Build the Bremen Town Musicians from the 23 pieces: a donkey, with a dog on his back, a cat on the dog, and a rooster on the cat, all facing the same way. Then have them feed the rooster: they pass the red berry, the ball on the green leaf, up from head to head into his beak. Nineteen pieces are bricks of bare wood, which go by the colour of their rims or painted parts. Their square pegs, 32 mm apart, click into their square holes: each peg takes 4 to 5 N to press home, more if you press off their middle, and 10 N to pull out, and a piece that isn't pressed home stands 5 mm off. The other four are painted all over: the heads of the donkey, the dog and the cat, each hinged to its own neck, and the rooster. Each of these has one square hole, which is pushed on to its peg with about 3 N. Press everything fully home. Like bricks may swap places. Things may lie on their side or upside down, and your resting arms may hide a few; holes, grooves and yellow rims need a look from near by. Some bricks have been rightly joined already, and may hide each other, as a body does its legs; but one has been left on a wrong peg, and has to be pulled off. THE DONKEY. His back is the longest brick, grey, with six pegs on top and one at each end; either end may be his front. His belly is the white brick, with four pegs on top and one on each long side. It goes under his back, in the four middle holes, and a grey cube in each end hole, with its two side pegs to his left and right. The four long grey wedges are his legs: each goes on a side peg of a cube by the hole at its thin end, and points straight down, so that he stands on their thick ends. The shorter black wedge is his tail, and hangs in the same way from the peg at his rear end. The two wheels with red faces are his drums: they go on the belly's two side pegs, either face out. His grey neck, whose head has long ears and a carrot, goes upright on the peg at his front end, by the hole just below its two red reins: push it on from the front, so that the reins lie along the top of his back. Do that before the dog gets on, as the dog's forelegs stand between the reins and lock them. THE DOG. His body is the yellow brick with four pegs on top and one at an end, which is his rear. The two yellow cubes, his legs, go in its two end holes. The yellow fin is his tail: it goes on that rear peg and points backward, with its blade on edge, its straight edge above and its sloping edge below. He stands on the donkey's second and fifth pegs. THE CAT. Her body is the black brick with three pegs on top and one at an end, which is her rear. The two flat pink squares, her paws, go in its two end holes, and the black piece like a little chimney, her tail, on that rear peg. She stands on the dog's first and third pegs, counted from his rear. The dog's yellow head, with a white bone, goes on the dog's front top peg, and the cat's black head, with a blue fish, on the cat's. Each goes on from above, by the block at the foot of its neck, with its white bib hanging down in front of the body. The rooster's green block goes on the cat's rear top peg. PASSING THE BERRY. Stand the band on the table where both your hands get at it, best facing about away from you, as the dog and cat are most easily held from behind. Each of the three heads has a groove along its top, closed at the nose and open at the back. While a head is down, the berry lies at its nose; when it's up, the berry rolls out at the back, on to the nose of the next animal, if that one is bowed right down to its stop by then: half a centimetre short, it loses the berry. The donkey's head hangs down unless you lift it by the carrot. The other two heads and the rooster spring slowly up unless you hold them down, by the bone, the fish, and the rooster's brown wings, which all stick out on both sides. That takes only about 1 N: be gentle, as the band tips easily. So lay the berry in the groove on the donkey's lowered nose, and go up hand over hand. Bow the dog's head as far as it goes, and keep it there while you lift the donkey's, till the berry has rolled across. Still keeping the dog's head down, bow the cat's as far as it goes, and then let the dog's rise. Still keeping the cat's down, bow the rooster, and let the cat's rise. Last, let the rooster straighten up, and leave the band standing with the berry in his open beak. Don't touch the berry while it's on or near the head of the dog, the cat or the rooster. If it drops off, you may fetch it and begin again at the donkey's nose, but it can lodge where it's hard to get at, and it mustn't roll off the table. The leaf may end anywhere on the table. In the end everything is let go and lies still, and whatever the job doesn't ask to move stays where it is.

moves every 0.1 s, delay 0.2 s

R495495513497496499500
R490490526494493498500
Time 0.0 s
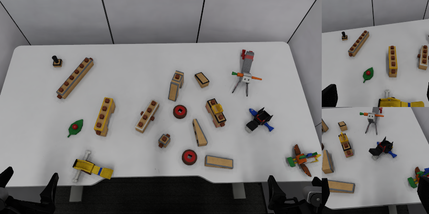C563 R580654276498552586600505499099 L430643281505537593600504493100

R490488525495493498500
R489488531496492498489
R488490536496492498489
R486490542495491497494
R488490533497493498500
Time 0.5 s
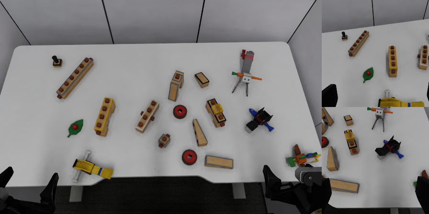C563 R577652284493560580600504506092 L430643281505537593600504493100

R488494534497493498493
R487499537496493498493
R486501543495493498500
R491500534497495499500
R490503534498495499494
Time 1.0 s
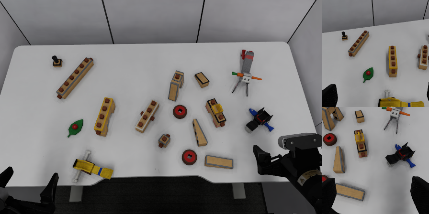C563 R571652299485569571598503517083 L430643281505537593600504493100

R488507536497495499494
R486510541496495499500
R489507532498495498500
R489510531498495498494
R488514533498495499494
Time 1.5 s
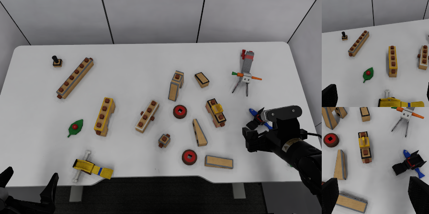C563 R567656312482574565597504523078 L430643281505537593600504493100

R486519537497495499500
R489513529498496499500
R489515528498496499494
R488519529498495499494
R486525532497495499500
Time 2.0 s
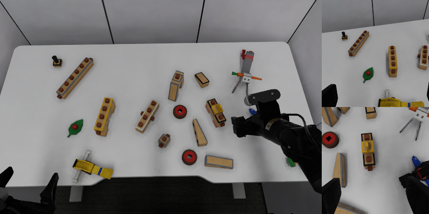C563 R562664323480579558596504527070 L430643281505537593600504493100

R489519525498496499500
R490520524499497499495
R490523524499497499495
R490525524498496499500
R491522521498496499500
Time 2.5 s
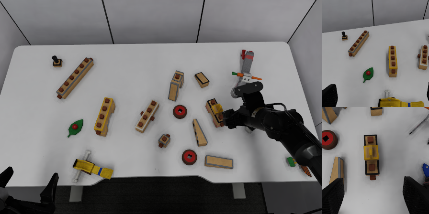C563 R558675332479583551595505531064 L430643281505537593600504493100

R493512515
R494510513
R495509512501499499500
R495510511
R496509510500499499500
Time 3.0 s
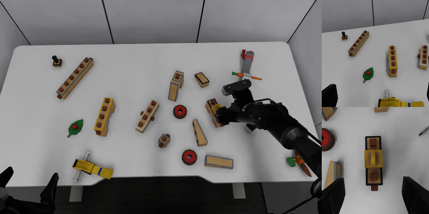C563 R556683336478585547594505534063 L430643281505537593600504493100

R497507509
R497506509
R497505509501498499500
R497505509
R497504508
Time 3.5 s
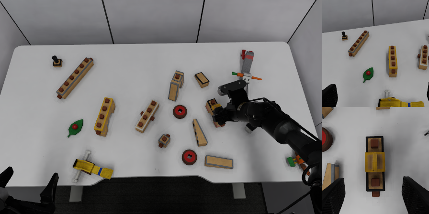C563 R555687338478586546594505534063 L430643281505537593600504493100

R498502507
R498500506
R498498505
R498498505
R499498504
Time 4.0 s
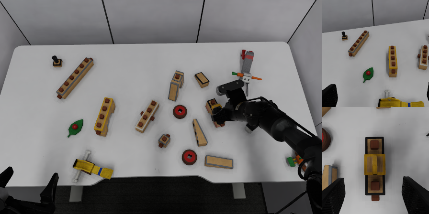C563 R555689339479587545594505535063 L430643281505537593600504493100

R499497505
R499498504
R499499502
hold
hold
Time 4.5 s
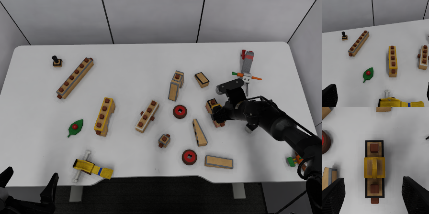C563 R554688340478586546593504536063 L430643281505537593600504493100

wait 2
R499511505 L498489510504501503500
R498521511 L495478520508503506500
R498519510 L495478520507503505500
R498515510 L498473525510504507493
R498513510 L500471530512504507493
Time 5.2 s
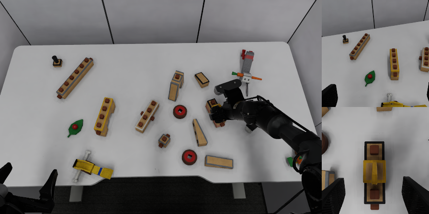C563 R554693342479586546593504536063 L429640285506534594599509491100

R497514510 L502467535514505508500
R497513509 L508469538515506510495
R497510507 L514472539516507511495
R498507505 L515478532514507509500
R499503503 L523487529513510510495
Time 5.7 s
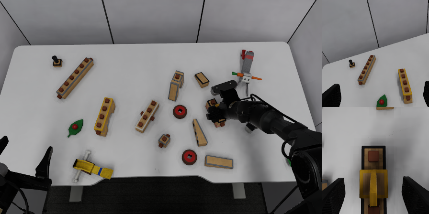C563 R553699345479586546593504536063 L429630298508520598597523487090

R500501502 L530494528512512511495
L527497523509510509500
R500499501500500500460 L532503518508513508495
R500499501500500500460 L537508514507515509500
R500499501500500500460 L534509511506514508500
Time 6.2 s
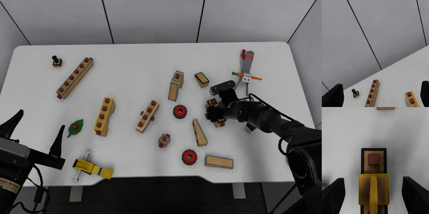C563 R552700346478586546593504536049 L438627308519507598590538480083

R500500500499501500470 L536512507505515508500
R500500500499501500471 L539515505505517507500
R500500499499500500471 L535515503503515506500
R500488498 L537513501504517505492
R499475498 L541512500505519505492
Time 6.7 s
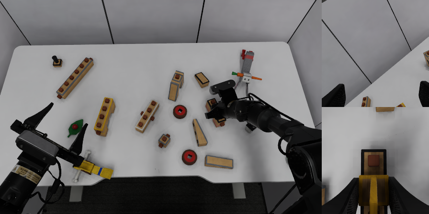C563 R552700347479586546593504535030 L450632312536505593581548466081

R500474498500501500490 L535510499504517504495
R496472496499506505490 L537509495502519502495
R492474492498510510490 L540509492500522501500
R493481493498509508490 L531508493499517500500
R490483491497511511490 L532507491498518500500
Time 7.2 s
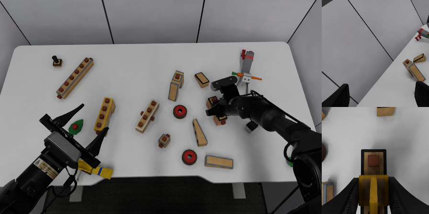C563 R552693345478587545594507533030 L464636312556503583568555452071

R487485489495514514490 L533505490497520500500
R484483486494516517490 L537504488495524499494
R483483484493517518490 L538500486495525499494
R482483482492517518490 L536498485495526499494
R482484480491517518490 L533497485495526499500
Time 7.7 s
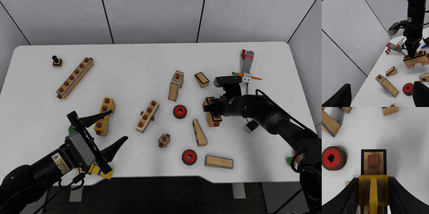C563 R546686342471585544596526513030 L480639308579507561548554431065

R482484479490517518490 L529496485494525499500
R482484479490516518490 L526495485494525500500
R481484479490516519490 L520495487494522500500
R481483479490515519490 L516495489495520500500
R480483478489515519490 L509497493496513500500
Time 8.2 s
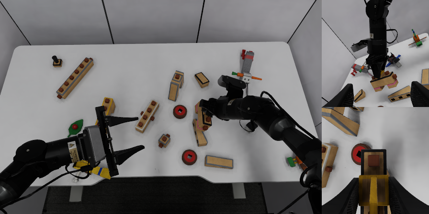C563 R538679335461582541587548487030 L491639303595511529521548415062

R480482478488515519490 L505499497497507500500
R480482477487514519490 L502499500498502500500
R480481477487514519490
R480481477487513519490 L501499502
R480480476486512519490 L501499502
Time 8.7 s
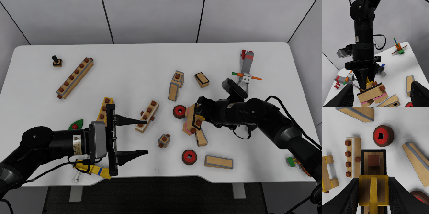C563 R530671329449577538568563463030 L494639301597512519511545412062

R480479476486511519490
R480478475485511519490
R480478475485511519490
R481477474484510519490
R481477474484509519490
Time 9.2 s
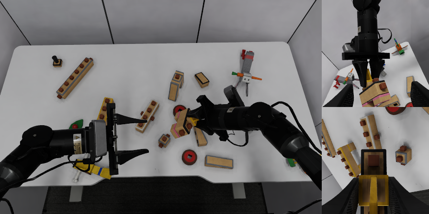C563 R522661322437570535543568441030 L494638302597512519511545411062

R481476473483508520490
R481475472483508520490
R482475473483507519490
R488482480487504513490
R490484482489503512490
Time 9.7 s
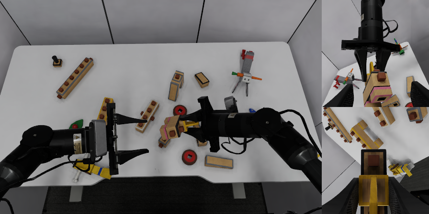C563 R516651314425559530518562423031 L494638302597512519511545411062

R491485482490503511490
R491484482490503511490
R492486484491502509490
R495491488493501506490
R496493489494500505490
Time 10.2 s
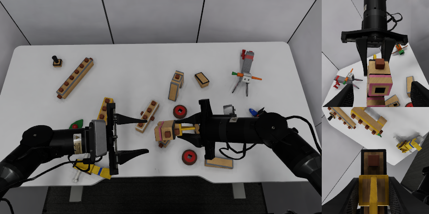C563 R513645310420553527506553416031 L494638302597512519511545411062

R496493489495500505490
R496491489494500506490
R496491488494500506490
R496491488494500506490
R496492490495500505490
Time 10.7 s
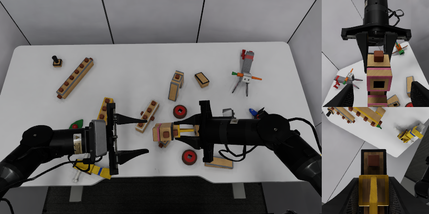C563 R512642308417550525503549413031 L494638302597512519511545411062

R497495491496500504490
R498497493497500503490
R499498494498500502490
R499498494
R499498494
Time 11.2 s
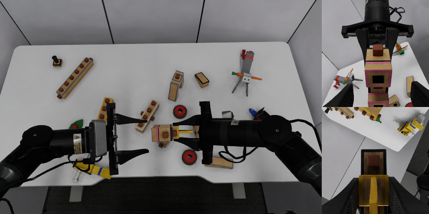C563 R512641307416548525500546411031 L494638302597512519511545411062

R500499496
R500499497
hold
hold
hold
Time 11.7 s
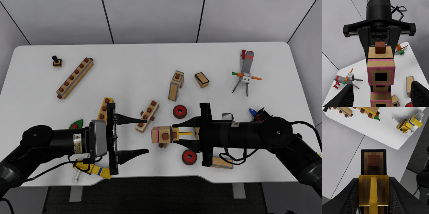C563 R512640306415547524500545411031 L494638302597512519511545411062

hold
L513501500500501499500
R500501500 L526503500
L532505502
L531506506
L520505506
L514503506
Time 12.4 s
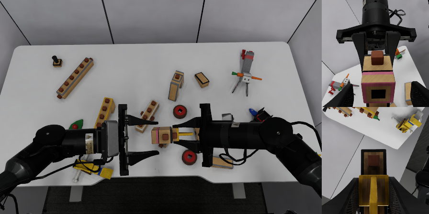C563 R512641305415547524500545410031 L503640301598511516509544411062

L512503505
L509502504
L505501503
L501501502501499500460
L501501502501499501460
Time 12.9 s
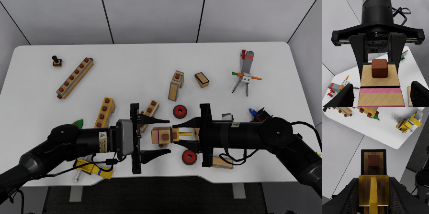C563 R512641305415547524500545410031 L507641302598511517510544411062

L501501502501499501460
L500501500501499501469
L500501500500499500469
L500501500500500500469
hold
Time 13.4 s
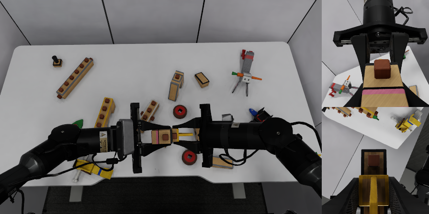C563 R512641305415548523500544410031 L507641303598511517510545411031

hold
R502500503 L498502503500499501490
R505501506501502499490 L496504505500498502490
R506502507502502498490 L495505507500497502490
R507503509503503497490 L494506508500496503490
R508503509503503497490 L494506508501496503490
R509503510503503497490 L493507508501496503490
R510504511503504497490 L492507509501496503490
R511504512503504496490 L492508510501495503490
R513505514504505496490 L491508511500495504490
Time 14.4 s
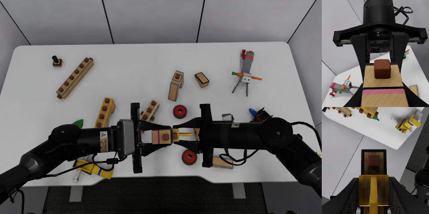C563 R512641305415548524500545410031 L507641303598511517511545411031

R514504515504506496490 L490509512500494504490
R515505516504506495490 L489510513500494504490
R516505517504507495490 L488511514500493505490
R516505517504507495490 L488511514500493505490
R515505517504507495490 L488510514500493505490
R515505517504507496490 L488510514500494504490
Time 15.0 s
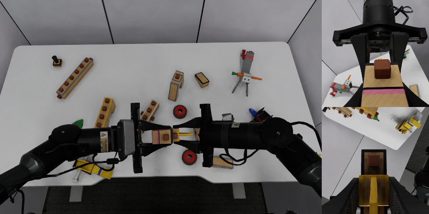C563 R512641305416548524501545411031 L507641303598512518511545412031

R515504517504507496490 L488510514500494504490
R515504516504507496490 L488509514500494504490
R515504516504507496490 L488509514500494504490
R515504517504507496490 L488509514500494504490
R515504517504507496490 L488509514500494504490
R515504516504507496490 L488509514500494504490
R515504516504507496490 L488509514500494504490
R515504517504507496490 L488509514500494504490
R515504517504507496490 L488509514500494504490
R515504516504506496490 L488509514500494504490
R500500500500500500490 L500500500500500500490
hold
R501501501
R502501501 L498502503
R503501504500501500490 L495503507501497501490
R505501506500502500490 L493504510501496501490
R507502508501503499490 L492505510501496502490
R509503510502504498490 L491507510501496503490
R510504511502505498490 L490508511501495503490
R511505511502505497490 L489508513501494503490
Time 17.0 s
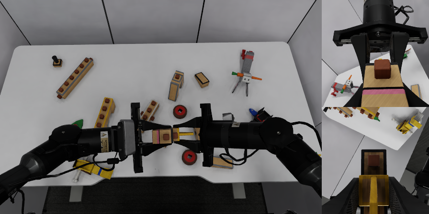C563 R512641306415548524500546411031 L508641303598511518511546412031

R513505513502506497490 L488509514501494504490
R514506514502506496490 L487510515500493504490
R515506516503507496490 L486511516500492504490
R516506517503507496490 L485512517500492505490
R514506514503506496490 L487511515501493505490
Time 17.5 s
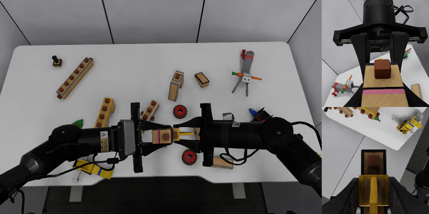C563 R513641307417548526499547412031 L507641305597512520513547412031

R510506508502504497490 L493505505501498502490
R508506505501502497490 L496501500
R506506504501502497490 L498499498
R505506502 L499499497
R504505502 L499499497
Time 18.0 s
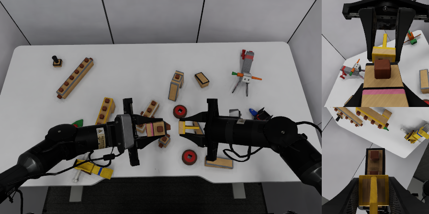C563 R516642310419549532495549413031 L503645310594517529518547414031

R503505501 L499499497
R503505501 L499499497
R503505501 L499499496
R502503500 L500498496
R501502501 L500498497
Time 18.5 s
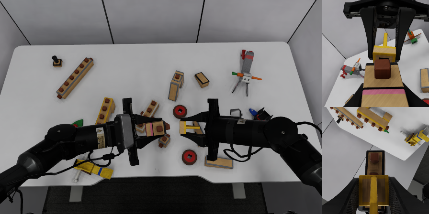C563 R517642311420550533496550414031 L503645310594518529517548414031

L500497498
L500498498
L500498499
hold
hold
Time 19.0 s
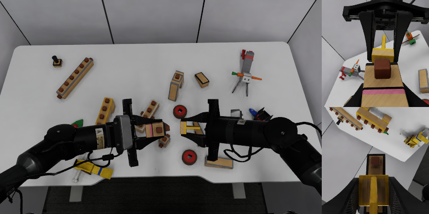C563 R517643311420551533496550413031 L503645309595517528516548414031

hold
R506508508500500495490
R513516516501501490490
R520523524502502486490
R523525527503502484490
R523523527503502484490
R525522527504501483490
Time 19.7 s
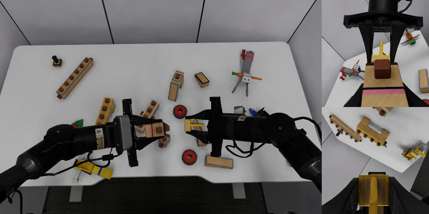C563 R522650316428560535500551414031 L503645309595517528516548414031

R528522527504501483490
R528522527504501484490
R530521527504500483490
R531520527504499483490
R531519526504499483490
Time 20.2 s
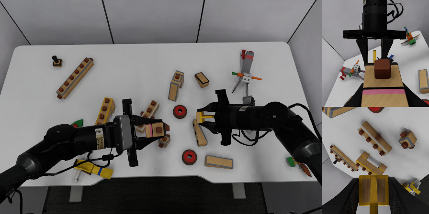C563 R531659325442572539509553416031 L503645309595517528517548414031

R533519525504499483490
R534518525503498482490
R535518525503498482490
R536517525503498482490
R537516525503498483490
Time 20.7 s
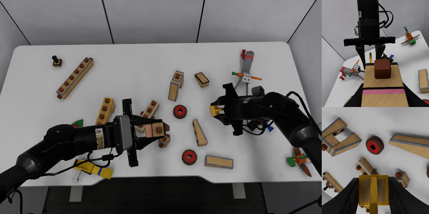C563 R543668335460582541522552418031 L503645309595517528517548414031

R538516524503498483490
R539515524503498483490
R539515523503497483490
R540514523503497482490
R527508517502497488490
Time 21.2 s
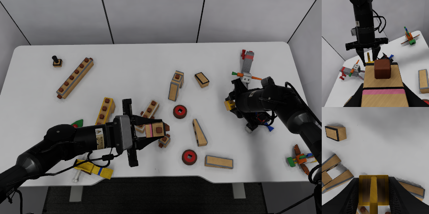C563 R559677344480588543536547420031 L503645309595517528517548414031

R528508516501497488490
R531509518501496487490
R538512520501496484490
R528509516501496488490
R529509515501496488490
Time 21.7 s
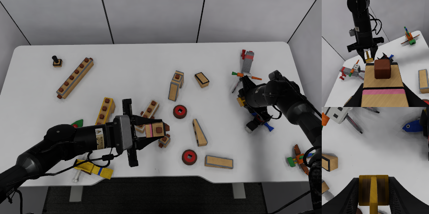C563 R571683350495590543547540422031 L503645309595517528517548414031

R532509516501495487490
R539512518501494484490
R529508515501495488490
R529509514500495488490
R532510515499494487490
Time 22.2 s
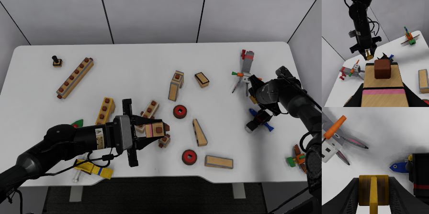C563 R583688355507590543556532424031 L503645309595517528517548414031

R538513516499493485490
R529509513499494488490
R529510512499494488490
R532512512499493488490
R538515513498492486490
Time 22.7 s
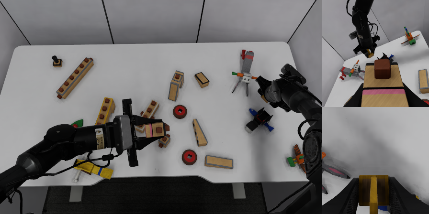C563 R596694359519589542566520428031 L503645309595517528517548414031

R529511511498494490490
R527515510498494490490
R527520510498493490490
R521516508498494492490
R513519506499497495490
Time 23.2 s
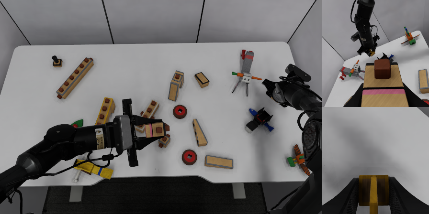C563 R608702361529587541574507433031 L503645309595517528517548414031

R506521505
R502520505
R501517503
R500510501
R500505500
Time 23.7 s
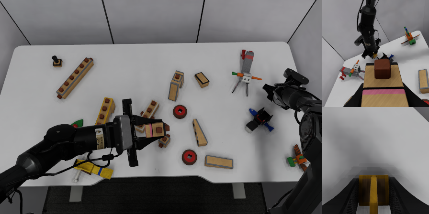C563 R612709363531586541576503435031 L503645309595517528517548414031

R500503500500499500522
R500502500499499500522
R500502499499499500518
R500502499
R500502499
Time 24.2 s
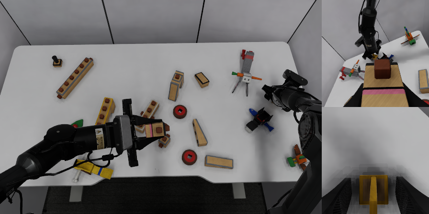C563 R612711363531586541576504435051 L503645309595517528517548414031

hold
hold
R495490495
R490479491
R486469486
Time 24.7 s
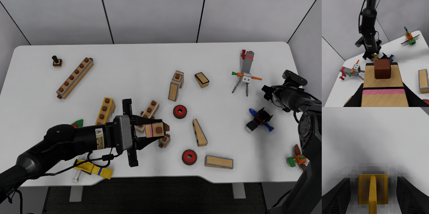C563 R612711363531586541576503435051 L503645309595517528517548414031

R483463484499502500500
R476466479496505503500
R471471475494507505500
R474479477494507505500
R471484476492506507505
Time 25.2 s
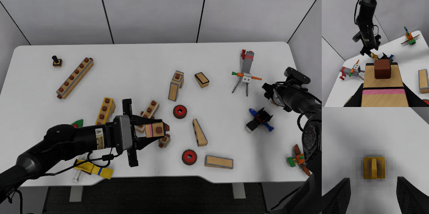C563 R605699357530588538573505432051 L503645309595517528517548414031

R468485474491506509505
R466486475491505509500
R466487474491505510500
R469489476492504509500
R472490479493503509500
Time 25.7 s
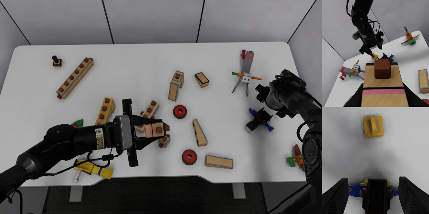C563 R595694348524594526567504426055 L503645309595517528517548414031

R476492482495502507500
R484494487497501504500
R487495488497501503500
R488497488497501503500
R488497487496501504500
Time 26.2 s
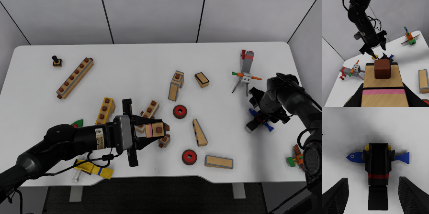C563 R586691341515597518563504423055 L503645309595517528517548414031

R489498488497500503500
R491497489497500503500
R491498489497500502500
R491497490497500502500
R492497490498500502500
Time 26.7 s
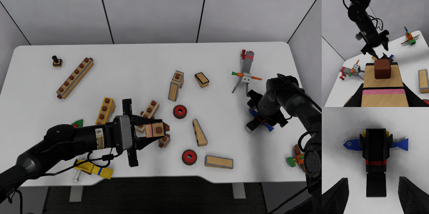C563 R583691338511598514562504421055 L503645309595517528517548414031

R494497493
R495498495
R496498496
R497497496
R497497497
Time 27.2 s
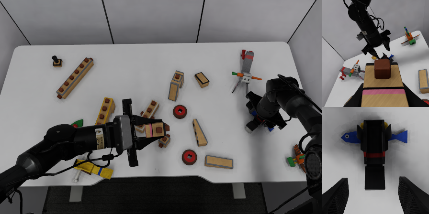C563 R582691336509599512561504421055 L503645309595517528517548414031

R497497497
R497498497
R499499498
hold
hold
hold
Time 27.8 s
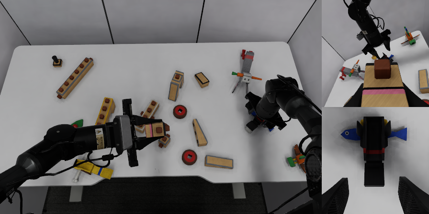C563 R581690335509599512562504421055 L503645309595517528517548414031

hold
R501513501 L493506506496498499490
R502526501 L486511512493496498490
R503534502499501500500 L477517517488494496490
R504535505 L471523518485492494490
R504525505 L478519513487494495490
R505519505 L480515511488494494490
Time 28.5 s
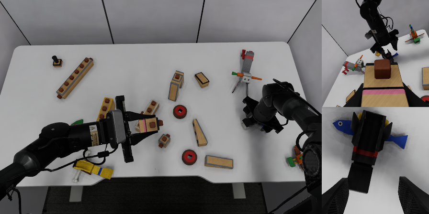C563 R580698334508599510562502422055 L496648314593516532524540412031

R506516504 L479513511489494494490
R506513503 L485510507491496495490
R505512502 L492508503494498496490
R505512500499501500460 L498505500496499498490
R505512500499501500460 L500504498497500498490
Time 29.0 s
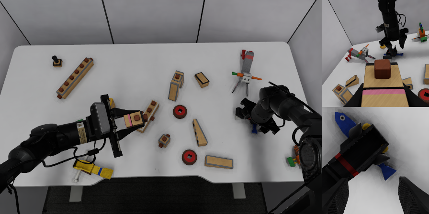C563 R580701336508599512562504422055 L489651319591515538532530410031

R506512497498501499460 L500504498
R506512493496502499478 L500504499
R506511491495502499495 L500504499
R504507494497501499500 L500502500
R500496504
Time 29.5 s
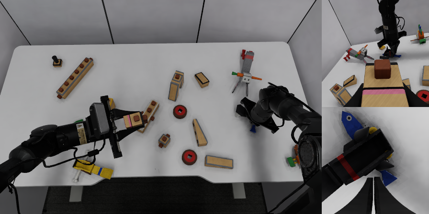C563 R582705335509599510561502421000 L489652318592514537532527409031

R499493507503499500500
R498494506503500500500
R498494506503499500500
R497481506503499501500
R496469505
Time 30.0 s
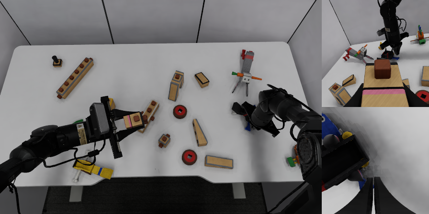C563 R582705335509599509561501421000 L489652318592514537533526409031

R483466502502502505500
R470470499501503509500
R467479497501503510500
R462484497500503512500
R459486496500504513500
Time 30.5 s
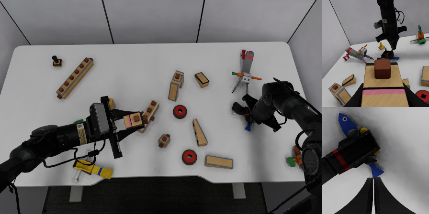C563 R578694336505599513559507419000 L489652318592514537533526409031

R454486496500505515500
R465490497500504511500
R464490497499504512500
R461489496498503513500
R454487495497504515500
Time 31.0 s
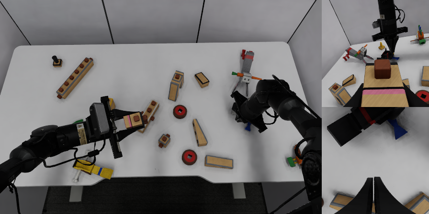C563 R563689335490599513552516416000 L489652318592514537533526409031

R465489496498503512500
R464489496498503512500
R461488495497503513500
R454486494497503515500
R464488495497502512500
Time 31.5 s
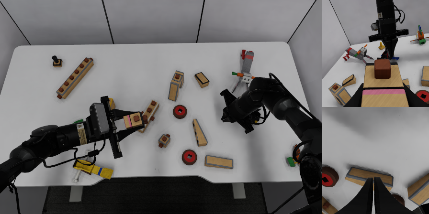C563 R549684334474596511545522414000 L489652318592514537533526409031

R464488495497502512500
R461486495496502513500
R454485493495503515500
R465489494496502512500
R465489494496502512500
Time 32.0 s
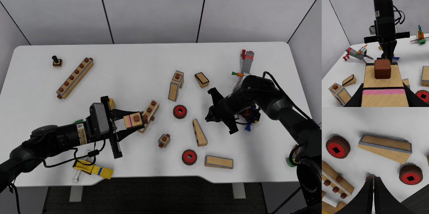C563 R535679332459591508538525411000 L489652318592514537533526409031

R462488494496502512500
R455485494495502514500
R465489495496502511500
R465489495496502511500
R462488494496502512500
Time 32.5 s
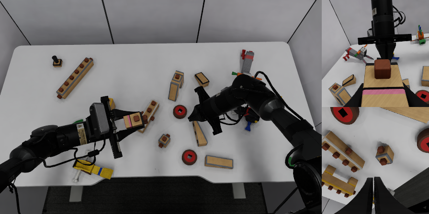C563 R523674330447585507532527409000 L489652318592514537533526409031

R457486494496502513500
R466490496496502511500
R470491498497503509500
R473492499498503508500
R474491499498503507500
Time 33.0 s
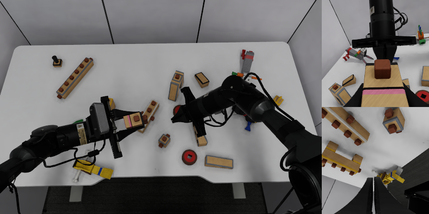C563 R510669327436577503528527408000 L489652318592514537533526409031

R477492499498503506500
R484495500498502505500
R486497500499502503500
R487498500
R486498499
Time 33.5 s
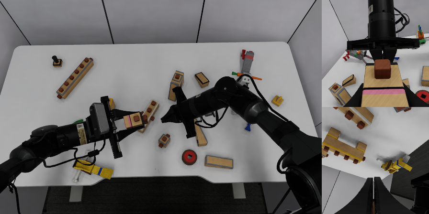C563 R503666326431572503523527406000 L489652318592514537533526409031

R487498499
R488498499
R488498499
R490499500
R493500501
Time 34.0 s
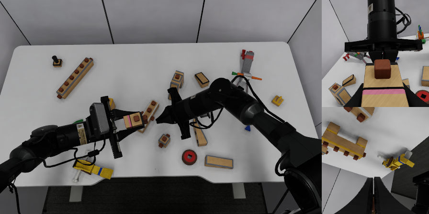C563 R500665325430572504523527406000 L489652318592514537533526409031

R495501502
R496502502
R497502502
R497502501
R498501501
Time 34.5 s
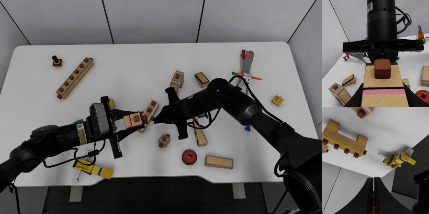C563 R498664324430572504522527406000 L489652318592514537533526409031

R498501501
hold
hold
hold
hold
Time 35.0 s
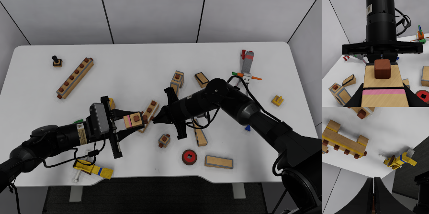C563 R498665325430572504522527406000 L489652318592514537533526409031

R504501503503497500514
R509503506507494498506
R515506510512488496500
R520508514516485494500
R524511516518483493506
R525512514518481492506
R525511512517480491507
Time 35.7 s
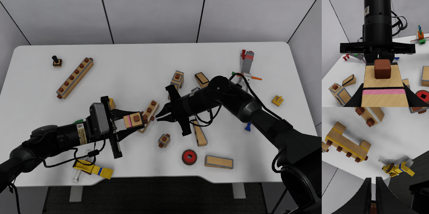C563 R501667329432573507535540415005 L489652318592514537533526409031

R526511512517480491505
R527511511516480491506
R527511511516480491500
R528511511516479491505
R528511511515479490500
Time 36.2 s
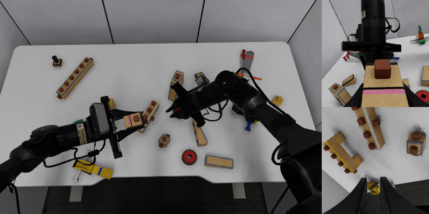C563 R510671333438578508558552438014 L489652318592514537533526409031

R529511511515478490506
R529511510514478490505
R530510509513478490506
R531510509513478490500
R532510508512477490506
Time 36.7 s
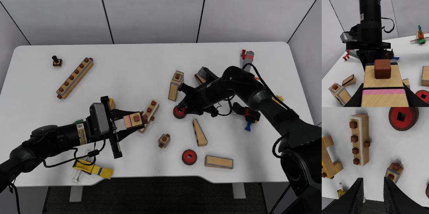C563 R519675337444583509576555465022 L489652318592514537533526409031

R532510508512477490500
R532510507511477489505
R532510507511477489500
R533510507510477489506
R534509507510476489505
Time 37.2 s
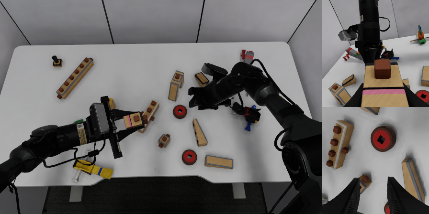C563 R532680341453588509588548501030 L489652318592514537533526409031

R535509506509476489506
R535509505508476489500
R535509504507476489506
R535508503507475490500
R536508503506475490506
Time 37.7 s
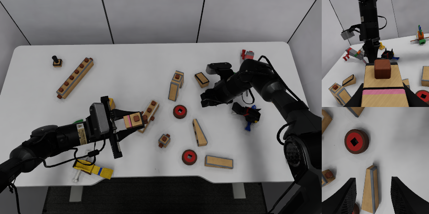C563 R543684344461592508588535531039 L489652318592514537533526409031

R537508503506475489500
R537508502505475489506
R537508501504475489500
R537507500503475489506
R536506499503476490500
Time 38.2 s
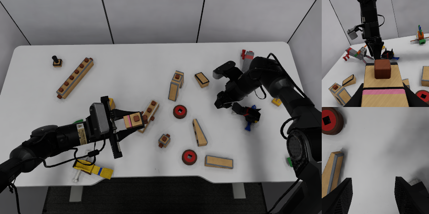C563 R557687347470595507577520561047 L489652318592514537533526409031

R527504498501482493500
R524504497501484494500
R522504497500486494500
R522504497500486494500
R521503497499488495500
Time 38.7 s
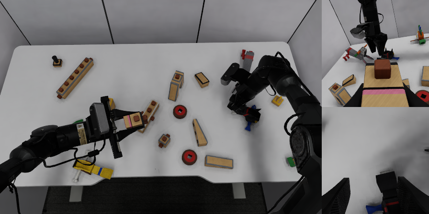C563 R568689348478597505559510580052 L489652318592514537533526409031

R518502496499490496506
R516502496499491496506
R515502496499492496500
R514502496499492496500
R515502496498492496500
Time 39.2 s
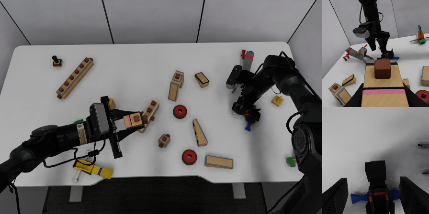C563 R574690349482598503548505588057 L489652318592514537533526409031

R512502496498494497500
R509501496498496498500
R506501496
R505500496
R505500496
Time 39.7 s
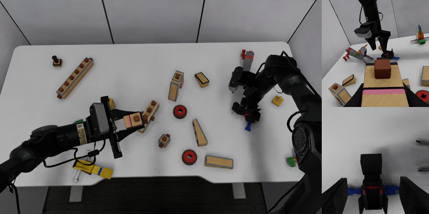C563 R577690349485599503541504591057 L489652318592514537533526409031

R505500496
R505500496
R503500497
R502500499
hold
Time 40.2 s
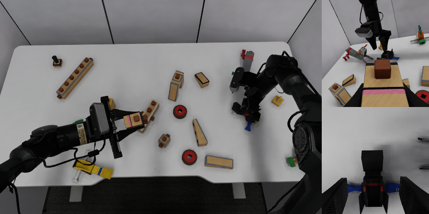C563 R578690349486599501541505591057 L489652318592514537533526409031

hold
R497513500
R495526501501500500500
R494534501
R494536503
R493528503
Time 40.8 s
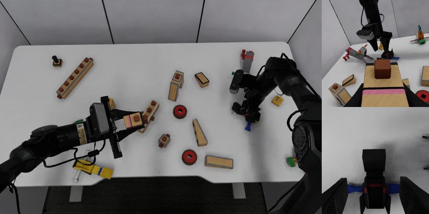C563 R579694348486599500541506591057 L489652318592514537533526409031

R493521503
R494512502
R495507501
R495503501501499501460
R495503501501499501460
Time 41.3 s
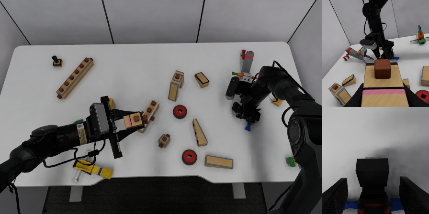C563 R578703348487599500541505591057 L489652318592514537533526409031

R495503501501499501460
R495503500501500501472
R495503501501500501472
R495502501501500501472
R496502500 L503501499504502501490
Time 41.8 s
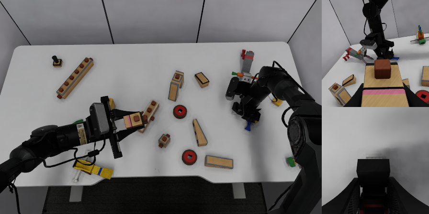C563 R578703348487599501540505592029 L489652318592514537533526409031

R496502500 L507502499508503502490
R496488500 L511504499514505504490
R497474500 L515505499517506505490
R496467502505498495490 L517505499520507505490
R497462505510496490490 L517505500521507505490
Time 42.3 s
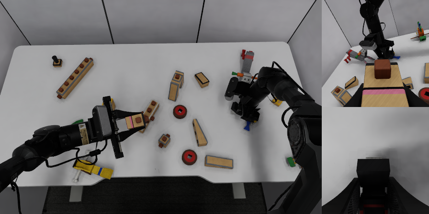C563 R577703349486599502539504592029 L490654318593513535529535411031

R497465508516495487490 L517504501521507505490
R498472509518494485490 L518504500521507505490
R497475512521494486490 L516504500519506505490
R496475515522494487490 L515504500517505504490
R493474517524494490490 L510502501511503503490
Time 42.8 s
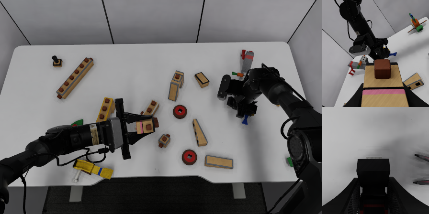C563 R571694350497598519530483594029 L497657317595512528515562423031

R490473518525493493490 L506500502506502502490
R485473518525492496490 L503499502503500501490
R482473519525491498490 L502499502
R476474517523489502490 L502499501
R472475514522488505490 L502499501
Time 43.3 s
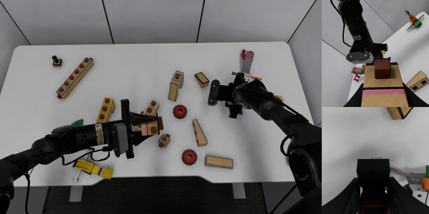C563 R565689355501589545518456588029 L499658317596511526511569429031

R466477509520486508490 L502499501
R463479505517485511490 L501499501
R462480502516484513490
R463479501515485514490
R466478499514485514490
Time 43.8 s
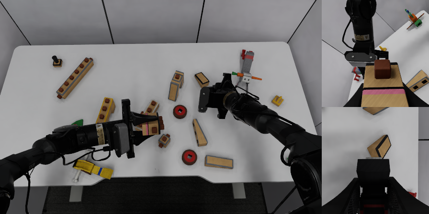C563 R549686357478574564508436576029 L499658317596512527511570429031

R468478497512485515490
R468480490509484516490
R468482485506483516490
R471484480503482515490
R473485478501482514490
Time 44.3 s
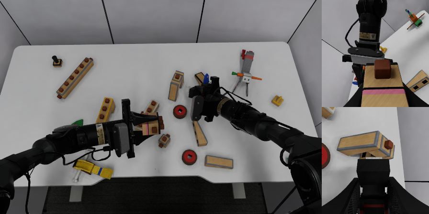C563 R535683355450558565507428570029 L499658317596512527511570429031

R475485473499481513490
R477486470498481513490
R480486467497480512490
R484485468497481510490
R491488477497487507490
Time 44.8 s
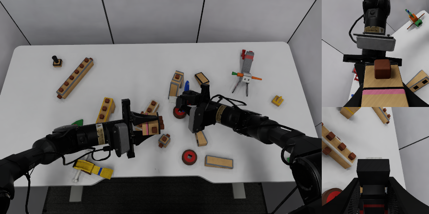C563 R522679344424545547502430571029 L499658317596512527511570429031

R495490481498489505490
R497491484498491504490
R497490485499492503490
R499492490499494501490
R498493495
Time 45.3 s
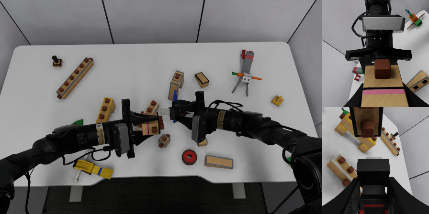C563 R516675333412537528496433574029 L499658317596512527511570429031

R497493498
R496491500
R496492500
R496492502
R497493503
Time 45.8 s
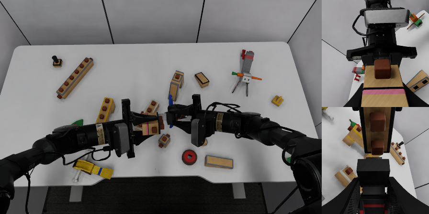C563 R513674329409536522492435575029 L499658317596512527511570429031

R498494504
R501495505
R503496506
R505496507
R505496507
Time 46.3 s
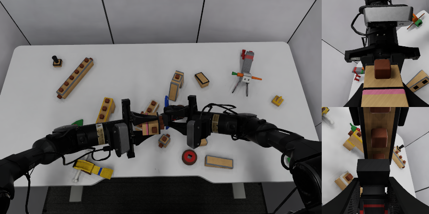C563 R510673328409536522492434575029 L499658317596512527511570429031

R505496506
R505496506
R504496506
R503497504
R502498503
R501498502
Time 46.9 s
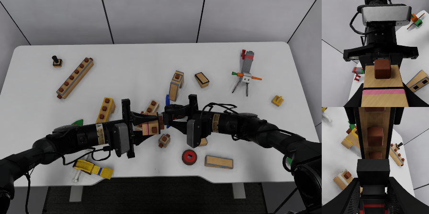C563 R511673329410537524493434575029 L499658317596512527511570429031

R501499502
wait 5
R500500499
R501500497
R500499497
R500499496
R499500496
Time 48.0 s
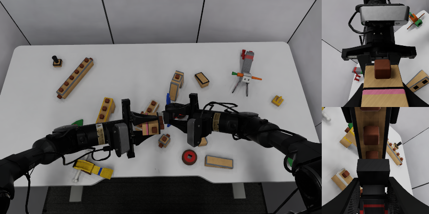C563 R511672330410537525493433574029 L499658317596512527511570429031

R498501497
R498502496
R498502497
R498502497
R498502497
R497502497
R497502497
R497502498
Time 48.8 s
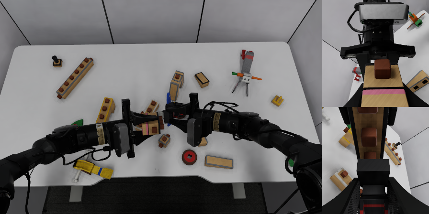C563 R511671330411537525493433574029 L499658317596512527511570429031

R496501498
R496501499
R496501499
R496501499
R496501499
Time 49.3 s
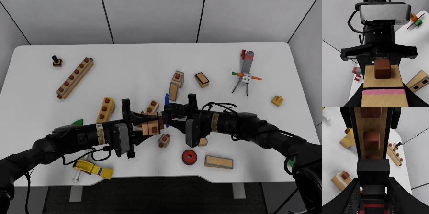C563 R510672329411537525493433574029 L499658317596512527511570429031

R497501499
R498500499
R498500499
R498500499
R498500499
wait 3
R490497495500497502490 L503497496500503499490
R482493490500495503490 L506494492500505498490
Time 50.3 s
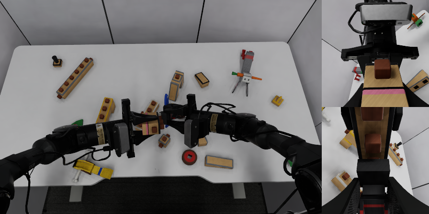C563 R509672329411538525493434575029 L499658317596512527511570429031

R481491488501493504490 L508492489501506497490
R483490487501493504490 L509491488501506496490
R483489487501494503490 L509490488501506496490
R483489486502494502490 L510490488501506496490
R484489486501494504490 L510490488501506496490
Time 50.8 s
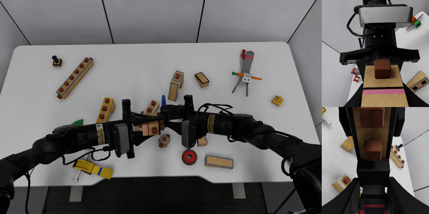C563 R507672328410537525493434575029 L500658317596512526510570429031

R485489487501494506490 L510489488501506495490
R485489487501492507490 L510489487501506495490
R485489487501490507490 L510489487501506495490
R485489486501490505490 L510489487501506495490
R485488486501490502490 L510489487501507495490
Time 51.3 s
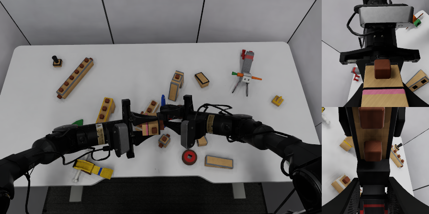C563 R507672328411537525494434575029 L499658317596512526510570429031

R486487486501492502490 L511489487501507495490
R486487485501494501490 L511489487501506495490
R490490489502496502490 L508491490502505496490
R492493492502497502490 L506493493501504497490
R494495493501497502490 L505495494501503498490
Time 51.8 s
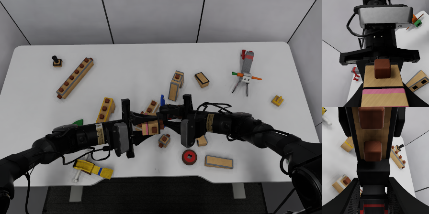C563 R507672329411538524492435575029 L499658317596512526511569429031

R496496495501497502490 L504496496501502498490
R496496495501497502490 L504496496
R498497496501498502490 L503497497500501499490
R501498498500499501490 L501498499
R503499499500500500490 L500499501500500500490
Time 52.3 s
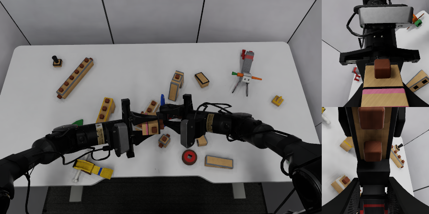C563 R507672329411538525493434575029 L499658317596512526511570429031

R504500501 L499500502
R504500501
R504500500
R503499499
R503500500
R503500499
R503500499
R502500499
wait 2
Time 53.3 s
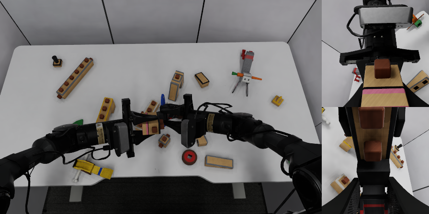C563 R507672329410537524493434575029 L500658317596512526510570429031

hold
R501500500500500500522
R501501500500500500522
R510497497500500500518
R519492494
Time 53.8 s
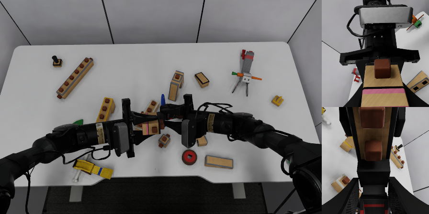C563 R507672328410537524492434575047 L499658317596512526511570429031

R527489492
R530487491
R520492494 L500498498502496499490
R509496497 L499496497504492498490
R501500508498505500500 L496494498506486497490
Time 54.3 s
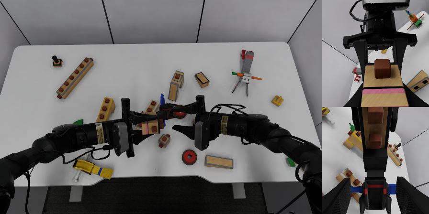C563 R516668326410537524493434575049 L499658318596511526511570429031

R499502517497511501500 L494493498507483497490
R500503529495518502500 L491494498507480497490
R502504537494523503500 L489495499506479496490
R505505540493525502500 L487496500506481496490
R508506540493526502500 L485496501505483497490
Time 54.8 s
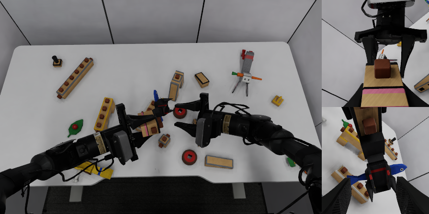C563 R517668330413536534505437578049 L498655317588504547529575441031

R511504539492526502500 L489497500504489498490
R514503538492525502500 L494497498502495498490
R516501535492525502500 L497497497
R517501532491525503500 L499496496
R518501528490524504500 L500497496
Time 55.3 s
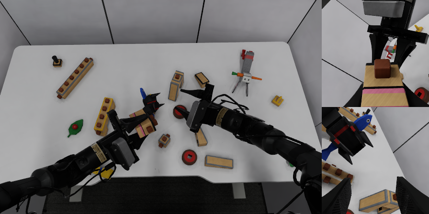C563 R520669341426537556531445578049 L494655318580500560538577449031

R519500525489523504500 L500497496
R519500521488522505500 L500497496
R518499518488522506500 L500498497
R516499513487521507500
R514497509486519508500
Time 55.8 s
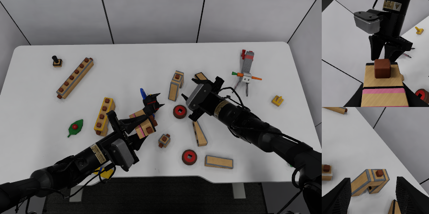C563 R528670350446544572561461569049 L494654317580499560539577449031

R510497505485517510505
R507497501484516511505
R506497499484516512500
R506496497483516513500
R506496497484517513500
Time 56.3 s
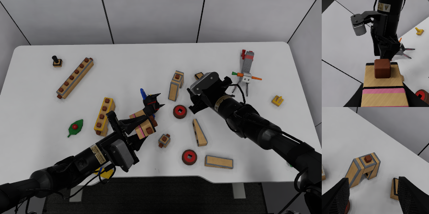C563 R532669352459553574580482557054 L494654317580499560539577449031

R506496496484517513500
R506496495485517513500
R506496494485517512500
R503497491484515512500
R500497488483513513500
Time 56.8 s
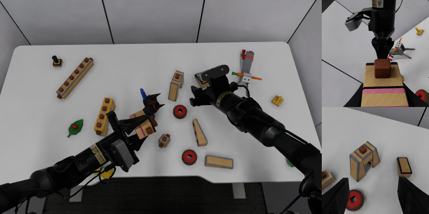C563 R535668350467562571593508537054 L494654317580499560539577449031

R494498485482511515500
R490498483482509515500
R486498481482507515500
R483498480481506516500
R480498479481504516500
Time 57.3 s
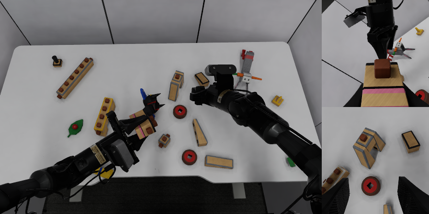C563 R532668344465572560593532516054 L494654317580499560539577449031

R478497478481503517500
R476496478481501517500
R474495477481501518500
R472494477481500518500
R471494477481499519500
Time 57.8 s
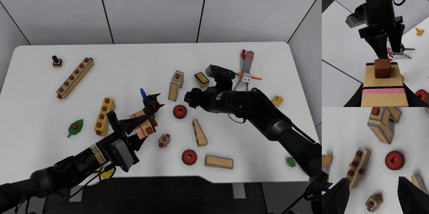C563 R525666336452576544584554498054 L494654317580499560539577449031

R470493478481498519500
R469492479481497519500
R469490480482497519505
R469489481482497520505
R470488482482497520500
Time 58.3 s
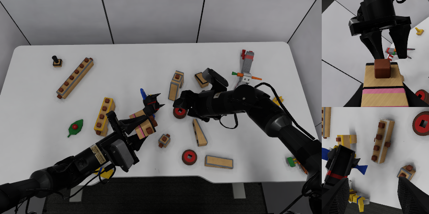C563 R515662329435571526568570480056 L494654317580499560539577449031

R472487483482496520500
R479489487488496515500
R481489489489496514500
R482490491489497514500
R483491491489497513500
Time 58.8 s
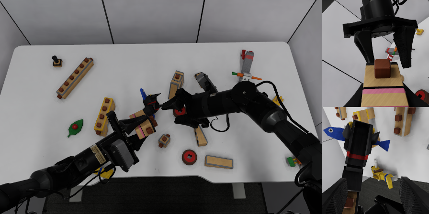C563 R508659325422560514553577465058 L494654317580499560539577449031

R484491492489497513500
R485492493490497513500
R486492493490498513500
R488492493491498511500
R488493493490498512500
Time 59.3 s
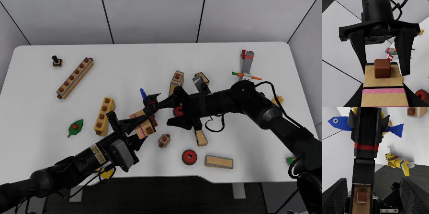C563 R503656324413549507540579453058 L494654317580499560539577449031

R488493494489498513500
R490495495491498511500
R493495495495497507500
R495496495498497505500
R496496495499497504500
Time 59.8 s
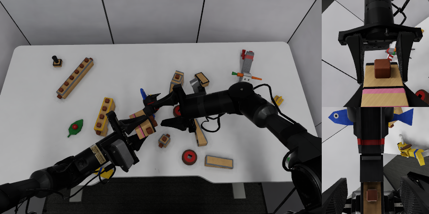C563 R501655324408540504530576443058 L494654317580499560539577449031

R496496495499497504500
R496496495499497503500
R497497496499497502500
R498498497
R499498499
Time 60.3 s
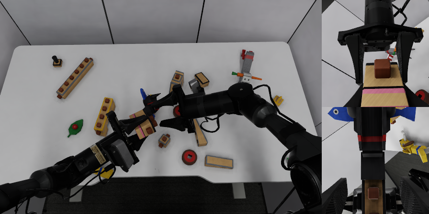C563 R500654323407538502530576443058 L494654317580499560539577449031

R499498500
R499498501
R499498501
hold
hold
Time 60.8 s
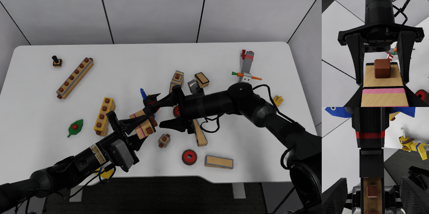C563 R500654322407537501530576443058 L494654317580499560539577449031

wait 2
R490504500
R482507501
R478509501501500500500
R480509502
R483508503
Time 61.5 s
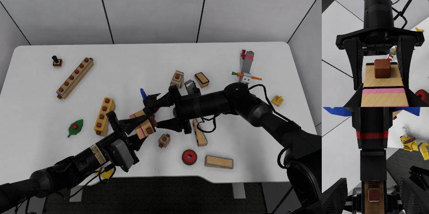C563 R497655322407537500530576443058 L494654317580499560539577449031

R486506503
R488505502
R490505502
R491505502
R491505502
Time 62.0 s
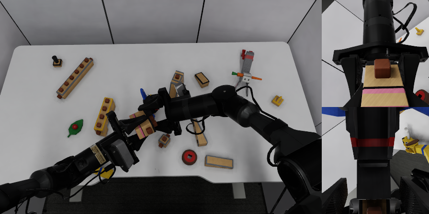C563 R490657322407536500530577443058 L494654317580499560539577449031

R491505502
R494503502
R497502502
R499501502
R499502502501501499460
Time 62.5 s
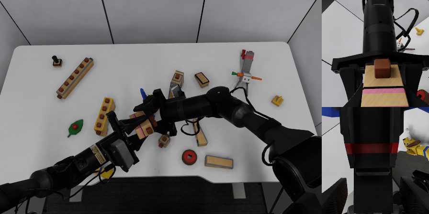C563 R488659322407536500530577443058 L494654317580499560539577449031

R499502502501501499460
R499501502501500500460
R499500501501500500470
R500500501501500500470
R500501501500500500470
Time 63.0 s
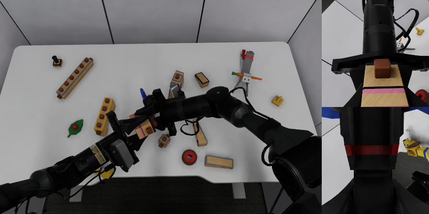C563 R488659322407537501530577444031 L494654317580499560539577449031

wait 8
L500499500500500500520
L500500500500500500520
L500500500500500500517
R500497498
R500495498
R500495498
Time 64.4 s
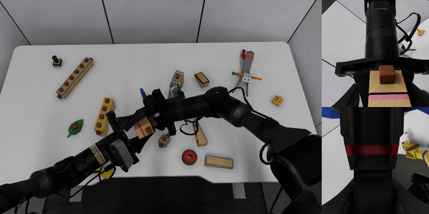C563 R487660323407538501530577444031 L494654317580498560540577449050

R500496498
R500496498 L488502493
R500496498 L476502485500499502500
R500496498 L464509489496495502500
R500498498 L459518497492491503500
L469519503491491503500
L472523510489489504500
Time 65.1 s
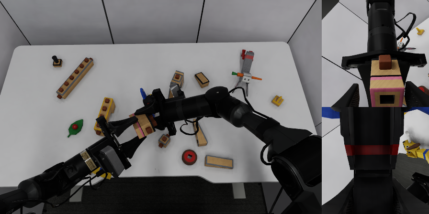C563 R487660323407537501530577443031 L487653313579498561540577450050

L471526517488486504500
L473526518489486504500
L470527520488484503500
L467528523486482503500
L471527520488484503500
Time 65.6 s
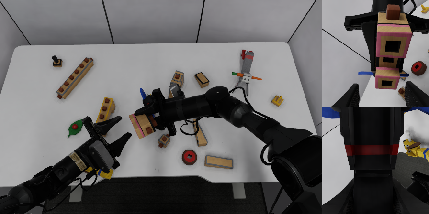C563 R487659323407537501530577443031 L477659317569507572546572448050

L469527520487483502500
L466526522487482502500
L469523520489484502500
L468521522489484502500
L466520525489482501500
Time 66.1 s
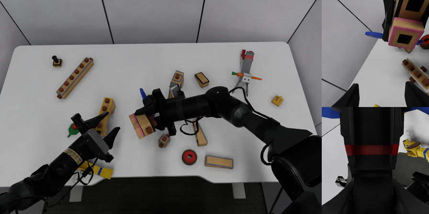C563 R487659323407537501530577443031 L464668325551521584556565449050

L469517522491484501500
L467517523491483501500
L465517526490482501500
L468515524491484500500
L468515525491484500500
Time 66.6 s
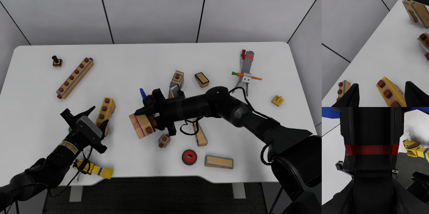C563 R487659323407537501530577443031 L454673333535529589565561455050

L466514527491483499500
L467513527491483499500
L467512529492483499505
L467513530492484499505
L466513532492484498500
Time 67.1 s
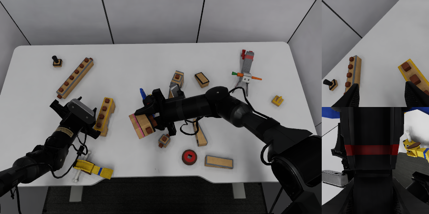C563 R487659323407537501530577444031 L441677345514538591576555466052

L466512534492484497500
L467512534492485496500
L468512534493485496500
L476510525494489497500
L477511525494490497500
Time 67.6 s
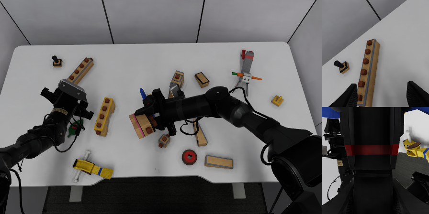C563 R487659323407537501530577444031 L429680359497545589584549478054

L476511528494490495500
L473512534494488494500
L479511525495491495500
L480512525495492494500
L479513528495492493500
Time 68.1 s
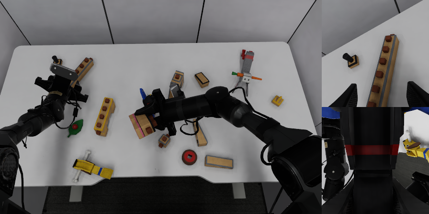C563 R487659323407537501530577444031 L420682371487549586589543489054

L477514534495492491500
L481512526496494493500
L481513525496494492500
L479515527495494490500
L476517532495494488500
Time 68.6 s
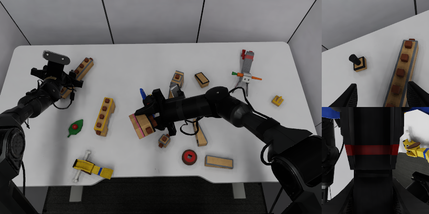C563 R487659323407537501530577444031 L413686383484553583593535496054

L480515523496495490500
L479518520495495490500
L478520518495495489500
L476520518494494488500
L478518514495495489500
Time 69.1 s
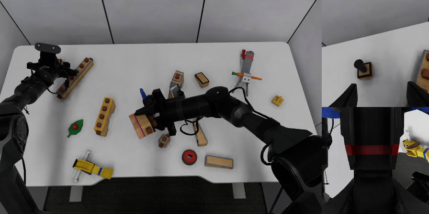C563 R487659323407537501530577444031 L405691395485558580597523501054

L484514509495496492500
L487512506496498494505
L489512504496498494505
L489511503497499495500
L490511502497499495500
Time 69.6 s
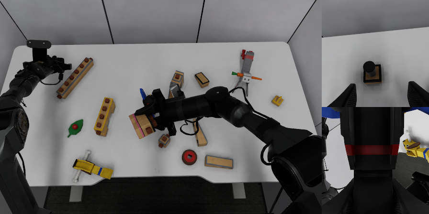C563 R487659323407537501530577444031 L398696399487563577599512507058

L491509502497499495500
L492508502497499495500
L492508502497499495500
L492508501497499495500
L494507500498499496500
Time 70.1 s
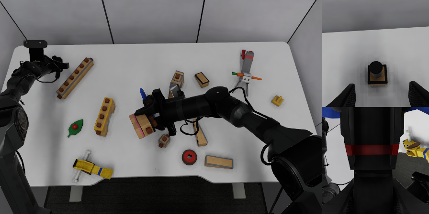C563 R487659323407537501530577444031 L396699401489565575599508507058

L496505499498499497500
L497503499
L497503498
L497503498
L497503498
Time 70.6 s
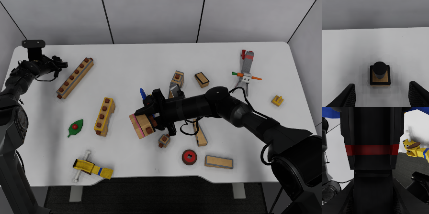C563 R487659323407537501530577444031 L395700402490566575599505509058

L498502498
L498502499
hold
hold
hold
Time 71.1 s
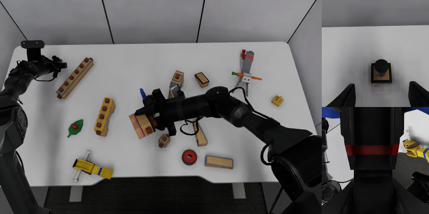C563 R487659323407537501530577444031 L394701401491567574600504509058

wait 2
R503504497499501495490 L502509508
R506509494498502491490 L504520517500502500500
R512516492496505484490 L505525521
R517522492496508480490 L504526521
R521522497497511478490 L505519517
R524521501499513477490 L506513514
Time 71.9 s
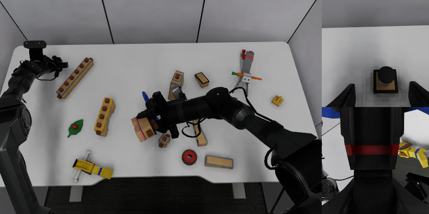C563 R489661320411546501536573442031 L393707406491567574600504508058

R526515507503515479490 L507506508
R527511510505517481490 L507502504
R527503515509519484490 L506500502500500499460
R526497520512520487490 L506500502501500499460
R524487523515521491490 L506500502500501500460
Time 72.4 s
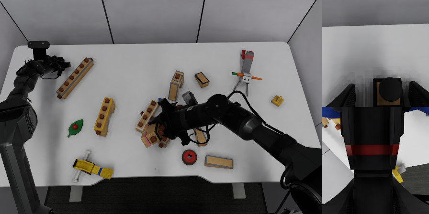C563 R497667319429569514546561435031 L392711410491567574600505508051

R521479525517520495490 L506500501500501500470
R516474523517518499490 L505500501500500500470
R512471521517515502490 L504500501500500500470
R506479516513509502490 L502486500
R502486511508505502490 L502472499
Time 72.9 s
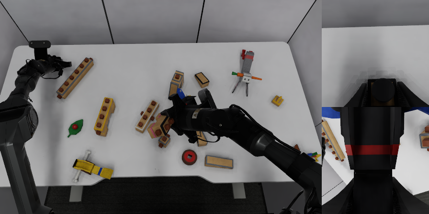C563 R506662326444570544536569437031 L394711410491567574600504508031

R499493508505502502490 L513465495501502503490
R498494506504502501490 L523461491503504506490
R498494506504501501490 L525469491503505506490
R498494506504501502490 L527473491504505507490
R499494506504501502490 L527472491506505507490
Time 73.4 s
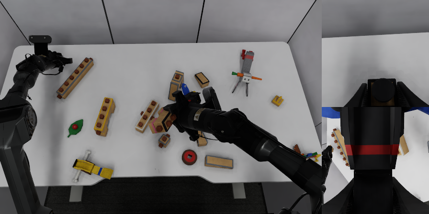C563 R506660327445568549533571438031 L400701408492567574600508504031

R499496504503500501490 L527468490507505508490
R500498502 L519473495507504506490
L519470495508504506490
L520468494508505506490
L524464492509506506490
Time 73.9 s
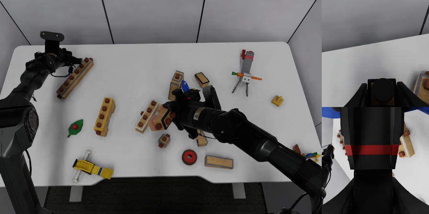C563 R506659328445565552532574441031 L411692405492562578599516497031

L519470496508505505490
L518469495509505505490
L519468493509506506490
L523463491510507506490
L518470494508505505490
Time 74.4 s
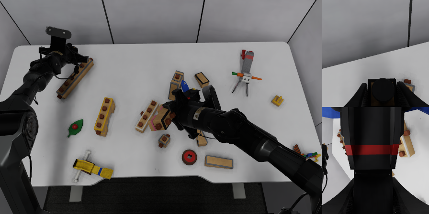C563 R506659328444565551532574441031 L420681403495554584597523491031

L518469493509504504490
L518467490510504504490
L522462488511505504490
L516469492509504503490
L516468491509504504490
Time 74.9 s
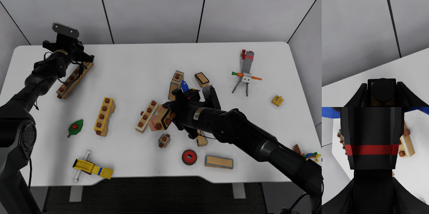C563 R506659328444565551532574441031 L429669399499545589594530486031

L517467488510505505490
L521463485511506506490
L516469489510504504490
L515469488510504504490
L515467485510504503490
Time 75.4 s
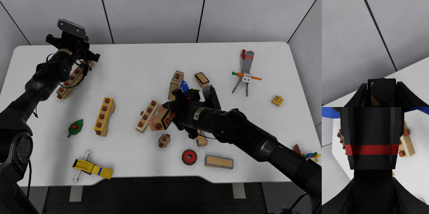C563 R506659328444565551532574441031 L437658396504536593591536482031

L518464482511505503490
L514470487510504503490
L514470485510504503490
L516469482511504503490
L519465478512505504490
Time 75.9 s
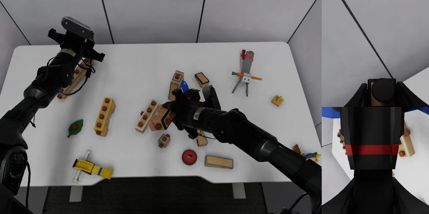C563 R506659328444565551532574441031 L445646390510524596588543480031

L514471484510504503490
L513471483510504502490
L514470480511504502490
L518467475512505502490
L513473481510504502490
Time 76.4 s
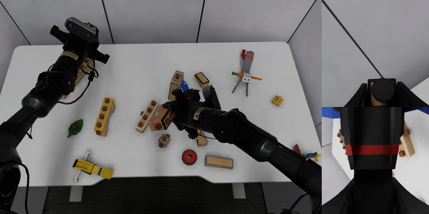C563 R506659328444565551532574441031 L452635383516514598585549480031

L513474480510505502490
L515474476511505502490
L519470471512507502490
L514475478510505501490
L513477477510505501490
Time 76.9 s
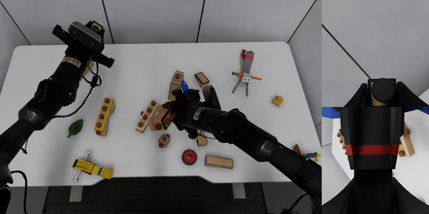C563 R506659328444565551532574441031 L459626375523503597582554479031

L515477473511506501490
L518475467512507502490
L513479475510506501490
L514481473510506501490
L516483469510507501490
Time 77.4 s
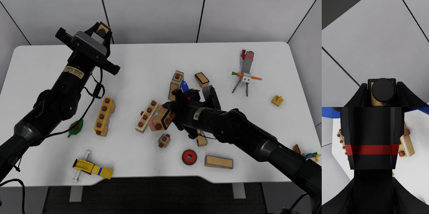C563 R506659328444565551532574441031 L466617365531492595579558479031

L519482463511509501490
L513485473509507501490
L513488471509507501490
L516492467509509500490
L519493460510511501490
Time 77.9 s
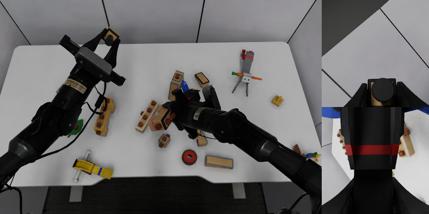C563 R506659328444565551532574441031 L474611353542482589574563478031

L514493470508508500490
L514498469507508500490
L516503466506509500490
L518507461507511501490
L513504470506509501490
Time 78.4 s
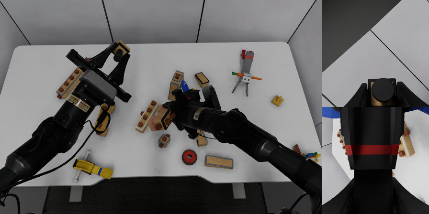C563 R506659328444565551532574441031 L481611342552476582571566474031

L513508471505509502490
L514513469503510502490
L516519465502512502490
L512514473502509501490
L510516474501509501490
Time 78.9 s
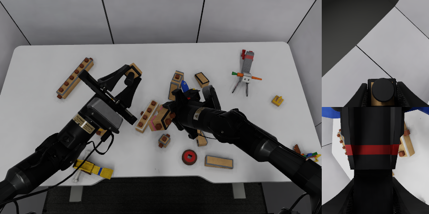C563 R506659328444565551532574441031 L488617328565475571563570467031

L510520473500509501490
L512525469499511502490
L509519476499508501490
L508520476498508501490
L507524475497509502490
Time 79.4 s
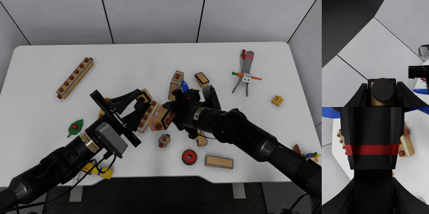C563 R506659328444565551532574441031 L493625319574478563556573460031

L508530472496510503490
L506524477497508502490
L505522480497507502490
L504522483497506502490
L504523483496506502490
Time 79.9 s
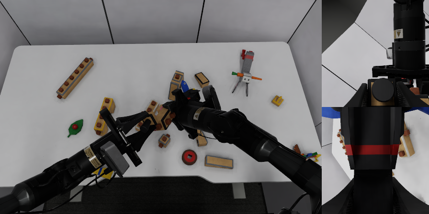C563 R506659328444565551532574441031 L496635310582484556547573451031

L503521485496505502490
L502516488497504501490
L503512495498503500490
L503510501
L503509504
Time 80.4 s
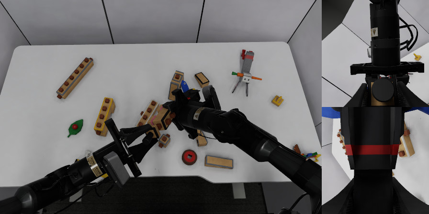C563 R506659328444565551532574441031 L498642305586490551541572445031

L502507505
L501506506
L502505507
L501503506
L500500504
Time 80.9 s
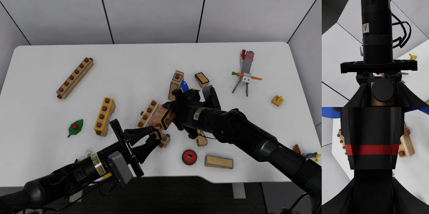C563 R506659328444565551532574441031 L500646306587491549540572443031

L499497503
L499497503
L499497503
L499497502
L499497502
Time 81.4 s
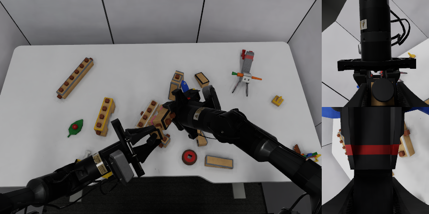C563 R506659328444565551532574441031 L500647306586491549540571443031

L500498501
hold
hold
hold
L500501503
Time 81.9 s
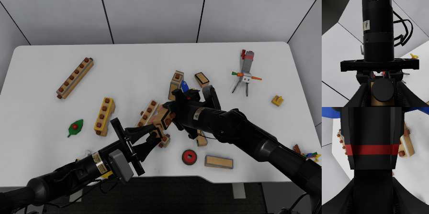C563 R506659328444565551532574441031 L500646307586490549541572444031

L500502506
L500502505
L501502503
hold
hold
hold
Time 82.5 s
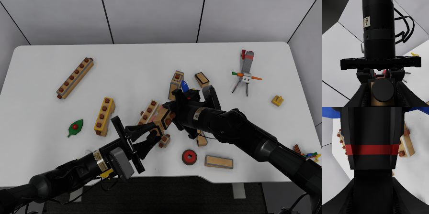C563 R506659328444565551532574441031 L500647308586490550541572444031

L500500501
hold
L501501502
L501502502
L501502503
L501502502
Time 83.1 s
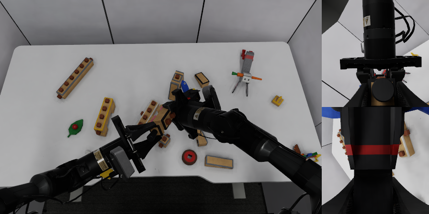C563 R506659328444565551532574441031 L500647309586490550541572444031

L500502502
L500502502
L500502502
L500502501
hold
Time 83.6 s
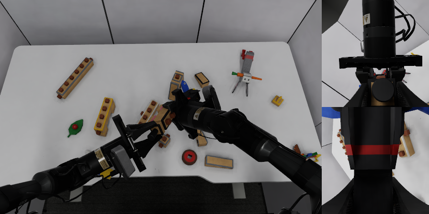C563 R506659328444565551532574441031 L500648310586489549541572444031

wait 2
R497498496499499501490 L500508507498498503490
R494496492 L500515514496497504490
R492495490499498502490 L498519516495496505490
R490493488498497502490 L496522516494495506490
R489493487499497502490 L494521514494495506490
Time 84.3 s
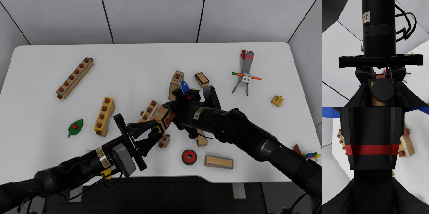C563 R506659328445566551532574440031 L501649311586490549541571443031

R488493486499497502490 L494522514494494507490
R488493487498497503490 L494521514494494507490
R488492487499496503490 L493521513494494507490
R488492486499496503490 L493520513494494506490
R488493486499496502490 L494520513494494506490
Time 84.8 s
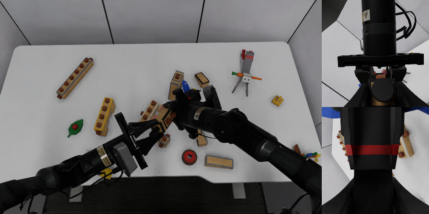C563 R506659328445566552532574440031 L501649311586489549541571443031

R488493486499497502490 L494520513494494506490
R488492486498497502490 L493520513494494506490
R492496491499498501490 L496513507497497504490
R495498496 L498506503498499502490
R496498496500499501490 L498507503498498503490
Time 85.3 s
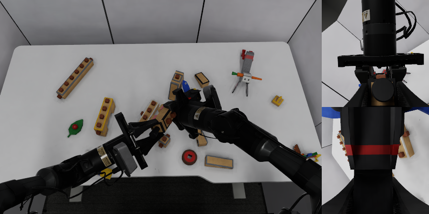C563 R506659328445566552532574440031 L501649311586489549541571443031

R498500498 L499503500499499502490
R500502501500500500490 L500500497500500501490
R501503502500501499490 L501497495501501500490
R503503504 L500495495502501500490
R503504504 L501494494502502499490
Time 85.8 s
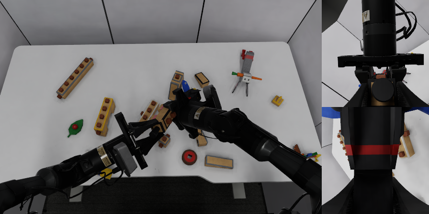C563 R506659328445565551532574440031 L501649311587489549541571443031

R502504504 L501494494
R502504503 L501494494
R501503502 L499496496501501500490
R500502500 L499499498500500500490
R498501498500500500490 L498501500500499501490
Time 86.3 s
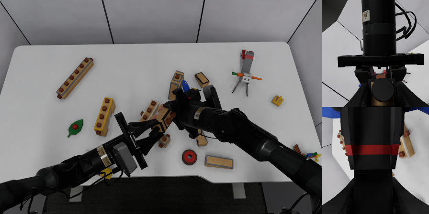C563 R506659328445565551532574440031 L501649311587489549541571443031

R498500498 L498501501
L498501500
hold
hold
hold
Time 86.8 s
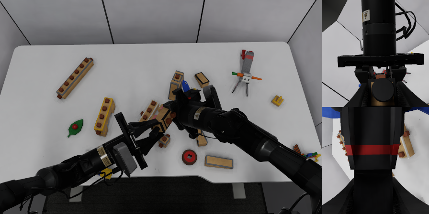C563 R506659328445566552532574440031 L501649311587489549541571443031

hold
hold
hold
L499501499500500501521
L499501500500500501521
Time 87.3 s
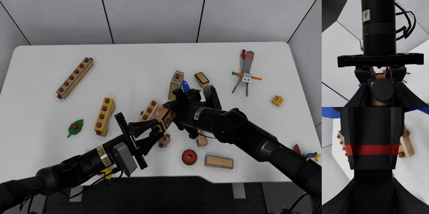C563 R506659328445566552532574440031 L501649311587489549541572443031

L490501495500500501518
R501501502 L481501489
R512508509497503498490 L474502484
R523516515494506496490 L472503482
R533523519491508495490 L481502487
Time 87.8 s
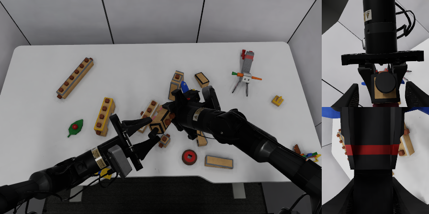C563 R506659328445566551531574440031 L496648309586490549540573445050

R536526518489509494490 L492501492
R537526517489509494490 L498499496
R526518512492506496490 L500498498
R527518510491507497490 L500498498
R531520510490507496490 L500498498
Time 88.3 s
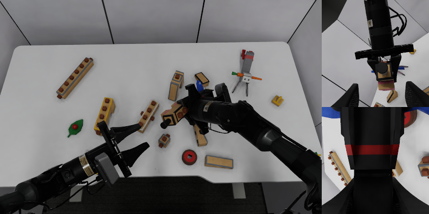C563 R518667336456575550528564429031 L491649306587491549539573444050

R538524511488509496490 L500498498
R529519508491507497490
R530519505490507497490
R533520504489507497490
R540523505487509497490
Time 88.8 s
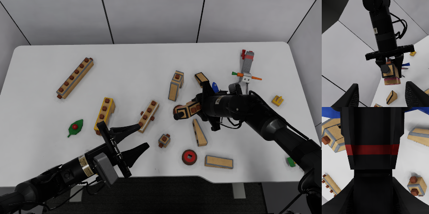C563 R529673340463581546522555420031 L491649305587490549540572444050

R530518503490506498490
R531518500490506498490
R534519499488507498490
R540522498486509498490
R529517497489506499490
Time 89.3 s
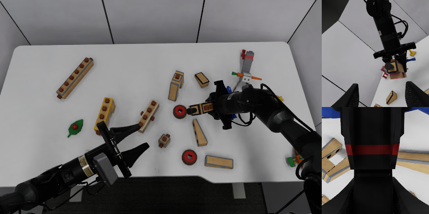C563 R542679343471587539514544411031 L491649305587490549540572444050

R530517494489507500490
R533518493488508500490
R538520492486510500490
R540521489485510501490
R541521486484511502490
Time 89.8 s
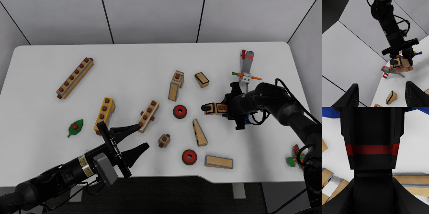C563 R556686343476592530503531405031 L491649305587490549540572444050

R539519485485510502490
R535517483485510503490
R530515483487508503490
R525513483488507503490
R521512485489506503490
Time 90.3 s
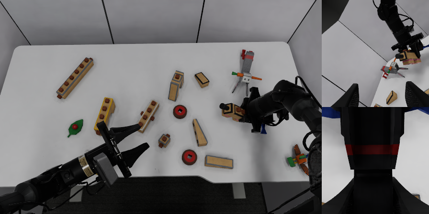C563 R571692341478596518488516402031 L491649305587490549540572444050

R514509488492504503490
R510510490493503502490
R507511491494502502490
R505511491494502502490
R505511491495501502490
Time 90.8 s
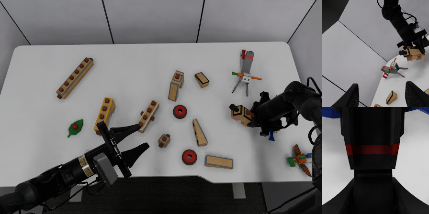C563 R578695339477596513482509402031 L491649305587490549540572444050

R505511491495501502490
R505512491495501502490
R504513491495501502490
R502510492496501502490
R501508492496501502490
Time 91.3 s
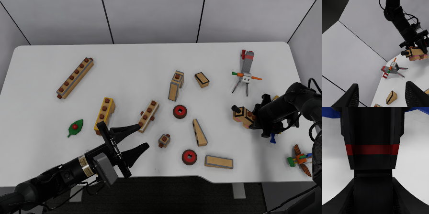C563 R580698338477597511480506402031 L491649305587490549540572444050

R500506493497500502490
R500506493497500502490
R500506493497500502490
R500505493497501502490
R499504494497501502490
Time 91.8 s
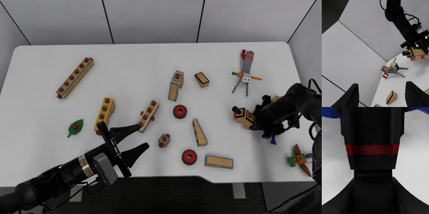C563 R580699337477597510480505402031 L491649305587490549540572444050

R499502497
R499501498
hold
hold
hold
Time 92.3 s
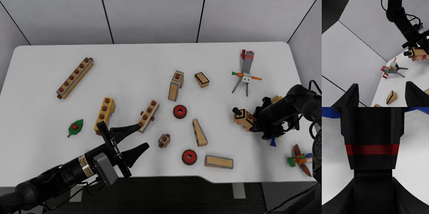C563 R580700337476597508479503402031 L491649305587490549540572444050

R499506498 L499505512497496502500
R499513498499499500490 L498509524494493503500
R499515499 L496514536490489505500
R500513502 L494516545488486506500
R501508504 L493514541489487506500
R501504504 L491516542488486506500
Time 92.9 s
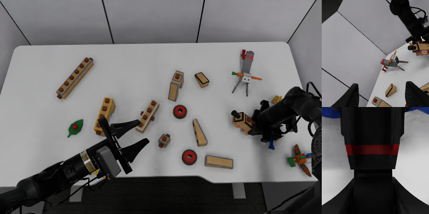C563 R580704335474597505480500402031 L490652313583497556542570442050

R501502503 L490517543487485506500
R501501502 L491515537489487504500
R501501502502500499521 L488516537487486504500
R500501502501500499521 L486518539486485504500
R500501501501500499518 L488514532488488504500
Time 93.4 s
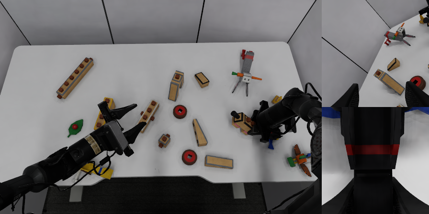C563 R580705335475597506480501402033 L487658326572512568547564439050

R504486500 L486516532487487503500
R508472498 L484518534485485503500
R512461499501496498500 L480521538483483503500
R518456500501493496500 L478523537482482503500
R519469503502486493500 L477524533481482503500
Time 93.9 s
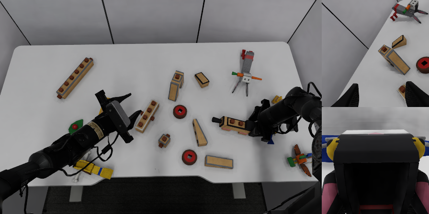C563 R581699336475596508481503402051 L481664339558529577556555438050

R519482505503482491500 L478524530481482502500
R520491509504478489500 L478523526480482502505
R521494513504477488500 L478523523480482501505
R521497516504476487500 L478522520480482500500
R521499517504476487500 L478522518481482500500
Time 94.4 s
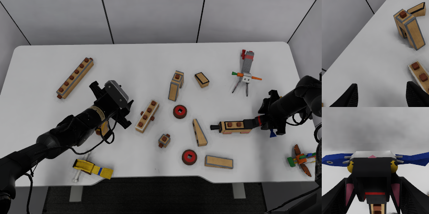C563 R588692339484598509503510401051 L472673350538550578569541440054

R522500520504476487505 L478520515481482500500
R523501523504476487505 L477520513481482500500
R524502526504476486500 L478519510481482501500
R523502528505477486500 L478519508481482501500
R523502530505477486500 L480518505481482500500
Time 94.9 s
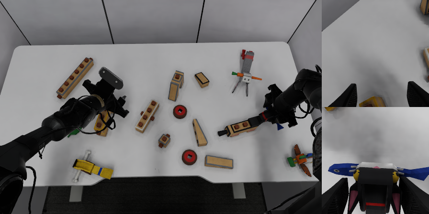C563 R595693344496599510536511407055 L464681356520569570582527450055

R524503531505477486500 L481517502481482499500
R517501522504483490500 L488511500486488499500
R515501520503485491500 L490510499487489499500
R514500520503486491500 L492509498488490499500
R514500521504486491500 L492509498488490499500
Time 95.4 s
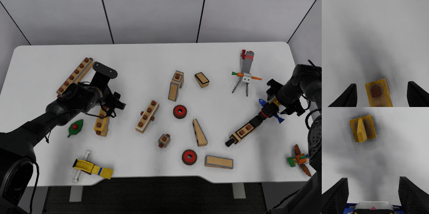C563 R602696352506599515559509420056 L458686356508582556591517463055

R511499516503489493500 L494507498491493499500
R509498515503491493500 L495506498491493499500
R508498514502492494500 L495505498491493499500
R508498514503492494500 L495505497490492499500
R507498513503492494500 L495505497490493499500
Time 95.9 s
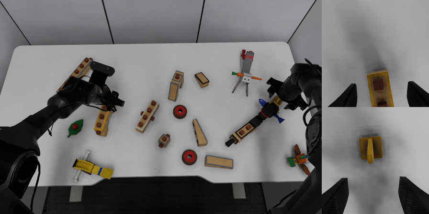C563 R606698356511598519570506429056 L455689356503588546595512471055

R506497512502493495500 L496505497492494499500
R505497510502495496500 L496505496490493499500
R503496508502497497500 L496505494488491498500
R502496506501498498500 L497504495490493498500
R501496505 L498503496494496499500
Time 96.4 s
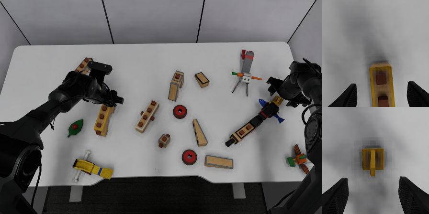C563 R608698358513597521575504433056 L454690355501593538597508478055

R501496505 L500502498497498500500
R501497504
R501497503
R501498502
R500499500
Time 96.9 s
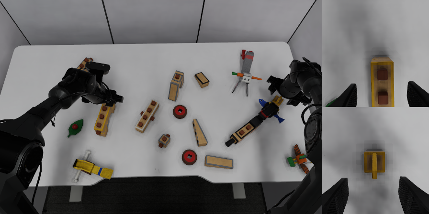C563 R608698359514597522575504434056 L453691354500595532598506483055

hold
hold
hold
hold
R504513502 L501512503
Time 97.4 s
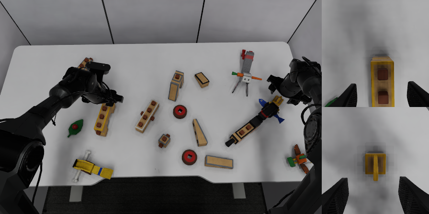C563 R608697360514596522576504435056 L453691353500595531598506483055

R508525505500502500500 L503524506500501499500
R510531508 L504531509
R511531510 L504532510
R511523509503502500500 L502526508
R510516508503502500500 L501520506
R507507507503502500500 L500512503
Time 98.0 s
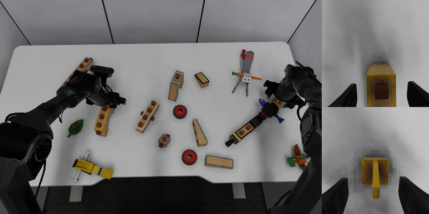C563 R609709361514597519576502436056 L454701356500595530598506482055

R506502506503502499500 L500506501
R505499505503502499460 L499503500501500499460
R505499504503502500460 L499502500501500500460
R504499504503502500460 L499502500501500500460
R504499503503502500471 L500502500501500500469
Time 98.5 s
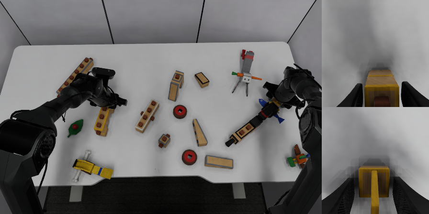C563 R610711362515597520576502436031 L454704357500595530598505482031

R503499502502502500471 L500502500501501500469
R502500501501502500471 L500502500500501500469
L500502500
hold
hold
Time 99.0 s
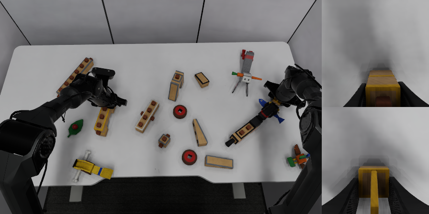C563 R611711363515596522575503434031 L454704357501595531598505482031

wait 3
R498486500 L501487499
R496472500500500501490 L502474498500499499490
R484464499503502504490 L509471493500495496490
R471462499505504506490 L516467490500491493490
R467469499505504507490 L517470490500489493490
R460476497505505509490 L520476489500488492490
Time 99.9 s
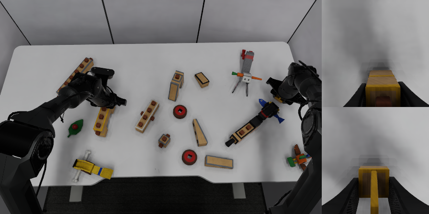C563 R610704363515596524574505432030 L455701356501595530599504484031

R457480495505507510490 L520482487499488492490
R453479494506508511490 L520484486499487491490
R463483497505506509490 L516486489500490493490
R463482497506506509490 L516485491500490492490
R461481495506506510490 L516484493501489492490
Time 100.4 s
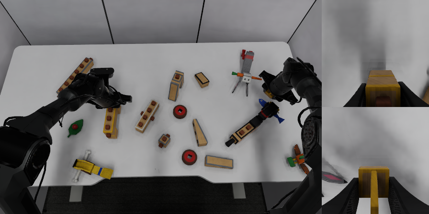C563 R595694362506595531565520427030 L461696351505595529600494501031

R456479493506508511490 L518482492501487491490
R464482495505506509490 L515484494501490492490
R464482493505506510490 L515484494501489492490
R462481491505506511490 L515484494500489491490
R457479489505507512490 L517483494500487491490
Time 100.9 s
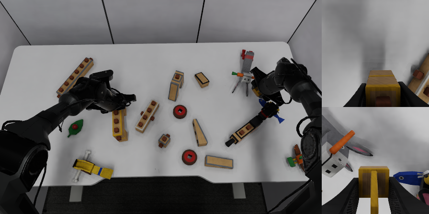C563 R583687360499593536556530423030 L465695349509595530598486515031

R465483491504506510490 L514484495500490492490
R465483490504506511490 L514484495501490492490
R463483487504506512490 L514483495501489491490
R457480485504507513490 L516483495500487490490
R465484488503505511490 L514484496500490492490
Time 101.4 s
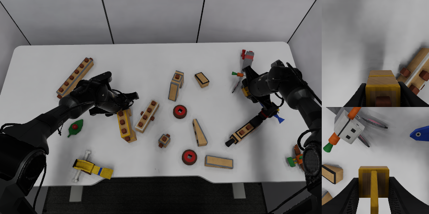C563 R569680356490590542543542420030 L469693347513594530593478530031

R466484487503505511490 L513484496500490492490
R464483484503505512490 L513483496500489492490
R459481481503506514490 L514483496500487490490
R466485485502505512490 L513484497500490492490
R467485484502505512490 L513484497500490492490
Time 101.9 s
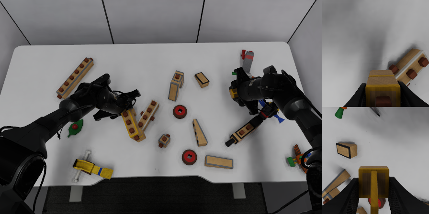C563 R556673351481586547530550419030 L473691345517594531584470545031

R465485481502504513490 L513483496500490491490
R460483478502505514490 L514482496500488490490
R468486482501504512490 L512484497500490491490
R468486481501504512490 L512484497500490491490
R466486478501504513490 L512483497500489491490
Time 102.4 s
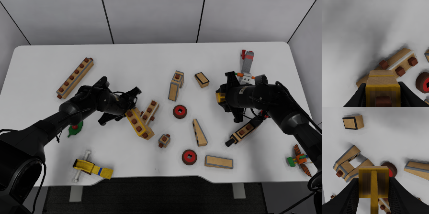C563 R545668345472582550517555418030 L476689344520593532575465556031

R461485475501504515490 L514483497500488490490
R469488480500503513490 L512484498500490492490
R470488479500503513490 L512484498500491491490
R468487476500502514490 L512483498499490490490
R463486472500502516490 L513482497499488489490
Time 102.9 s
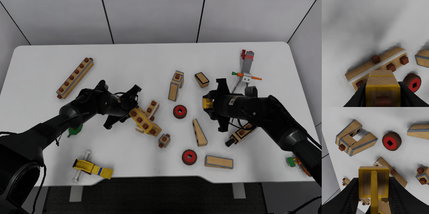C563 R534662337463577552503557418030 L479688343524591533563460566031

R471489478500502513490 L511483497500490491490
R473490478500502512490 L512483497500490491490
R475491478500502512490 L512484498500490491490
R475492478499502512490 L512484498500490490490
R479493481499501510490 L511484498500491491490
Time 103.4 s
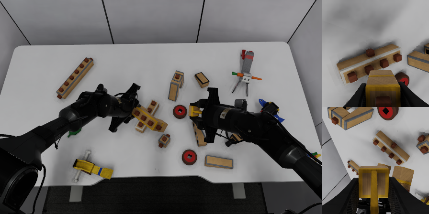C563 R523658329452570554491557418030 L481686343528590535549456575031

R482497490500500507490 L510484498500491491490
R485500496500500505490 L510484498500491491490
R486502499500500504490 L510484498500492492490
R487505499 L510484498500493492490
R488506499 L509484498500494493490
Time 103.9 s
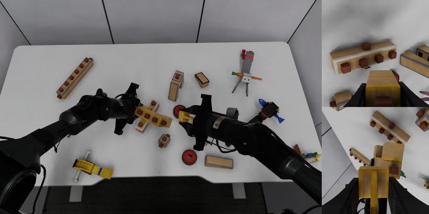C563 R517656324446564555484556418030 L483685342531588537534454582031

R490506499 L508485498501495494490
R493504499 L510484497500492492490
R495502499 L512484497500490490490
R496500499 L510484497501492491490
R496500498 L507485499501496494490
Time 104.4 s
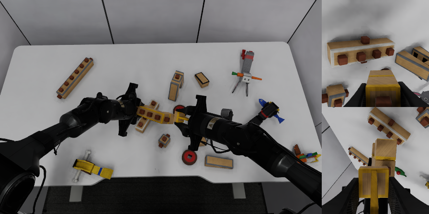C563 R514658325446564554483555418030 L485684341533586538523454585031

R496500498 L506486499502499496490
R497500499 L506486499502500497490
L505486500502500497490
L505486500502500497490
L504489500
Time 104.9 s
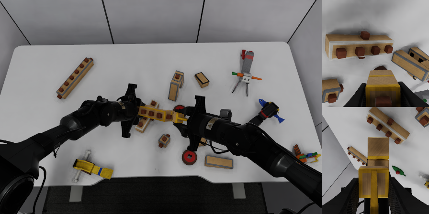C563 R513658324445564554483554418030 L486683341535585540516453587031

L504493500
L502496500
L501497500
L501498501
hold
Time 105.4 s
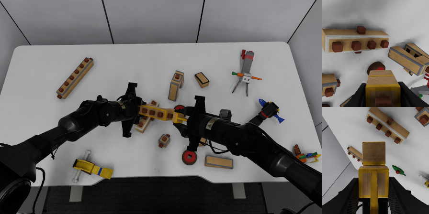C563 R513658324445564554483554418030 L487681341536584541515452586031

hold
hold
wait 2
R499500500500499501490
R499500501
R498500501501498502490
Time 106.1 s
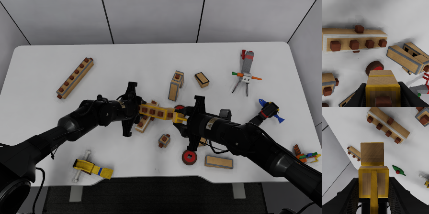C563 R513658324445564554483555418030 L487680341537583541515451586031

R498500501501497502490
R497500502
R497503503
R499503502
R500502502
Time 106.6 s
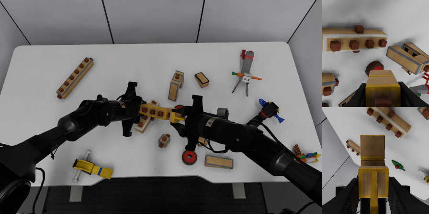C563 R511658324441562552485555418030 L487680341537583541515451586031

R500500501
R500500501
R499500501
R499500502
R499501502
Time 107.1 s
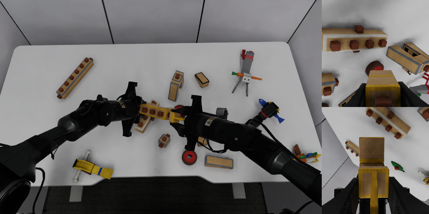C563 R511658325442562552485555418030 L487680341537583541515451586031

R498501502
R498502502
R498502501
R498502501
R498502501
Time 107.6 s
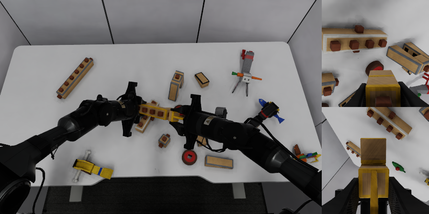C563 R510659326442562553485555418030 L487680341537583541515451586031

R498502500
hold
hold
hold
hold
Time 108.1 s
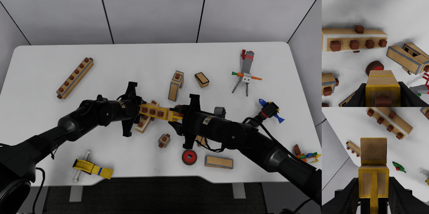C563 R509659326442562553485555418030 L487680341537584541515451586031

R496504501 L505496498500501499490
R492508502498499499490 L509492496501501498490
R492509501 L512490495501502497490
R493508500 L515488494501502496490
R495507498 L515487493502502496490
R495508498 L516487493501502496490
R495507498 L516487493501502496490
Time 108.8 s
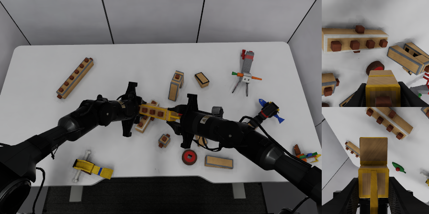C563 R508660327442562552485555418030 L487681341536584541515451586031

R495507498 L516487493501502496490
R496507498 L517487492501502496490
R496507498 L517487492501503496490
R498504498 L510492495501501498490
R500502499 L505496498501501499490
R500502499 L505496498
R501500499499500500490 L501499500500500500490
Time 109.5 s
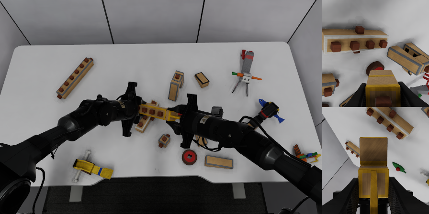C563 R508660327442562552485555418030 L487681341536584541515451586031

R502499499 L498501501
R503498499500501500490 L496502502500499501490
R503497499 L494504502
R503497499 L494504503500499502490
R503497499 L494504503
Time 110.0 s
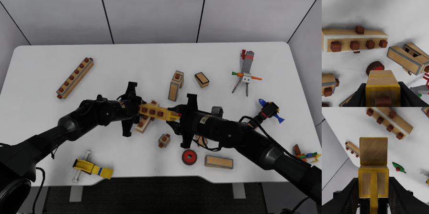C563 R508660327442562552485555418030 L487681341536584541515452586031

R503497499 L495503502
R502498498 L497502501
R501499498 L499500500500500500490
R500500498499499500490 L501499499
R500501498 L501499500
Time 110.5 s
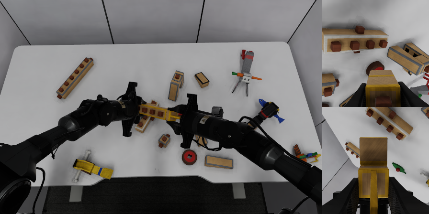C563 R508660327442562553485555418030 L487681341536584541515452586031

R500500498 L500499500
R500500498
R500500498
R500500498
R500500498
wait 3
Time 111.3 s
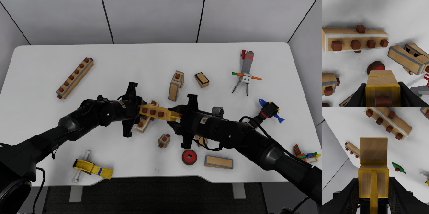C563 R508660326442563552485554418030 L487681341536584540515452587031

hold
hold
R499500499500500500522
R500500499500500500522
R507493495501500500518
R514486491
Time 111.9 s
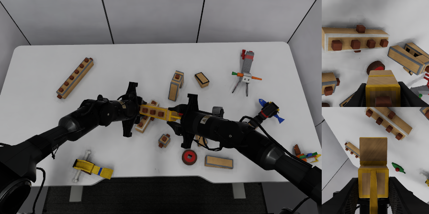C563 R508660326442563551485554417048 L488681341536584541515452586031

R519482486
R523483484
R517491489498503500500 L494503501500503504490
R511499495498503500500 L488507503500506508490
R506505499498502499500 L481510503499510514490
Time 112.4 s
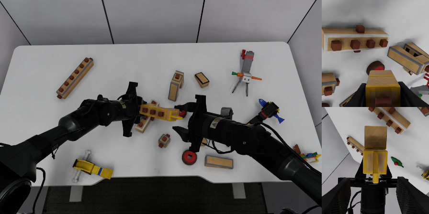C563 R514652321440561552486556418051 L487681341536584541515452586031

R504506501 L476515501498513518490
R504505501 L475517498497515521490
R503504502 L475517496496516522490
R503504501 L475516495496516522490
R502502501 L475516495496516521490
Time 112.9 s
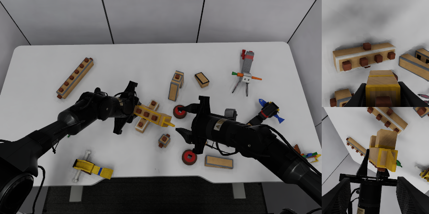C563 R515652320441562552486555418051 L480684341524591534540459582031

R501501501 L474516495495516521490
L474516495495516522490
L472517495495516522490
L471517496495516522490
L469517497495516522490
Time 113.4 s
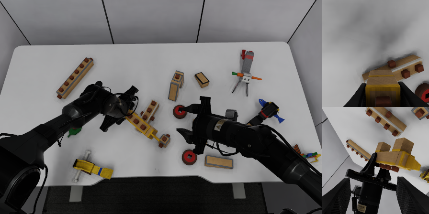C563 R515653320442563552486555418051 L473688340506596528564475573031

L467517498495516522490
L468519499495515520490
L469521500495513518490
L478527499496509512490
L485532498497505508490
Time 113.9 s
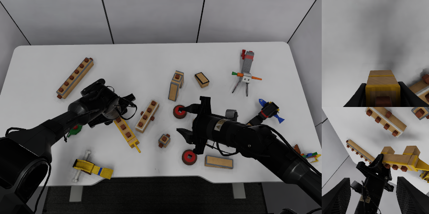C563 R515653320442563552486555418051 L461694341485596525583499555031

L490530495497502505490
L494525496498500502490
L495516496
L495511496
L494508495498500502520
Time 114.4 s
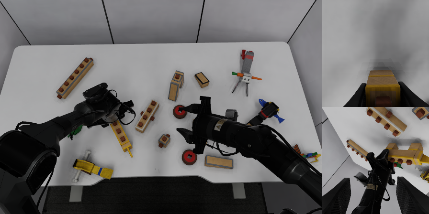C563 R515653320442563552485555418051 L459702341481595524586505551031

L494508495498500502520
L494508495497500502517
L494508494497499502500
L495507495497499502500
L496505496
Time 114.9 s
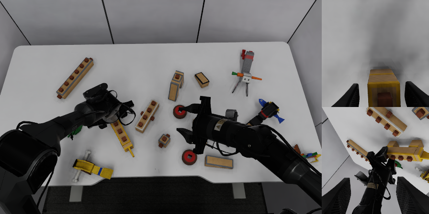C563 R515653320442563552485555418051 L459702341481595524586504551050

L497503497
L501488494
L504474492500500500500
L503463486499498498500
L504456482498497495500
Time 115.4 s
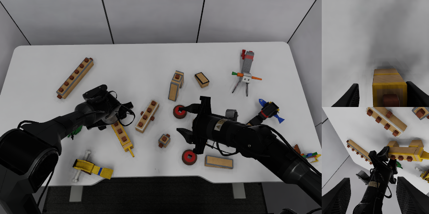C563 R515653320442563552485555418051 L457702340479595522585507552050

L502466475494493490500
L499478470491490486500
L496489467489487484500
L493495464487486484500
L494497464486486485500
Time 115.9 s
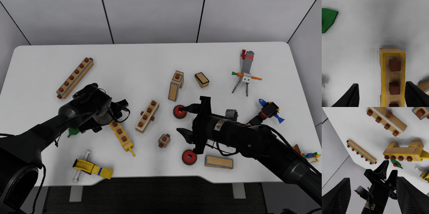C563 R515653320442563552485555418051 L457691332487598516580501559050

L496497465486486485500
L498497466487486484500
L499497467487486484500
L500498468487486484505
L501498468487487484505
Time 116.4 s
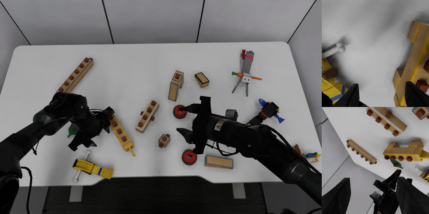C563 R515653321442563552485555418051 L453691318506600497565499576050

L502498469488487483500
L503497470488487483500
L504496480492491488500
L504497482493492489500
L504498484494493490500
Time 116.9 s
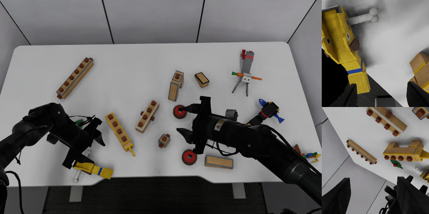C563 R515653321442563552485555418051 L452692306528595483548501588054

L503498483494493490500
L504497486495494492500
L504497489497495493500
L504497490497496494500
L504497491497497494500
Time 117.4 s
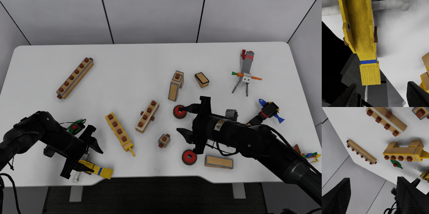C563 R515653321442563552485555418051 L451693300540589479538504592054

L504497491497497494500
L504497491497496494500
L504497493498497495500
L504496496499499496500
L504496498500500497500
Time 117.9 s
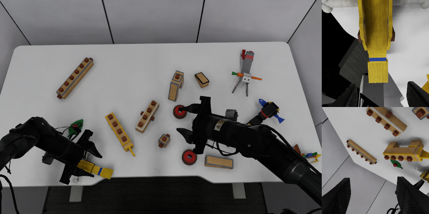C563 R515653321442563552485555418051 L451694296545587478533507594054

L504496498
L504496499
L504495499
L503496499
L502497499
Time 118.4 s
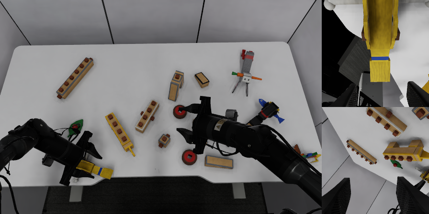C563 R515653321442563552485555418051 L452693296546586478533506594054

hold
hold
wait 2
L507511497
L514522494500501499500
L518529494
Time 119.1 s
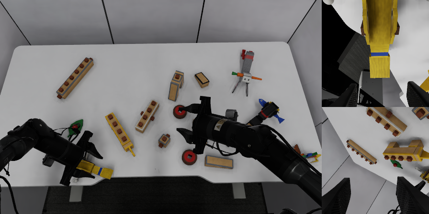C563 R515653321442563552485555418051 L452693295548585478533506594054

L518531496
L513525498
L510520499
L505513500
L502508501
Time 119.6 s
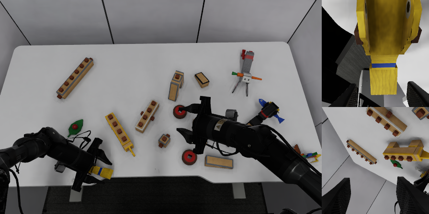C563 R515653321442563552485555418051 L459702293549584478533505594054

L500505501500500502460
L500505500500500502460
L500505500500500502460
L499505500500500502471
L499505500500500502471
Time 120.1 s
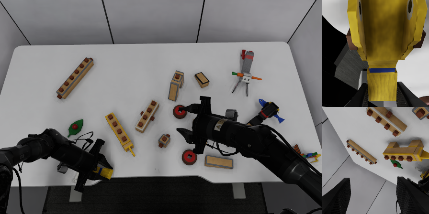C563 R515653321442563552485555418051 L460703293549584478533505594029

L499504500500500502471
L499504501
L499504501
L499490501
L499477502501501502490
L494472513504507505490
L489473523507513507490
L486479533510516510490
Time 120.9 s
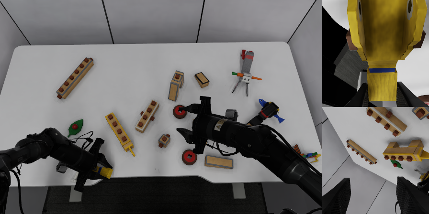C563 R515653321442563552485555418051 L459699294547586479534505594029

L484483537511517511490
L488489528508513508490
L489490528507512508490
L489488531508513509490
L491488530508512509490
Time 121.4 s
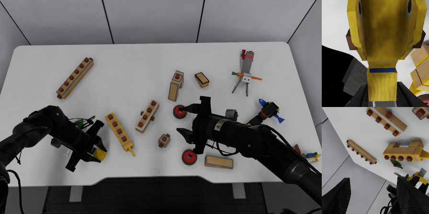C563 R515653321442563552485555418051 L454693307533593482551498586029

L491487533509512509490
L491486536509512510490
L492487533508511509490
L494486536508512510490
L496486538509513511490
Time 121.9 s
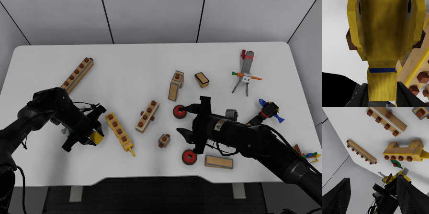C563 R515653321442563552485555418051 L451689319520597489564495577029

L498487533508512510490
L502490534508513511490
L506492535507514512490
L506494529506512511490
L509500522504510510490
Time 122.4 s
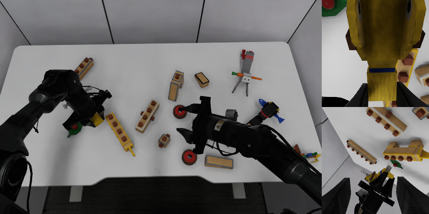C563 R515653321442563552485555418051 L452685334505600498578497562029

L510504516503509508490
L511506514502508507490
L508503511502505506490
L504503507502503504490
L502503503502501503490
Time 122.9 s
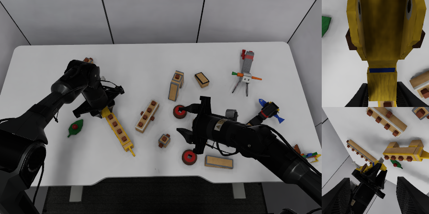C563 R515653321442563552485555418051 L457688341495600500586504551029

L501504502
L501506502
L500508501
L501508502
L501506502
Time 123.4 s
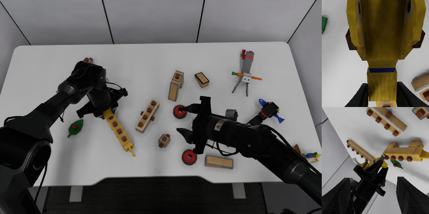C563 R515653321442563552485555418051 L457690340493600500586506550029

L501503503
L500501504
L499500504
L499499504
L499499504
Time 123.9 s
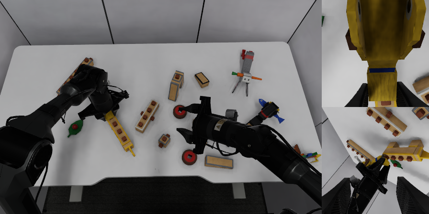C563 R515653321442563552485555418051 L458692339493600500586506550029

L499499504
L499499503
L500499502
hold
hold
hold
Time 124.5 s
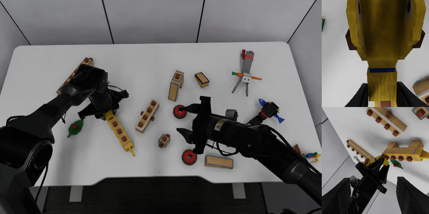C563 R515653321442563552485555418051 L458692340492600501586506551029

L501498501500497500490
L502497502500494500490
L503498500500495500490
L504498498501497500490
L504499498
L503500497
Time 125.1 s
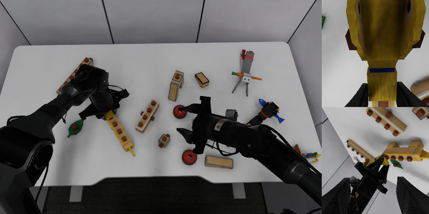C563 R515653321442563552485555418051 L458692340492600501583506555029

L501500498
L500500498
L499500499
hold
hold
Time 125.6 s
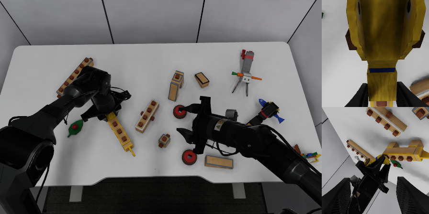C563 R515653321442563552485555418051 L459693339492600501583507555029

L500499500
hold
L500500500
L499501500
L499502500
L500503500
L500503499
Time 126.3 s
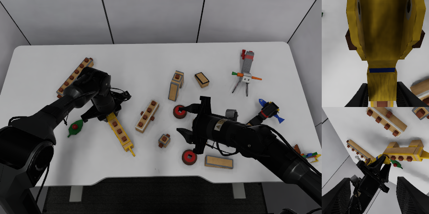C563 R515653321442563552485555418051 L459694339492600501583506555029

L499503499
L499503499
hold
hold
hold
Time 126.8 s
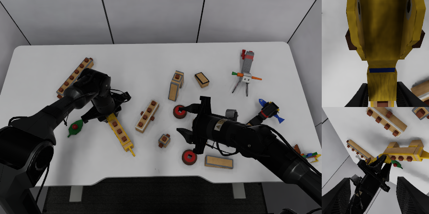C563 R515653321442563552485555418051 L459695339492600502583506555029

hold
L499509497497500500490
L499518496496499501490
L498521494495499501490
L497522492494499502490
L496518492495499501490
L495518492496499499490
L496518491496499501490
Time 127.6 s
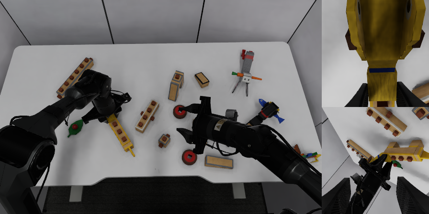C563 R515653321442563552485555418051 L459696339492600501583506555029

L498519491496500504490
L498519492494500504490
L498518492492499504490
L497518493491499502490
L496518493491499500490
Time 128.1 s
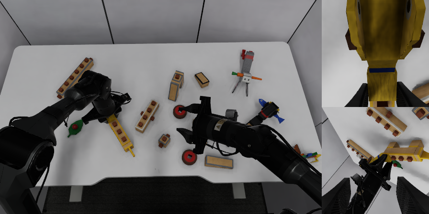C563 R515653321442563552485555418051 L459696339491600503583506555029

L495518493493499499490
L496518492495500499490
L498512495497500500490
L500506497499500501490
L501502499500500501490
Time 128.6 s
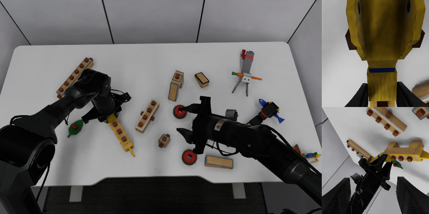C563 R515653321442563552485555418051 L459696339492600501583506555029

L500498501501500500490
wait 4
L500500500500500500521
L500500500500500500521
L500486499500500500517
L501471499
L505467499500506500500
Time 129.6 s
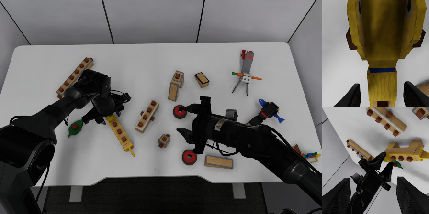C563 R515653321442563552485555418051 L459696339492600502583505555049

L510469498499513500500
L515483497499520500500
L519494497499524500500
L521500498500526500500
L522502499500526500500
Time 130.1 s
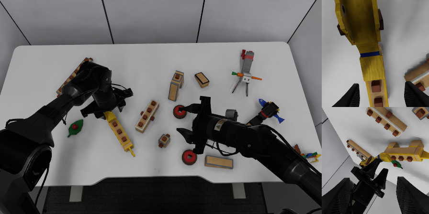C563 R515653321442563552485555418051 L463686339494600504591504541049

L523505500500526500505
L524506501500526500505
L524507502500526500505
L524508501500526500500
L523510500500527501500
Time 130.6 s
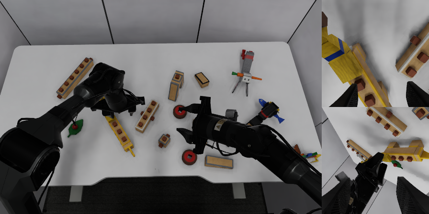C563 R515653321442563552485555418051 L472688339496600507600504506054

L523513499500527501500
L521514499500524501500
L518514499500520501500
L515512500500517501500
L512509501500513500500
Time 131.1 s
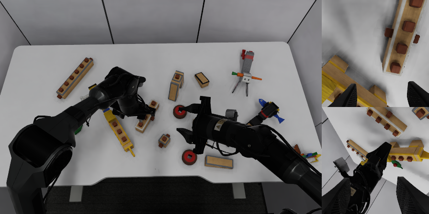C563 R515653321442563552485555418051 L480693337497600507596505473055

L509508501500510500500
L508507501501508500500
L508508500501508500500
L507509499500508500500
L506510498499508501500
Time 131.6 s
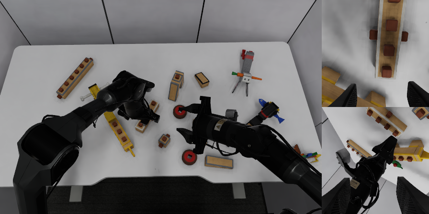C563 R515653321442563552485555418051 L483696337497600508592506461055

L504509498499506501500
L502507498499504501500
L501505500
L501504500
L501504499
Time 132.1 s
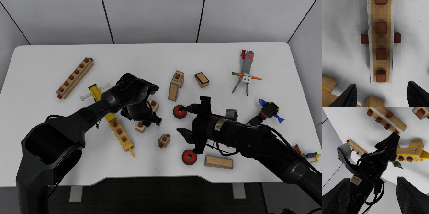C563 R515653321442563552485555418051 L484698337497600508589506455055

L501504499
L501503500
hold
hold
hold
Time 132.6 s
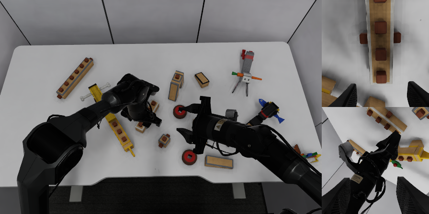C563 R515653321442563552485555418051 L484699336497600507589506454055

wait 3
L500511501
L500525502
L499532502
L497535500
L496529499
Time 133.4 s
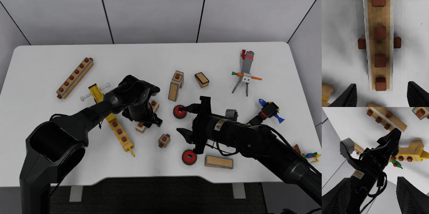C563 R515653321442563552485555418051 L485702337498600508588506454055

L496522500
L496513500
L495507500
L495504499500499500460
L494503499500499500460
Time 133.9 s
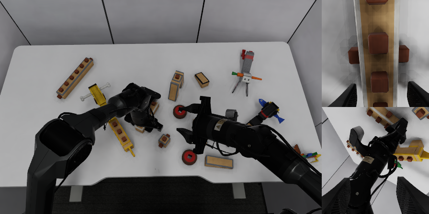C563 R515653321442563552485555418051 L485711337498600508588506453055

L494503499499499500460
L495502499499499501469
L496502498499499501469
L496502498499499500469
L496502498
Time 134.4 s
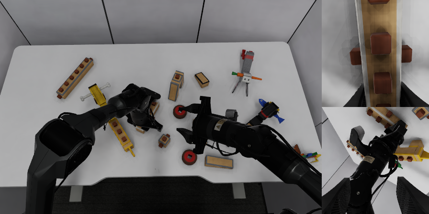C563 R515653321442563552485555418051 L485712337498600508588506453031

L497502498
L497502499
L497501499
L497488499
L497475499
L493460499502504499490
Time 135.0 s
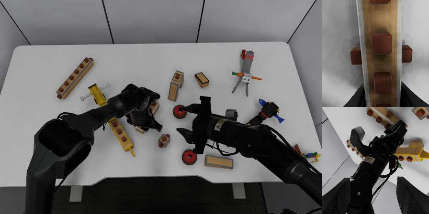C563 R515653321442563552485555418051 L485712337498600508588505454031

L491448500504508497490
L481441500508514495490
L470441498509518494490
L466452496509518495490
L467461496508516496490
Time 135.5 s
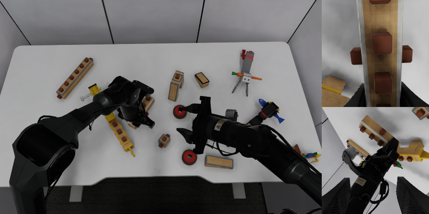C563 R515653321442563552485555418051 L476695336501599512583506444031

L469468495508514497490
L482477497506510497490
L481482497506510497490
L476485497507510498490
L469485494508512498490
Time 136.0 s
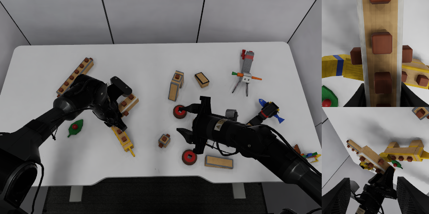C563 R515653321442563552485555418051 L461685332505599516572508431031

L480487499507509498490
L481491497506509499490
L477496495506509500490
L470499491506511501490
L480497496506508500490
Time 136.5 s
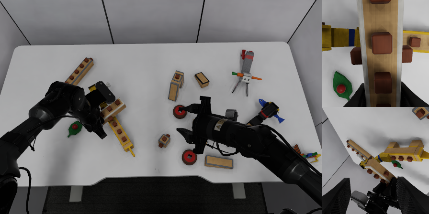C563 R515653321442563552485555418051 L448684327507598519562511422031

L482501495505509500490
L480504492504509501490
L475509488503511502490
L483504493503508501490
L485507492503508501490
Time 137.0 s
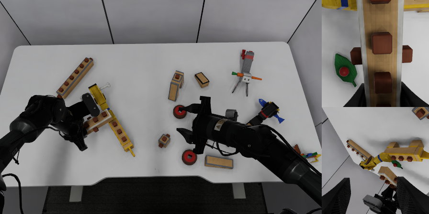C563 R515653321442563552485555418051 L436688320506598518552513415031

L484510489502508502490
L480515484501510503490
L486509490501508502490
L487510489501509502490
L487513486500509502490
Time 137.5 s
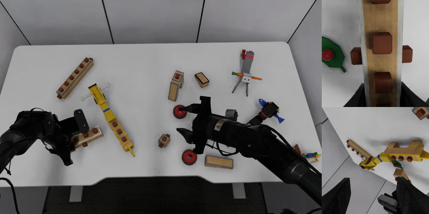C563 R515653321442563552485555418051 L428695311505599513541510410031

L484518480498511502490
L489511488499508502490
L492514489500508501490
L492520488499508501490
L494525492499507501490
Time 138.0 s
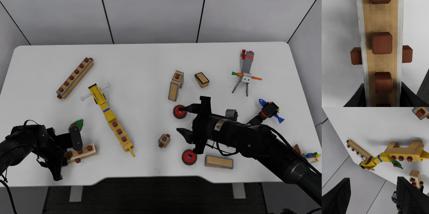C563 R515653321442563552485555418051 L423702303504600508532506406031

L497527498500505501490
L500521505502502501490
L500515508503501500490
L501507508503501500490
L501503507
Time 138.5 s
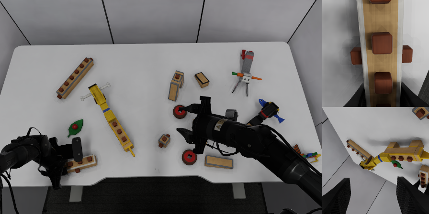C563 R515653321442563552485555418051 L421711298504600505527504404031

L501501506502500500520
L502501506502500500520
L502501506502500500517
L502500505
L501500504
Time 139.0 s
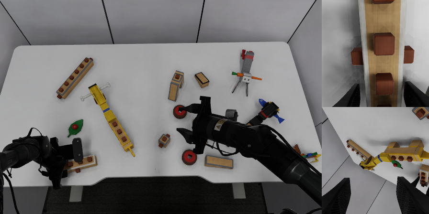C563 R515653321442563552485555418051 L421712299504600506526505404050

L501500503
L501499503
L501485502
L501471502
L501459511501498500500
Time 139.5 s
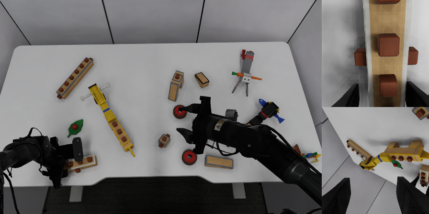C563 R515653321442563552485555418051 L421712300504600508527506404050

L501455517500496499500
L500464528501493499500
L500474536501491498500
L500482540502489498500
L500490529500491498500
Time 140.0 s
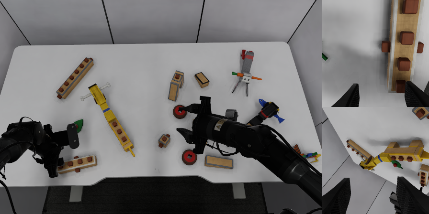C563 R515653321442563552485555418051 L420698309503599511532509406050

L500492529500491498500
L500492532501491497500
L499491539502489497500
L500492531501491497500
L498494532501490497500
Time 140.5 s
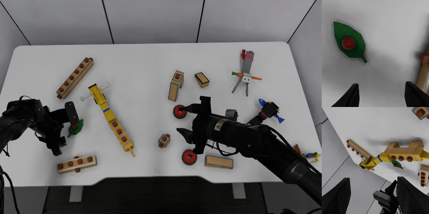C563 R515653321442563552485555418051 L420695323504599514542511410050

L498494535501490497500
L497494540502488496500
L498494531501490497500
L497495531501490497505
L497495535501489496505
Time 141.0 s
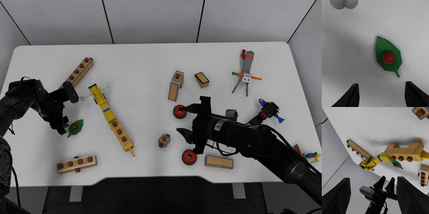C563 R515653321442563552485555418051 L419694338505598518554512417050

L496495541502488496500
L497495531502490496500
L497497531502490496500
L496498534502489495500
L495498541502487495500
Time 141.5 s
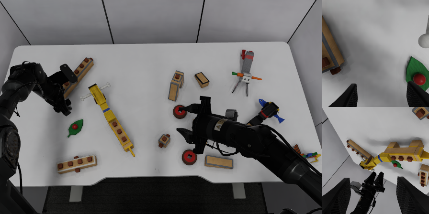C563 R515653321442563552485555418051 L418694354506597521566512426054

L496497531502490496500
L496499531502489496500
L496500532502489495500
L495501534502488495500
L495500530502489495500
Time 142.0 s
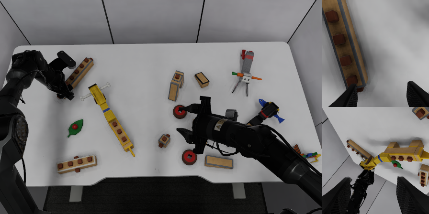C563 R515653321442563552485555418051 L416696369507596526577511437054

L496498519501493496500
L497498515501494496505
L497498513501494497505
L497498514501494497500
L498497512501495497500
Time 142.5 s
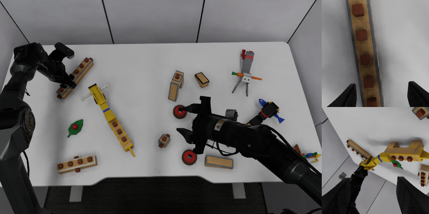C563 R515653321442563552485555418051 L415698377508596528583509445057

L498497510501496497500
L498496509501496497500
L497496508501496498500
L497496508501496498500
L497495507500497498500
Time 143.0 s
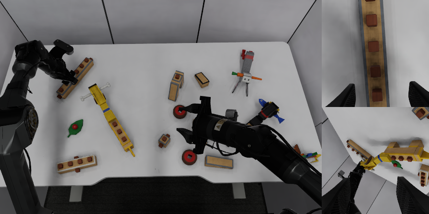C563 R515653321442563552485555418051 L414700382509595530586507450058

L498495504
L498494502
L498493500
L499493500
L499493500
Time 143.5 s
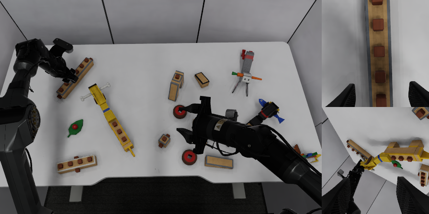C563 R515653321442563552485555418051 L414700384509595529588506452058

L499493500
L499494501
L499495501
L499496501
L500497500
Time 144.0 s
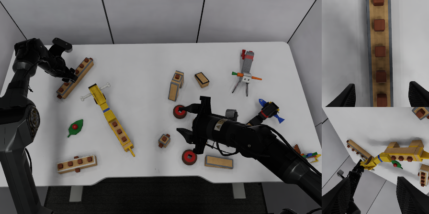C563 R515653321442563552485555418051 L413700384510595530588506453058

L500497500
L500498500
hold
hold
hold
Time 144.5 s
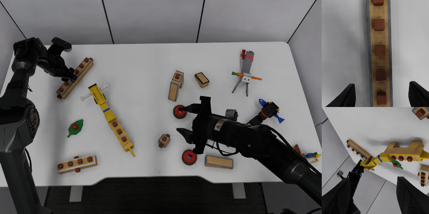C563 R515653321442563552485555418051 L413699384510595530588505453058

hold
L503513503
L505525506
L506533509
L506538509
L507532508
L507523508
L506513507
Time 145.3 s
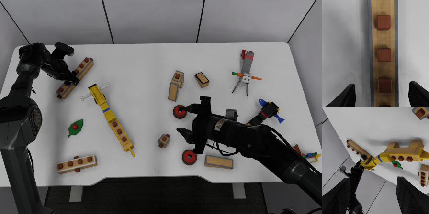C563 R515653321442563552485555418051 L413709385510595528588505453058

L505507506
L505504505502501500460
L505504505502501500460
L505504504502501500460
L504504503501501500469
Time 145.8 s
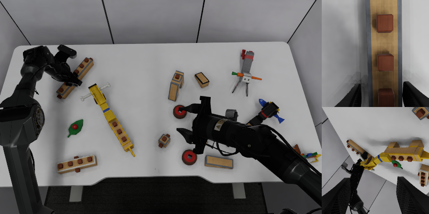C563 R515653321442563552485555418051 L414711386510595529588505453038

L504504503501501500469
L504504502501501500469
L503503502
L503503501
L502503499
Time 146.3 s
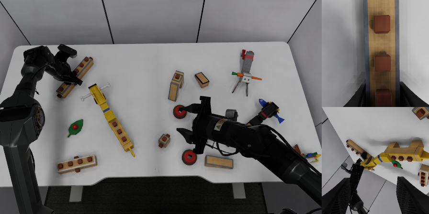C563 R515653321442563552485555418051 L414711387510595531588506453031

L501503498
L501489497
L501476496
L504464486498504500490
L505451476499508499490
L506441465501513499490
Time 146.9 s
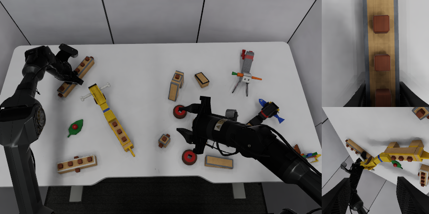C563 R515653321442563552485555418051 L416710386510595530588505452031

L507439457503517499490
L505441452505519500490
L505443450507520501490
L503447447509520502490
L501451445510519503490
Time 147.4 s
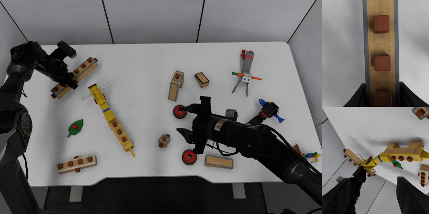C563 R515653321442563552485555418051 L422689370519594529574505433031

L500464449509517503490
L499475453508515503490
L499484456506513503490
L497488470505508502490
L497494471503507502490
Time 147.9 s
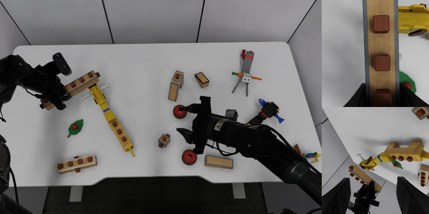C563 R515653321442563552485555418051 L425677349525591532554514417031

L498500468502507502490
L499504460501509503490
L498502470501506502490
L498505472500506502490
L499509470499505502490
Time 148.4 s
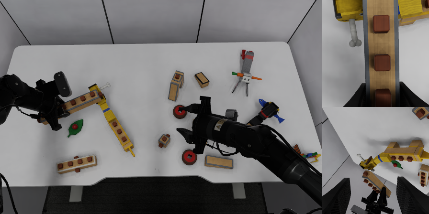C563 R515653321442563552485555418051 L427678335527592529543516411031

L500514464498506502490
L499509472499505501490
L499510473498504501490
L499512470497504501490
L500517465496505501490
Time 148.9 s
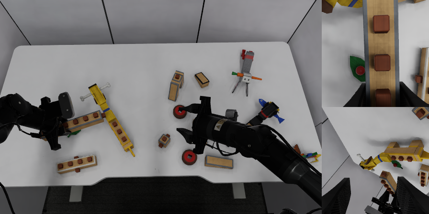C563 R515653321442563552485555418051 L428684323528593524535514407031

L499512473497504501490
L499511477497503501490
L499509480497502500490
L499510480497502500490
L499509481497502500490
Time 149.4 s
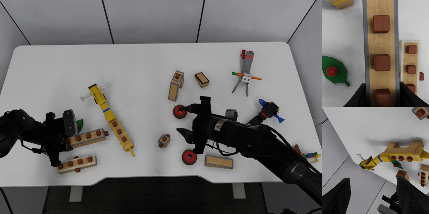C563 R515653321442563552485555418051 L430691313529594518530509405031

L498504487
L498504493
L497505496
L497506497
L498507497
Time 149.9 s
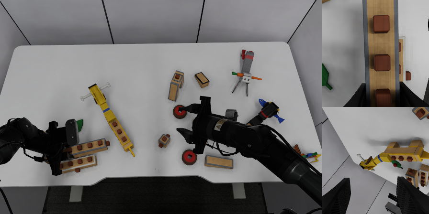C563 R515653321442563552485555418051 L430695308529595514527506404031

L498508497
L498508496
L498507496
L498504497
L498501497
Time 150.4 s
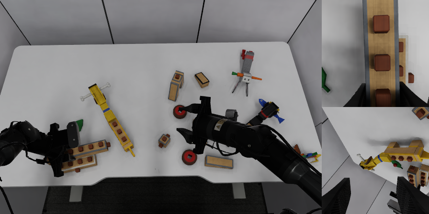C563 R515653321442563552485555418051 L430698307529595515528507404031

L498499497
L498499497
L498499497
L498499497
L499499497
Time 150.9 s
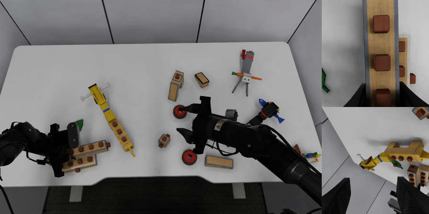C563 R515653321442563552485555418051 L430699308528595516528508404031

L500499497
L500499498
hold
hold
hold
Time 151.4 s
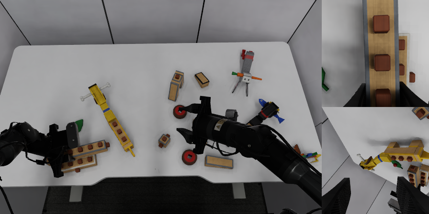C563 R515653321442563552485555418051 L430699307529595515529507404031

hold
hold
L497499495500501500490
L494499489500502500490
L493500485500502499490
L493501484
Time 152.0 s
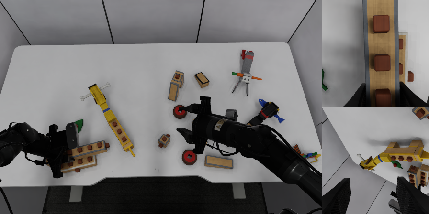C563 R515653321442563552485555418051 L429698306529595515528507404031

L495501486499502499490
L498500492
L500500496
hold
L501503499
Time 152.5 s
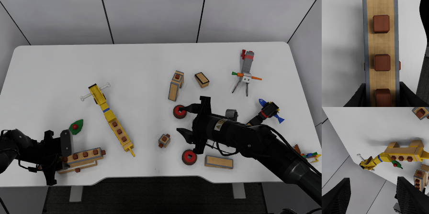C563 R515653321442563552485555418051 L427698301530594514526506404031

L501505499
L501505499
L500504500
L500504502
L500504502
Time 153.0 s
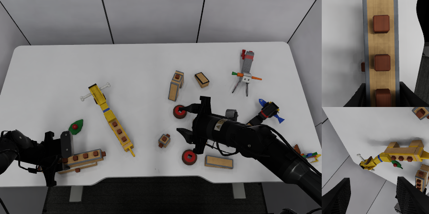C563 R515653321442563552485555418051 L427699300530594513525506403031

L500504502
L500505502
L500505501
L499505501
L499504500
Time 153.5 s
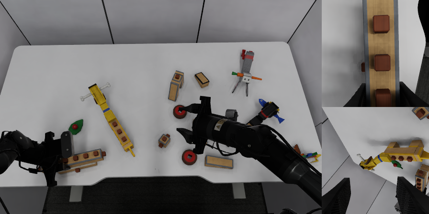C563 R515653321442563552485555418051 L427700301530594514526506404031

L499504499
L499503499
L499503499
L499502499
hold
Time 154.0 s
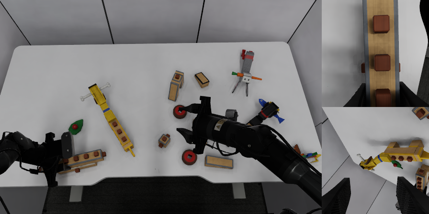C563 R515653321442563552485555418051 L427701301530594514526506404031

hold
hold
L499501499500500500514
L500501499500500500514
L502501500499500503513
L504501501499500506500
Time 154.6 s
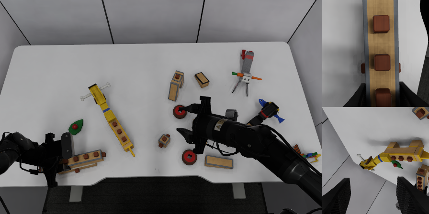C563 R515653321442563552485555418051 L426702300530594514526506404043

L505501502498500509500
L504501502498501510500
L504500503499501511500
L503500505499500511500
L503499507500500511500
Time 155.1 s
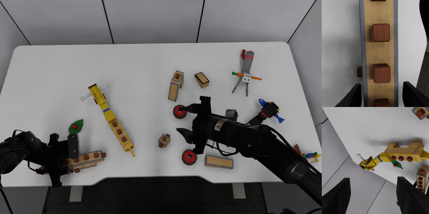C563 R515653321442563552485555418051 L428703300523597510525504403044

L504498506500500511500
L504499507500501511500
L504499507499500511500
L503499507500500508500
L501498505501500504500
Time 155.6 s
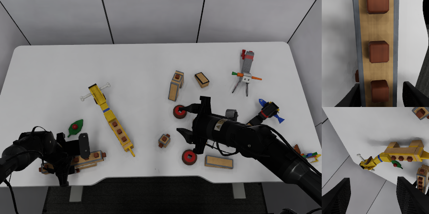C563 R515653321442563552485555418051 L431704300508599507525505403045

L500497503500501502460
L500497503500502501460
L500497503500502501469
L500497503501502501469
L501498503501501501469
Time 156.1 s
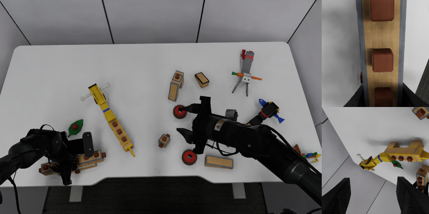C563 R515653321442563552485555418051 L431704301504600507526506403031

L500498502
L500498502
L499505496498500500490
L499512491496500501490
L498515488494500501490
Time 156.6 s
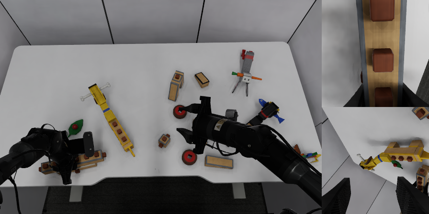C563 R515653321442563552485555418051 L431703301504600507524506403031

L497515485493500501490
L497517480491500501490
L497518477490500501490
L496517477491500501490
L496517477491500501490
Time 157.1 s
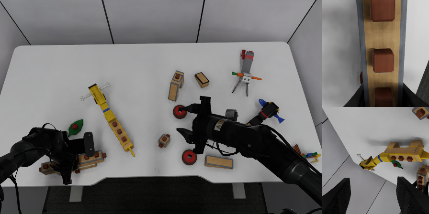C563 R515653321442563552485555418051 L431704301503600505524504403031

L496516478492500501490
L497515478492500501490
L497515479492499501490
L496514479492499501490
L497509485495500501490
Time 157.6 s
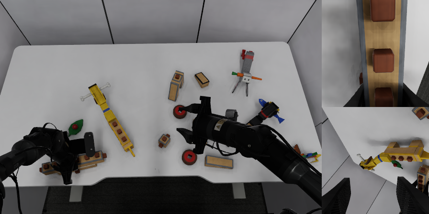C563 R515653321442563552485555418051 L431705301503600505524504403031

L499504491498500500490
L500501496500500500490
L500499498501500500490
L500497501502500499490
L501494503503500499490
L501494503503500499490
L500496502
L500498500
L500500499
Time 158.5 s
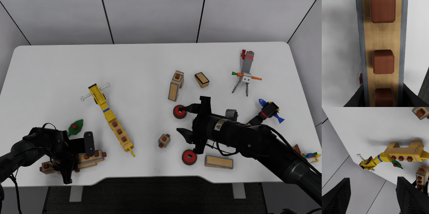C563 R515653321442563552485555418051 L431704302503600507524506403031

hold
hold
hold
hold
hold
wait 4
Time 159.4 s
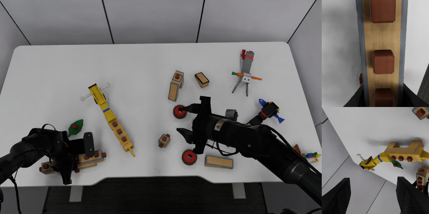C563 R515653321442563552485555418051 L431704301503600507523506403031

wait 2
L500501500
L500503500
L500503501499500500514
L500502501499500500514
L500502500499500501512
L500502500
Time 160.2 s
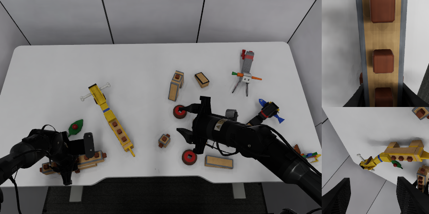C563 R515653321442563552485555418051 L431704301504600507523506403043

L499502500
L499502500
hold
L511500503
L523499506
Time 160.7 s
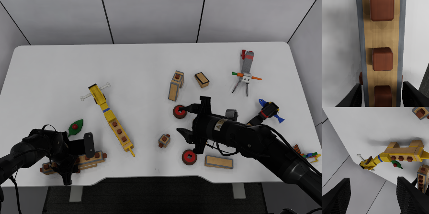C563 R515653321442563552485555418051 L431705301504600506524505403044

L533497508500500499500
L536497508
L524498505
L512499500
L503499498499499500460
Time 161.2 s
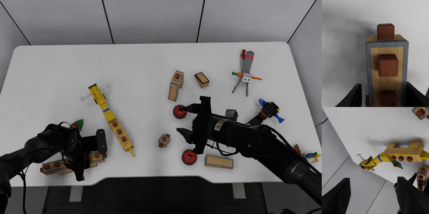C563 R515653321442563552485555418051 L442704305505600509523507403044

L501499497499500501460
R510499499501503501500 L500499498499500500469
R521498498502506501500 L501499498499501500469
R534497496503509502500 L501488499499501500469
R542496495504512503500 L501476499
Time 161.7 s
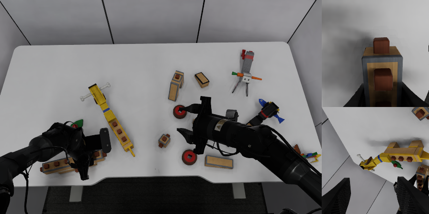C563 R517653320443562553484555418051 L443704305504600508524507403031

R534497495503510502500 L501475500
R529498494503508502500 L510471507503504498490
R528499494503508502500 L517468512505508497490
R525500494503507501500 L518471513506509497490
R515500496502504501500 L522472515506511497490
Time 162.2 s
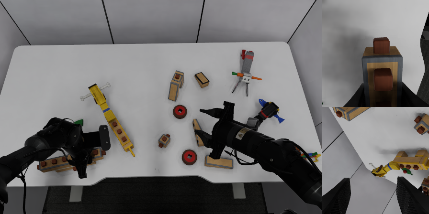C563 R531652318449559563472558423051 L445696306504600508521507402031

R507499499 L526473517507512497490
R503499500 L529472519507513496490
R502499500 L532472520507514496490
R502499500 L533473519506514497490
R502499499 L535475519505515497490
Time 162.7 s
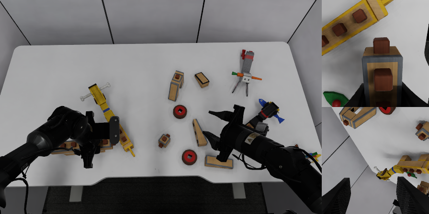C563 R534652318450558565470558425051 L455685313510598516505515401031

L524482513504510498490
L525484512504510498490
L530484513503511498490
L536481516504514498490
L527485513503511498490
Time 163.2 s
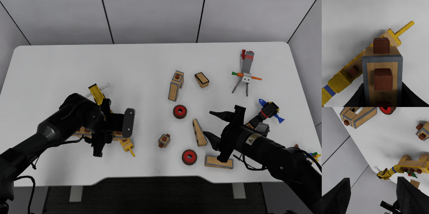C563 R534652317450557565469559425051 L466679320515597519489520403031

L529488512503511498490
L533491513502512499490
L540490515502515499490
L541498514501516500490
L541505513500517502490
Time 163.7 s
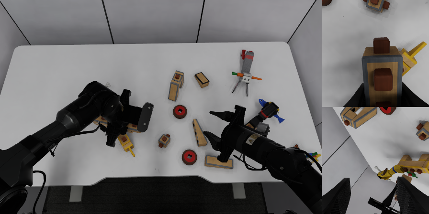C563 R535652317450557565469559425051 L479675325518597518472522407031

L537510511499515503490
L529519508497514505490
L522527506496513506490
L516529505496512507490
L510528503496509506490
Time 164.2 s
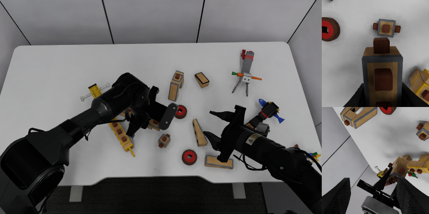C563 R535652317450557565469559425051 L494683330516598510452517414031

L505522501497507505490
L501517501498505504490
L500512501499504503490
L502509501500503502490
L503506501
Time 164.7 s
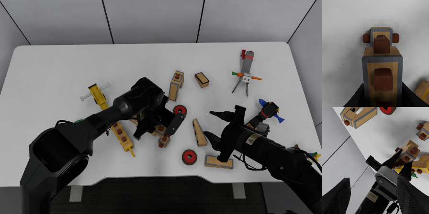C563 R535652317450557565469559425051 L496695329509600502444507417031

L504504501
L504503502
L505504502
L504506502
L503505502
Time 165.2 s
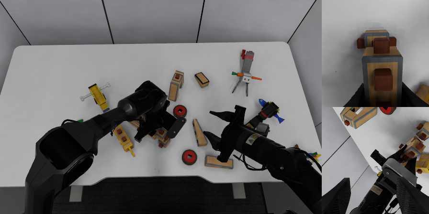C563 R535652317450557565469559425051 L496698328507600500442504418031

L501502501
L501500502
L501499502
L501498502
L501498503
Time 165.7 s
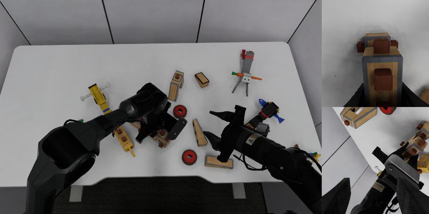C563 R535652317450557565469559425051 L497700328508600500442504419031

L500498502
L500498501
L500498501
L500497501
L501497501
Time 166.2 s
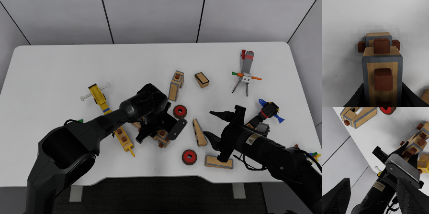C563 R535652317450557565469559425051 L497700328508600501442505419031

L500498501
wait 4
L502501499
L505503498
L505503497
L506503497
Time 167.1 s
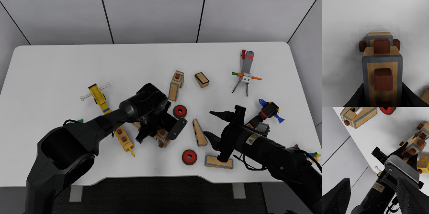C563 R535652317450557565469559425051 L497699328508600502442506419031

L504504498
L502505499
L501505500
L501505499
L501505499
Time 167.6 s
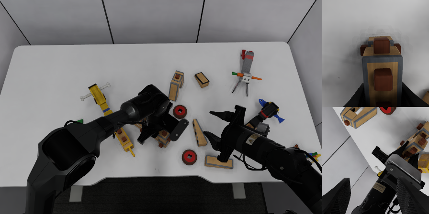C563 R535652317450557565469559425051 L499699328509600502442507419031

L500506499
L500505499
L500504499
L500503499
L500504499
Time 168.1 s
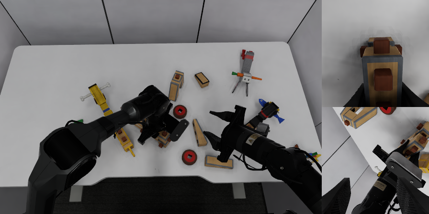C563 R535652317450557565469559425051 L499701328508600502442506419031

L499505499
L498505499
L498504499
L498504500
L498503500
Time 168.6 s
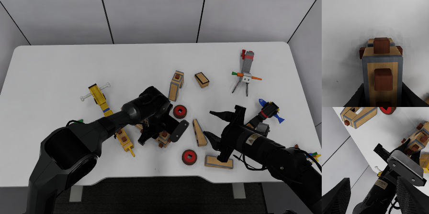C563 R535652317450557565469559425051 L499702328508600502442506419031

L498502500
L498501500
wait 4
L497510499499500501490
L495519497498501503490
L493521497497501503490
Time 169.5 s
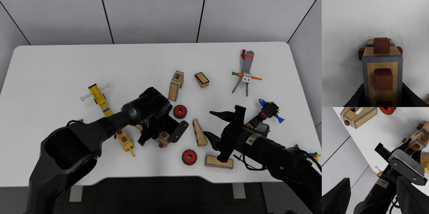C563 R535652317450557565469559425051 L499703327508600502442506419031

L491523496496500504490
L491521495496500504490
L492520494496500504490
L492520494496500504490
L492519495496500504490
L492520495496500504490
L492520494496500504490
L492519495496500504490
L492519495496500504490
L496512496498500503490
L499505498499500501490
L502499499500500499490
L503494501501500498490
L503494501
L502495501
L501498501
L500500500500500500490
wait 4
L500499500500500500514
L500499500500500500514
L492499506498500497512
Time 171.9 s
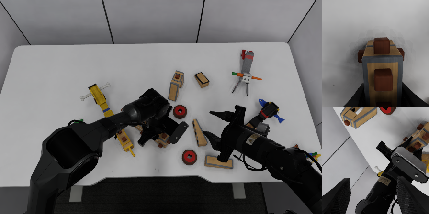C563 R535652317450557565469559425051 L498704327508600502442506419032

L485499513495500494500
L478500517494500492500
L475500518493499490500
L476500516492499490500
L477500516492500489500
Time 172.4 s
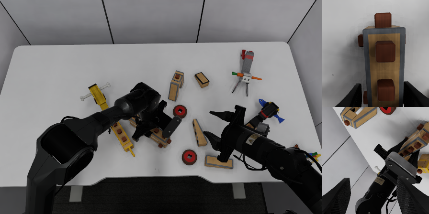C563 R535652317450557565469559425051 L492704332515599497442506419044

L478499515492500490500
L478499515492500490500
L486500509493500493500
L494501502495501496500
L500501498497501498460
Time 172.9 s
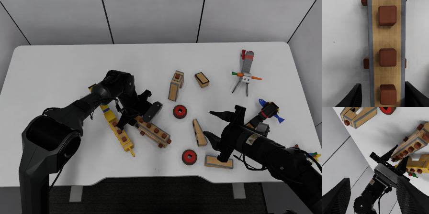C563 R535652317450557565469559425051 L482703340528595490444508418044

L503501496497500499460
R502511500496500497500 L503501497498500499469
R504521500493500495500 L503501497498500499469
R508534499488499492500 L502492497498500499469
R511545497484498489500 L502484497
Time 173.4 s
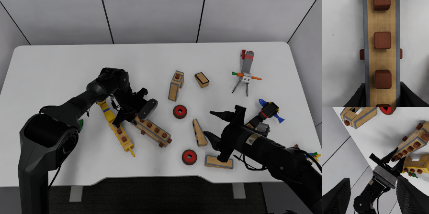C563 R535652317451557565469559425051 L482703340529595489444507418031

R509539496486498491500 L501483497
R510539493485497490500 L501486499
R512541491484497490500 L501488501
R511535491486497491500 L502490502
R512536488484497492505 L502490502
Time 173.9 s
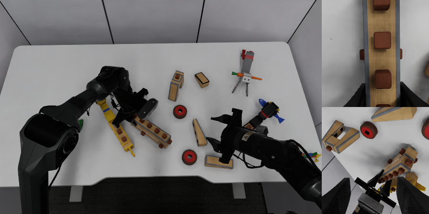C563 R539667318459574553475547415051 L482702339529595485443505418031

R514539486482496491505 L501490502
R512533487485496492500 L501491502
R513534484484496492500 L501492501
R514534482483496493500 L501495501
R513530483484497494500 L501497500
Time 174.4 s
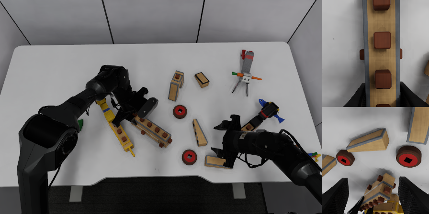C563 R543679316466586538480532408055 L482700340529595487443506418031

R512527481485497495500
R511524481486497495500
R510523481486496495500
R509520483487496496500
R507514486490497497500
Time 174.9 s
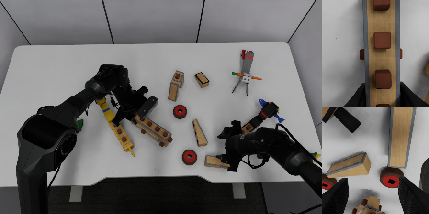C563 R548689312472593522483518403055 L482699340529595487444506418031

R506511487492497498505
R505510488492497498505
R505511488492497498500
R505511487492498498500
R505511487492498498500
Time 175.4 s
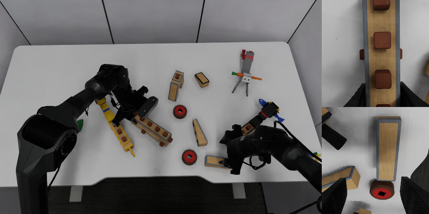C563 R550693309474595515484511402059 L482699340529595487443506418031

R505511487491498498500
R504509488492498498500
R503506490494498499500
R502504492496498499500
R501503493496498499500
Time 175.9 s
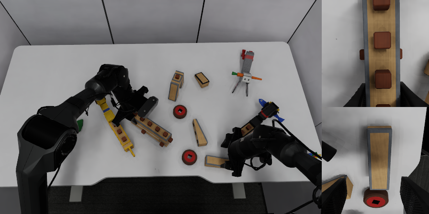C563 R551695308475596509485506401059 L482699340529595487443506418031

R501503493496498500500
R500503493496498500500
R500503495497498500500
R500502497
hold
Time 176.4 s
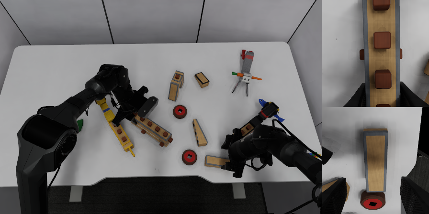C563 R552696306475597507486503401059 L482699340529595487443506418031

hold
hold
hold
R496512501 L502497498501495500490
R492524502501501500500 L505494495502490500490
R491531502 L507490492503483500490
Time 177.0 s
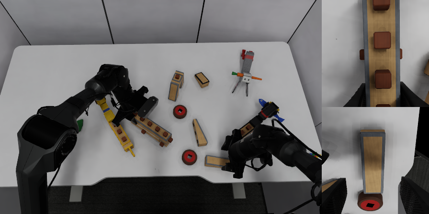C563 R552697305476597504487501401059 L482699340530595487444506417031

R490531505503501500500 L508489491504478500490
R492524505 L508488490504475499490
R494518504 L507488490505474499490
R496510503 L506489491505474498490
R497505502 L505489491505475497490
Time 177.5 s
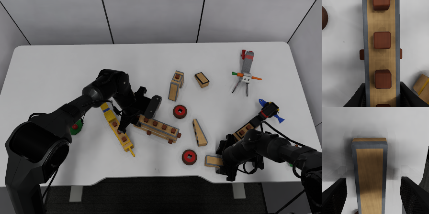C563 R549708306476597505487501401059 L486693334532595499470509405031

R498502502502500500460 L504489491505475496490
R499501502501500500460 L503488491505475495490
R499500501501500500460 L503488491504475494490
R499500501501501500470 L503488491504475493490
R499500501501501500470 L502489491504475492490
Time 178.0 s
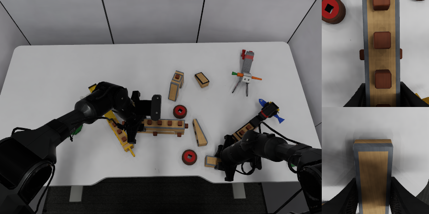C563 R548709306476597505487502401031 L489687328534593514504513401031

R499501501501501500470 L502489491504476491490
R499487501 L502488491504476489490
R498473501502499500490 L502488491503477488490
R497466505507495499490 L502488491503477487490
R495467508511489499490 L501488491502478487490
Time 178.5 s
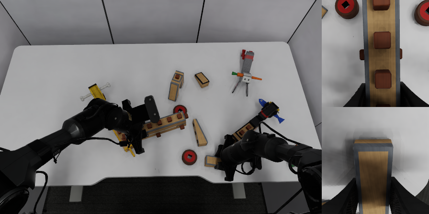C563 R548707306475597506486503401031 L489682321537589527539511409031

R494474511515485498490 L501488490502478486490
R493479512517483498490 L500488490502479485490
R493481514518482497490 L500489492502481486490
R493482515519482497490 L500489495502483487490
R494484514520482496490 L501492500503490491490
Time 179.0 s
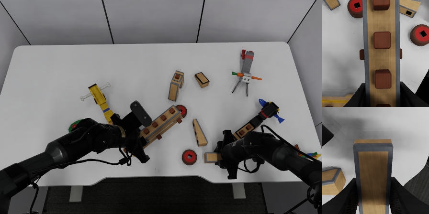C563 R546697307475595517505518402031 L489677313542583537566500425031

R494485514520481496490 L502495505504495495490
R494485514521481495490 L502497507505499497490
R494484514521481495490 L502497507504500498490
R495485514521482495490 L502497507505500499490
R495485515521482494490 L502497507504500499490
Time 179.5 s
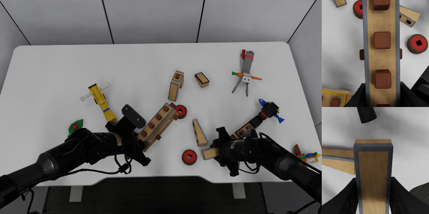C563 R543693310473591533530540413031 L489676311543580540572495431031

R495486515521482494490 L502497506504500499490
R494486515521482493490 L501498504
R494486514521482493490 L500500503
R494486514521482493490
R495487514521482492490
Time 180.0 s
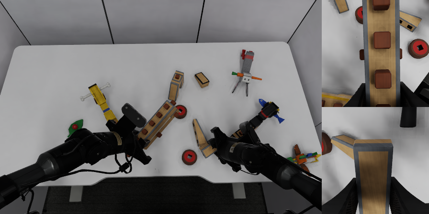C563 R541691312470583547552555435031 L489675313545578543572497431031

R495488514521482491490
R495488514521483491490
R495489514521483490490
R496490513520484489490
R496491513520484488490
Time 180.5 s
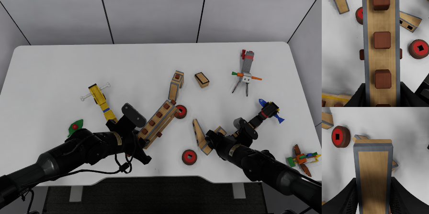C563 R541689315467574558571560463031 L489675313545578544572497431031

R496492512519485488490
R497493512519485488490
R496493511519485487490
R494492510519484487490
R493491509519484487490
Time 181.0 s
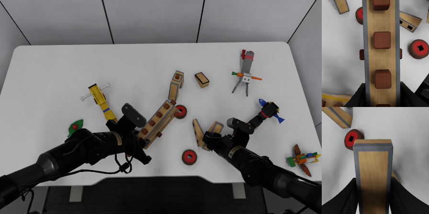C563 R541690318465566567585552493031 L489675313545578544572497431031

R492491508518484487490
R490491507518483487490
R489491507519483487490
R488490506519483487490
R486488505519483488490
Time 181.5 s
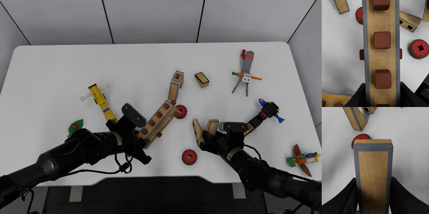C563 R540690319461558572591534521031 L489675313545578544572497431031

R485487504519483488490
R484487503519483488490
R482486503519483488490
R481486502519483488490
R480485501519484489490
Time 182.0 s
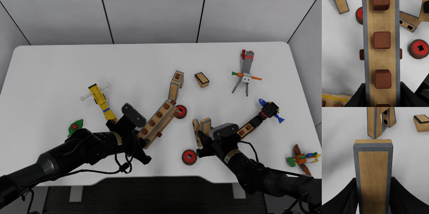C563 R536689320454549574588511547031 L489675313545578544572497431031

R480484500520484489490
R478482500520484490490
R477481499520484490490
R477481499519485491490
R478481500518487493490
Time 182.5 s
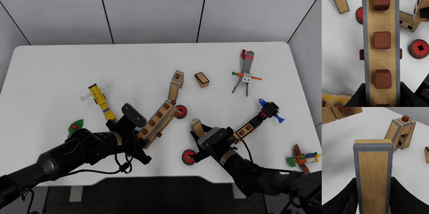C563 R531687321446541573575485564031 L489675313545578544572497431031

R483483501514490496490
R485485505510494499490
R486487508507496501490
R487489510505498502490
R488489510505498502490
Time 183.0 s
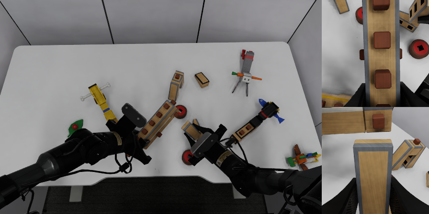C563 R526685321440537571565470570031 L489675313545578544572497431031

R488489509505498502490
R488490509504499502490
R489490508504499502490
R492490507504499502490
R495491505503500502490
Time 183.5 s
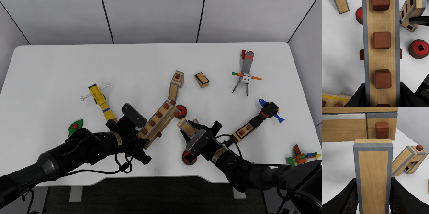C563 R523685323439535571564469570031 L489675313545578544572497431031

R496491504503500502490
R496491504503500503490
R496491504503500503490
R497492503503500502490
R498493502
R499496501
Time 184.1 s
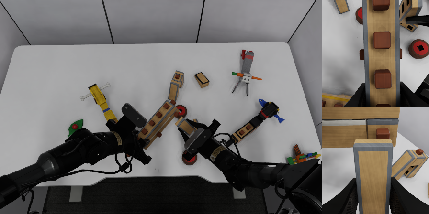C563 R522684324439534571564468570031 L489675313545578544572497431031

R499497501
R499498501
hold
hold
hold
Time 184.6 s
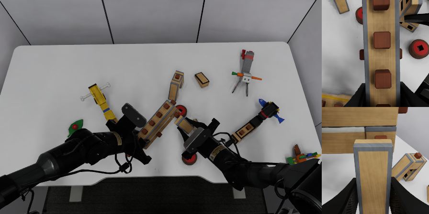C563 R521683325438532572564468570031 L489675313545578544572497431031

hold
R502497503
R504495505501500499490
R502496506
R500499505
R499501503
R500502502
R500504501
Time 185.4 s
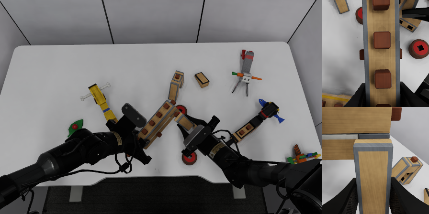C563 R521681327438530573565467569031 L489675313545578544572497431031

R501505500
R501505500
R501505500
R500505501
R499505502
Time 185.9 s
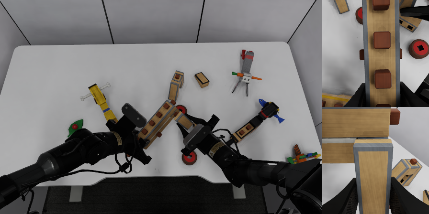C563 R521681327438530573565467569031 L489675313545578544572497431031

R498503503
R498502503
R499501502
R499501502
R499501502
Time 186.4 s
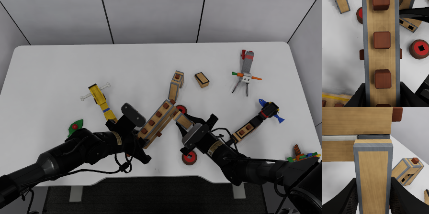C563 R520681328438531572564467569031 L489675314544578544573497432031

hold
hold
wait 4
L501499499
hold
hold
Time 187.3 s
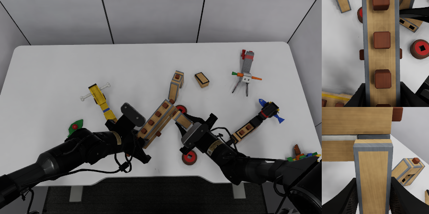C563 R520682328438532572564467569031 L489675314544578544573497432031

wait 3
R504499496
R507499493
R507499492
R506499493
R506500495 L498500502
R504500497 L498500502499497499490
R503500498 L498500502499497499490
R501500499 L498500502
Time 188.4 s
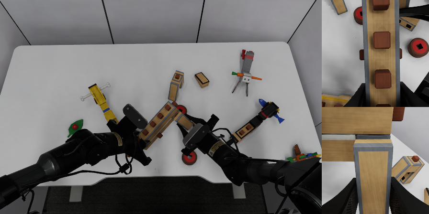C563 R521682327438532572563466570031 L490675313545578543571498429031

R500500500 L498500502
R500500500 L499500502
R499500501
hold
R499500501
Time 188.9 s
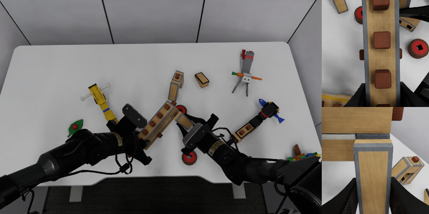C563 R521682328438532572563466570031 L490675313545578543572497431031

hold
R499500500
hold
hold
hold
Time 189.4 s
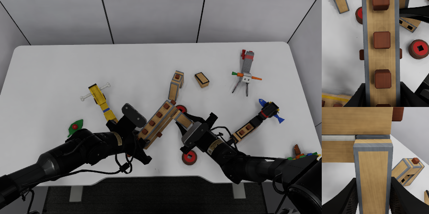C563 R520682329438532572563466569031 L489675313544578544573497432031

R501500498
hold
hold
hold
hold
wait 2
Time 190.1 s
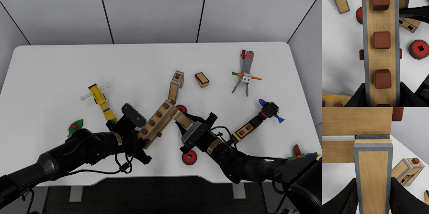C563 R520682329438532572564466569031 L489675313544578544573497431031

R496499502 L502500495500503501490
R491498506500498500490 L505500491500504501490
R491496507 L506501488499506501490
R491495508501498501490 L508501486500507501490
R491495506502498502490 L508501485500508502490
R491494505502498502490 L508501485500508502490
R492494505502498502490 L508501486500508502490
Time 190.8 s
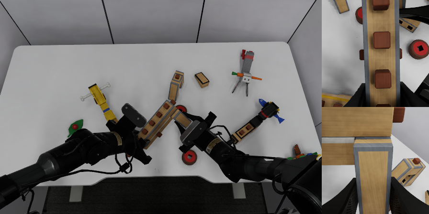C563 R519682329438533572563467570031 L490675313545578543573496431031

R492493505502498502490 L508500486500508502490
R492493505502498502490 L508500487500508502490
R492493505503498502490 L508500487500508502490
R493493505503499501490 L508500487501508502490
R495493505 L508500487501508502490
R497495504502500501490 L505500493501506501490
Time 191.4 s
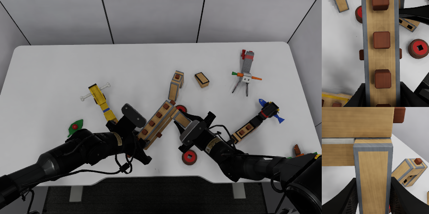C563 R519682329438533571563467570031 L489676313544579543573496432031

R499496502 L502500497501503501490
R500496502501500501490 L502500498501503501490
R501497501 L500500500501502501490
R502498500500500500490 L498499503501500500490
R503499499 L497499505
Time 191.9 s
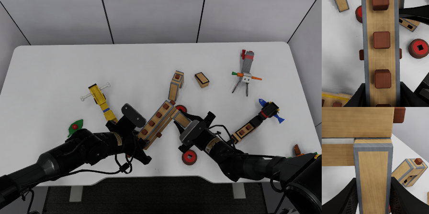C563 R519683330438533571563467570031 L489676313544579543573496432031

R504500498500501499490 L496500507501498500490
R503500498 L496499506
R503500498 L497499506
R503499499 L499499503
R502498500500500500490 L500500500500499500490
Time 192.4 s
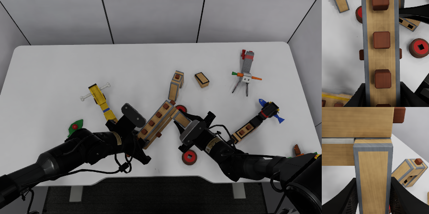C563 R519682330438533571563467570031 L489676313544579543572497431031

R502498500 L501500500
R501498500
R501498500
R501498500
R501498500
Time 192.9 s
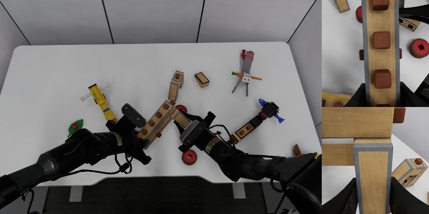C563 R519682330438533571563467570031 L489676313544579543573497431031

R501498499
R501498500
R501498500
hold
hold
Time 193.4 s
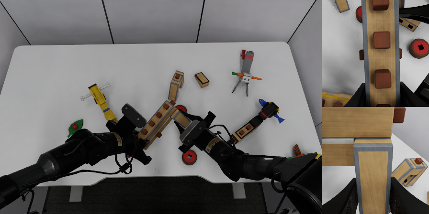C563 R519682329438533571563467571031 L489676313544579544573497432031

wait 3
R500500499501500500522
R500500499501500500522
R509496488500500500518
R518494477
R515498479499497493500 L490492509501496498490
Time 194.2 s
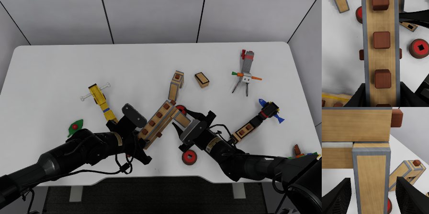C563 R519680329437531572563467570051 L489676313544579544573497431031

R509504487498494486500 L480484519502492497490
R503509494498495486500 L482485517503493497490
R499511500498494486500 L479480519503491496490
R496511506499494486500 L477476521504489495490
R494511510499493484500 L471472524505487495490
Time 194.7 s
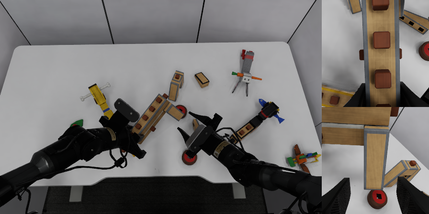C563 R523678325437537568556460573051 L484673317542577548577498436031

R496512508499495487500 L478476519504490496490
R497515507499495486500 L476475518505490496490
R497517508498495485500 L472474518505488496490
R497516510499494483500 L467471519506487496490
R499515507498495486500 L474476516505489496490
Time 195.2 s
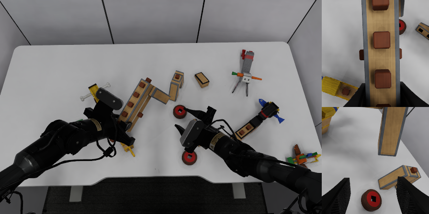C563 R520678329438544564542450575051 L474666325537573557585499447031

R499517508499494483500 L473475514505490496490
R498518511499493480500 L469474514505489496490
R499517510499494482500 L474477511505490497490
R500518511499494480500 L485483507504494497490
R500518512500493478500 L495489503503497498490
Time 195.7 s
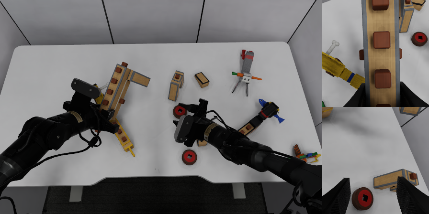C563 R519679334442554561524440577051 L461658330529569566592499460031

R501519515501492475500 L498491502502498498490
R501519516501491473500 L499492502502498498490
R500520514500490473500 L498492502
R500521512499491474500 L498492502
R499522510498491474505 L499493502
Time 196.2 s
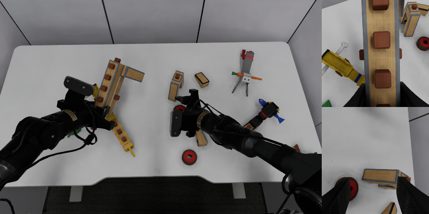C563 R519680342454567558497433574051 L461657331529568567592499462031

R500522509499490473505 L499495502
R501522509499490473500 L499497502
R502521509499490474500 L500498501
R502521509499490473500
R502521509499490473500
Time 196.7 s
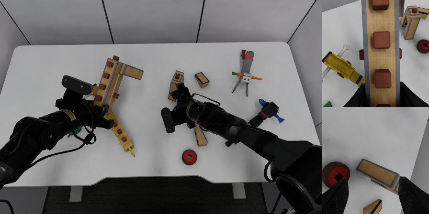C563 R518683349469578555465437570055 L460656331529567568593498462031

R503520509499491472500
R503519509500491472500
R504518509500491472500
R504518509500491472500
R504517509501492472500
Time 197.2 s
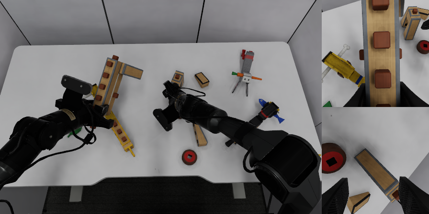C563 R517686355489583555437451561055 L460656331529567568593498463031

R504516508501492472500
R503515508501492472500
R503514507501493473500
R504512503500495479500
R504511502500496480500
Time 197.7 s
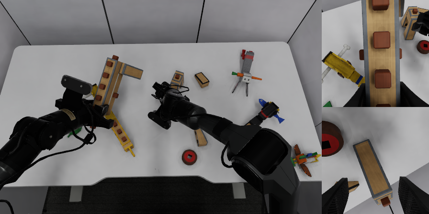C563 R515688360508580559418472549055 L460656331529567568593498463031

R503510502501496480500
R502510502501496480500
R502510501501496480500
R502509501501496480500
R503508500500498485500
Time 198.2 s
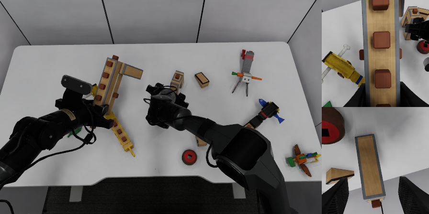C563 R513689363521575563410490543055 L460656331529567568593498463031

R504507498499499490500
R506507497499501493500
R506506497499501495500
R505506497499501495500
R505507496498501495500
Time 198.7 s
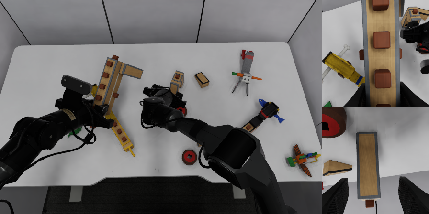C563 R512690363526572564408497540055 L460656331529567569593498463031

R504506497499501496500
R502504498
R501501499
hold
hold
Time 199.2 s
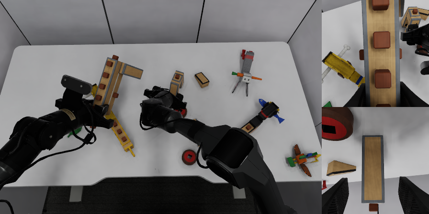C563 R513691363529571563409502540055 L460656331529567569593498463031

hold
R504509508
R508518517
R509524522
R510524524
R507518520
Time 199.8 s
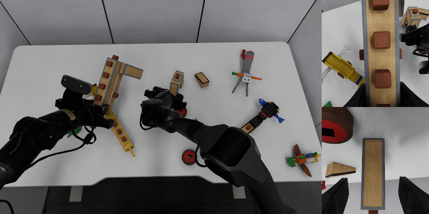C563 R515696365531571563408504540055 L460656331529567569593498463031

R504513516
R501507511
R500503507
R500501505500500503460
R500500504500500503460
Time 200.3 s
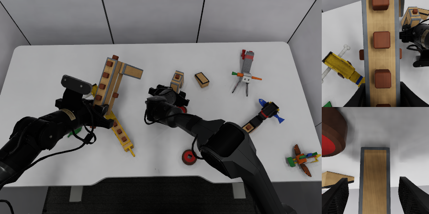C563 R517701370531571563409504540055 L460656331529567569593498463031

R500500504500500503460
R500500503500500502470
R500500502500500502470
R500500501500500501471
hold
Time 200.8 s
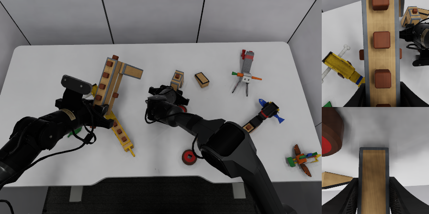C563 R517701371530571563408503540031 L460656331529567569593498463031

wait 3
R500487499
R500475498
R496466488500495498490
R492461478501490495490
R492466467501485492490
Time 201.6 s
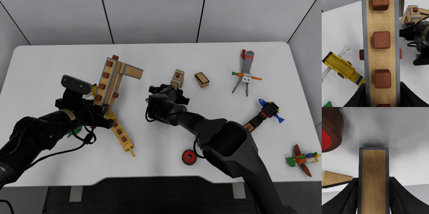C563 R517699371528572563408501540031 L460656331529567569593498463031

R489476459500482490490
R490484467500484492490
R490486467501483492490 L510498502498504501490
R492486464501481492490 L521497503496508501490
R494487469501484493490 L521499502496508502490
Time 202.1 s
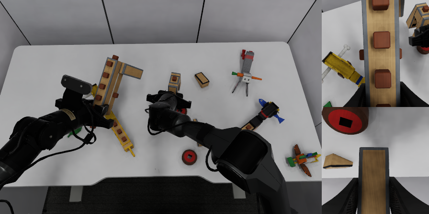C563 R515688359522571567403508524031 L460655331529567569593498463031

R495489470501484493490 L529501501494511503490
R497490469501484493490 L536501501493514504490
R498491467501484492490 L538500502494515505490
R499492466501483492490 L541499502495516505490
R500493466501483492490 L543500501495516505490
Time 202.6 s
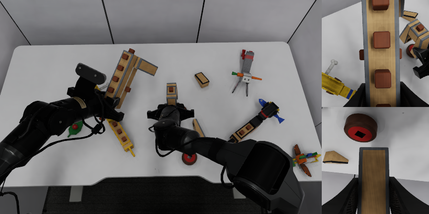C563 R514685345513570570401515503031 L472651335536569563587500450031

R501494467501483493490 L543501501496515505490
R503496466501483493490 L544503498496516506490
R505497466501483493490 L544504496496516506490
R506498467501483493490 L542505495497516507490
R506498470501485493490 L542508492497516507490
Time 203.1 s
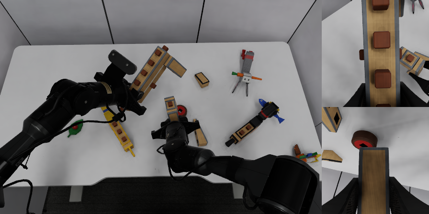C563 R515684332504570571404522483031 L489648339544572554575503434031

R507497474502486494490 L543510490496516507490
R507497476502487494490 L542511488496516507490
R505490485502490495490 L540515484495515507490
R503485492501494497490 L535517481495514507490
R502483497501496497490 L530518480494513506490
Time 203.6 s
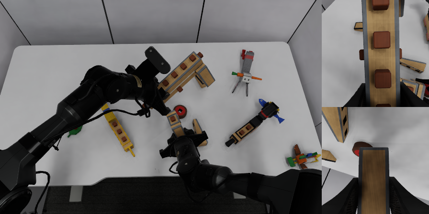C563 R519683322496570571409528468031 L507649338550575543560506420031

R502485498501498498490 L524516482495511506490
R501489499 L515512486496507504490
R501492500 L511511485495506503490
R501494501 L509512485495506503490
R501495501 L509512485494506504490
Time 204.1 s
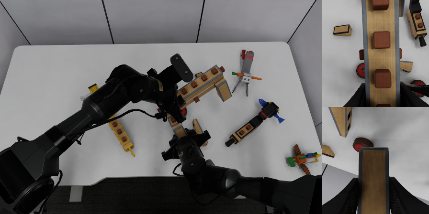C563 R519679321495571570410528465031 L516653334551579536551507414031

R501495501 L509512484494506504490
R501495501 L509511484494505503490
R500497500 L508511485495505503490
L508510485495505502490
L507510485495505503490
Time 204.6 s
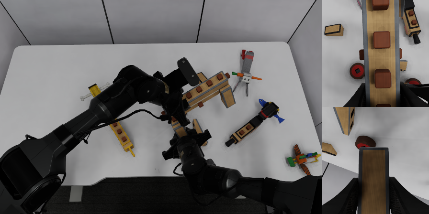C563 R519678321496570571411529466031 L519655332550581531547505412031

L505509487495504502490
L503508489496503502490
L502507490496503502490
L501506490496502502490
L501506490497502502490
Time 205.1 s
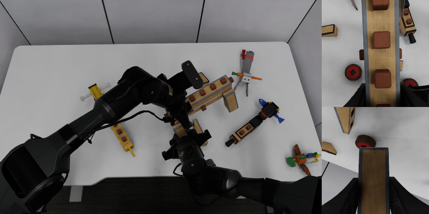C563 R519678321495570572411530466031 L521656331550581529545504411031

L501506490496502502490
L501506492497502502490
L500505495498502501490
L500502497
L500501499
hold
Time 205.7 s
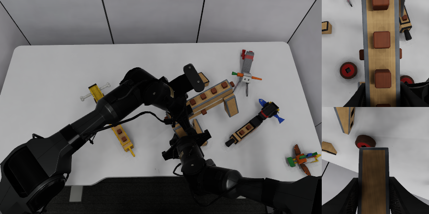C563 R519678321495570572411530466031 L521657329550583526543502410031

hold
hold
hold
hold
hold
L500498501
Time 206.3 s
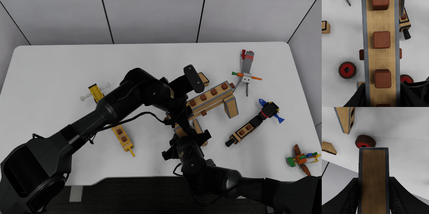C563 R519678321495570572411530466031 L521658328550583525542502409031

L500498501
R500501497 L500498501
R499501494 L500498501
R502500496
R506498499
R508498500
R507499500
R506500500
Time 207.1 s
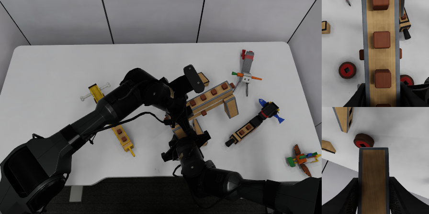C563 R518677320494569572411529465031 L521658328550583525542502409031

R505500501
R505501500
R505501500
R504500501
R504501501
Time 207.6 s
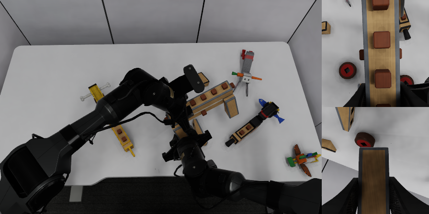C563 R519676320494569572411529464031 L521658328550583525542502409031

R504500501
R502499500
R501498500
R500497500
R498496500
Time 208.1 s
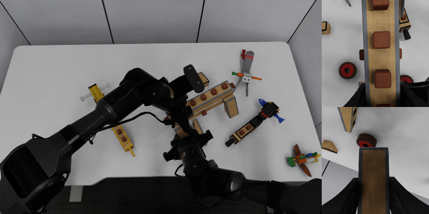C563 R520676320495570572411530465031 L521658328550583525542502409031

R497495501
R497495501
R497496500
R497496501
R497496501
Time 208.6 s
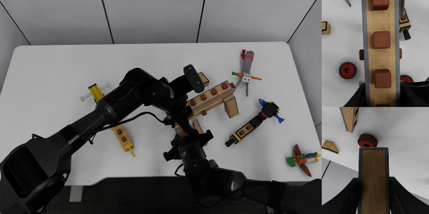C563 R520675320496570571411530465031 L521657328550583525542502409031

R497497501
R497497501
R497497501
R497497500
R498498500
R498498500
R499498500
R499498500
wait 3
R500504501
R502508501
R502510501
R502510501
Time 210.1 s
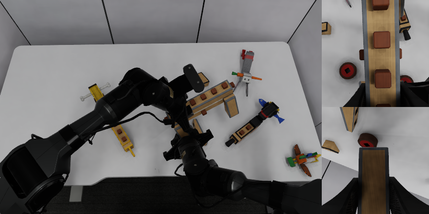C563 R520675320496570571411530466031 L521657328550583526542502409031

R503509501
R503507500
R502506498
R502505498
R501504498
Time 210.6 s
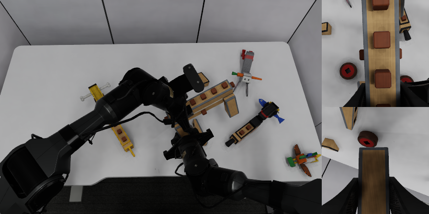C563 R520675321495569572411529466031 L521657328550583526542502409031

R501502498
R501502498
R501502498
R502502498
R502502499
R501501499
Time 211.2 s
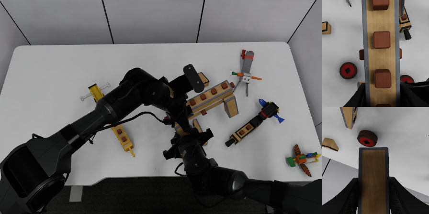C563 R520674321495569572411529466031 L521658329550583525542502409031

hold
R501502500
R501502500
R501502500
hold
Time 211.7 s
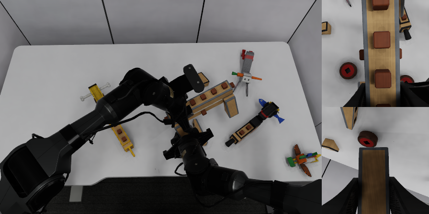C563 R520674321495570572411529465031 L521658329550583525542502409031

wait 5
R496491501502498500490 L500507499498500502490
R490480502504496501490 L500514498497500503490
R487476503505495502490 L500518497496500504490
R484473503506494504490 L499523496495500505490
R485476502506495505490 L499523496495501505490
R485479502505495505490 L499523495496501505490
R485479502505495505490 L499523495496501505490
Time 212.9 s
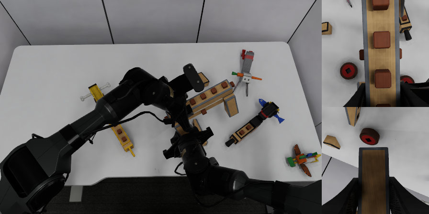C563 R520672321496569572412531465031 L521657329550583526543502410031

R486479502505495504490 L499523496496501505490
R485479502505495504490 L499523495496501505490
R485479502505495504490 L499523496496501505490
R486480502505495504490 L500522496496501505490
R487482502505495504490 L500523496496501505490
R488485502504495504490 L500525496496501505490
R489488502503496503490 L500527496495501506490
R490490501502496503490 L500529496495501506490
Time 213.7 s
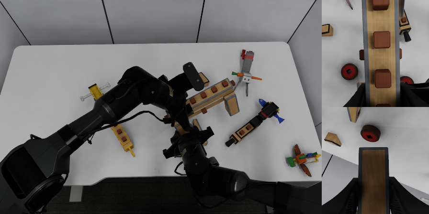C563 R520670321495568574411531466031 L521655329551582527542503410031

R491493501502497502490 L500531495494501506490
R492494501502497501490 L501532495494501506490
R492495500501497501490 L501533495494501506490
R493496500501497501490 L501534495494501506490
R494497500501497501490 L502535494494501506490
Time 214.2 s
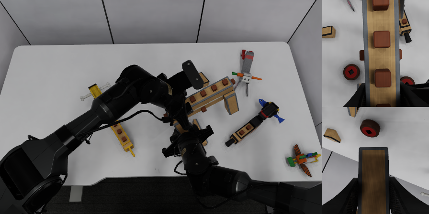C563 R519669321494566575411530466031 L520653329551581528542504410031

R494497499501497500490 L502535494494501506490
R494498499501497500490 L502535494494501506490
R494498499501497500490 L502535494493501506490
R495498499501497500490 L502536494493501506490
R495498499501497500490 L502536494494501506490
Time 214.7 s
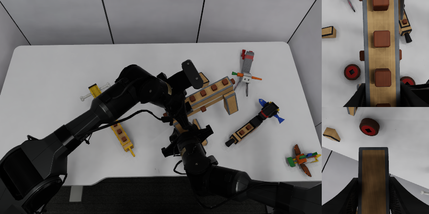C563 R518668322494566575411530466031 L520653329551581528542504410031

R495498499500497500490 L502536494493500506490
R495498499500497500490 L502536494493500506490
R495498499501497499490 L502536494493500506490
R495499499501497499490 L502536494493500506490
R495499499500497499490 L502536494493500506490
R495499499500497499490 L502536494493500506490
R495499500501497499490 L502536494493500506490
R496499499501497499490 L502536494493500506490
R496499499500497499490 L502536494493500506490
R500500500500500500490 L500500500500500500490
hold
L501506499
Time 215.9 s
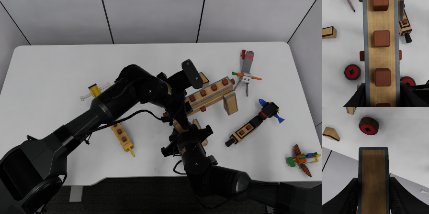C563 R518668322493566575410529466031 L520653329551581528542505409031

R502507498 L503512499497500502490
R504511497497501498490 L504516498497500502490
R504511497497501498490 L504516498497500502490
R507518496496501496490 L506522497495500502490
R509523495494502495490 L507526497495500503490
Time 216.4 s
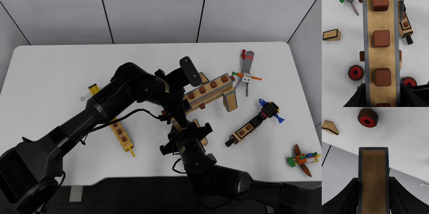C563 R517665322491564577410528466031 L519649330552580530542506410031

R511526494494502495490 L507527496494500503490
R510523495494502495490 L506524497495500502490
R510522495495502495490 L505522497496500502490
R511522496495502494490 L505521497496500502490
R512522496495502493490 L505521497496500502490
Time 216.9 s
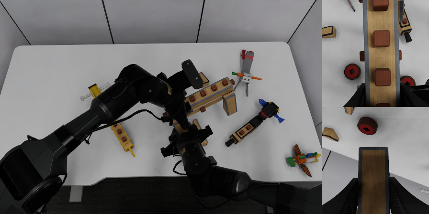C563 R518668321492567574410527466031 L520653329551582527542504409031

R513523496495502493490 L505521497496500502490
R514523496495501492490 L505521497496500502490
R515524496495501491490 L506521497496500502490
R515522496496501491490 L505518497497500502490
R514520497496501491490 L505516497
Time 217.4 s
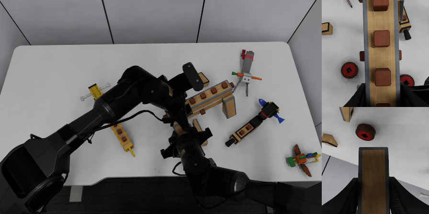C563 R518671320493568573409526467031 L520656329550583525542503409031

R514517498497501492490 L504514498
R513517498497500492490 L504513498
R513517498497500492490 L504513498
R513516498497500492490 L504513498
R513515498497500492490 L503512498
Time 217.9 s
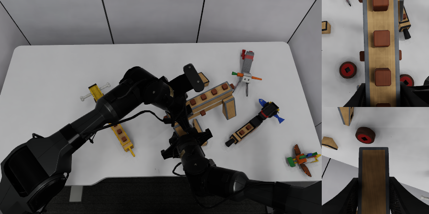C563 R518672320494569572409526467031 L521657329550583525542502409031

R511512499498500493490 L502509498
R508508499499500494490 L500505498
R506504500500500496490 L499502499
R505502500500500497490
R504501500
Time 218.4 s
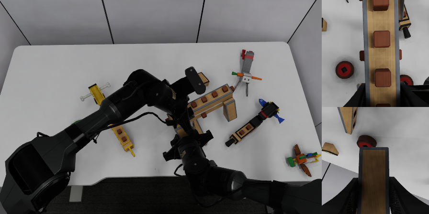C563 R520675320496571570411529466031 L522661328549584523543500410032

R503500501
R502500500
hold
hold
hold
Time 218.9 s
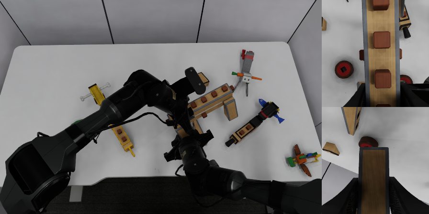C563 R521676320497571570412532465031 L522661328549584523543500410031

hold
R501500500500501501522
R501500500500501501522
R502490490500502501517
R505482480498506504500 L498491504
R510484477495512506500 L487479514503494495490
R514493478491517509500 L475474521504491495490
R515506485489521510505 L465473524505488495490
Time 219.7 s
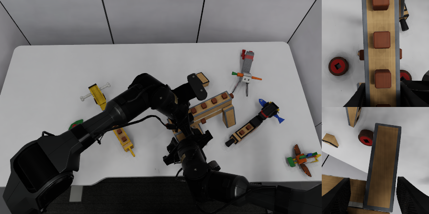C563 R519669316496569572414535462051 L522665326546586520540500409031

R514515491488522511505 L461475526505487495490
R512516495489521510500 L466479522505489495490
R511519497489521510500 L466479520505488495490
R512520497489523510500 L464479520506488495490
R511519497490522510500 L467480518506489495490
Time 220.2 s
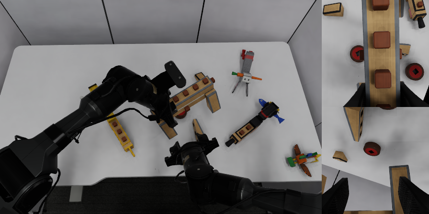C563 R523670313503576565407526474055 L508659332545585528551502414031

R511520496490524511505 L465479517506488495490
R511522496489526511505 L462479517506487495490
R509519496491522509500 L471482514505490496490
R508519496490523510500 L484486511505493496490
R509519495490525511500 L494489509504496497490
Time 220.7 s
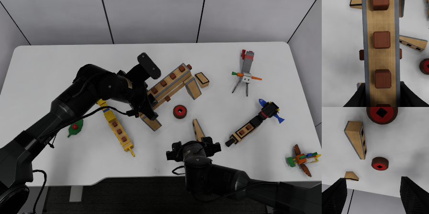C563 R527676313510583555401516494059 L492654336542582538563504422031

R509521495489529512505 L499491507503497497490
R508522494488530512505 L500491507503497497490
R507521493488531512505 L500491507503497497490
R506521493489531512500 L500491507503497497490
R505520493489532512500 L500491506503497497490
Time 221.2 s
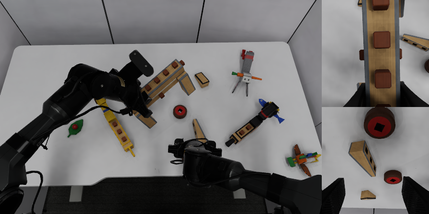C563 R530681312514589543402508516064 L491653337542582539564504423031

R505519493489532512500 L500492504502498498490
R503518494490532512505 L500495503
R502518494490532511505 L500497502
R501518494490532511505 L500498501
R500517494490533511500 L500498501
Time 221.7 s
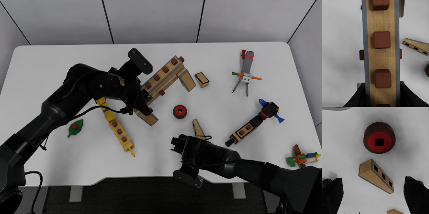C563 R533688310516595525412502548070 L491652338543580542565504424031

R499516495490533511500
R497515495491533511500
R496514496491533510505
R496514497491533510505
R495513498491533510505
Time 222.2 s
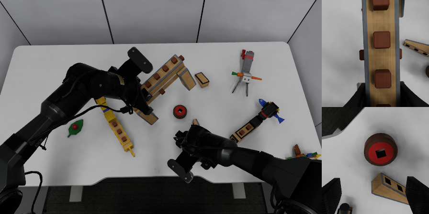C563 R534693309513598511430501571073 L491651338543580542566505425031

R495512498491533510500
R494511499492531509500
R494510500493528508500
R495507500495522506500
R496505500497516504500
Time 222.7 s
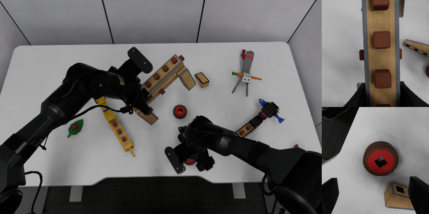C563 R533697307506600497456505590078 L491651338543580542566505425031

R497504500498513503500
R497504500499512503500
R498504500499511503500
R498504500499511503500
R499504499498509502500
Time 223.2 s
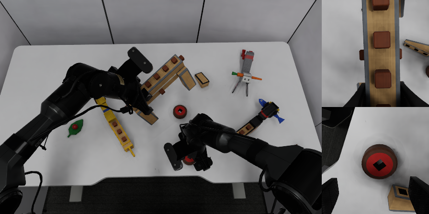C563 R533697307505600495462506592078 L491651338543580542566505425031

R500503499499506501500
R500502499
hold
hold
hold
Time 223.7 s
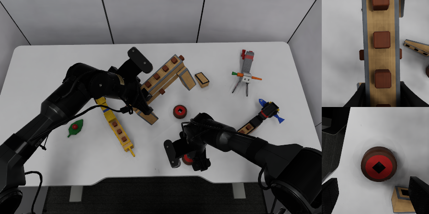C563 R532698307502600494470506595078 L491651338543580542566505425031

R499511501500498501500 L497501496502497498490
R497522504501498502500 L494501492504494497490
R497528504501498502500 L490502487506491495490
R497528503 L488503484507489493490
R498522502 L488504480508490491490
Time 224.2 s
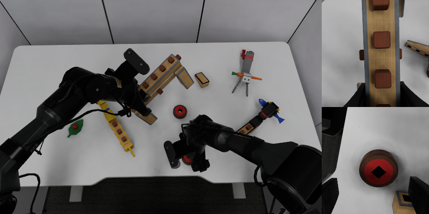C563 R532704307501600494470506595078 L489651337542577548570505429031

R499516501 L488505479509490490490
R499509501 L488506477509491489490
R500504501 L488506475509492488490
R500501501501498500460 L489506475509494488490
R500500500501498500460 L491506475508496487490
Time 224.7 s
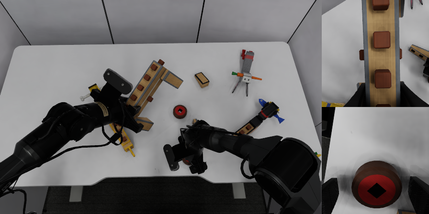C563 R531710307500600494470505595078 L483652328542567560580503440031

R500500500500498500460 L496503484506499491490
R500499500500498500460 L501501492504500495490
R500499500500498500460 L504499498503501498490
R500499500500498499460 L504499499
R499485501501499500490 L504500499
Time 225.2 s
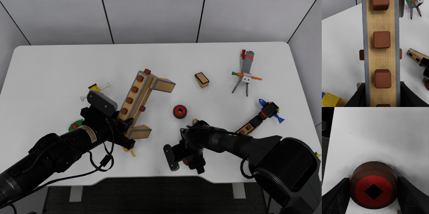C563 R531710308500600495469505595051 L479654321545558568584498445031

R498471501 L504501498
R493462506507498505490 L503501499
R488459510512496508490
R483464512517494512490
R483470512519493513490
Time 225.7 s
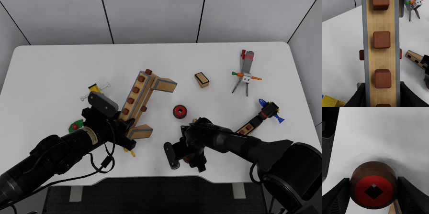C563 R530701309496600500468499595051 L480654321547556568583498445031

R482474513520493515490
R481474513521493516490
R481474513521493516490
R482474512521493516490
R483474511521493516490
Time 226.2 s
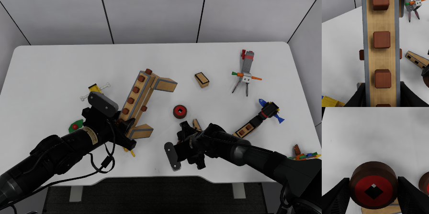C563 R524693313476594523464469588051 L480654321547556568583498445031

R483474509521492517490
R483472508521492517490
R483471508522493517490
R484469508521494518490
R484467508521495518490
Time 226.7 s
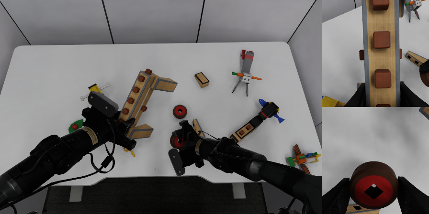C563 R519686316454578542464440572051 L480654321547556568583498445031

R484464507521495518490
R484462506522494518490
R483458505522493518490
R482456505521493518490
R481453504521493518490
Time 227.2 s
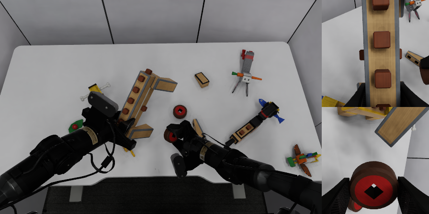C563 R514678318437555554474419553051 L480654321547556568583498445031

R482453503520494518490
R487465502515495513490
R489471501512496510490
R490475500510496508490
R490476501510497508490
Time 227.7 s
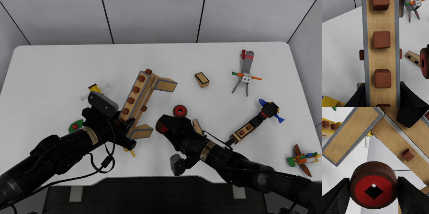C563 R507663321423525559491404528051 L480654321547556568583498445031

R490477501508497508490
R489481503506498506490
R488485505504498505490
R488488506504498504490
R488489505503499504490
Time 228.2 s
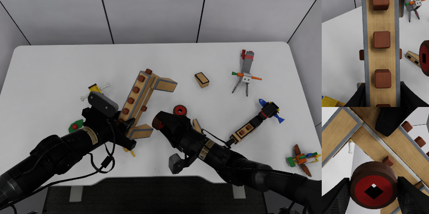C563 R505658322421515559496402520051 L480654321547556568583498445031

R488488505503499504490
R488488505503499504490
R491489505502499504490
R493490503502499504490
R495490501501499503490
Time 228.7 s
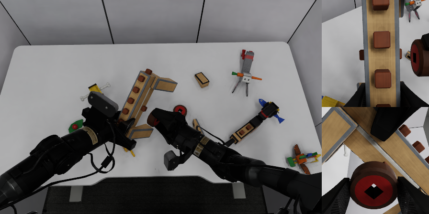C563 R501657324420513558497402518051 L480654321547556568583498445031

R496490501501499503490
R496491501501499503490
R496491501501500503490
R497493500
R498495499
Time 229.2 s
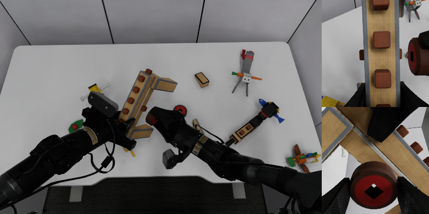C563 R501656324420512558498401517051 L480654321547556568583498445031

R499497500
R499498500
R500498500
hold
hold
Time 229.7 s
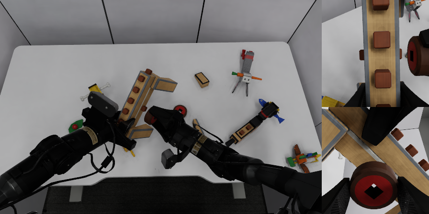C563 R500655324419510558499401517051 L480654321547556568583498445031

hold
R498499503499500501490
R496499505498500502490
R494499507497501503490
R495502505497501502490
R497503503
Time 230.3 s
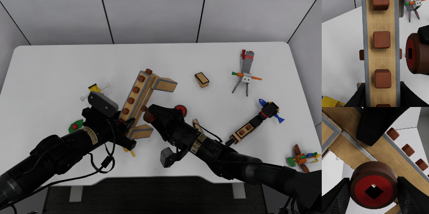C563 R499654325419509558501402518051 L480654321547556568583498445031

R499503502
R499503501
R499502501
R499502501
R499502501
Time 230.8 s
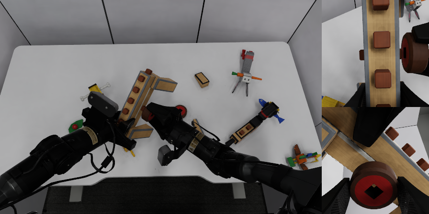C563 R498654326420509559503402519051 L480654321547556568583498445031

R498502502
R497501502
R497500502
R497501502
R498501502
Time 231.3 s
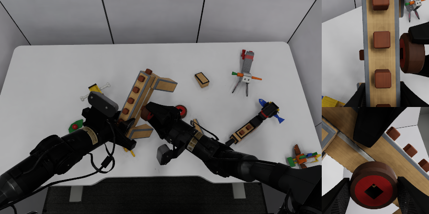C563 R497655326420509559503402519051 L480654321547556569583498445031

R498501501
hold
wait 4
R495500503500499499490 L503499497500501499490
R491500505 L507498495500502499490
R491500505 L510498493500503498490
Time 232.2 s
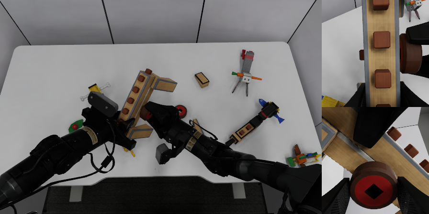C563 R497655327420509559503402520051 L480654321546556569583498445031

R493500503 L512497491500505498490
R495499502 L513495491501505498490
R495498502 L514495490501506498490
R496497502 L514495491501505498490
R496497501 L514495491502506499490
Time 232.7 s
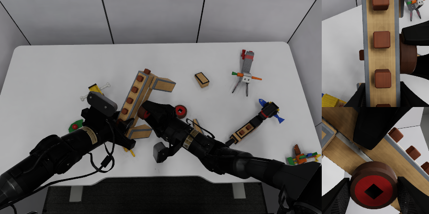C563 R495656328420511558502402520051 L479654321546557568584497446031

R496498501 L514494491502505498490
R496498501 L514494491502506498490
R498497501 L509495494501504499490
R500497500 L505496497502503500490
R500497500 L505496497502503500490
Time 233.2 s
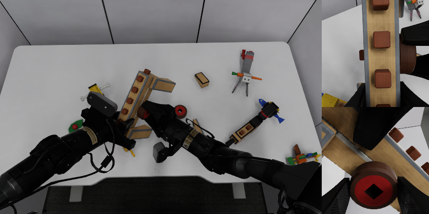C563 R495656328420511558501402520051 L479655321546557568584497446031

R501497500 L503497499501502500490
R503497500500500500490 L501498500501501501490
R504497499 L498498502
R504497499 L497498503501499501490
R504497499 L498498502
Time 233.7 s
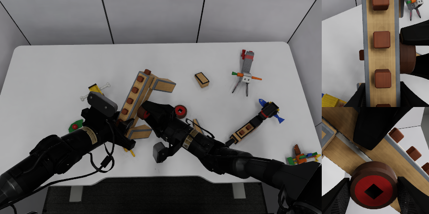C563 R495656328420511558501402520051 L479655321546557568584498445031

R503497498
R502497498 L502498499500500499490
R501497499 L505497497500501499490
R502497499 L504497498
R501497499 L504497498
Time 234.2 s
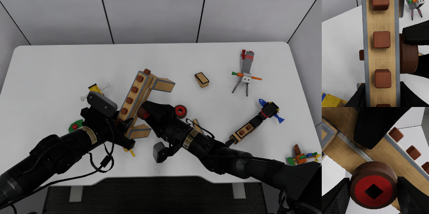C563 R495656328420511558501402521051 L479655321545557569584499446031

R501497499 L504497498
R501497499 L503497498
R501497499 L504497498
R501498499 L503497498
R500498499 L503497499
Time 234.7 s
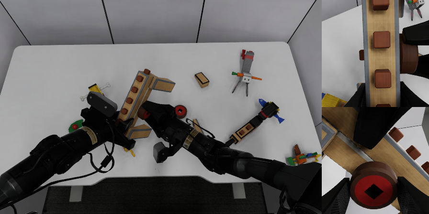C563 R495656328420512558501402521051 L479655321545557569584498446031

R500498500 L502498499
R500498500 L502498499
L501499499
hold
hold
hold
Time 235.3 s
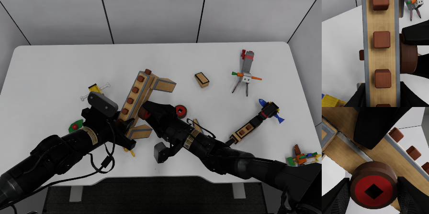C563 R496656327420512558501402520051 L479654321546557569584499445031

R497499501 L505498497500502499490
R495498502 L510497494500504498490
R494498502500500501490 L513496491500505497490
R494498503 L515496490501505497490
R494497503 L514496490501505498490
R493497503500502501490 L514496490501505498490
R494498503500501502490 L513496491502505498490
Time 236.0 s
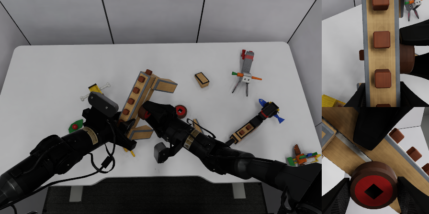C563 R496655327420511558500402520051 L480654320547557568583497445031

R494499503501500503490 L513496491502505498490
R494499503500498503490 L513496491501505498490
R495498504500497502490 L514496491501505498490
R495497504499497501490 L514496491501505498490
R494496503498498500490 L514496491501505498490
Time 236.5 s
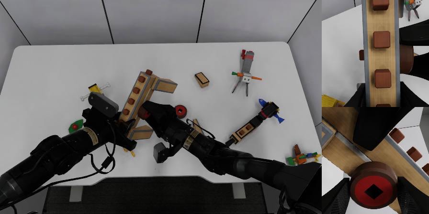C563 R495655328419510558501402519051 L480654320547557568583497445031

R494496503498501499490 L513495492502505498490
R494496503499503499490 L514495492502506498490
R494497503500503501490 L513495492502506498490
R494498503501503502490 L513495492503506499490
R496498502501501502490 L508497496502504500490
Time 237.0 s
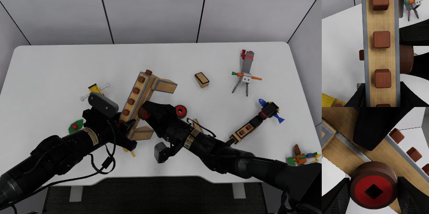C563 R495656327419512558500402520051 L480654320547557567584496445031

R498498502500500501490 L504498499502502500490
R498498502 L503498500
R500499502 L500499501501501500490
R500499502 L498500503502500501490
R501500501 L495500504
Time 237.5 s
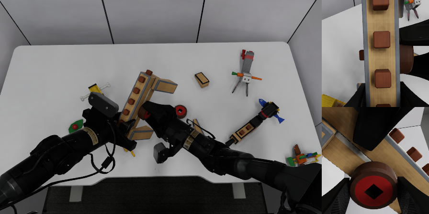C563 R496655327420511559501402520051 L480654320547557567583497445031

R502500500 L493501506502498502490
L493501506502498502490
L494501505
L493501505
R500500500 L496501504501499501490
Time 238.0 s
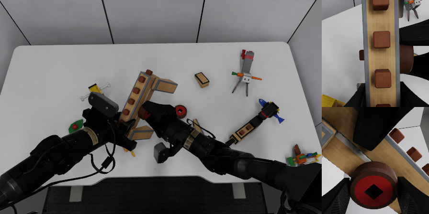C563 R496655327420511558501402519051 L480654320547557568583497445031

L498500502501500500490
L498500502
L498501502
L497500503
L497500503
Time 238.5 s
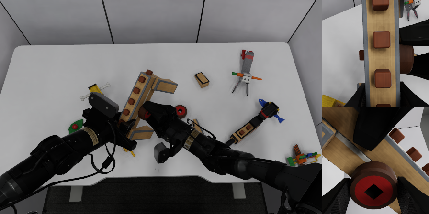C563 R496655327420511558501402520051 L480654320547557568583497445031

L497501503
L497500503
L497501503
L498500502
L498500502
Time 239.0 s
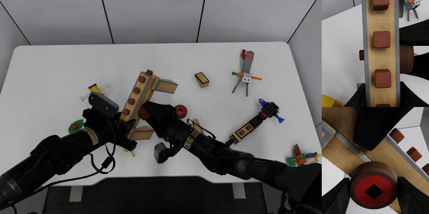C563 R496655327420511558501402520051 L480654320547557568583497445031

L498501502
L498500502
L498500501
hold
hold
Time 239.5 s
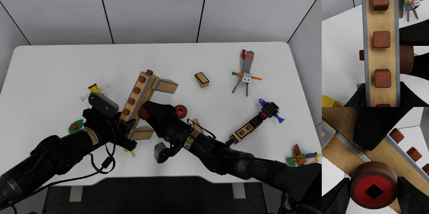C563 R496655327420511558501402520051 L480654320547556568583497444031

R499500500499500500522
R499500500499500500522
R511500492500500500518
R523502483502500497500
R532510490499504494500 L494499503499497499490
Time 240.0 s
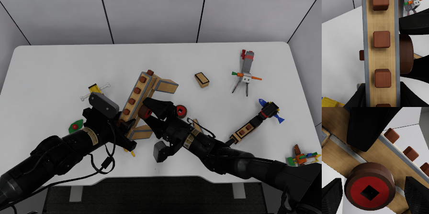C563 R496654327419510558505403522070 L480654320547556568582499443031

R535517503495508493500 L488497506499495498490
R531525519491512491500 L483495507500493498490
R526531528488514491500 L482494507501493498490
R519528525490512492500 L486496504500494498490
R518528527489513492500 L491498502499496499490
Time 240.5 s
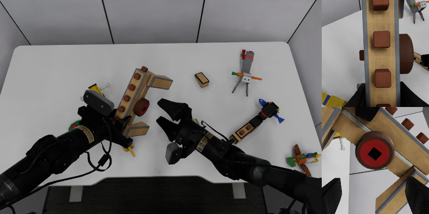C563 R507657328426518565504405531071 L476653323544554572585500448031

R520532529487513492500 L496500501
R517528523490510492500
R519531522488510492500
R521533522486512492500
R524538524482514493500
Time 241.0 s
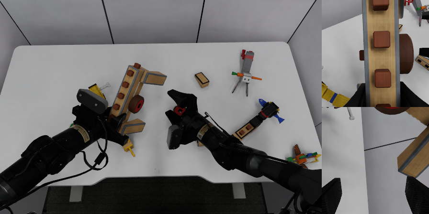C563 R513665337439531572507411545071 L474652323542553573587500450031

R525540522481514494500
R524541518480512495500
R522540515479511495500
R519539511478511497505
R517538508478510499505
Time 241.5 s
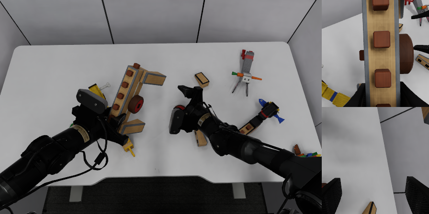C563 R521676345454551573517425564071 L474652323542554573587499451031

R515537505478509500500
R513536503478508501500
R511534500478507502500
R511533499478507502500
R511532497478507502500
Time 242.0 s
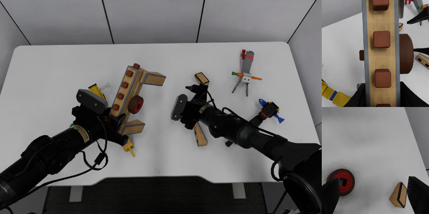C563 R526686348462569562535449579075 L473652323542554573587499451031

R510530496478507502500
R508524495484504500500
R507522494485503500500
R506520494486502501500
R505519494486503502500
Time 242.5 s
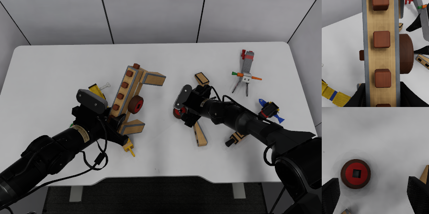C563 R528693348464580548547472584075 L473652323542554573587499451031

R503518493485503504500
R501518492484502505500
R500516492485501505500
R499514492486500505505
R497513492487499505505
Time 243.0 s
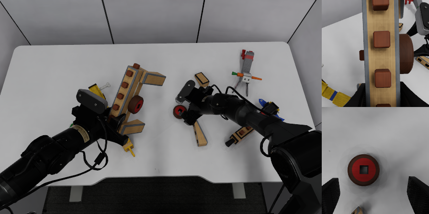C563 R528697347460585536558493581075 L474652323542554573587499451031

R498511493490498503500
R500509493494496501500
R501508493497495499500
R501508494499495498500
R501508495499495498500
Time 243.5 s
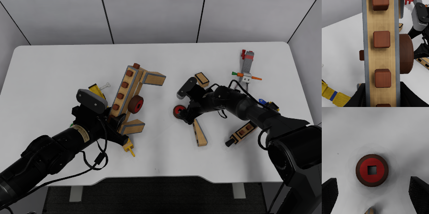C563 R527698346456585528561505579080 L474652323542554573587499451031

R502508495499495498500
R502507495499496498500
R501505496499497499500
R501503497
R501503497
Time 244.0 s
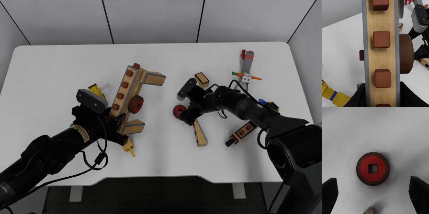C563 R527699346456586526558505581080 L474652323542554573587499451031

R501502498
R501501499
R500501499
hold
R495511504 L503499498503504503490
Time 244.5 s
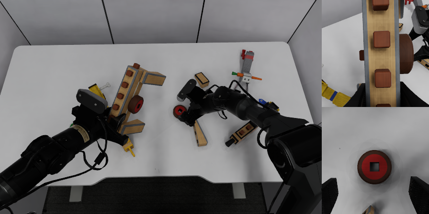C563 R527700345456586525557505582080 L474652323542554573587499451031

R489522508501500499500 L505498496505507506490
R486526512 L507497495509510509490
R484523516503501500500 L509496493511512512490
R485515515504500501500 L510495493513514513490
R488510513504500501500 L510495494513514513490
R491503510504500500500 L510496494513514513490
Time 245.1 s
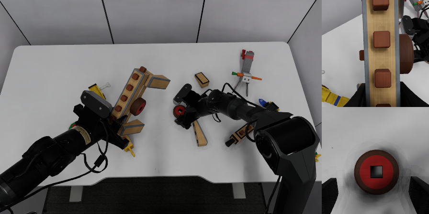C563 R524711347457587523558507581080 L475651322544553573581513442031

R494498509504500500500 L511495494513514513490
R495496507503500500460 L511495494514515514490
R496495507503500500460 L511496495514515513490
R496495506503500500460 L512496495514514513490
R496496506503500500460 L513495495514514513490
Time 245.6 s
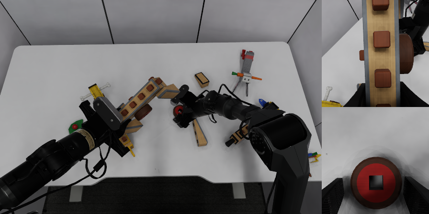C563 R523712348457587524558506581051 L478651320547550572565535433031

R497496505502500500460 L513496495514514513490
R498497504502500500460 L513497496513514513490
R499490502 L513498496513514513490
R500482500 L514499496513514513490
R500474500 L515500496514514513490
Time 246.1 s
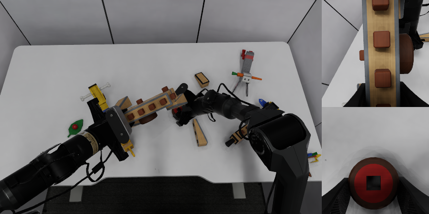C563 R522712349457587526558504581051 L482649319551547572544557431031

R499468499 L515500496514514513490
R499477497 L514501496513514513490
R499487496 L514502495512514513490
R500494497 L514504495512514514490
R499496497 L514504495513514514490
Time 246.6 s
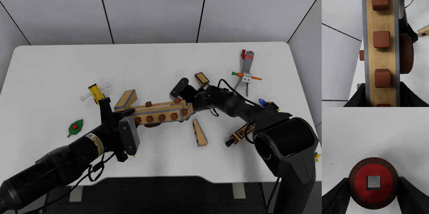C563 R522704350457586527558503581051 L485648318555544571524573436031

R499495498 L514503495513513514490
R499495498 L514503495513513514490
R500496498 L513504495513513514490
R500497499 L512505496513513514490
L512505495513513514490
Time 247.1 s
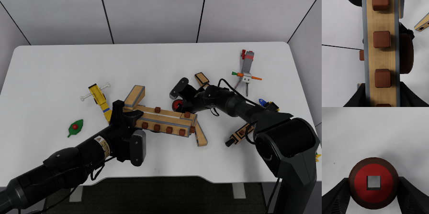C563 R522703349457586526558504581051 L490649317559543568499585447031

L512507495513513515490
L511508494513513515490
L510508495513513515490
R509490497499504503490 L510509494513512515490
R518479494499508506490 L509510494513512515490
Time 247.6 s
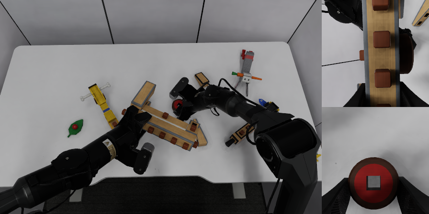C563 R522703349457586526558504582051 L494650316563542565474590466031

R521469489499510508490 L508510495512511514490
R521466488500510510490 L505511496510509513490
R519464486500508510490 L504511496509508512490
R514476489500506507490 L502511496506505509490
R510475488500504507490 L502511496506505509490
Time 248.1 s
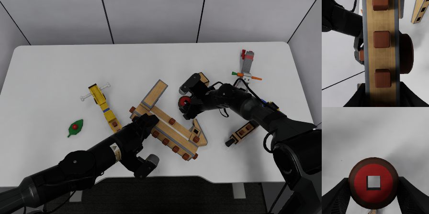C563 R528690346451581532566510575051 L498650315566542562457589485031

R508473485501503508490 L502512496507505510490
R509466482502503510490 L502513496508506511490
R507475486501502508490 L500513498506505509490
R504475484501501508490 L499512498506504509490
R502473481502500509490 L499512498506504509490
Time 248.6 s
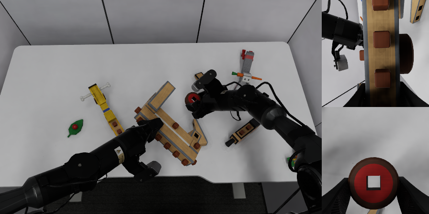C563 R531678342445575537568514572051 L500651313568542560450586496031

R501468477503499510490 L499512499507504510490
R501476483502499508490 L498512499506503509490
R498477481502498508490 L497511499504501507490
R496476477502498509490 L497510500502500505490
R494472472502497511490 L496509500502499504490
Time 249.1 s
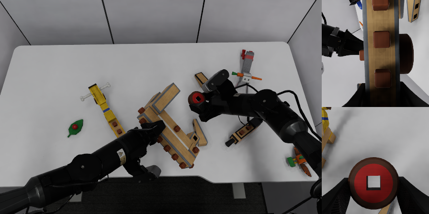C563 R531665334436566540565519573051 L501652313569543558444582506031

R495479478502497509490 L496509501501499504490
R492482477501496510490 L496509501501498504490
R489482473501495511490 L496508501501499503490
R486479468501494512490 L496505502
R489484475501495510490 L496502503
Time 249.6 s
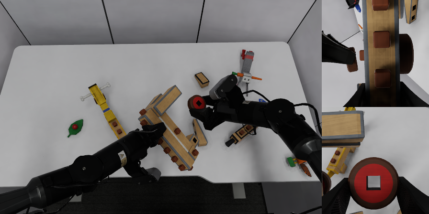C563 R528655324426555538558525577051 L501654312569545557442581507031

R488489476499495510490 L498500503
R487494477498494509490 L499500502
R486496477498494509490
R487496480498495508490
R490498485498496506490
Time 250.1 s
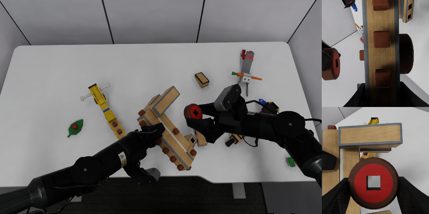C563 R524649314417545533550532581051 L500654312568545558441580507031

R491502491498497504490
R491506494499498503490
R491508496
R492510498
R493510500498501501490
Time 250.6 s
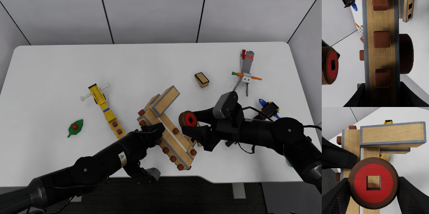C563 R521649310413541529544535583051 L500654312568545559441580507031

R494511501
R495511502
R497510502
R499508503
R500507503
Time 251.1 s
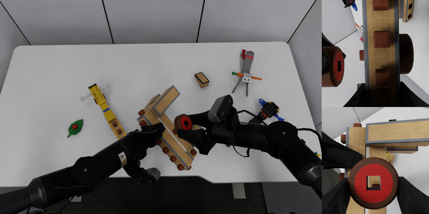C563 R519650309413540529544536583051 L500654312568545559441580507031

R500507502
R500507503
R500506502
R500503501
hold
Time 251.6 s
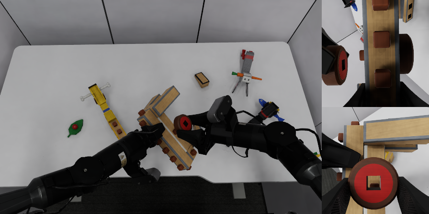C563 R519652309413540529544537582051 L500654312568545558441580507031

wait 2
R499506498499499501490
R499510496497499501490
R499511494497499501490
R499508495
R497506496
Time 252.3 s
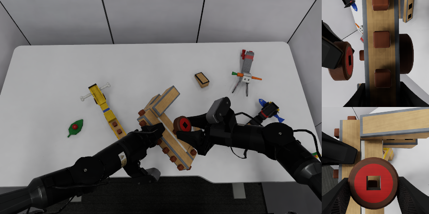C563 R518654309413541528544538581051 L500654312568545558441580507031

R496505498
R497503499
R498501500
hold
hold
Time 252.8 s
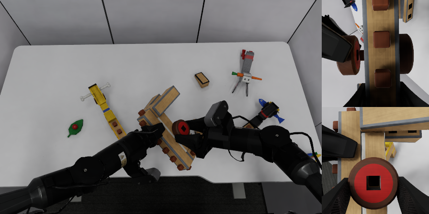C563 R517657308413540527543540581051 L500654312568545558441580507031

R499501500
hold
R499502500
R499502500
R498503500
R498503500
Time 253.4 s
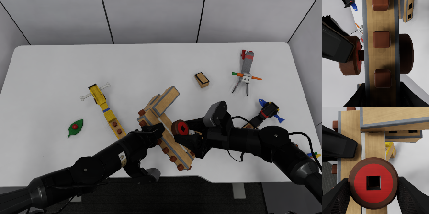C563 R517657308413540527543540581051 L500654312568545558441580507031

R498503500
R499503500
hold
hold
hold
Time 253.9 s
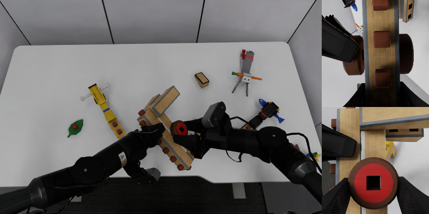C563 R516658308412540527543540581051 L500654312568545558441580507031

hold
R497508498498500499490 L503493497500502498490
R494515496497500497490 L507486494500503496490
R495517495497499497490 L510482493501504495490
R496518493497498496490 L512476491501505493490
R498517493497497496490 L513474491501505492490
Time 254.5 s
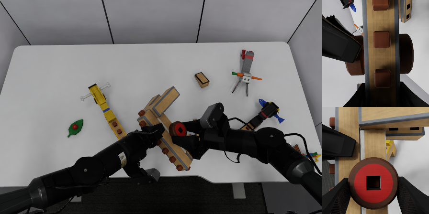C563 R515660308413541527544540580051 L500655312567546558440579507031

R499516493496497496490 L514473491502506492490
R499514493496498497490 L514473491502506492490
R499513493497498497490 L514473491501505492490
R499513493497498497490 L514473491501505492490
R499513493497498497490 L514473491502506492490
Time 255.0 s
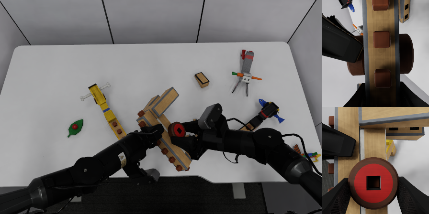C563 R515660308413541527544539581051 L500656312567546558439579507031

R499512493497498498490 L514472492502505491490
R499511494497498498490 L513473492501505492490
R500505497498499500490 L508483497501503495490
R501500499498501501490 L503493501500500498490
R501500500 L503494501
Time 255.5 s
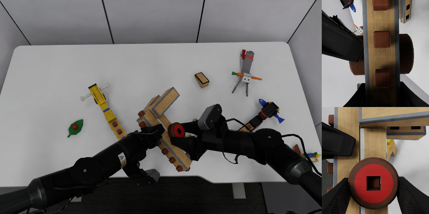C563 R515660307413541527544539581051 L500655312567546558440579507031

R502498501499501501490 L500498503499499499490
R502496503499502501490 L498502505499497500490
R503493504500502502490 L496505506499497501490
R503492504500502502490 L494507507499496501490
R502490504500502503490 L493508508499496502490
R502491504500502502490 L493509508499496502490
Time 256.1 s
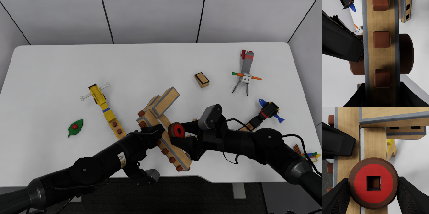C563 R515660307413541527543539581051 L500655312567545558440579508031

R502492504500502502490 L493509507498496502490
R502494503 L495507506498496501490
R501496502499501501490 L496505505499497501490
R501499501 L498503503499498500490
R501499500 L498502503
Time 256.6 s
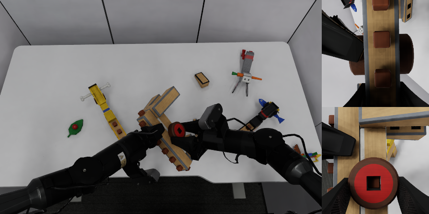C563 R515659307413541527543539581051 L500654312567545558440580508031

L498503503
L498503503
L498503503
R502499501 L498503503
L498503503
L498503503
L498503503
L498503503
L498502502
L497502502
L497502502
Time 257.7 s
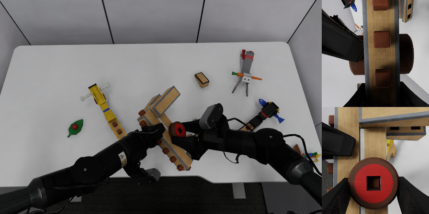C563 R515659308413540528544539581051 L501654312567545558440580507031

L498501502
L498501502
L498501501
L499501501
hold
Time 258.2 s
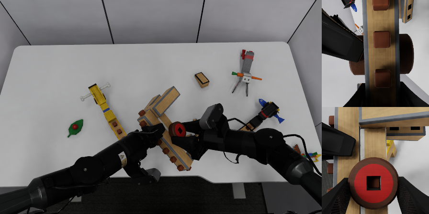C563 R515659308413540528544539581051 L501654312567545558440580507031

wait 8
R499500500499500500522
R499500500499500500522
R511494496500500500518
R523488492504498498500 L498504499
R526491488500496495500 L486506492
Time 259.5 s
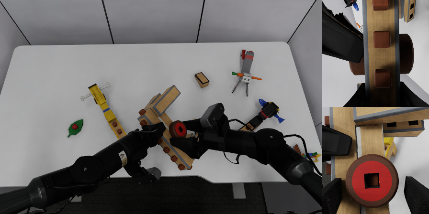C563 R516659308413540528546545577071 L501653312568544559441581507031

R523499485494495493500 L474507484501500500490
R514510489489495491500 L464511478
R507515493489495490500 L461516476
R502514497491496490500 L467515479501501502490
R502519499490497489500 L467517480
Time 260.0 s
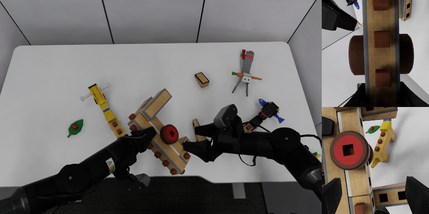C563 R524660303415549521548552571071 L492653307569542559444582507031

R502522500488497487500 L466520479501501501490
R501517500492497490500 L474519484
R503518501492497488500 L486516490
R504521501491498487500 L495510496500501503490
R507525503489499484496 L498508497
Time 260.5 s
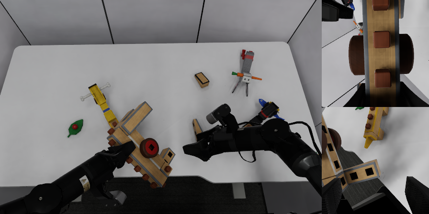C563 R526666302422562512555558560071 L482657300570540560445583508031

R509527504488500482500 L498508498500501503490
R511527506489501481500 L498508498
R512527507490502480500 L498507498
R513526509491503480500 L499505498
R513525511492504479500 L499503499
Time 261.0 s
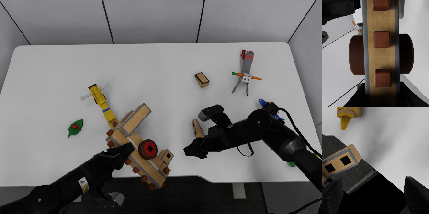C563 R528676303438578500570556545068 L481658300569541559444582509031

R514524514494504479500
R515524516496505478500
R516523518498505478494
R515521520500505479494
R511513517502502485500
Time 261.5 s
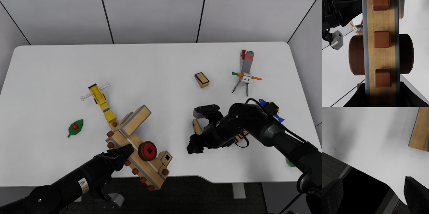C563 R533687307465593493590536527065 L481659299569542559443582509031

R508510517503502487500
R507508518504501488500
R506508518504501488500
R505507516504500490500
R504505515504499492500
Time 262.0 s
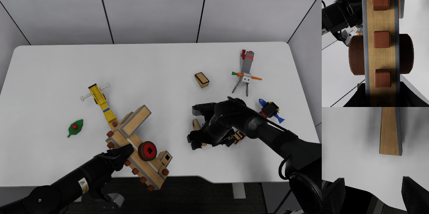C563 R537693312483598495597517516063 L481659299569542559443582509031

R503503514504498493500
R502503514504497493500
R501502514505497494500
R501503513504497494500
R501501511504497495500
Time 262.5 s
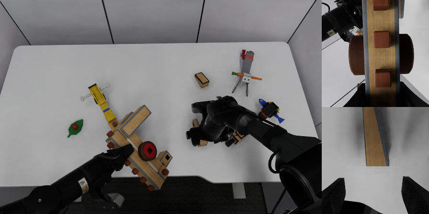C563 R538696315493600497599508512063 L481659299569542559443582509031

R499499510503496497500
R499498508503495498500
R498498507503494499500
R498498506503494499500
R498498506502494499500
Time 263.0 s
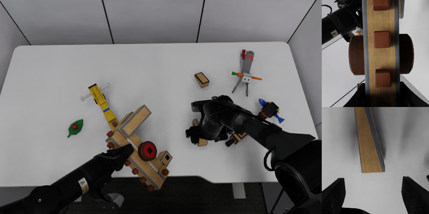C563 R538697316496600498599504509063 L481659299569542559443582509031

R498498506502495500500
R499498504502496500500
hold
hold
hold
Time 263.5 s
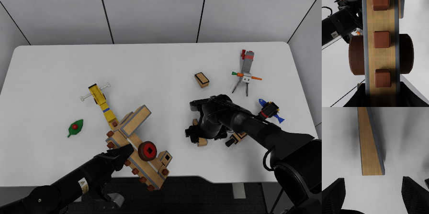C563 R538697318497600500599503513063 L481659299569542559443582509031

hold
R499513500 L499499502498498497490
R499526499 L498497504495495495490
R500534499 L496496506492491491490
R501536498 L495495507490489489490
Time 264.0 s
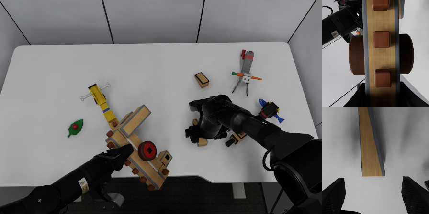C563 R538698318497600500599503515063 L480659300569542559444582508031

R501528499 L495492509489488487490
R501522500 L494490511489487487490
R501513499 L494489511489486486490
R502508499 L495489510489487486490
R502504498499501500460 L494489510489487485490
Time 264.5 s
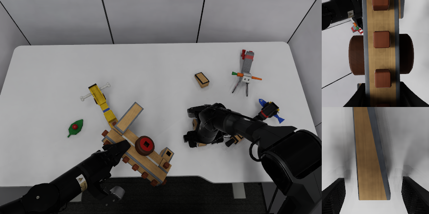C563 R538709318497600500599503515063 L478658301566541563455589489031

R502504498499501500460 L494489510490487486490
R502504498499501500460 L495489509490487485490
R502503498499501500470 L495489509489487485490
R502503498499501500470 L495489509489487485490
R501503498499501500470 L496488508489487485490
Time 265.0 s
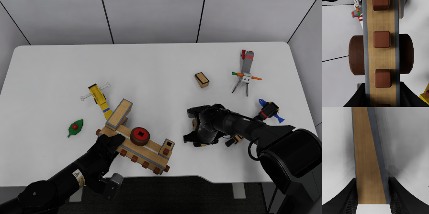C563 R538709318497600501599503515031 L475656305561540569476592468031

R501489499 L496489507490487485490
R501475500500500500490 L495489507490488484490
R503470514507498499490 L496489507490488484490
R503466531514496500490 L497489507490489484490
R502475530513497500490 L499489505493492488490
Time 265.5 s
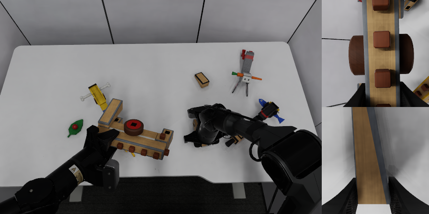C563 R538707317497600500599503516031 L473655307556539573497589454031

R502478536516496500490 L499490505495493489490
R501478542519494500490 L499490504495493489490
R500480539518495501490 L500490504496494491490
R498476542519495502490 L501491503498497494490
R497473545521494502490 L502492502499499496490
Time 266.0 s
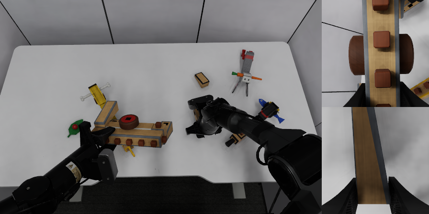C563 R540702328498598518597498525031 L471654308553539575517582446031

R497475538518495502490 L502492502500500497490
R496471539520494502490 L503492501
R494467542521492502490 L504491501502501497490
R495470535518494502490 L505492500501501497490
R493467536519493502490 L504494500
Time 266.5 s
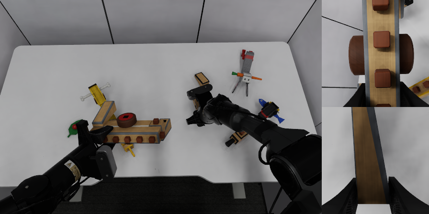C563 R540699339495594535594493532031 L470654309551540576519581445031

R491463538520491503490 L503496500
R492467532517493503490 L502499499
R489463532518491503490
R487459533520489503490
R483453534523486503490
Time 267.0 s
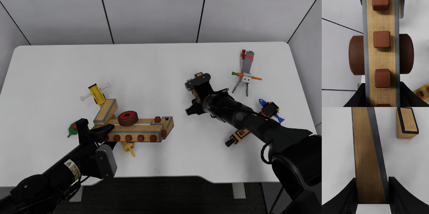C563 R538693350488585552590488541031 L472651309553538576520581445031

R480450534524485503490
R478449529523484504490
R477448526522483504490
R477447522522483503490
R477446520522483503490
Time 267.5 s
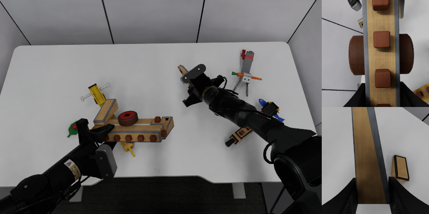C563 R532684361474570566581478555031 L472652309553538576520581445031

R478445517523483502490
R480444515524483501490
R480443512525484501490
R480443509524484502490
R479444504523484502490
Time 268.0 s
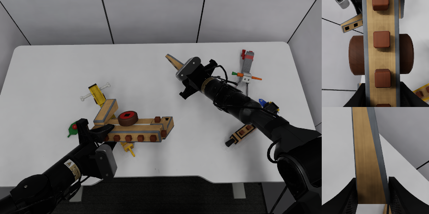C563 R523670368453551572564462567031 L472652309553538576521581445031

R478445500522483502490
R477448494521481501490
R477450490520480500490
R478454485518479500490
R479456482517479500490
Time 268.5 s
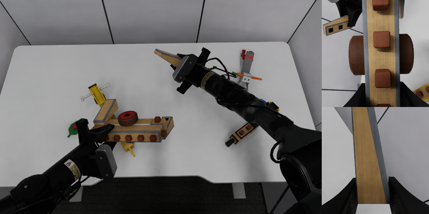C563 R515658368435534569546446570031 L472652309553538576521581445031

R480461478516479500490
R481463475515479500490
R482467472513478499490
R484470470512478498490
R487475467511477497490
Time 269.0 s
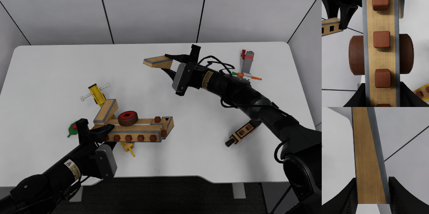C563 R508651361419526553525434571031 L472652309553538576521581445031

R490478465510477497490
R493483463509477496490
R495485463507479496490
R498486474506485497490
R501487478504488497490
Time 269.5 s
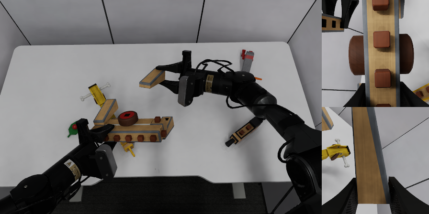C563 R503648348407527524495426567031 L472652309553538576521581445031

R502488481504489497490
R503489481504490498490
R502488487503493499490
R502490491503497500490
R503492494
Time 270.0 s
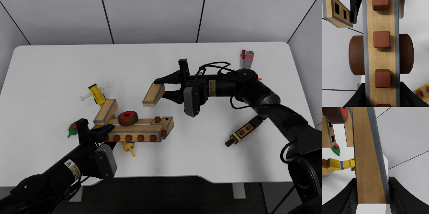C563 R503649340405531508481425563031 L472652309553538576521581445031

R503493494502500501490
R503495494
R503494494502499501490
R503494494503499502490
R502493496503500502490
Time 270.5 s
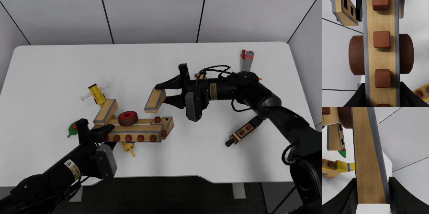C563 R504651337406533506478425563031 L472652309553538576521581445031

R502491498503500502490
R501488500502501502490
R501487501502501502490
R501487501502501502490
R501487501502501502490
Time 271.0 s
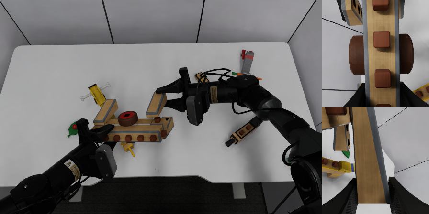C563 R504652336406533505477425562031 L472652309553538576521581445031

R501489501
R500492501
R500495501
R500497502
R500498501
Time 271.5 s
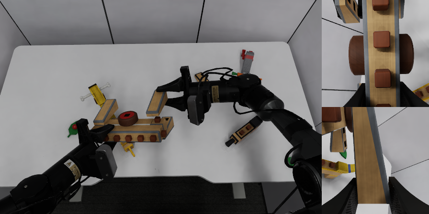C563 R504649336405532506479423561031 L472652309553538576521581445031

hold
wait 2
R501503498
R503505496
R504507494
R504508493501499500490
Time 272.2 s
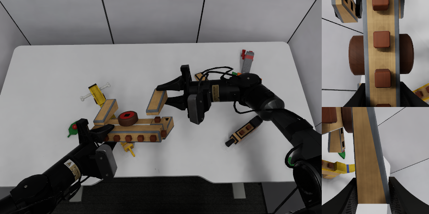C563 R505649336405531507479423561031 L472652309553538576521581445031

R503507495
R502505497
R501504497
R501505497
R500505497
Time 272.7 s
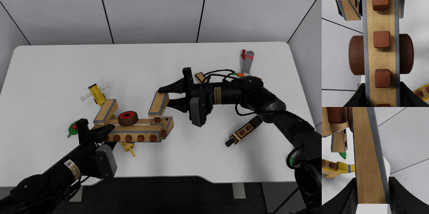C563 R506650335405530507480423560031 L472652309553538576521581445031

R500505497
R500505497
R501505497
R501504497
R500503498
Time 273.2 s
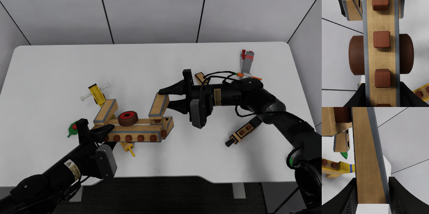C563 R506651334405531506479423560031 L472652309553538576521581445031

R500503498
R500503499
R501502499
hold
hold
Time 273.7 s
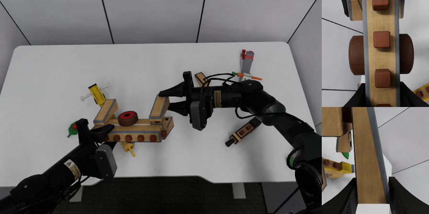C563 R506652333405531506479423560031 L472652309553538576520581445031

hold
R500512492500498497490 L498495502501499499490
R500523484500495495490 L497490504502497497490
R500526482500493493490 L495486505502496496490
R500528481502491492490 L494482507501494493490
R500525483502492492490 L494480508501494492490
R500525483502491492490 L494480508501493492490
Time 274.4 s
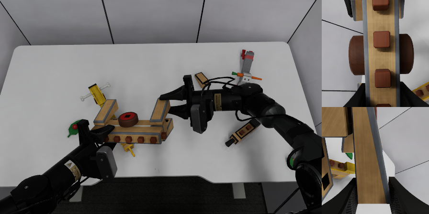C563 R506654332405531506478424561031 L472652309553538576518582446031

R500524483502492492490 L494480508500493491490
R500524483502492492490 L494480508500493491490
R500524484502492493490 L494480508500493491490
R500524484502492493490 L494480508500493491490
R500524484503492492490 L494480508500493491490
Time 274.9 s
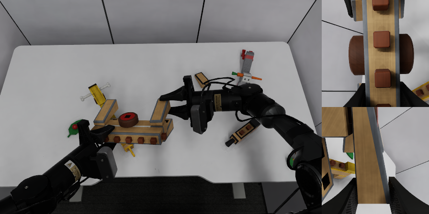C563 R506655331405532505478424562031 L472652309553538576517583446031

R500523484503492492490 L494480507500493491490
R500514491503495495490 L498489504499496494490
R500508496503497498490 L501496501498498496490
R500510496502497497490 L502501500
R500507499502498498490 L503506498499502501490
R500503501501500499490 L504510496499503503490
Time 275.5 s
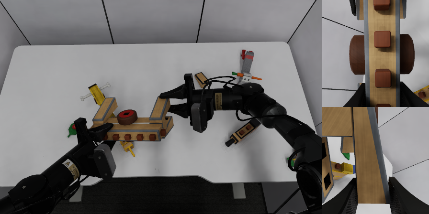C563 R506652332405530507481423561031 L471650309553536577522582446032

R500500503501501500490 L504512496499503504490
R500498504501501501490 L505514495498504505490
R500497505501502501490 L505516494498504505490
R500498504 L505516494498504506490
R501499504 L506517494498504505490
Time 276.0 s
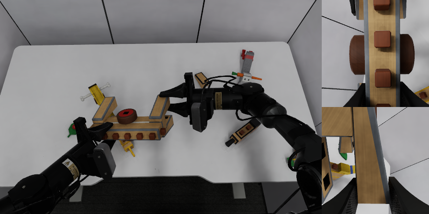C563 R506651333404528508482422560031 L471649310553536577523582447032

R501500503 L506517493498504505490
R500503501499500499490 L505516494498504504490
R500506500499499498490 L504515495498503504490
R499508498499499497490 L503513496498503504490
R499511497499498497490 L503512496498502503490
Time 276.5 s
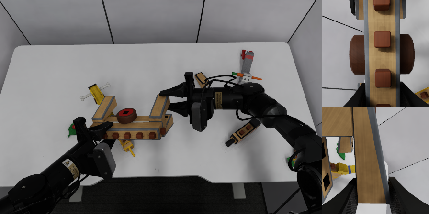C563 R506651333404528508482422559031 L471649310553535577523582447032

R499511497499498497490 L503512496498502503490
R499510497499498497490 L503512496498502503490
R499510497499498497490 L503513496498502503490
R499510497499498497490 L503513496498502503490
R499510497499498497490 L503513496498502503490
R499511497499498497490 L503513496498502503490
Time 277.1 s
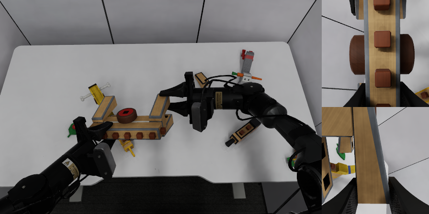C563 R506651333404528508482422559031 L471649310553535577523582448032

R500510497499498497490 L503512496498502503490
R500509498 L502511497498502503490
R500506499 L502508497499502503490
R500503499 L502506498500502503490
L502504498500502502490
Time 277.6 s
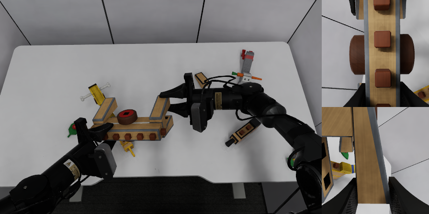C563 R506653332405530507480423560031 L471651309552537577523581446032

L501503498
L501502499501502502490
L501502499501502502490
L501502499
L501502499
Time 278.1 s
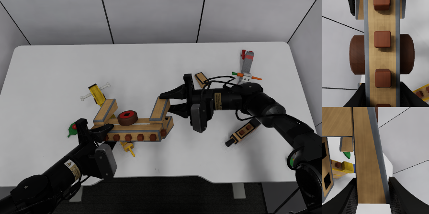C563 R506653332405531506479423560031 L471651309552537577522581445032

hold
hold
hold
R500499501500501500522
R500499501500501500522
R513495500500501500518
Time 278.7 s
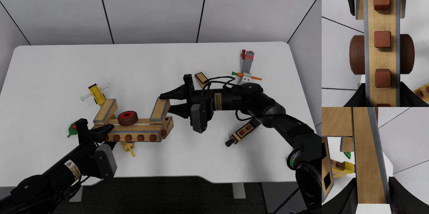C563 R506654332405531506479423560032 L471651309553537576522581445032

R526490499
R533494510498506502500
R533499521496511503500
R522501520496510503500
R514508526495513503500
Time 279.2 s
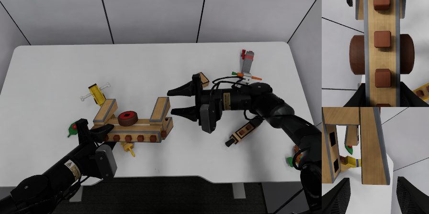C563 R515654334406532509480423561051 L471652309553537576521582446032

R510514532495515503500
R509518536495517503500
R511520540495519502500
R511522541494520501500
R511519537495518500500
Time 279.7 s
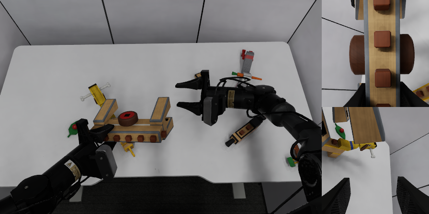C563 R518661343408531523492427568051 L471652309553537576520582446032

R511521537494519499500
R512522538495520499500
R511518534495518499500
R512519534495518499500
R512520535495519498500
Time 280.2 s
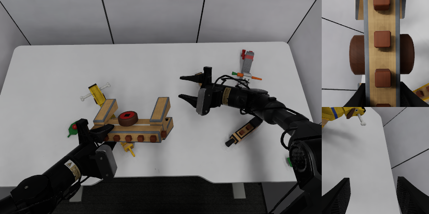C563 R522672355417537541507433574051 L471652309553537576520582446031

R510515530496516498500
R512516531495518497500
R513518533494520497500
R511513526496516498500
R512515526495517497500
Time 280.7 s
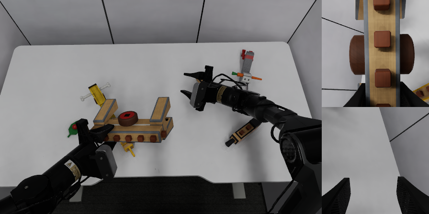C563 R526681364428544553518438576051 L471652309553537576520582446031

R513517527494518496500
R514519528491522496500
R515521527490523496500
R514519523489523496500
R513518520488522496500
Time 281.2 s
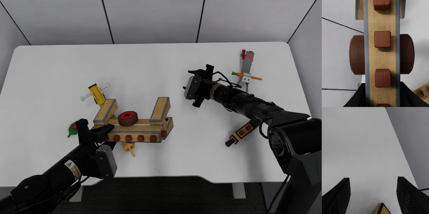C563 R530691372446555563531444576051 L471652309553537576521582446031

R511515516488522497505
R510513513487523498505
R511508512488524499500
R512505511489524499500
R513501510490525500500
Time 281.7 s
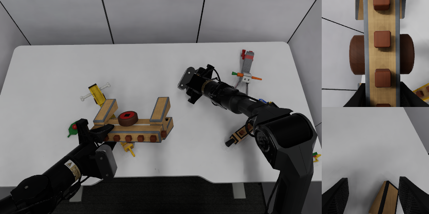C563 R534700376472572564550455573055 L471652309553537576521581446031

R514500509490524500500
R513499505488523502500
R511499502487523504500
R510498499485521505500
R510498497484520506500
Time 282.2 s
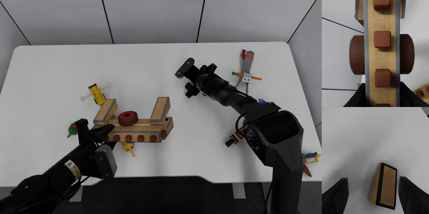C563 R538701378492582557571464561055 L471652309553537576521581446031

R510497496483518508500
R511496495482517509500
R515495497483515511500
R516494498485512511500
R514493499488510510500
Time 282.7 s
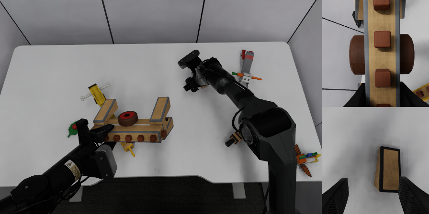C563 R540701376497593537586483549055 L471652309553537576521581446031

R511493501492507508500
R509493502494505507500
R509492503495504507500
R509492503495504507500
R508492502496504507500
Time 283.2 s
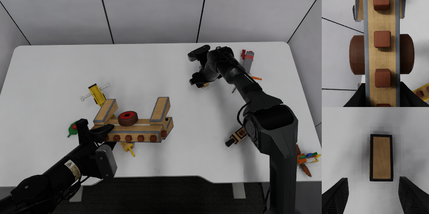C563 R544700376491596526590497543055 L471652309553537576521581446031

R505493502498503505500
R503493502499502503500
R501493502
R501493502
R501494502
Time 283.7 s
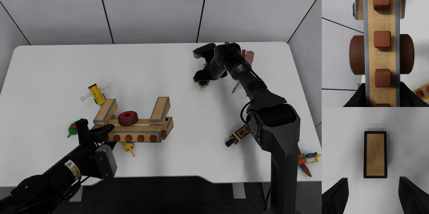C563 R546699377487597522591503541055 L471652309553537576521581446031

R501493503
R501494502
R501496501
R500498500
hold
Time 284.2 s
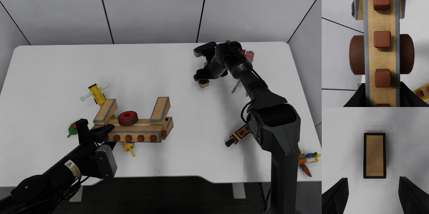C563 R546698377486597522592504540055 L471652309553537576521581446031

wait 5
R499511504 L501500501497498497490
R497522508501500500500 L502500502494496494490
R496531510 L503500503490494490490
R496535511 L504497503488492487490
R496529509 L505495504488490484490
R496522508 L506494505488490484490
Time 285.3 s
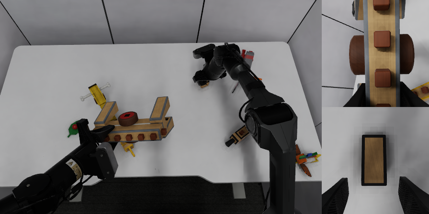C563 R546705379486597522592504539055 L472654309551541575529575440031

R497513506 L505494505488490484490
R497507505 L505493505488490485490
R498504504502500500460 L506493505487490484490
R498504504502500500460 L506493505488490484490
R499504503501500500460 L505494506488489484490
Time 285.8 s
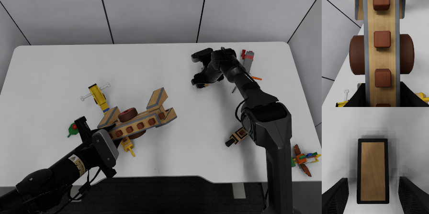C563 R545710380486597522592504539042 L474653311549543575551556434031

R499504502501500500471 L506494506488489484490
R499504501501500500471 L506493506488490484490
R499504501500500500471 L506493506488490484490
R499490499 L507492505488490484490
R499476498500500500490 L508492505489490483490
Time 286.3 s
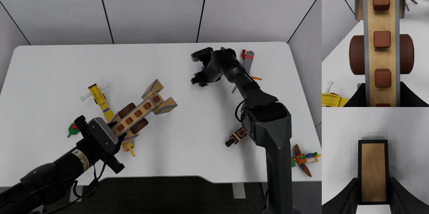C563 R545710381486596524592504539031 L475653312547547575568535436031

R495463499504498501490 L508491505490491484490
R491452500508496502490 L507491505490491485490
R491455501508495502490 L507491504493494488490
R488457500510493502490 L507491504494494489490
R486457499512492502490 L506491504494494489490
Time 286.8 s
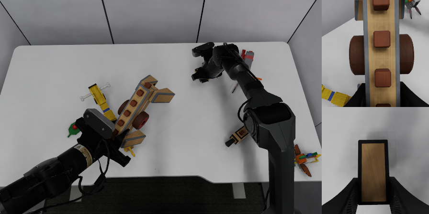C563 R544699382484595529591503541031 L477654314545551574582509444031

R484453499514491502490 L507490505494494489490
R482450499516491502490 L507490505494494489490
R483449498516491502490 L507491505494494489490
R483449497516491501490 L506491505494494489490
R488463497511493501490 L505491504496496491490
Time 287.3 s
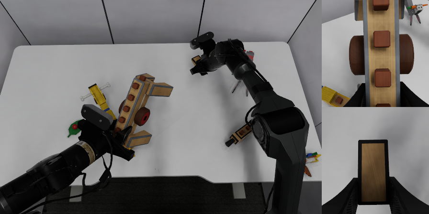C563 R540685382479589541587499549031 L478653315544552573587495451031

R488463495511494501490 L506490504497496491490
R488461493512493501490 L506490504496496491490
R486454491514492501490 L507490505495495489490
R488462493511493501490 L506489504498497492490
R488461492512494500490 L507489504497496491490
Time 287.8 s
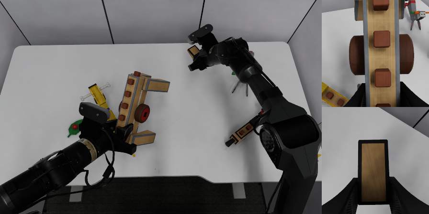C563 R535670380472580553583491556031 L479653316543555572590480461031

R488460489512493500490 L507489505497496490490
R487454487514492500490 L508489505496495489490
R490463490512494500490 L507489504498497492490
R490463489512494500490 L507488505497497491490
R489461486513494500490 L507488505497496490490
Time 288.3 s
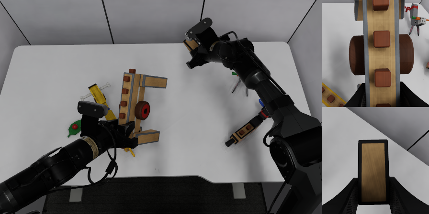C563 R532656377467571563578483560031 L480654317543557571590468471031

R488455483514492500490 L508488505496495489490
R491463487512494500490 L507489505498497492490
R492463485512494500490 L507488505498497491490
R491463482513494500490 L507488505498496491490
R489457479515493500490 L508488506497495489490
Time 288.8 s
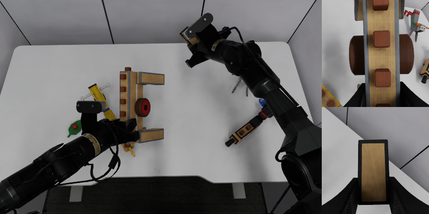C563 R529644373462561570574475563031 L481653318543558569589458481031

R491465484512494501490 L507488506498497491490
R492465482512495501490 L508487506499497492490
R492464479513494500490 L508487506498497491490
R491459474515493500490 L508487506497495489490
R494466481512495500490 L507487505499497492490
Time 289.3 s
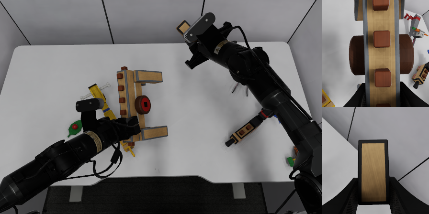C563 R526633367456550575570467563031 L482653319543560568586449491031

R494466479513495500490 L507487505498496491490
R494466475513495500490 L507487506498496490490
R493462470516494500490 L507487507497495489490
R495469478512496500490 L506488506499497492490
R496470477513496500490 L507487506498497491490
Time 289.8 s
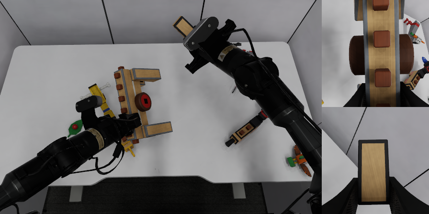C563 R523621359450538578566457562031 L483653320543561567581441502031

R497470473514495500490 L507486507498496490490
R496466468516494500490 L508486507497495489490
R496464465518494500490 L508487508496494488490
R496464462519494501490 L508486509496494488490
R498468464517495501490 L507486509497494488490
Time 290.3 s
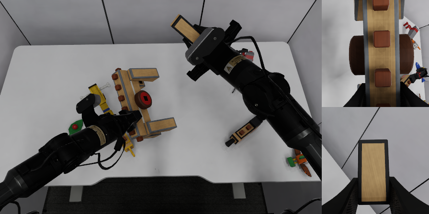C563 R521609349444521580561445557031 L485653321544562565573433515031

R498471462518495501490 L507485508496493488490
R498474459519495501490 L508485509496493487490
R498478462518496501490 L507486509497494488490
R497485460518495501490 L507486509497494488490
R496491458519495500490 L507486509496493488490
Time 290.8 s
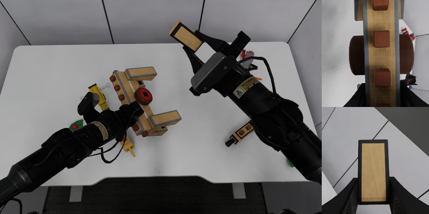C563 R520600335438502578559436549031 L486652323545563563560426531031

R496495462517496501490 L507485508497494489490
R495507468514497501490 L506485508498495489490
R493518473511497501490 L505486508498495490490
R491527474510496500490 L505487508498495490490
R494518481508497500490 L505486508501497493490
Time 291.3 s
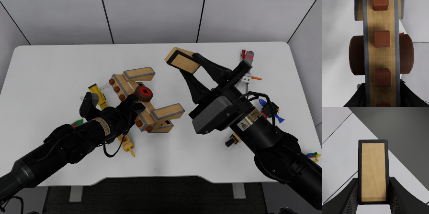C563 R518601323433487573556427539031 L488651325546564562549424543031

R494519485506498499490 L504486506503499495490
R493524487504498498490 L504486505504500496490
R491533487503498497490 L503487505505500497490
R493527491502499497490 L503487505505501497490
R494530493501499497490 L503487505505501498490
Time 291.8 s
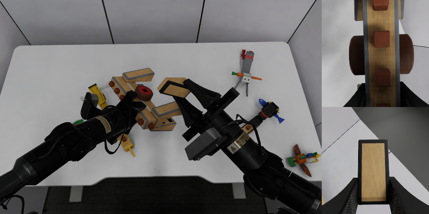C563 R514614316429484568553423536031 L488651326547564561542423549031

R494533493500499496490 L502488504505501499490
R493541493500499495490 L502492503503500499490
R494530494500499496490 L500496501
R496530494500499496490
R497533493499499495490
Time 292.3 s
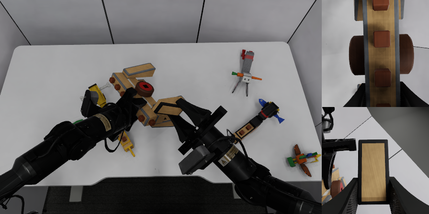C563 R512628313427488567547421538031 L489649327548561563541421545031

R496541492498499494490
R497531493499499495490
R499528494499500496490
R500525494499500496490
R501525494499500496490
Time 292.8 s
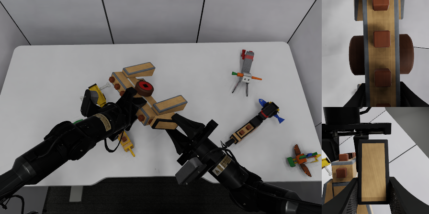C563 R511640310426494566542419540031 L489649327548561563541421545031

R501522495499500496490
R501518496500499497490
R500511497
R498507500
R496505502500499499490
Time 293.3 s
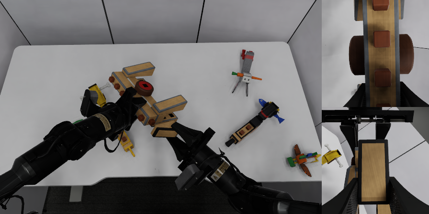C563 R511649309425500566538417542031 L489648327548561563541420545031

R495505504
R495504506
R495502507
R495500507
R496498505
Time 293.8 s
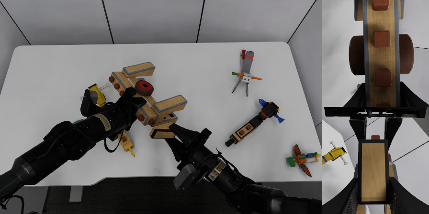C563 R510653310425502566535417543031 L489648327548561563541420545031

R498496502
R499496501
R499496501
R499496501
R499496501
R499497501
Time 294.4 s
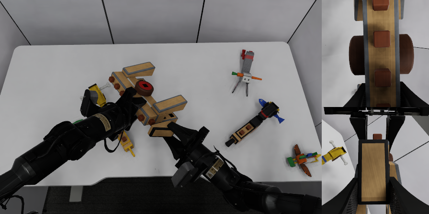C563 R509653311425501566536417543031 L489648327548561563541420545031

R499498500
hold
hold
hold
hold
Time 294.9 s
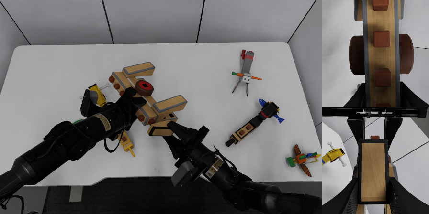C563 R509652311425500566536417542031 L489648327548561563541420545031

R500500503499500499490
R500500506498500499490
R500501505
R500503503
R500503501
R500503501
R500504501
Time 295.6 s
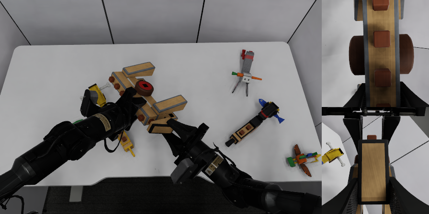C563 R509652313425500566537417543031 L489648327548561563541420545031

R500504501
R499504502
R499503503
R499502503
R499501503
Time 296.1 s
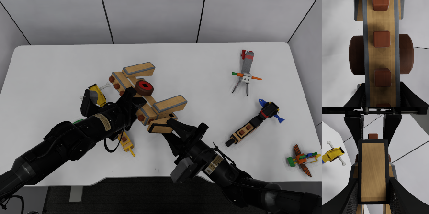C563 R509652313425502566536417543031 L489648327548561563541420545031

R499501503
R499501503
R499501502
hold
hold
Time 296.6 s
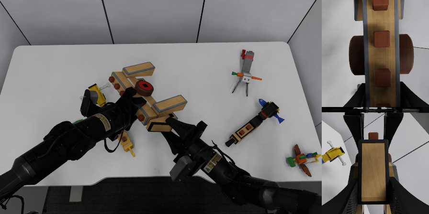C563 R508652314425502566536417544031 L489648327548561563541420545031

hold
R499503506499501499490 L504499496499502499490
R498505511498502499490 L507498493499503499490
R499506512497503499490 L509498491499503498490
R502508512496504499490 L511498488498503498490
R503508510497503499490 L512498488498503498490
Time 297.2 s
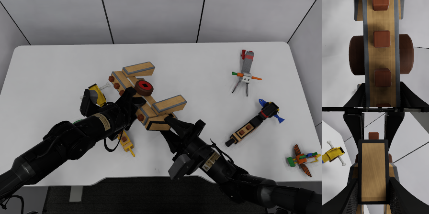C563 R507653315424502566536417544031 L488648327548560563541421545031

R504508509497503499490 L512497488498504498490
R504507509497503499490 L512497487498504498490
R505507509497504498490 L513497487499504498490
R505507509497504498490 L513497487499504498490
R504507509497504498490 L513497487499504497490
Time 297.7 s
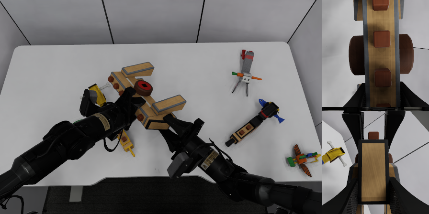C563 R507653316424502565536418545031 L488648327548561564541421545031

R503504504499502499490 L509498492499503498490
R502501501500501499490 L506498495500502499490
R502501501 L506498495
R501500499501500499490 L504499498500501499490
R501498496 L502499500
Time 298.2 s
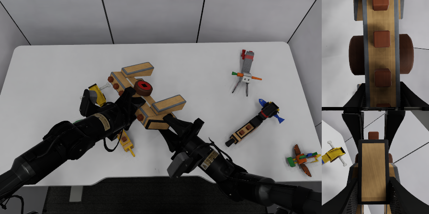C563 R507653316424503565536418545031 L488649327548561564541421545031

R500497495502499500490 L500499502501500500490
R500496494 L499499503
R501496495 L499499502
R501496495 L500499502
R502498497 L502499499
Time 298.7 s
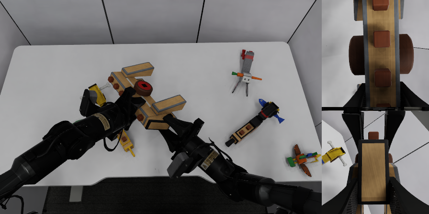C563 R507653316424503565536418545031 L488649327548561563541421545031

R503500499501500500490 L504498497500501500490
R503499499 L504498498
R502499498 L503499498
R502499498 L503499498
R502499498 L503498498
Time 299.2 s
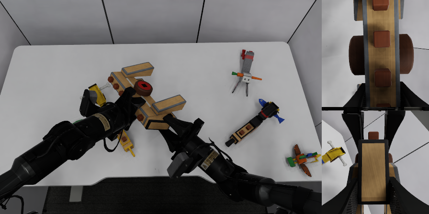C563 R507653316424503565536418545031 L488649327548561564541421545031

R502499498 L503498498
R502499498 L503499498
R502499499 L503499499
R502499499 L503498499
L502498499
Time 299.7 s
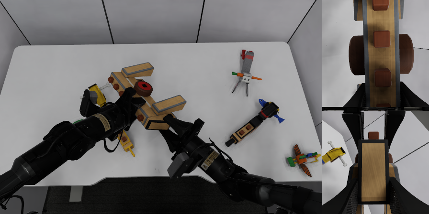C563 R507653315424503565536418545031 L488649327548561563541421545031

L502499500
hold
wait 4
R500501500500501499522
R500501500500501499522
R507501492500500499518
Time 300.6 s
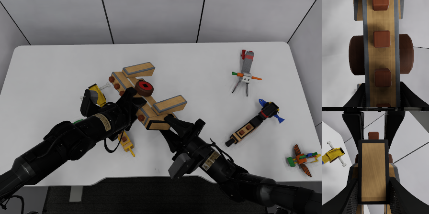C563 R507653315424502565536418544033 L489648327548561563541421545031

R515501484
R520502478 L486496506502496498490
R522502476 L474493510504493497490
R515503484 L462489513505489496490
R507504492 L456486513507487496490
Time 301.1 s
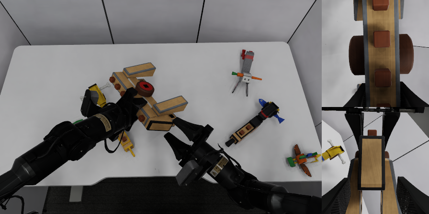C563 R514652310424501565536417542051 L487648327547560564540420545031

R501504497 L463488510506489496490
R494505507493500501500 L462488509507489496490
R489507517488501502500 L460488508508489496490
R485509529482503503500 L470492505506491497490
R484512537478504504500 L483494503504495498490
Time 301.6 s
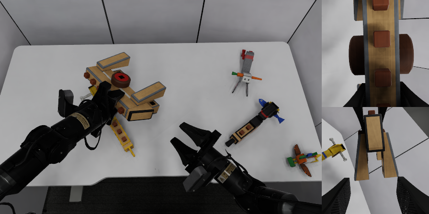C563 R515653310425503566537419545051 L471643331539553575529416545031

R487511530482503503500 L493497502503498499490
R490513531482504503500 L495498501
R492514535481505503500 L496498501
R494513532483504503500 L496498501
R497514533483505504500 L497499501
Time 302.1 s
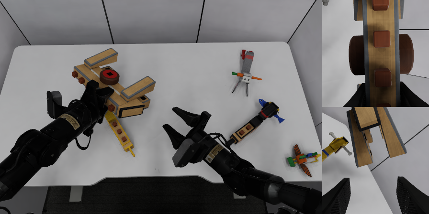C563 R511655321429514569543431559051 L468642332537551577527414544031

R500516536482507504500 L498499501
R501514533484507503500
R504515534483508503500
R507515536483509503500
R507514533485508503500
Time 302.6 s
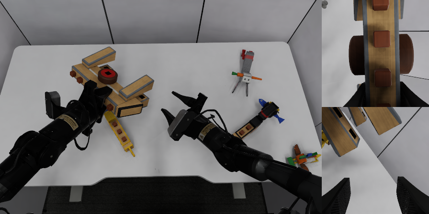C563 R511660334434526571552447567051 L467642332537550579526413542031

R511516534485510503500
R514516535485511503500
R514515533486510503500
R517515533486511503500
R519516533486512503500
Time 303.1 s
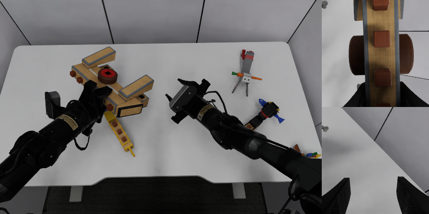C563 R515665349444539573564464568051 L467642332537550579526413542031

R520515531487512503500
R523515530487513503500
R525516530487514503500
R525515529488513503500
R527515528488514503500
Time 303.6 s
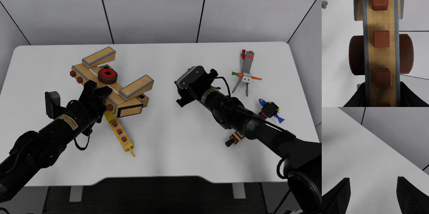C563 R524670361455549575576476561051 L467642332537550579526413542031

R530515528488515504500
R529515525489515504500
R531515524489515505500
R532516523489516505500
R530515521490515504500
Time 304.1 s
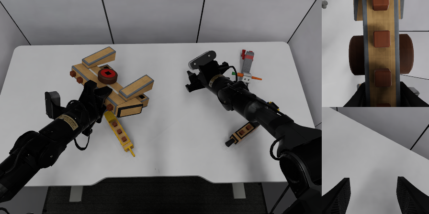C563 R535675371468558575587487548051 L467642332537550579526413542031

R532515520490516503500
R535515519490516503500
R534514518491515503500
R537514516491515503500
R538514515491516503500
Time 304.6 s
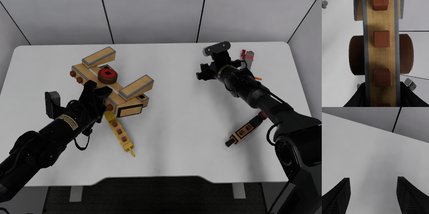C563 R548679380481566573595495529051 L467642332537550579526413542031

R536513513492517504500
R537513512492517504505
R539513511492517503505
R538512510493516502500
R538512508493517502500
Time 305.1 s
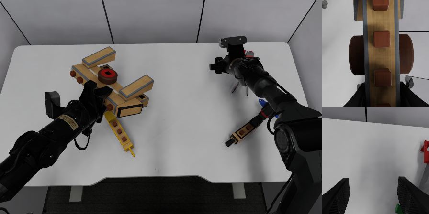C563 R562684386494572569600501508055 L467642332537550579526413542031

R535511506494516502500
R532510504495514502500
R527508503496512501500
R517506502497508501500
R514504501497506501500
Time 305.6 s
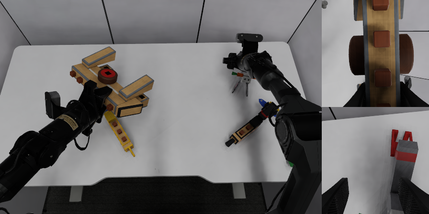C563 R575687389505577564599503488055 L467642332537550579526413542031

R512504501497506500500
R513504501497506500500
R511505500498506501500
R511504500498505501500
R510503501498505501500
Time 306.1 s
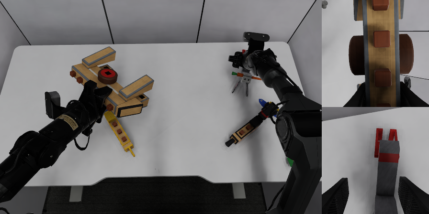C563 R579688390509578562598503481055 L467642332537550579526413542031

R510504501498505500500
R509503500498505500500
R506503500498504500500
R504502500
R502501500
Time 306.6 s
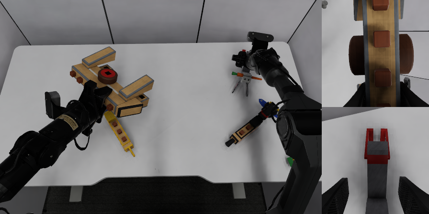C563 R582689390512579561597504477055 L467642332537550579526413542031

hold
hold
hold
hold
hold
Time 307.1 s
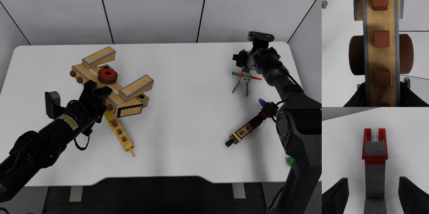C563 R583689391513579560597503475055 L467642332537550579526413542031

hold
hold
hold
R501510508
R503520515501499501500
R505526518
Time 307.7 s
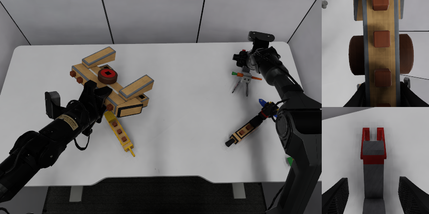C563 R583690391513579559597503475055 L467642332537550579526413542031

R506526519
R504518517
R502512515
R500504510
R499500506
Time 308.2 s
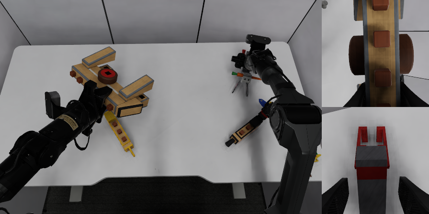C563 R585700397513580558597503474055 L467642332537550579526413542031

R499498504502499500460
R499498503502499500460
R499497503502499501460
R499497503502499500474
R499498503502499500474
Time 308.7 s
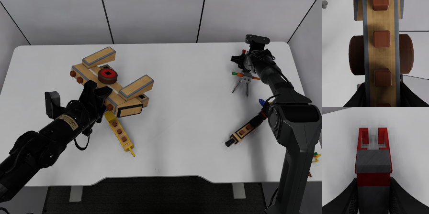C563 R585701398513580558597503474028 L467642332537550579526413542031

R499498502501500500474
L500499504503501503490
L500499508506502506490
R499486499 L500497513509503510490
R497472498500500501490 L500497517512505513490
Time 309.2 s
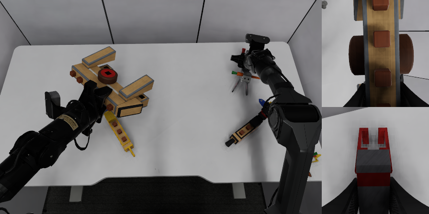C563 R585701398512579560597504475028 L467641332537549579528413541031

R484467493499501506490 L500497517513505514490
R472466489500503510490 L500494517513505514490
R469473488500503512490 L501494514511504511490
R462478486499503513490 L501494513510504510490
R460482483498504515490 L501494513510504510490
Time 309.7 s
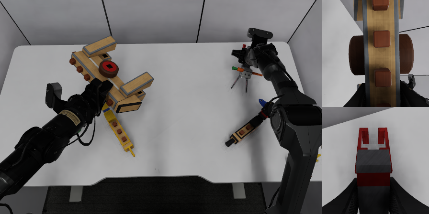C563 R582692397509579560596509473028 L467641337534544583543414528031

R458482481498505517490 L501493514511504510490
R469487485498503513490 L501493511508503507490
R470485485498503513490 L501493511508502507490
R468482483498504514490 L501493511508502508490
R462478480498504516490 L500493513510503510490
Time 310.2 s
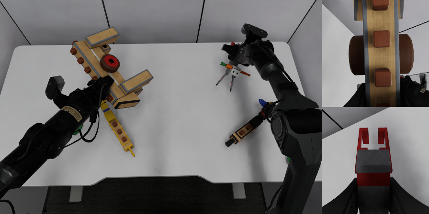C563 R568684393498580560591526469028 L466641341533539586554418517031

R470482485498503512490 L501493510508502507490
R470481484498503513490 L501493510508502507490
R469480482498503514490 L501493511509502508490
R465475479498503516490 L501493513509502509490
R471481483498502513490 L501493510507501506490
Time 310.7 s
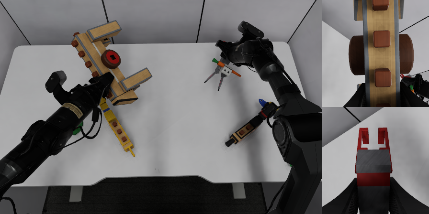C563 R557675388486579560583542464028 L466640344532535588565425506031

R471480482497502513490 L501492510507501506490
R470479480497502514490 L500493510508501506490
R466475477496501516490 L500492512509502508490
R472479481497501513490 L500493510508501506490
R472479480497500513490 L501493510508502506490
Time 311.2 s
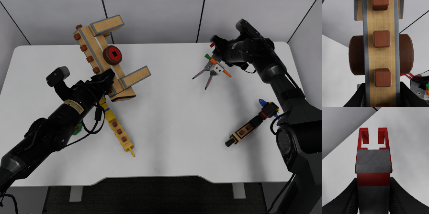C563 R546665382474576560573556460028 L466640347531530590573432498031

R471477477496500514490 L502493510509503507490
R467474474496500516490 L502493511509503507490
R473478478497500513490 L503493508507502506490
R473478477496500513490 L504493508507503506490
R473477474495500514490 L504493508508503507490
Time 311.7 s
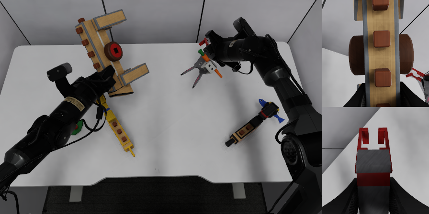C563 R537654376462572559561567458028 L466639350531526592580441490031

R469474470495499516490 L505493509509504507490
R474479475496499513490 L504493507508503506490
R475479474495498514490 L505493507508504506490
R474478472494498514490 L506493507508504507490
R471475467494498516490 L506494508509505508490
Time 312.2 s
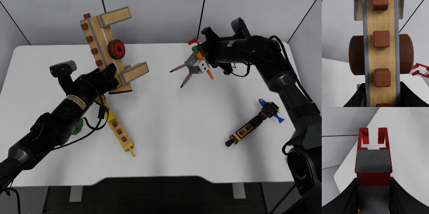C563 R529645369452567557550574455028 L466639352532522592584449483031

R476480473495498513490 L506494506507504506490
R477480471495498513490 L506494506507504506490
R477479468493497514490 L507494506508505507490
R474476463492497516490 L508494506509506508490
R479482471494497512490 L506494505507505506490
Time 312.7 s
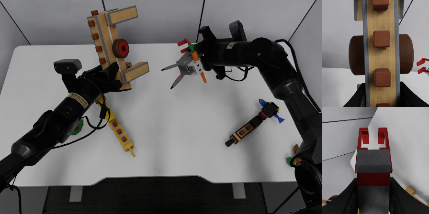C563 R522635359440560553536580451028 L468639354536518592588461473031

R479483469493497513490 L507495505507505506490
R479482466492496514490 L508496505507505506490
R477480461491496516490 L509497505508506507490
R477479457490495517490 L510498504509507508490
R477480454489495517490 L510498504509508508490
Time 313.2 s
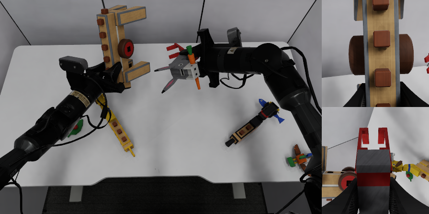C563 R515627349429552548522581446028 L471640355541515590589474464031

R479483457489495515490 L510498503508507507490
R481487456487496516490 L511499503508508507490
R482489453486496516490 L512500502509509508490
R485492459487496514490 L510500502508508507490
R486496457485496514490 L511502500508509508490
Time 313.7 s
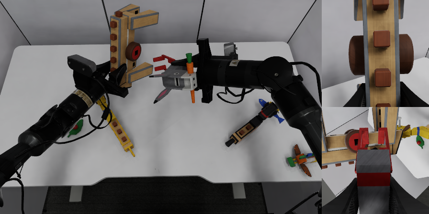C563 R510620336419543541509577437028 L474641356548512587588488453031

R487500454483496515490 L512503500508510508490
R489501462486497512490 L510502500506507506490
R491506462484497511490 L511504499506508506490
R492512460481498512490 L512506498507510507490
R494510468484498509490 L510504499505508505490
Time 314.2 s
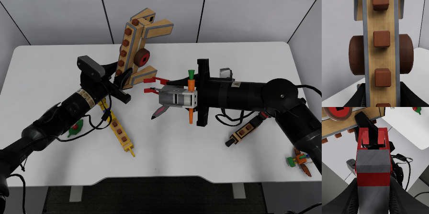C563 R508619322412536533498565424028 L478644355558510581581505442031

R495514472486499508490 L510506497505509506490
R497518474486500507490 L511509496506510507490
R499524484489499506490 L512512494507513508490
R501526497493499504490 L513515492507514509490
R500516501497499503490 L513516490506515509490
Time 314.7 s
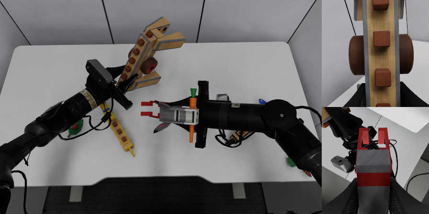C563 R507627312409533526492546412028 L483648353569511571569521430031

R500509501 L512517489506515508490
R499503498 L510518488505515508490
R499502497 L509520487504515508490
R498502497 L508521485503515507490
R498502497 L507522484503516507490
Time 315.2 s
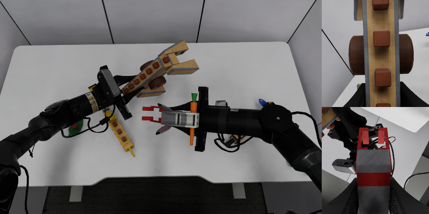C563 R508631313409532527490546412028 L488656347582515554546537419031

R498501497 L505523483503516506490
R499501497 L504524482502516506490
R499500498 L502517488500510504490
L501515489499509503490
L500514490499508502490
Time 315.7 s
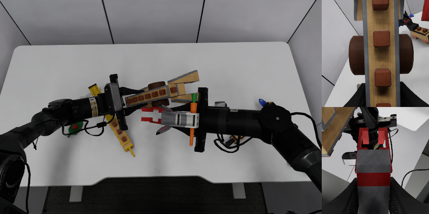C563 R508631312409532526490544411028 L490664339592522534521546414031

L499514491498508502490
L499512493498505502490
L499510494497504501490
R501498502 L499511494497504501490
R501499503 L499513493497504502490
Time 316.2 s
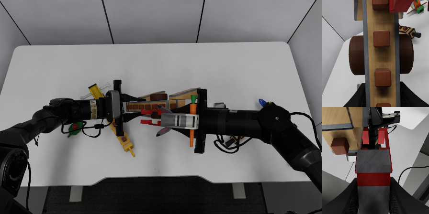C563 R507632312408532524492543410028 L490667335594524524510548413031

R501498503 L499514492497504502490
R501498504 L499515491497504503490
R502498504 L499516490498505503490
R502497505 L500514491498505502490
R502497505 L501513492499504502490
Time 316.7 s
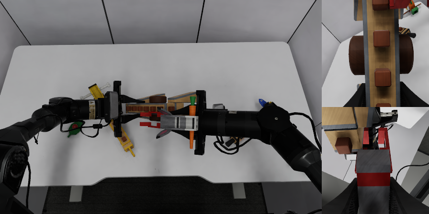C563 R507632311408532522493542410028 L489668334595524520507547412031

R502497505 L501513492499503502490
R502497505 L501512492499503503490
R502497505 L501512492499503503490
R502498504 L501512492499503503490
R502498504 L501511493499503502490
R501497504 L501510494500502502490
R501497504 L501509494
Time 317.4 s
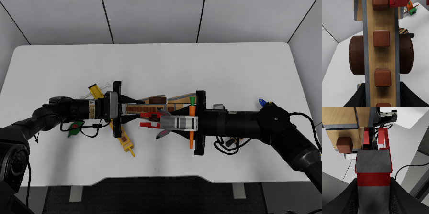C563 R507633310408533522493542410028 L489669334595524519506546412031

R501497504 L500507495
R501497504 L500507495
R501497504 L500506495
R501497504 L501505496
R501496504 L501505497
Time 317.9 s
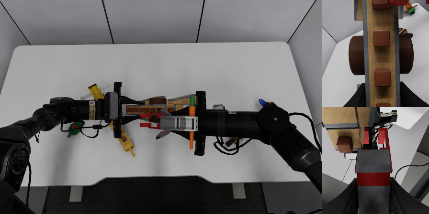C563 R507633310408533522494542409028 L489669334595524519506546411031

R501496504 L501505497
R501496504 L501505497
R501496504 L501504497
R501496504 L500504497
R501496504 L501504497
R501496504 L501504497
R501496504 L501504497
R501496504 L501504497
R501496504 L501504497
R500492509502500500490 L501504497
R499489515503498500490 L501504497
R498485519503497501490 L501504497
R497482521503497501490 L502504495501503502490
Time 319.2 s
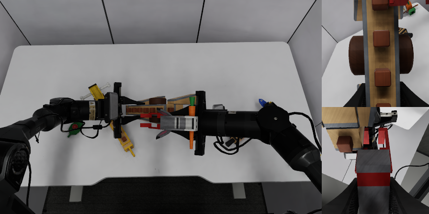C563 R507633311408534521494542409028 L489670334595524520507546411031

R498483517503499501490 L503505492501504502490
R499485513504501502490 L505505490502505502490
R501488511504502503490 L506505489504506502490
R503490511504502503490 L506505489504507502490
R504491511504502503490 L506505489504507503490
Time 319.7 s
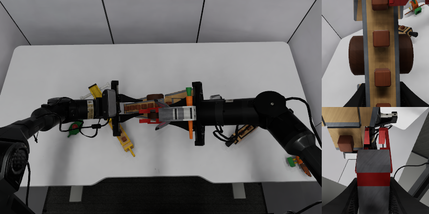C563 R506632314408536516500541409028 L488669336594524523511543410031

R506492511504503503490 L506504489504506502490
R506493512504503503490 L506504489504506502490
R507494512503504503490 L505504489504506502490
R507495513503504503490 L505504490504506502490
R508496514503505502490 L505504490504506502490
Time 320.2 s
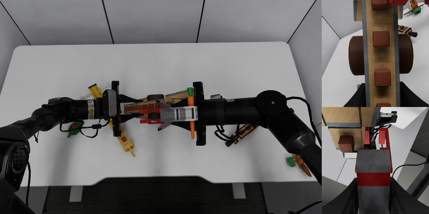C563 R507632314407534514501541409028 L488670336594524522510543410031

R506496514503505502490 L504504490504506502490
R505496514503505502490 L504504490504506502490
R504496514503505502490 L504503490504506502490
R504496514503505501490 L504503490504506502490
R504496514503505501490 L504503490504506502490
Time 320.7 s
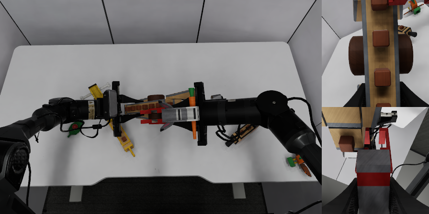C563 R508633315407534514502542409028 L488670336594524522510543410031

R504496514503505502490 L504503490504506502490
R503496514503505501490 L504503490504506502490
R503496514503505501490 L504503490504506502490
R502497514503505501490 L504502490504506502490
R502498515503505501490 L504502490504506502490
R502499515503505501490 L504502490504506502490
R501499515502505501490 L504502489504506502490
R501500515502505501490 L505502489504506502490
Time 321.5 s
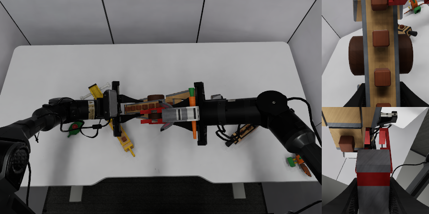C563 R508633315407534514502542409028 L488670336594525523510543410031

R501500515502505501490 L505502489504507501490
R502499514503505501490 L506501488504507501490
R502498514503505501490 L506500487504507501490
R502498514503505501490 L506500487504507501490
R502498514503505501490 L506500487504507501490
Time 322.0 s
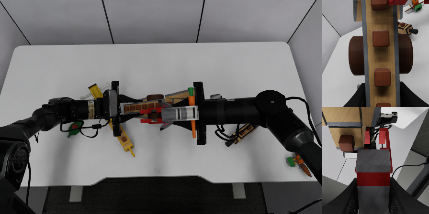C563 R507634315407534514502542409028 L488671336594525523511543410031

R502498513502505501490 L506500487504507501490
R502497513502505501490 L506500487504507501490
R502497513502505501490 L506500487504507501490
R502497513502505502490 L506500487504507501490
R502497513502505502490 L506500487504507501490
R502497513503505501490 L506500487504507501490
R502497513503505501490 L507500487504507501490
R502497513502505501490 L506500487504507501490
R502497513502505501490 L506499487504507501490
R505493511503505501490 L507499487504507501490
R508488509503505501490 L507500487504507501490
R507490514503505501490 L506500487504507501490
R506491519503505501490 L506500487504507501490
R505493522503505502490 L506500488504507501490
R505493521503505502490 L505500488504507501490
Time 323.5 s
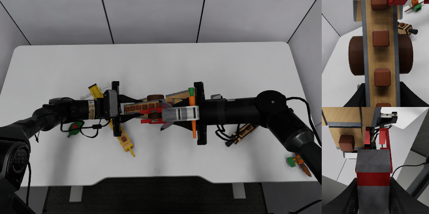C563 R508634315407534514502542409028 L488671336594525523511543410031

R504494520503506502490 L506499487505508501490
R502495519503506502490 L506499487505508501490
R502496519503506501490 L506499486505508501490
R501496519504506501490 L506499486505508500490
R501497519504506501490 L507498485505508500490
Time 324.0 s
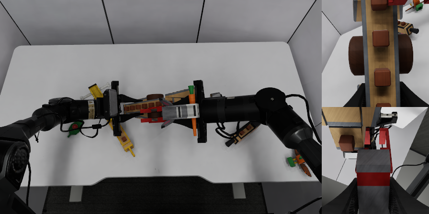C563 R507634317407534513502541409028 L487671337593526524512542410031

R501498519504506501490 L507498485505509500490
R501498519504506501490 L508498485505509500490
R501499519503506501490 L508498484505509500490
R501499519503506501490 L509497484505509500490
R501499519504506501490 L509497484505509500490
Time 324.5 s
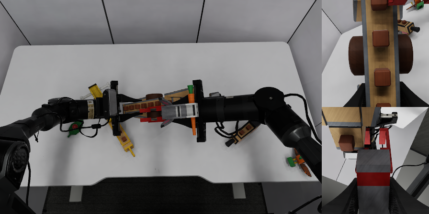C563 R507634317407533512503541409028 L487672337593526525512542410031

R501499519504507501490 L509497483505509500490
R502498518503507501490 L510496483504509500490
R502498518503506501490 L510496482504510500490
R502498518503506501490 L510496482504510500490
R502498517503506501490 L511496482504510499490
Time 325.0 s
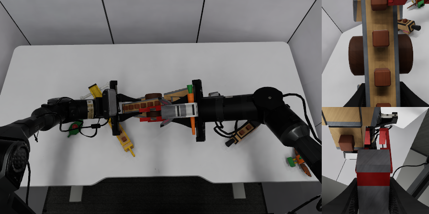C563 R507635318406533512502541409028 L486672338593527526512543410031

R502497517503506501490 L511496482504510499490
R502497517504506501490 L511496482504510499490
R502497517504506501490 L511496482504510499490
R502497517504506501490 L511496482504510499490
R502497517503506500490 L511495482504510499490
R502497517503506501490 L511495482504510499490
R502497517503507501490 L511496482504510499490
R502497517503506501490 L511496482504510499490
R505492515504506501490 L511495482504510499490
R509487513504507500490 L511495482504510499490
R508489518503508501490 L511495482504510499490
R507491522502509502490 L511496482504510499490
R507493526502509502490 L509496483505509500490
R507494526502509502490 L509496483505509500490
R505495525502509502490 L509496483505509500490
R503496524503508502490 L510496483505510500490
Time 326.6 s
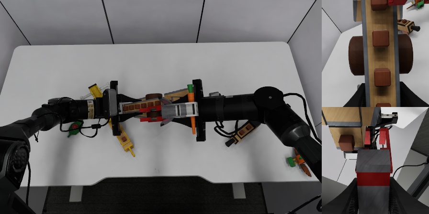C563 R507635318407533512502540408028 L487672337593527525512542410031

R503497524503508502490 L510496482505510500490
R502498524503508501490 L510495482505510499490
R502498524504508501490 L511495481505511499490
R502499523504508501490 L512495480505511499490
R502499523504508501490 L512494480505511499490
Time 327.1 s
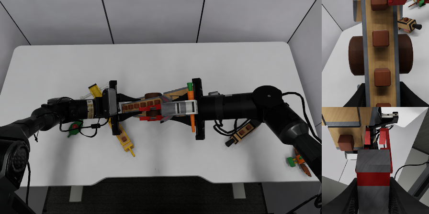C563 R507635319406533512501539408028 L486672338592527527513542410031

R502500523504508501490 L512494480505511499490
R502500523504508500490 L513494479505511499490
R502501522505508500490 L513494479505512499490
R502500522505508500490 L514493478505512498490
R503500521505508500490 L514493478505512498490
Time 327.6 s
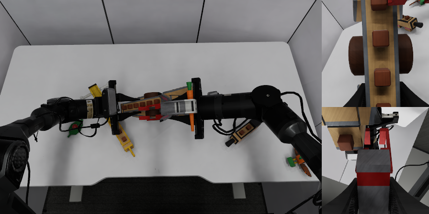C563 R506636319406532513501538408028 L485673339592528527514542410031

R503499521504508500490 L515493478505512498490
R503499522504508501490 L515493477505512498490
R503499522504508501490 L515493477504512498490
R503499521504508500490 L515493477504512498490
R503499521504508500490 L515492477504512498490
R503499521504508500490 L515492477504512498490
R503499521504508500490 L515492477504512498490
R504499521504508500490 L515492477504512498490
R504499521504508500490 L515492477504512498490
R503499521504508500490 L515492477504512498490
R503499521504508500490 L515492477504512498490
R500500500500500500490 L515493477504512498490
L515493477504512498490
L515492477504512498490
R500500502 L515492477504512498490
R500500502 L515492477504512498490
R498496501500500501490 L512493482504510498490
R497493499501500502490 L510494486503507498490
R496491498501499503490 L508495489502506498490
R496492499 L508495488502506498490
R495490498501499503490 L507495490502505498490
R494489497501498503490 L505496493501503498490
R493487496501498504490 L504497495501502498490
R492486495501498504490 L503498497500501499490
R492486495501497504490 L501498499500500499490
R492486495501497504490 L502499498
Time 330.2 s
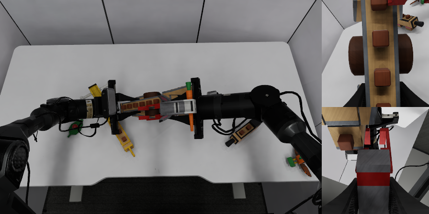C563 R506636319406532513501539408028 L485673339592528528514543411031

R493487494501497504490 L502499497
R493487494502497504490 L502499497
R493488494502497504490 L502500497
R493488494502497504490 L502500497
R494489494501497504490 L503500497
R495492494500497503490 L503500497
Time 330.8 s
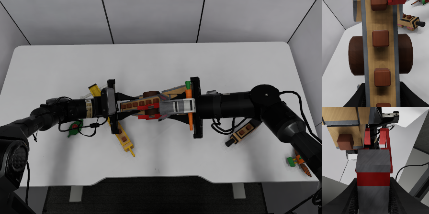C563 R506634320406532513501539408028 L485673339592527528514544411031

R496514482493494498490 L500490509496495496490
R497522480492492496490 L497483518496491494490
R498520483493494496490 L497484517497492495490
R498514487494495497490 L497487513499494496490
R498509493496497498490 L497491508500497498490
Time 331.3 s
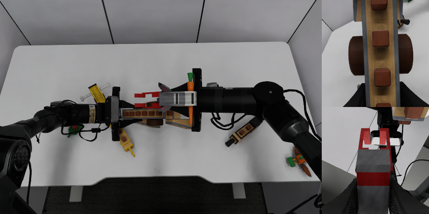C563 R505629321405526516497544410028 L487676335593530523508543410031

R499505497 L498495504
R499503500 L500498501
hold
hold
hold
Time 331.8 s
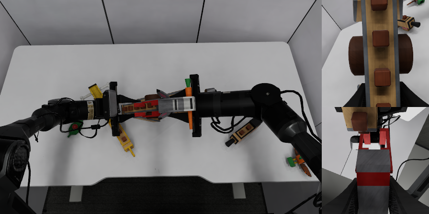C563 R505631319405528512500541409028 L486674338592528526512542410031

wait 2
R503503509
R505505516500500499490
R505504516
R505500511
R503497506
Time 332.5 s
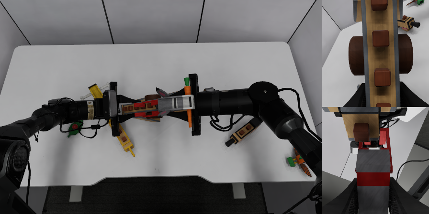C563 R505634322405529511501539408028 L486674338592528526512542410031

R504498504
R505500505
R506501505
R506502505
R507502505
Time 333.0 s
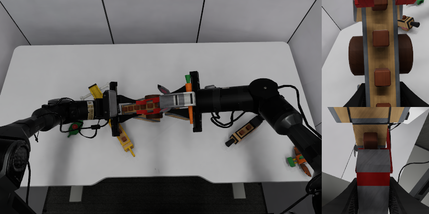C563 R506634323405529511501539408028 L486674337592528526512543410031

R507503504
R507503504
R506504503
R504503503
R502503502
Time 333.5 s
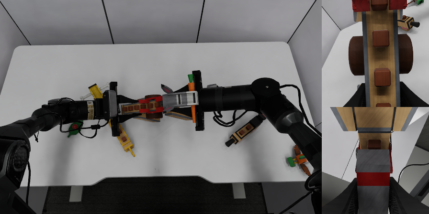C563 R507635325405529511501540408028 L486674337592528526512543410031

R501501502
R501501502
hold
R500500502
hold
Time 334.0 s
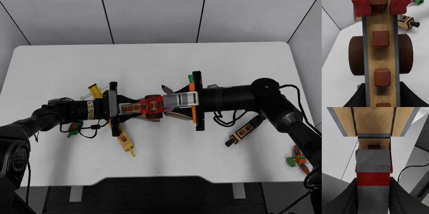C563 R507637325405530511502540408028 L486674337592528526512543410031

hold
R500501502
R499502503
R499502503
R499502504
R499502503
R499503503
R500502503
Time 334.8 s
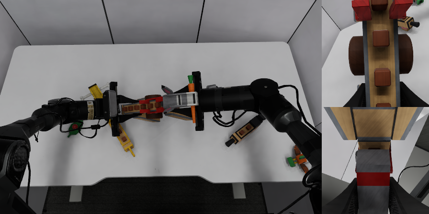C563 R507637325405529511502540408028 L486674337592528526512543410031

R500502503
R500502503
R500502503
R500502503
R500501502
R500501502
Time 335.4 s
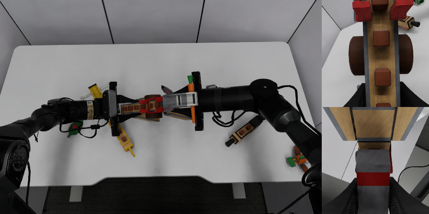C563 R507637325405529511501540409028 L485674338592528526512543410031

R500501502
hold
R497507503 L505493495501502498490
R493513504499501499490 L510486491501504495490
R493516503 L513482489502505494490
R495516502498501497490 L515478486502507492490
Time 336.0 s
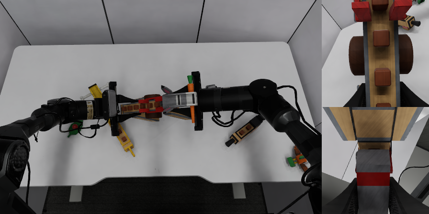C563 R506638326405529511501540409028 L485674338592529526512543410031

R497515501498501496490 L515478486502507492490
R497515501499502495490 L516477485502507492490
R498514501499502497490 L516477485502507492490
R499515502499502499490 L516478485502507492490
R499514502498500499490 L516478485501507492490
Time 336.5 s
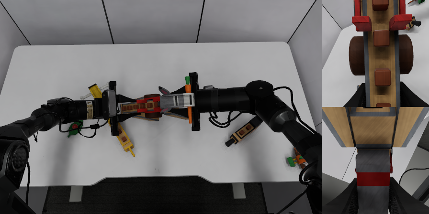C563 R505639326405528512500541409028 L485674338592528527512543411031

R499514503496499498490 L517477484501507492490
R498513502495499496490 L517477484501507491490
R498512502495499495490 L517477484501508491490
R498512501496500494490 L517476483501508491490
R497513500498501494490 L517477483501508491490
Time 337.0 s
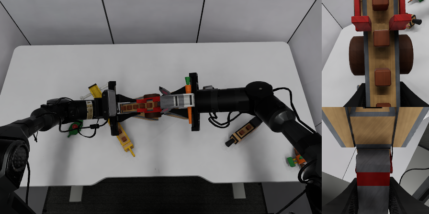C563 R505639326405527512500541409028 L485674338592529527513543411031

R499510499499501496490 L513484487501506494490
R499507499499501498490 L510488489501505495490
R500506500499501499490 L508491491501504497490
R500505500499500500490 L507493493501503497490
R500505500 L506494493500503497490
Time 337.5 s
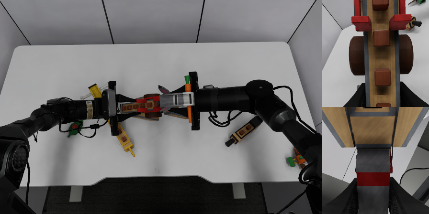C563 R505639326405528512500541409028 L485673338592528527513543411031

R501502499 L505496494500503498490
R501500499499500500490 L504498495500502499490
R502499499 L502500497500501500490
R502497499500501501490 L501502498
R502497500 L501502498499501500490
R502497499 L501502498
R501497499 L501502498
R501497499 L501502498
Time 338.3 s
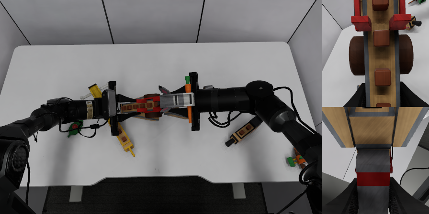C563 R505639326405528512500541409028 L485673338592528527513543411031

R501497499 L501502498
R501497500 L501502498
R501497500 L501502498
R501497500 L501501499
R501497500 L500501499
R501498500
R501498500
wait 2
R501499501500500500521
R501499501500500500521 L500502500
R512497500500500500517 L500502500
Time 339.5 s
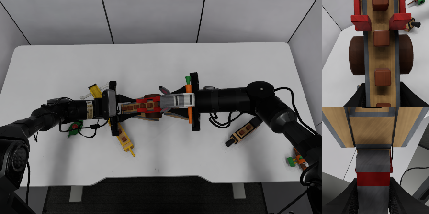C563 R506638326405528513499540409029 L485673338592528526512543410031

R522495497 L497503503
R532496501500503499500 L495504505501497502490
R539499506499507498500 L495505505501497503490
R530501507499507498500 L495505504501498503490
R530504509499509499500 L496504503
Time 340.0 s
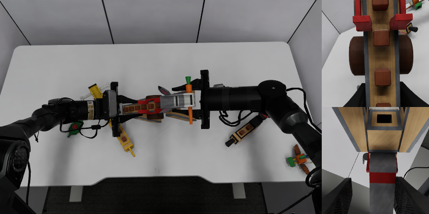C563 R515637329406528519494541409047 L487672337593527524511542410031

R531507509498511498500 L498502502
R530508509498511498500
R533508510498513498500 L505500506498495500490
R536510510498514498500 L512499510498491500490
R531509508498512498500 L513498512497491500490
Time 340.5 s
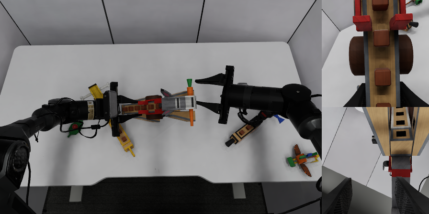C563 R527637334410529533480541411047 L486674337592529525511543411031

R529509507498511498500 L519496515496487500490
R529508506498511498500 L522494518496484500490
R520507503498508499500 L523491521496481500490
R510506500499504499500 L522488523496480500490
R501505498 L519487522496480500490
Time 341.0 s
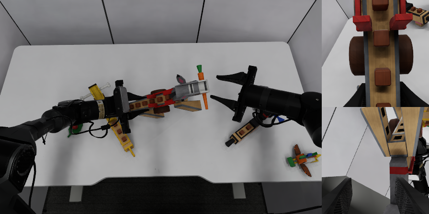C563 R542639339419531550463540416047 L493676343585534540526539412031

R499504497 L517484521496480500490
R499503498 L516483518496480500490
R498502497 L514482516495480500490
R499502498 L513482512494481500490
R499501498 L512483509494482500490
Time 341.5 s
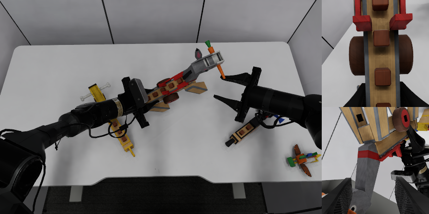C563 R542640338420532551463540416047 L498676350569542559548533419031

R499501499 L512484505493483500490
L511485501492484500490
L510484499492484500490
L509483498492483499490
L507483498493483499490
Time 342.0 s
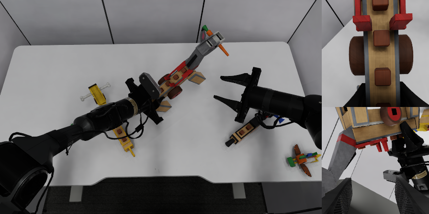C563 R542640338420532551463540416047 L501676351551554567566525429031

L506482498494482498490
L504484497495483499490
L504486495494484500490
L503489492492485501490
L503493489490485502490
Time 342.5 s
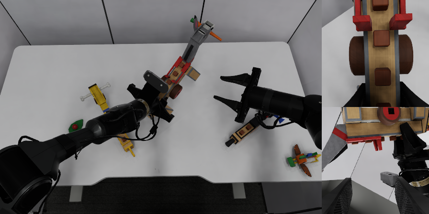C563 R542640338420532551463540416047 L503675349534563570582516446031

L503497485489486503490
L502500483488487503490
L502501481488488503490
L503501481487488503490
L503502479487488504490
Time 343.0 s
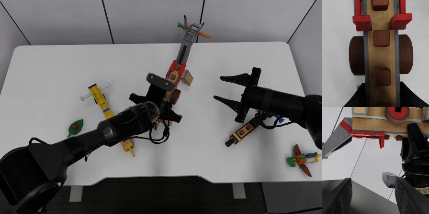C563 R542640338420532551463540416047 L503677343520575563592509461031

L503503478487489504490
L502499485492493503490
L501499487493494503490
L501499488493495503490
L502499488493495503490
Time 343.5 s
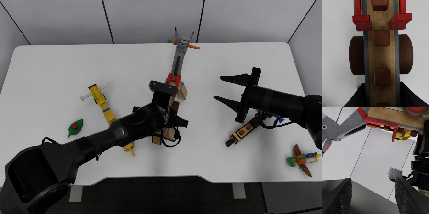C563 R542640338420532551463540416047 L505681334508587548597505475031

L501497490495497503490
L501497492497498503490
L500497494498498503490
L500498494498498503490
L500498494497498504490
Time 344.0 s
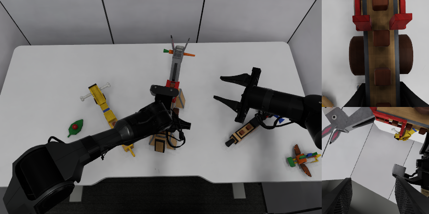C563 R542640338420532551463540416047 L506683329504592540598503482031

L500498493497498504490
L499497494498499503490
L498496497
L498495500
L498495501502501503490
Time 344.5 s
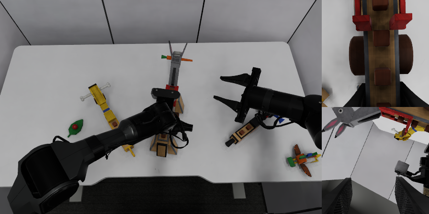C563 R542640338420532551463540416047 L506684327502594535599503485031

L498494501502501503490
L498494501502501503490
L498495502502501503490
L498496502
L498498502
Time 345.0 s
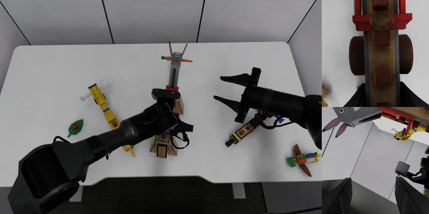C563 R542640338420532551463540416047 L506683326501594535599505485031

hold
hold
hold
hold
R496501498500497496500 L500505501
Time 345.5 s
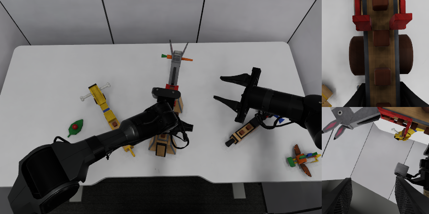C563 R542640338420532550463540416047 L506683327500593536599506484031

R493501497501495491500 L500511503
R490502495502492485500 L500514503
R489502495503491481500 L500515503
R490502495504492479500 L499512502
R491502496505492478500 L499508502
R491500496506492478500 L499505502500500499520
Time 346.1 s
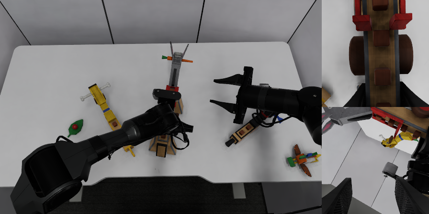C563 R538642336421544542481547414047 L506686327499593536599507484031

R492499496508492478500 L498504502500500499520
R492498497509492479500 L497492497499500499517
R492499498509492479500 L494483490
R493498499509492481505 L485475493497496500500
R493498499508493482505 L477472498497493499500
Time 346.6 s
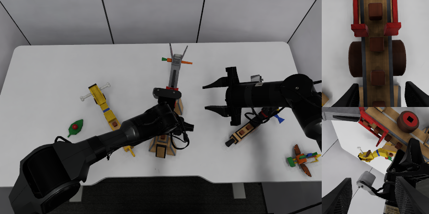C563 R531644331432565533513555418047 L507682328503592539599503484050

R495498501507495486500 L476478500497493499500
R495499501507495487500 L469484506497492499500
R494501502507495488500 L463489509497491499500
R493502502507494488500 L458492510497490499500
R495500504505497491500 L467501504496492501500
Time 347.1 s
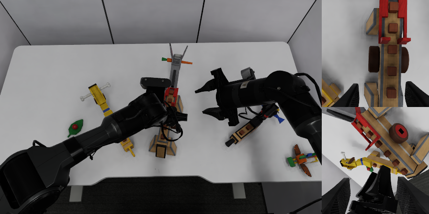C563 R528645329442576531534556425052 L500669330504591541600499492050

R495500504505497491500 L465506502495492502500
R493501503506496490500 L461508502495492503500
R492502501506495489500 L454508503495491503500
R494501502505496492500 L463509502495493503500
R494502503505496492500 L464508502495492502500
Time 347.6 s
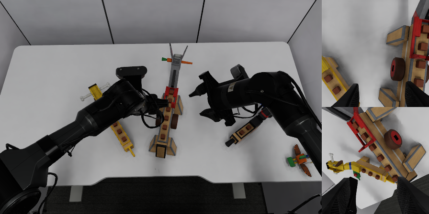C563 R525647327452583530551554433052 L485664336501590543600497505050

R492503502505495490500 L461508502496491502500
R491504501506494488500 L456507503497490501500
R493502501505496491500 L465509501497492501500
R491505501506495489500 L467504503499492500500
R488509500507493486500 L466501506502491499500
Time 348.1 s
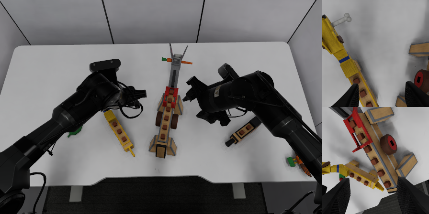C563 R522650326461587531563550440052 L471662339496590544599497517050

R490507501505494489500 L474502504501493499500
R489509501506494487505 L484506502499495500500
R486511500507492485505 L493510498497498501500
R482516499509490482500 L497512497497499501500
R481519498509490481500 L498512496497499501500
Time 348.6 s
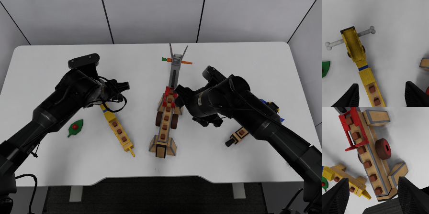C563 R517656325475591533579539452056 L462659341493588547597494525050

R480521498509490480500 L498512496497500501500
R480521498510490481500 L498510497497500501500
R486513500508493487500 L499507498
R488512500507494490500 L500505499
R489511499506495491500 L500504499
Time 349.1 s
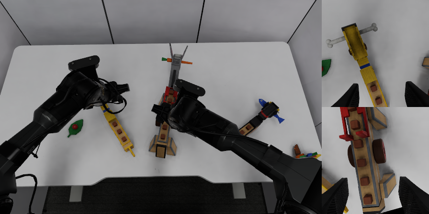C563 R509666321494591541593519470056 L461660341493588546597495526050

R488512499506495491500 L500503500
R489511499505495493500
R491508499505496494500
R493506500505497496500
R494506500504497496500
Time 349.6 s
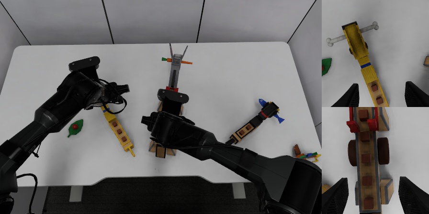C563 R506672320501589545597510478056 L461661340492589545597495526050

R495506500503498497500
R495507499503498497500
R494507498503498497500
R496505499503498497500
R498503500
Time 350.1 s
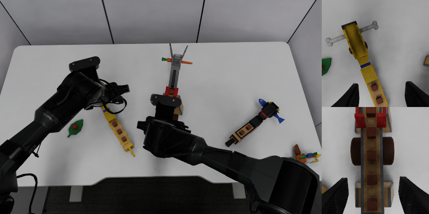C563 R504675320504587549598505482056 L461661340492589545597495526050

hold
hold
hold
hold
hold
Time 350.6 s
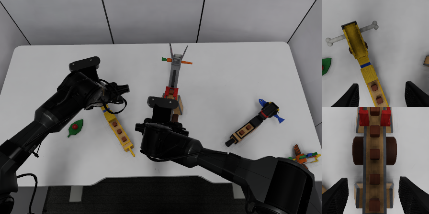C563 R503676320506586550599503483056 L461661340492589545597495526050

hold
hold
hold
R500510506
R501521513500501501500
R502528516
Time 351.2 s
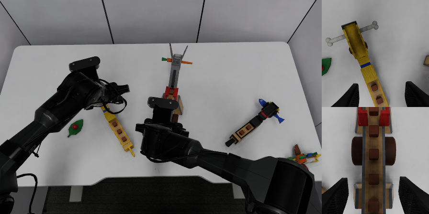C563 R503677319506586550599503483056 L461661340492589545597495526050

R503529518
R502522516
R501517513
R500509509
R501505505
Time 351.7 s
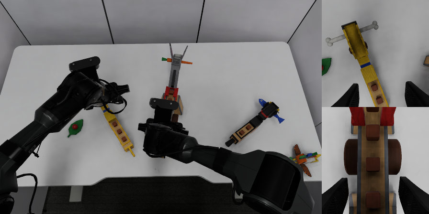C563 R504687324507586550598502483056 L461661340492589545597495526050

R501502504500500501460
R501501503500500501460
R501500503500500501460
R501500503500500501470
R501500503500500501470
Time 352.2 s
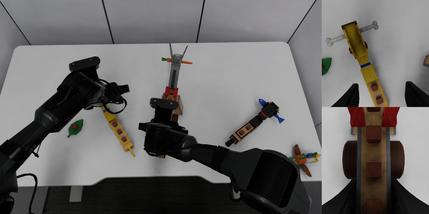C563 R504688325506586550598503483031 L461661340492589545597495526050

R501500503500501501470
R500500502
hold
R501486501
R502472500500499501490
R511468496499493500490
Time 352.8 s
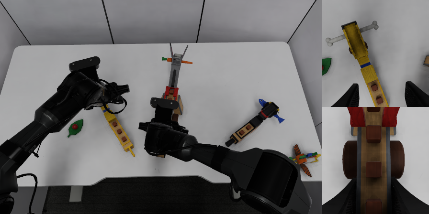C563 R504688325506586550598503482031 L461661340492589545597495526050

R518465491499486500490
R523470487500481501490
R524477485501478501490
R522483482503477503490
R520485482504477503490
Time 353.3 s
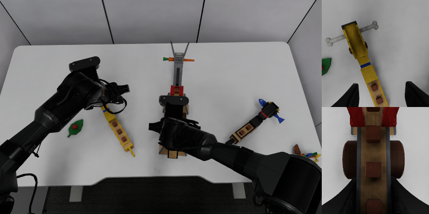C563 R515682322500589546600501497031 L461661340492589545597495526050

R510486488504483504490
R506486490505485504490
R504487490505486505490
R505487490505486505490
R502487493505488504490
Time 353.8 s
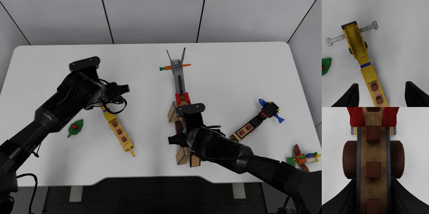C563 R525681315489589545598502520031 L461661340492589545597495526050

R498490496505491504490
R495491498505493504490
R493493499505494505490
R493493500505494504490
R493492501505494504490
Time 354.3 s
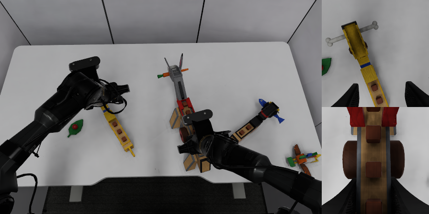C563 R529683311485589544596502528031 L461661340492589545597495526050

R493492502506494504490
R493490502506494504490
R492488503505495504490
R490486504505497504490
R489485505505497504490
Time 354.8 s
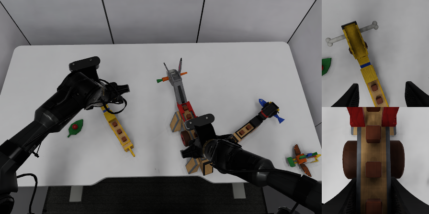C563 R531686310483588544595502532031 L461661340492589545597495526050

R489485504504497504490
R489486504504497504490
R490487504504498504490
R491490503503499503490
R494493502
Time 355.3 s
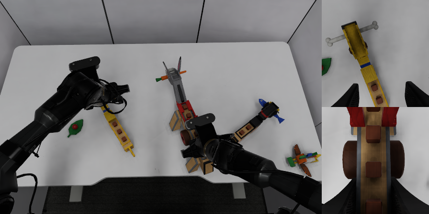C563 R531684310481587546594503534031 L461661340492589545597495526050

R497497501
hold
hold
hold
hold
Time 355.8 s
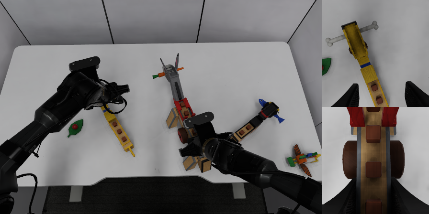C563 R529683311479586547594504535031 L461661340492589545597495526050

R501508498 L489500504501496500500
R501515495499499499490 L479499509501493500500
R502517495 L467498512502490499500
R503518495 L460498514502488499500
R503516496 L462497512503489499500
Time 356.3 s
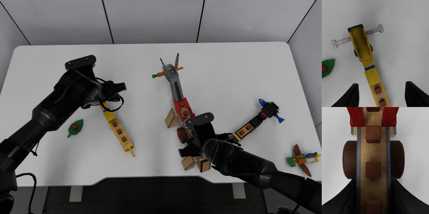C563 R529684311478585548593505535031 L456661343490589545595495531050

R503512497 L462497509503489499500
R503509497 L460497507503488500500
R503508497 L462498506502489500500
R504508497498500498521 L462498504502489500500
R504508497498501498521 L461498503502489500500
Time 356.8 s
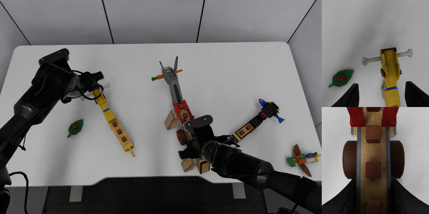C563 R528686311477585548593505535031 L439660348483588545588493547050

R507496490498501498518 L473498501502493500500
R512485483497502497500 L486499499501496500500
R507474481496501496500 L496500498
R501468484496500495500 L500500497
R500479488496500495500 L500500497
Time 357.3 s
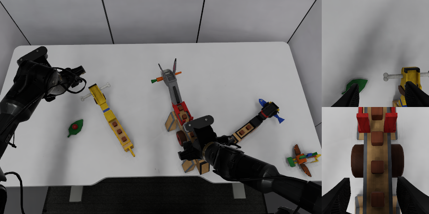C563 R528680308476584548593506536051 L429660349478587544583493555050

R489488496495498495500 L500500497
R479494502494497493500 L500500498
R470495506493496492500
R481502502493498493500
R480508502492498492500
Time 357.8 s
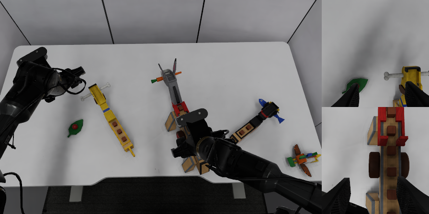C563 R519670309476585546592504539051 L429660348478587544583492555050

R476513503491498491500
R468513506491497491500
R478513502492498492500
R478516501492497493505
R475520501491497492505
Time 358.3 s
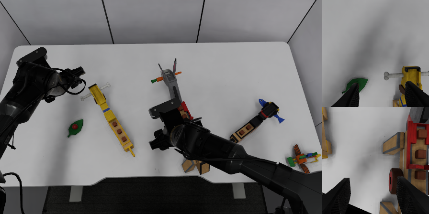C563 R508670313479589541591502542051 L429660348478587545583492556050

R469523503490497492500
R479520499491498493500
R480521499491498493500
R477524500491497493500
R470527501491496494500
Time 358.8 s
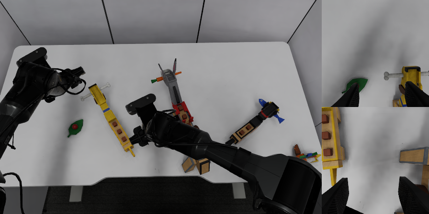C563 R494674316483592534589500546055 L429660348478587545583492556050

R480523498492497494500
R480523497493497495500
R479523498493497496500
R476524499493497497500
R480523498493497497500
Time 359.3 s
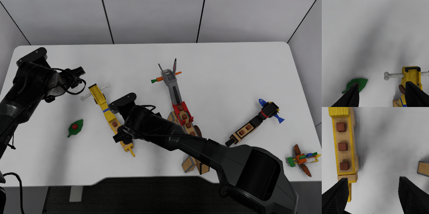C563 R482681319483594529587500549055 L429660348478587545583492556050

R490518496494498496500
R493515495494498497500
R494514495495498497500
R493514495495498497500
R495514494495498497500
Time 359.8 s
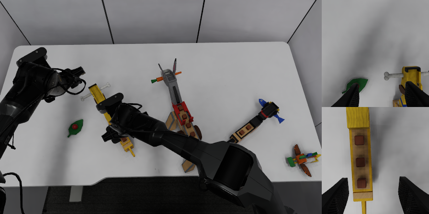C563 R474685321482595526586502552055 L429660348478587545583492556050

R496513494495498497500
R497513494495498497500
R497512494495498497500
R498512494495499497500
R500512493496499497500
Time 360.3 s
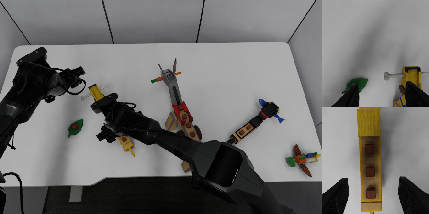C563 R470687322480595524585504553055 L429660348478587545583492556050

R502511492496499497500
R503510492496499497500
R504509493496499497500
R504509493496499497500
R504509493496499497500
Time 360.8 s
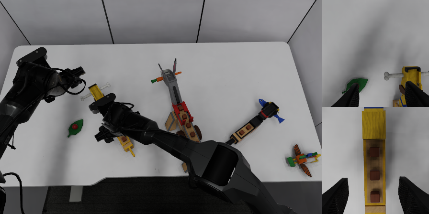C563 R469688322480595524584504554055 L429660348478587545583492556050

R504509494496499497500
R504507495497500497500
R504505496498500498500
R502502498
hold
hold
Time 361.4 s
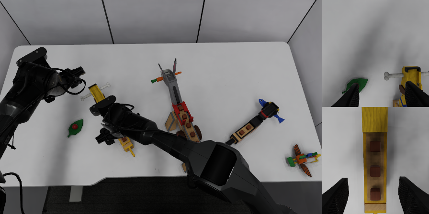C563 R469690320482596521584504554055 L429660348478587545583492556050

R501513503
R500526507500500499500
R498533510
R496535510
R497527511
R497519511
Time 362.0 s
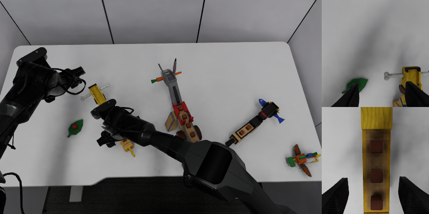C563 R469697320483597520584503555055 L429660348478587545583492556050

R498510509
R499504508
R499500507502501501460
R499499507502501501460
R499499507501501501460
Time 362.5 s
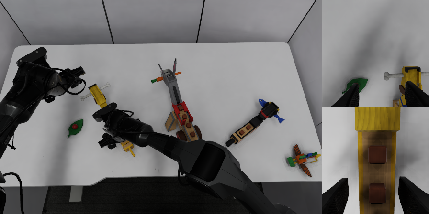C563 R468704321484597519584503555048 L429660348478587545583492556050

R499499507501501501470
R500499506501501501470
R500499505501501501470
R500499504
R500499504
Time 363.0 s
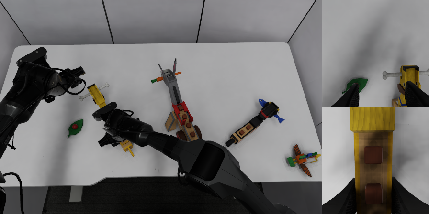C563 R468704322484597519584503554031 L429660348478587545583492556050

R501486503
R501472501
R511464495499499498490
R521459488498498496490
R522464487498498496490
R527468487498499497490
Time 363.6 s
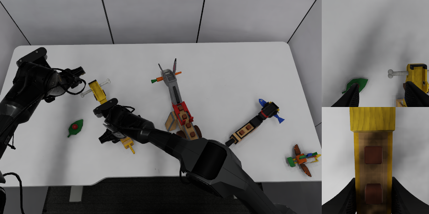C563 R470699323485597520585503553031 L429660348478587545583492556050

R531470487498500497490
R536469486498500497490
R526475489
R526474490499500500490
R528473491499501501490
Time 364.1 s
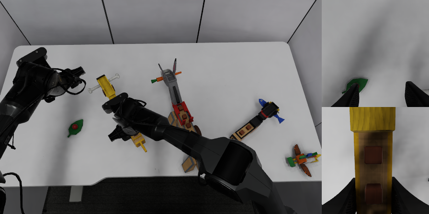C563 R482685321488598519585500553031 L429660348478587545583492556050

R534469491
R523474493499501502490
R524475492500502502490 L509504502501503499500
R528476491500503502490 L518508504502505497500
R534472491500504503490 L525511506503507496500
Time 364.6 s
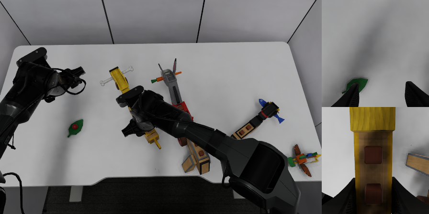C563 R492676321487597520586501551031 L429660348478587545583492555050

R525478493500503503490 L519509505502505497500
R526479492500503503490 L525512505503506495500
R530480491500503503490 L532517505503508494500
R536477490500504503490 L541521505504510492500
R525482492500503503490 L531517504502507494500
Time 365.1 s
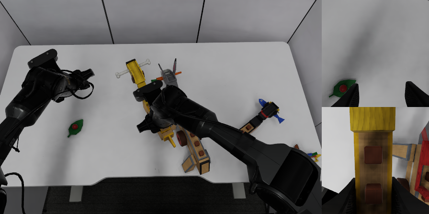C563 R503669320486597522589503546031 L437662350485585551587487548050

R526485491500503502490 L532516503502506493500
R531487488499504501490 L535517501503507493500
R538486487499505501490 L542520500504509492500
R528489489499503501490 L531516500502506493500
R523495489499502500490 L532515498502506493500
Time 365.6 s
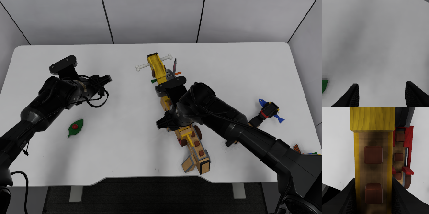C563 R518662319485596525592504538031 L452669351500582557591476534050

R520500488498502499490 L535516496503506492500
R522502487498503499490 L541518494504508491500
R516500490 L530514496502505493500
R508506492 L530513494503505492500
R502512494 L534514491503506491500
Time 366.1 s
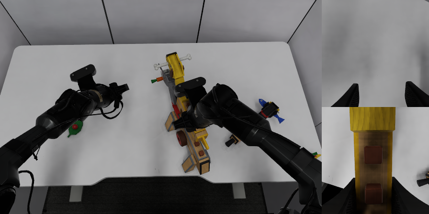C563 R527662317488596524594504533031 L466675350513578561591466524050

R500517495 L540517488504507490500
R499511497 L529513491502505492500
R499504498 L528512489503505492505
R499500498 L531512486503505491505
R499500497 L537514481504506490500
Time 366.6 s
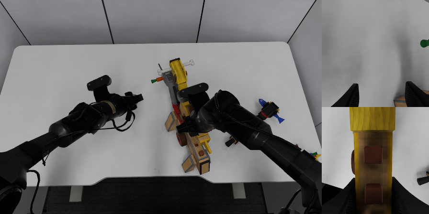C563 R528666316488596524594504534031 L477678346526573563589456515051

R499500496 L527511487503505492500
R500500496 L526509484503505492500
R499500497 L527509480502505490500
R499499498 L532511474503507489500
R499498498 L524509481502505492500
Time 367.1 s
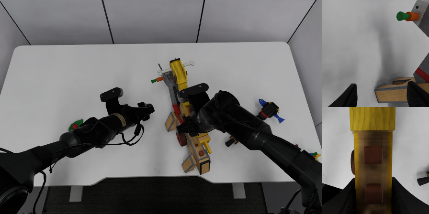C563 R528667316488596524594503534031 L490682339540565564583444504054

R499498499 L521507479503505492500
L521506475504505490500
L524507468504505488500
L518505478503503491500
L514502476504503491500
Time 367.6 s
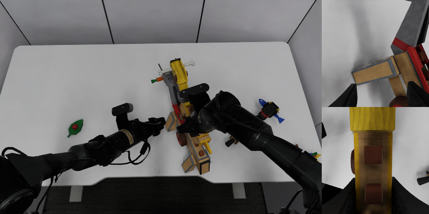C563 R528666316488596524594504533031 L501685327555555563575434493054

L511501474505503491500
L510502471505504490500
L508502476504503491500
L504501487503501495500
L502500489502500496505
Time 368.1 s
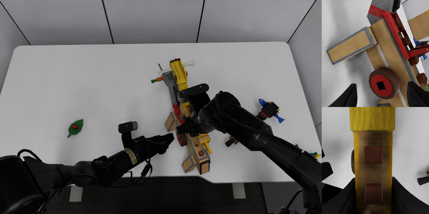C563 R528666316488596524594504534031 L507685317565545562566426485054

L500501490502500496505
L499502489502500497500
L499502491502500497500
L499501492502500497500
L498501493
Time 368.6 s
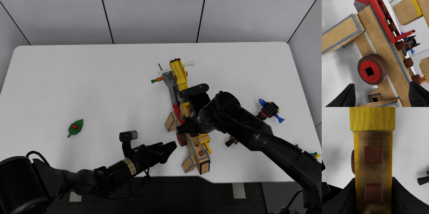C563 R528666316488596524594504534031 L508684311569537562559422480058

L498501493501500498500
L498502494501500498500
L498502496
L498503499
L498504501
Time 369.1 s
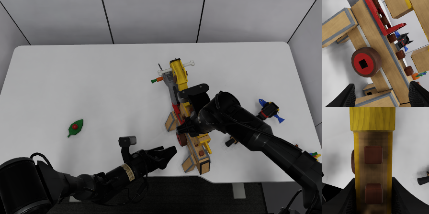C563 R528666316488596524594504534031 L508683307572533561556421477058

L498504502
L498505502
L498505502
L498503501
L499502501
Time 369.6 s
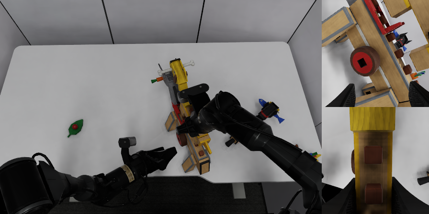C563 R528666316488596524594504534031 L508683307572533561556420477058

hold
hold
hold
hold
R498502498499499499490
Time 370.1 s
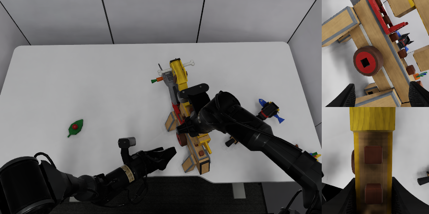C563 R528666316487596524594504534031 L508684307571533562557421478058

R496504496497498499490
R497504494
R500506493
R502506493
R503507494
R503507495
R503506496
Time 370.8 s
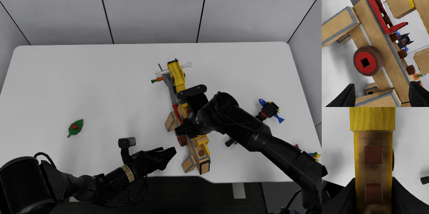C563 R527667314487597523594505535031 L508684307571534562557421478058

R502505497
R502505498
R502504498
R502504499
R501504499
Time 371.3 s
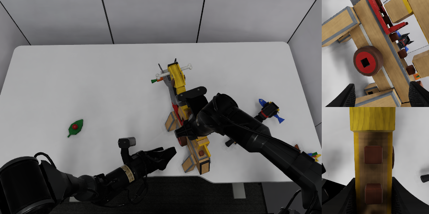C563 R527668314488597522594504535031 L508684307571534562557421478058

R501504499
R501505499
R501504499
R501504499
R501503499
R501503499
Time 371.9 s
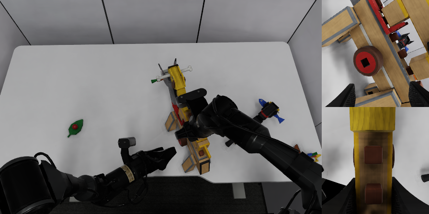C563 R527669313488597521594504535031 L508684307571534562557421478058

R501503499
R501502499
R501502499
hold
hold
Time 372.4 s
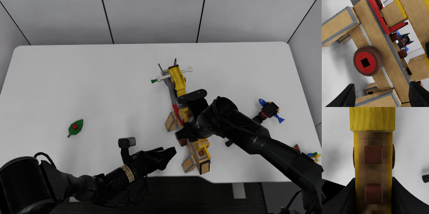C563 R527670313487597522594504535031 L508684307571534562557421478058

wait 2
R503511497498501498490
R505521494495501496490
R507524491493501494490
R509527487491501493490
R510527487490501493490
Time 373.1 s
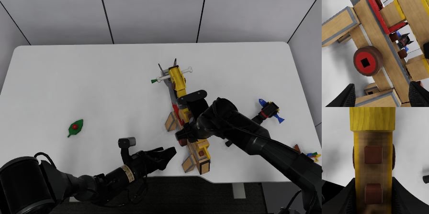C563 R527671313487597522594504535031 L508684307571534562557421478058

R510527486490501492490
R509525487490501493490
R509524488491501493490
R509524488491501493490
R509524488491501493490
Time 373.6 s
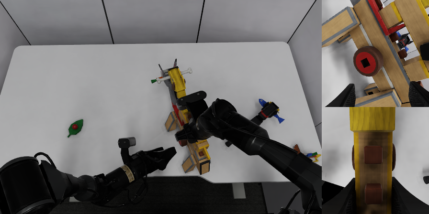C563 R527672313487597522594504535031 L508684307571534562557421478058

R509524487491501493490
R509524487491501493490
R506515493494501496490
R502507498498500498490
R500500502501500500490
R498493505503500501490
R498494505
R498495504
R499497503501500500490
R500500502500500500490
hold
R500499502
R500499502
R500499502
R500499502
R500499502
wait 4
R500500501500500500521
R500500501500500500521
R501485497500500500518
R503473493
R507463498502506501500
R510460504504510502500
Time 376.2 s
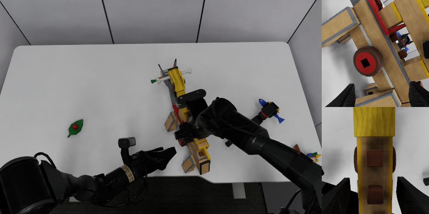C563 R527667314486596524594505535051 L508684307571533562557421478058

R512468515506516504500
R514476523508520505500
R518487526508524505500
R521493526508525504500
R523500526507525504500
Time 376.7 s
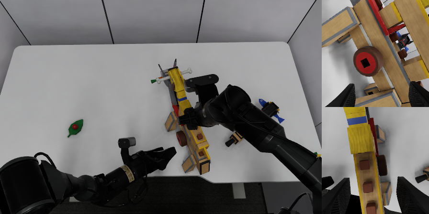C563 R529655320487593534598508516051 L508684307571533562557421478058

R526506525507525503500
R530517522505526502500
R534527518503526500500
R525524511501518499500
R524528507500516498505
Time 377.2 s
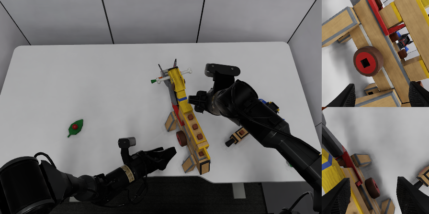C563 R537657330496589546598513482051 L508684307571533562557421478058

R526532505499516497505
R528534505499516497500
R531536502498516497500
R532537500498516496500
R533540497498517496500
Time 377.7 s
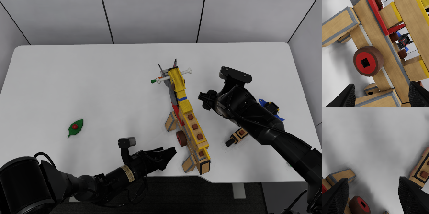C563 R546667334509588546592511461055 L508684307571533562557421478058

R525530497498512497500
R525530495498512497500
R528531494498512496500
R534537492498515496500
R528531493498512496500
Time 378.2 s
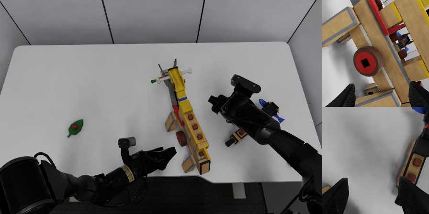C563 R556678334520588543583508445055 L508684307571533562557421478058

R528529492498512496500
R528527492498512497500
R529527492498513497500
R526524492498511497500
R519518492498508497500
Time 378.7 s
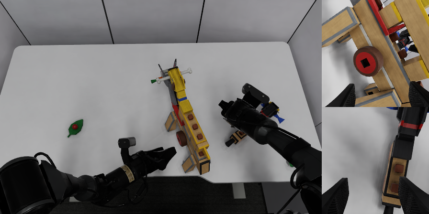C563 R565687333529588539573505432055 L508684307571533562557421478058

R517515493499507498500
R516514494499506498500
R515514494499506498500
R514513494498505498500
R513512493498505498500
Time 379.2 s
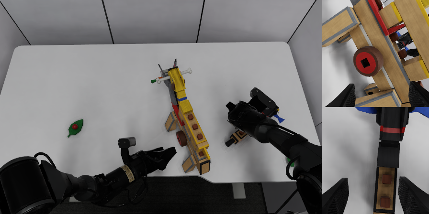C563 R571692334534587536565506424055 L508684307571533562557421478059

R513511493498505498500
R513512493498505498500
R511511493498504498500
R509509493498502498500
R506508493497501498500
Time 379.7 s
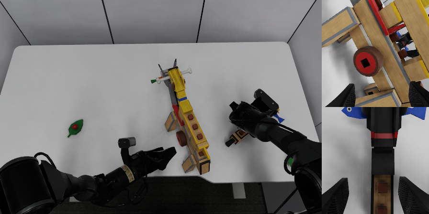C563 R575694334537586535561506421055 L508684307571533562557421478059

R505507493497501498500
R505507493497501499500
R505506493
R504505494
R503504495
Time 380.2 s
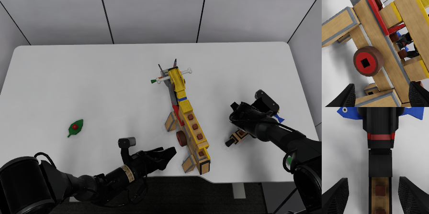C563 R575695334538586534560506420055 L508684307571533562557421478059

R502502497
hold
hold
hold
hold
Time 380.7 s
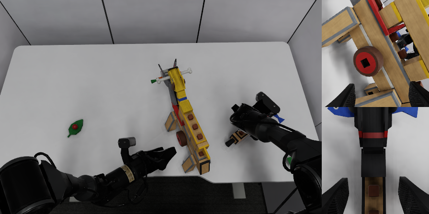C563 R576696332538586533560504420055 L508684307571533562557421478059

R505510504
R510521508
R513528510
R512528511
R509521509
R506516507
R503508505
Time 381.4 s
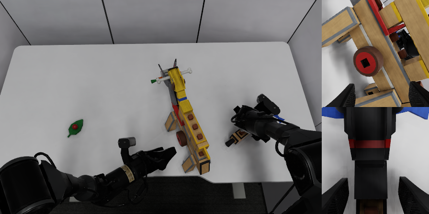C563 R581705335539586532559503420055 L508684307571533562557421478059

R501504503
R500501501501500500460
R499500501501500500460
R499500501500500500460
R498500501500500500471
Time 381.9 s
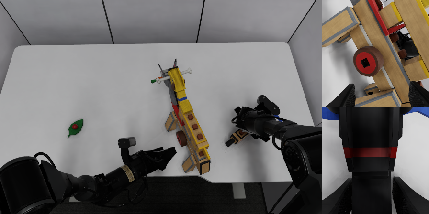C563 R582708336539586532560503420036 L508684307571533562557421478059

R499500501500500500471
R499500501500500500471
L500486500500503496500
L500473499500506492500
R499487501 L497461497500510490500
R498473502 L494457492500512490500
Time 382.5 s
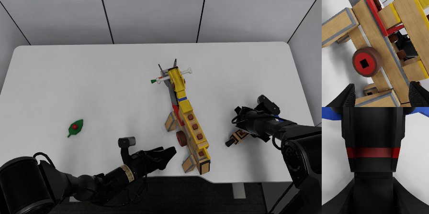C563 R582708336539586532559503420031 L508681308573530561553419476059

R493461506501495498490 L495472492499509495500
R488454510502491497490 L496489492498506499500
R487462510502491497490 L497501495498502501500
R484463510502490498490 L498503497
R480462511502488498490 L498503498
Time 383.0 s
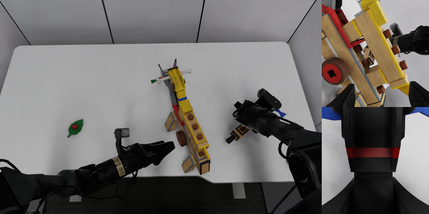C563 R579697338538586535564502423031 L507669307582522553542414471059

R477458513502486497490 L498503497
R483468509502489498490 L498502498
R482467507502489499490 L498502499
R480464505502488499490
R475458507503486499490
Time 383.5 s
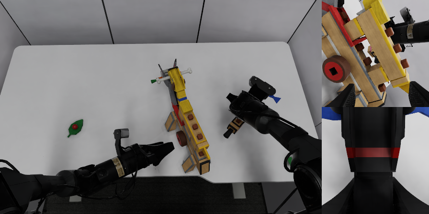C563 R572687341535585541575501433031 L507669306582523553543414471059

R482467505503490500490
R481467503503489500490
R478464500503487500490
R473459500503484501490
R470457499503483501490
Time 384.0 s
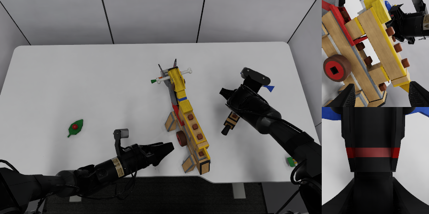C563 R564675342528584547585502447031 L507670306582523553543414472059

R469458496503482501490
R473463495503484501490
R472464493503482502490
R469464491503481502490
R474470492502484501490
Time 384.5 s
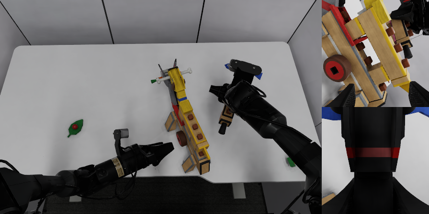C563 R554664340516583553594503466031 L507670306582523553543414472059

R471472489502482501490
R468473486502480501490
R476477489502484502490
R473479488502483502490
R470481485501481501490
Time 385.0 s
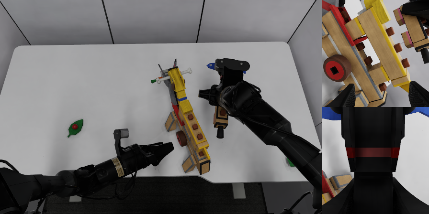C563 R542655335501584554600504492031 L507670306582523553543414472059

R464483481501477500490
R463485480500477501490
R473487485501483501490
R478490487501486501490
R481492488501488501490
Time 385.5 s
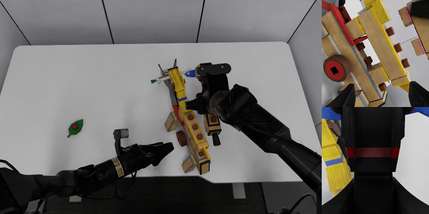C563 R532653329489586551599504515031 L507670306582523553543414472059

R482492489501488501490
R484492490501489501490
R487495493501492501490
R490497495502494502490
R493499497502496502490
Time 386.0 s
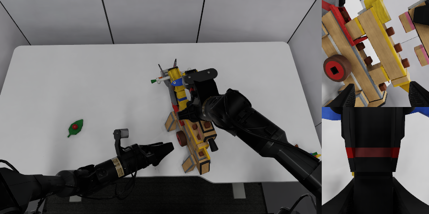C563 R526653324482587546595503531031 L507670306582523553543414472059

R493501497502496502490
R493501497502496502490
R492501498502496502490
R493498499502496502490
R494496500502497502490
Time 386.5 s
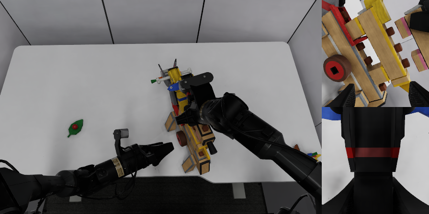C563 R525656322481587545594503534031 L507670306582523553543414472059

R495495500502498502490
R496495500502498502490
R496495500502498502490
R496495500502498502490
R496496500502499502490
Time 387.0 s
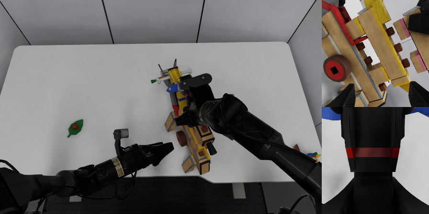C563 R525656322481587545594503535031 L507670306582523553543414472059

R498496500
R499497500
R500497500
R500498500
hold
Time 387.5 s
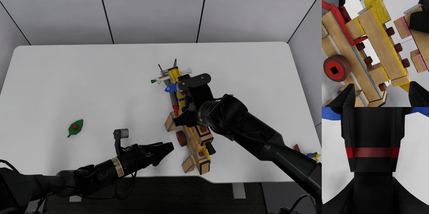C563 R524655322479586546593504536031 L507670306582523553543414472059

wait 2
R501502502
R501505504
R501505504
R501504503
R502504502
R502504502
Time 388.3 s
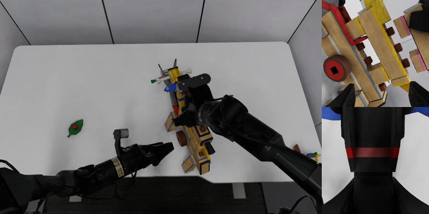C563 R523656322478586546593504537031 L507670306582523553543414472059

R502504502
R502504502
R502504502
R502505501
R501505501
R501505500
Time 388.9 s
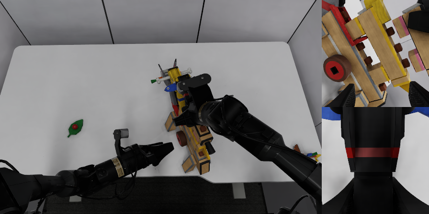C563 R524656323478586546593504536031 L507670306582523553543414472059

R500504500
R500504499
R500503499
R501503499
R501502499
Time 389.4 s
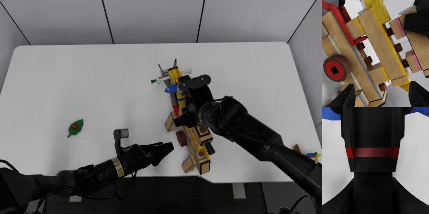C563 R524658323478586546593504536031 L507670306582523553543414472059

R501502499
R501501499
R501501499
R501501499
hold
R501501499
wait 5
R502511497497500498490
R503522496495501496490
R504526494493501495490
R506527492492501495490
R508530490491501494490
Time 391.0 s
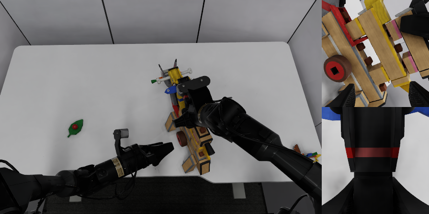C563 R524659323479586546593504536031 L507670306582523553543414472059

R508533488490501493490
R508532488490501493490
R509532488490502493490
R508532488490502493490
R508531488490502493490
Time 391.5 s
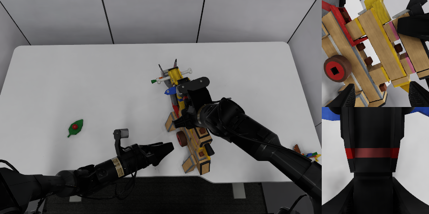C563 R524660323479587545593504536031 L507670306582523553543414472059

R508530488490502493490
R509529489490502493490
R507521492493501495490
R504514495496501497490
R502509497498500498490
R500503500500500500490
R499497502501500501490
R498492503503500502490
R498493502
R498493502
R500496502501500501490
R500499501500500500490
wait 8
R500499500500500500521
R500499500500500500521
R502487494500500501518
R503475487
R509460491502503504500
R512451498504506507500
R520450512506511510500
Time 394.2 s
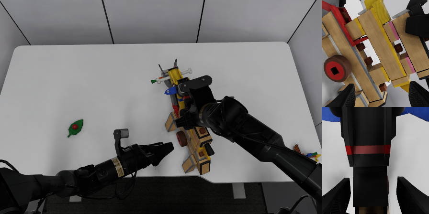C563 R525654321480586546594504534051 L507670306582523553543414472059

R527451522507515513500
R536455526508518513500
R542458526508520513500
R543466520507519511500
R541473515506517510500
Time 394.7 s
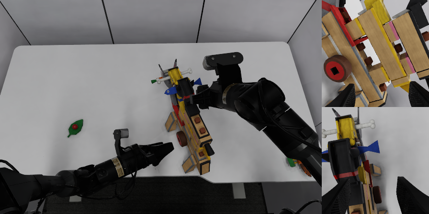C563 R536635330478578558598515516051 L507670306582523553543414472059

R538479511505515508500
R539484508504515507500
R540486507504516507500
R540488505504516506500
R541492503504516506500
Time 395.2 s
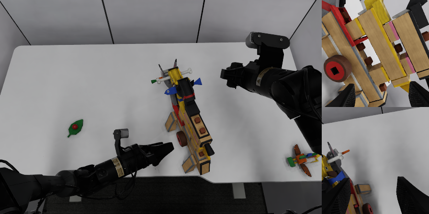C563 R552627336486573567597524494051 L507670306582523553543414472059

R543495501503516505500
R542499501502515505500
R541505499501516504500
R540509497501516504500
R539511496501516504500
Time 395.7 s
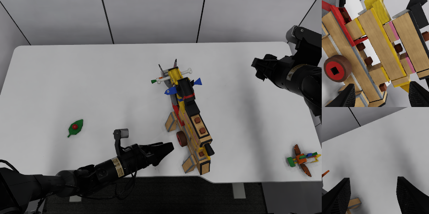C563 R568625337498571570593528474051 L507670306582523553543414472059

R540514495500515504500
R539517494499515504500
R537518493498515504500
R534522491497515504500
R533525490497515504500
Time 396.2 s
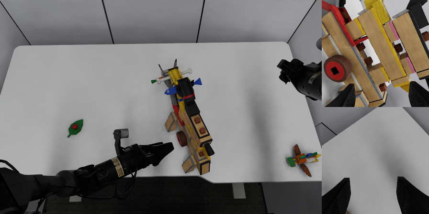C563 R586632336512575566582530451051 L507670306582523553543414472059

R532528489496515505500
R530530488496514505500
R528532488495514505500
R526534488494514506500
R517525493496510504500
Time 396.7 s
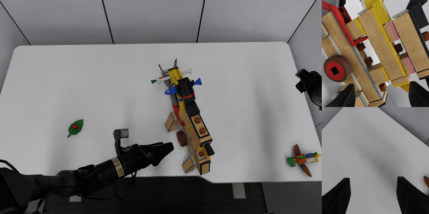C563 R599642331521580556569529433051 L507670306582523553543414472059

R515527491496509505500
R516531489495510505500
R519538485493512506500
R513528490496509505500
R511529489495509505500
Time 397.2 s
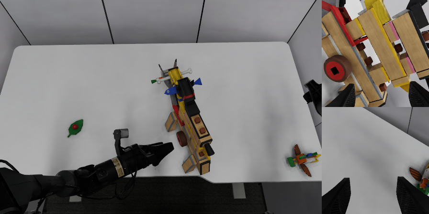C563 R605651327524586546557526422051 L507670306582523553543414472059

R511532487495510506500
R512539483493511507500
R511542481492512508500
R509543480491512509500
R507542479491512509500
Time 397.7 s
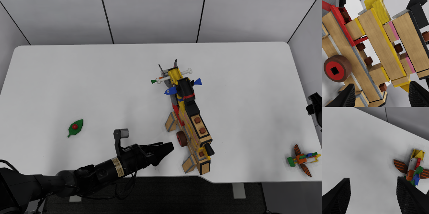C563 R611665320523592532543520412051 L507670306582523553543414472059

R504541478492511509500
R502537479492511508500
R500533482494509507500
R499528485495508506500
R499519490497506504500
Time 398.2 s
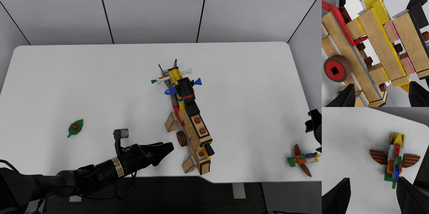C563 R614678312517597516528511405051 L507670306582523553543414472059

R498516492497505504500
R498515493498505504500
R498516492497505504500
R497515492498504503500
R497513493498504503500
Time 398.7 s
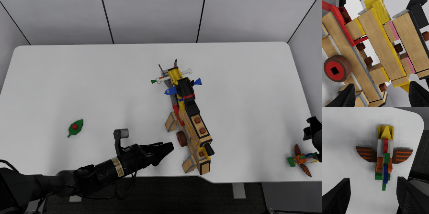C563 R614684309513599510522507403051 L507670306582523553543414472059

R497513493498504503500
R498513493498504503500
R497512493498503503500
R498509495499503502500
R498507497
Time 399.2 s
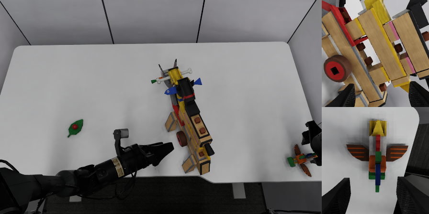C563 R614686307511599507519504402051 L507670306582523553543414472059

R498506498
R498506498
R498506498
R498505499
R499503500
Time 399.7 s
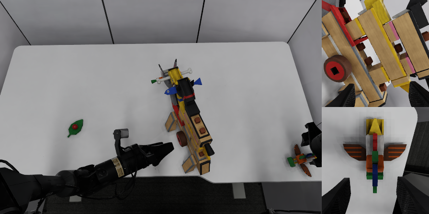C563 R613688306510599506518504402051 L507670306582523553543414472059

hold
hold
hold
R501513500
R503525500
R504532500
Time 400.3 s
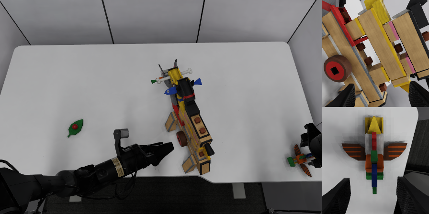C563 R613689306510599506517504402051 L507670306582523553543414472059

R505532501
R505524501
R504518501
R503509501
R503504500
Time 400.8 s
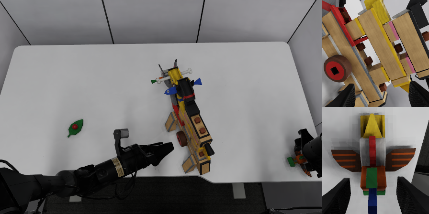C563 R614701306509599506516504401051 L507670306582523553543414472059

R502501500499498499460
R502500499499498499460
R502500499499498499463
R502499500500498499476
R501499500500498499476
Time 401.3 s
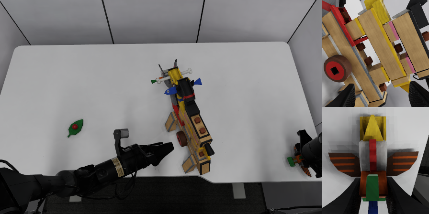C563 R614702306509599506516504401025 L507670306582523553543414472059

R501499500500499499476
L504488493
L508475486501500501500
R499486502 L509467479
R498473503 L509464477499500500500
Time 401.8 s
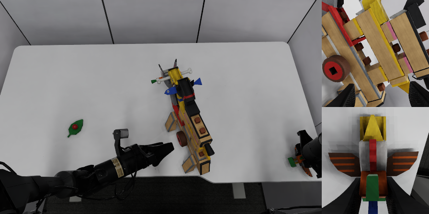C563 R615702306510599505517504402025 L507668305582523553543414471059

R493463509503496497490 L506476485
R487459515504492496490 L504488493
R486467515504492496490 L503495499
R483470517505490495490 L503496500
R480470519506488494490 L503495500
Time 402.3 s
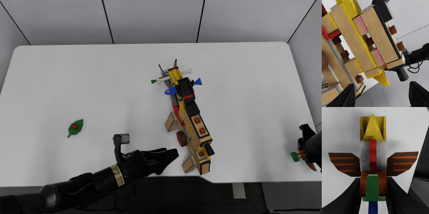C563 R612691309513599510523507403025 L509659299582524552543414472059

R481471519507488493490 L503495500
R479469520507488493490 L502496500
R477468520508487493490 L502497500
R479471518507489494490
R477470517508488494490
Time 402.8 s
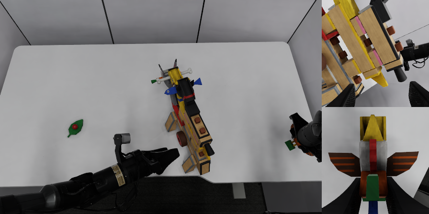C563 R604683315518596521540512409025 L510658299582524552543414472059

R475469517508487493490
R477471515508488494490
R475470515508488494490
R473469514509487494490
R475471512508489495490
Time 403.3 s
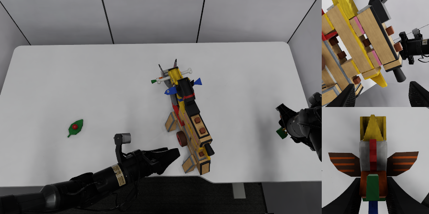C563 R594673320521592534557516420025 L510658299582524552543414472059

R474470511509488495490
R471469511509487495490
R473471509508488495490
R472470508509488495490
R470470507509487495490
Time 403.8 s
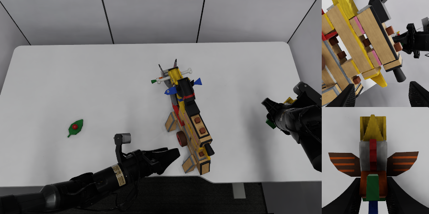C563 R582663325519585549574520436025 L510658299582524552543414472059

R473473506509489496490
R471472505509488496490
R469471503509487496490
R472473502508488496490
R471473500509487496490
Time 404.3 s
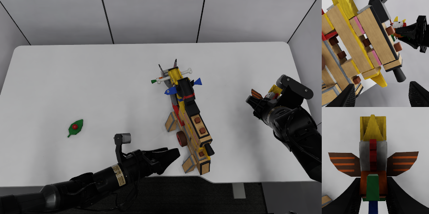C563 R570654326514578561586521454025 L510658299582524552543414472059

R468473499510486496490
R473476498509488497490
R471476496509488497490
R468475494509486496490
R473478495508489497490
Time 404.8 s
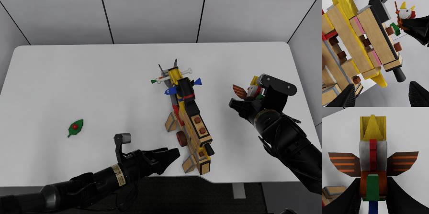C563 R559648325506571570594520472025 L510658299582524552543414472059

R473479492509487497490
R469479488509485496490
R476483490507488497490
R476486486508487496490
R473487482509485496490
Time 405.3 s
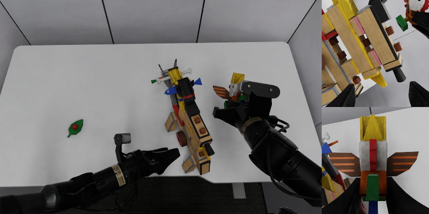C563 R545641321492562578599516497025 L510658299582524552543414472059

R469488477510482495490
R472491477509483495490
R482493482507488496490
R487495484506490497490
R490497485505491498490
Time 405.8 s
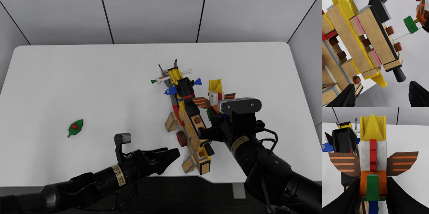C563 R535638312477554581597509522025 L510658299582524552543414472059

R491498486505492498490
R493497488504493498490
R497497492503496499490
R500499495502498499490
R501502496502499499490
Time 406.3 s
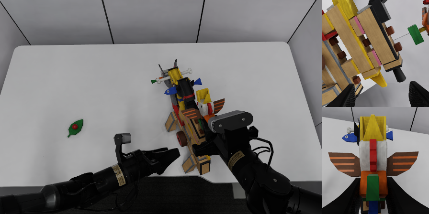C563 R531639307468551580594505534025 L510658299582524552543414472059

R501504496502499500490
R501505496502499500490
R500505497501498500490
R499502497
R498499498
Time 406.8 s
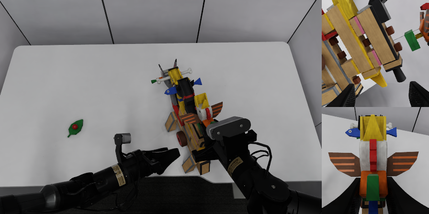C563 R531642305468550580593502536025 L510658299582524552543414472059

R499497499
R499497499
R499497499
R499496499
R499497499
R499498500
R500498500
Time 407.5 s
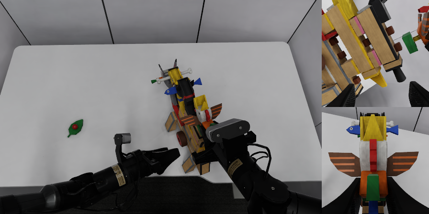C563 R531642305466550580593502537025 L510658299582524552543414472059

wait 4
R499503500
R499506500
R499507500
R499507500
R499505500
R499504500
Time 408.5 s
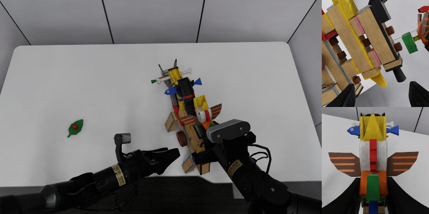C563 R531642305466549580593503537025 L510658299582524552543414472059

R499504500
R500505500
R500505500
R500505500
R500505500
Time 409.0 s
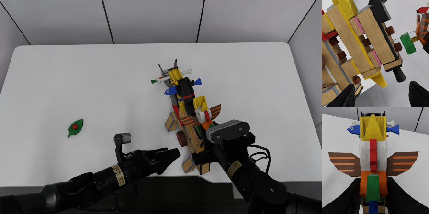C563 R531643305466549580593503537025 L510658299582524552543414472059

R500504500
R500504500
R500503500
R500503499
R500503499
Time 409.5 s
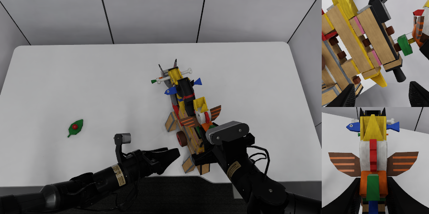C563 R531645305466549580593503537025 L510658299582524552543414472059

R500502500
R500502500
R500502500
R500502500
R500502500
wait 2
R501508500498501499490
R501515500496501498490
R502517499492502497490
R504518498489502496490
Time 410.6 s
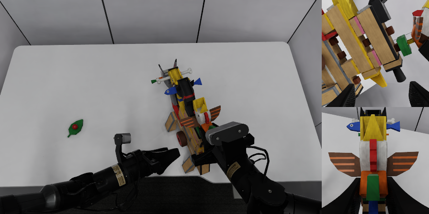C563 R531645305466549580593503538025 L510658299582524552543414472059

R505520496486503494490
R507523494484504492490
R507523493486503494490
R507524492489503495490
R507524493490503496490
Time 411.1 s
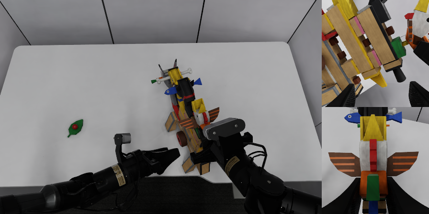C563 R530647305468558575593504537025 L510658299582524552543414472059

R508524494489504496490
R507524493488504495490
R507524493488504493490
R506524492490504492490
R506524492492503492490
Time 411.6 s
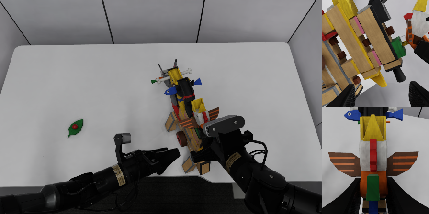C563 R531646305468560573593504537025 L510658299582524552543414472059

R507524492494503494490
R507524492496503496490
R506519494499503498490
R504513496501502500490
R503508497504501502490
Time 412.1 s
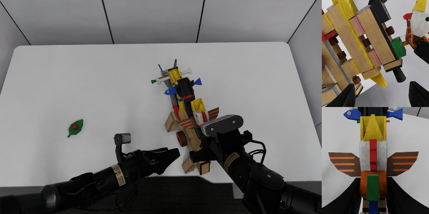C563 R530646305469559574593503537025 L510658299582524552543414472059

R502505498506500502490
R502501499507500503490
R501497500508500503490
R500498500506500502490
R500499500503500501490
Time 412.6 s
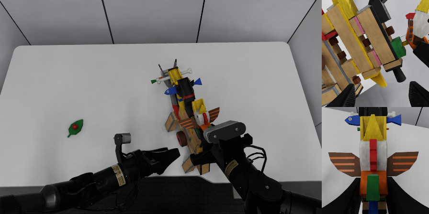C563 R530647305467552579593503537025 L510658299582524552543414472059

hold
hold
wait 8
R501499500500500500522 L497506510501498504500
R501499500500500500522 L494512520502496509500
R504493491500500500518 L490519531502494514500
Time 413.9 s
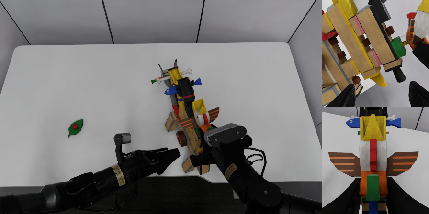C563 R530647305466549580593503537028 L510658299582524552543414472059

R507488482 L487526536502492517500
R509488481 L488525531501493516500
R509478486496503502500 L486526531501494517500
R508470489493504505500 L483526534500493517500
R506468491493503506500 L482525532499494516500
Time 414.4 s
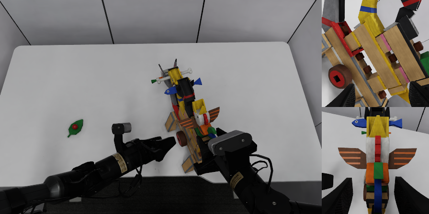C563 R532643299465548580592504538046 L506664310571537560561425474059

R503467500492503506493 L481524529499494516495
R500465509492503506493 L479524528498495516495
R498461515491503506495 L478524528498495516500
R496472512493502504500 L482519521498496512500
R492478518494501502494 L480519519497497512500
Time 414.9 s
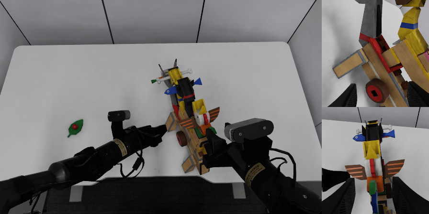C563 R534627300464553577593518531040 L498672322557551564577439481055

R491481527493502502494 L477521521496496513500
R490478534493503502500 L472524525495495515500
R490484525495501502500 L479519518497497512500
R492493529495501500495 L477519516496497512495
R493501536493501499495 L474519517495497513495
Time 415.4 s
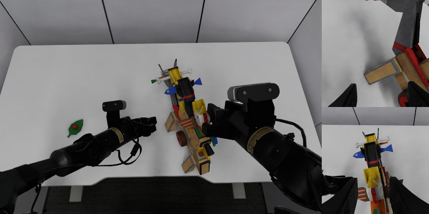C563 R532618308467558574594522525034 L491678330546561565586450487055

R493502544492502499500 L468522520494496515500
R493501532495501500500 L475518515495497512500
R495507532494500501495 L473518513494498512500
R498511535493501501495 L469519514493498513500
R499515541492501501500 L464521516492498514500
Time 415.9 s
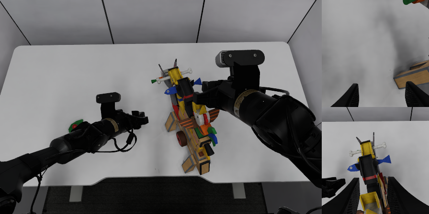C563 R530619322471567568596522519028 L481684336532572562593464493050

R498512531494500501500 L472518511493498510500
R500515530494500502500 L471517508492498510495
R501518532493500503500 L467518508491498511495
R503523537492501503500 L461520509490497512500
R501517528494500502500 L469516506492498510500
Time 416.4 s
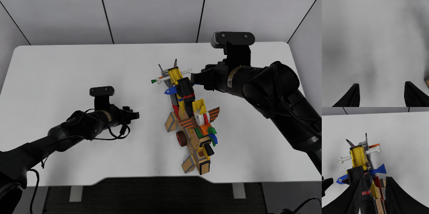C563 R531626335473575561596524514026 L469689341520581555598478497046

R502519527494500503493 L468515503491498509500
R504521528493500505493 L464515503489499510500
R506528532491500505500 L458517503487499511500
R503521525494500504500 L467515501490499508500
R503523523494499505500 L468514498489499507495
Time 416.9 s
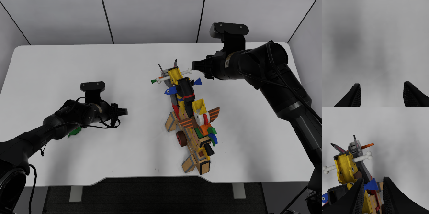C563 R533636346472581551596527509019 L456694344508589545600491501046

R504526523493499507500 L465514497487498507495
R506531527491500509500 L459514496485498508500
R504523522493500507500 L467512495488498506500
R503524520493500508493 L467511492487499505500
R502528519492500510493 L464511490485500504500
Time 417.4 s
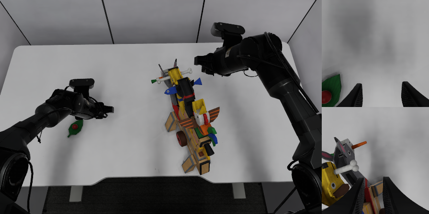C563 R535648353467586540594534505019 L442697343499595532600500503042

R503535520490500512500 L458511489483499505500
R501539519489500514500 L459510486483499504500
R499539517489499516500 L462509484483499502500
R498530513491500515500 L469507486486500501500
R494529511492500517500 L481506490490500501500
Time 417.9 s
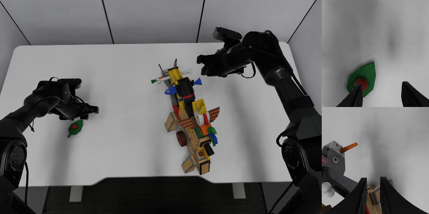C563 R536662359455586526589547499013 L429700340494599514600506502042

R491530509491500520500 L491505492494499500500
R486531507490501523495 L496504494497499500500
R483531506490502524495 L497504496
R479523504491503525500 L498504496
R476517503492503525500 L498504496
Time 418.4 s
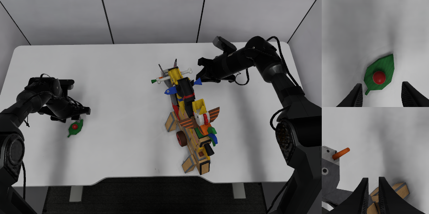C563 R532675362435575515574566490007 L424700339494599508600506500042

R475511504495504522494 L498504496
R477507506497504518494 L498503496
R481504506498504514500 L499503496
R485503507499503509500 L499502497
R487504507500502505500 L500502498
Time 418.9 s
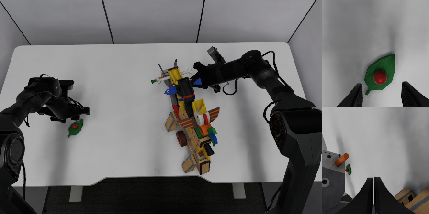C563 R524680362419558512555581481000 L424701339494600507600506501042

R488505507 L500501498
R490504508
R491501509
R492500509502502502500
R492500509502502502500
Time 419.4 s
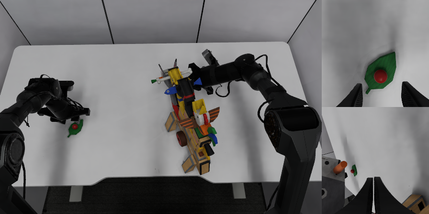C563 R519682363417555511552583479000 L424701338494600506600506501042

R494500509
R496499508
R498498507
R499498507
R499498507
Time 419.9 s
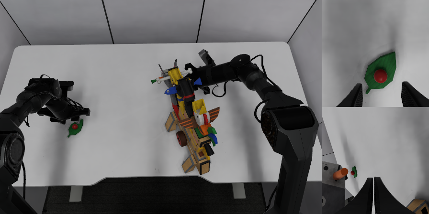C563 R517683363417555512552583479000 L424701338494600506600506501042

R499498506
R500498505
R500498503
R501499502
hold
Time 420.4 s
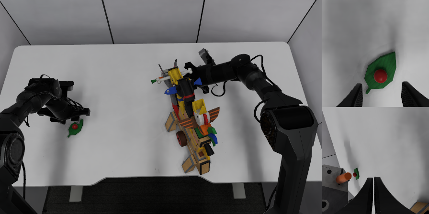C563 R517683365416553513550584479000 L424701338494600506600506501042

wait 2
L500510499
L499519499
L499525500
L499527503
L499522505
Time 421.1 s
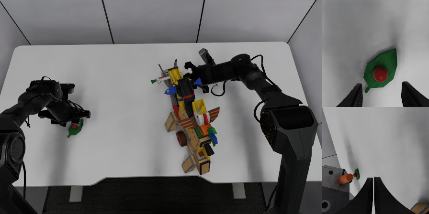C563 R516683365416553513550584480000 L424705336494600504600506501042

L499517505
L499510505
L499505505
L499502504501499500460
L499502504501499500460
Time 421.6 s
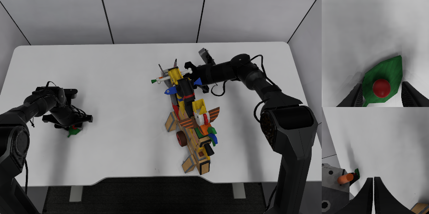C563 R516683365416553513550584480000 L424711336494600504600506501042

L499502504501500500473
L499501504501500500482
L499501504501500500482
L499501504501500500482
L499501504
L500501503
L501488503
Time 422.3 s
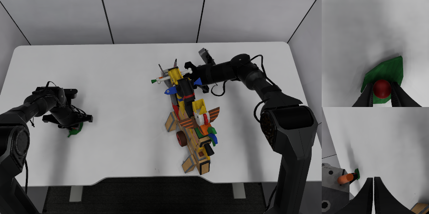C563 R516683365416553513550584480000 L424711336494600504600506501019

L502474503
L514465510504503495490
L527458516506505491490
L536463519507508487490
L540469520507509486490
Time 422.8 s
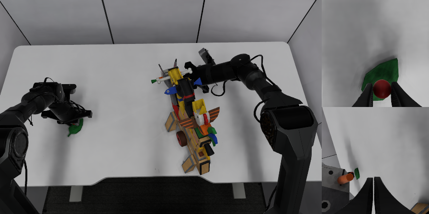C563 R516683365416553513550584480000 L425706340496600508600504501019

L540474517506509486490
L541475516506509486490
L542475515506509486490
L540478513505509486490
L541478513505509486490
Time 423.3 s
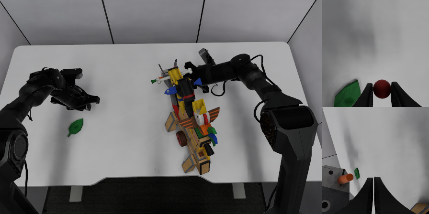C563 R516683365416553513550584480000 L439695351517597520598485491019

L543478513506510485490
L540479511505510486490
L541478510506510485490
L543476510506510485490
L539478508505510486490
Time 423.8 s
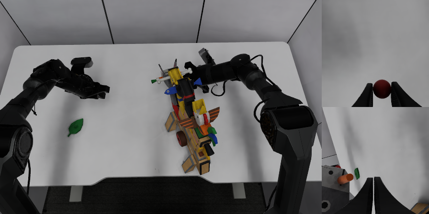C563 R516683365416553513550584480000 L451689358534590526594470481019

L541477508506510485490
L543476508506511484490
L538478506506510486490
L540476506507510485490
L542475506507511483490
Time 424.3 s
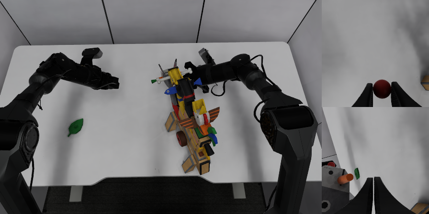C563 R516683365416553513550584480000 L465683366555578530583454468019

L536478504506510486490
L538476503507510484490
L541474504508511482490
L544471504510512479490
L545469503511513478490
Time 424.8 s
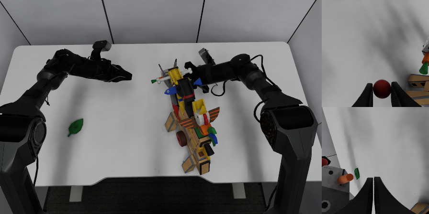C563 R516683365416553513550584480000 L476678371569565532572445458019

L543469501512513477490
L542469500513512477490
L538470498513511479490
L534471496513510480490
L531476494510509485490
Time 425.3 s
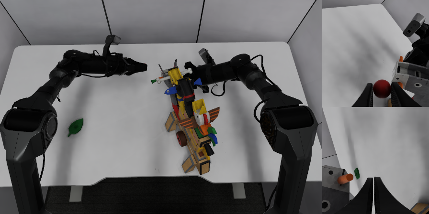C563 R516683365416553513550584480000 L491671377588537531548435441019

L529481493507507490490
L527485493504506493490
L520486492503505495490
L517487493503504496490
L515488493503504497490
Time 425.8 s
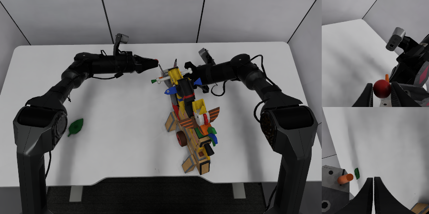C563 R516683365416553513550584480000 L499669378593524530538435434019

L516488494502504498490
L517489494502503498490
L516490495501503498490
L516491494501503498490
L513490495501503498490
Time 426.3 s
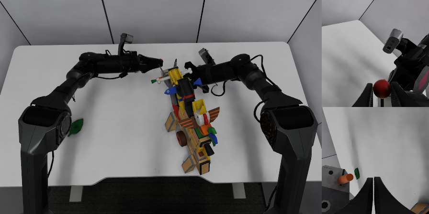C563 R516683365416553513550584480000 L502669378593523529537435433019

L510489494502502498490
L508488494502502498490
L507488493502502498490
L508488493501503498490
L508488492501503498490
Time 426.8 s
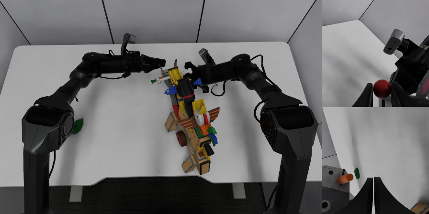C563 R516683365416553513550584480000 L504669379593523529537435433019

L506489493501503498490
L504490494
L502492496
L501495498
L501497498
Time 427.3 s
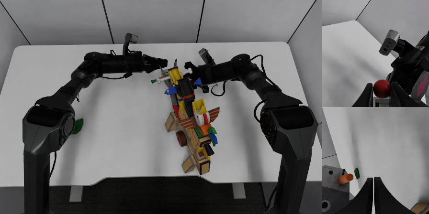C563 R516683365416553513550584480000 L506667377594521527535435432019

L500499499
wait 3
L500502498
L499503495
L499505493
L499509492
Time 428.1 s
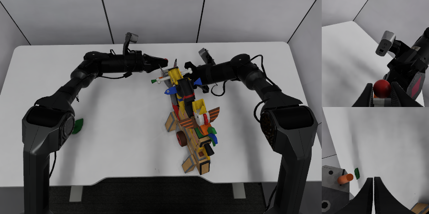C563 R516683365416553513550584480000 L506666376594521527534435432019

L500509494
L500507496
L500505498500499501514
L500504499500499501506
L500504499
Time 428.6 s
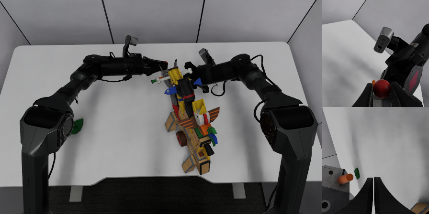C563 R516683365416553513550584480000 L506667374594520526533435432020

L500505500
L499505501
L499503501
L499502501
hold
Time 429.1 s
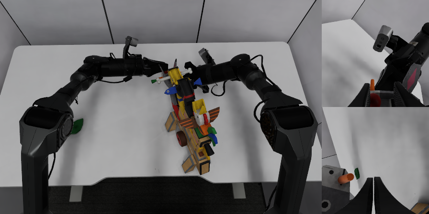C563 R516683365416553513550584480000 L506668374594521527534435432025

hold
L492495505
L485490509
L475484506501499502500
L467481501502498505500
L480473497505495510500
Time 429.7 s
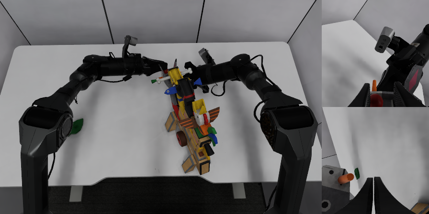C563 R516683365416553513550584480000 L504666376594521528535435432025

L496467495507492514500
L508462495508488516495
L513460492509485517495
L512459487509483515495
L509459483510481513500
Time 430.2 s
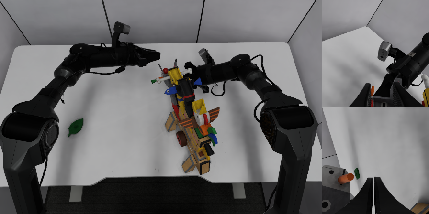C563 R516683365416553513550584480000 L500652374586532540551449431022

L505460477511479510495
L503462472512478508500
L500471468512479503493
L498480466513482499495
L497488472511485498500
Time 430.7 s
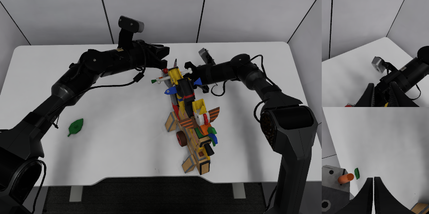C563 R516683365416553513550584480000 L506633361566536566575470441013

L492503475511486498500
L488514477512485497500
L488516483511488498500
L488520489513490495495
L489521493515492493495
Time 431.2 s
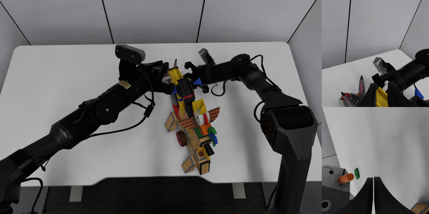C563 R516683365416553513550584480000 L504636348552525582585476453011

L492516495513495493500
L497514501512498492496
L501515506511500492500
L502513506509501493500
L505508509505501496500
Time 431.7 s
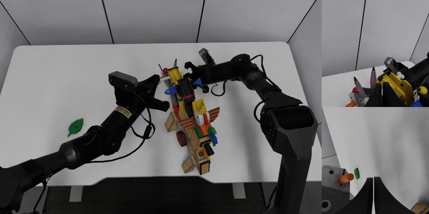C563 R516683365416553513550584480000 L500644346547508588587477456000

L505503511503500498500
L506502512
L506499513
L506498513503500499500
L506497513503500499500
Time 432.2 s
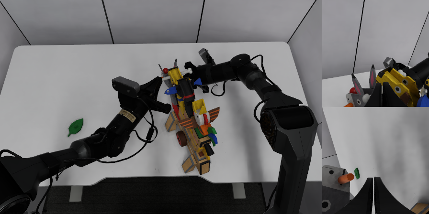C563 R516683365416553513550584480000 L501648348547504588586476455000

L506498512
L505497510
L503497508
L502496506
L501496506
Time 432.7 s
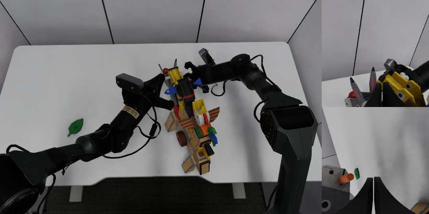C563 R516683365416553513550584480000 L503649351547504588586476455000

L501496505
L501496505
L501497504
L501498503
hold
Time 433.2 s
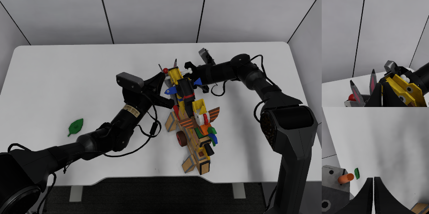C563 R516683365416553513550584480000 L503648352547502588586476455000

hold
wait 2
L500507500
L500514500499500499500
L499515501497500499500
L499515500495501499500
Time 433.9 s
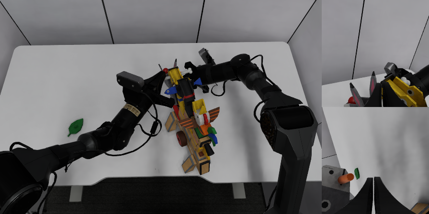C563 R516683365416553513550584480000 L504648353547501588586476454000

L498515499493501499500
L499516499492501500500
L499518498492501500500
L499519497491501501500
L500520497491500501500
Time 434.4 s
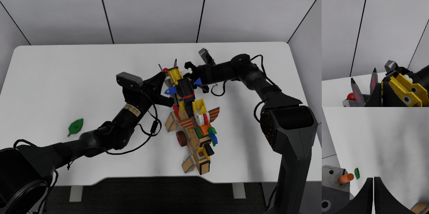C563 R516683365416553513550584480000 L504651354547503588584470455000

L500521497490501501500
L500521496490501501500
L500521496489500500500
L501520496490501500500
L500520496490501500500
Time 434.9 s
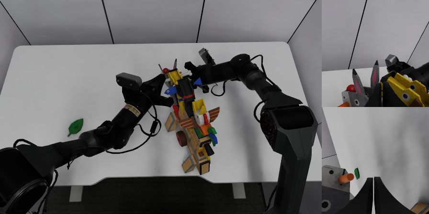C563 R516683365416553513550584480000 L504654354548508587583464458000

L500520495490500500500
L501519494490501501500
L501519494490501501500
L501519494490501500500
L502518493490501500500
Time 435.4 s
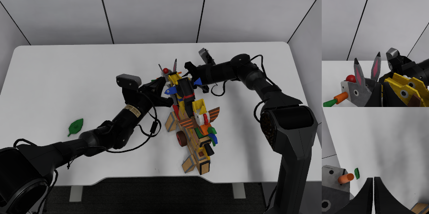C563 R516683365416553513550584480000 L504657353548514586582458461000

L502517492490501500500
L502517492490501501500
L502516491491501501500
L503515490491501500500
L503514490491501500500
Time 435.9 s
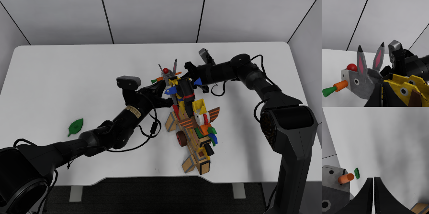C563 R516683365416553513550584480000 L504660352549520585581453465000

L504514489490502499500
L504513488490502499500
L503511489492502500500
L503509491495502502500
L502507492497502503500
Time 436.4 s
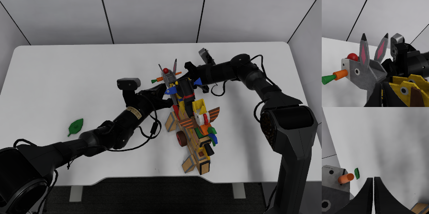C563 R516683365416553513550584480000 L504663351549526583579446470000

L502506492497502502500
L502506492497502502500
L502506492498502502500
L502505493498501502500
L502505494
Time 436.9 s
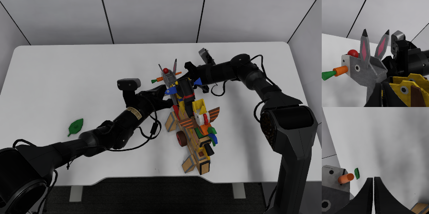C563 R516683365416553513550584480000 L505663351550527583579446470000

L501505496
L500506497
L500506498
L500505498
L500505499
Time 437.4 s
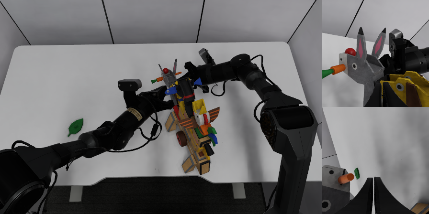C563 R516683365416553513550584480000 L505663349550527582579447470000

L500505499
L500504499
L500504499
L500504499
L500504499
L500503499
L500503499
L500503499
L500503499
L500503499
L500503499
L500502499
L500502499
hold
R498495504
R497490509
R496489510502499501500
R497492508504499501500
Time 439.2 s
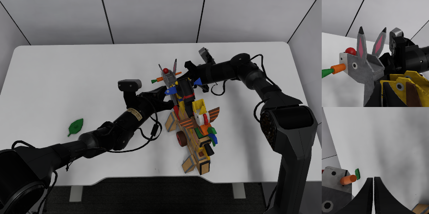C563 R516681366416553514550584480000 L505663349550528582579447470000

R497494505505499502500
R496494506506499502500
R496493507507500503500
R496492508507500503500
R497492508508500503500
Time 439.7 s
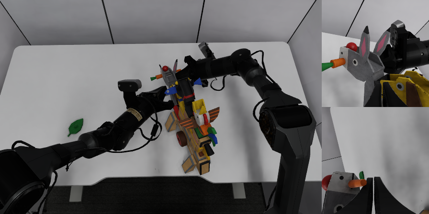C563 R516678369415550516548586484000 L505663349550528582579447470000

R497492508508500502500
R498491508508501502500
R498491508508501502500
R498490508508501502500
R498489507508501502500
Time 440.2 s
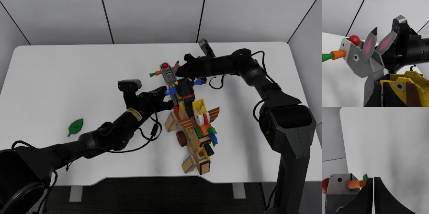C563 R514676371413545520545589493000 L505663349550528582579446470000

R498488507508501503500
R499487507509501503500
R499486506509501503500
R500486505508502502500
R500486505508502502500
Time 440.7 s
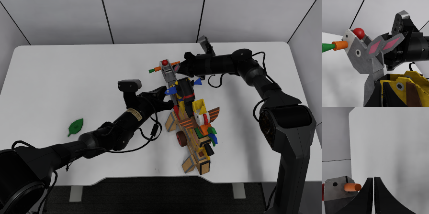C563 R513673373411540523541591501000 L505663349550528582579446470000

R500486505508502502500
R501489505507501502500
R501492504505502501500
R501494503503501501500
R501495501
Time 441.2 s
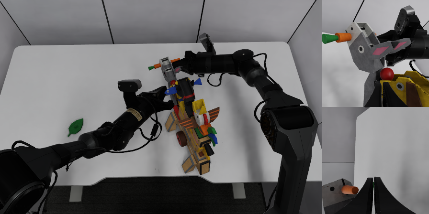C563 R513670374410536527539592508000 L505663349550528582579446470000

R501495500
R500496500
R500496500
R500497500
R500497500
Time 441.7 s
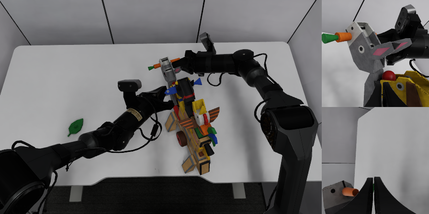C563 R513670374410535527539592508000 L505663349550528582579446470000

R500498500
R500498500
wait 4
R500506498497500498500
R501512497494500497500
R501516496491500496500
R502520495489500495500
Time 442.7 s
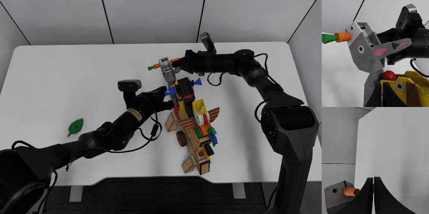C563 R513670374411536527539592507000 L505663349550528582579446470000

R503522494488500495500
R502524492488499495500
R502525490487499495500
R502525488487499495500
R503523487487499495500
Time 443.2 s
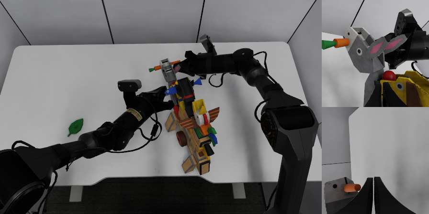C563 R515674372413543524544590496000 L505663349550528582579446470000

R503523486487499495500
R504523484486499495500
R504523483486499495500
R513519481489499496500
R522514480493499497500
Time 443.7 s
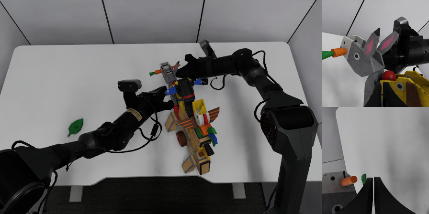C563 R516677369415550519548587486000 L505663349550528582579446470000

R529496484499499496500
R534480492505500493500
R531464495511500489500
R528456496515500486500
R522455492516500483500
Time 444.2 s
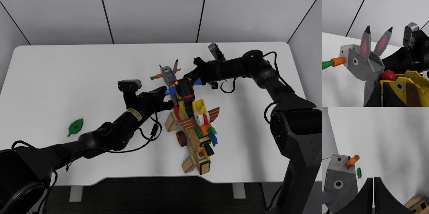C563 R524673365418554518552584485000 L505663349550528582579446470000

R518457490516500482500
R513462486515500481500
R508465483515499481500
R502469477515498481500
R500471475516498481500
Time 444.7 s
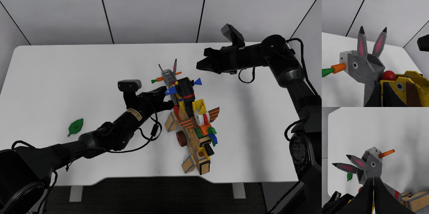C563 R531650359430564532570571509000 L505663349550528582579446470000

R499474471517498482500
R499475469518498483500
R498484474516499486500
R497492482514499489500
R499500493509501493500
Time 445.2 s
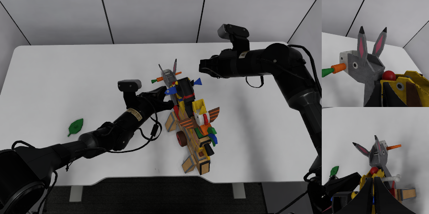C563 R530637345442568545582549530000 L505663349550528582579446470000

R499508502504502496500
R498512508502502498500
R497514510
R496514511
R496515511
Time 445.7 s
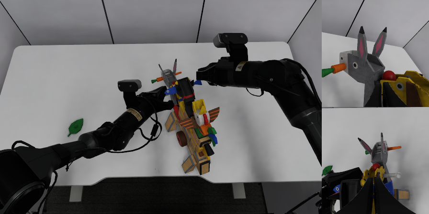C563 R528637342445566551584543535000 L505663349550528582579446470000

R496516510
R496517510
R496515509
R497513508
R498511506
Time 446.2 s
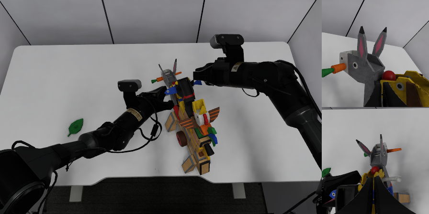C563 R527640344445566551584542534000 L505663349550528582579446470000

R499510506
R499509505
R499509506
R499508504
R500505503
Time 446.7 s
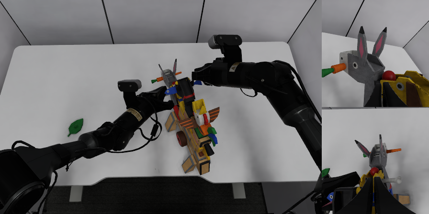C563 R527641345446567551584542534000 L505663349550528582579446470000

R501502501
hold
hold
hold
R500506500
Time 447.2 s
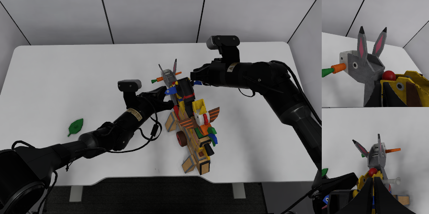C563 R526643345446567551584542534000 L505663349550528582579446470000

R500513499
R500515498497500499500
R500512498495499498500
R499509499494499498500
R499508497493500498500
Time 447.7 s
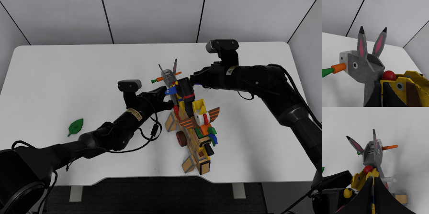C563 R527647345447569550585541533000 L505663349550528582579446470000

R500508497493500498500
R500509496493500498500
R500509495493499498500
R500509495492499498500
R500509495492499498500
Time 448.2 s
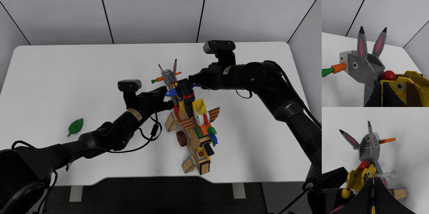C563 R527650345449573546586541529000 L505663349550528582579446470000

R501509494492499497500
R502509494492499497500
R502508493492500497500
R502508493492500498500
R502508493492500498500
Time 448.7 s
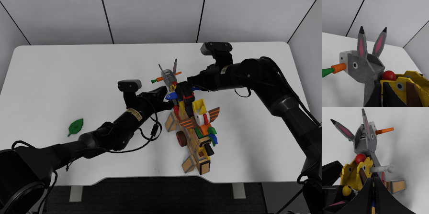C563 R527653344451578539587541527000 L505663349550528582579446470000

R502507492492499498500
R502507492492499497500
R503507492492500497500
R503507491492500497500
R503506491492500498500
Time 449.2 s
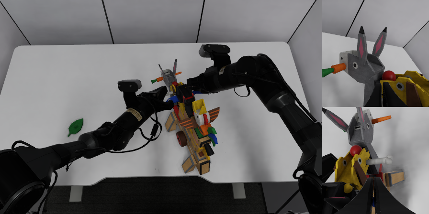C563 R527656342454583531589540523000 L505663349550528582579446470000

R503506490492499498500
R503506490492499497500
R504505490492500497500
R504505490492500497500
R504505490491500497500
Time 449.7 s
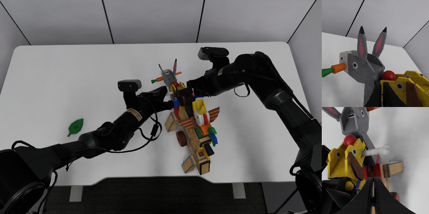C563 R528658340456586525590539520000 L505663349550528582579446470000

R503503492493499498500
R502501494495500499500
R502500495
R501500496
R501500496
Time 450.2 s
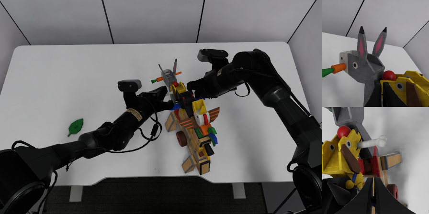C563 R529659338459589519591538518000 L505663349550528582579446470000

R502500496
R501499497
hold
hold
hold
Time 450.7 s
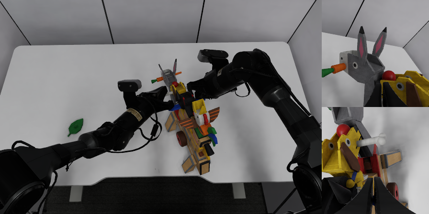C563 R529659337459589518591538517000 L505663349550528582579446470000

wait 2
L497496506503500501500
L495491511507499502500
L494488512509499503500
L493486513511499503500
L493483514512498503500
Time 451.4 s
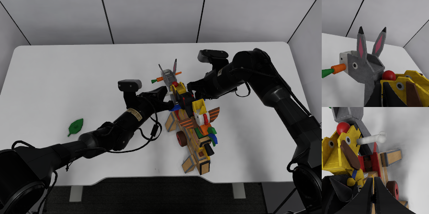C563 R529658337459589517591538517000 L505663349550527582580449468000

L493480514514498502500
L493476514515498501500
L493472514515497500500
L493469513516497500500
L494465512517497499500
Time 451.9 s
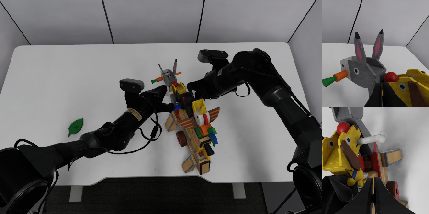C563 R529658337459589517591538517000 L505663350550523584583460462000

L494461511518497498500
L494458510518497497500
L495456509519497497500
L495455509519497497500
L492451505517497496500
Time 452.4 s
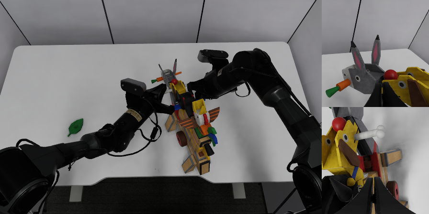C563 R529658337459589517591538517000 L505661351550517585585471456000

L489447501515496495500
L485445489512497495500
L481445479511497495500
L487448472508500498500
L494451469507502501500
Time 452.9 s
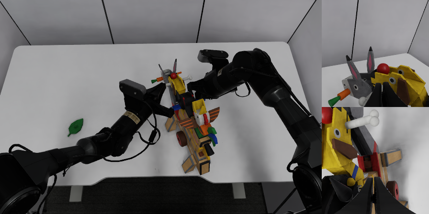C563 R529658337459589517591538517000 L503654345550511586585478453000

L499452470506503502500
L503456470505505502500
L506460470505506502500
L509462469505508501500
L505465480505505499500
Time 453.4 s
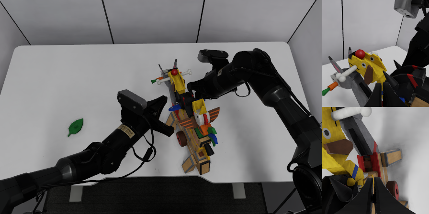C563 R529658337459589517591538517000 L506647330557517580582485445000

L505464480505505498500
L506463477506506497500
L507461474506508497500
L504463482505505496500
L505466488505504495500
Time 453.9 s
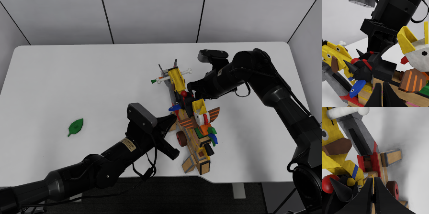C563 R529658337459589517591538517000 L512645314569524569572492431000

L509467489505505495500
L510468491505505494500
L510470499505503494500
L509472507505500493500
L508472512505498493500
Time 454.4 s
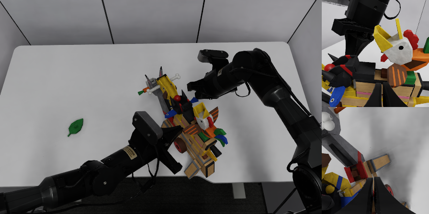C563 R529658337459589517591538517000 L515644308573526563566493425000

L507472515505497492500
L506471516505497492500
L505471517505496492500
L505472518506496492500
L503472517506496492500
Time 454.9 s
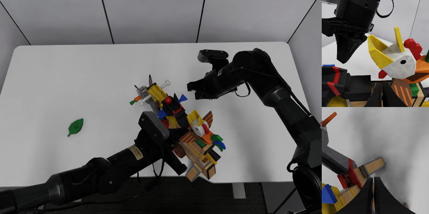C563 R529658337459589517591538517000 L518645308575527561564493424000

L501471515505496492500
L500470514505496492500
L499470514505496492500
L499470514505496492500
L499470513505496492500
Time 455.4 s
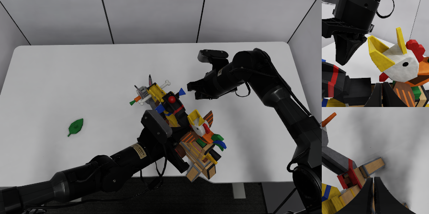C563 R529658337459589517591538517000 L520645309575527561564493424000

L498473512505496493500
L498478510504496494500
L498480508504497495500
L498484506503497496500
L498491502502499497500
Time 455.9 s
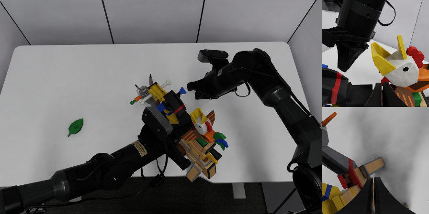C563 R529658337459589517591538517000 L520642311575523562565493424000

hold
L499505498
L500507498
L499507498
L499507499
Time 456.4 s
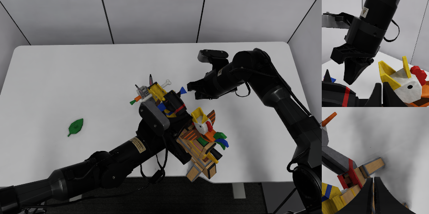C563 R529658337459589517591538517000 L520637313574517565566492426000

L499506499
L500505499
L500504499
L500503499
L500503499
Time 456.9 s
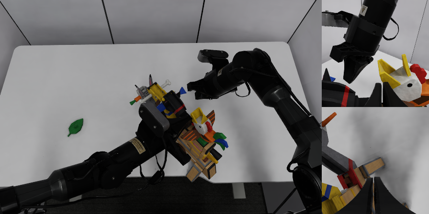C563 R529658337459589517591538517000 L520637312575517564566493425000

L501502500
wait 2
L492499492
L484496485
L476494481
L474491480499500500500
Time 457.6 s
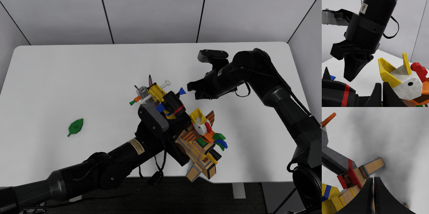C563 R529658337459589517591538517000 L517638311574518564566493425000

L474493479
L475496479
L473504477501501501500
L470511475
L475511480
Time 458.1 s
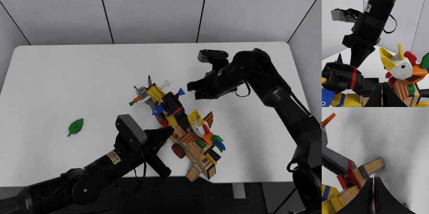C563 R529658337459589517591538517000 L506636303574519564566493426000

L475513484503499500500
L474515486504499500500
L474516486504499500500
L477514488504500499500
L486507493503500499500
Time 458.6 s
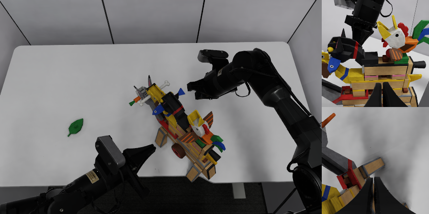C563 R529658337459589517591538517000 L496644294574519564566496425000

L488505495
L489503495502500498500
L489504495503500498500
L490504496
L492503497
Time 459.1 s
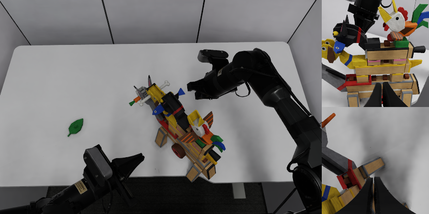C563 R529658337459589517591538517000 L490648291575518564565498424000

L493502497
L493501497
L493501497502500499500
L494501498
L496500499
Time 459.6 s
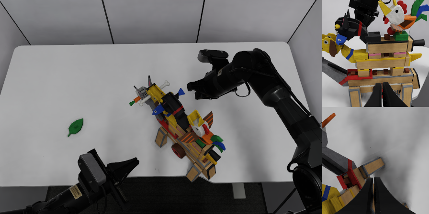C563 R529658337459589517591538517000 L487650289575517564565499424000

L498498500
L498497501
L498497501
L499497501
L499498501
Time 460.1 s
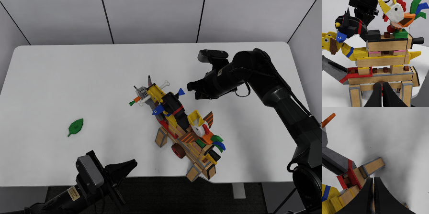C563 R529658337459589517591538517000 L486651289575516564565499424000

hold
hold
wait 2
L507513505499498503500
L515525510497497505500
L513522509497497504500
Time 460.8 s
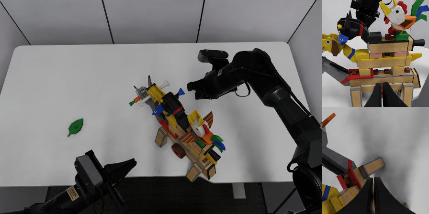C563 R529658337459589517591538517000 L486650290575515565566500425000

L517525507494499503500
L520530508492499504500
L524534508490499503500
L520524506492500502500
L522522505492500500500
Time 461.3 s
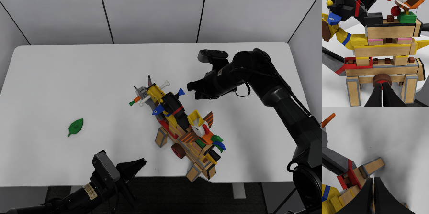C563 R529658337459589517591538517000 L492662292572526565567499426000

L525524504490500499500
L528530503488500499500
L522522503491500498500
L523523501490501498500
L524526500489502497500
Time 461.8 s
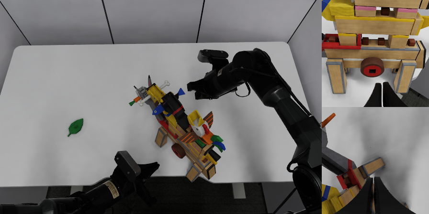C563 R529658337459589517591538517000 L501677293571539559567489427000

L528532498487502497500
L522524499490502497500
L522524497490503497500
L522527495489503497500
L524531493487504497500
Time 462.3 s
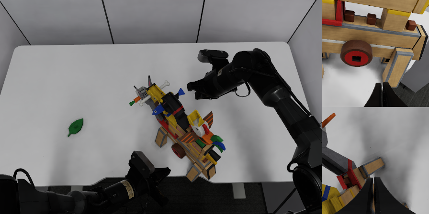C563 R529658337459589517591538517000 L509688292573546551565478427000

L519523495490503498500
L517520495491503498500
L516518496493503498500
L515517496493503497500
L513515497494502497500
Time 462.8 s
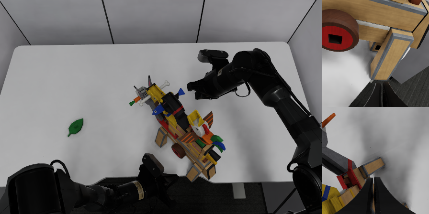C563 R529658337459589517591538517000 L516699288575551541561467428000

L510509499496501498500
L510506502
L510504504
L511505504
L510505504
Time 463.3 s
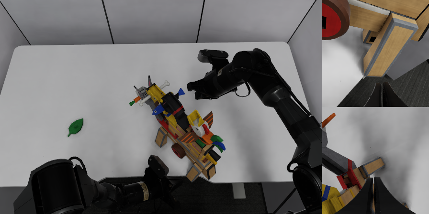C563 R529658337459589517591538517000 L519704287577552537560462429000

L510505504
L510505504499501499500
L508504503
L506503502
L504501502
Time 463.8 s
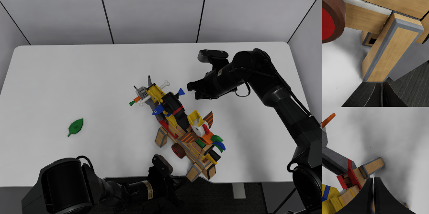C563 R529658337459589517591538517000 L522706288577552536559462429000

L503500503
L503500503
L503500503
L502500503
L501500502
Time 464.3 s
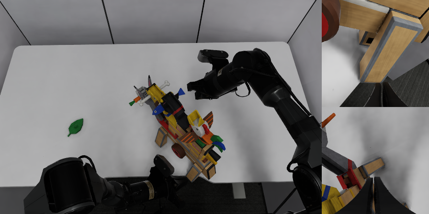C563 R529658337459589517591538517000 L523706288578552535558461429000

hold
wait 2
R510499506502503500500
R519499512503506501500
R530498518505511501500 L503500503
R538496520507513501500 L506499506
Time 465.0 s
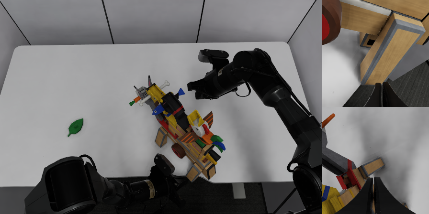C563 R530659338459589518591538516000 L523706289578552536558461429000

R533495517507512501500 L506499506500499500500
R534494516507512501500 L505501505
R537494516507513501500 L503504504
R534494514506511501500 L502505503
R534494513506511500500 L503504503500498502500
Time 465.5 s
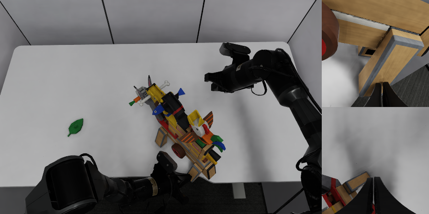C563 R544658346462587532592539502000 L526705291579550536558460429000

R533494511506511500500 L503504502500498502500
R524496508505508500500 L503504502499497502500
R513496504503504500500 L502505503499496502500
R505497502 L502505503499496502500
R503497500 L502505503500497503500
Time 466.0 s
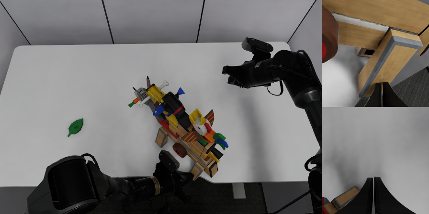C563 R554657350466585541592540493000 L528704292579549538559460430000

R502497500 L504505504500496503500
R502497500 L505505505499495503500
R502498500 L506505505499494503500
L506505505499494503500
L505506506499494503500
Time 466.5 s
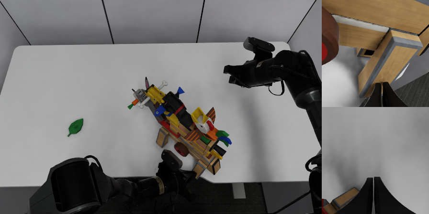C563 R554657350467585541591540493000 L530704293577549542562460433000

L505506506499494503500
L505505506499494502500
L505505506499493502500
L505506507499493503500
L505506507499494503500
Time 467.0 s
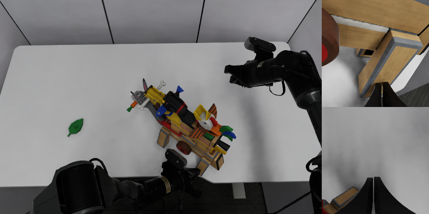C563 R555657350467585542591540492000 L533704296573549547567460437000

L505505507499494503500
L504506507498494503500
L504506507498494502500
L504506507498494502500
L503506507499494502500
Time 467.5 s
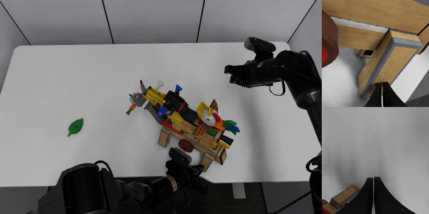C563 R555657350467585542592540493000 L536704299570549552571460442000

L503506507499494503500
L503506507498493503500
L503506508498493503500
L503506508498494503500
L503506507498494502500
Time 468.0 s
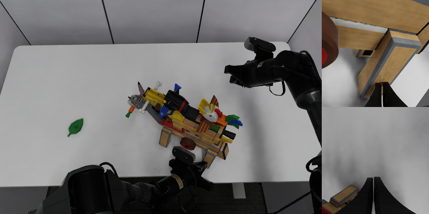C563 R555657350467585542592540493000 L540704302565549558576460448000

L503506507498494502500
L502506507498494502500
L502506507498494503500
L502506507498494503500
L502506508498494502500
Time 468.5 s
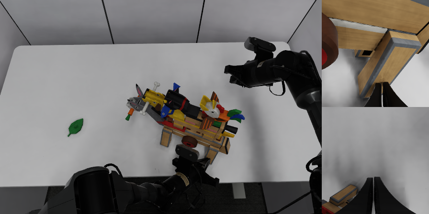C563 R555657350467585542592540493000 L542704305561549562579460454000

L502506508498495502500
L502506508498495502500
L501507508498494502500
L501507509498494502500
L501506509498494502500
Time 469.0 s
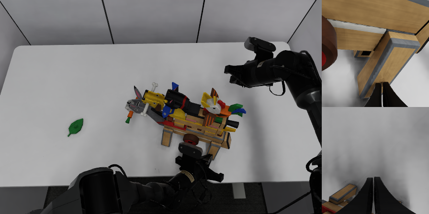C563 R555657350467585542592540493000 L544704308557549567582460459000

L500506509498494502500
L500507509498494502500
L500507509498494502500
L499507509498494502500
L498506508498495502500
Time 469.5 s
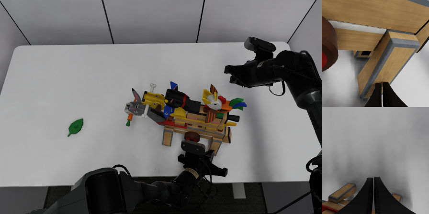C563 R555657350467585542592540493000 L546704312551549571585460466000

L498506508498496502500
L497506507498496502500
L497507507498496502500
L497507508498496502500
L496507508498496502500
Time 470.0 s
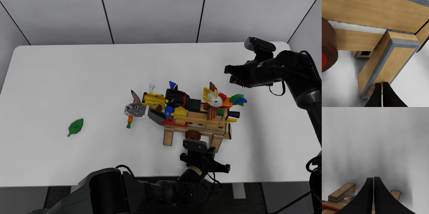C563 R555657350467585542592540493000 L547704314548549573586460469000

L495507506498497502500
L495506505498498502500
L495506498
L495506491
L491500484
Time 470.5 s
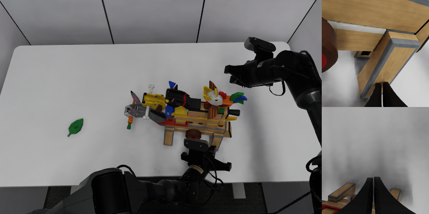C563 R555657350467585542592540493000 L548704315546549574587461471000

L488496481
L490493480
L493489482
L494489484
L493490486
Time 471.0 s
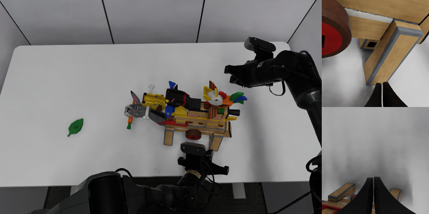C563 R555657350467585542592540493000 L544703311544551574588461475000

L494492487
L494493488
L495493488
L494493488
L495494489
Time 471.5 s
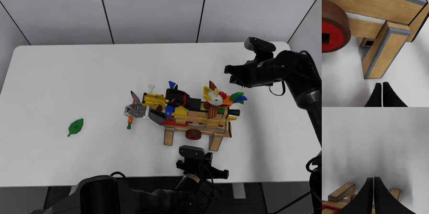C563 R555657350467585542592540493000 L543700308544551574588461475000

L496496492
L497498494
L497499494
L497499494
L498499495
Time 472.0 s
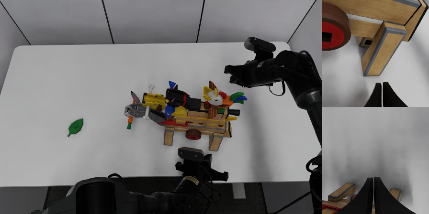C563 R555657350467585542592540493000 L542699306544551574588461475000

L499499496
L499499497
hold
hold
hold
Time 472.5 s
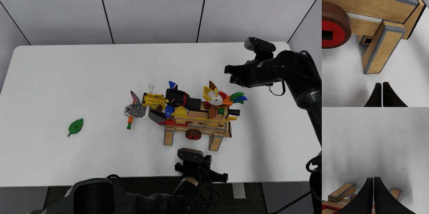C563 R555657350467585542592540493000 L542698305544551574589461474000

hold
L499501495497505502514
L497502489495509504505
L496500479492515506500
L496498473491519507500
L497492469490522507506
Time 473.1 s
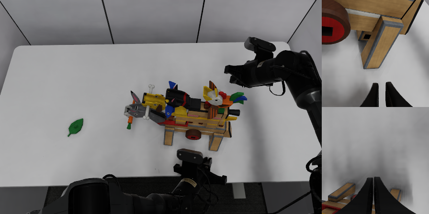C563 R555657350467585542592540493000 L541698301547555568588463470001

L497487469490524505506
L497479470491525503506
L497473471492525501505
L498466475494524500505
L498463478495523498500
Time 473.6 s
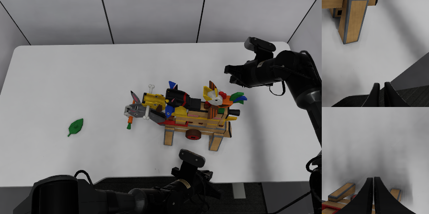C563 R555657350467585542592540493000 L540690289562565543576461449005

L498469484496518498500
R505489501503503502500 L498461487498518496500
R510478501506506505500 L499451490499520493500
R513461498512509508500 L498438495503522491506
R511450495515510511500 L497429500506523489506
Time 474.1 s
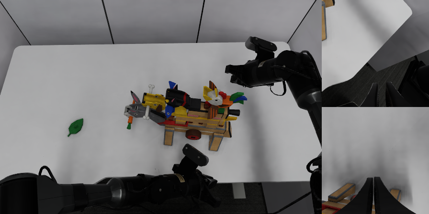C563 R556654350467583545591541492000 L539675282574563521558455432007

R502444489519508512500 L493428508509522489506
R494444484520505511500 L490430514512521490500
R483448478521501510500 L486435523516519492500
R476452474522498510500 L483440529518518493500
R472462474519496509500 L481453532518515496505
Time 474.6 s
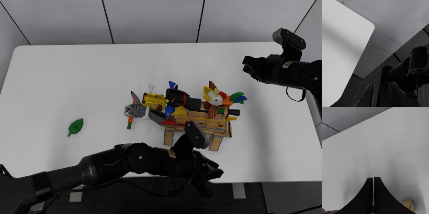C563 R558634345462564567583555495000 L537646287587549506530458414014

R470470475517495508500 L481465533517512498505
R471476476515495506500 L482473532516510500500
R473480475514495506500 L482480535515508501500
R474482474514494506500 L482488538514507503500
R474484474514494506500 L482493540514506504500
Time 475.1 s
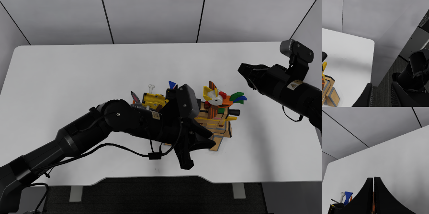C563 R548622334453542578577562513000 L529630300590544503513479403019

R480489481510495505500 L487498530509505503500
R481492480509495505500 L486501530508504503500
R479494476510495506500 L483504534508504504500
R476494470511494507500 L481505538510504505500
R482495478509496505500 L485505531508503504500
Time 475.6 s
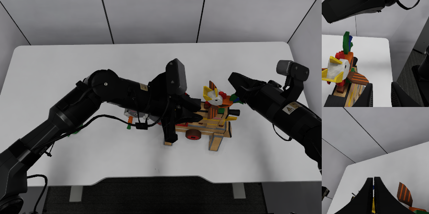C563 R540618324445526579571564529000 L523628314589546505508495400019

R484500477509496506500 L486507527506503504505
R482506472509495508500 L485508527505503504505
R481510468509495509500 L485509527505503505500
R480515469508496510500 L488507520503501504500
R480519472507497510500 L493505511
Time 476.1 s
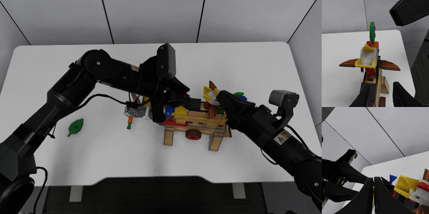C563 R532620312437509577562566543000 L517629326587549507505506400023

R486514481505499508500 L496503504
R487518491502503505500 L498502502
R484523497500506504500 L498502502
R475528505497510501500 L499502501
R470529511496514499500 L499502501
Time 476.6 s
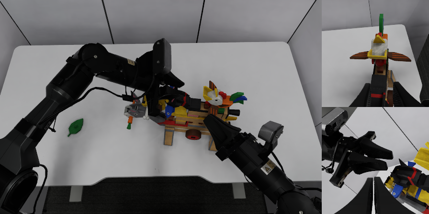C563 R525627303436497577554569548000 L515630328586551508505508400023

R476522511496513499500
R474517512497514499500
R471515512498514499500
R471512511498513500500
R476512513499510500500
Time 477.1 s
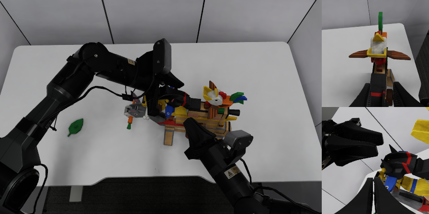C563 R515636307450502586564568536000 L515631328585551508504507400023

R481510513499507501500
R484508513500505501500
R488506509500503501500
R491503509
R492502509
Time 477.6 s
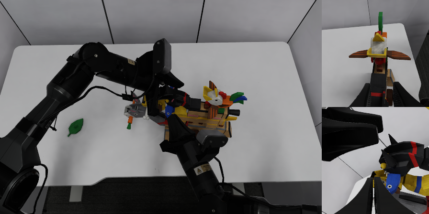C563 R507642313461504592569568526000 L515631328585551508504507400023

R492501510
R491503509
R490504508
R489504507
R490504506
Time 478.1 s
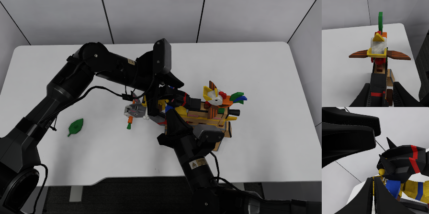C563 R506642317463503593569568525000 L515631328585551508504507400023

R491503503
R492503501
R493503500
R493503500
R493503500
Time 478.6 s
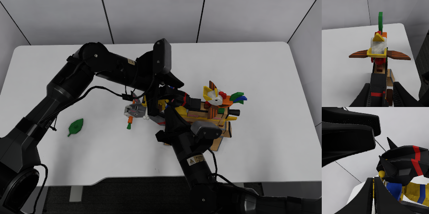C563 R505643318463503593569568525000 L515631328585551508504507400023

R494502500
R496501500
hold
hold
hold
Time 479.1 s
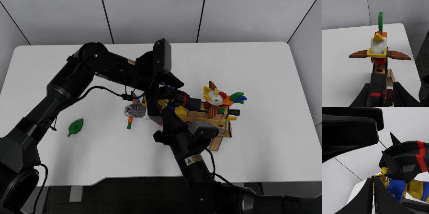C563 R503643318462504592569568526000 L515631328585551508504507400023

hold
R501507500
R502515500
R504520500499500498500
R506521500499501497500
R508519500500501496500
R509519500501501496500
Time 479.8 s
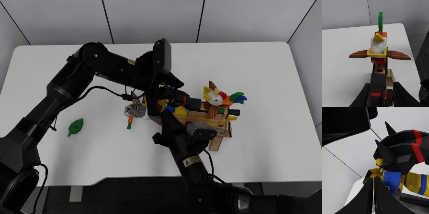C563 R503647318460505592568568526000 L515631328585551508504507400023

R512520500500502496500
R514519500500502496500
R513514501500502497500
R514512501501502497500
R514510501501502497500
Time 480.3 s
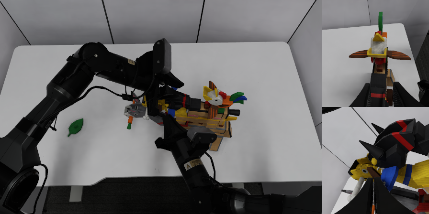C563 R505655317460508591571565526000 L515631328585551508504507400023

R515510500501502496500
R513507501501503497500
R513506501501503497500
R513505501500502498500
R515506500500502497500
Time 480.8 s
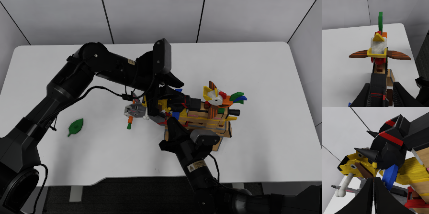C563 R507657317460509591573563526000 L515631328585551508504507400023

R515506500500502498500
R513504500
R510502500
R509500500
R508500500
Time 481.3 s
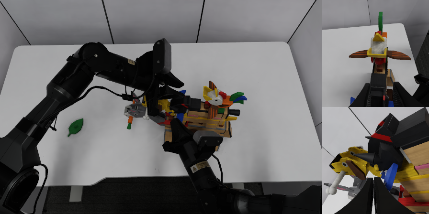C563 R510660317461510591575562525000 L515631328585551508504507400023

R508500501
R508499501
R507499501
R506500501
R505500501
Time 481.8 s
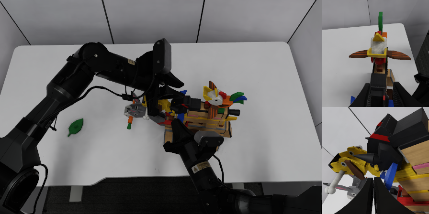C563 R510660317460510591574562526000 L515631328585551508504507400023

R504501501
R503501501
R503501501
R502501501
R502501501
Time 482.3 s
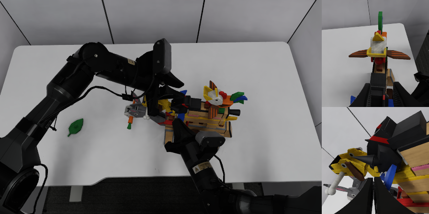C563 R511659317461509592575561526000 L515631328585552508504507400023

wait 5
L508507500
L515515500
L521522501
L524526500
L518519500
L517516500
L516514499
L515512498
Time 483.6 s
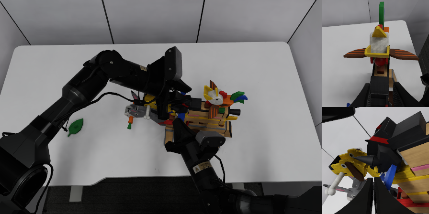C563 R511659317461509592575561526000 L521638329585553508504508400023

L515512498
L514510498
L513509498
L509506498
L509505498
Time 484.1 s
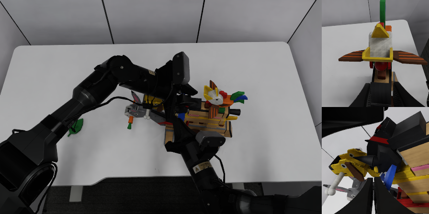C563 R511659317461509592575561526000 L525643329585552508504508400023

L509506498
L511507498
L511506498
L509504498
L506502498
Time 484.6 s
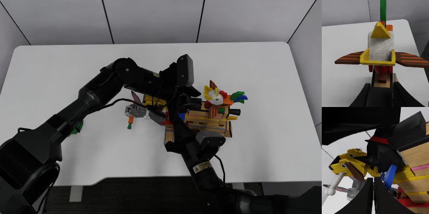C563 R511659317461509592575561526000 L528646329585553508504507400023

L505500498
L504499498
L504499498
L504499498
L503500498
L502500499
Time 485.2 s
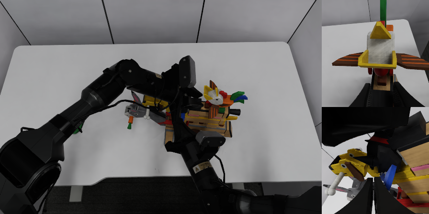C563 R511659317461509592575561526000 L529646329585552508505508400023

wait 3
L504503500
L507505500
L510506500
L511505501
L508502501500500499500
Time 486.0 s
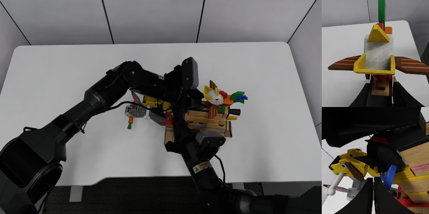C563 R511659317461509592575561526000 L531647329585552508504507400023

L507502502
L507503502
L506502502
L505503502
L505503502
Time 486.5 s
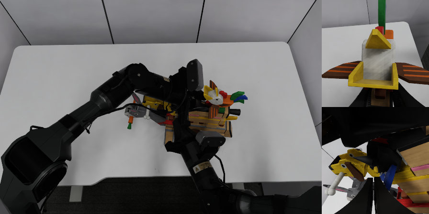C563 R511659317461509592575561526000 L534649329586551508505507400023

L506504501
L506504501
L505504501
L504504501
L503504500
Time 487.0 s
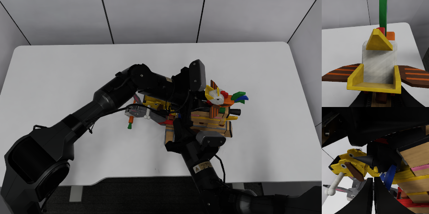C563 R512659317462509592575562525000 L535649329586551508505508400023

L503504500
L503504500
L503504500
L502503500
L502503500
R498500499 L501503500
R498500499 L500503500
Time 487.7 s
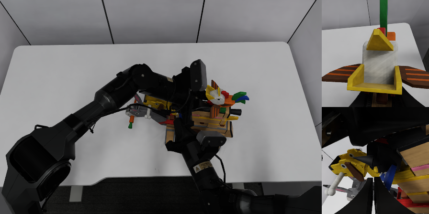C563 R512659317462509592575561525000 L536649329586551508505508400023

R498500499 L500503500
R498500499 L500503500
R498500499 L500502500
R498500499 L500502500
L500502500
R498500499 L500502500
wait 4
L499502500
L499502500500500502500
L499503500501500503500
L498503500500500503500
L498502500500500503500
L497502500500500504500
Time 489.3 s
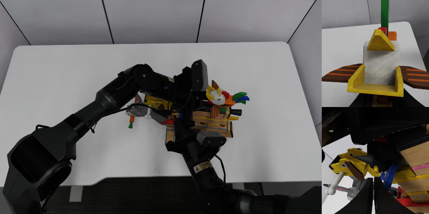C563 R512659317462509592575562525000 L536649329585552508505508400023

L497502500500501503500
L497502499
L497501499
L497501498
L497501499
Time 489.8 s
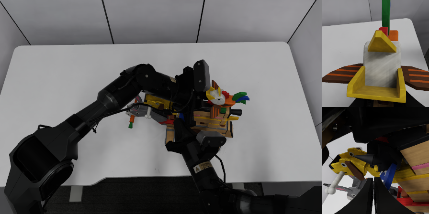C563 R512659317462509592575562525000 L537650330584554509505509401023

L497501499
L497500500
L498500501
L498500501
L498500501
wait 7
L499500500500500500494
L499500500500500500494
L500500499500500500495
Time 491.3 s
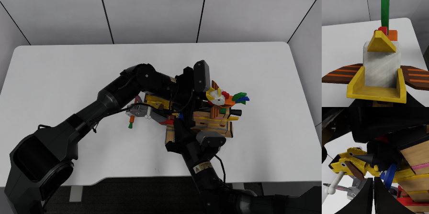C563 R512660317462510592575562525000 L536650329583554508504509401021

hold
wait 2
L500500500499499500494
L500500500499499500494
L500500500499499500495
L500500500499499500505
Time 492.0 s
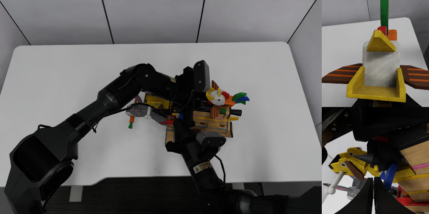C563 R512660317462510592575562525000 L536650329583555508503510401019

hold
hold
hold
hold
hold
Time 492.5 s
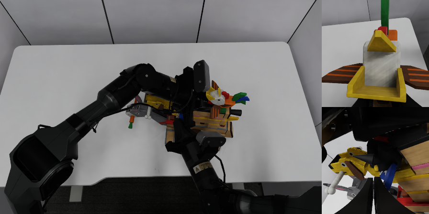C563 R512660317462510592575562525000 L536650329583555508504509400019

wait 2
L497499501
L495497501
L493496501
L492495502
L490493502
L488492502
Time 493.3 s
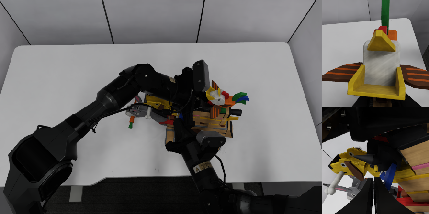C563 R512660317462510592575561525000 L536649329583555508505507400019

L486489502
L485488502
L489489503503501500500
L493491503503501499500
L495492503504501499500
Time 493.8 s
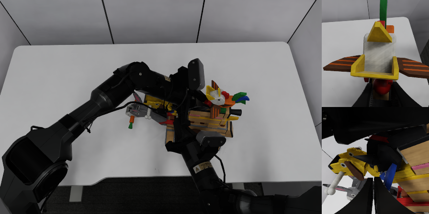C563 R512660317462509592575561525000 L533648329583555508505506400019

L496492503504501499500
L496492503504501499500
L496492503504501499500
L497492503503501499500
L498494503
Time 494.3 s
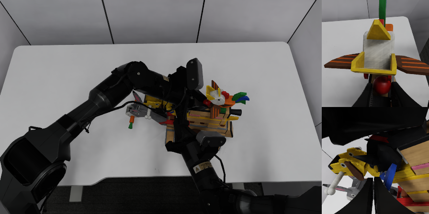C563 R512660317462509592575561525000 L531648329583556508505506400019

L500495502
L501495502
L501495502
L501495502
L502496500
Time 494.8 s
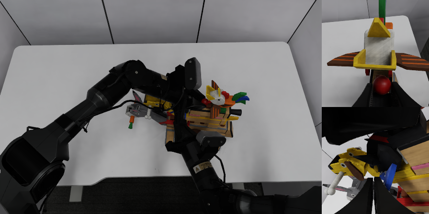C563 R512659317462509592575561525000 L530647329583556508504508400019

L502497499
L503497498
L503498498
L502498498
L501498499
L501498500
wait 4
L495495499
L489490499
L482486499
L476484499
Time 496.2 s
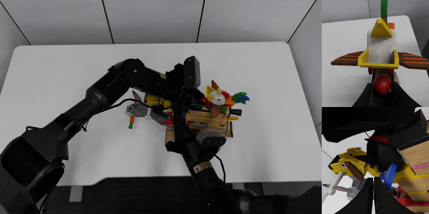C563 R512659317462509592575561525000 L530646329583555508504509400019

L468487502499498500500
L462491504498496500500
L458495507497493500500
L456497509497492499500
L465499506497493499500
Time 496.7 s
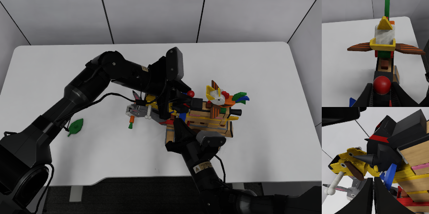C563 R512659317462509592575561525000 L517639331583555512509508401019

L465500505498493499500
L462501504497492499500
L468501502498493499500
R496496501 L465504503498493499500
R491492502501500502500 L463508504498494500500
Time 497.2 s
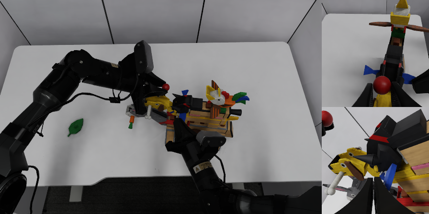C563 R512659317462509592575561525000 L501637335582553521522505403019

R490491502 L468509502498495500500
R488489501500499503500 L467514504499496501500
R487487500500499503500 L467519504499498502500
R488489499500498503500 L472518503
R488488498500498503500 L470520503499499502500
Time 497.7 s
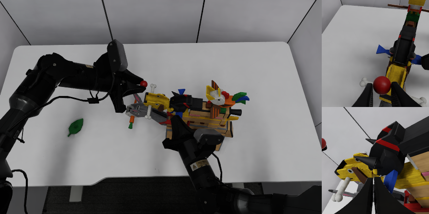C563 R510656319463507593574563524000 L489640337580554528530505405019

R488486498500498503500 L467522502499499502500
R489486497499498503500 L471520501
R490484496499497503500 L472523499498501504500
R491481496500497504500 L472527497497502505500
R492483496500497503500 L478526495497502505500
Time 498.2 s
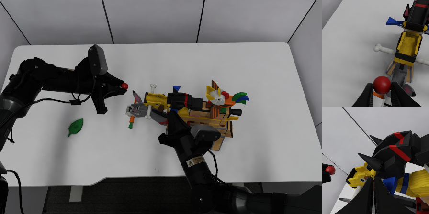C563 R507652320464505593572565524000 L476647340577556530533506406019

R494481493500497503500 L488532493496504508500
R495478490499497503500 L498535492494506512500
R498480482499497502500 L502534493494507512500
R500485478499497501500 L504530494495506511500
R501491478 L504522497497504509500
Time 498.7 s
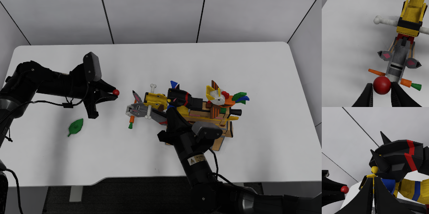C563 R507644318464504593570568524000 L470657338572566524527506404019

R503493481 L503517498498503507500
R503495486 L502512499499502505500
R501497491 L503511500499501503500
R500498495 L504511501
R499498496 L505512501
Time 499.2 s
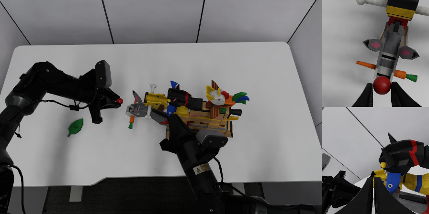C563 R508642312463505593569568524000 L471662337567571519522504403019

R499498496 L505513500
R499498496 L506514499
R499499496 L505514498
R498499498 L504512497
R499499499 L502510497
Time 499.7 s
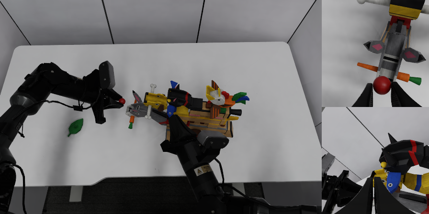C563 R508641312462505592569568525000 L473664337567572519522505403019

L502508497
L502508497
L502508497
L502508498
L502506498
L501503499
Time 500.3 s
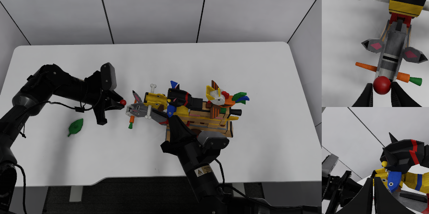C563 R508641311462505592569568525000 L473666337566572519522505403019

hold
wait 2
L503504500
L506508499500501501500
L508510499
L509510499
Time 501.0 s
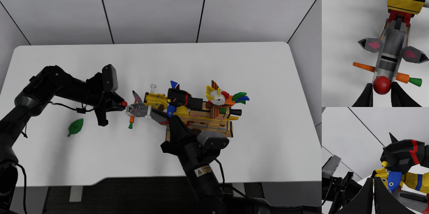C563 R508641311461504592569568525000 L474668337566573518522504403019

L506507500
L503503500
L501501500501500500514
L500500500
L500499500501500500496
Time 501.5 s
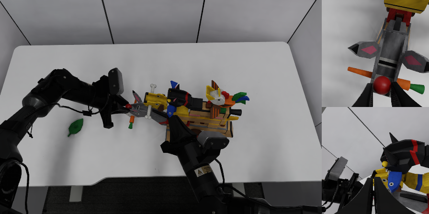C563 R508641311461504592569568525000 L476671336566573517521504402023

L500498500500500500488
L500498500500500500493
hold
hold
hold
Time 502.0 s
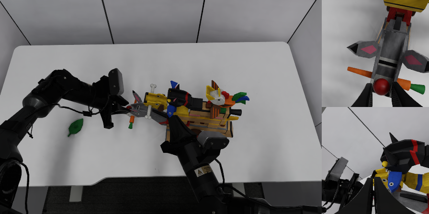C563 R508641311461504592569568526000 L476671336566573518521504402020

L500499501501500500505
L500499501501500500505
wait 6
L493494501
L487489502
L483486503
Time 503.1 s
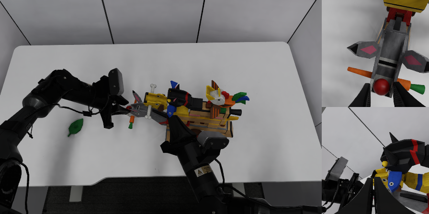C563 R508641311461504592569568526000 L476671336566573518521505402024

L480484503
L486489500
L491495499
L495499498
L496500499
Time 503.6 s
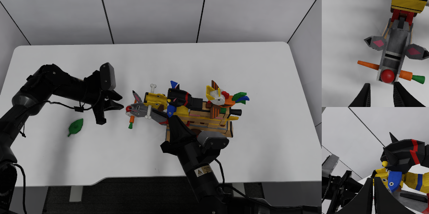C563 R508641311461504592569568526000 L472666338566572520522506403024

L496500499
L496500499
L497500499
L498500500
hold
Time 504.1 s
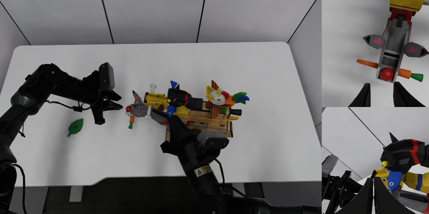C563 R508641311461504592569568526000 L471666337566573519521506402024

hold
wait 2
R501502498497497501500 L497500489499495499500
R502504497494494502500 L494499477498491498500
R506509493490489503500 L494502466497486497500
R510512491487486503500 L497504462497483496500
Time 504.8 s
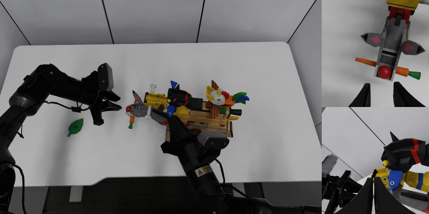C563 R508641311459506591568569526000 L470665335566573519522505403024

R508510492490489502500 L500504475499487496500
R510514489489488501500 L502508476499487496496
R515519486488487500500 L505512471500486496500
R513517488490489500500 L505511475499488497500
R515522487490491499500 L507513478500489498500
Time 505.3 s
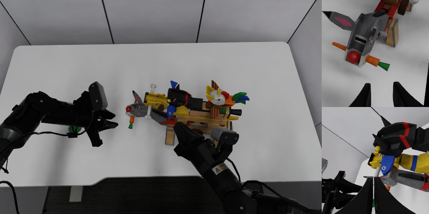C563 R513645306443518580560576525000 L469667320564571529540501408021

R520526487489492498500 L508515480501488498500
R524530486488492497500 L508518478501488498500
R524533486488494496500 L508519480501489498494
R524534487488496496500 L508518483502490499494
R526535489488498495500 L509518485503490499500
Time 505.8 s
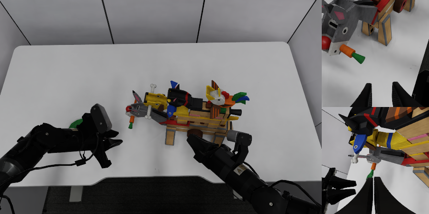C563 R522654301435531569559578520000 L472673310561570537551501414018

R518525492490499497500 L506513491502492499500
R518526493490501498500 L506512494503492500500
R521528494488504498500 L508513496503493501500
R527534494487506497500 L509515495504493502500
R519525495489504498500 L505512497503494501500
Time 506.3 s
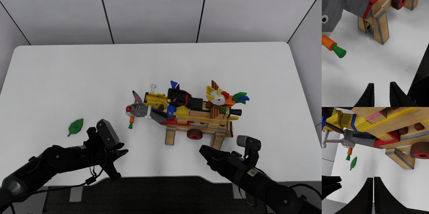C563 R531664298436543564563577512000 L476678306559568544557504418016

R519524496488505498500 L508514498503494503494
R523526498487508499500 L513516499504494504494
R523528498487508498500 L513516500505495504500
R525530497485510499500 L520515503508495505500
R527531498482512500500 L528515504510495505500
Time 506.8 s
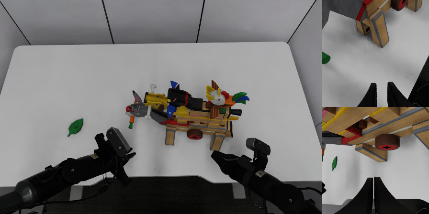C563 R541675297445556562567574493000 L482682304554567552561511422010

R520523498486509501500 L522510505508496503500
R519520499486509502500 L525508508509495502500
R521520500485510502500 L531510509510494503500
R517516501487509502500 L527509507509496503500
R518514503487509504500 L525512509509494504500
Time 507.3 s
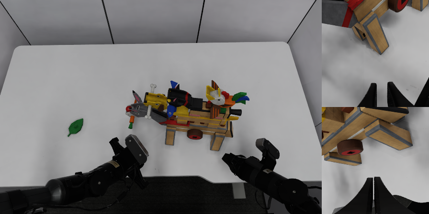C563 R550683298453566559565571471000 L492687305548565559563521425010

R521512507486512506500 L526517511509493505500
R517509507489510505500 L521515509508494504500
R519507509488509506500 L518519511507492504495
R522508512487510508500 L518525513507491505495
R518506511489509507500 L514520511506493504500
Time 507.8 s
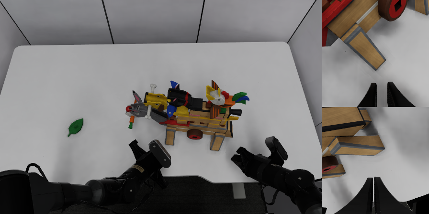C563 R558688300459575551556565449000 L503695308540562568564534431006

R521506516489508509500 L508518514505494503496
R526506521487509511500 L505515517504494503500
R522504519490507510500 L504511515504495502500
R520506522490505510500 L503508515503497501500
R520507527490504511500 L501506517503498500500
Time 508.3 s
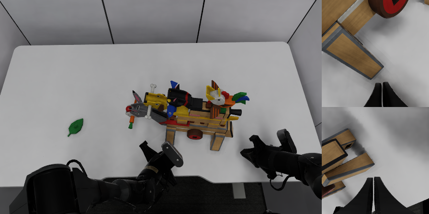C563 R567691307457579544544561434000 L508703312532561572567539436000

R522507532490504513500 L501506519503498500500
R518509536491501513500 L501503513
R512510538492497513500 L501501507
R508510541492495512500 L500500504
R504507528494497509500 L500500503
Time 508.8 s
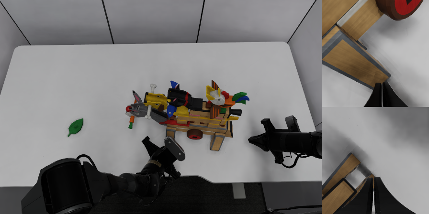C563 R576694322446577534535557425000 L509706317530561573568540439000

R495507527494495508500 L499499502
R488508527495493508500 L499499502
R486508530495492508500 L499499502
R487506526496493507500 L499499502
R491504516496496506500
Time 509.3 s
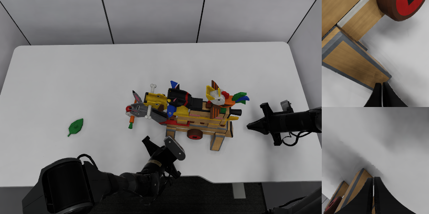C563 R577697333437574524536555425000 L509706317530560574568541439000

R490503512497496505500
R489503510497496504500
R488502510497496504500
R489502509497497504500
R490502508497498503500
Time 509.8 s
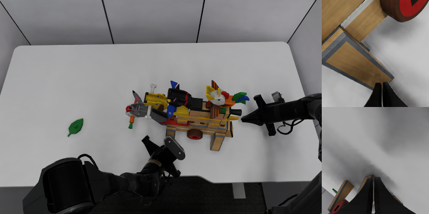C563 R574699340432571517540555427000 L509706318530559575568541440000

R491502507498498503500
R491501507498498503500
R491501507497498503500
R492501505497499503500
R494501503498500503500
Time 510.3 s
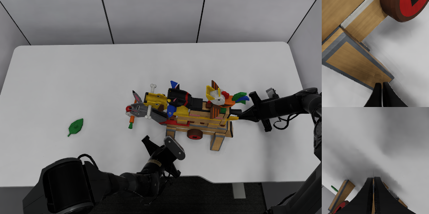C563 R571700343430570513542555428000 L509706318530559575568541440000

R496501501
R497500501
R497499502
R497499502
R497499501
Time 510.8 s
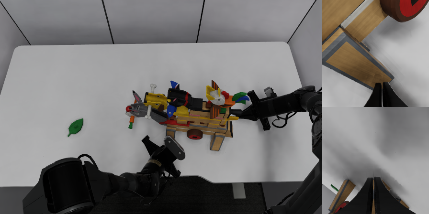C563 R570700343429570511543555428000 L509706318530559575568541440000

R498499501
R498499501
hold
hold
hold
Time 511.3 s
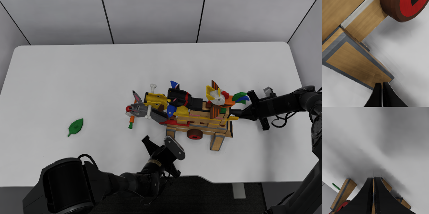C563 R570700344428569511541555428000 L509706318530559575568541440000

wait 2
L501500505
L503499511
L503499512500502500500
L502499511
L501500508499504500500
L501501507499503500500
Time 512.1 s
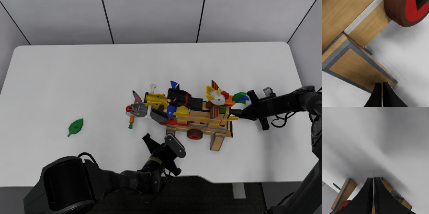C563 R570700344428569511541555427000 L510706320531559575567542439000

L500500509499503499500
L499500510499503499500
L498500512498504499500
L497500513499504500500
L497501513499504500500
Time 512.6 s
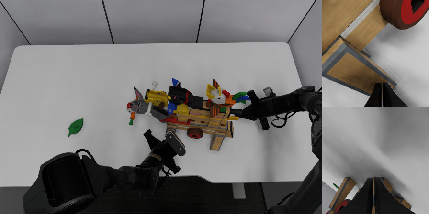C563 R570700344428569511541555427000 L511706323536559573563542435000

L497500514499504500500
L497500514498504499500
L497501514498503499500
L497501515499503499500
L497500515499503500500
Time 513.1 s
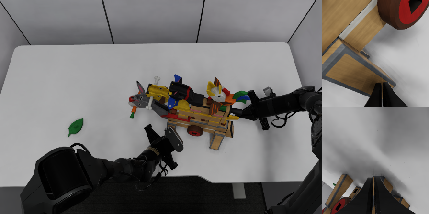C563 R570700344428569511541555427000 L511706326541559570557542430000

L498500515499503500500
L498501514499503500500
L498501514499503499500
L498501514499503499500
L498501514499502500500
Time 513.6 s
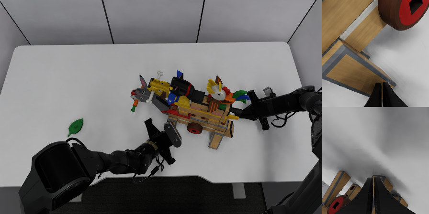C563 R570700344428569511541555427000 L511705330546559566552542426000

L499502514498502500500
L499502514498502500500
L498502513498502500500
L498502512499503500500
L498503512
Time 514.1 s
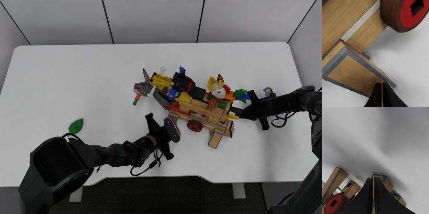C563 R570700344428569511541555427000 L511705333551559563548542423000

L499503512499502500500
L499503512499502501500
L498503512498502501500
L498503512498502501500
L498503512498502500500
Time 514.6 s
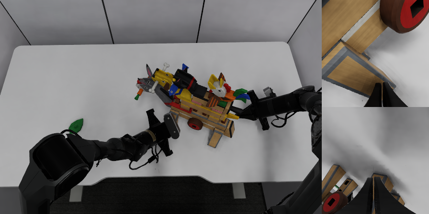C563 R570700344428569511541555427000 L512705336554559560543542420000

L498503511499502500500
L498503511499502500500
L499503511
L499503511499501501500
L498503510499501501500
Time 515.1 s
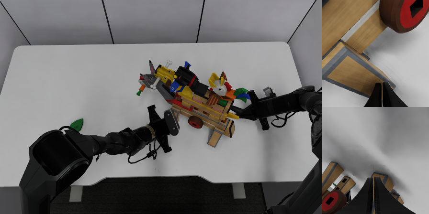C563 R570700344428569511541555427000 L513705339558558557539542418000

L498503509
L497503509498500501500
L497503508
L497503509499500501500
L497503508
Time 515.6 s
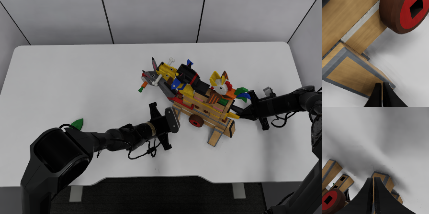C563 R570700344428569511541555427000 L513705340559559555536542417000

L497503508499500501500
L497503508
L497503509
L495503506499499501500
L493503502
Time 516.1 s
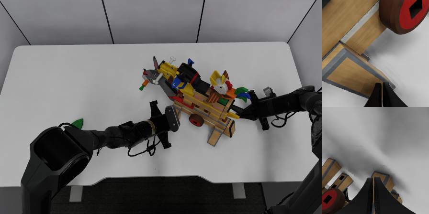C563 R570700344428569511541555427000 L514705341561559554534542416000

L486499496
L482495491
L483492491
L482482489
L479474486
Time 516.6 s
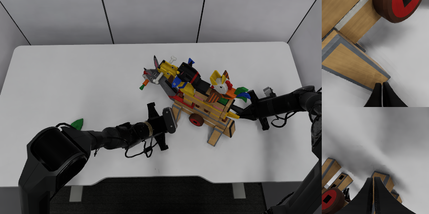C563 R570700344428569511541555427000 L511706339559561553533541415000

L483479490
L490487496
L495495500
L495497501
L496497501
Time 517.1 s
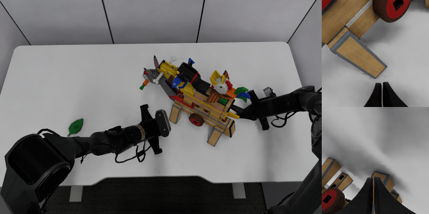C563 R570700344428569511541555427000 L506700335560560553534541416000

L496497501
L497498502
L497499501
hold
hold
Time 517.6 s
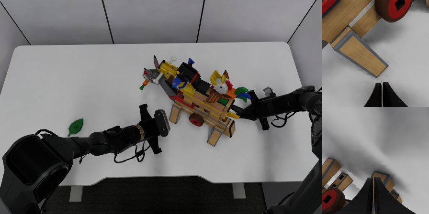C563 R570700344428569511541555427000 L505699335560559554535542416000

hold
hold
L494493500500500495500
L487485499500498490500
L482473501499497484500
L481464504499496479500
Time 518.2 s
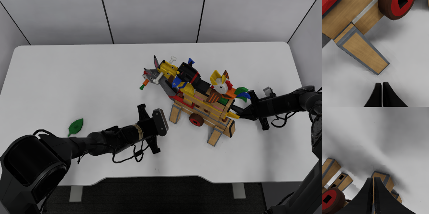C563 R570700344428569511541555427000 L502698335561558554537540416000

L489472504500497484500
R489503501501498500500 L490471505500497483500
R479506501502495500500 L488468508499497482500
R480506501503495500500 L490473507499497484500
R482506498503496500500 L489470509499497484500
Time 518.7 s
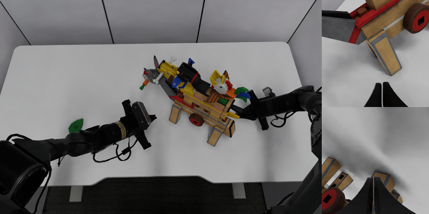C563 R568700344428568510542555428000 L496687337568545558550530419000

R483506495503497500500 L488468512498497483500
R486505495503498500500 L489471511498497485500
R490503496 L488469514498497484500
R495501496 L487466517499497483500
R498499497 L489465518500497484500
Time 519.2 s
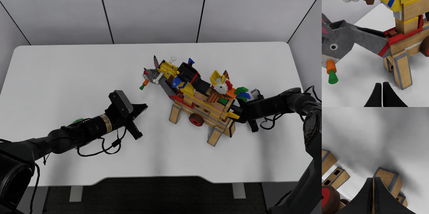C563 R560702341426567507545557431000 L489677341572532562560516422000

R499498497 L488462522500497484500
R499498497 L488460524500498484500
R499498496 L486459525499498483500
R498499494 L489459526499498483500
R497499492 L492459527498498483500
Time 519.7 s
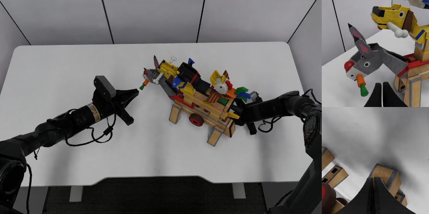C563 R559703340427567509545558432000 L482663350573518566567499426000

R496499490 L494461527498498484500
R493500485 L505465526496499484500
R491500480 L515469525494501484500
R488501477 L514480517496501488500
R487502476 L511489508498501493500
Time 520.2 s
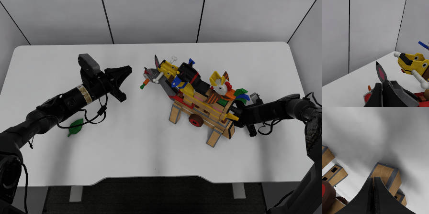C563 R558702337427568511544559432000 L480648361572505569568481429000

R486502476499497500500 L507496503
R485503476499497500500 L505497502
R484503476499497500500 L504497502
R484502476499497500500 L505497503
R483502476499497500500 L504497502
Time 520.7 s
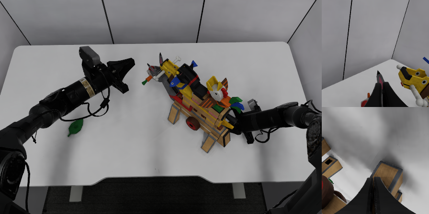C563 R554702330427568512544559432000 L482647363573503569567476430000

R483502477499497500500 L503498501
R483502478 L501498500
R482502479
R481502479
R481501480
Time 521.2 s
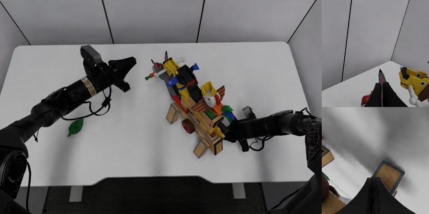C563 R549702324427568511544558432000 L483646363573502568566475430000

R481501481
R481501482
R481501483
R481501483
R480501484
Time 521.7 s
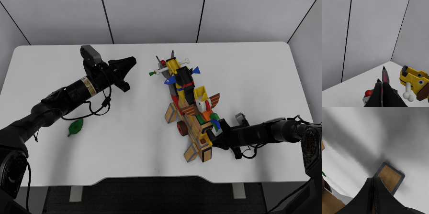C563 R543702318427568510544558432000 L483646363573501568566475429000

R480501484
R480501486
R480501487
R481501488
R482500489
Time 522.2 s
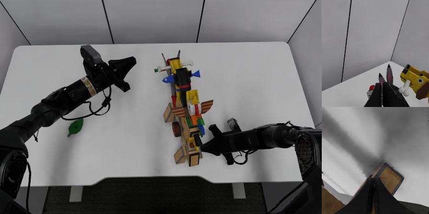C563 R535702313427568510545558432000 L483646363573501568566475429000

R485500491
R488500492
R495500494
R501500495
R511496496
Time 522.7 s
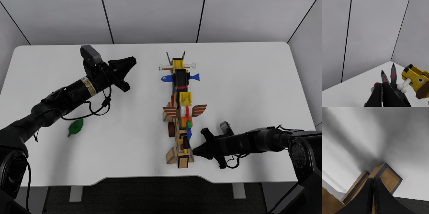C563 R529702310427568509545557431000 L483646363573501568566475429000

R517492496
R517490497
R515489496
R513490496
R511490497
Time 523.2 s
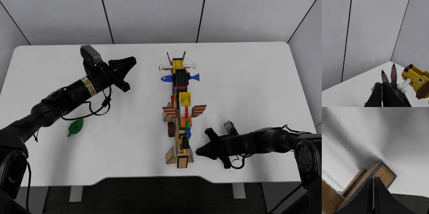C563 R534700310427568509546558432000 L483646363573501568566475429000

R510491497
R509492498
R508492499
R508492499
R508492500
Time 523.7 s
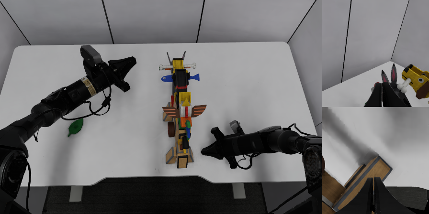C563 R537697309427568509546557432000 L483646363573501568566475429000

R506494501
R504496502
R502496502
R502496503
R502497503
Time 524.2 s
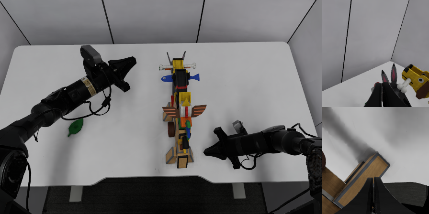C563 R539696309427568508546557432000 L483646363573501568566475429000

R502497503
R502498502
R501498501
hold
hold
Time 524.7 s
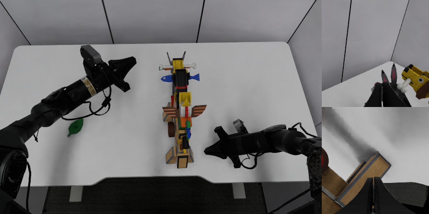C563 R539695309427568509546558433000 L483646363573501568566475429000

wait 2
R498487498504500500500
R495473496508499501500
R492455493513500503500
R490445489515501506500
R489438489516502508500
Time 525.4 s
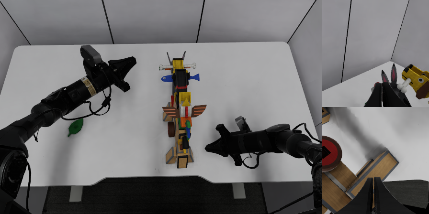C563 R539687310427566516545565438000 L483646363573501568566475429000

R489435491516503511500
R490434495516504513500
R491433497516505514500
R492431501516505514500
R493429503517505514500
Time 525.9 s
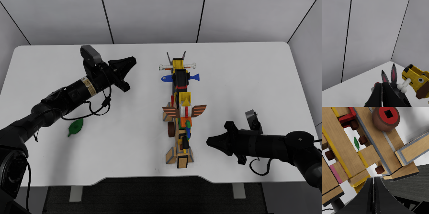C563 R535660306419549533533583456000 L483646363573501568566475429000

R492429505517504513500
R490429506517504512500
R482434508516504509500
R475439510516505506500
R474458512512506502500
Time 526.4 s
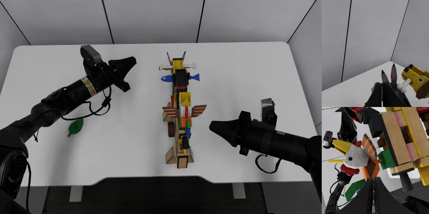C563 R531633306415526545517596477000 L483646363573501568566475429000

R477475514509506500500
R486489511505505500500
R490500511502504500500
R490506512500503500500
R489508513
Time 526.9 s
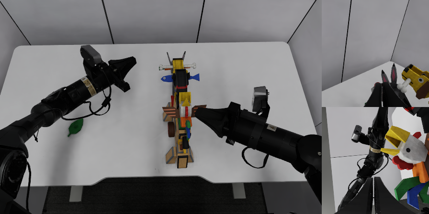C563 R522622308416519551515598489000 L483646363573501568566475429000

R493507511
R494507510
R494508509
R493509509
R493509509
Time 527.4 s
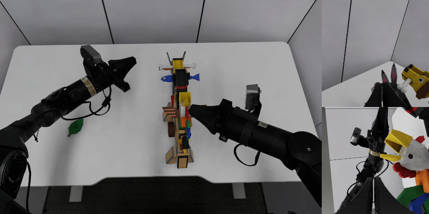C563 R519624310416519551515598488000 L483646363573501568566475429000

R493510509
R495510508
R497509507
R498508506
R499507505
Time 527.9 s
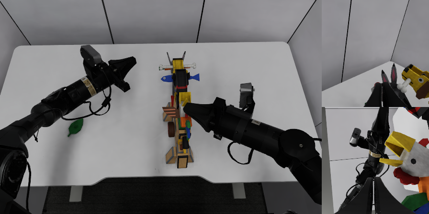C563 R517625312416518552514598489000 L483646363573501568566475429000

R499507504
R500507504
R500507504
R500505503
R500503502
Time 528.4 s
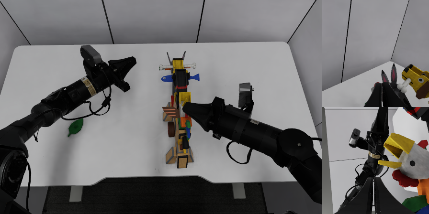C563 R517626312417519552515598488000 L483646363573501568566475429000

hold
hold
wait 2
R499503500
R499505500
R498506501
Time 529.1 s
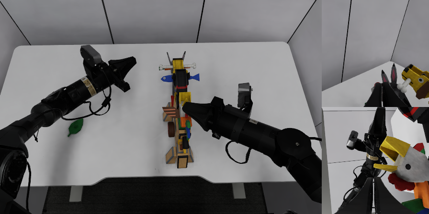C563 R516627313417519552515598488000 L483646363573501568566475429000

R498506501
R499506501
R500506501
R500506501500500499500
R500507502
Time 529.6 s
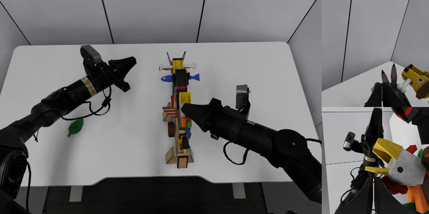C563 R516629314418520553515598488000 L483646363573501568566475429000

R501510503499500497500
R501513503498500496500
R501517503498500496500
R501519503497499495500
R501521503497499494500
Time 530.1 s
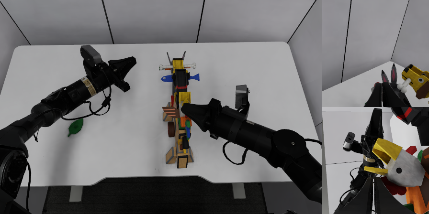C563 R516630314418519553516598489000 L483646363573501568566475429000

R501524502496499494500
R501525500496499494500
R502526500496499494500
R502526500496499494500
R501526499495499494500
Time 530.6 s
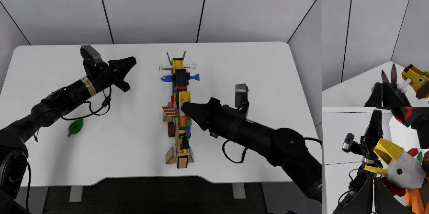C563 R516630315418520554517598490000 L483646363573501568566475429000

R501526499495499495500
R501526499494499495500
R502526499494499495500
R501525499494499495500
R501520499495499496500
R501515499496500498500
R501511499497500499500
R500507499497500500500
R500503499498500501500
R500500499
R500496498499500501500
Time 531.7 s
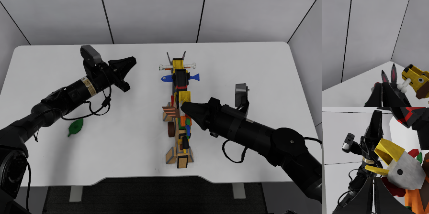C563 R516630315418519554517598490000 L483646363573501568566475429000

R500493497
R502489497
R503485497
R502486497
R501488497
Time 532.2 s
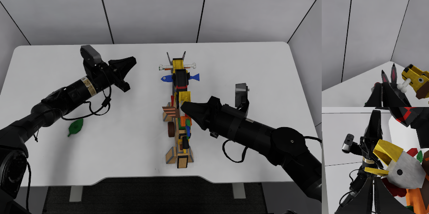C563 R516629315418521553517598487000 L483646363573501568566475429000

R501490497
R501491498
R501491498
R500493498
R500495498
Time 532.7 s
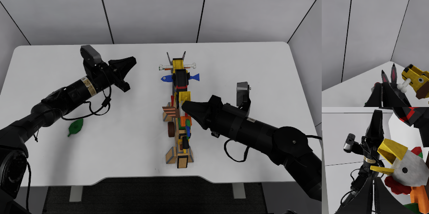C563 R516627314418521554516598488000 L483646363573501568566475429000

R500498499
hold
hold
hold
R510495495 L513500496
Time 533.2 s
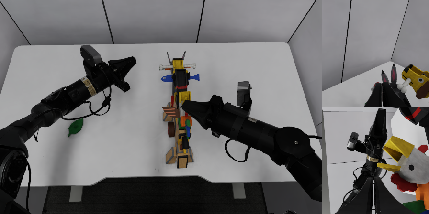C563 R516626314418520553516598488000 L483646363573501568566475429000

R520490489 L526499493501499500500
R528493499499502498500 L537500489
R530499511498503496500 L541502488499497500500
R524502516498503496500 L531504491497497500500
R520510523497502496500 L523507497497497501500
R518517529496501496500 L517508503497498501500
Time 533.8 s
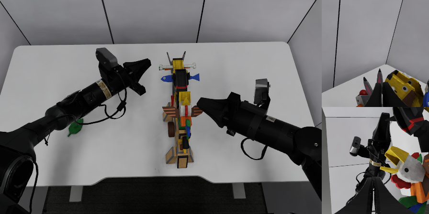C563 R525623315420521556517598488000 L495644360573499568566476428000

R520521535496501495500 L517508506
R514517526497501496500 L512506505
R513518525497500497500 L511506507
R513521526497499498500 L512506510
R515527532496498499500 L514507512
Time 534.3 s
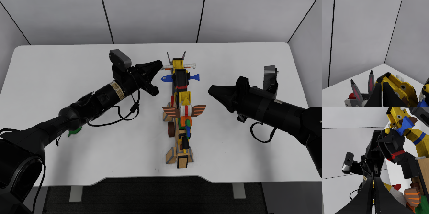C563 R533628326423528557522596483000 L502646361573500569567475430000

R511520524497498500500 L510507508
R509520523497498501500 L506505504
R509523525497497502500 L502504502
R511529530497497502500 L501503501
R508522522498498502500 L501503501
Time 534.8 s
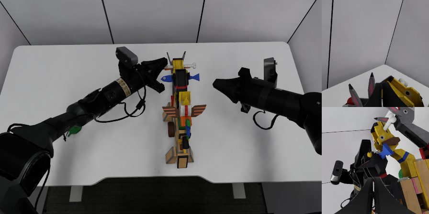C563 R538636336422532554524595479000 L505647364573500569567475430000

R506523522499497502500 L501503501
R505526523499496503500 L501503501
R505532528499495504500 L501502500
R504524520499497503500
R501525520501497503500
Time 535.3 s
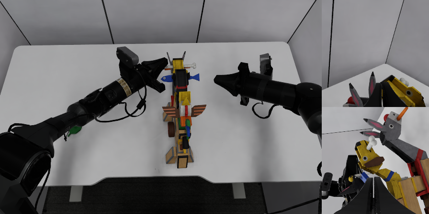C563 R541647346419532549523594476000 L506648364572501569567475430000

R499527521502496503500
R498534526502495503500
R498525519502496502500
R494525518503496502500
R490528518505494501500
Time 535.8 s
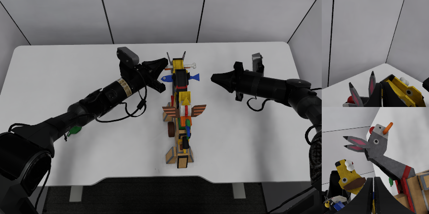C563 R542659355416530544522595478000 L506648364572502569567475431000

R486534522506493501500
R488526515504495501500
R483524514505494500500
R478524515507492499500
R475527516508491499500
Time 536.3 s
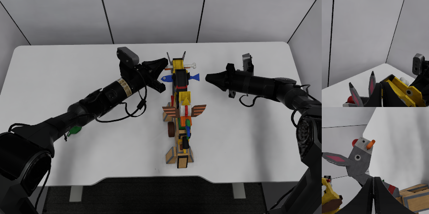C563 R540671362413528541523596484000 L506648364572502569567475431000

R481520510506494499500
R481514508504496500500
R481509508504497500500
R480509509503497500500
R484509506502498499500
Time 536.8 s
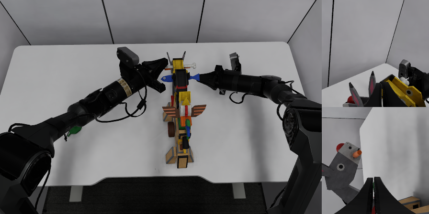C563 R533679367410526535526596494000 L506648364572502569567475431000

R487508506
R488506506
R488506506
R488506506
R489506506
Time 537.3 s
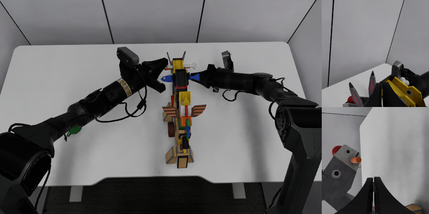C563 R529681369409526533527596497000 L506648364572502569567475431000

R489506506
R490505505
R493505503
R495505502
R497504501
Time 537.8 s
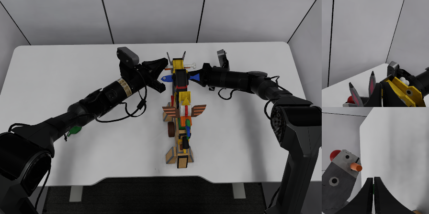C563 R525681371409526533527596498000 L506648364572502569567475431000

R497504501
R497504501
R497504501
R498503500
R499502500
hold
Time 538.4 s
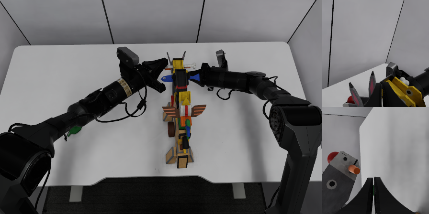C563 R524682371410526534527596497000 L506648364572502569567475431000

hold
L500507500
L500514501
L499516501498500500500
L499515501496500500500
L499513500494500500500
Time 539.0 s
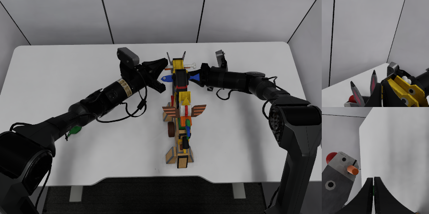C563 R524682371410526534527596497000 L506650365572502570568475431000

L498513500493500500500
L498515500492500500500
L498517500492500501500
L498518500491500502500
L498518500491500502500
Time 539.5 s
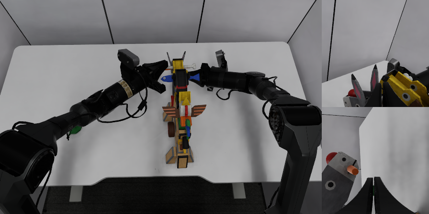C563 R524682371410526534527596497000 L506652365572505570568470433000

L498518500491500502500
L498517500492500502500
L498516500492500501500
L498516500492500501500
L498515499492500501500
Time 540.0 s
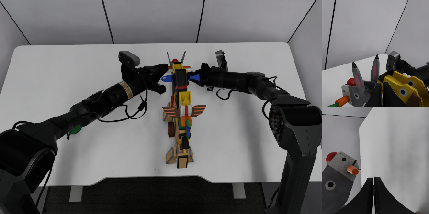C563 R524682371410526534527596497000 L506656364572511569567464435000

L498515499492500502500
L498515498492500502500
L498515498492500502500
L498514498492500501500
L498513497492500501500
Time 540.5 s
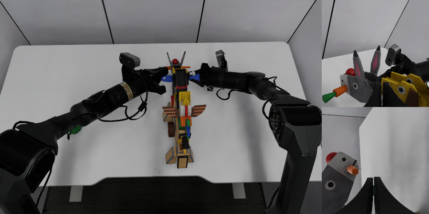C563 R524682371410526534527596497000 L506659363572517567567458439000

L499513497492500502500
L499513496492500502500
L499513495492500502500
L499512494492501501500
L500511493492501501500
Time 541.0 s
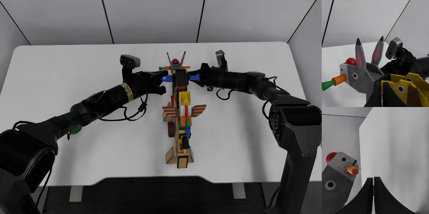C563 R524682371410526534527596497000 L506662362572522566567452443000

L500510493492501501500
L499508495495500502500
L499507496497500502500
L499507497498501503500
L500507496499501502500
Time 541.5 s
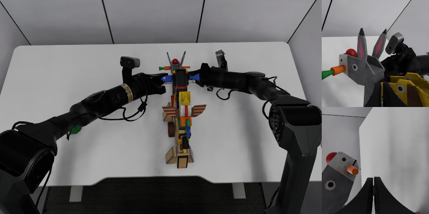C563 R524682371410526534527596497000 L506663361572527564566446448000

L499506497
L499506497
L500506497
L500506497
L499505498
L499505498
L500505498
L500505498
L500504499
L500504499
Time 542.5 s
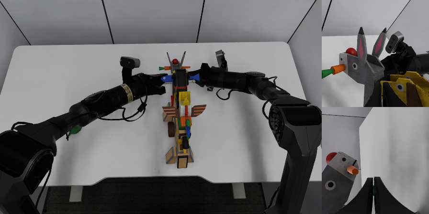C563 R524682371410526534527596496000 L506663360572527564566447447000

L500504499
L500504499
L500503499
L500503499
L500503499
L500503499
L500503500
L500502500
L500502500
L500502500
L500502500
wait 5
R499495504
R499490509
R499486513
R500484515502499500500
R500484513
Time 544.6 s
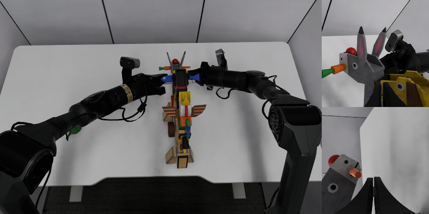C563 R524681373410526534526596496000 L506663360572527564566447447000

R500484512
R500482511
R499480510
R499479508
R499478506
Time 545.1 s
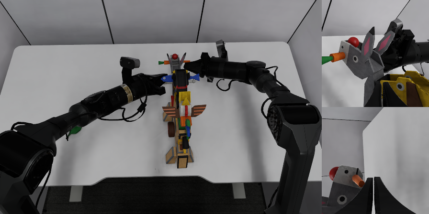C563 R524675378410526534526596496000 L506663360572527564566447447000

R499477504
R498475503
R498479501
R498483500
R498486499503498501500
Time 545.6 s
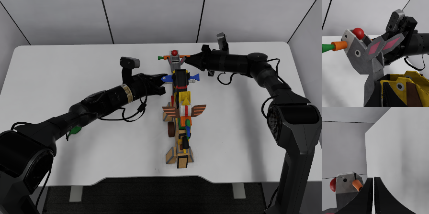C563 R524671381410527534526596495000 L506663360572527563566447447000

R498487499503498501500
R499488499503499500500
R499488499503499500500
R499490499
R499493499
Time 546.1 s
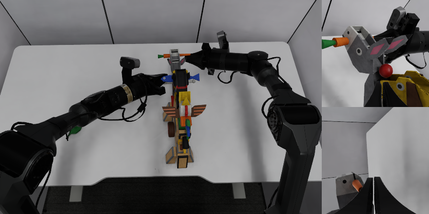C563 R524669381410526534526596495000 L506663360572527563566447447000

R499496499
hold
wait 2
R500510499
R501519498499500500500
R501527494
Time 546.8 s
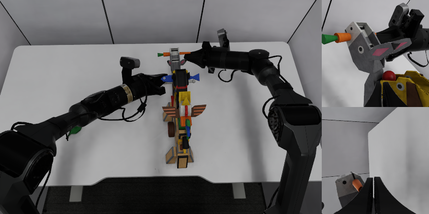C563 R524667381409526534526596497000 L506663360572527563566447447000

R502533491
R503535487
R503534485
R505531483
R508528481
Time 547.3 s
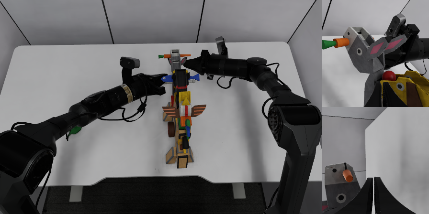C563 R523674377409526533526596498000 L506663360572527563566447447000

R519515481500502499500
R530503483501502498500
R540486488502504493500
R544476491503504487500
R540468491504505482500
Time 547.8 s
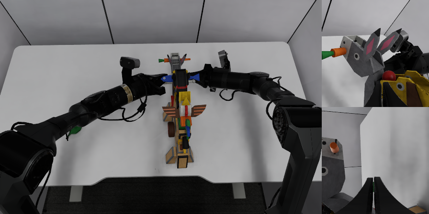C563 R528679369409527533528596498000 L506663360572527563566447447000

R536465491503506478500
R528465489502507477500
R522465488502508476500
R514463487504509476500
R507460487505510477500
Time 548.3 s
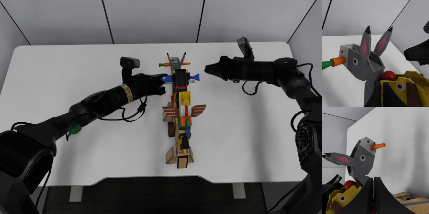C563 R540662364419545539551586505000 L506663360572527563566447447000

R498458484507510478500
R492457482508511479500
R486459480510511480500
R482462478511512480500
R481473481511511482500
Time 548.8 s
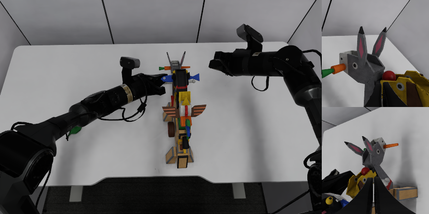C563 R537644354440563549575565508000 L506663360572527563566447447000

R484483486510510485500
R491492495508507490500
R493504504506505493500
R494512509504503495500
R495515511503503496500
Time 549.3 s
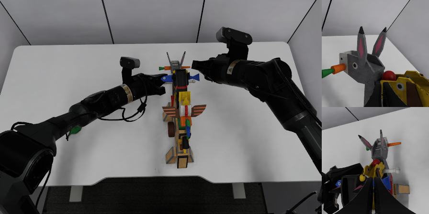C563 R528635345460568561589545508000 L506663360572527563566447447000

R495516512502502498500
R496516513
R496516513
R496515513
R496515513
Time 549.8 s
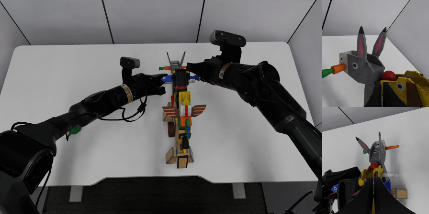C563 R527638347464568564591542507000 L506663360572527563566447447000

R497515512
R498513511
R499511509
R499509508
R500508507
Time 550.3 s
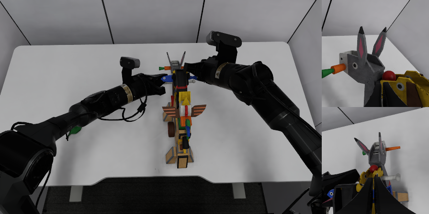C563 R526641348464568564591541507000 L506663360572527563566447447000

R500508507
R500508507
R500507506
R500504504
R501502502
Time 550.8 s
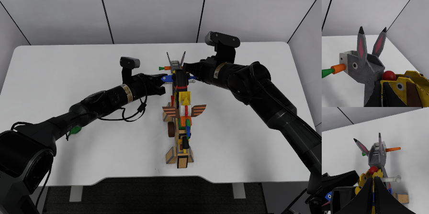C563 R525642349464568564591541508000 L506663360572527563566447447000

hold
hold
hold
hold
R500506499
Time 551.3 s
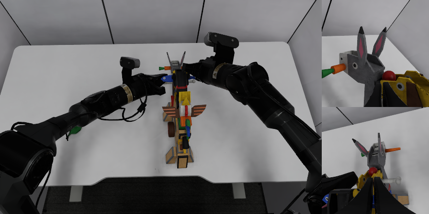C563 R525643350464567565591541507000 L506663360572527563566447447000

R500513498
R500514499497500500500
R500511499496500500500
R500508499494500500500
R501508499493500500500
R501509498493500500500
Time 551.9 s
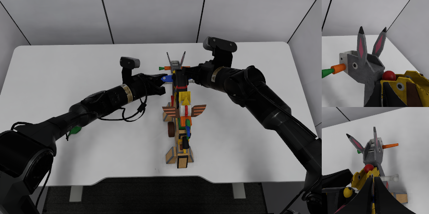C563 R525648350465569563591541505000 L506663360572527563566447447000

R501510497492500499500
R500510496492499499500
R500510495492499499500
R501510495492499499500
R501509495492499499500
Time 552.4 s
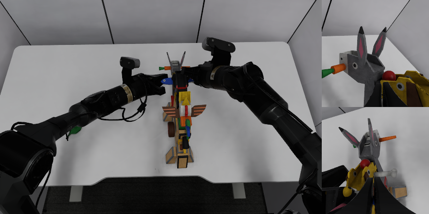C563 R525651350465574557591541502000 L506663360572527563566447447000

R500509494491499499500
R500509494491499499500
R500509493491499500500
R500509493492499500500
R500508492492499500500
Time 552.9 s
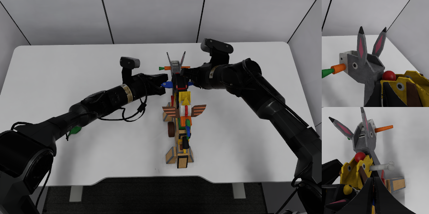C563 R525654348466580550591541498000 L506663360572527563566447447000

R500508492492499499500
R500507491491499499500
R500507491491499500500
R500507491491499500500
R500506490492499500500
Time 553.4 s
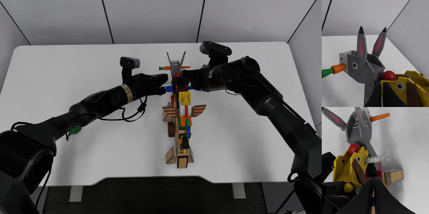C563 R525656346466584543592540494000 L506663360572527563566447447000

R500506490492499500500
R500506489491499500500
R500505489491499500500
R500505488491499500500
R500503491493499500500
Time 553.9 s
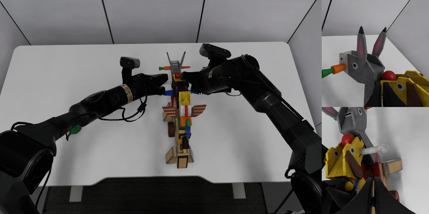C563 R526658344467587535592539490000 L506663360572527563566447447000

R500502493495499500500
R500500495497499500500
R500500496
R500500496
R500500496
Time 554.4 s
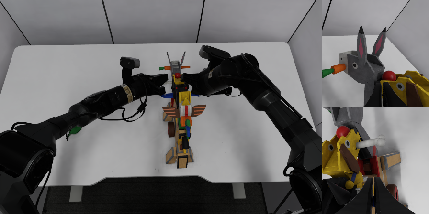C563 R526659343467589532592538489000 L506663360572527563566447447000

R499499497
hold
hold
hold
hold
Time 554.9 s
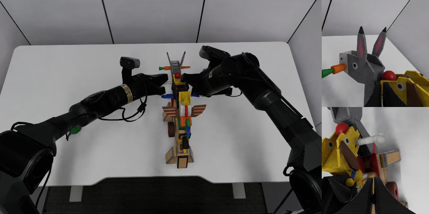C563 R526658342467589530592538489000 L506663360572527563566447447000

L499496505503499500500
L498492510505499500500
L498489511508499500500
L498487512509499500500
L498483511511498499500
L498480511512498499500
L499477511512498498500
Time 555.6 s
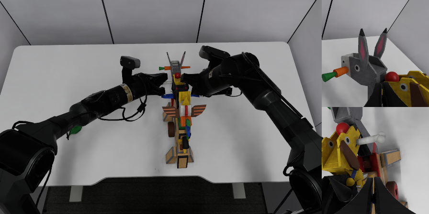C563 R526659342467589530592538489000 L506664362572525564567452443000

L500471509513499497500
L500468507513499496500
L501464507514500495500
L501461506515500494500
L501458505516500494500
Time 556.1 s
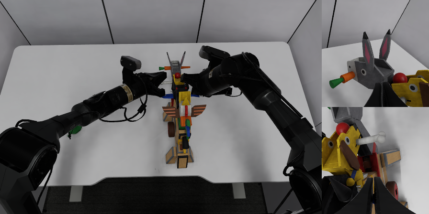C563 R526659342467589530592538489000 L505665363571522567569461440000

L501455505516499494500
L501452504516499493500
L501450503517499492500
L501448503517500492500
L500443502517500492500
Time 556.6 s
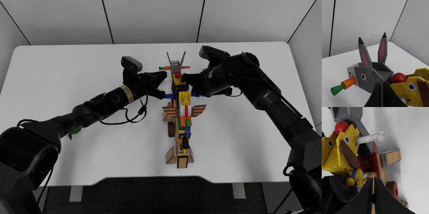C563 R526659342467589530592538489000 L505664363571517568570469435000

L500438502515499492500
L499441503513499492500
L499446503511499491500
L498451505510499492500
L498453505510499492500
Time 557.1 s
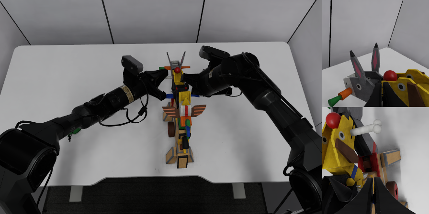C563 R526659342467589530592538489000 L506659362572512568569474432000

L498453505509498492500
L498453505509498492500
L498458505508499492500
L499471503506500494500
L499485502503500497500
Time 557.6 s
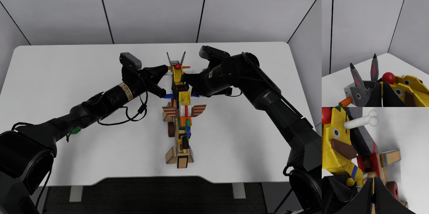C563 R526659342467589530592538489000 L506652363572506570569475431000

L498496502
L498500502
L498501501
hold
hold
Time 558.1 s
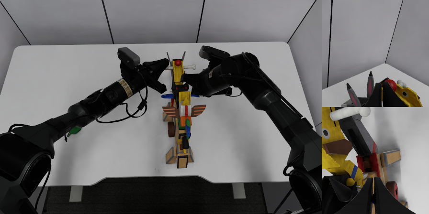C563 R526659342467589530592538489000 L506648363572502569567476430000

hold
hold
hold
hold
hold
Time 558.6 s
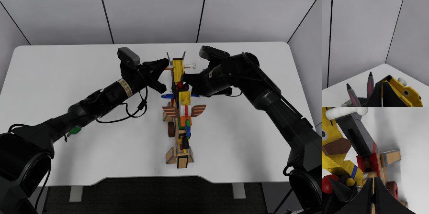C563 R526659342467589530592538489000 L506647363572501569567476430000

L487499496
L475497491
L468492483500498501500
L468489476501498502500
L480491480
L487486470502498503500
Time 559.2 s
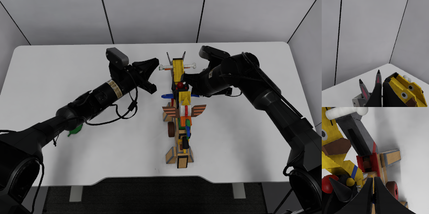C563 R526659342467589530592538489000 L496644360569502572570476433000

L490481458503496505500
L493484452504496505500
L499489452505498505500
L502496454505500504500
L504501455505502504500
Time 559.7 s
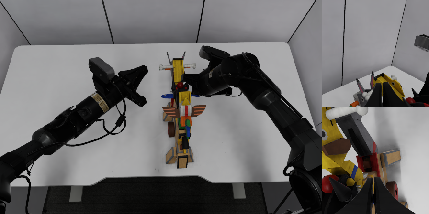C563 R526659342467589530592538489000 L492635346566500575574482435000

L505503455505503504500
L506504454505504504500
L509507454505505505500
L510508454504506505500
L510509459503506505500
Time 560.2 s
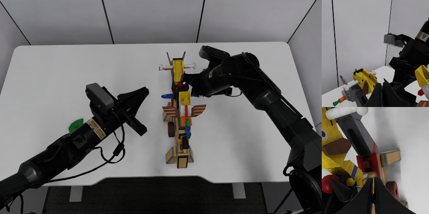C563 R526659342467589530592538489000 L494632326569496572572492431000

L515511470501506505500
L521512479500505505500
L523513493499504504500
L521513503499502503500
L519511509
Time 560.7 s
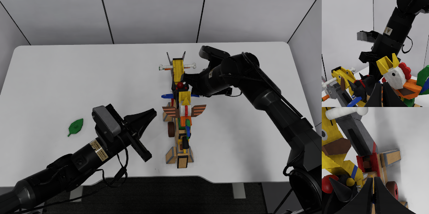C563 R526659342467589530592538489000 L499633315574496567567497426000

L514505506
L513502504
L512501503
L512502504
L512502504
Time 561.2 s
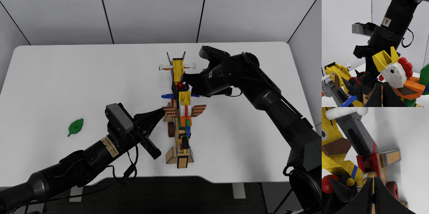C563 R526659342467589530592538489000 L504637318574500567567498426000

L512502504
L512502504
L510502502
L508501501
L506500499
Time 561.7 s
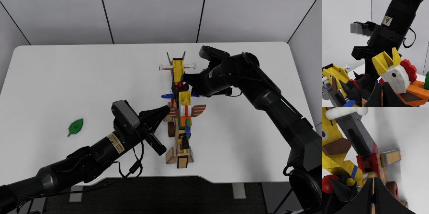C563 R526659342467589530592538489000 L507638320574500567567498426000

L506500498
L505500498
L505500498
L504500499
L503500499
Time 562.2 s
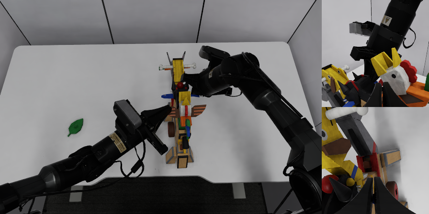C563 R526659342467589530592538489000 L508638320575499567567498425000

hold
hold
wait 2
L499506503
L499512506
L498512506
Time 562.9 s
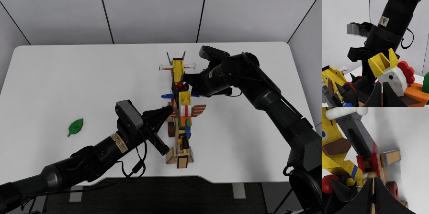C563 R526659342467589530592538489000 L509638320575499566566498425000

L497511504497500501500
L497511503494500501500
L497512503492500501500
L497513503491500502500
L497513503491500503500
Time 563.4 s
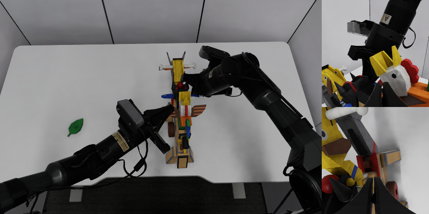C563 R526659342467589530592538489000 L509640321575498566566496425000

L497511503491500502500
L497512503491499503500
L497513503491499503500
L496513502491499503500
L496513502490500503500
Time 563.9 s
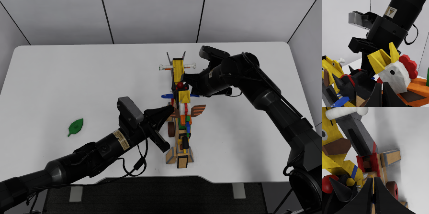C563 R526659342467589530592538489000 L509642322575504565565487425000

L496513501490500503500
L496513501490500503500
L496513501491499503500
L496512500491499503500
L496512500491499503500
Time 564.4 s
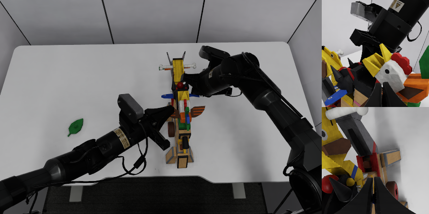C563 R526659342467589530592538489000 L509644322576510564565479427000

L495512500491499504500
L495512500491500504500
L495511500491500503500
L496510500493499503500
L495509500496499503500
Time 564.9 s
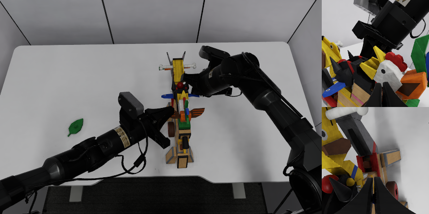C563 R526659342467589530592538489000 L510645322576516563564472429000

L495508501498499504500
L495508500498499503500
L495508501498499503500
L496507500498499503500
L497507500498499503500
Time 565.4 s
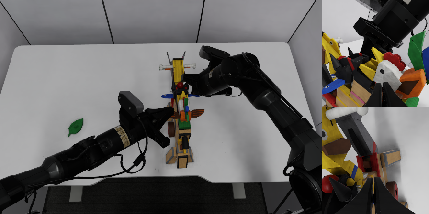C563 R526659342467589530592538489000 L509645322576517563565471430000

L497506500
L498506500
L499505500
L499505500
L499504500
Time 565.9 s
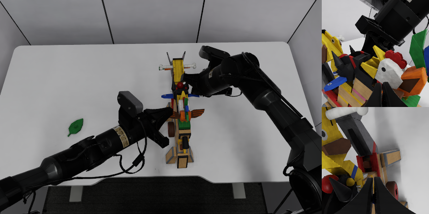C563 R526659342467589530592538489000 L509646322575519563565471430000

L500504500
L500504500
L500504500
L499503500
L499503500
L500502500
L500502500
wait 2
R501497506503500500500
R501494512506500500500
R500491514508499500500
R499490514510499500500
R500489512511499500500
R501488511511499500500
R502487509511499500500
R501486508511499499500
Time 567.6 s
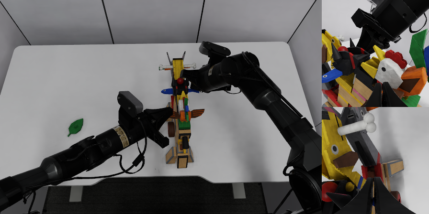C563 R525657346466586537591540491000 L509646322575519563565471430000

R501486507511499499500
R500485506511499499500
R500485504511499500500
R500484504511500500500
R500484503511500500500
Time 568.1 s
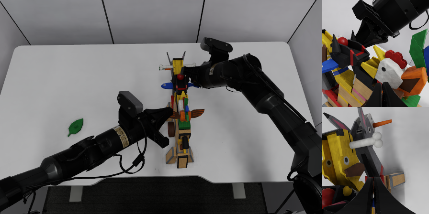C563 R525654349465581547591541497000 L509646322575519563565471430000

R500483503511500500500
R500483502511500501500
R500483502511500501500
R500483501511500501500
R500482500511500500500
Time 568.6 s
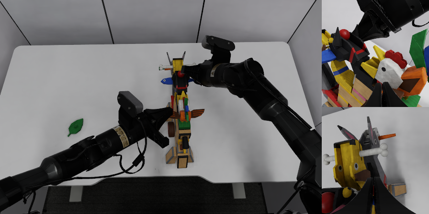C563 R525650350465575556591541502000 L509646322575519563565471430000

R502475496509499500500
R505469492507499500500
R512465486504500500500
R518463481502500500500
R530462475500500501500
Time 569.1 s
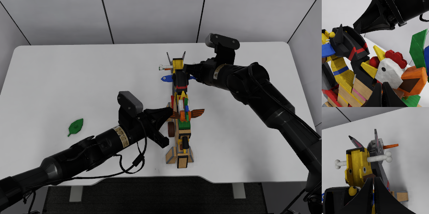C563 R526643349464569563591542505000 L509646322575519563565471430000

R540462471
R535470475
R524478482
R515486488502499499500
R511489492
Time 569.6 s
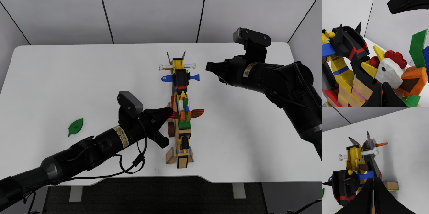C563 R538630340464569563590543504000 L509646322575519563565471430000

R510490493503499499500
R509491494
R509491494
R509493493502499499500
R507494494
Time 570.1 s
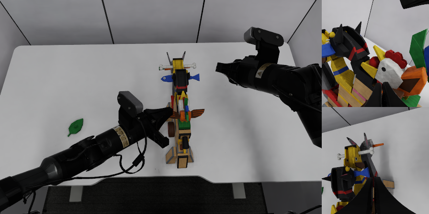C563 R542627338464568564590543505000 L509646322575519563565471430000

R505495495501499499540
R503497496501499499540
R502497497501499499540
R502497497501500499540
R502497497501500500540
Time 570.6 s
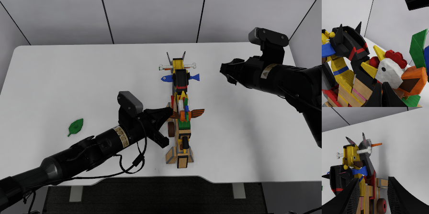C563 R543626337464568564591542506044 L509646322575519563565471430000

R502497498501500500540
R501498499501500500524
R501500500500500499509
hold
hold
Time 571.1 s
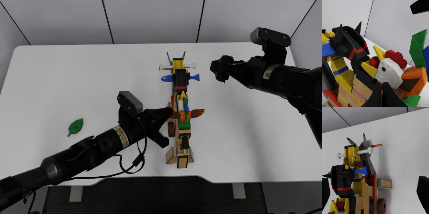C563 R544625336464567565591542507099 L509646322575519563565471430000

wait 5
L500497501502500499500
L500493502504500499500
L500493501505500499500
L500493500506500499500
L500492500507500498500
L500491500507500498500
L501490500507500498500
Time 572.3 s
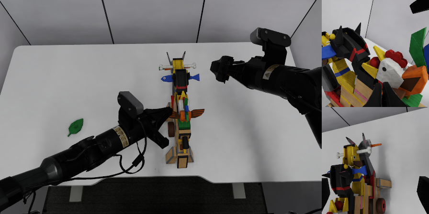C563 R544625336465568565591541507099 L508646323575518564566475429000

L501489500507500497500
L502487499508500497500
L502486499508500496500
L502485499508500497500
L502485498508500496500
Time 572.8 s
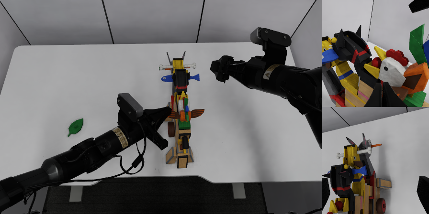C563 R544625336464567565591541507099 L508646323575515565566481428000

L502484498509500496500
L502483498509500495500
L503482497509501495500
L503481497509501495500
L503480497509501495500
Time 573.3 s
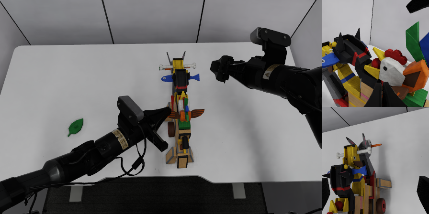C563 R544625336465568565591541507099 L508646323574511566567488427000

L503479496509500495500
L503478496510500495500
L503477496510501494500
L503475495510501494500
L503473494510501493500
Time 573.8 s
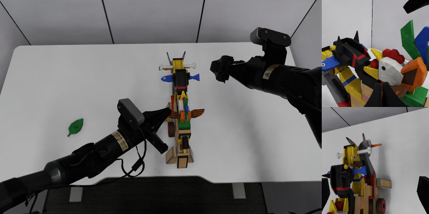C563 R544625336465568565591541507099 L508646322574508566567495426000

L495469487509501494500
L487465481507500493500
L476465476506500493500
L469464475506499492500
L476467482506499492500
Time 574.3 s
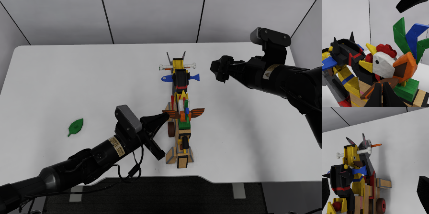C563 R544625336465568565591541507099 L505645317575507566566498425000

L474472485508500496500
L470475486509500499500
L477476489509500499500
L479481494511499504500
L479484498514499507500
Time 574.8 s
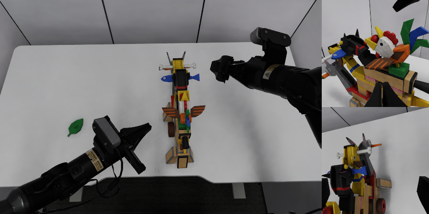C563 R544625336465568565591541507099 L493644309575509566566505425000

L483482500513499505500
L486483499513500505500
L488482499513500504500
L488481499513500504500
L490481499512500503500
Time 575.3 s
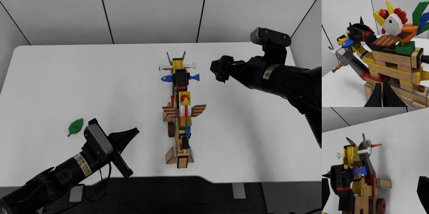C563 R544625336465568565591541507099 L486647308572516567565520426000

L494478499510501500500
L496477499510501499500
L496477499509501498500
L495478499509501499500
L494479500509500499500
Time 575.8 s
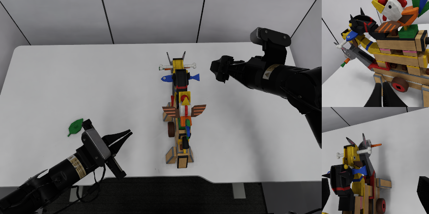C563 R544625336465568565591541507099 L482649308570520569561533428000

L496478499509501499500
L499477499508501496540
L501475499507501494540
L503475499506501493540
L503474499506501493540
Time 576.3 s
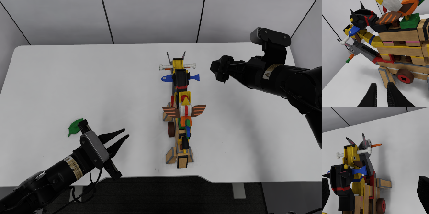C563 R544625336465568565591541507099 L479651308568523570559540430030

L503474499506501493540
L503477499505501493540
L504481500504501494524
L504486500503501496509
L502491500502501498500
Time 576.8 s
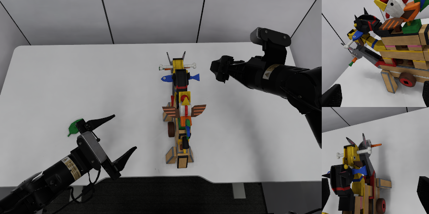C563 R544625336465568565591541507099 L479647308569517571561540431097

L501496500
hold
hold
hold
hold
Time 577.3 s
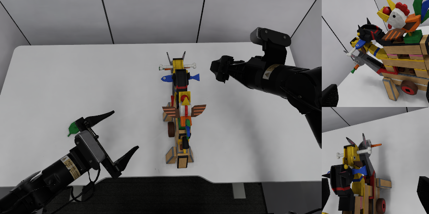C563 R544625336465568565591541507099 L480644308570515570561540431098

hold
hold
hold
hold
hold
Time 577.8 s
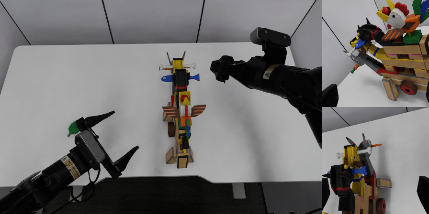C563 R544625336465568565591541507099 L480644308570515570561540431098

hold
hold
hold
hold
hold
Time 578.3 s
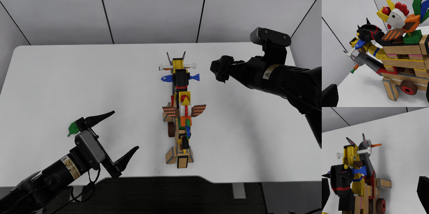C563 R544625336465568565591541507099 L480644308570515570561540431098

hold
hold
hold
hold
hold
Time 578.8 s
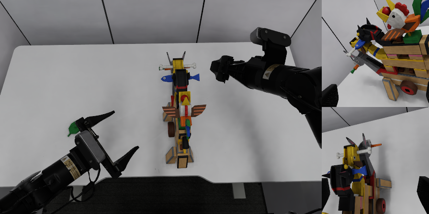C563 R544625336465568565591541507099 L480644308570515570561540431098

done
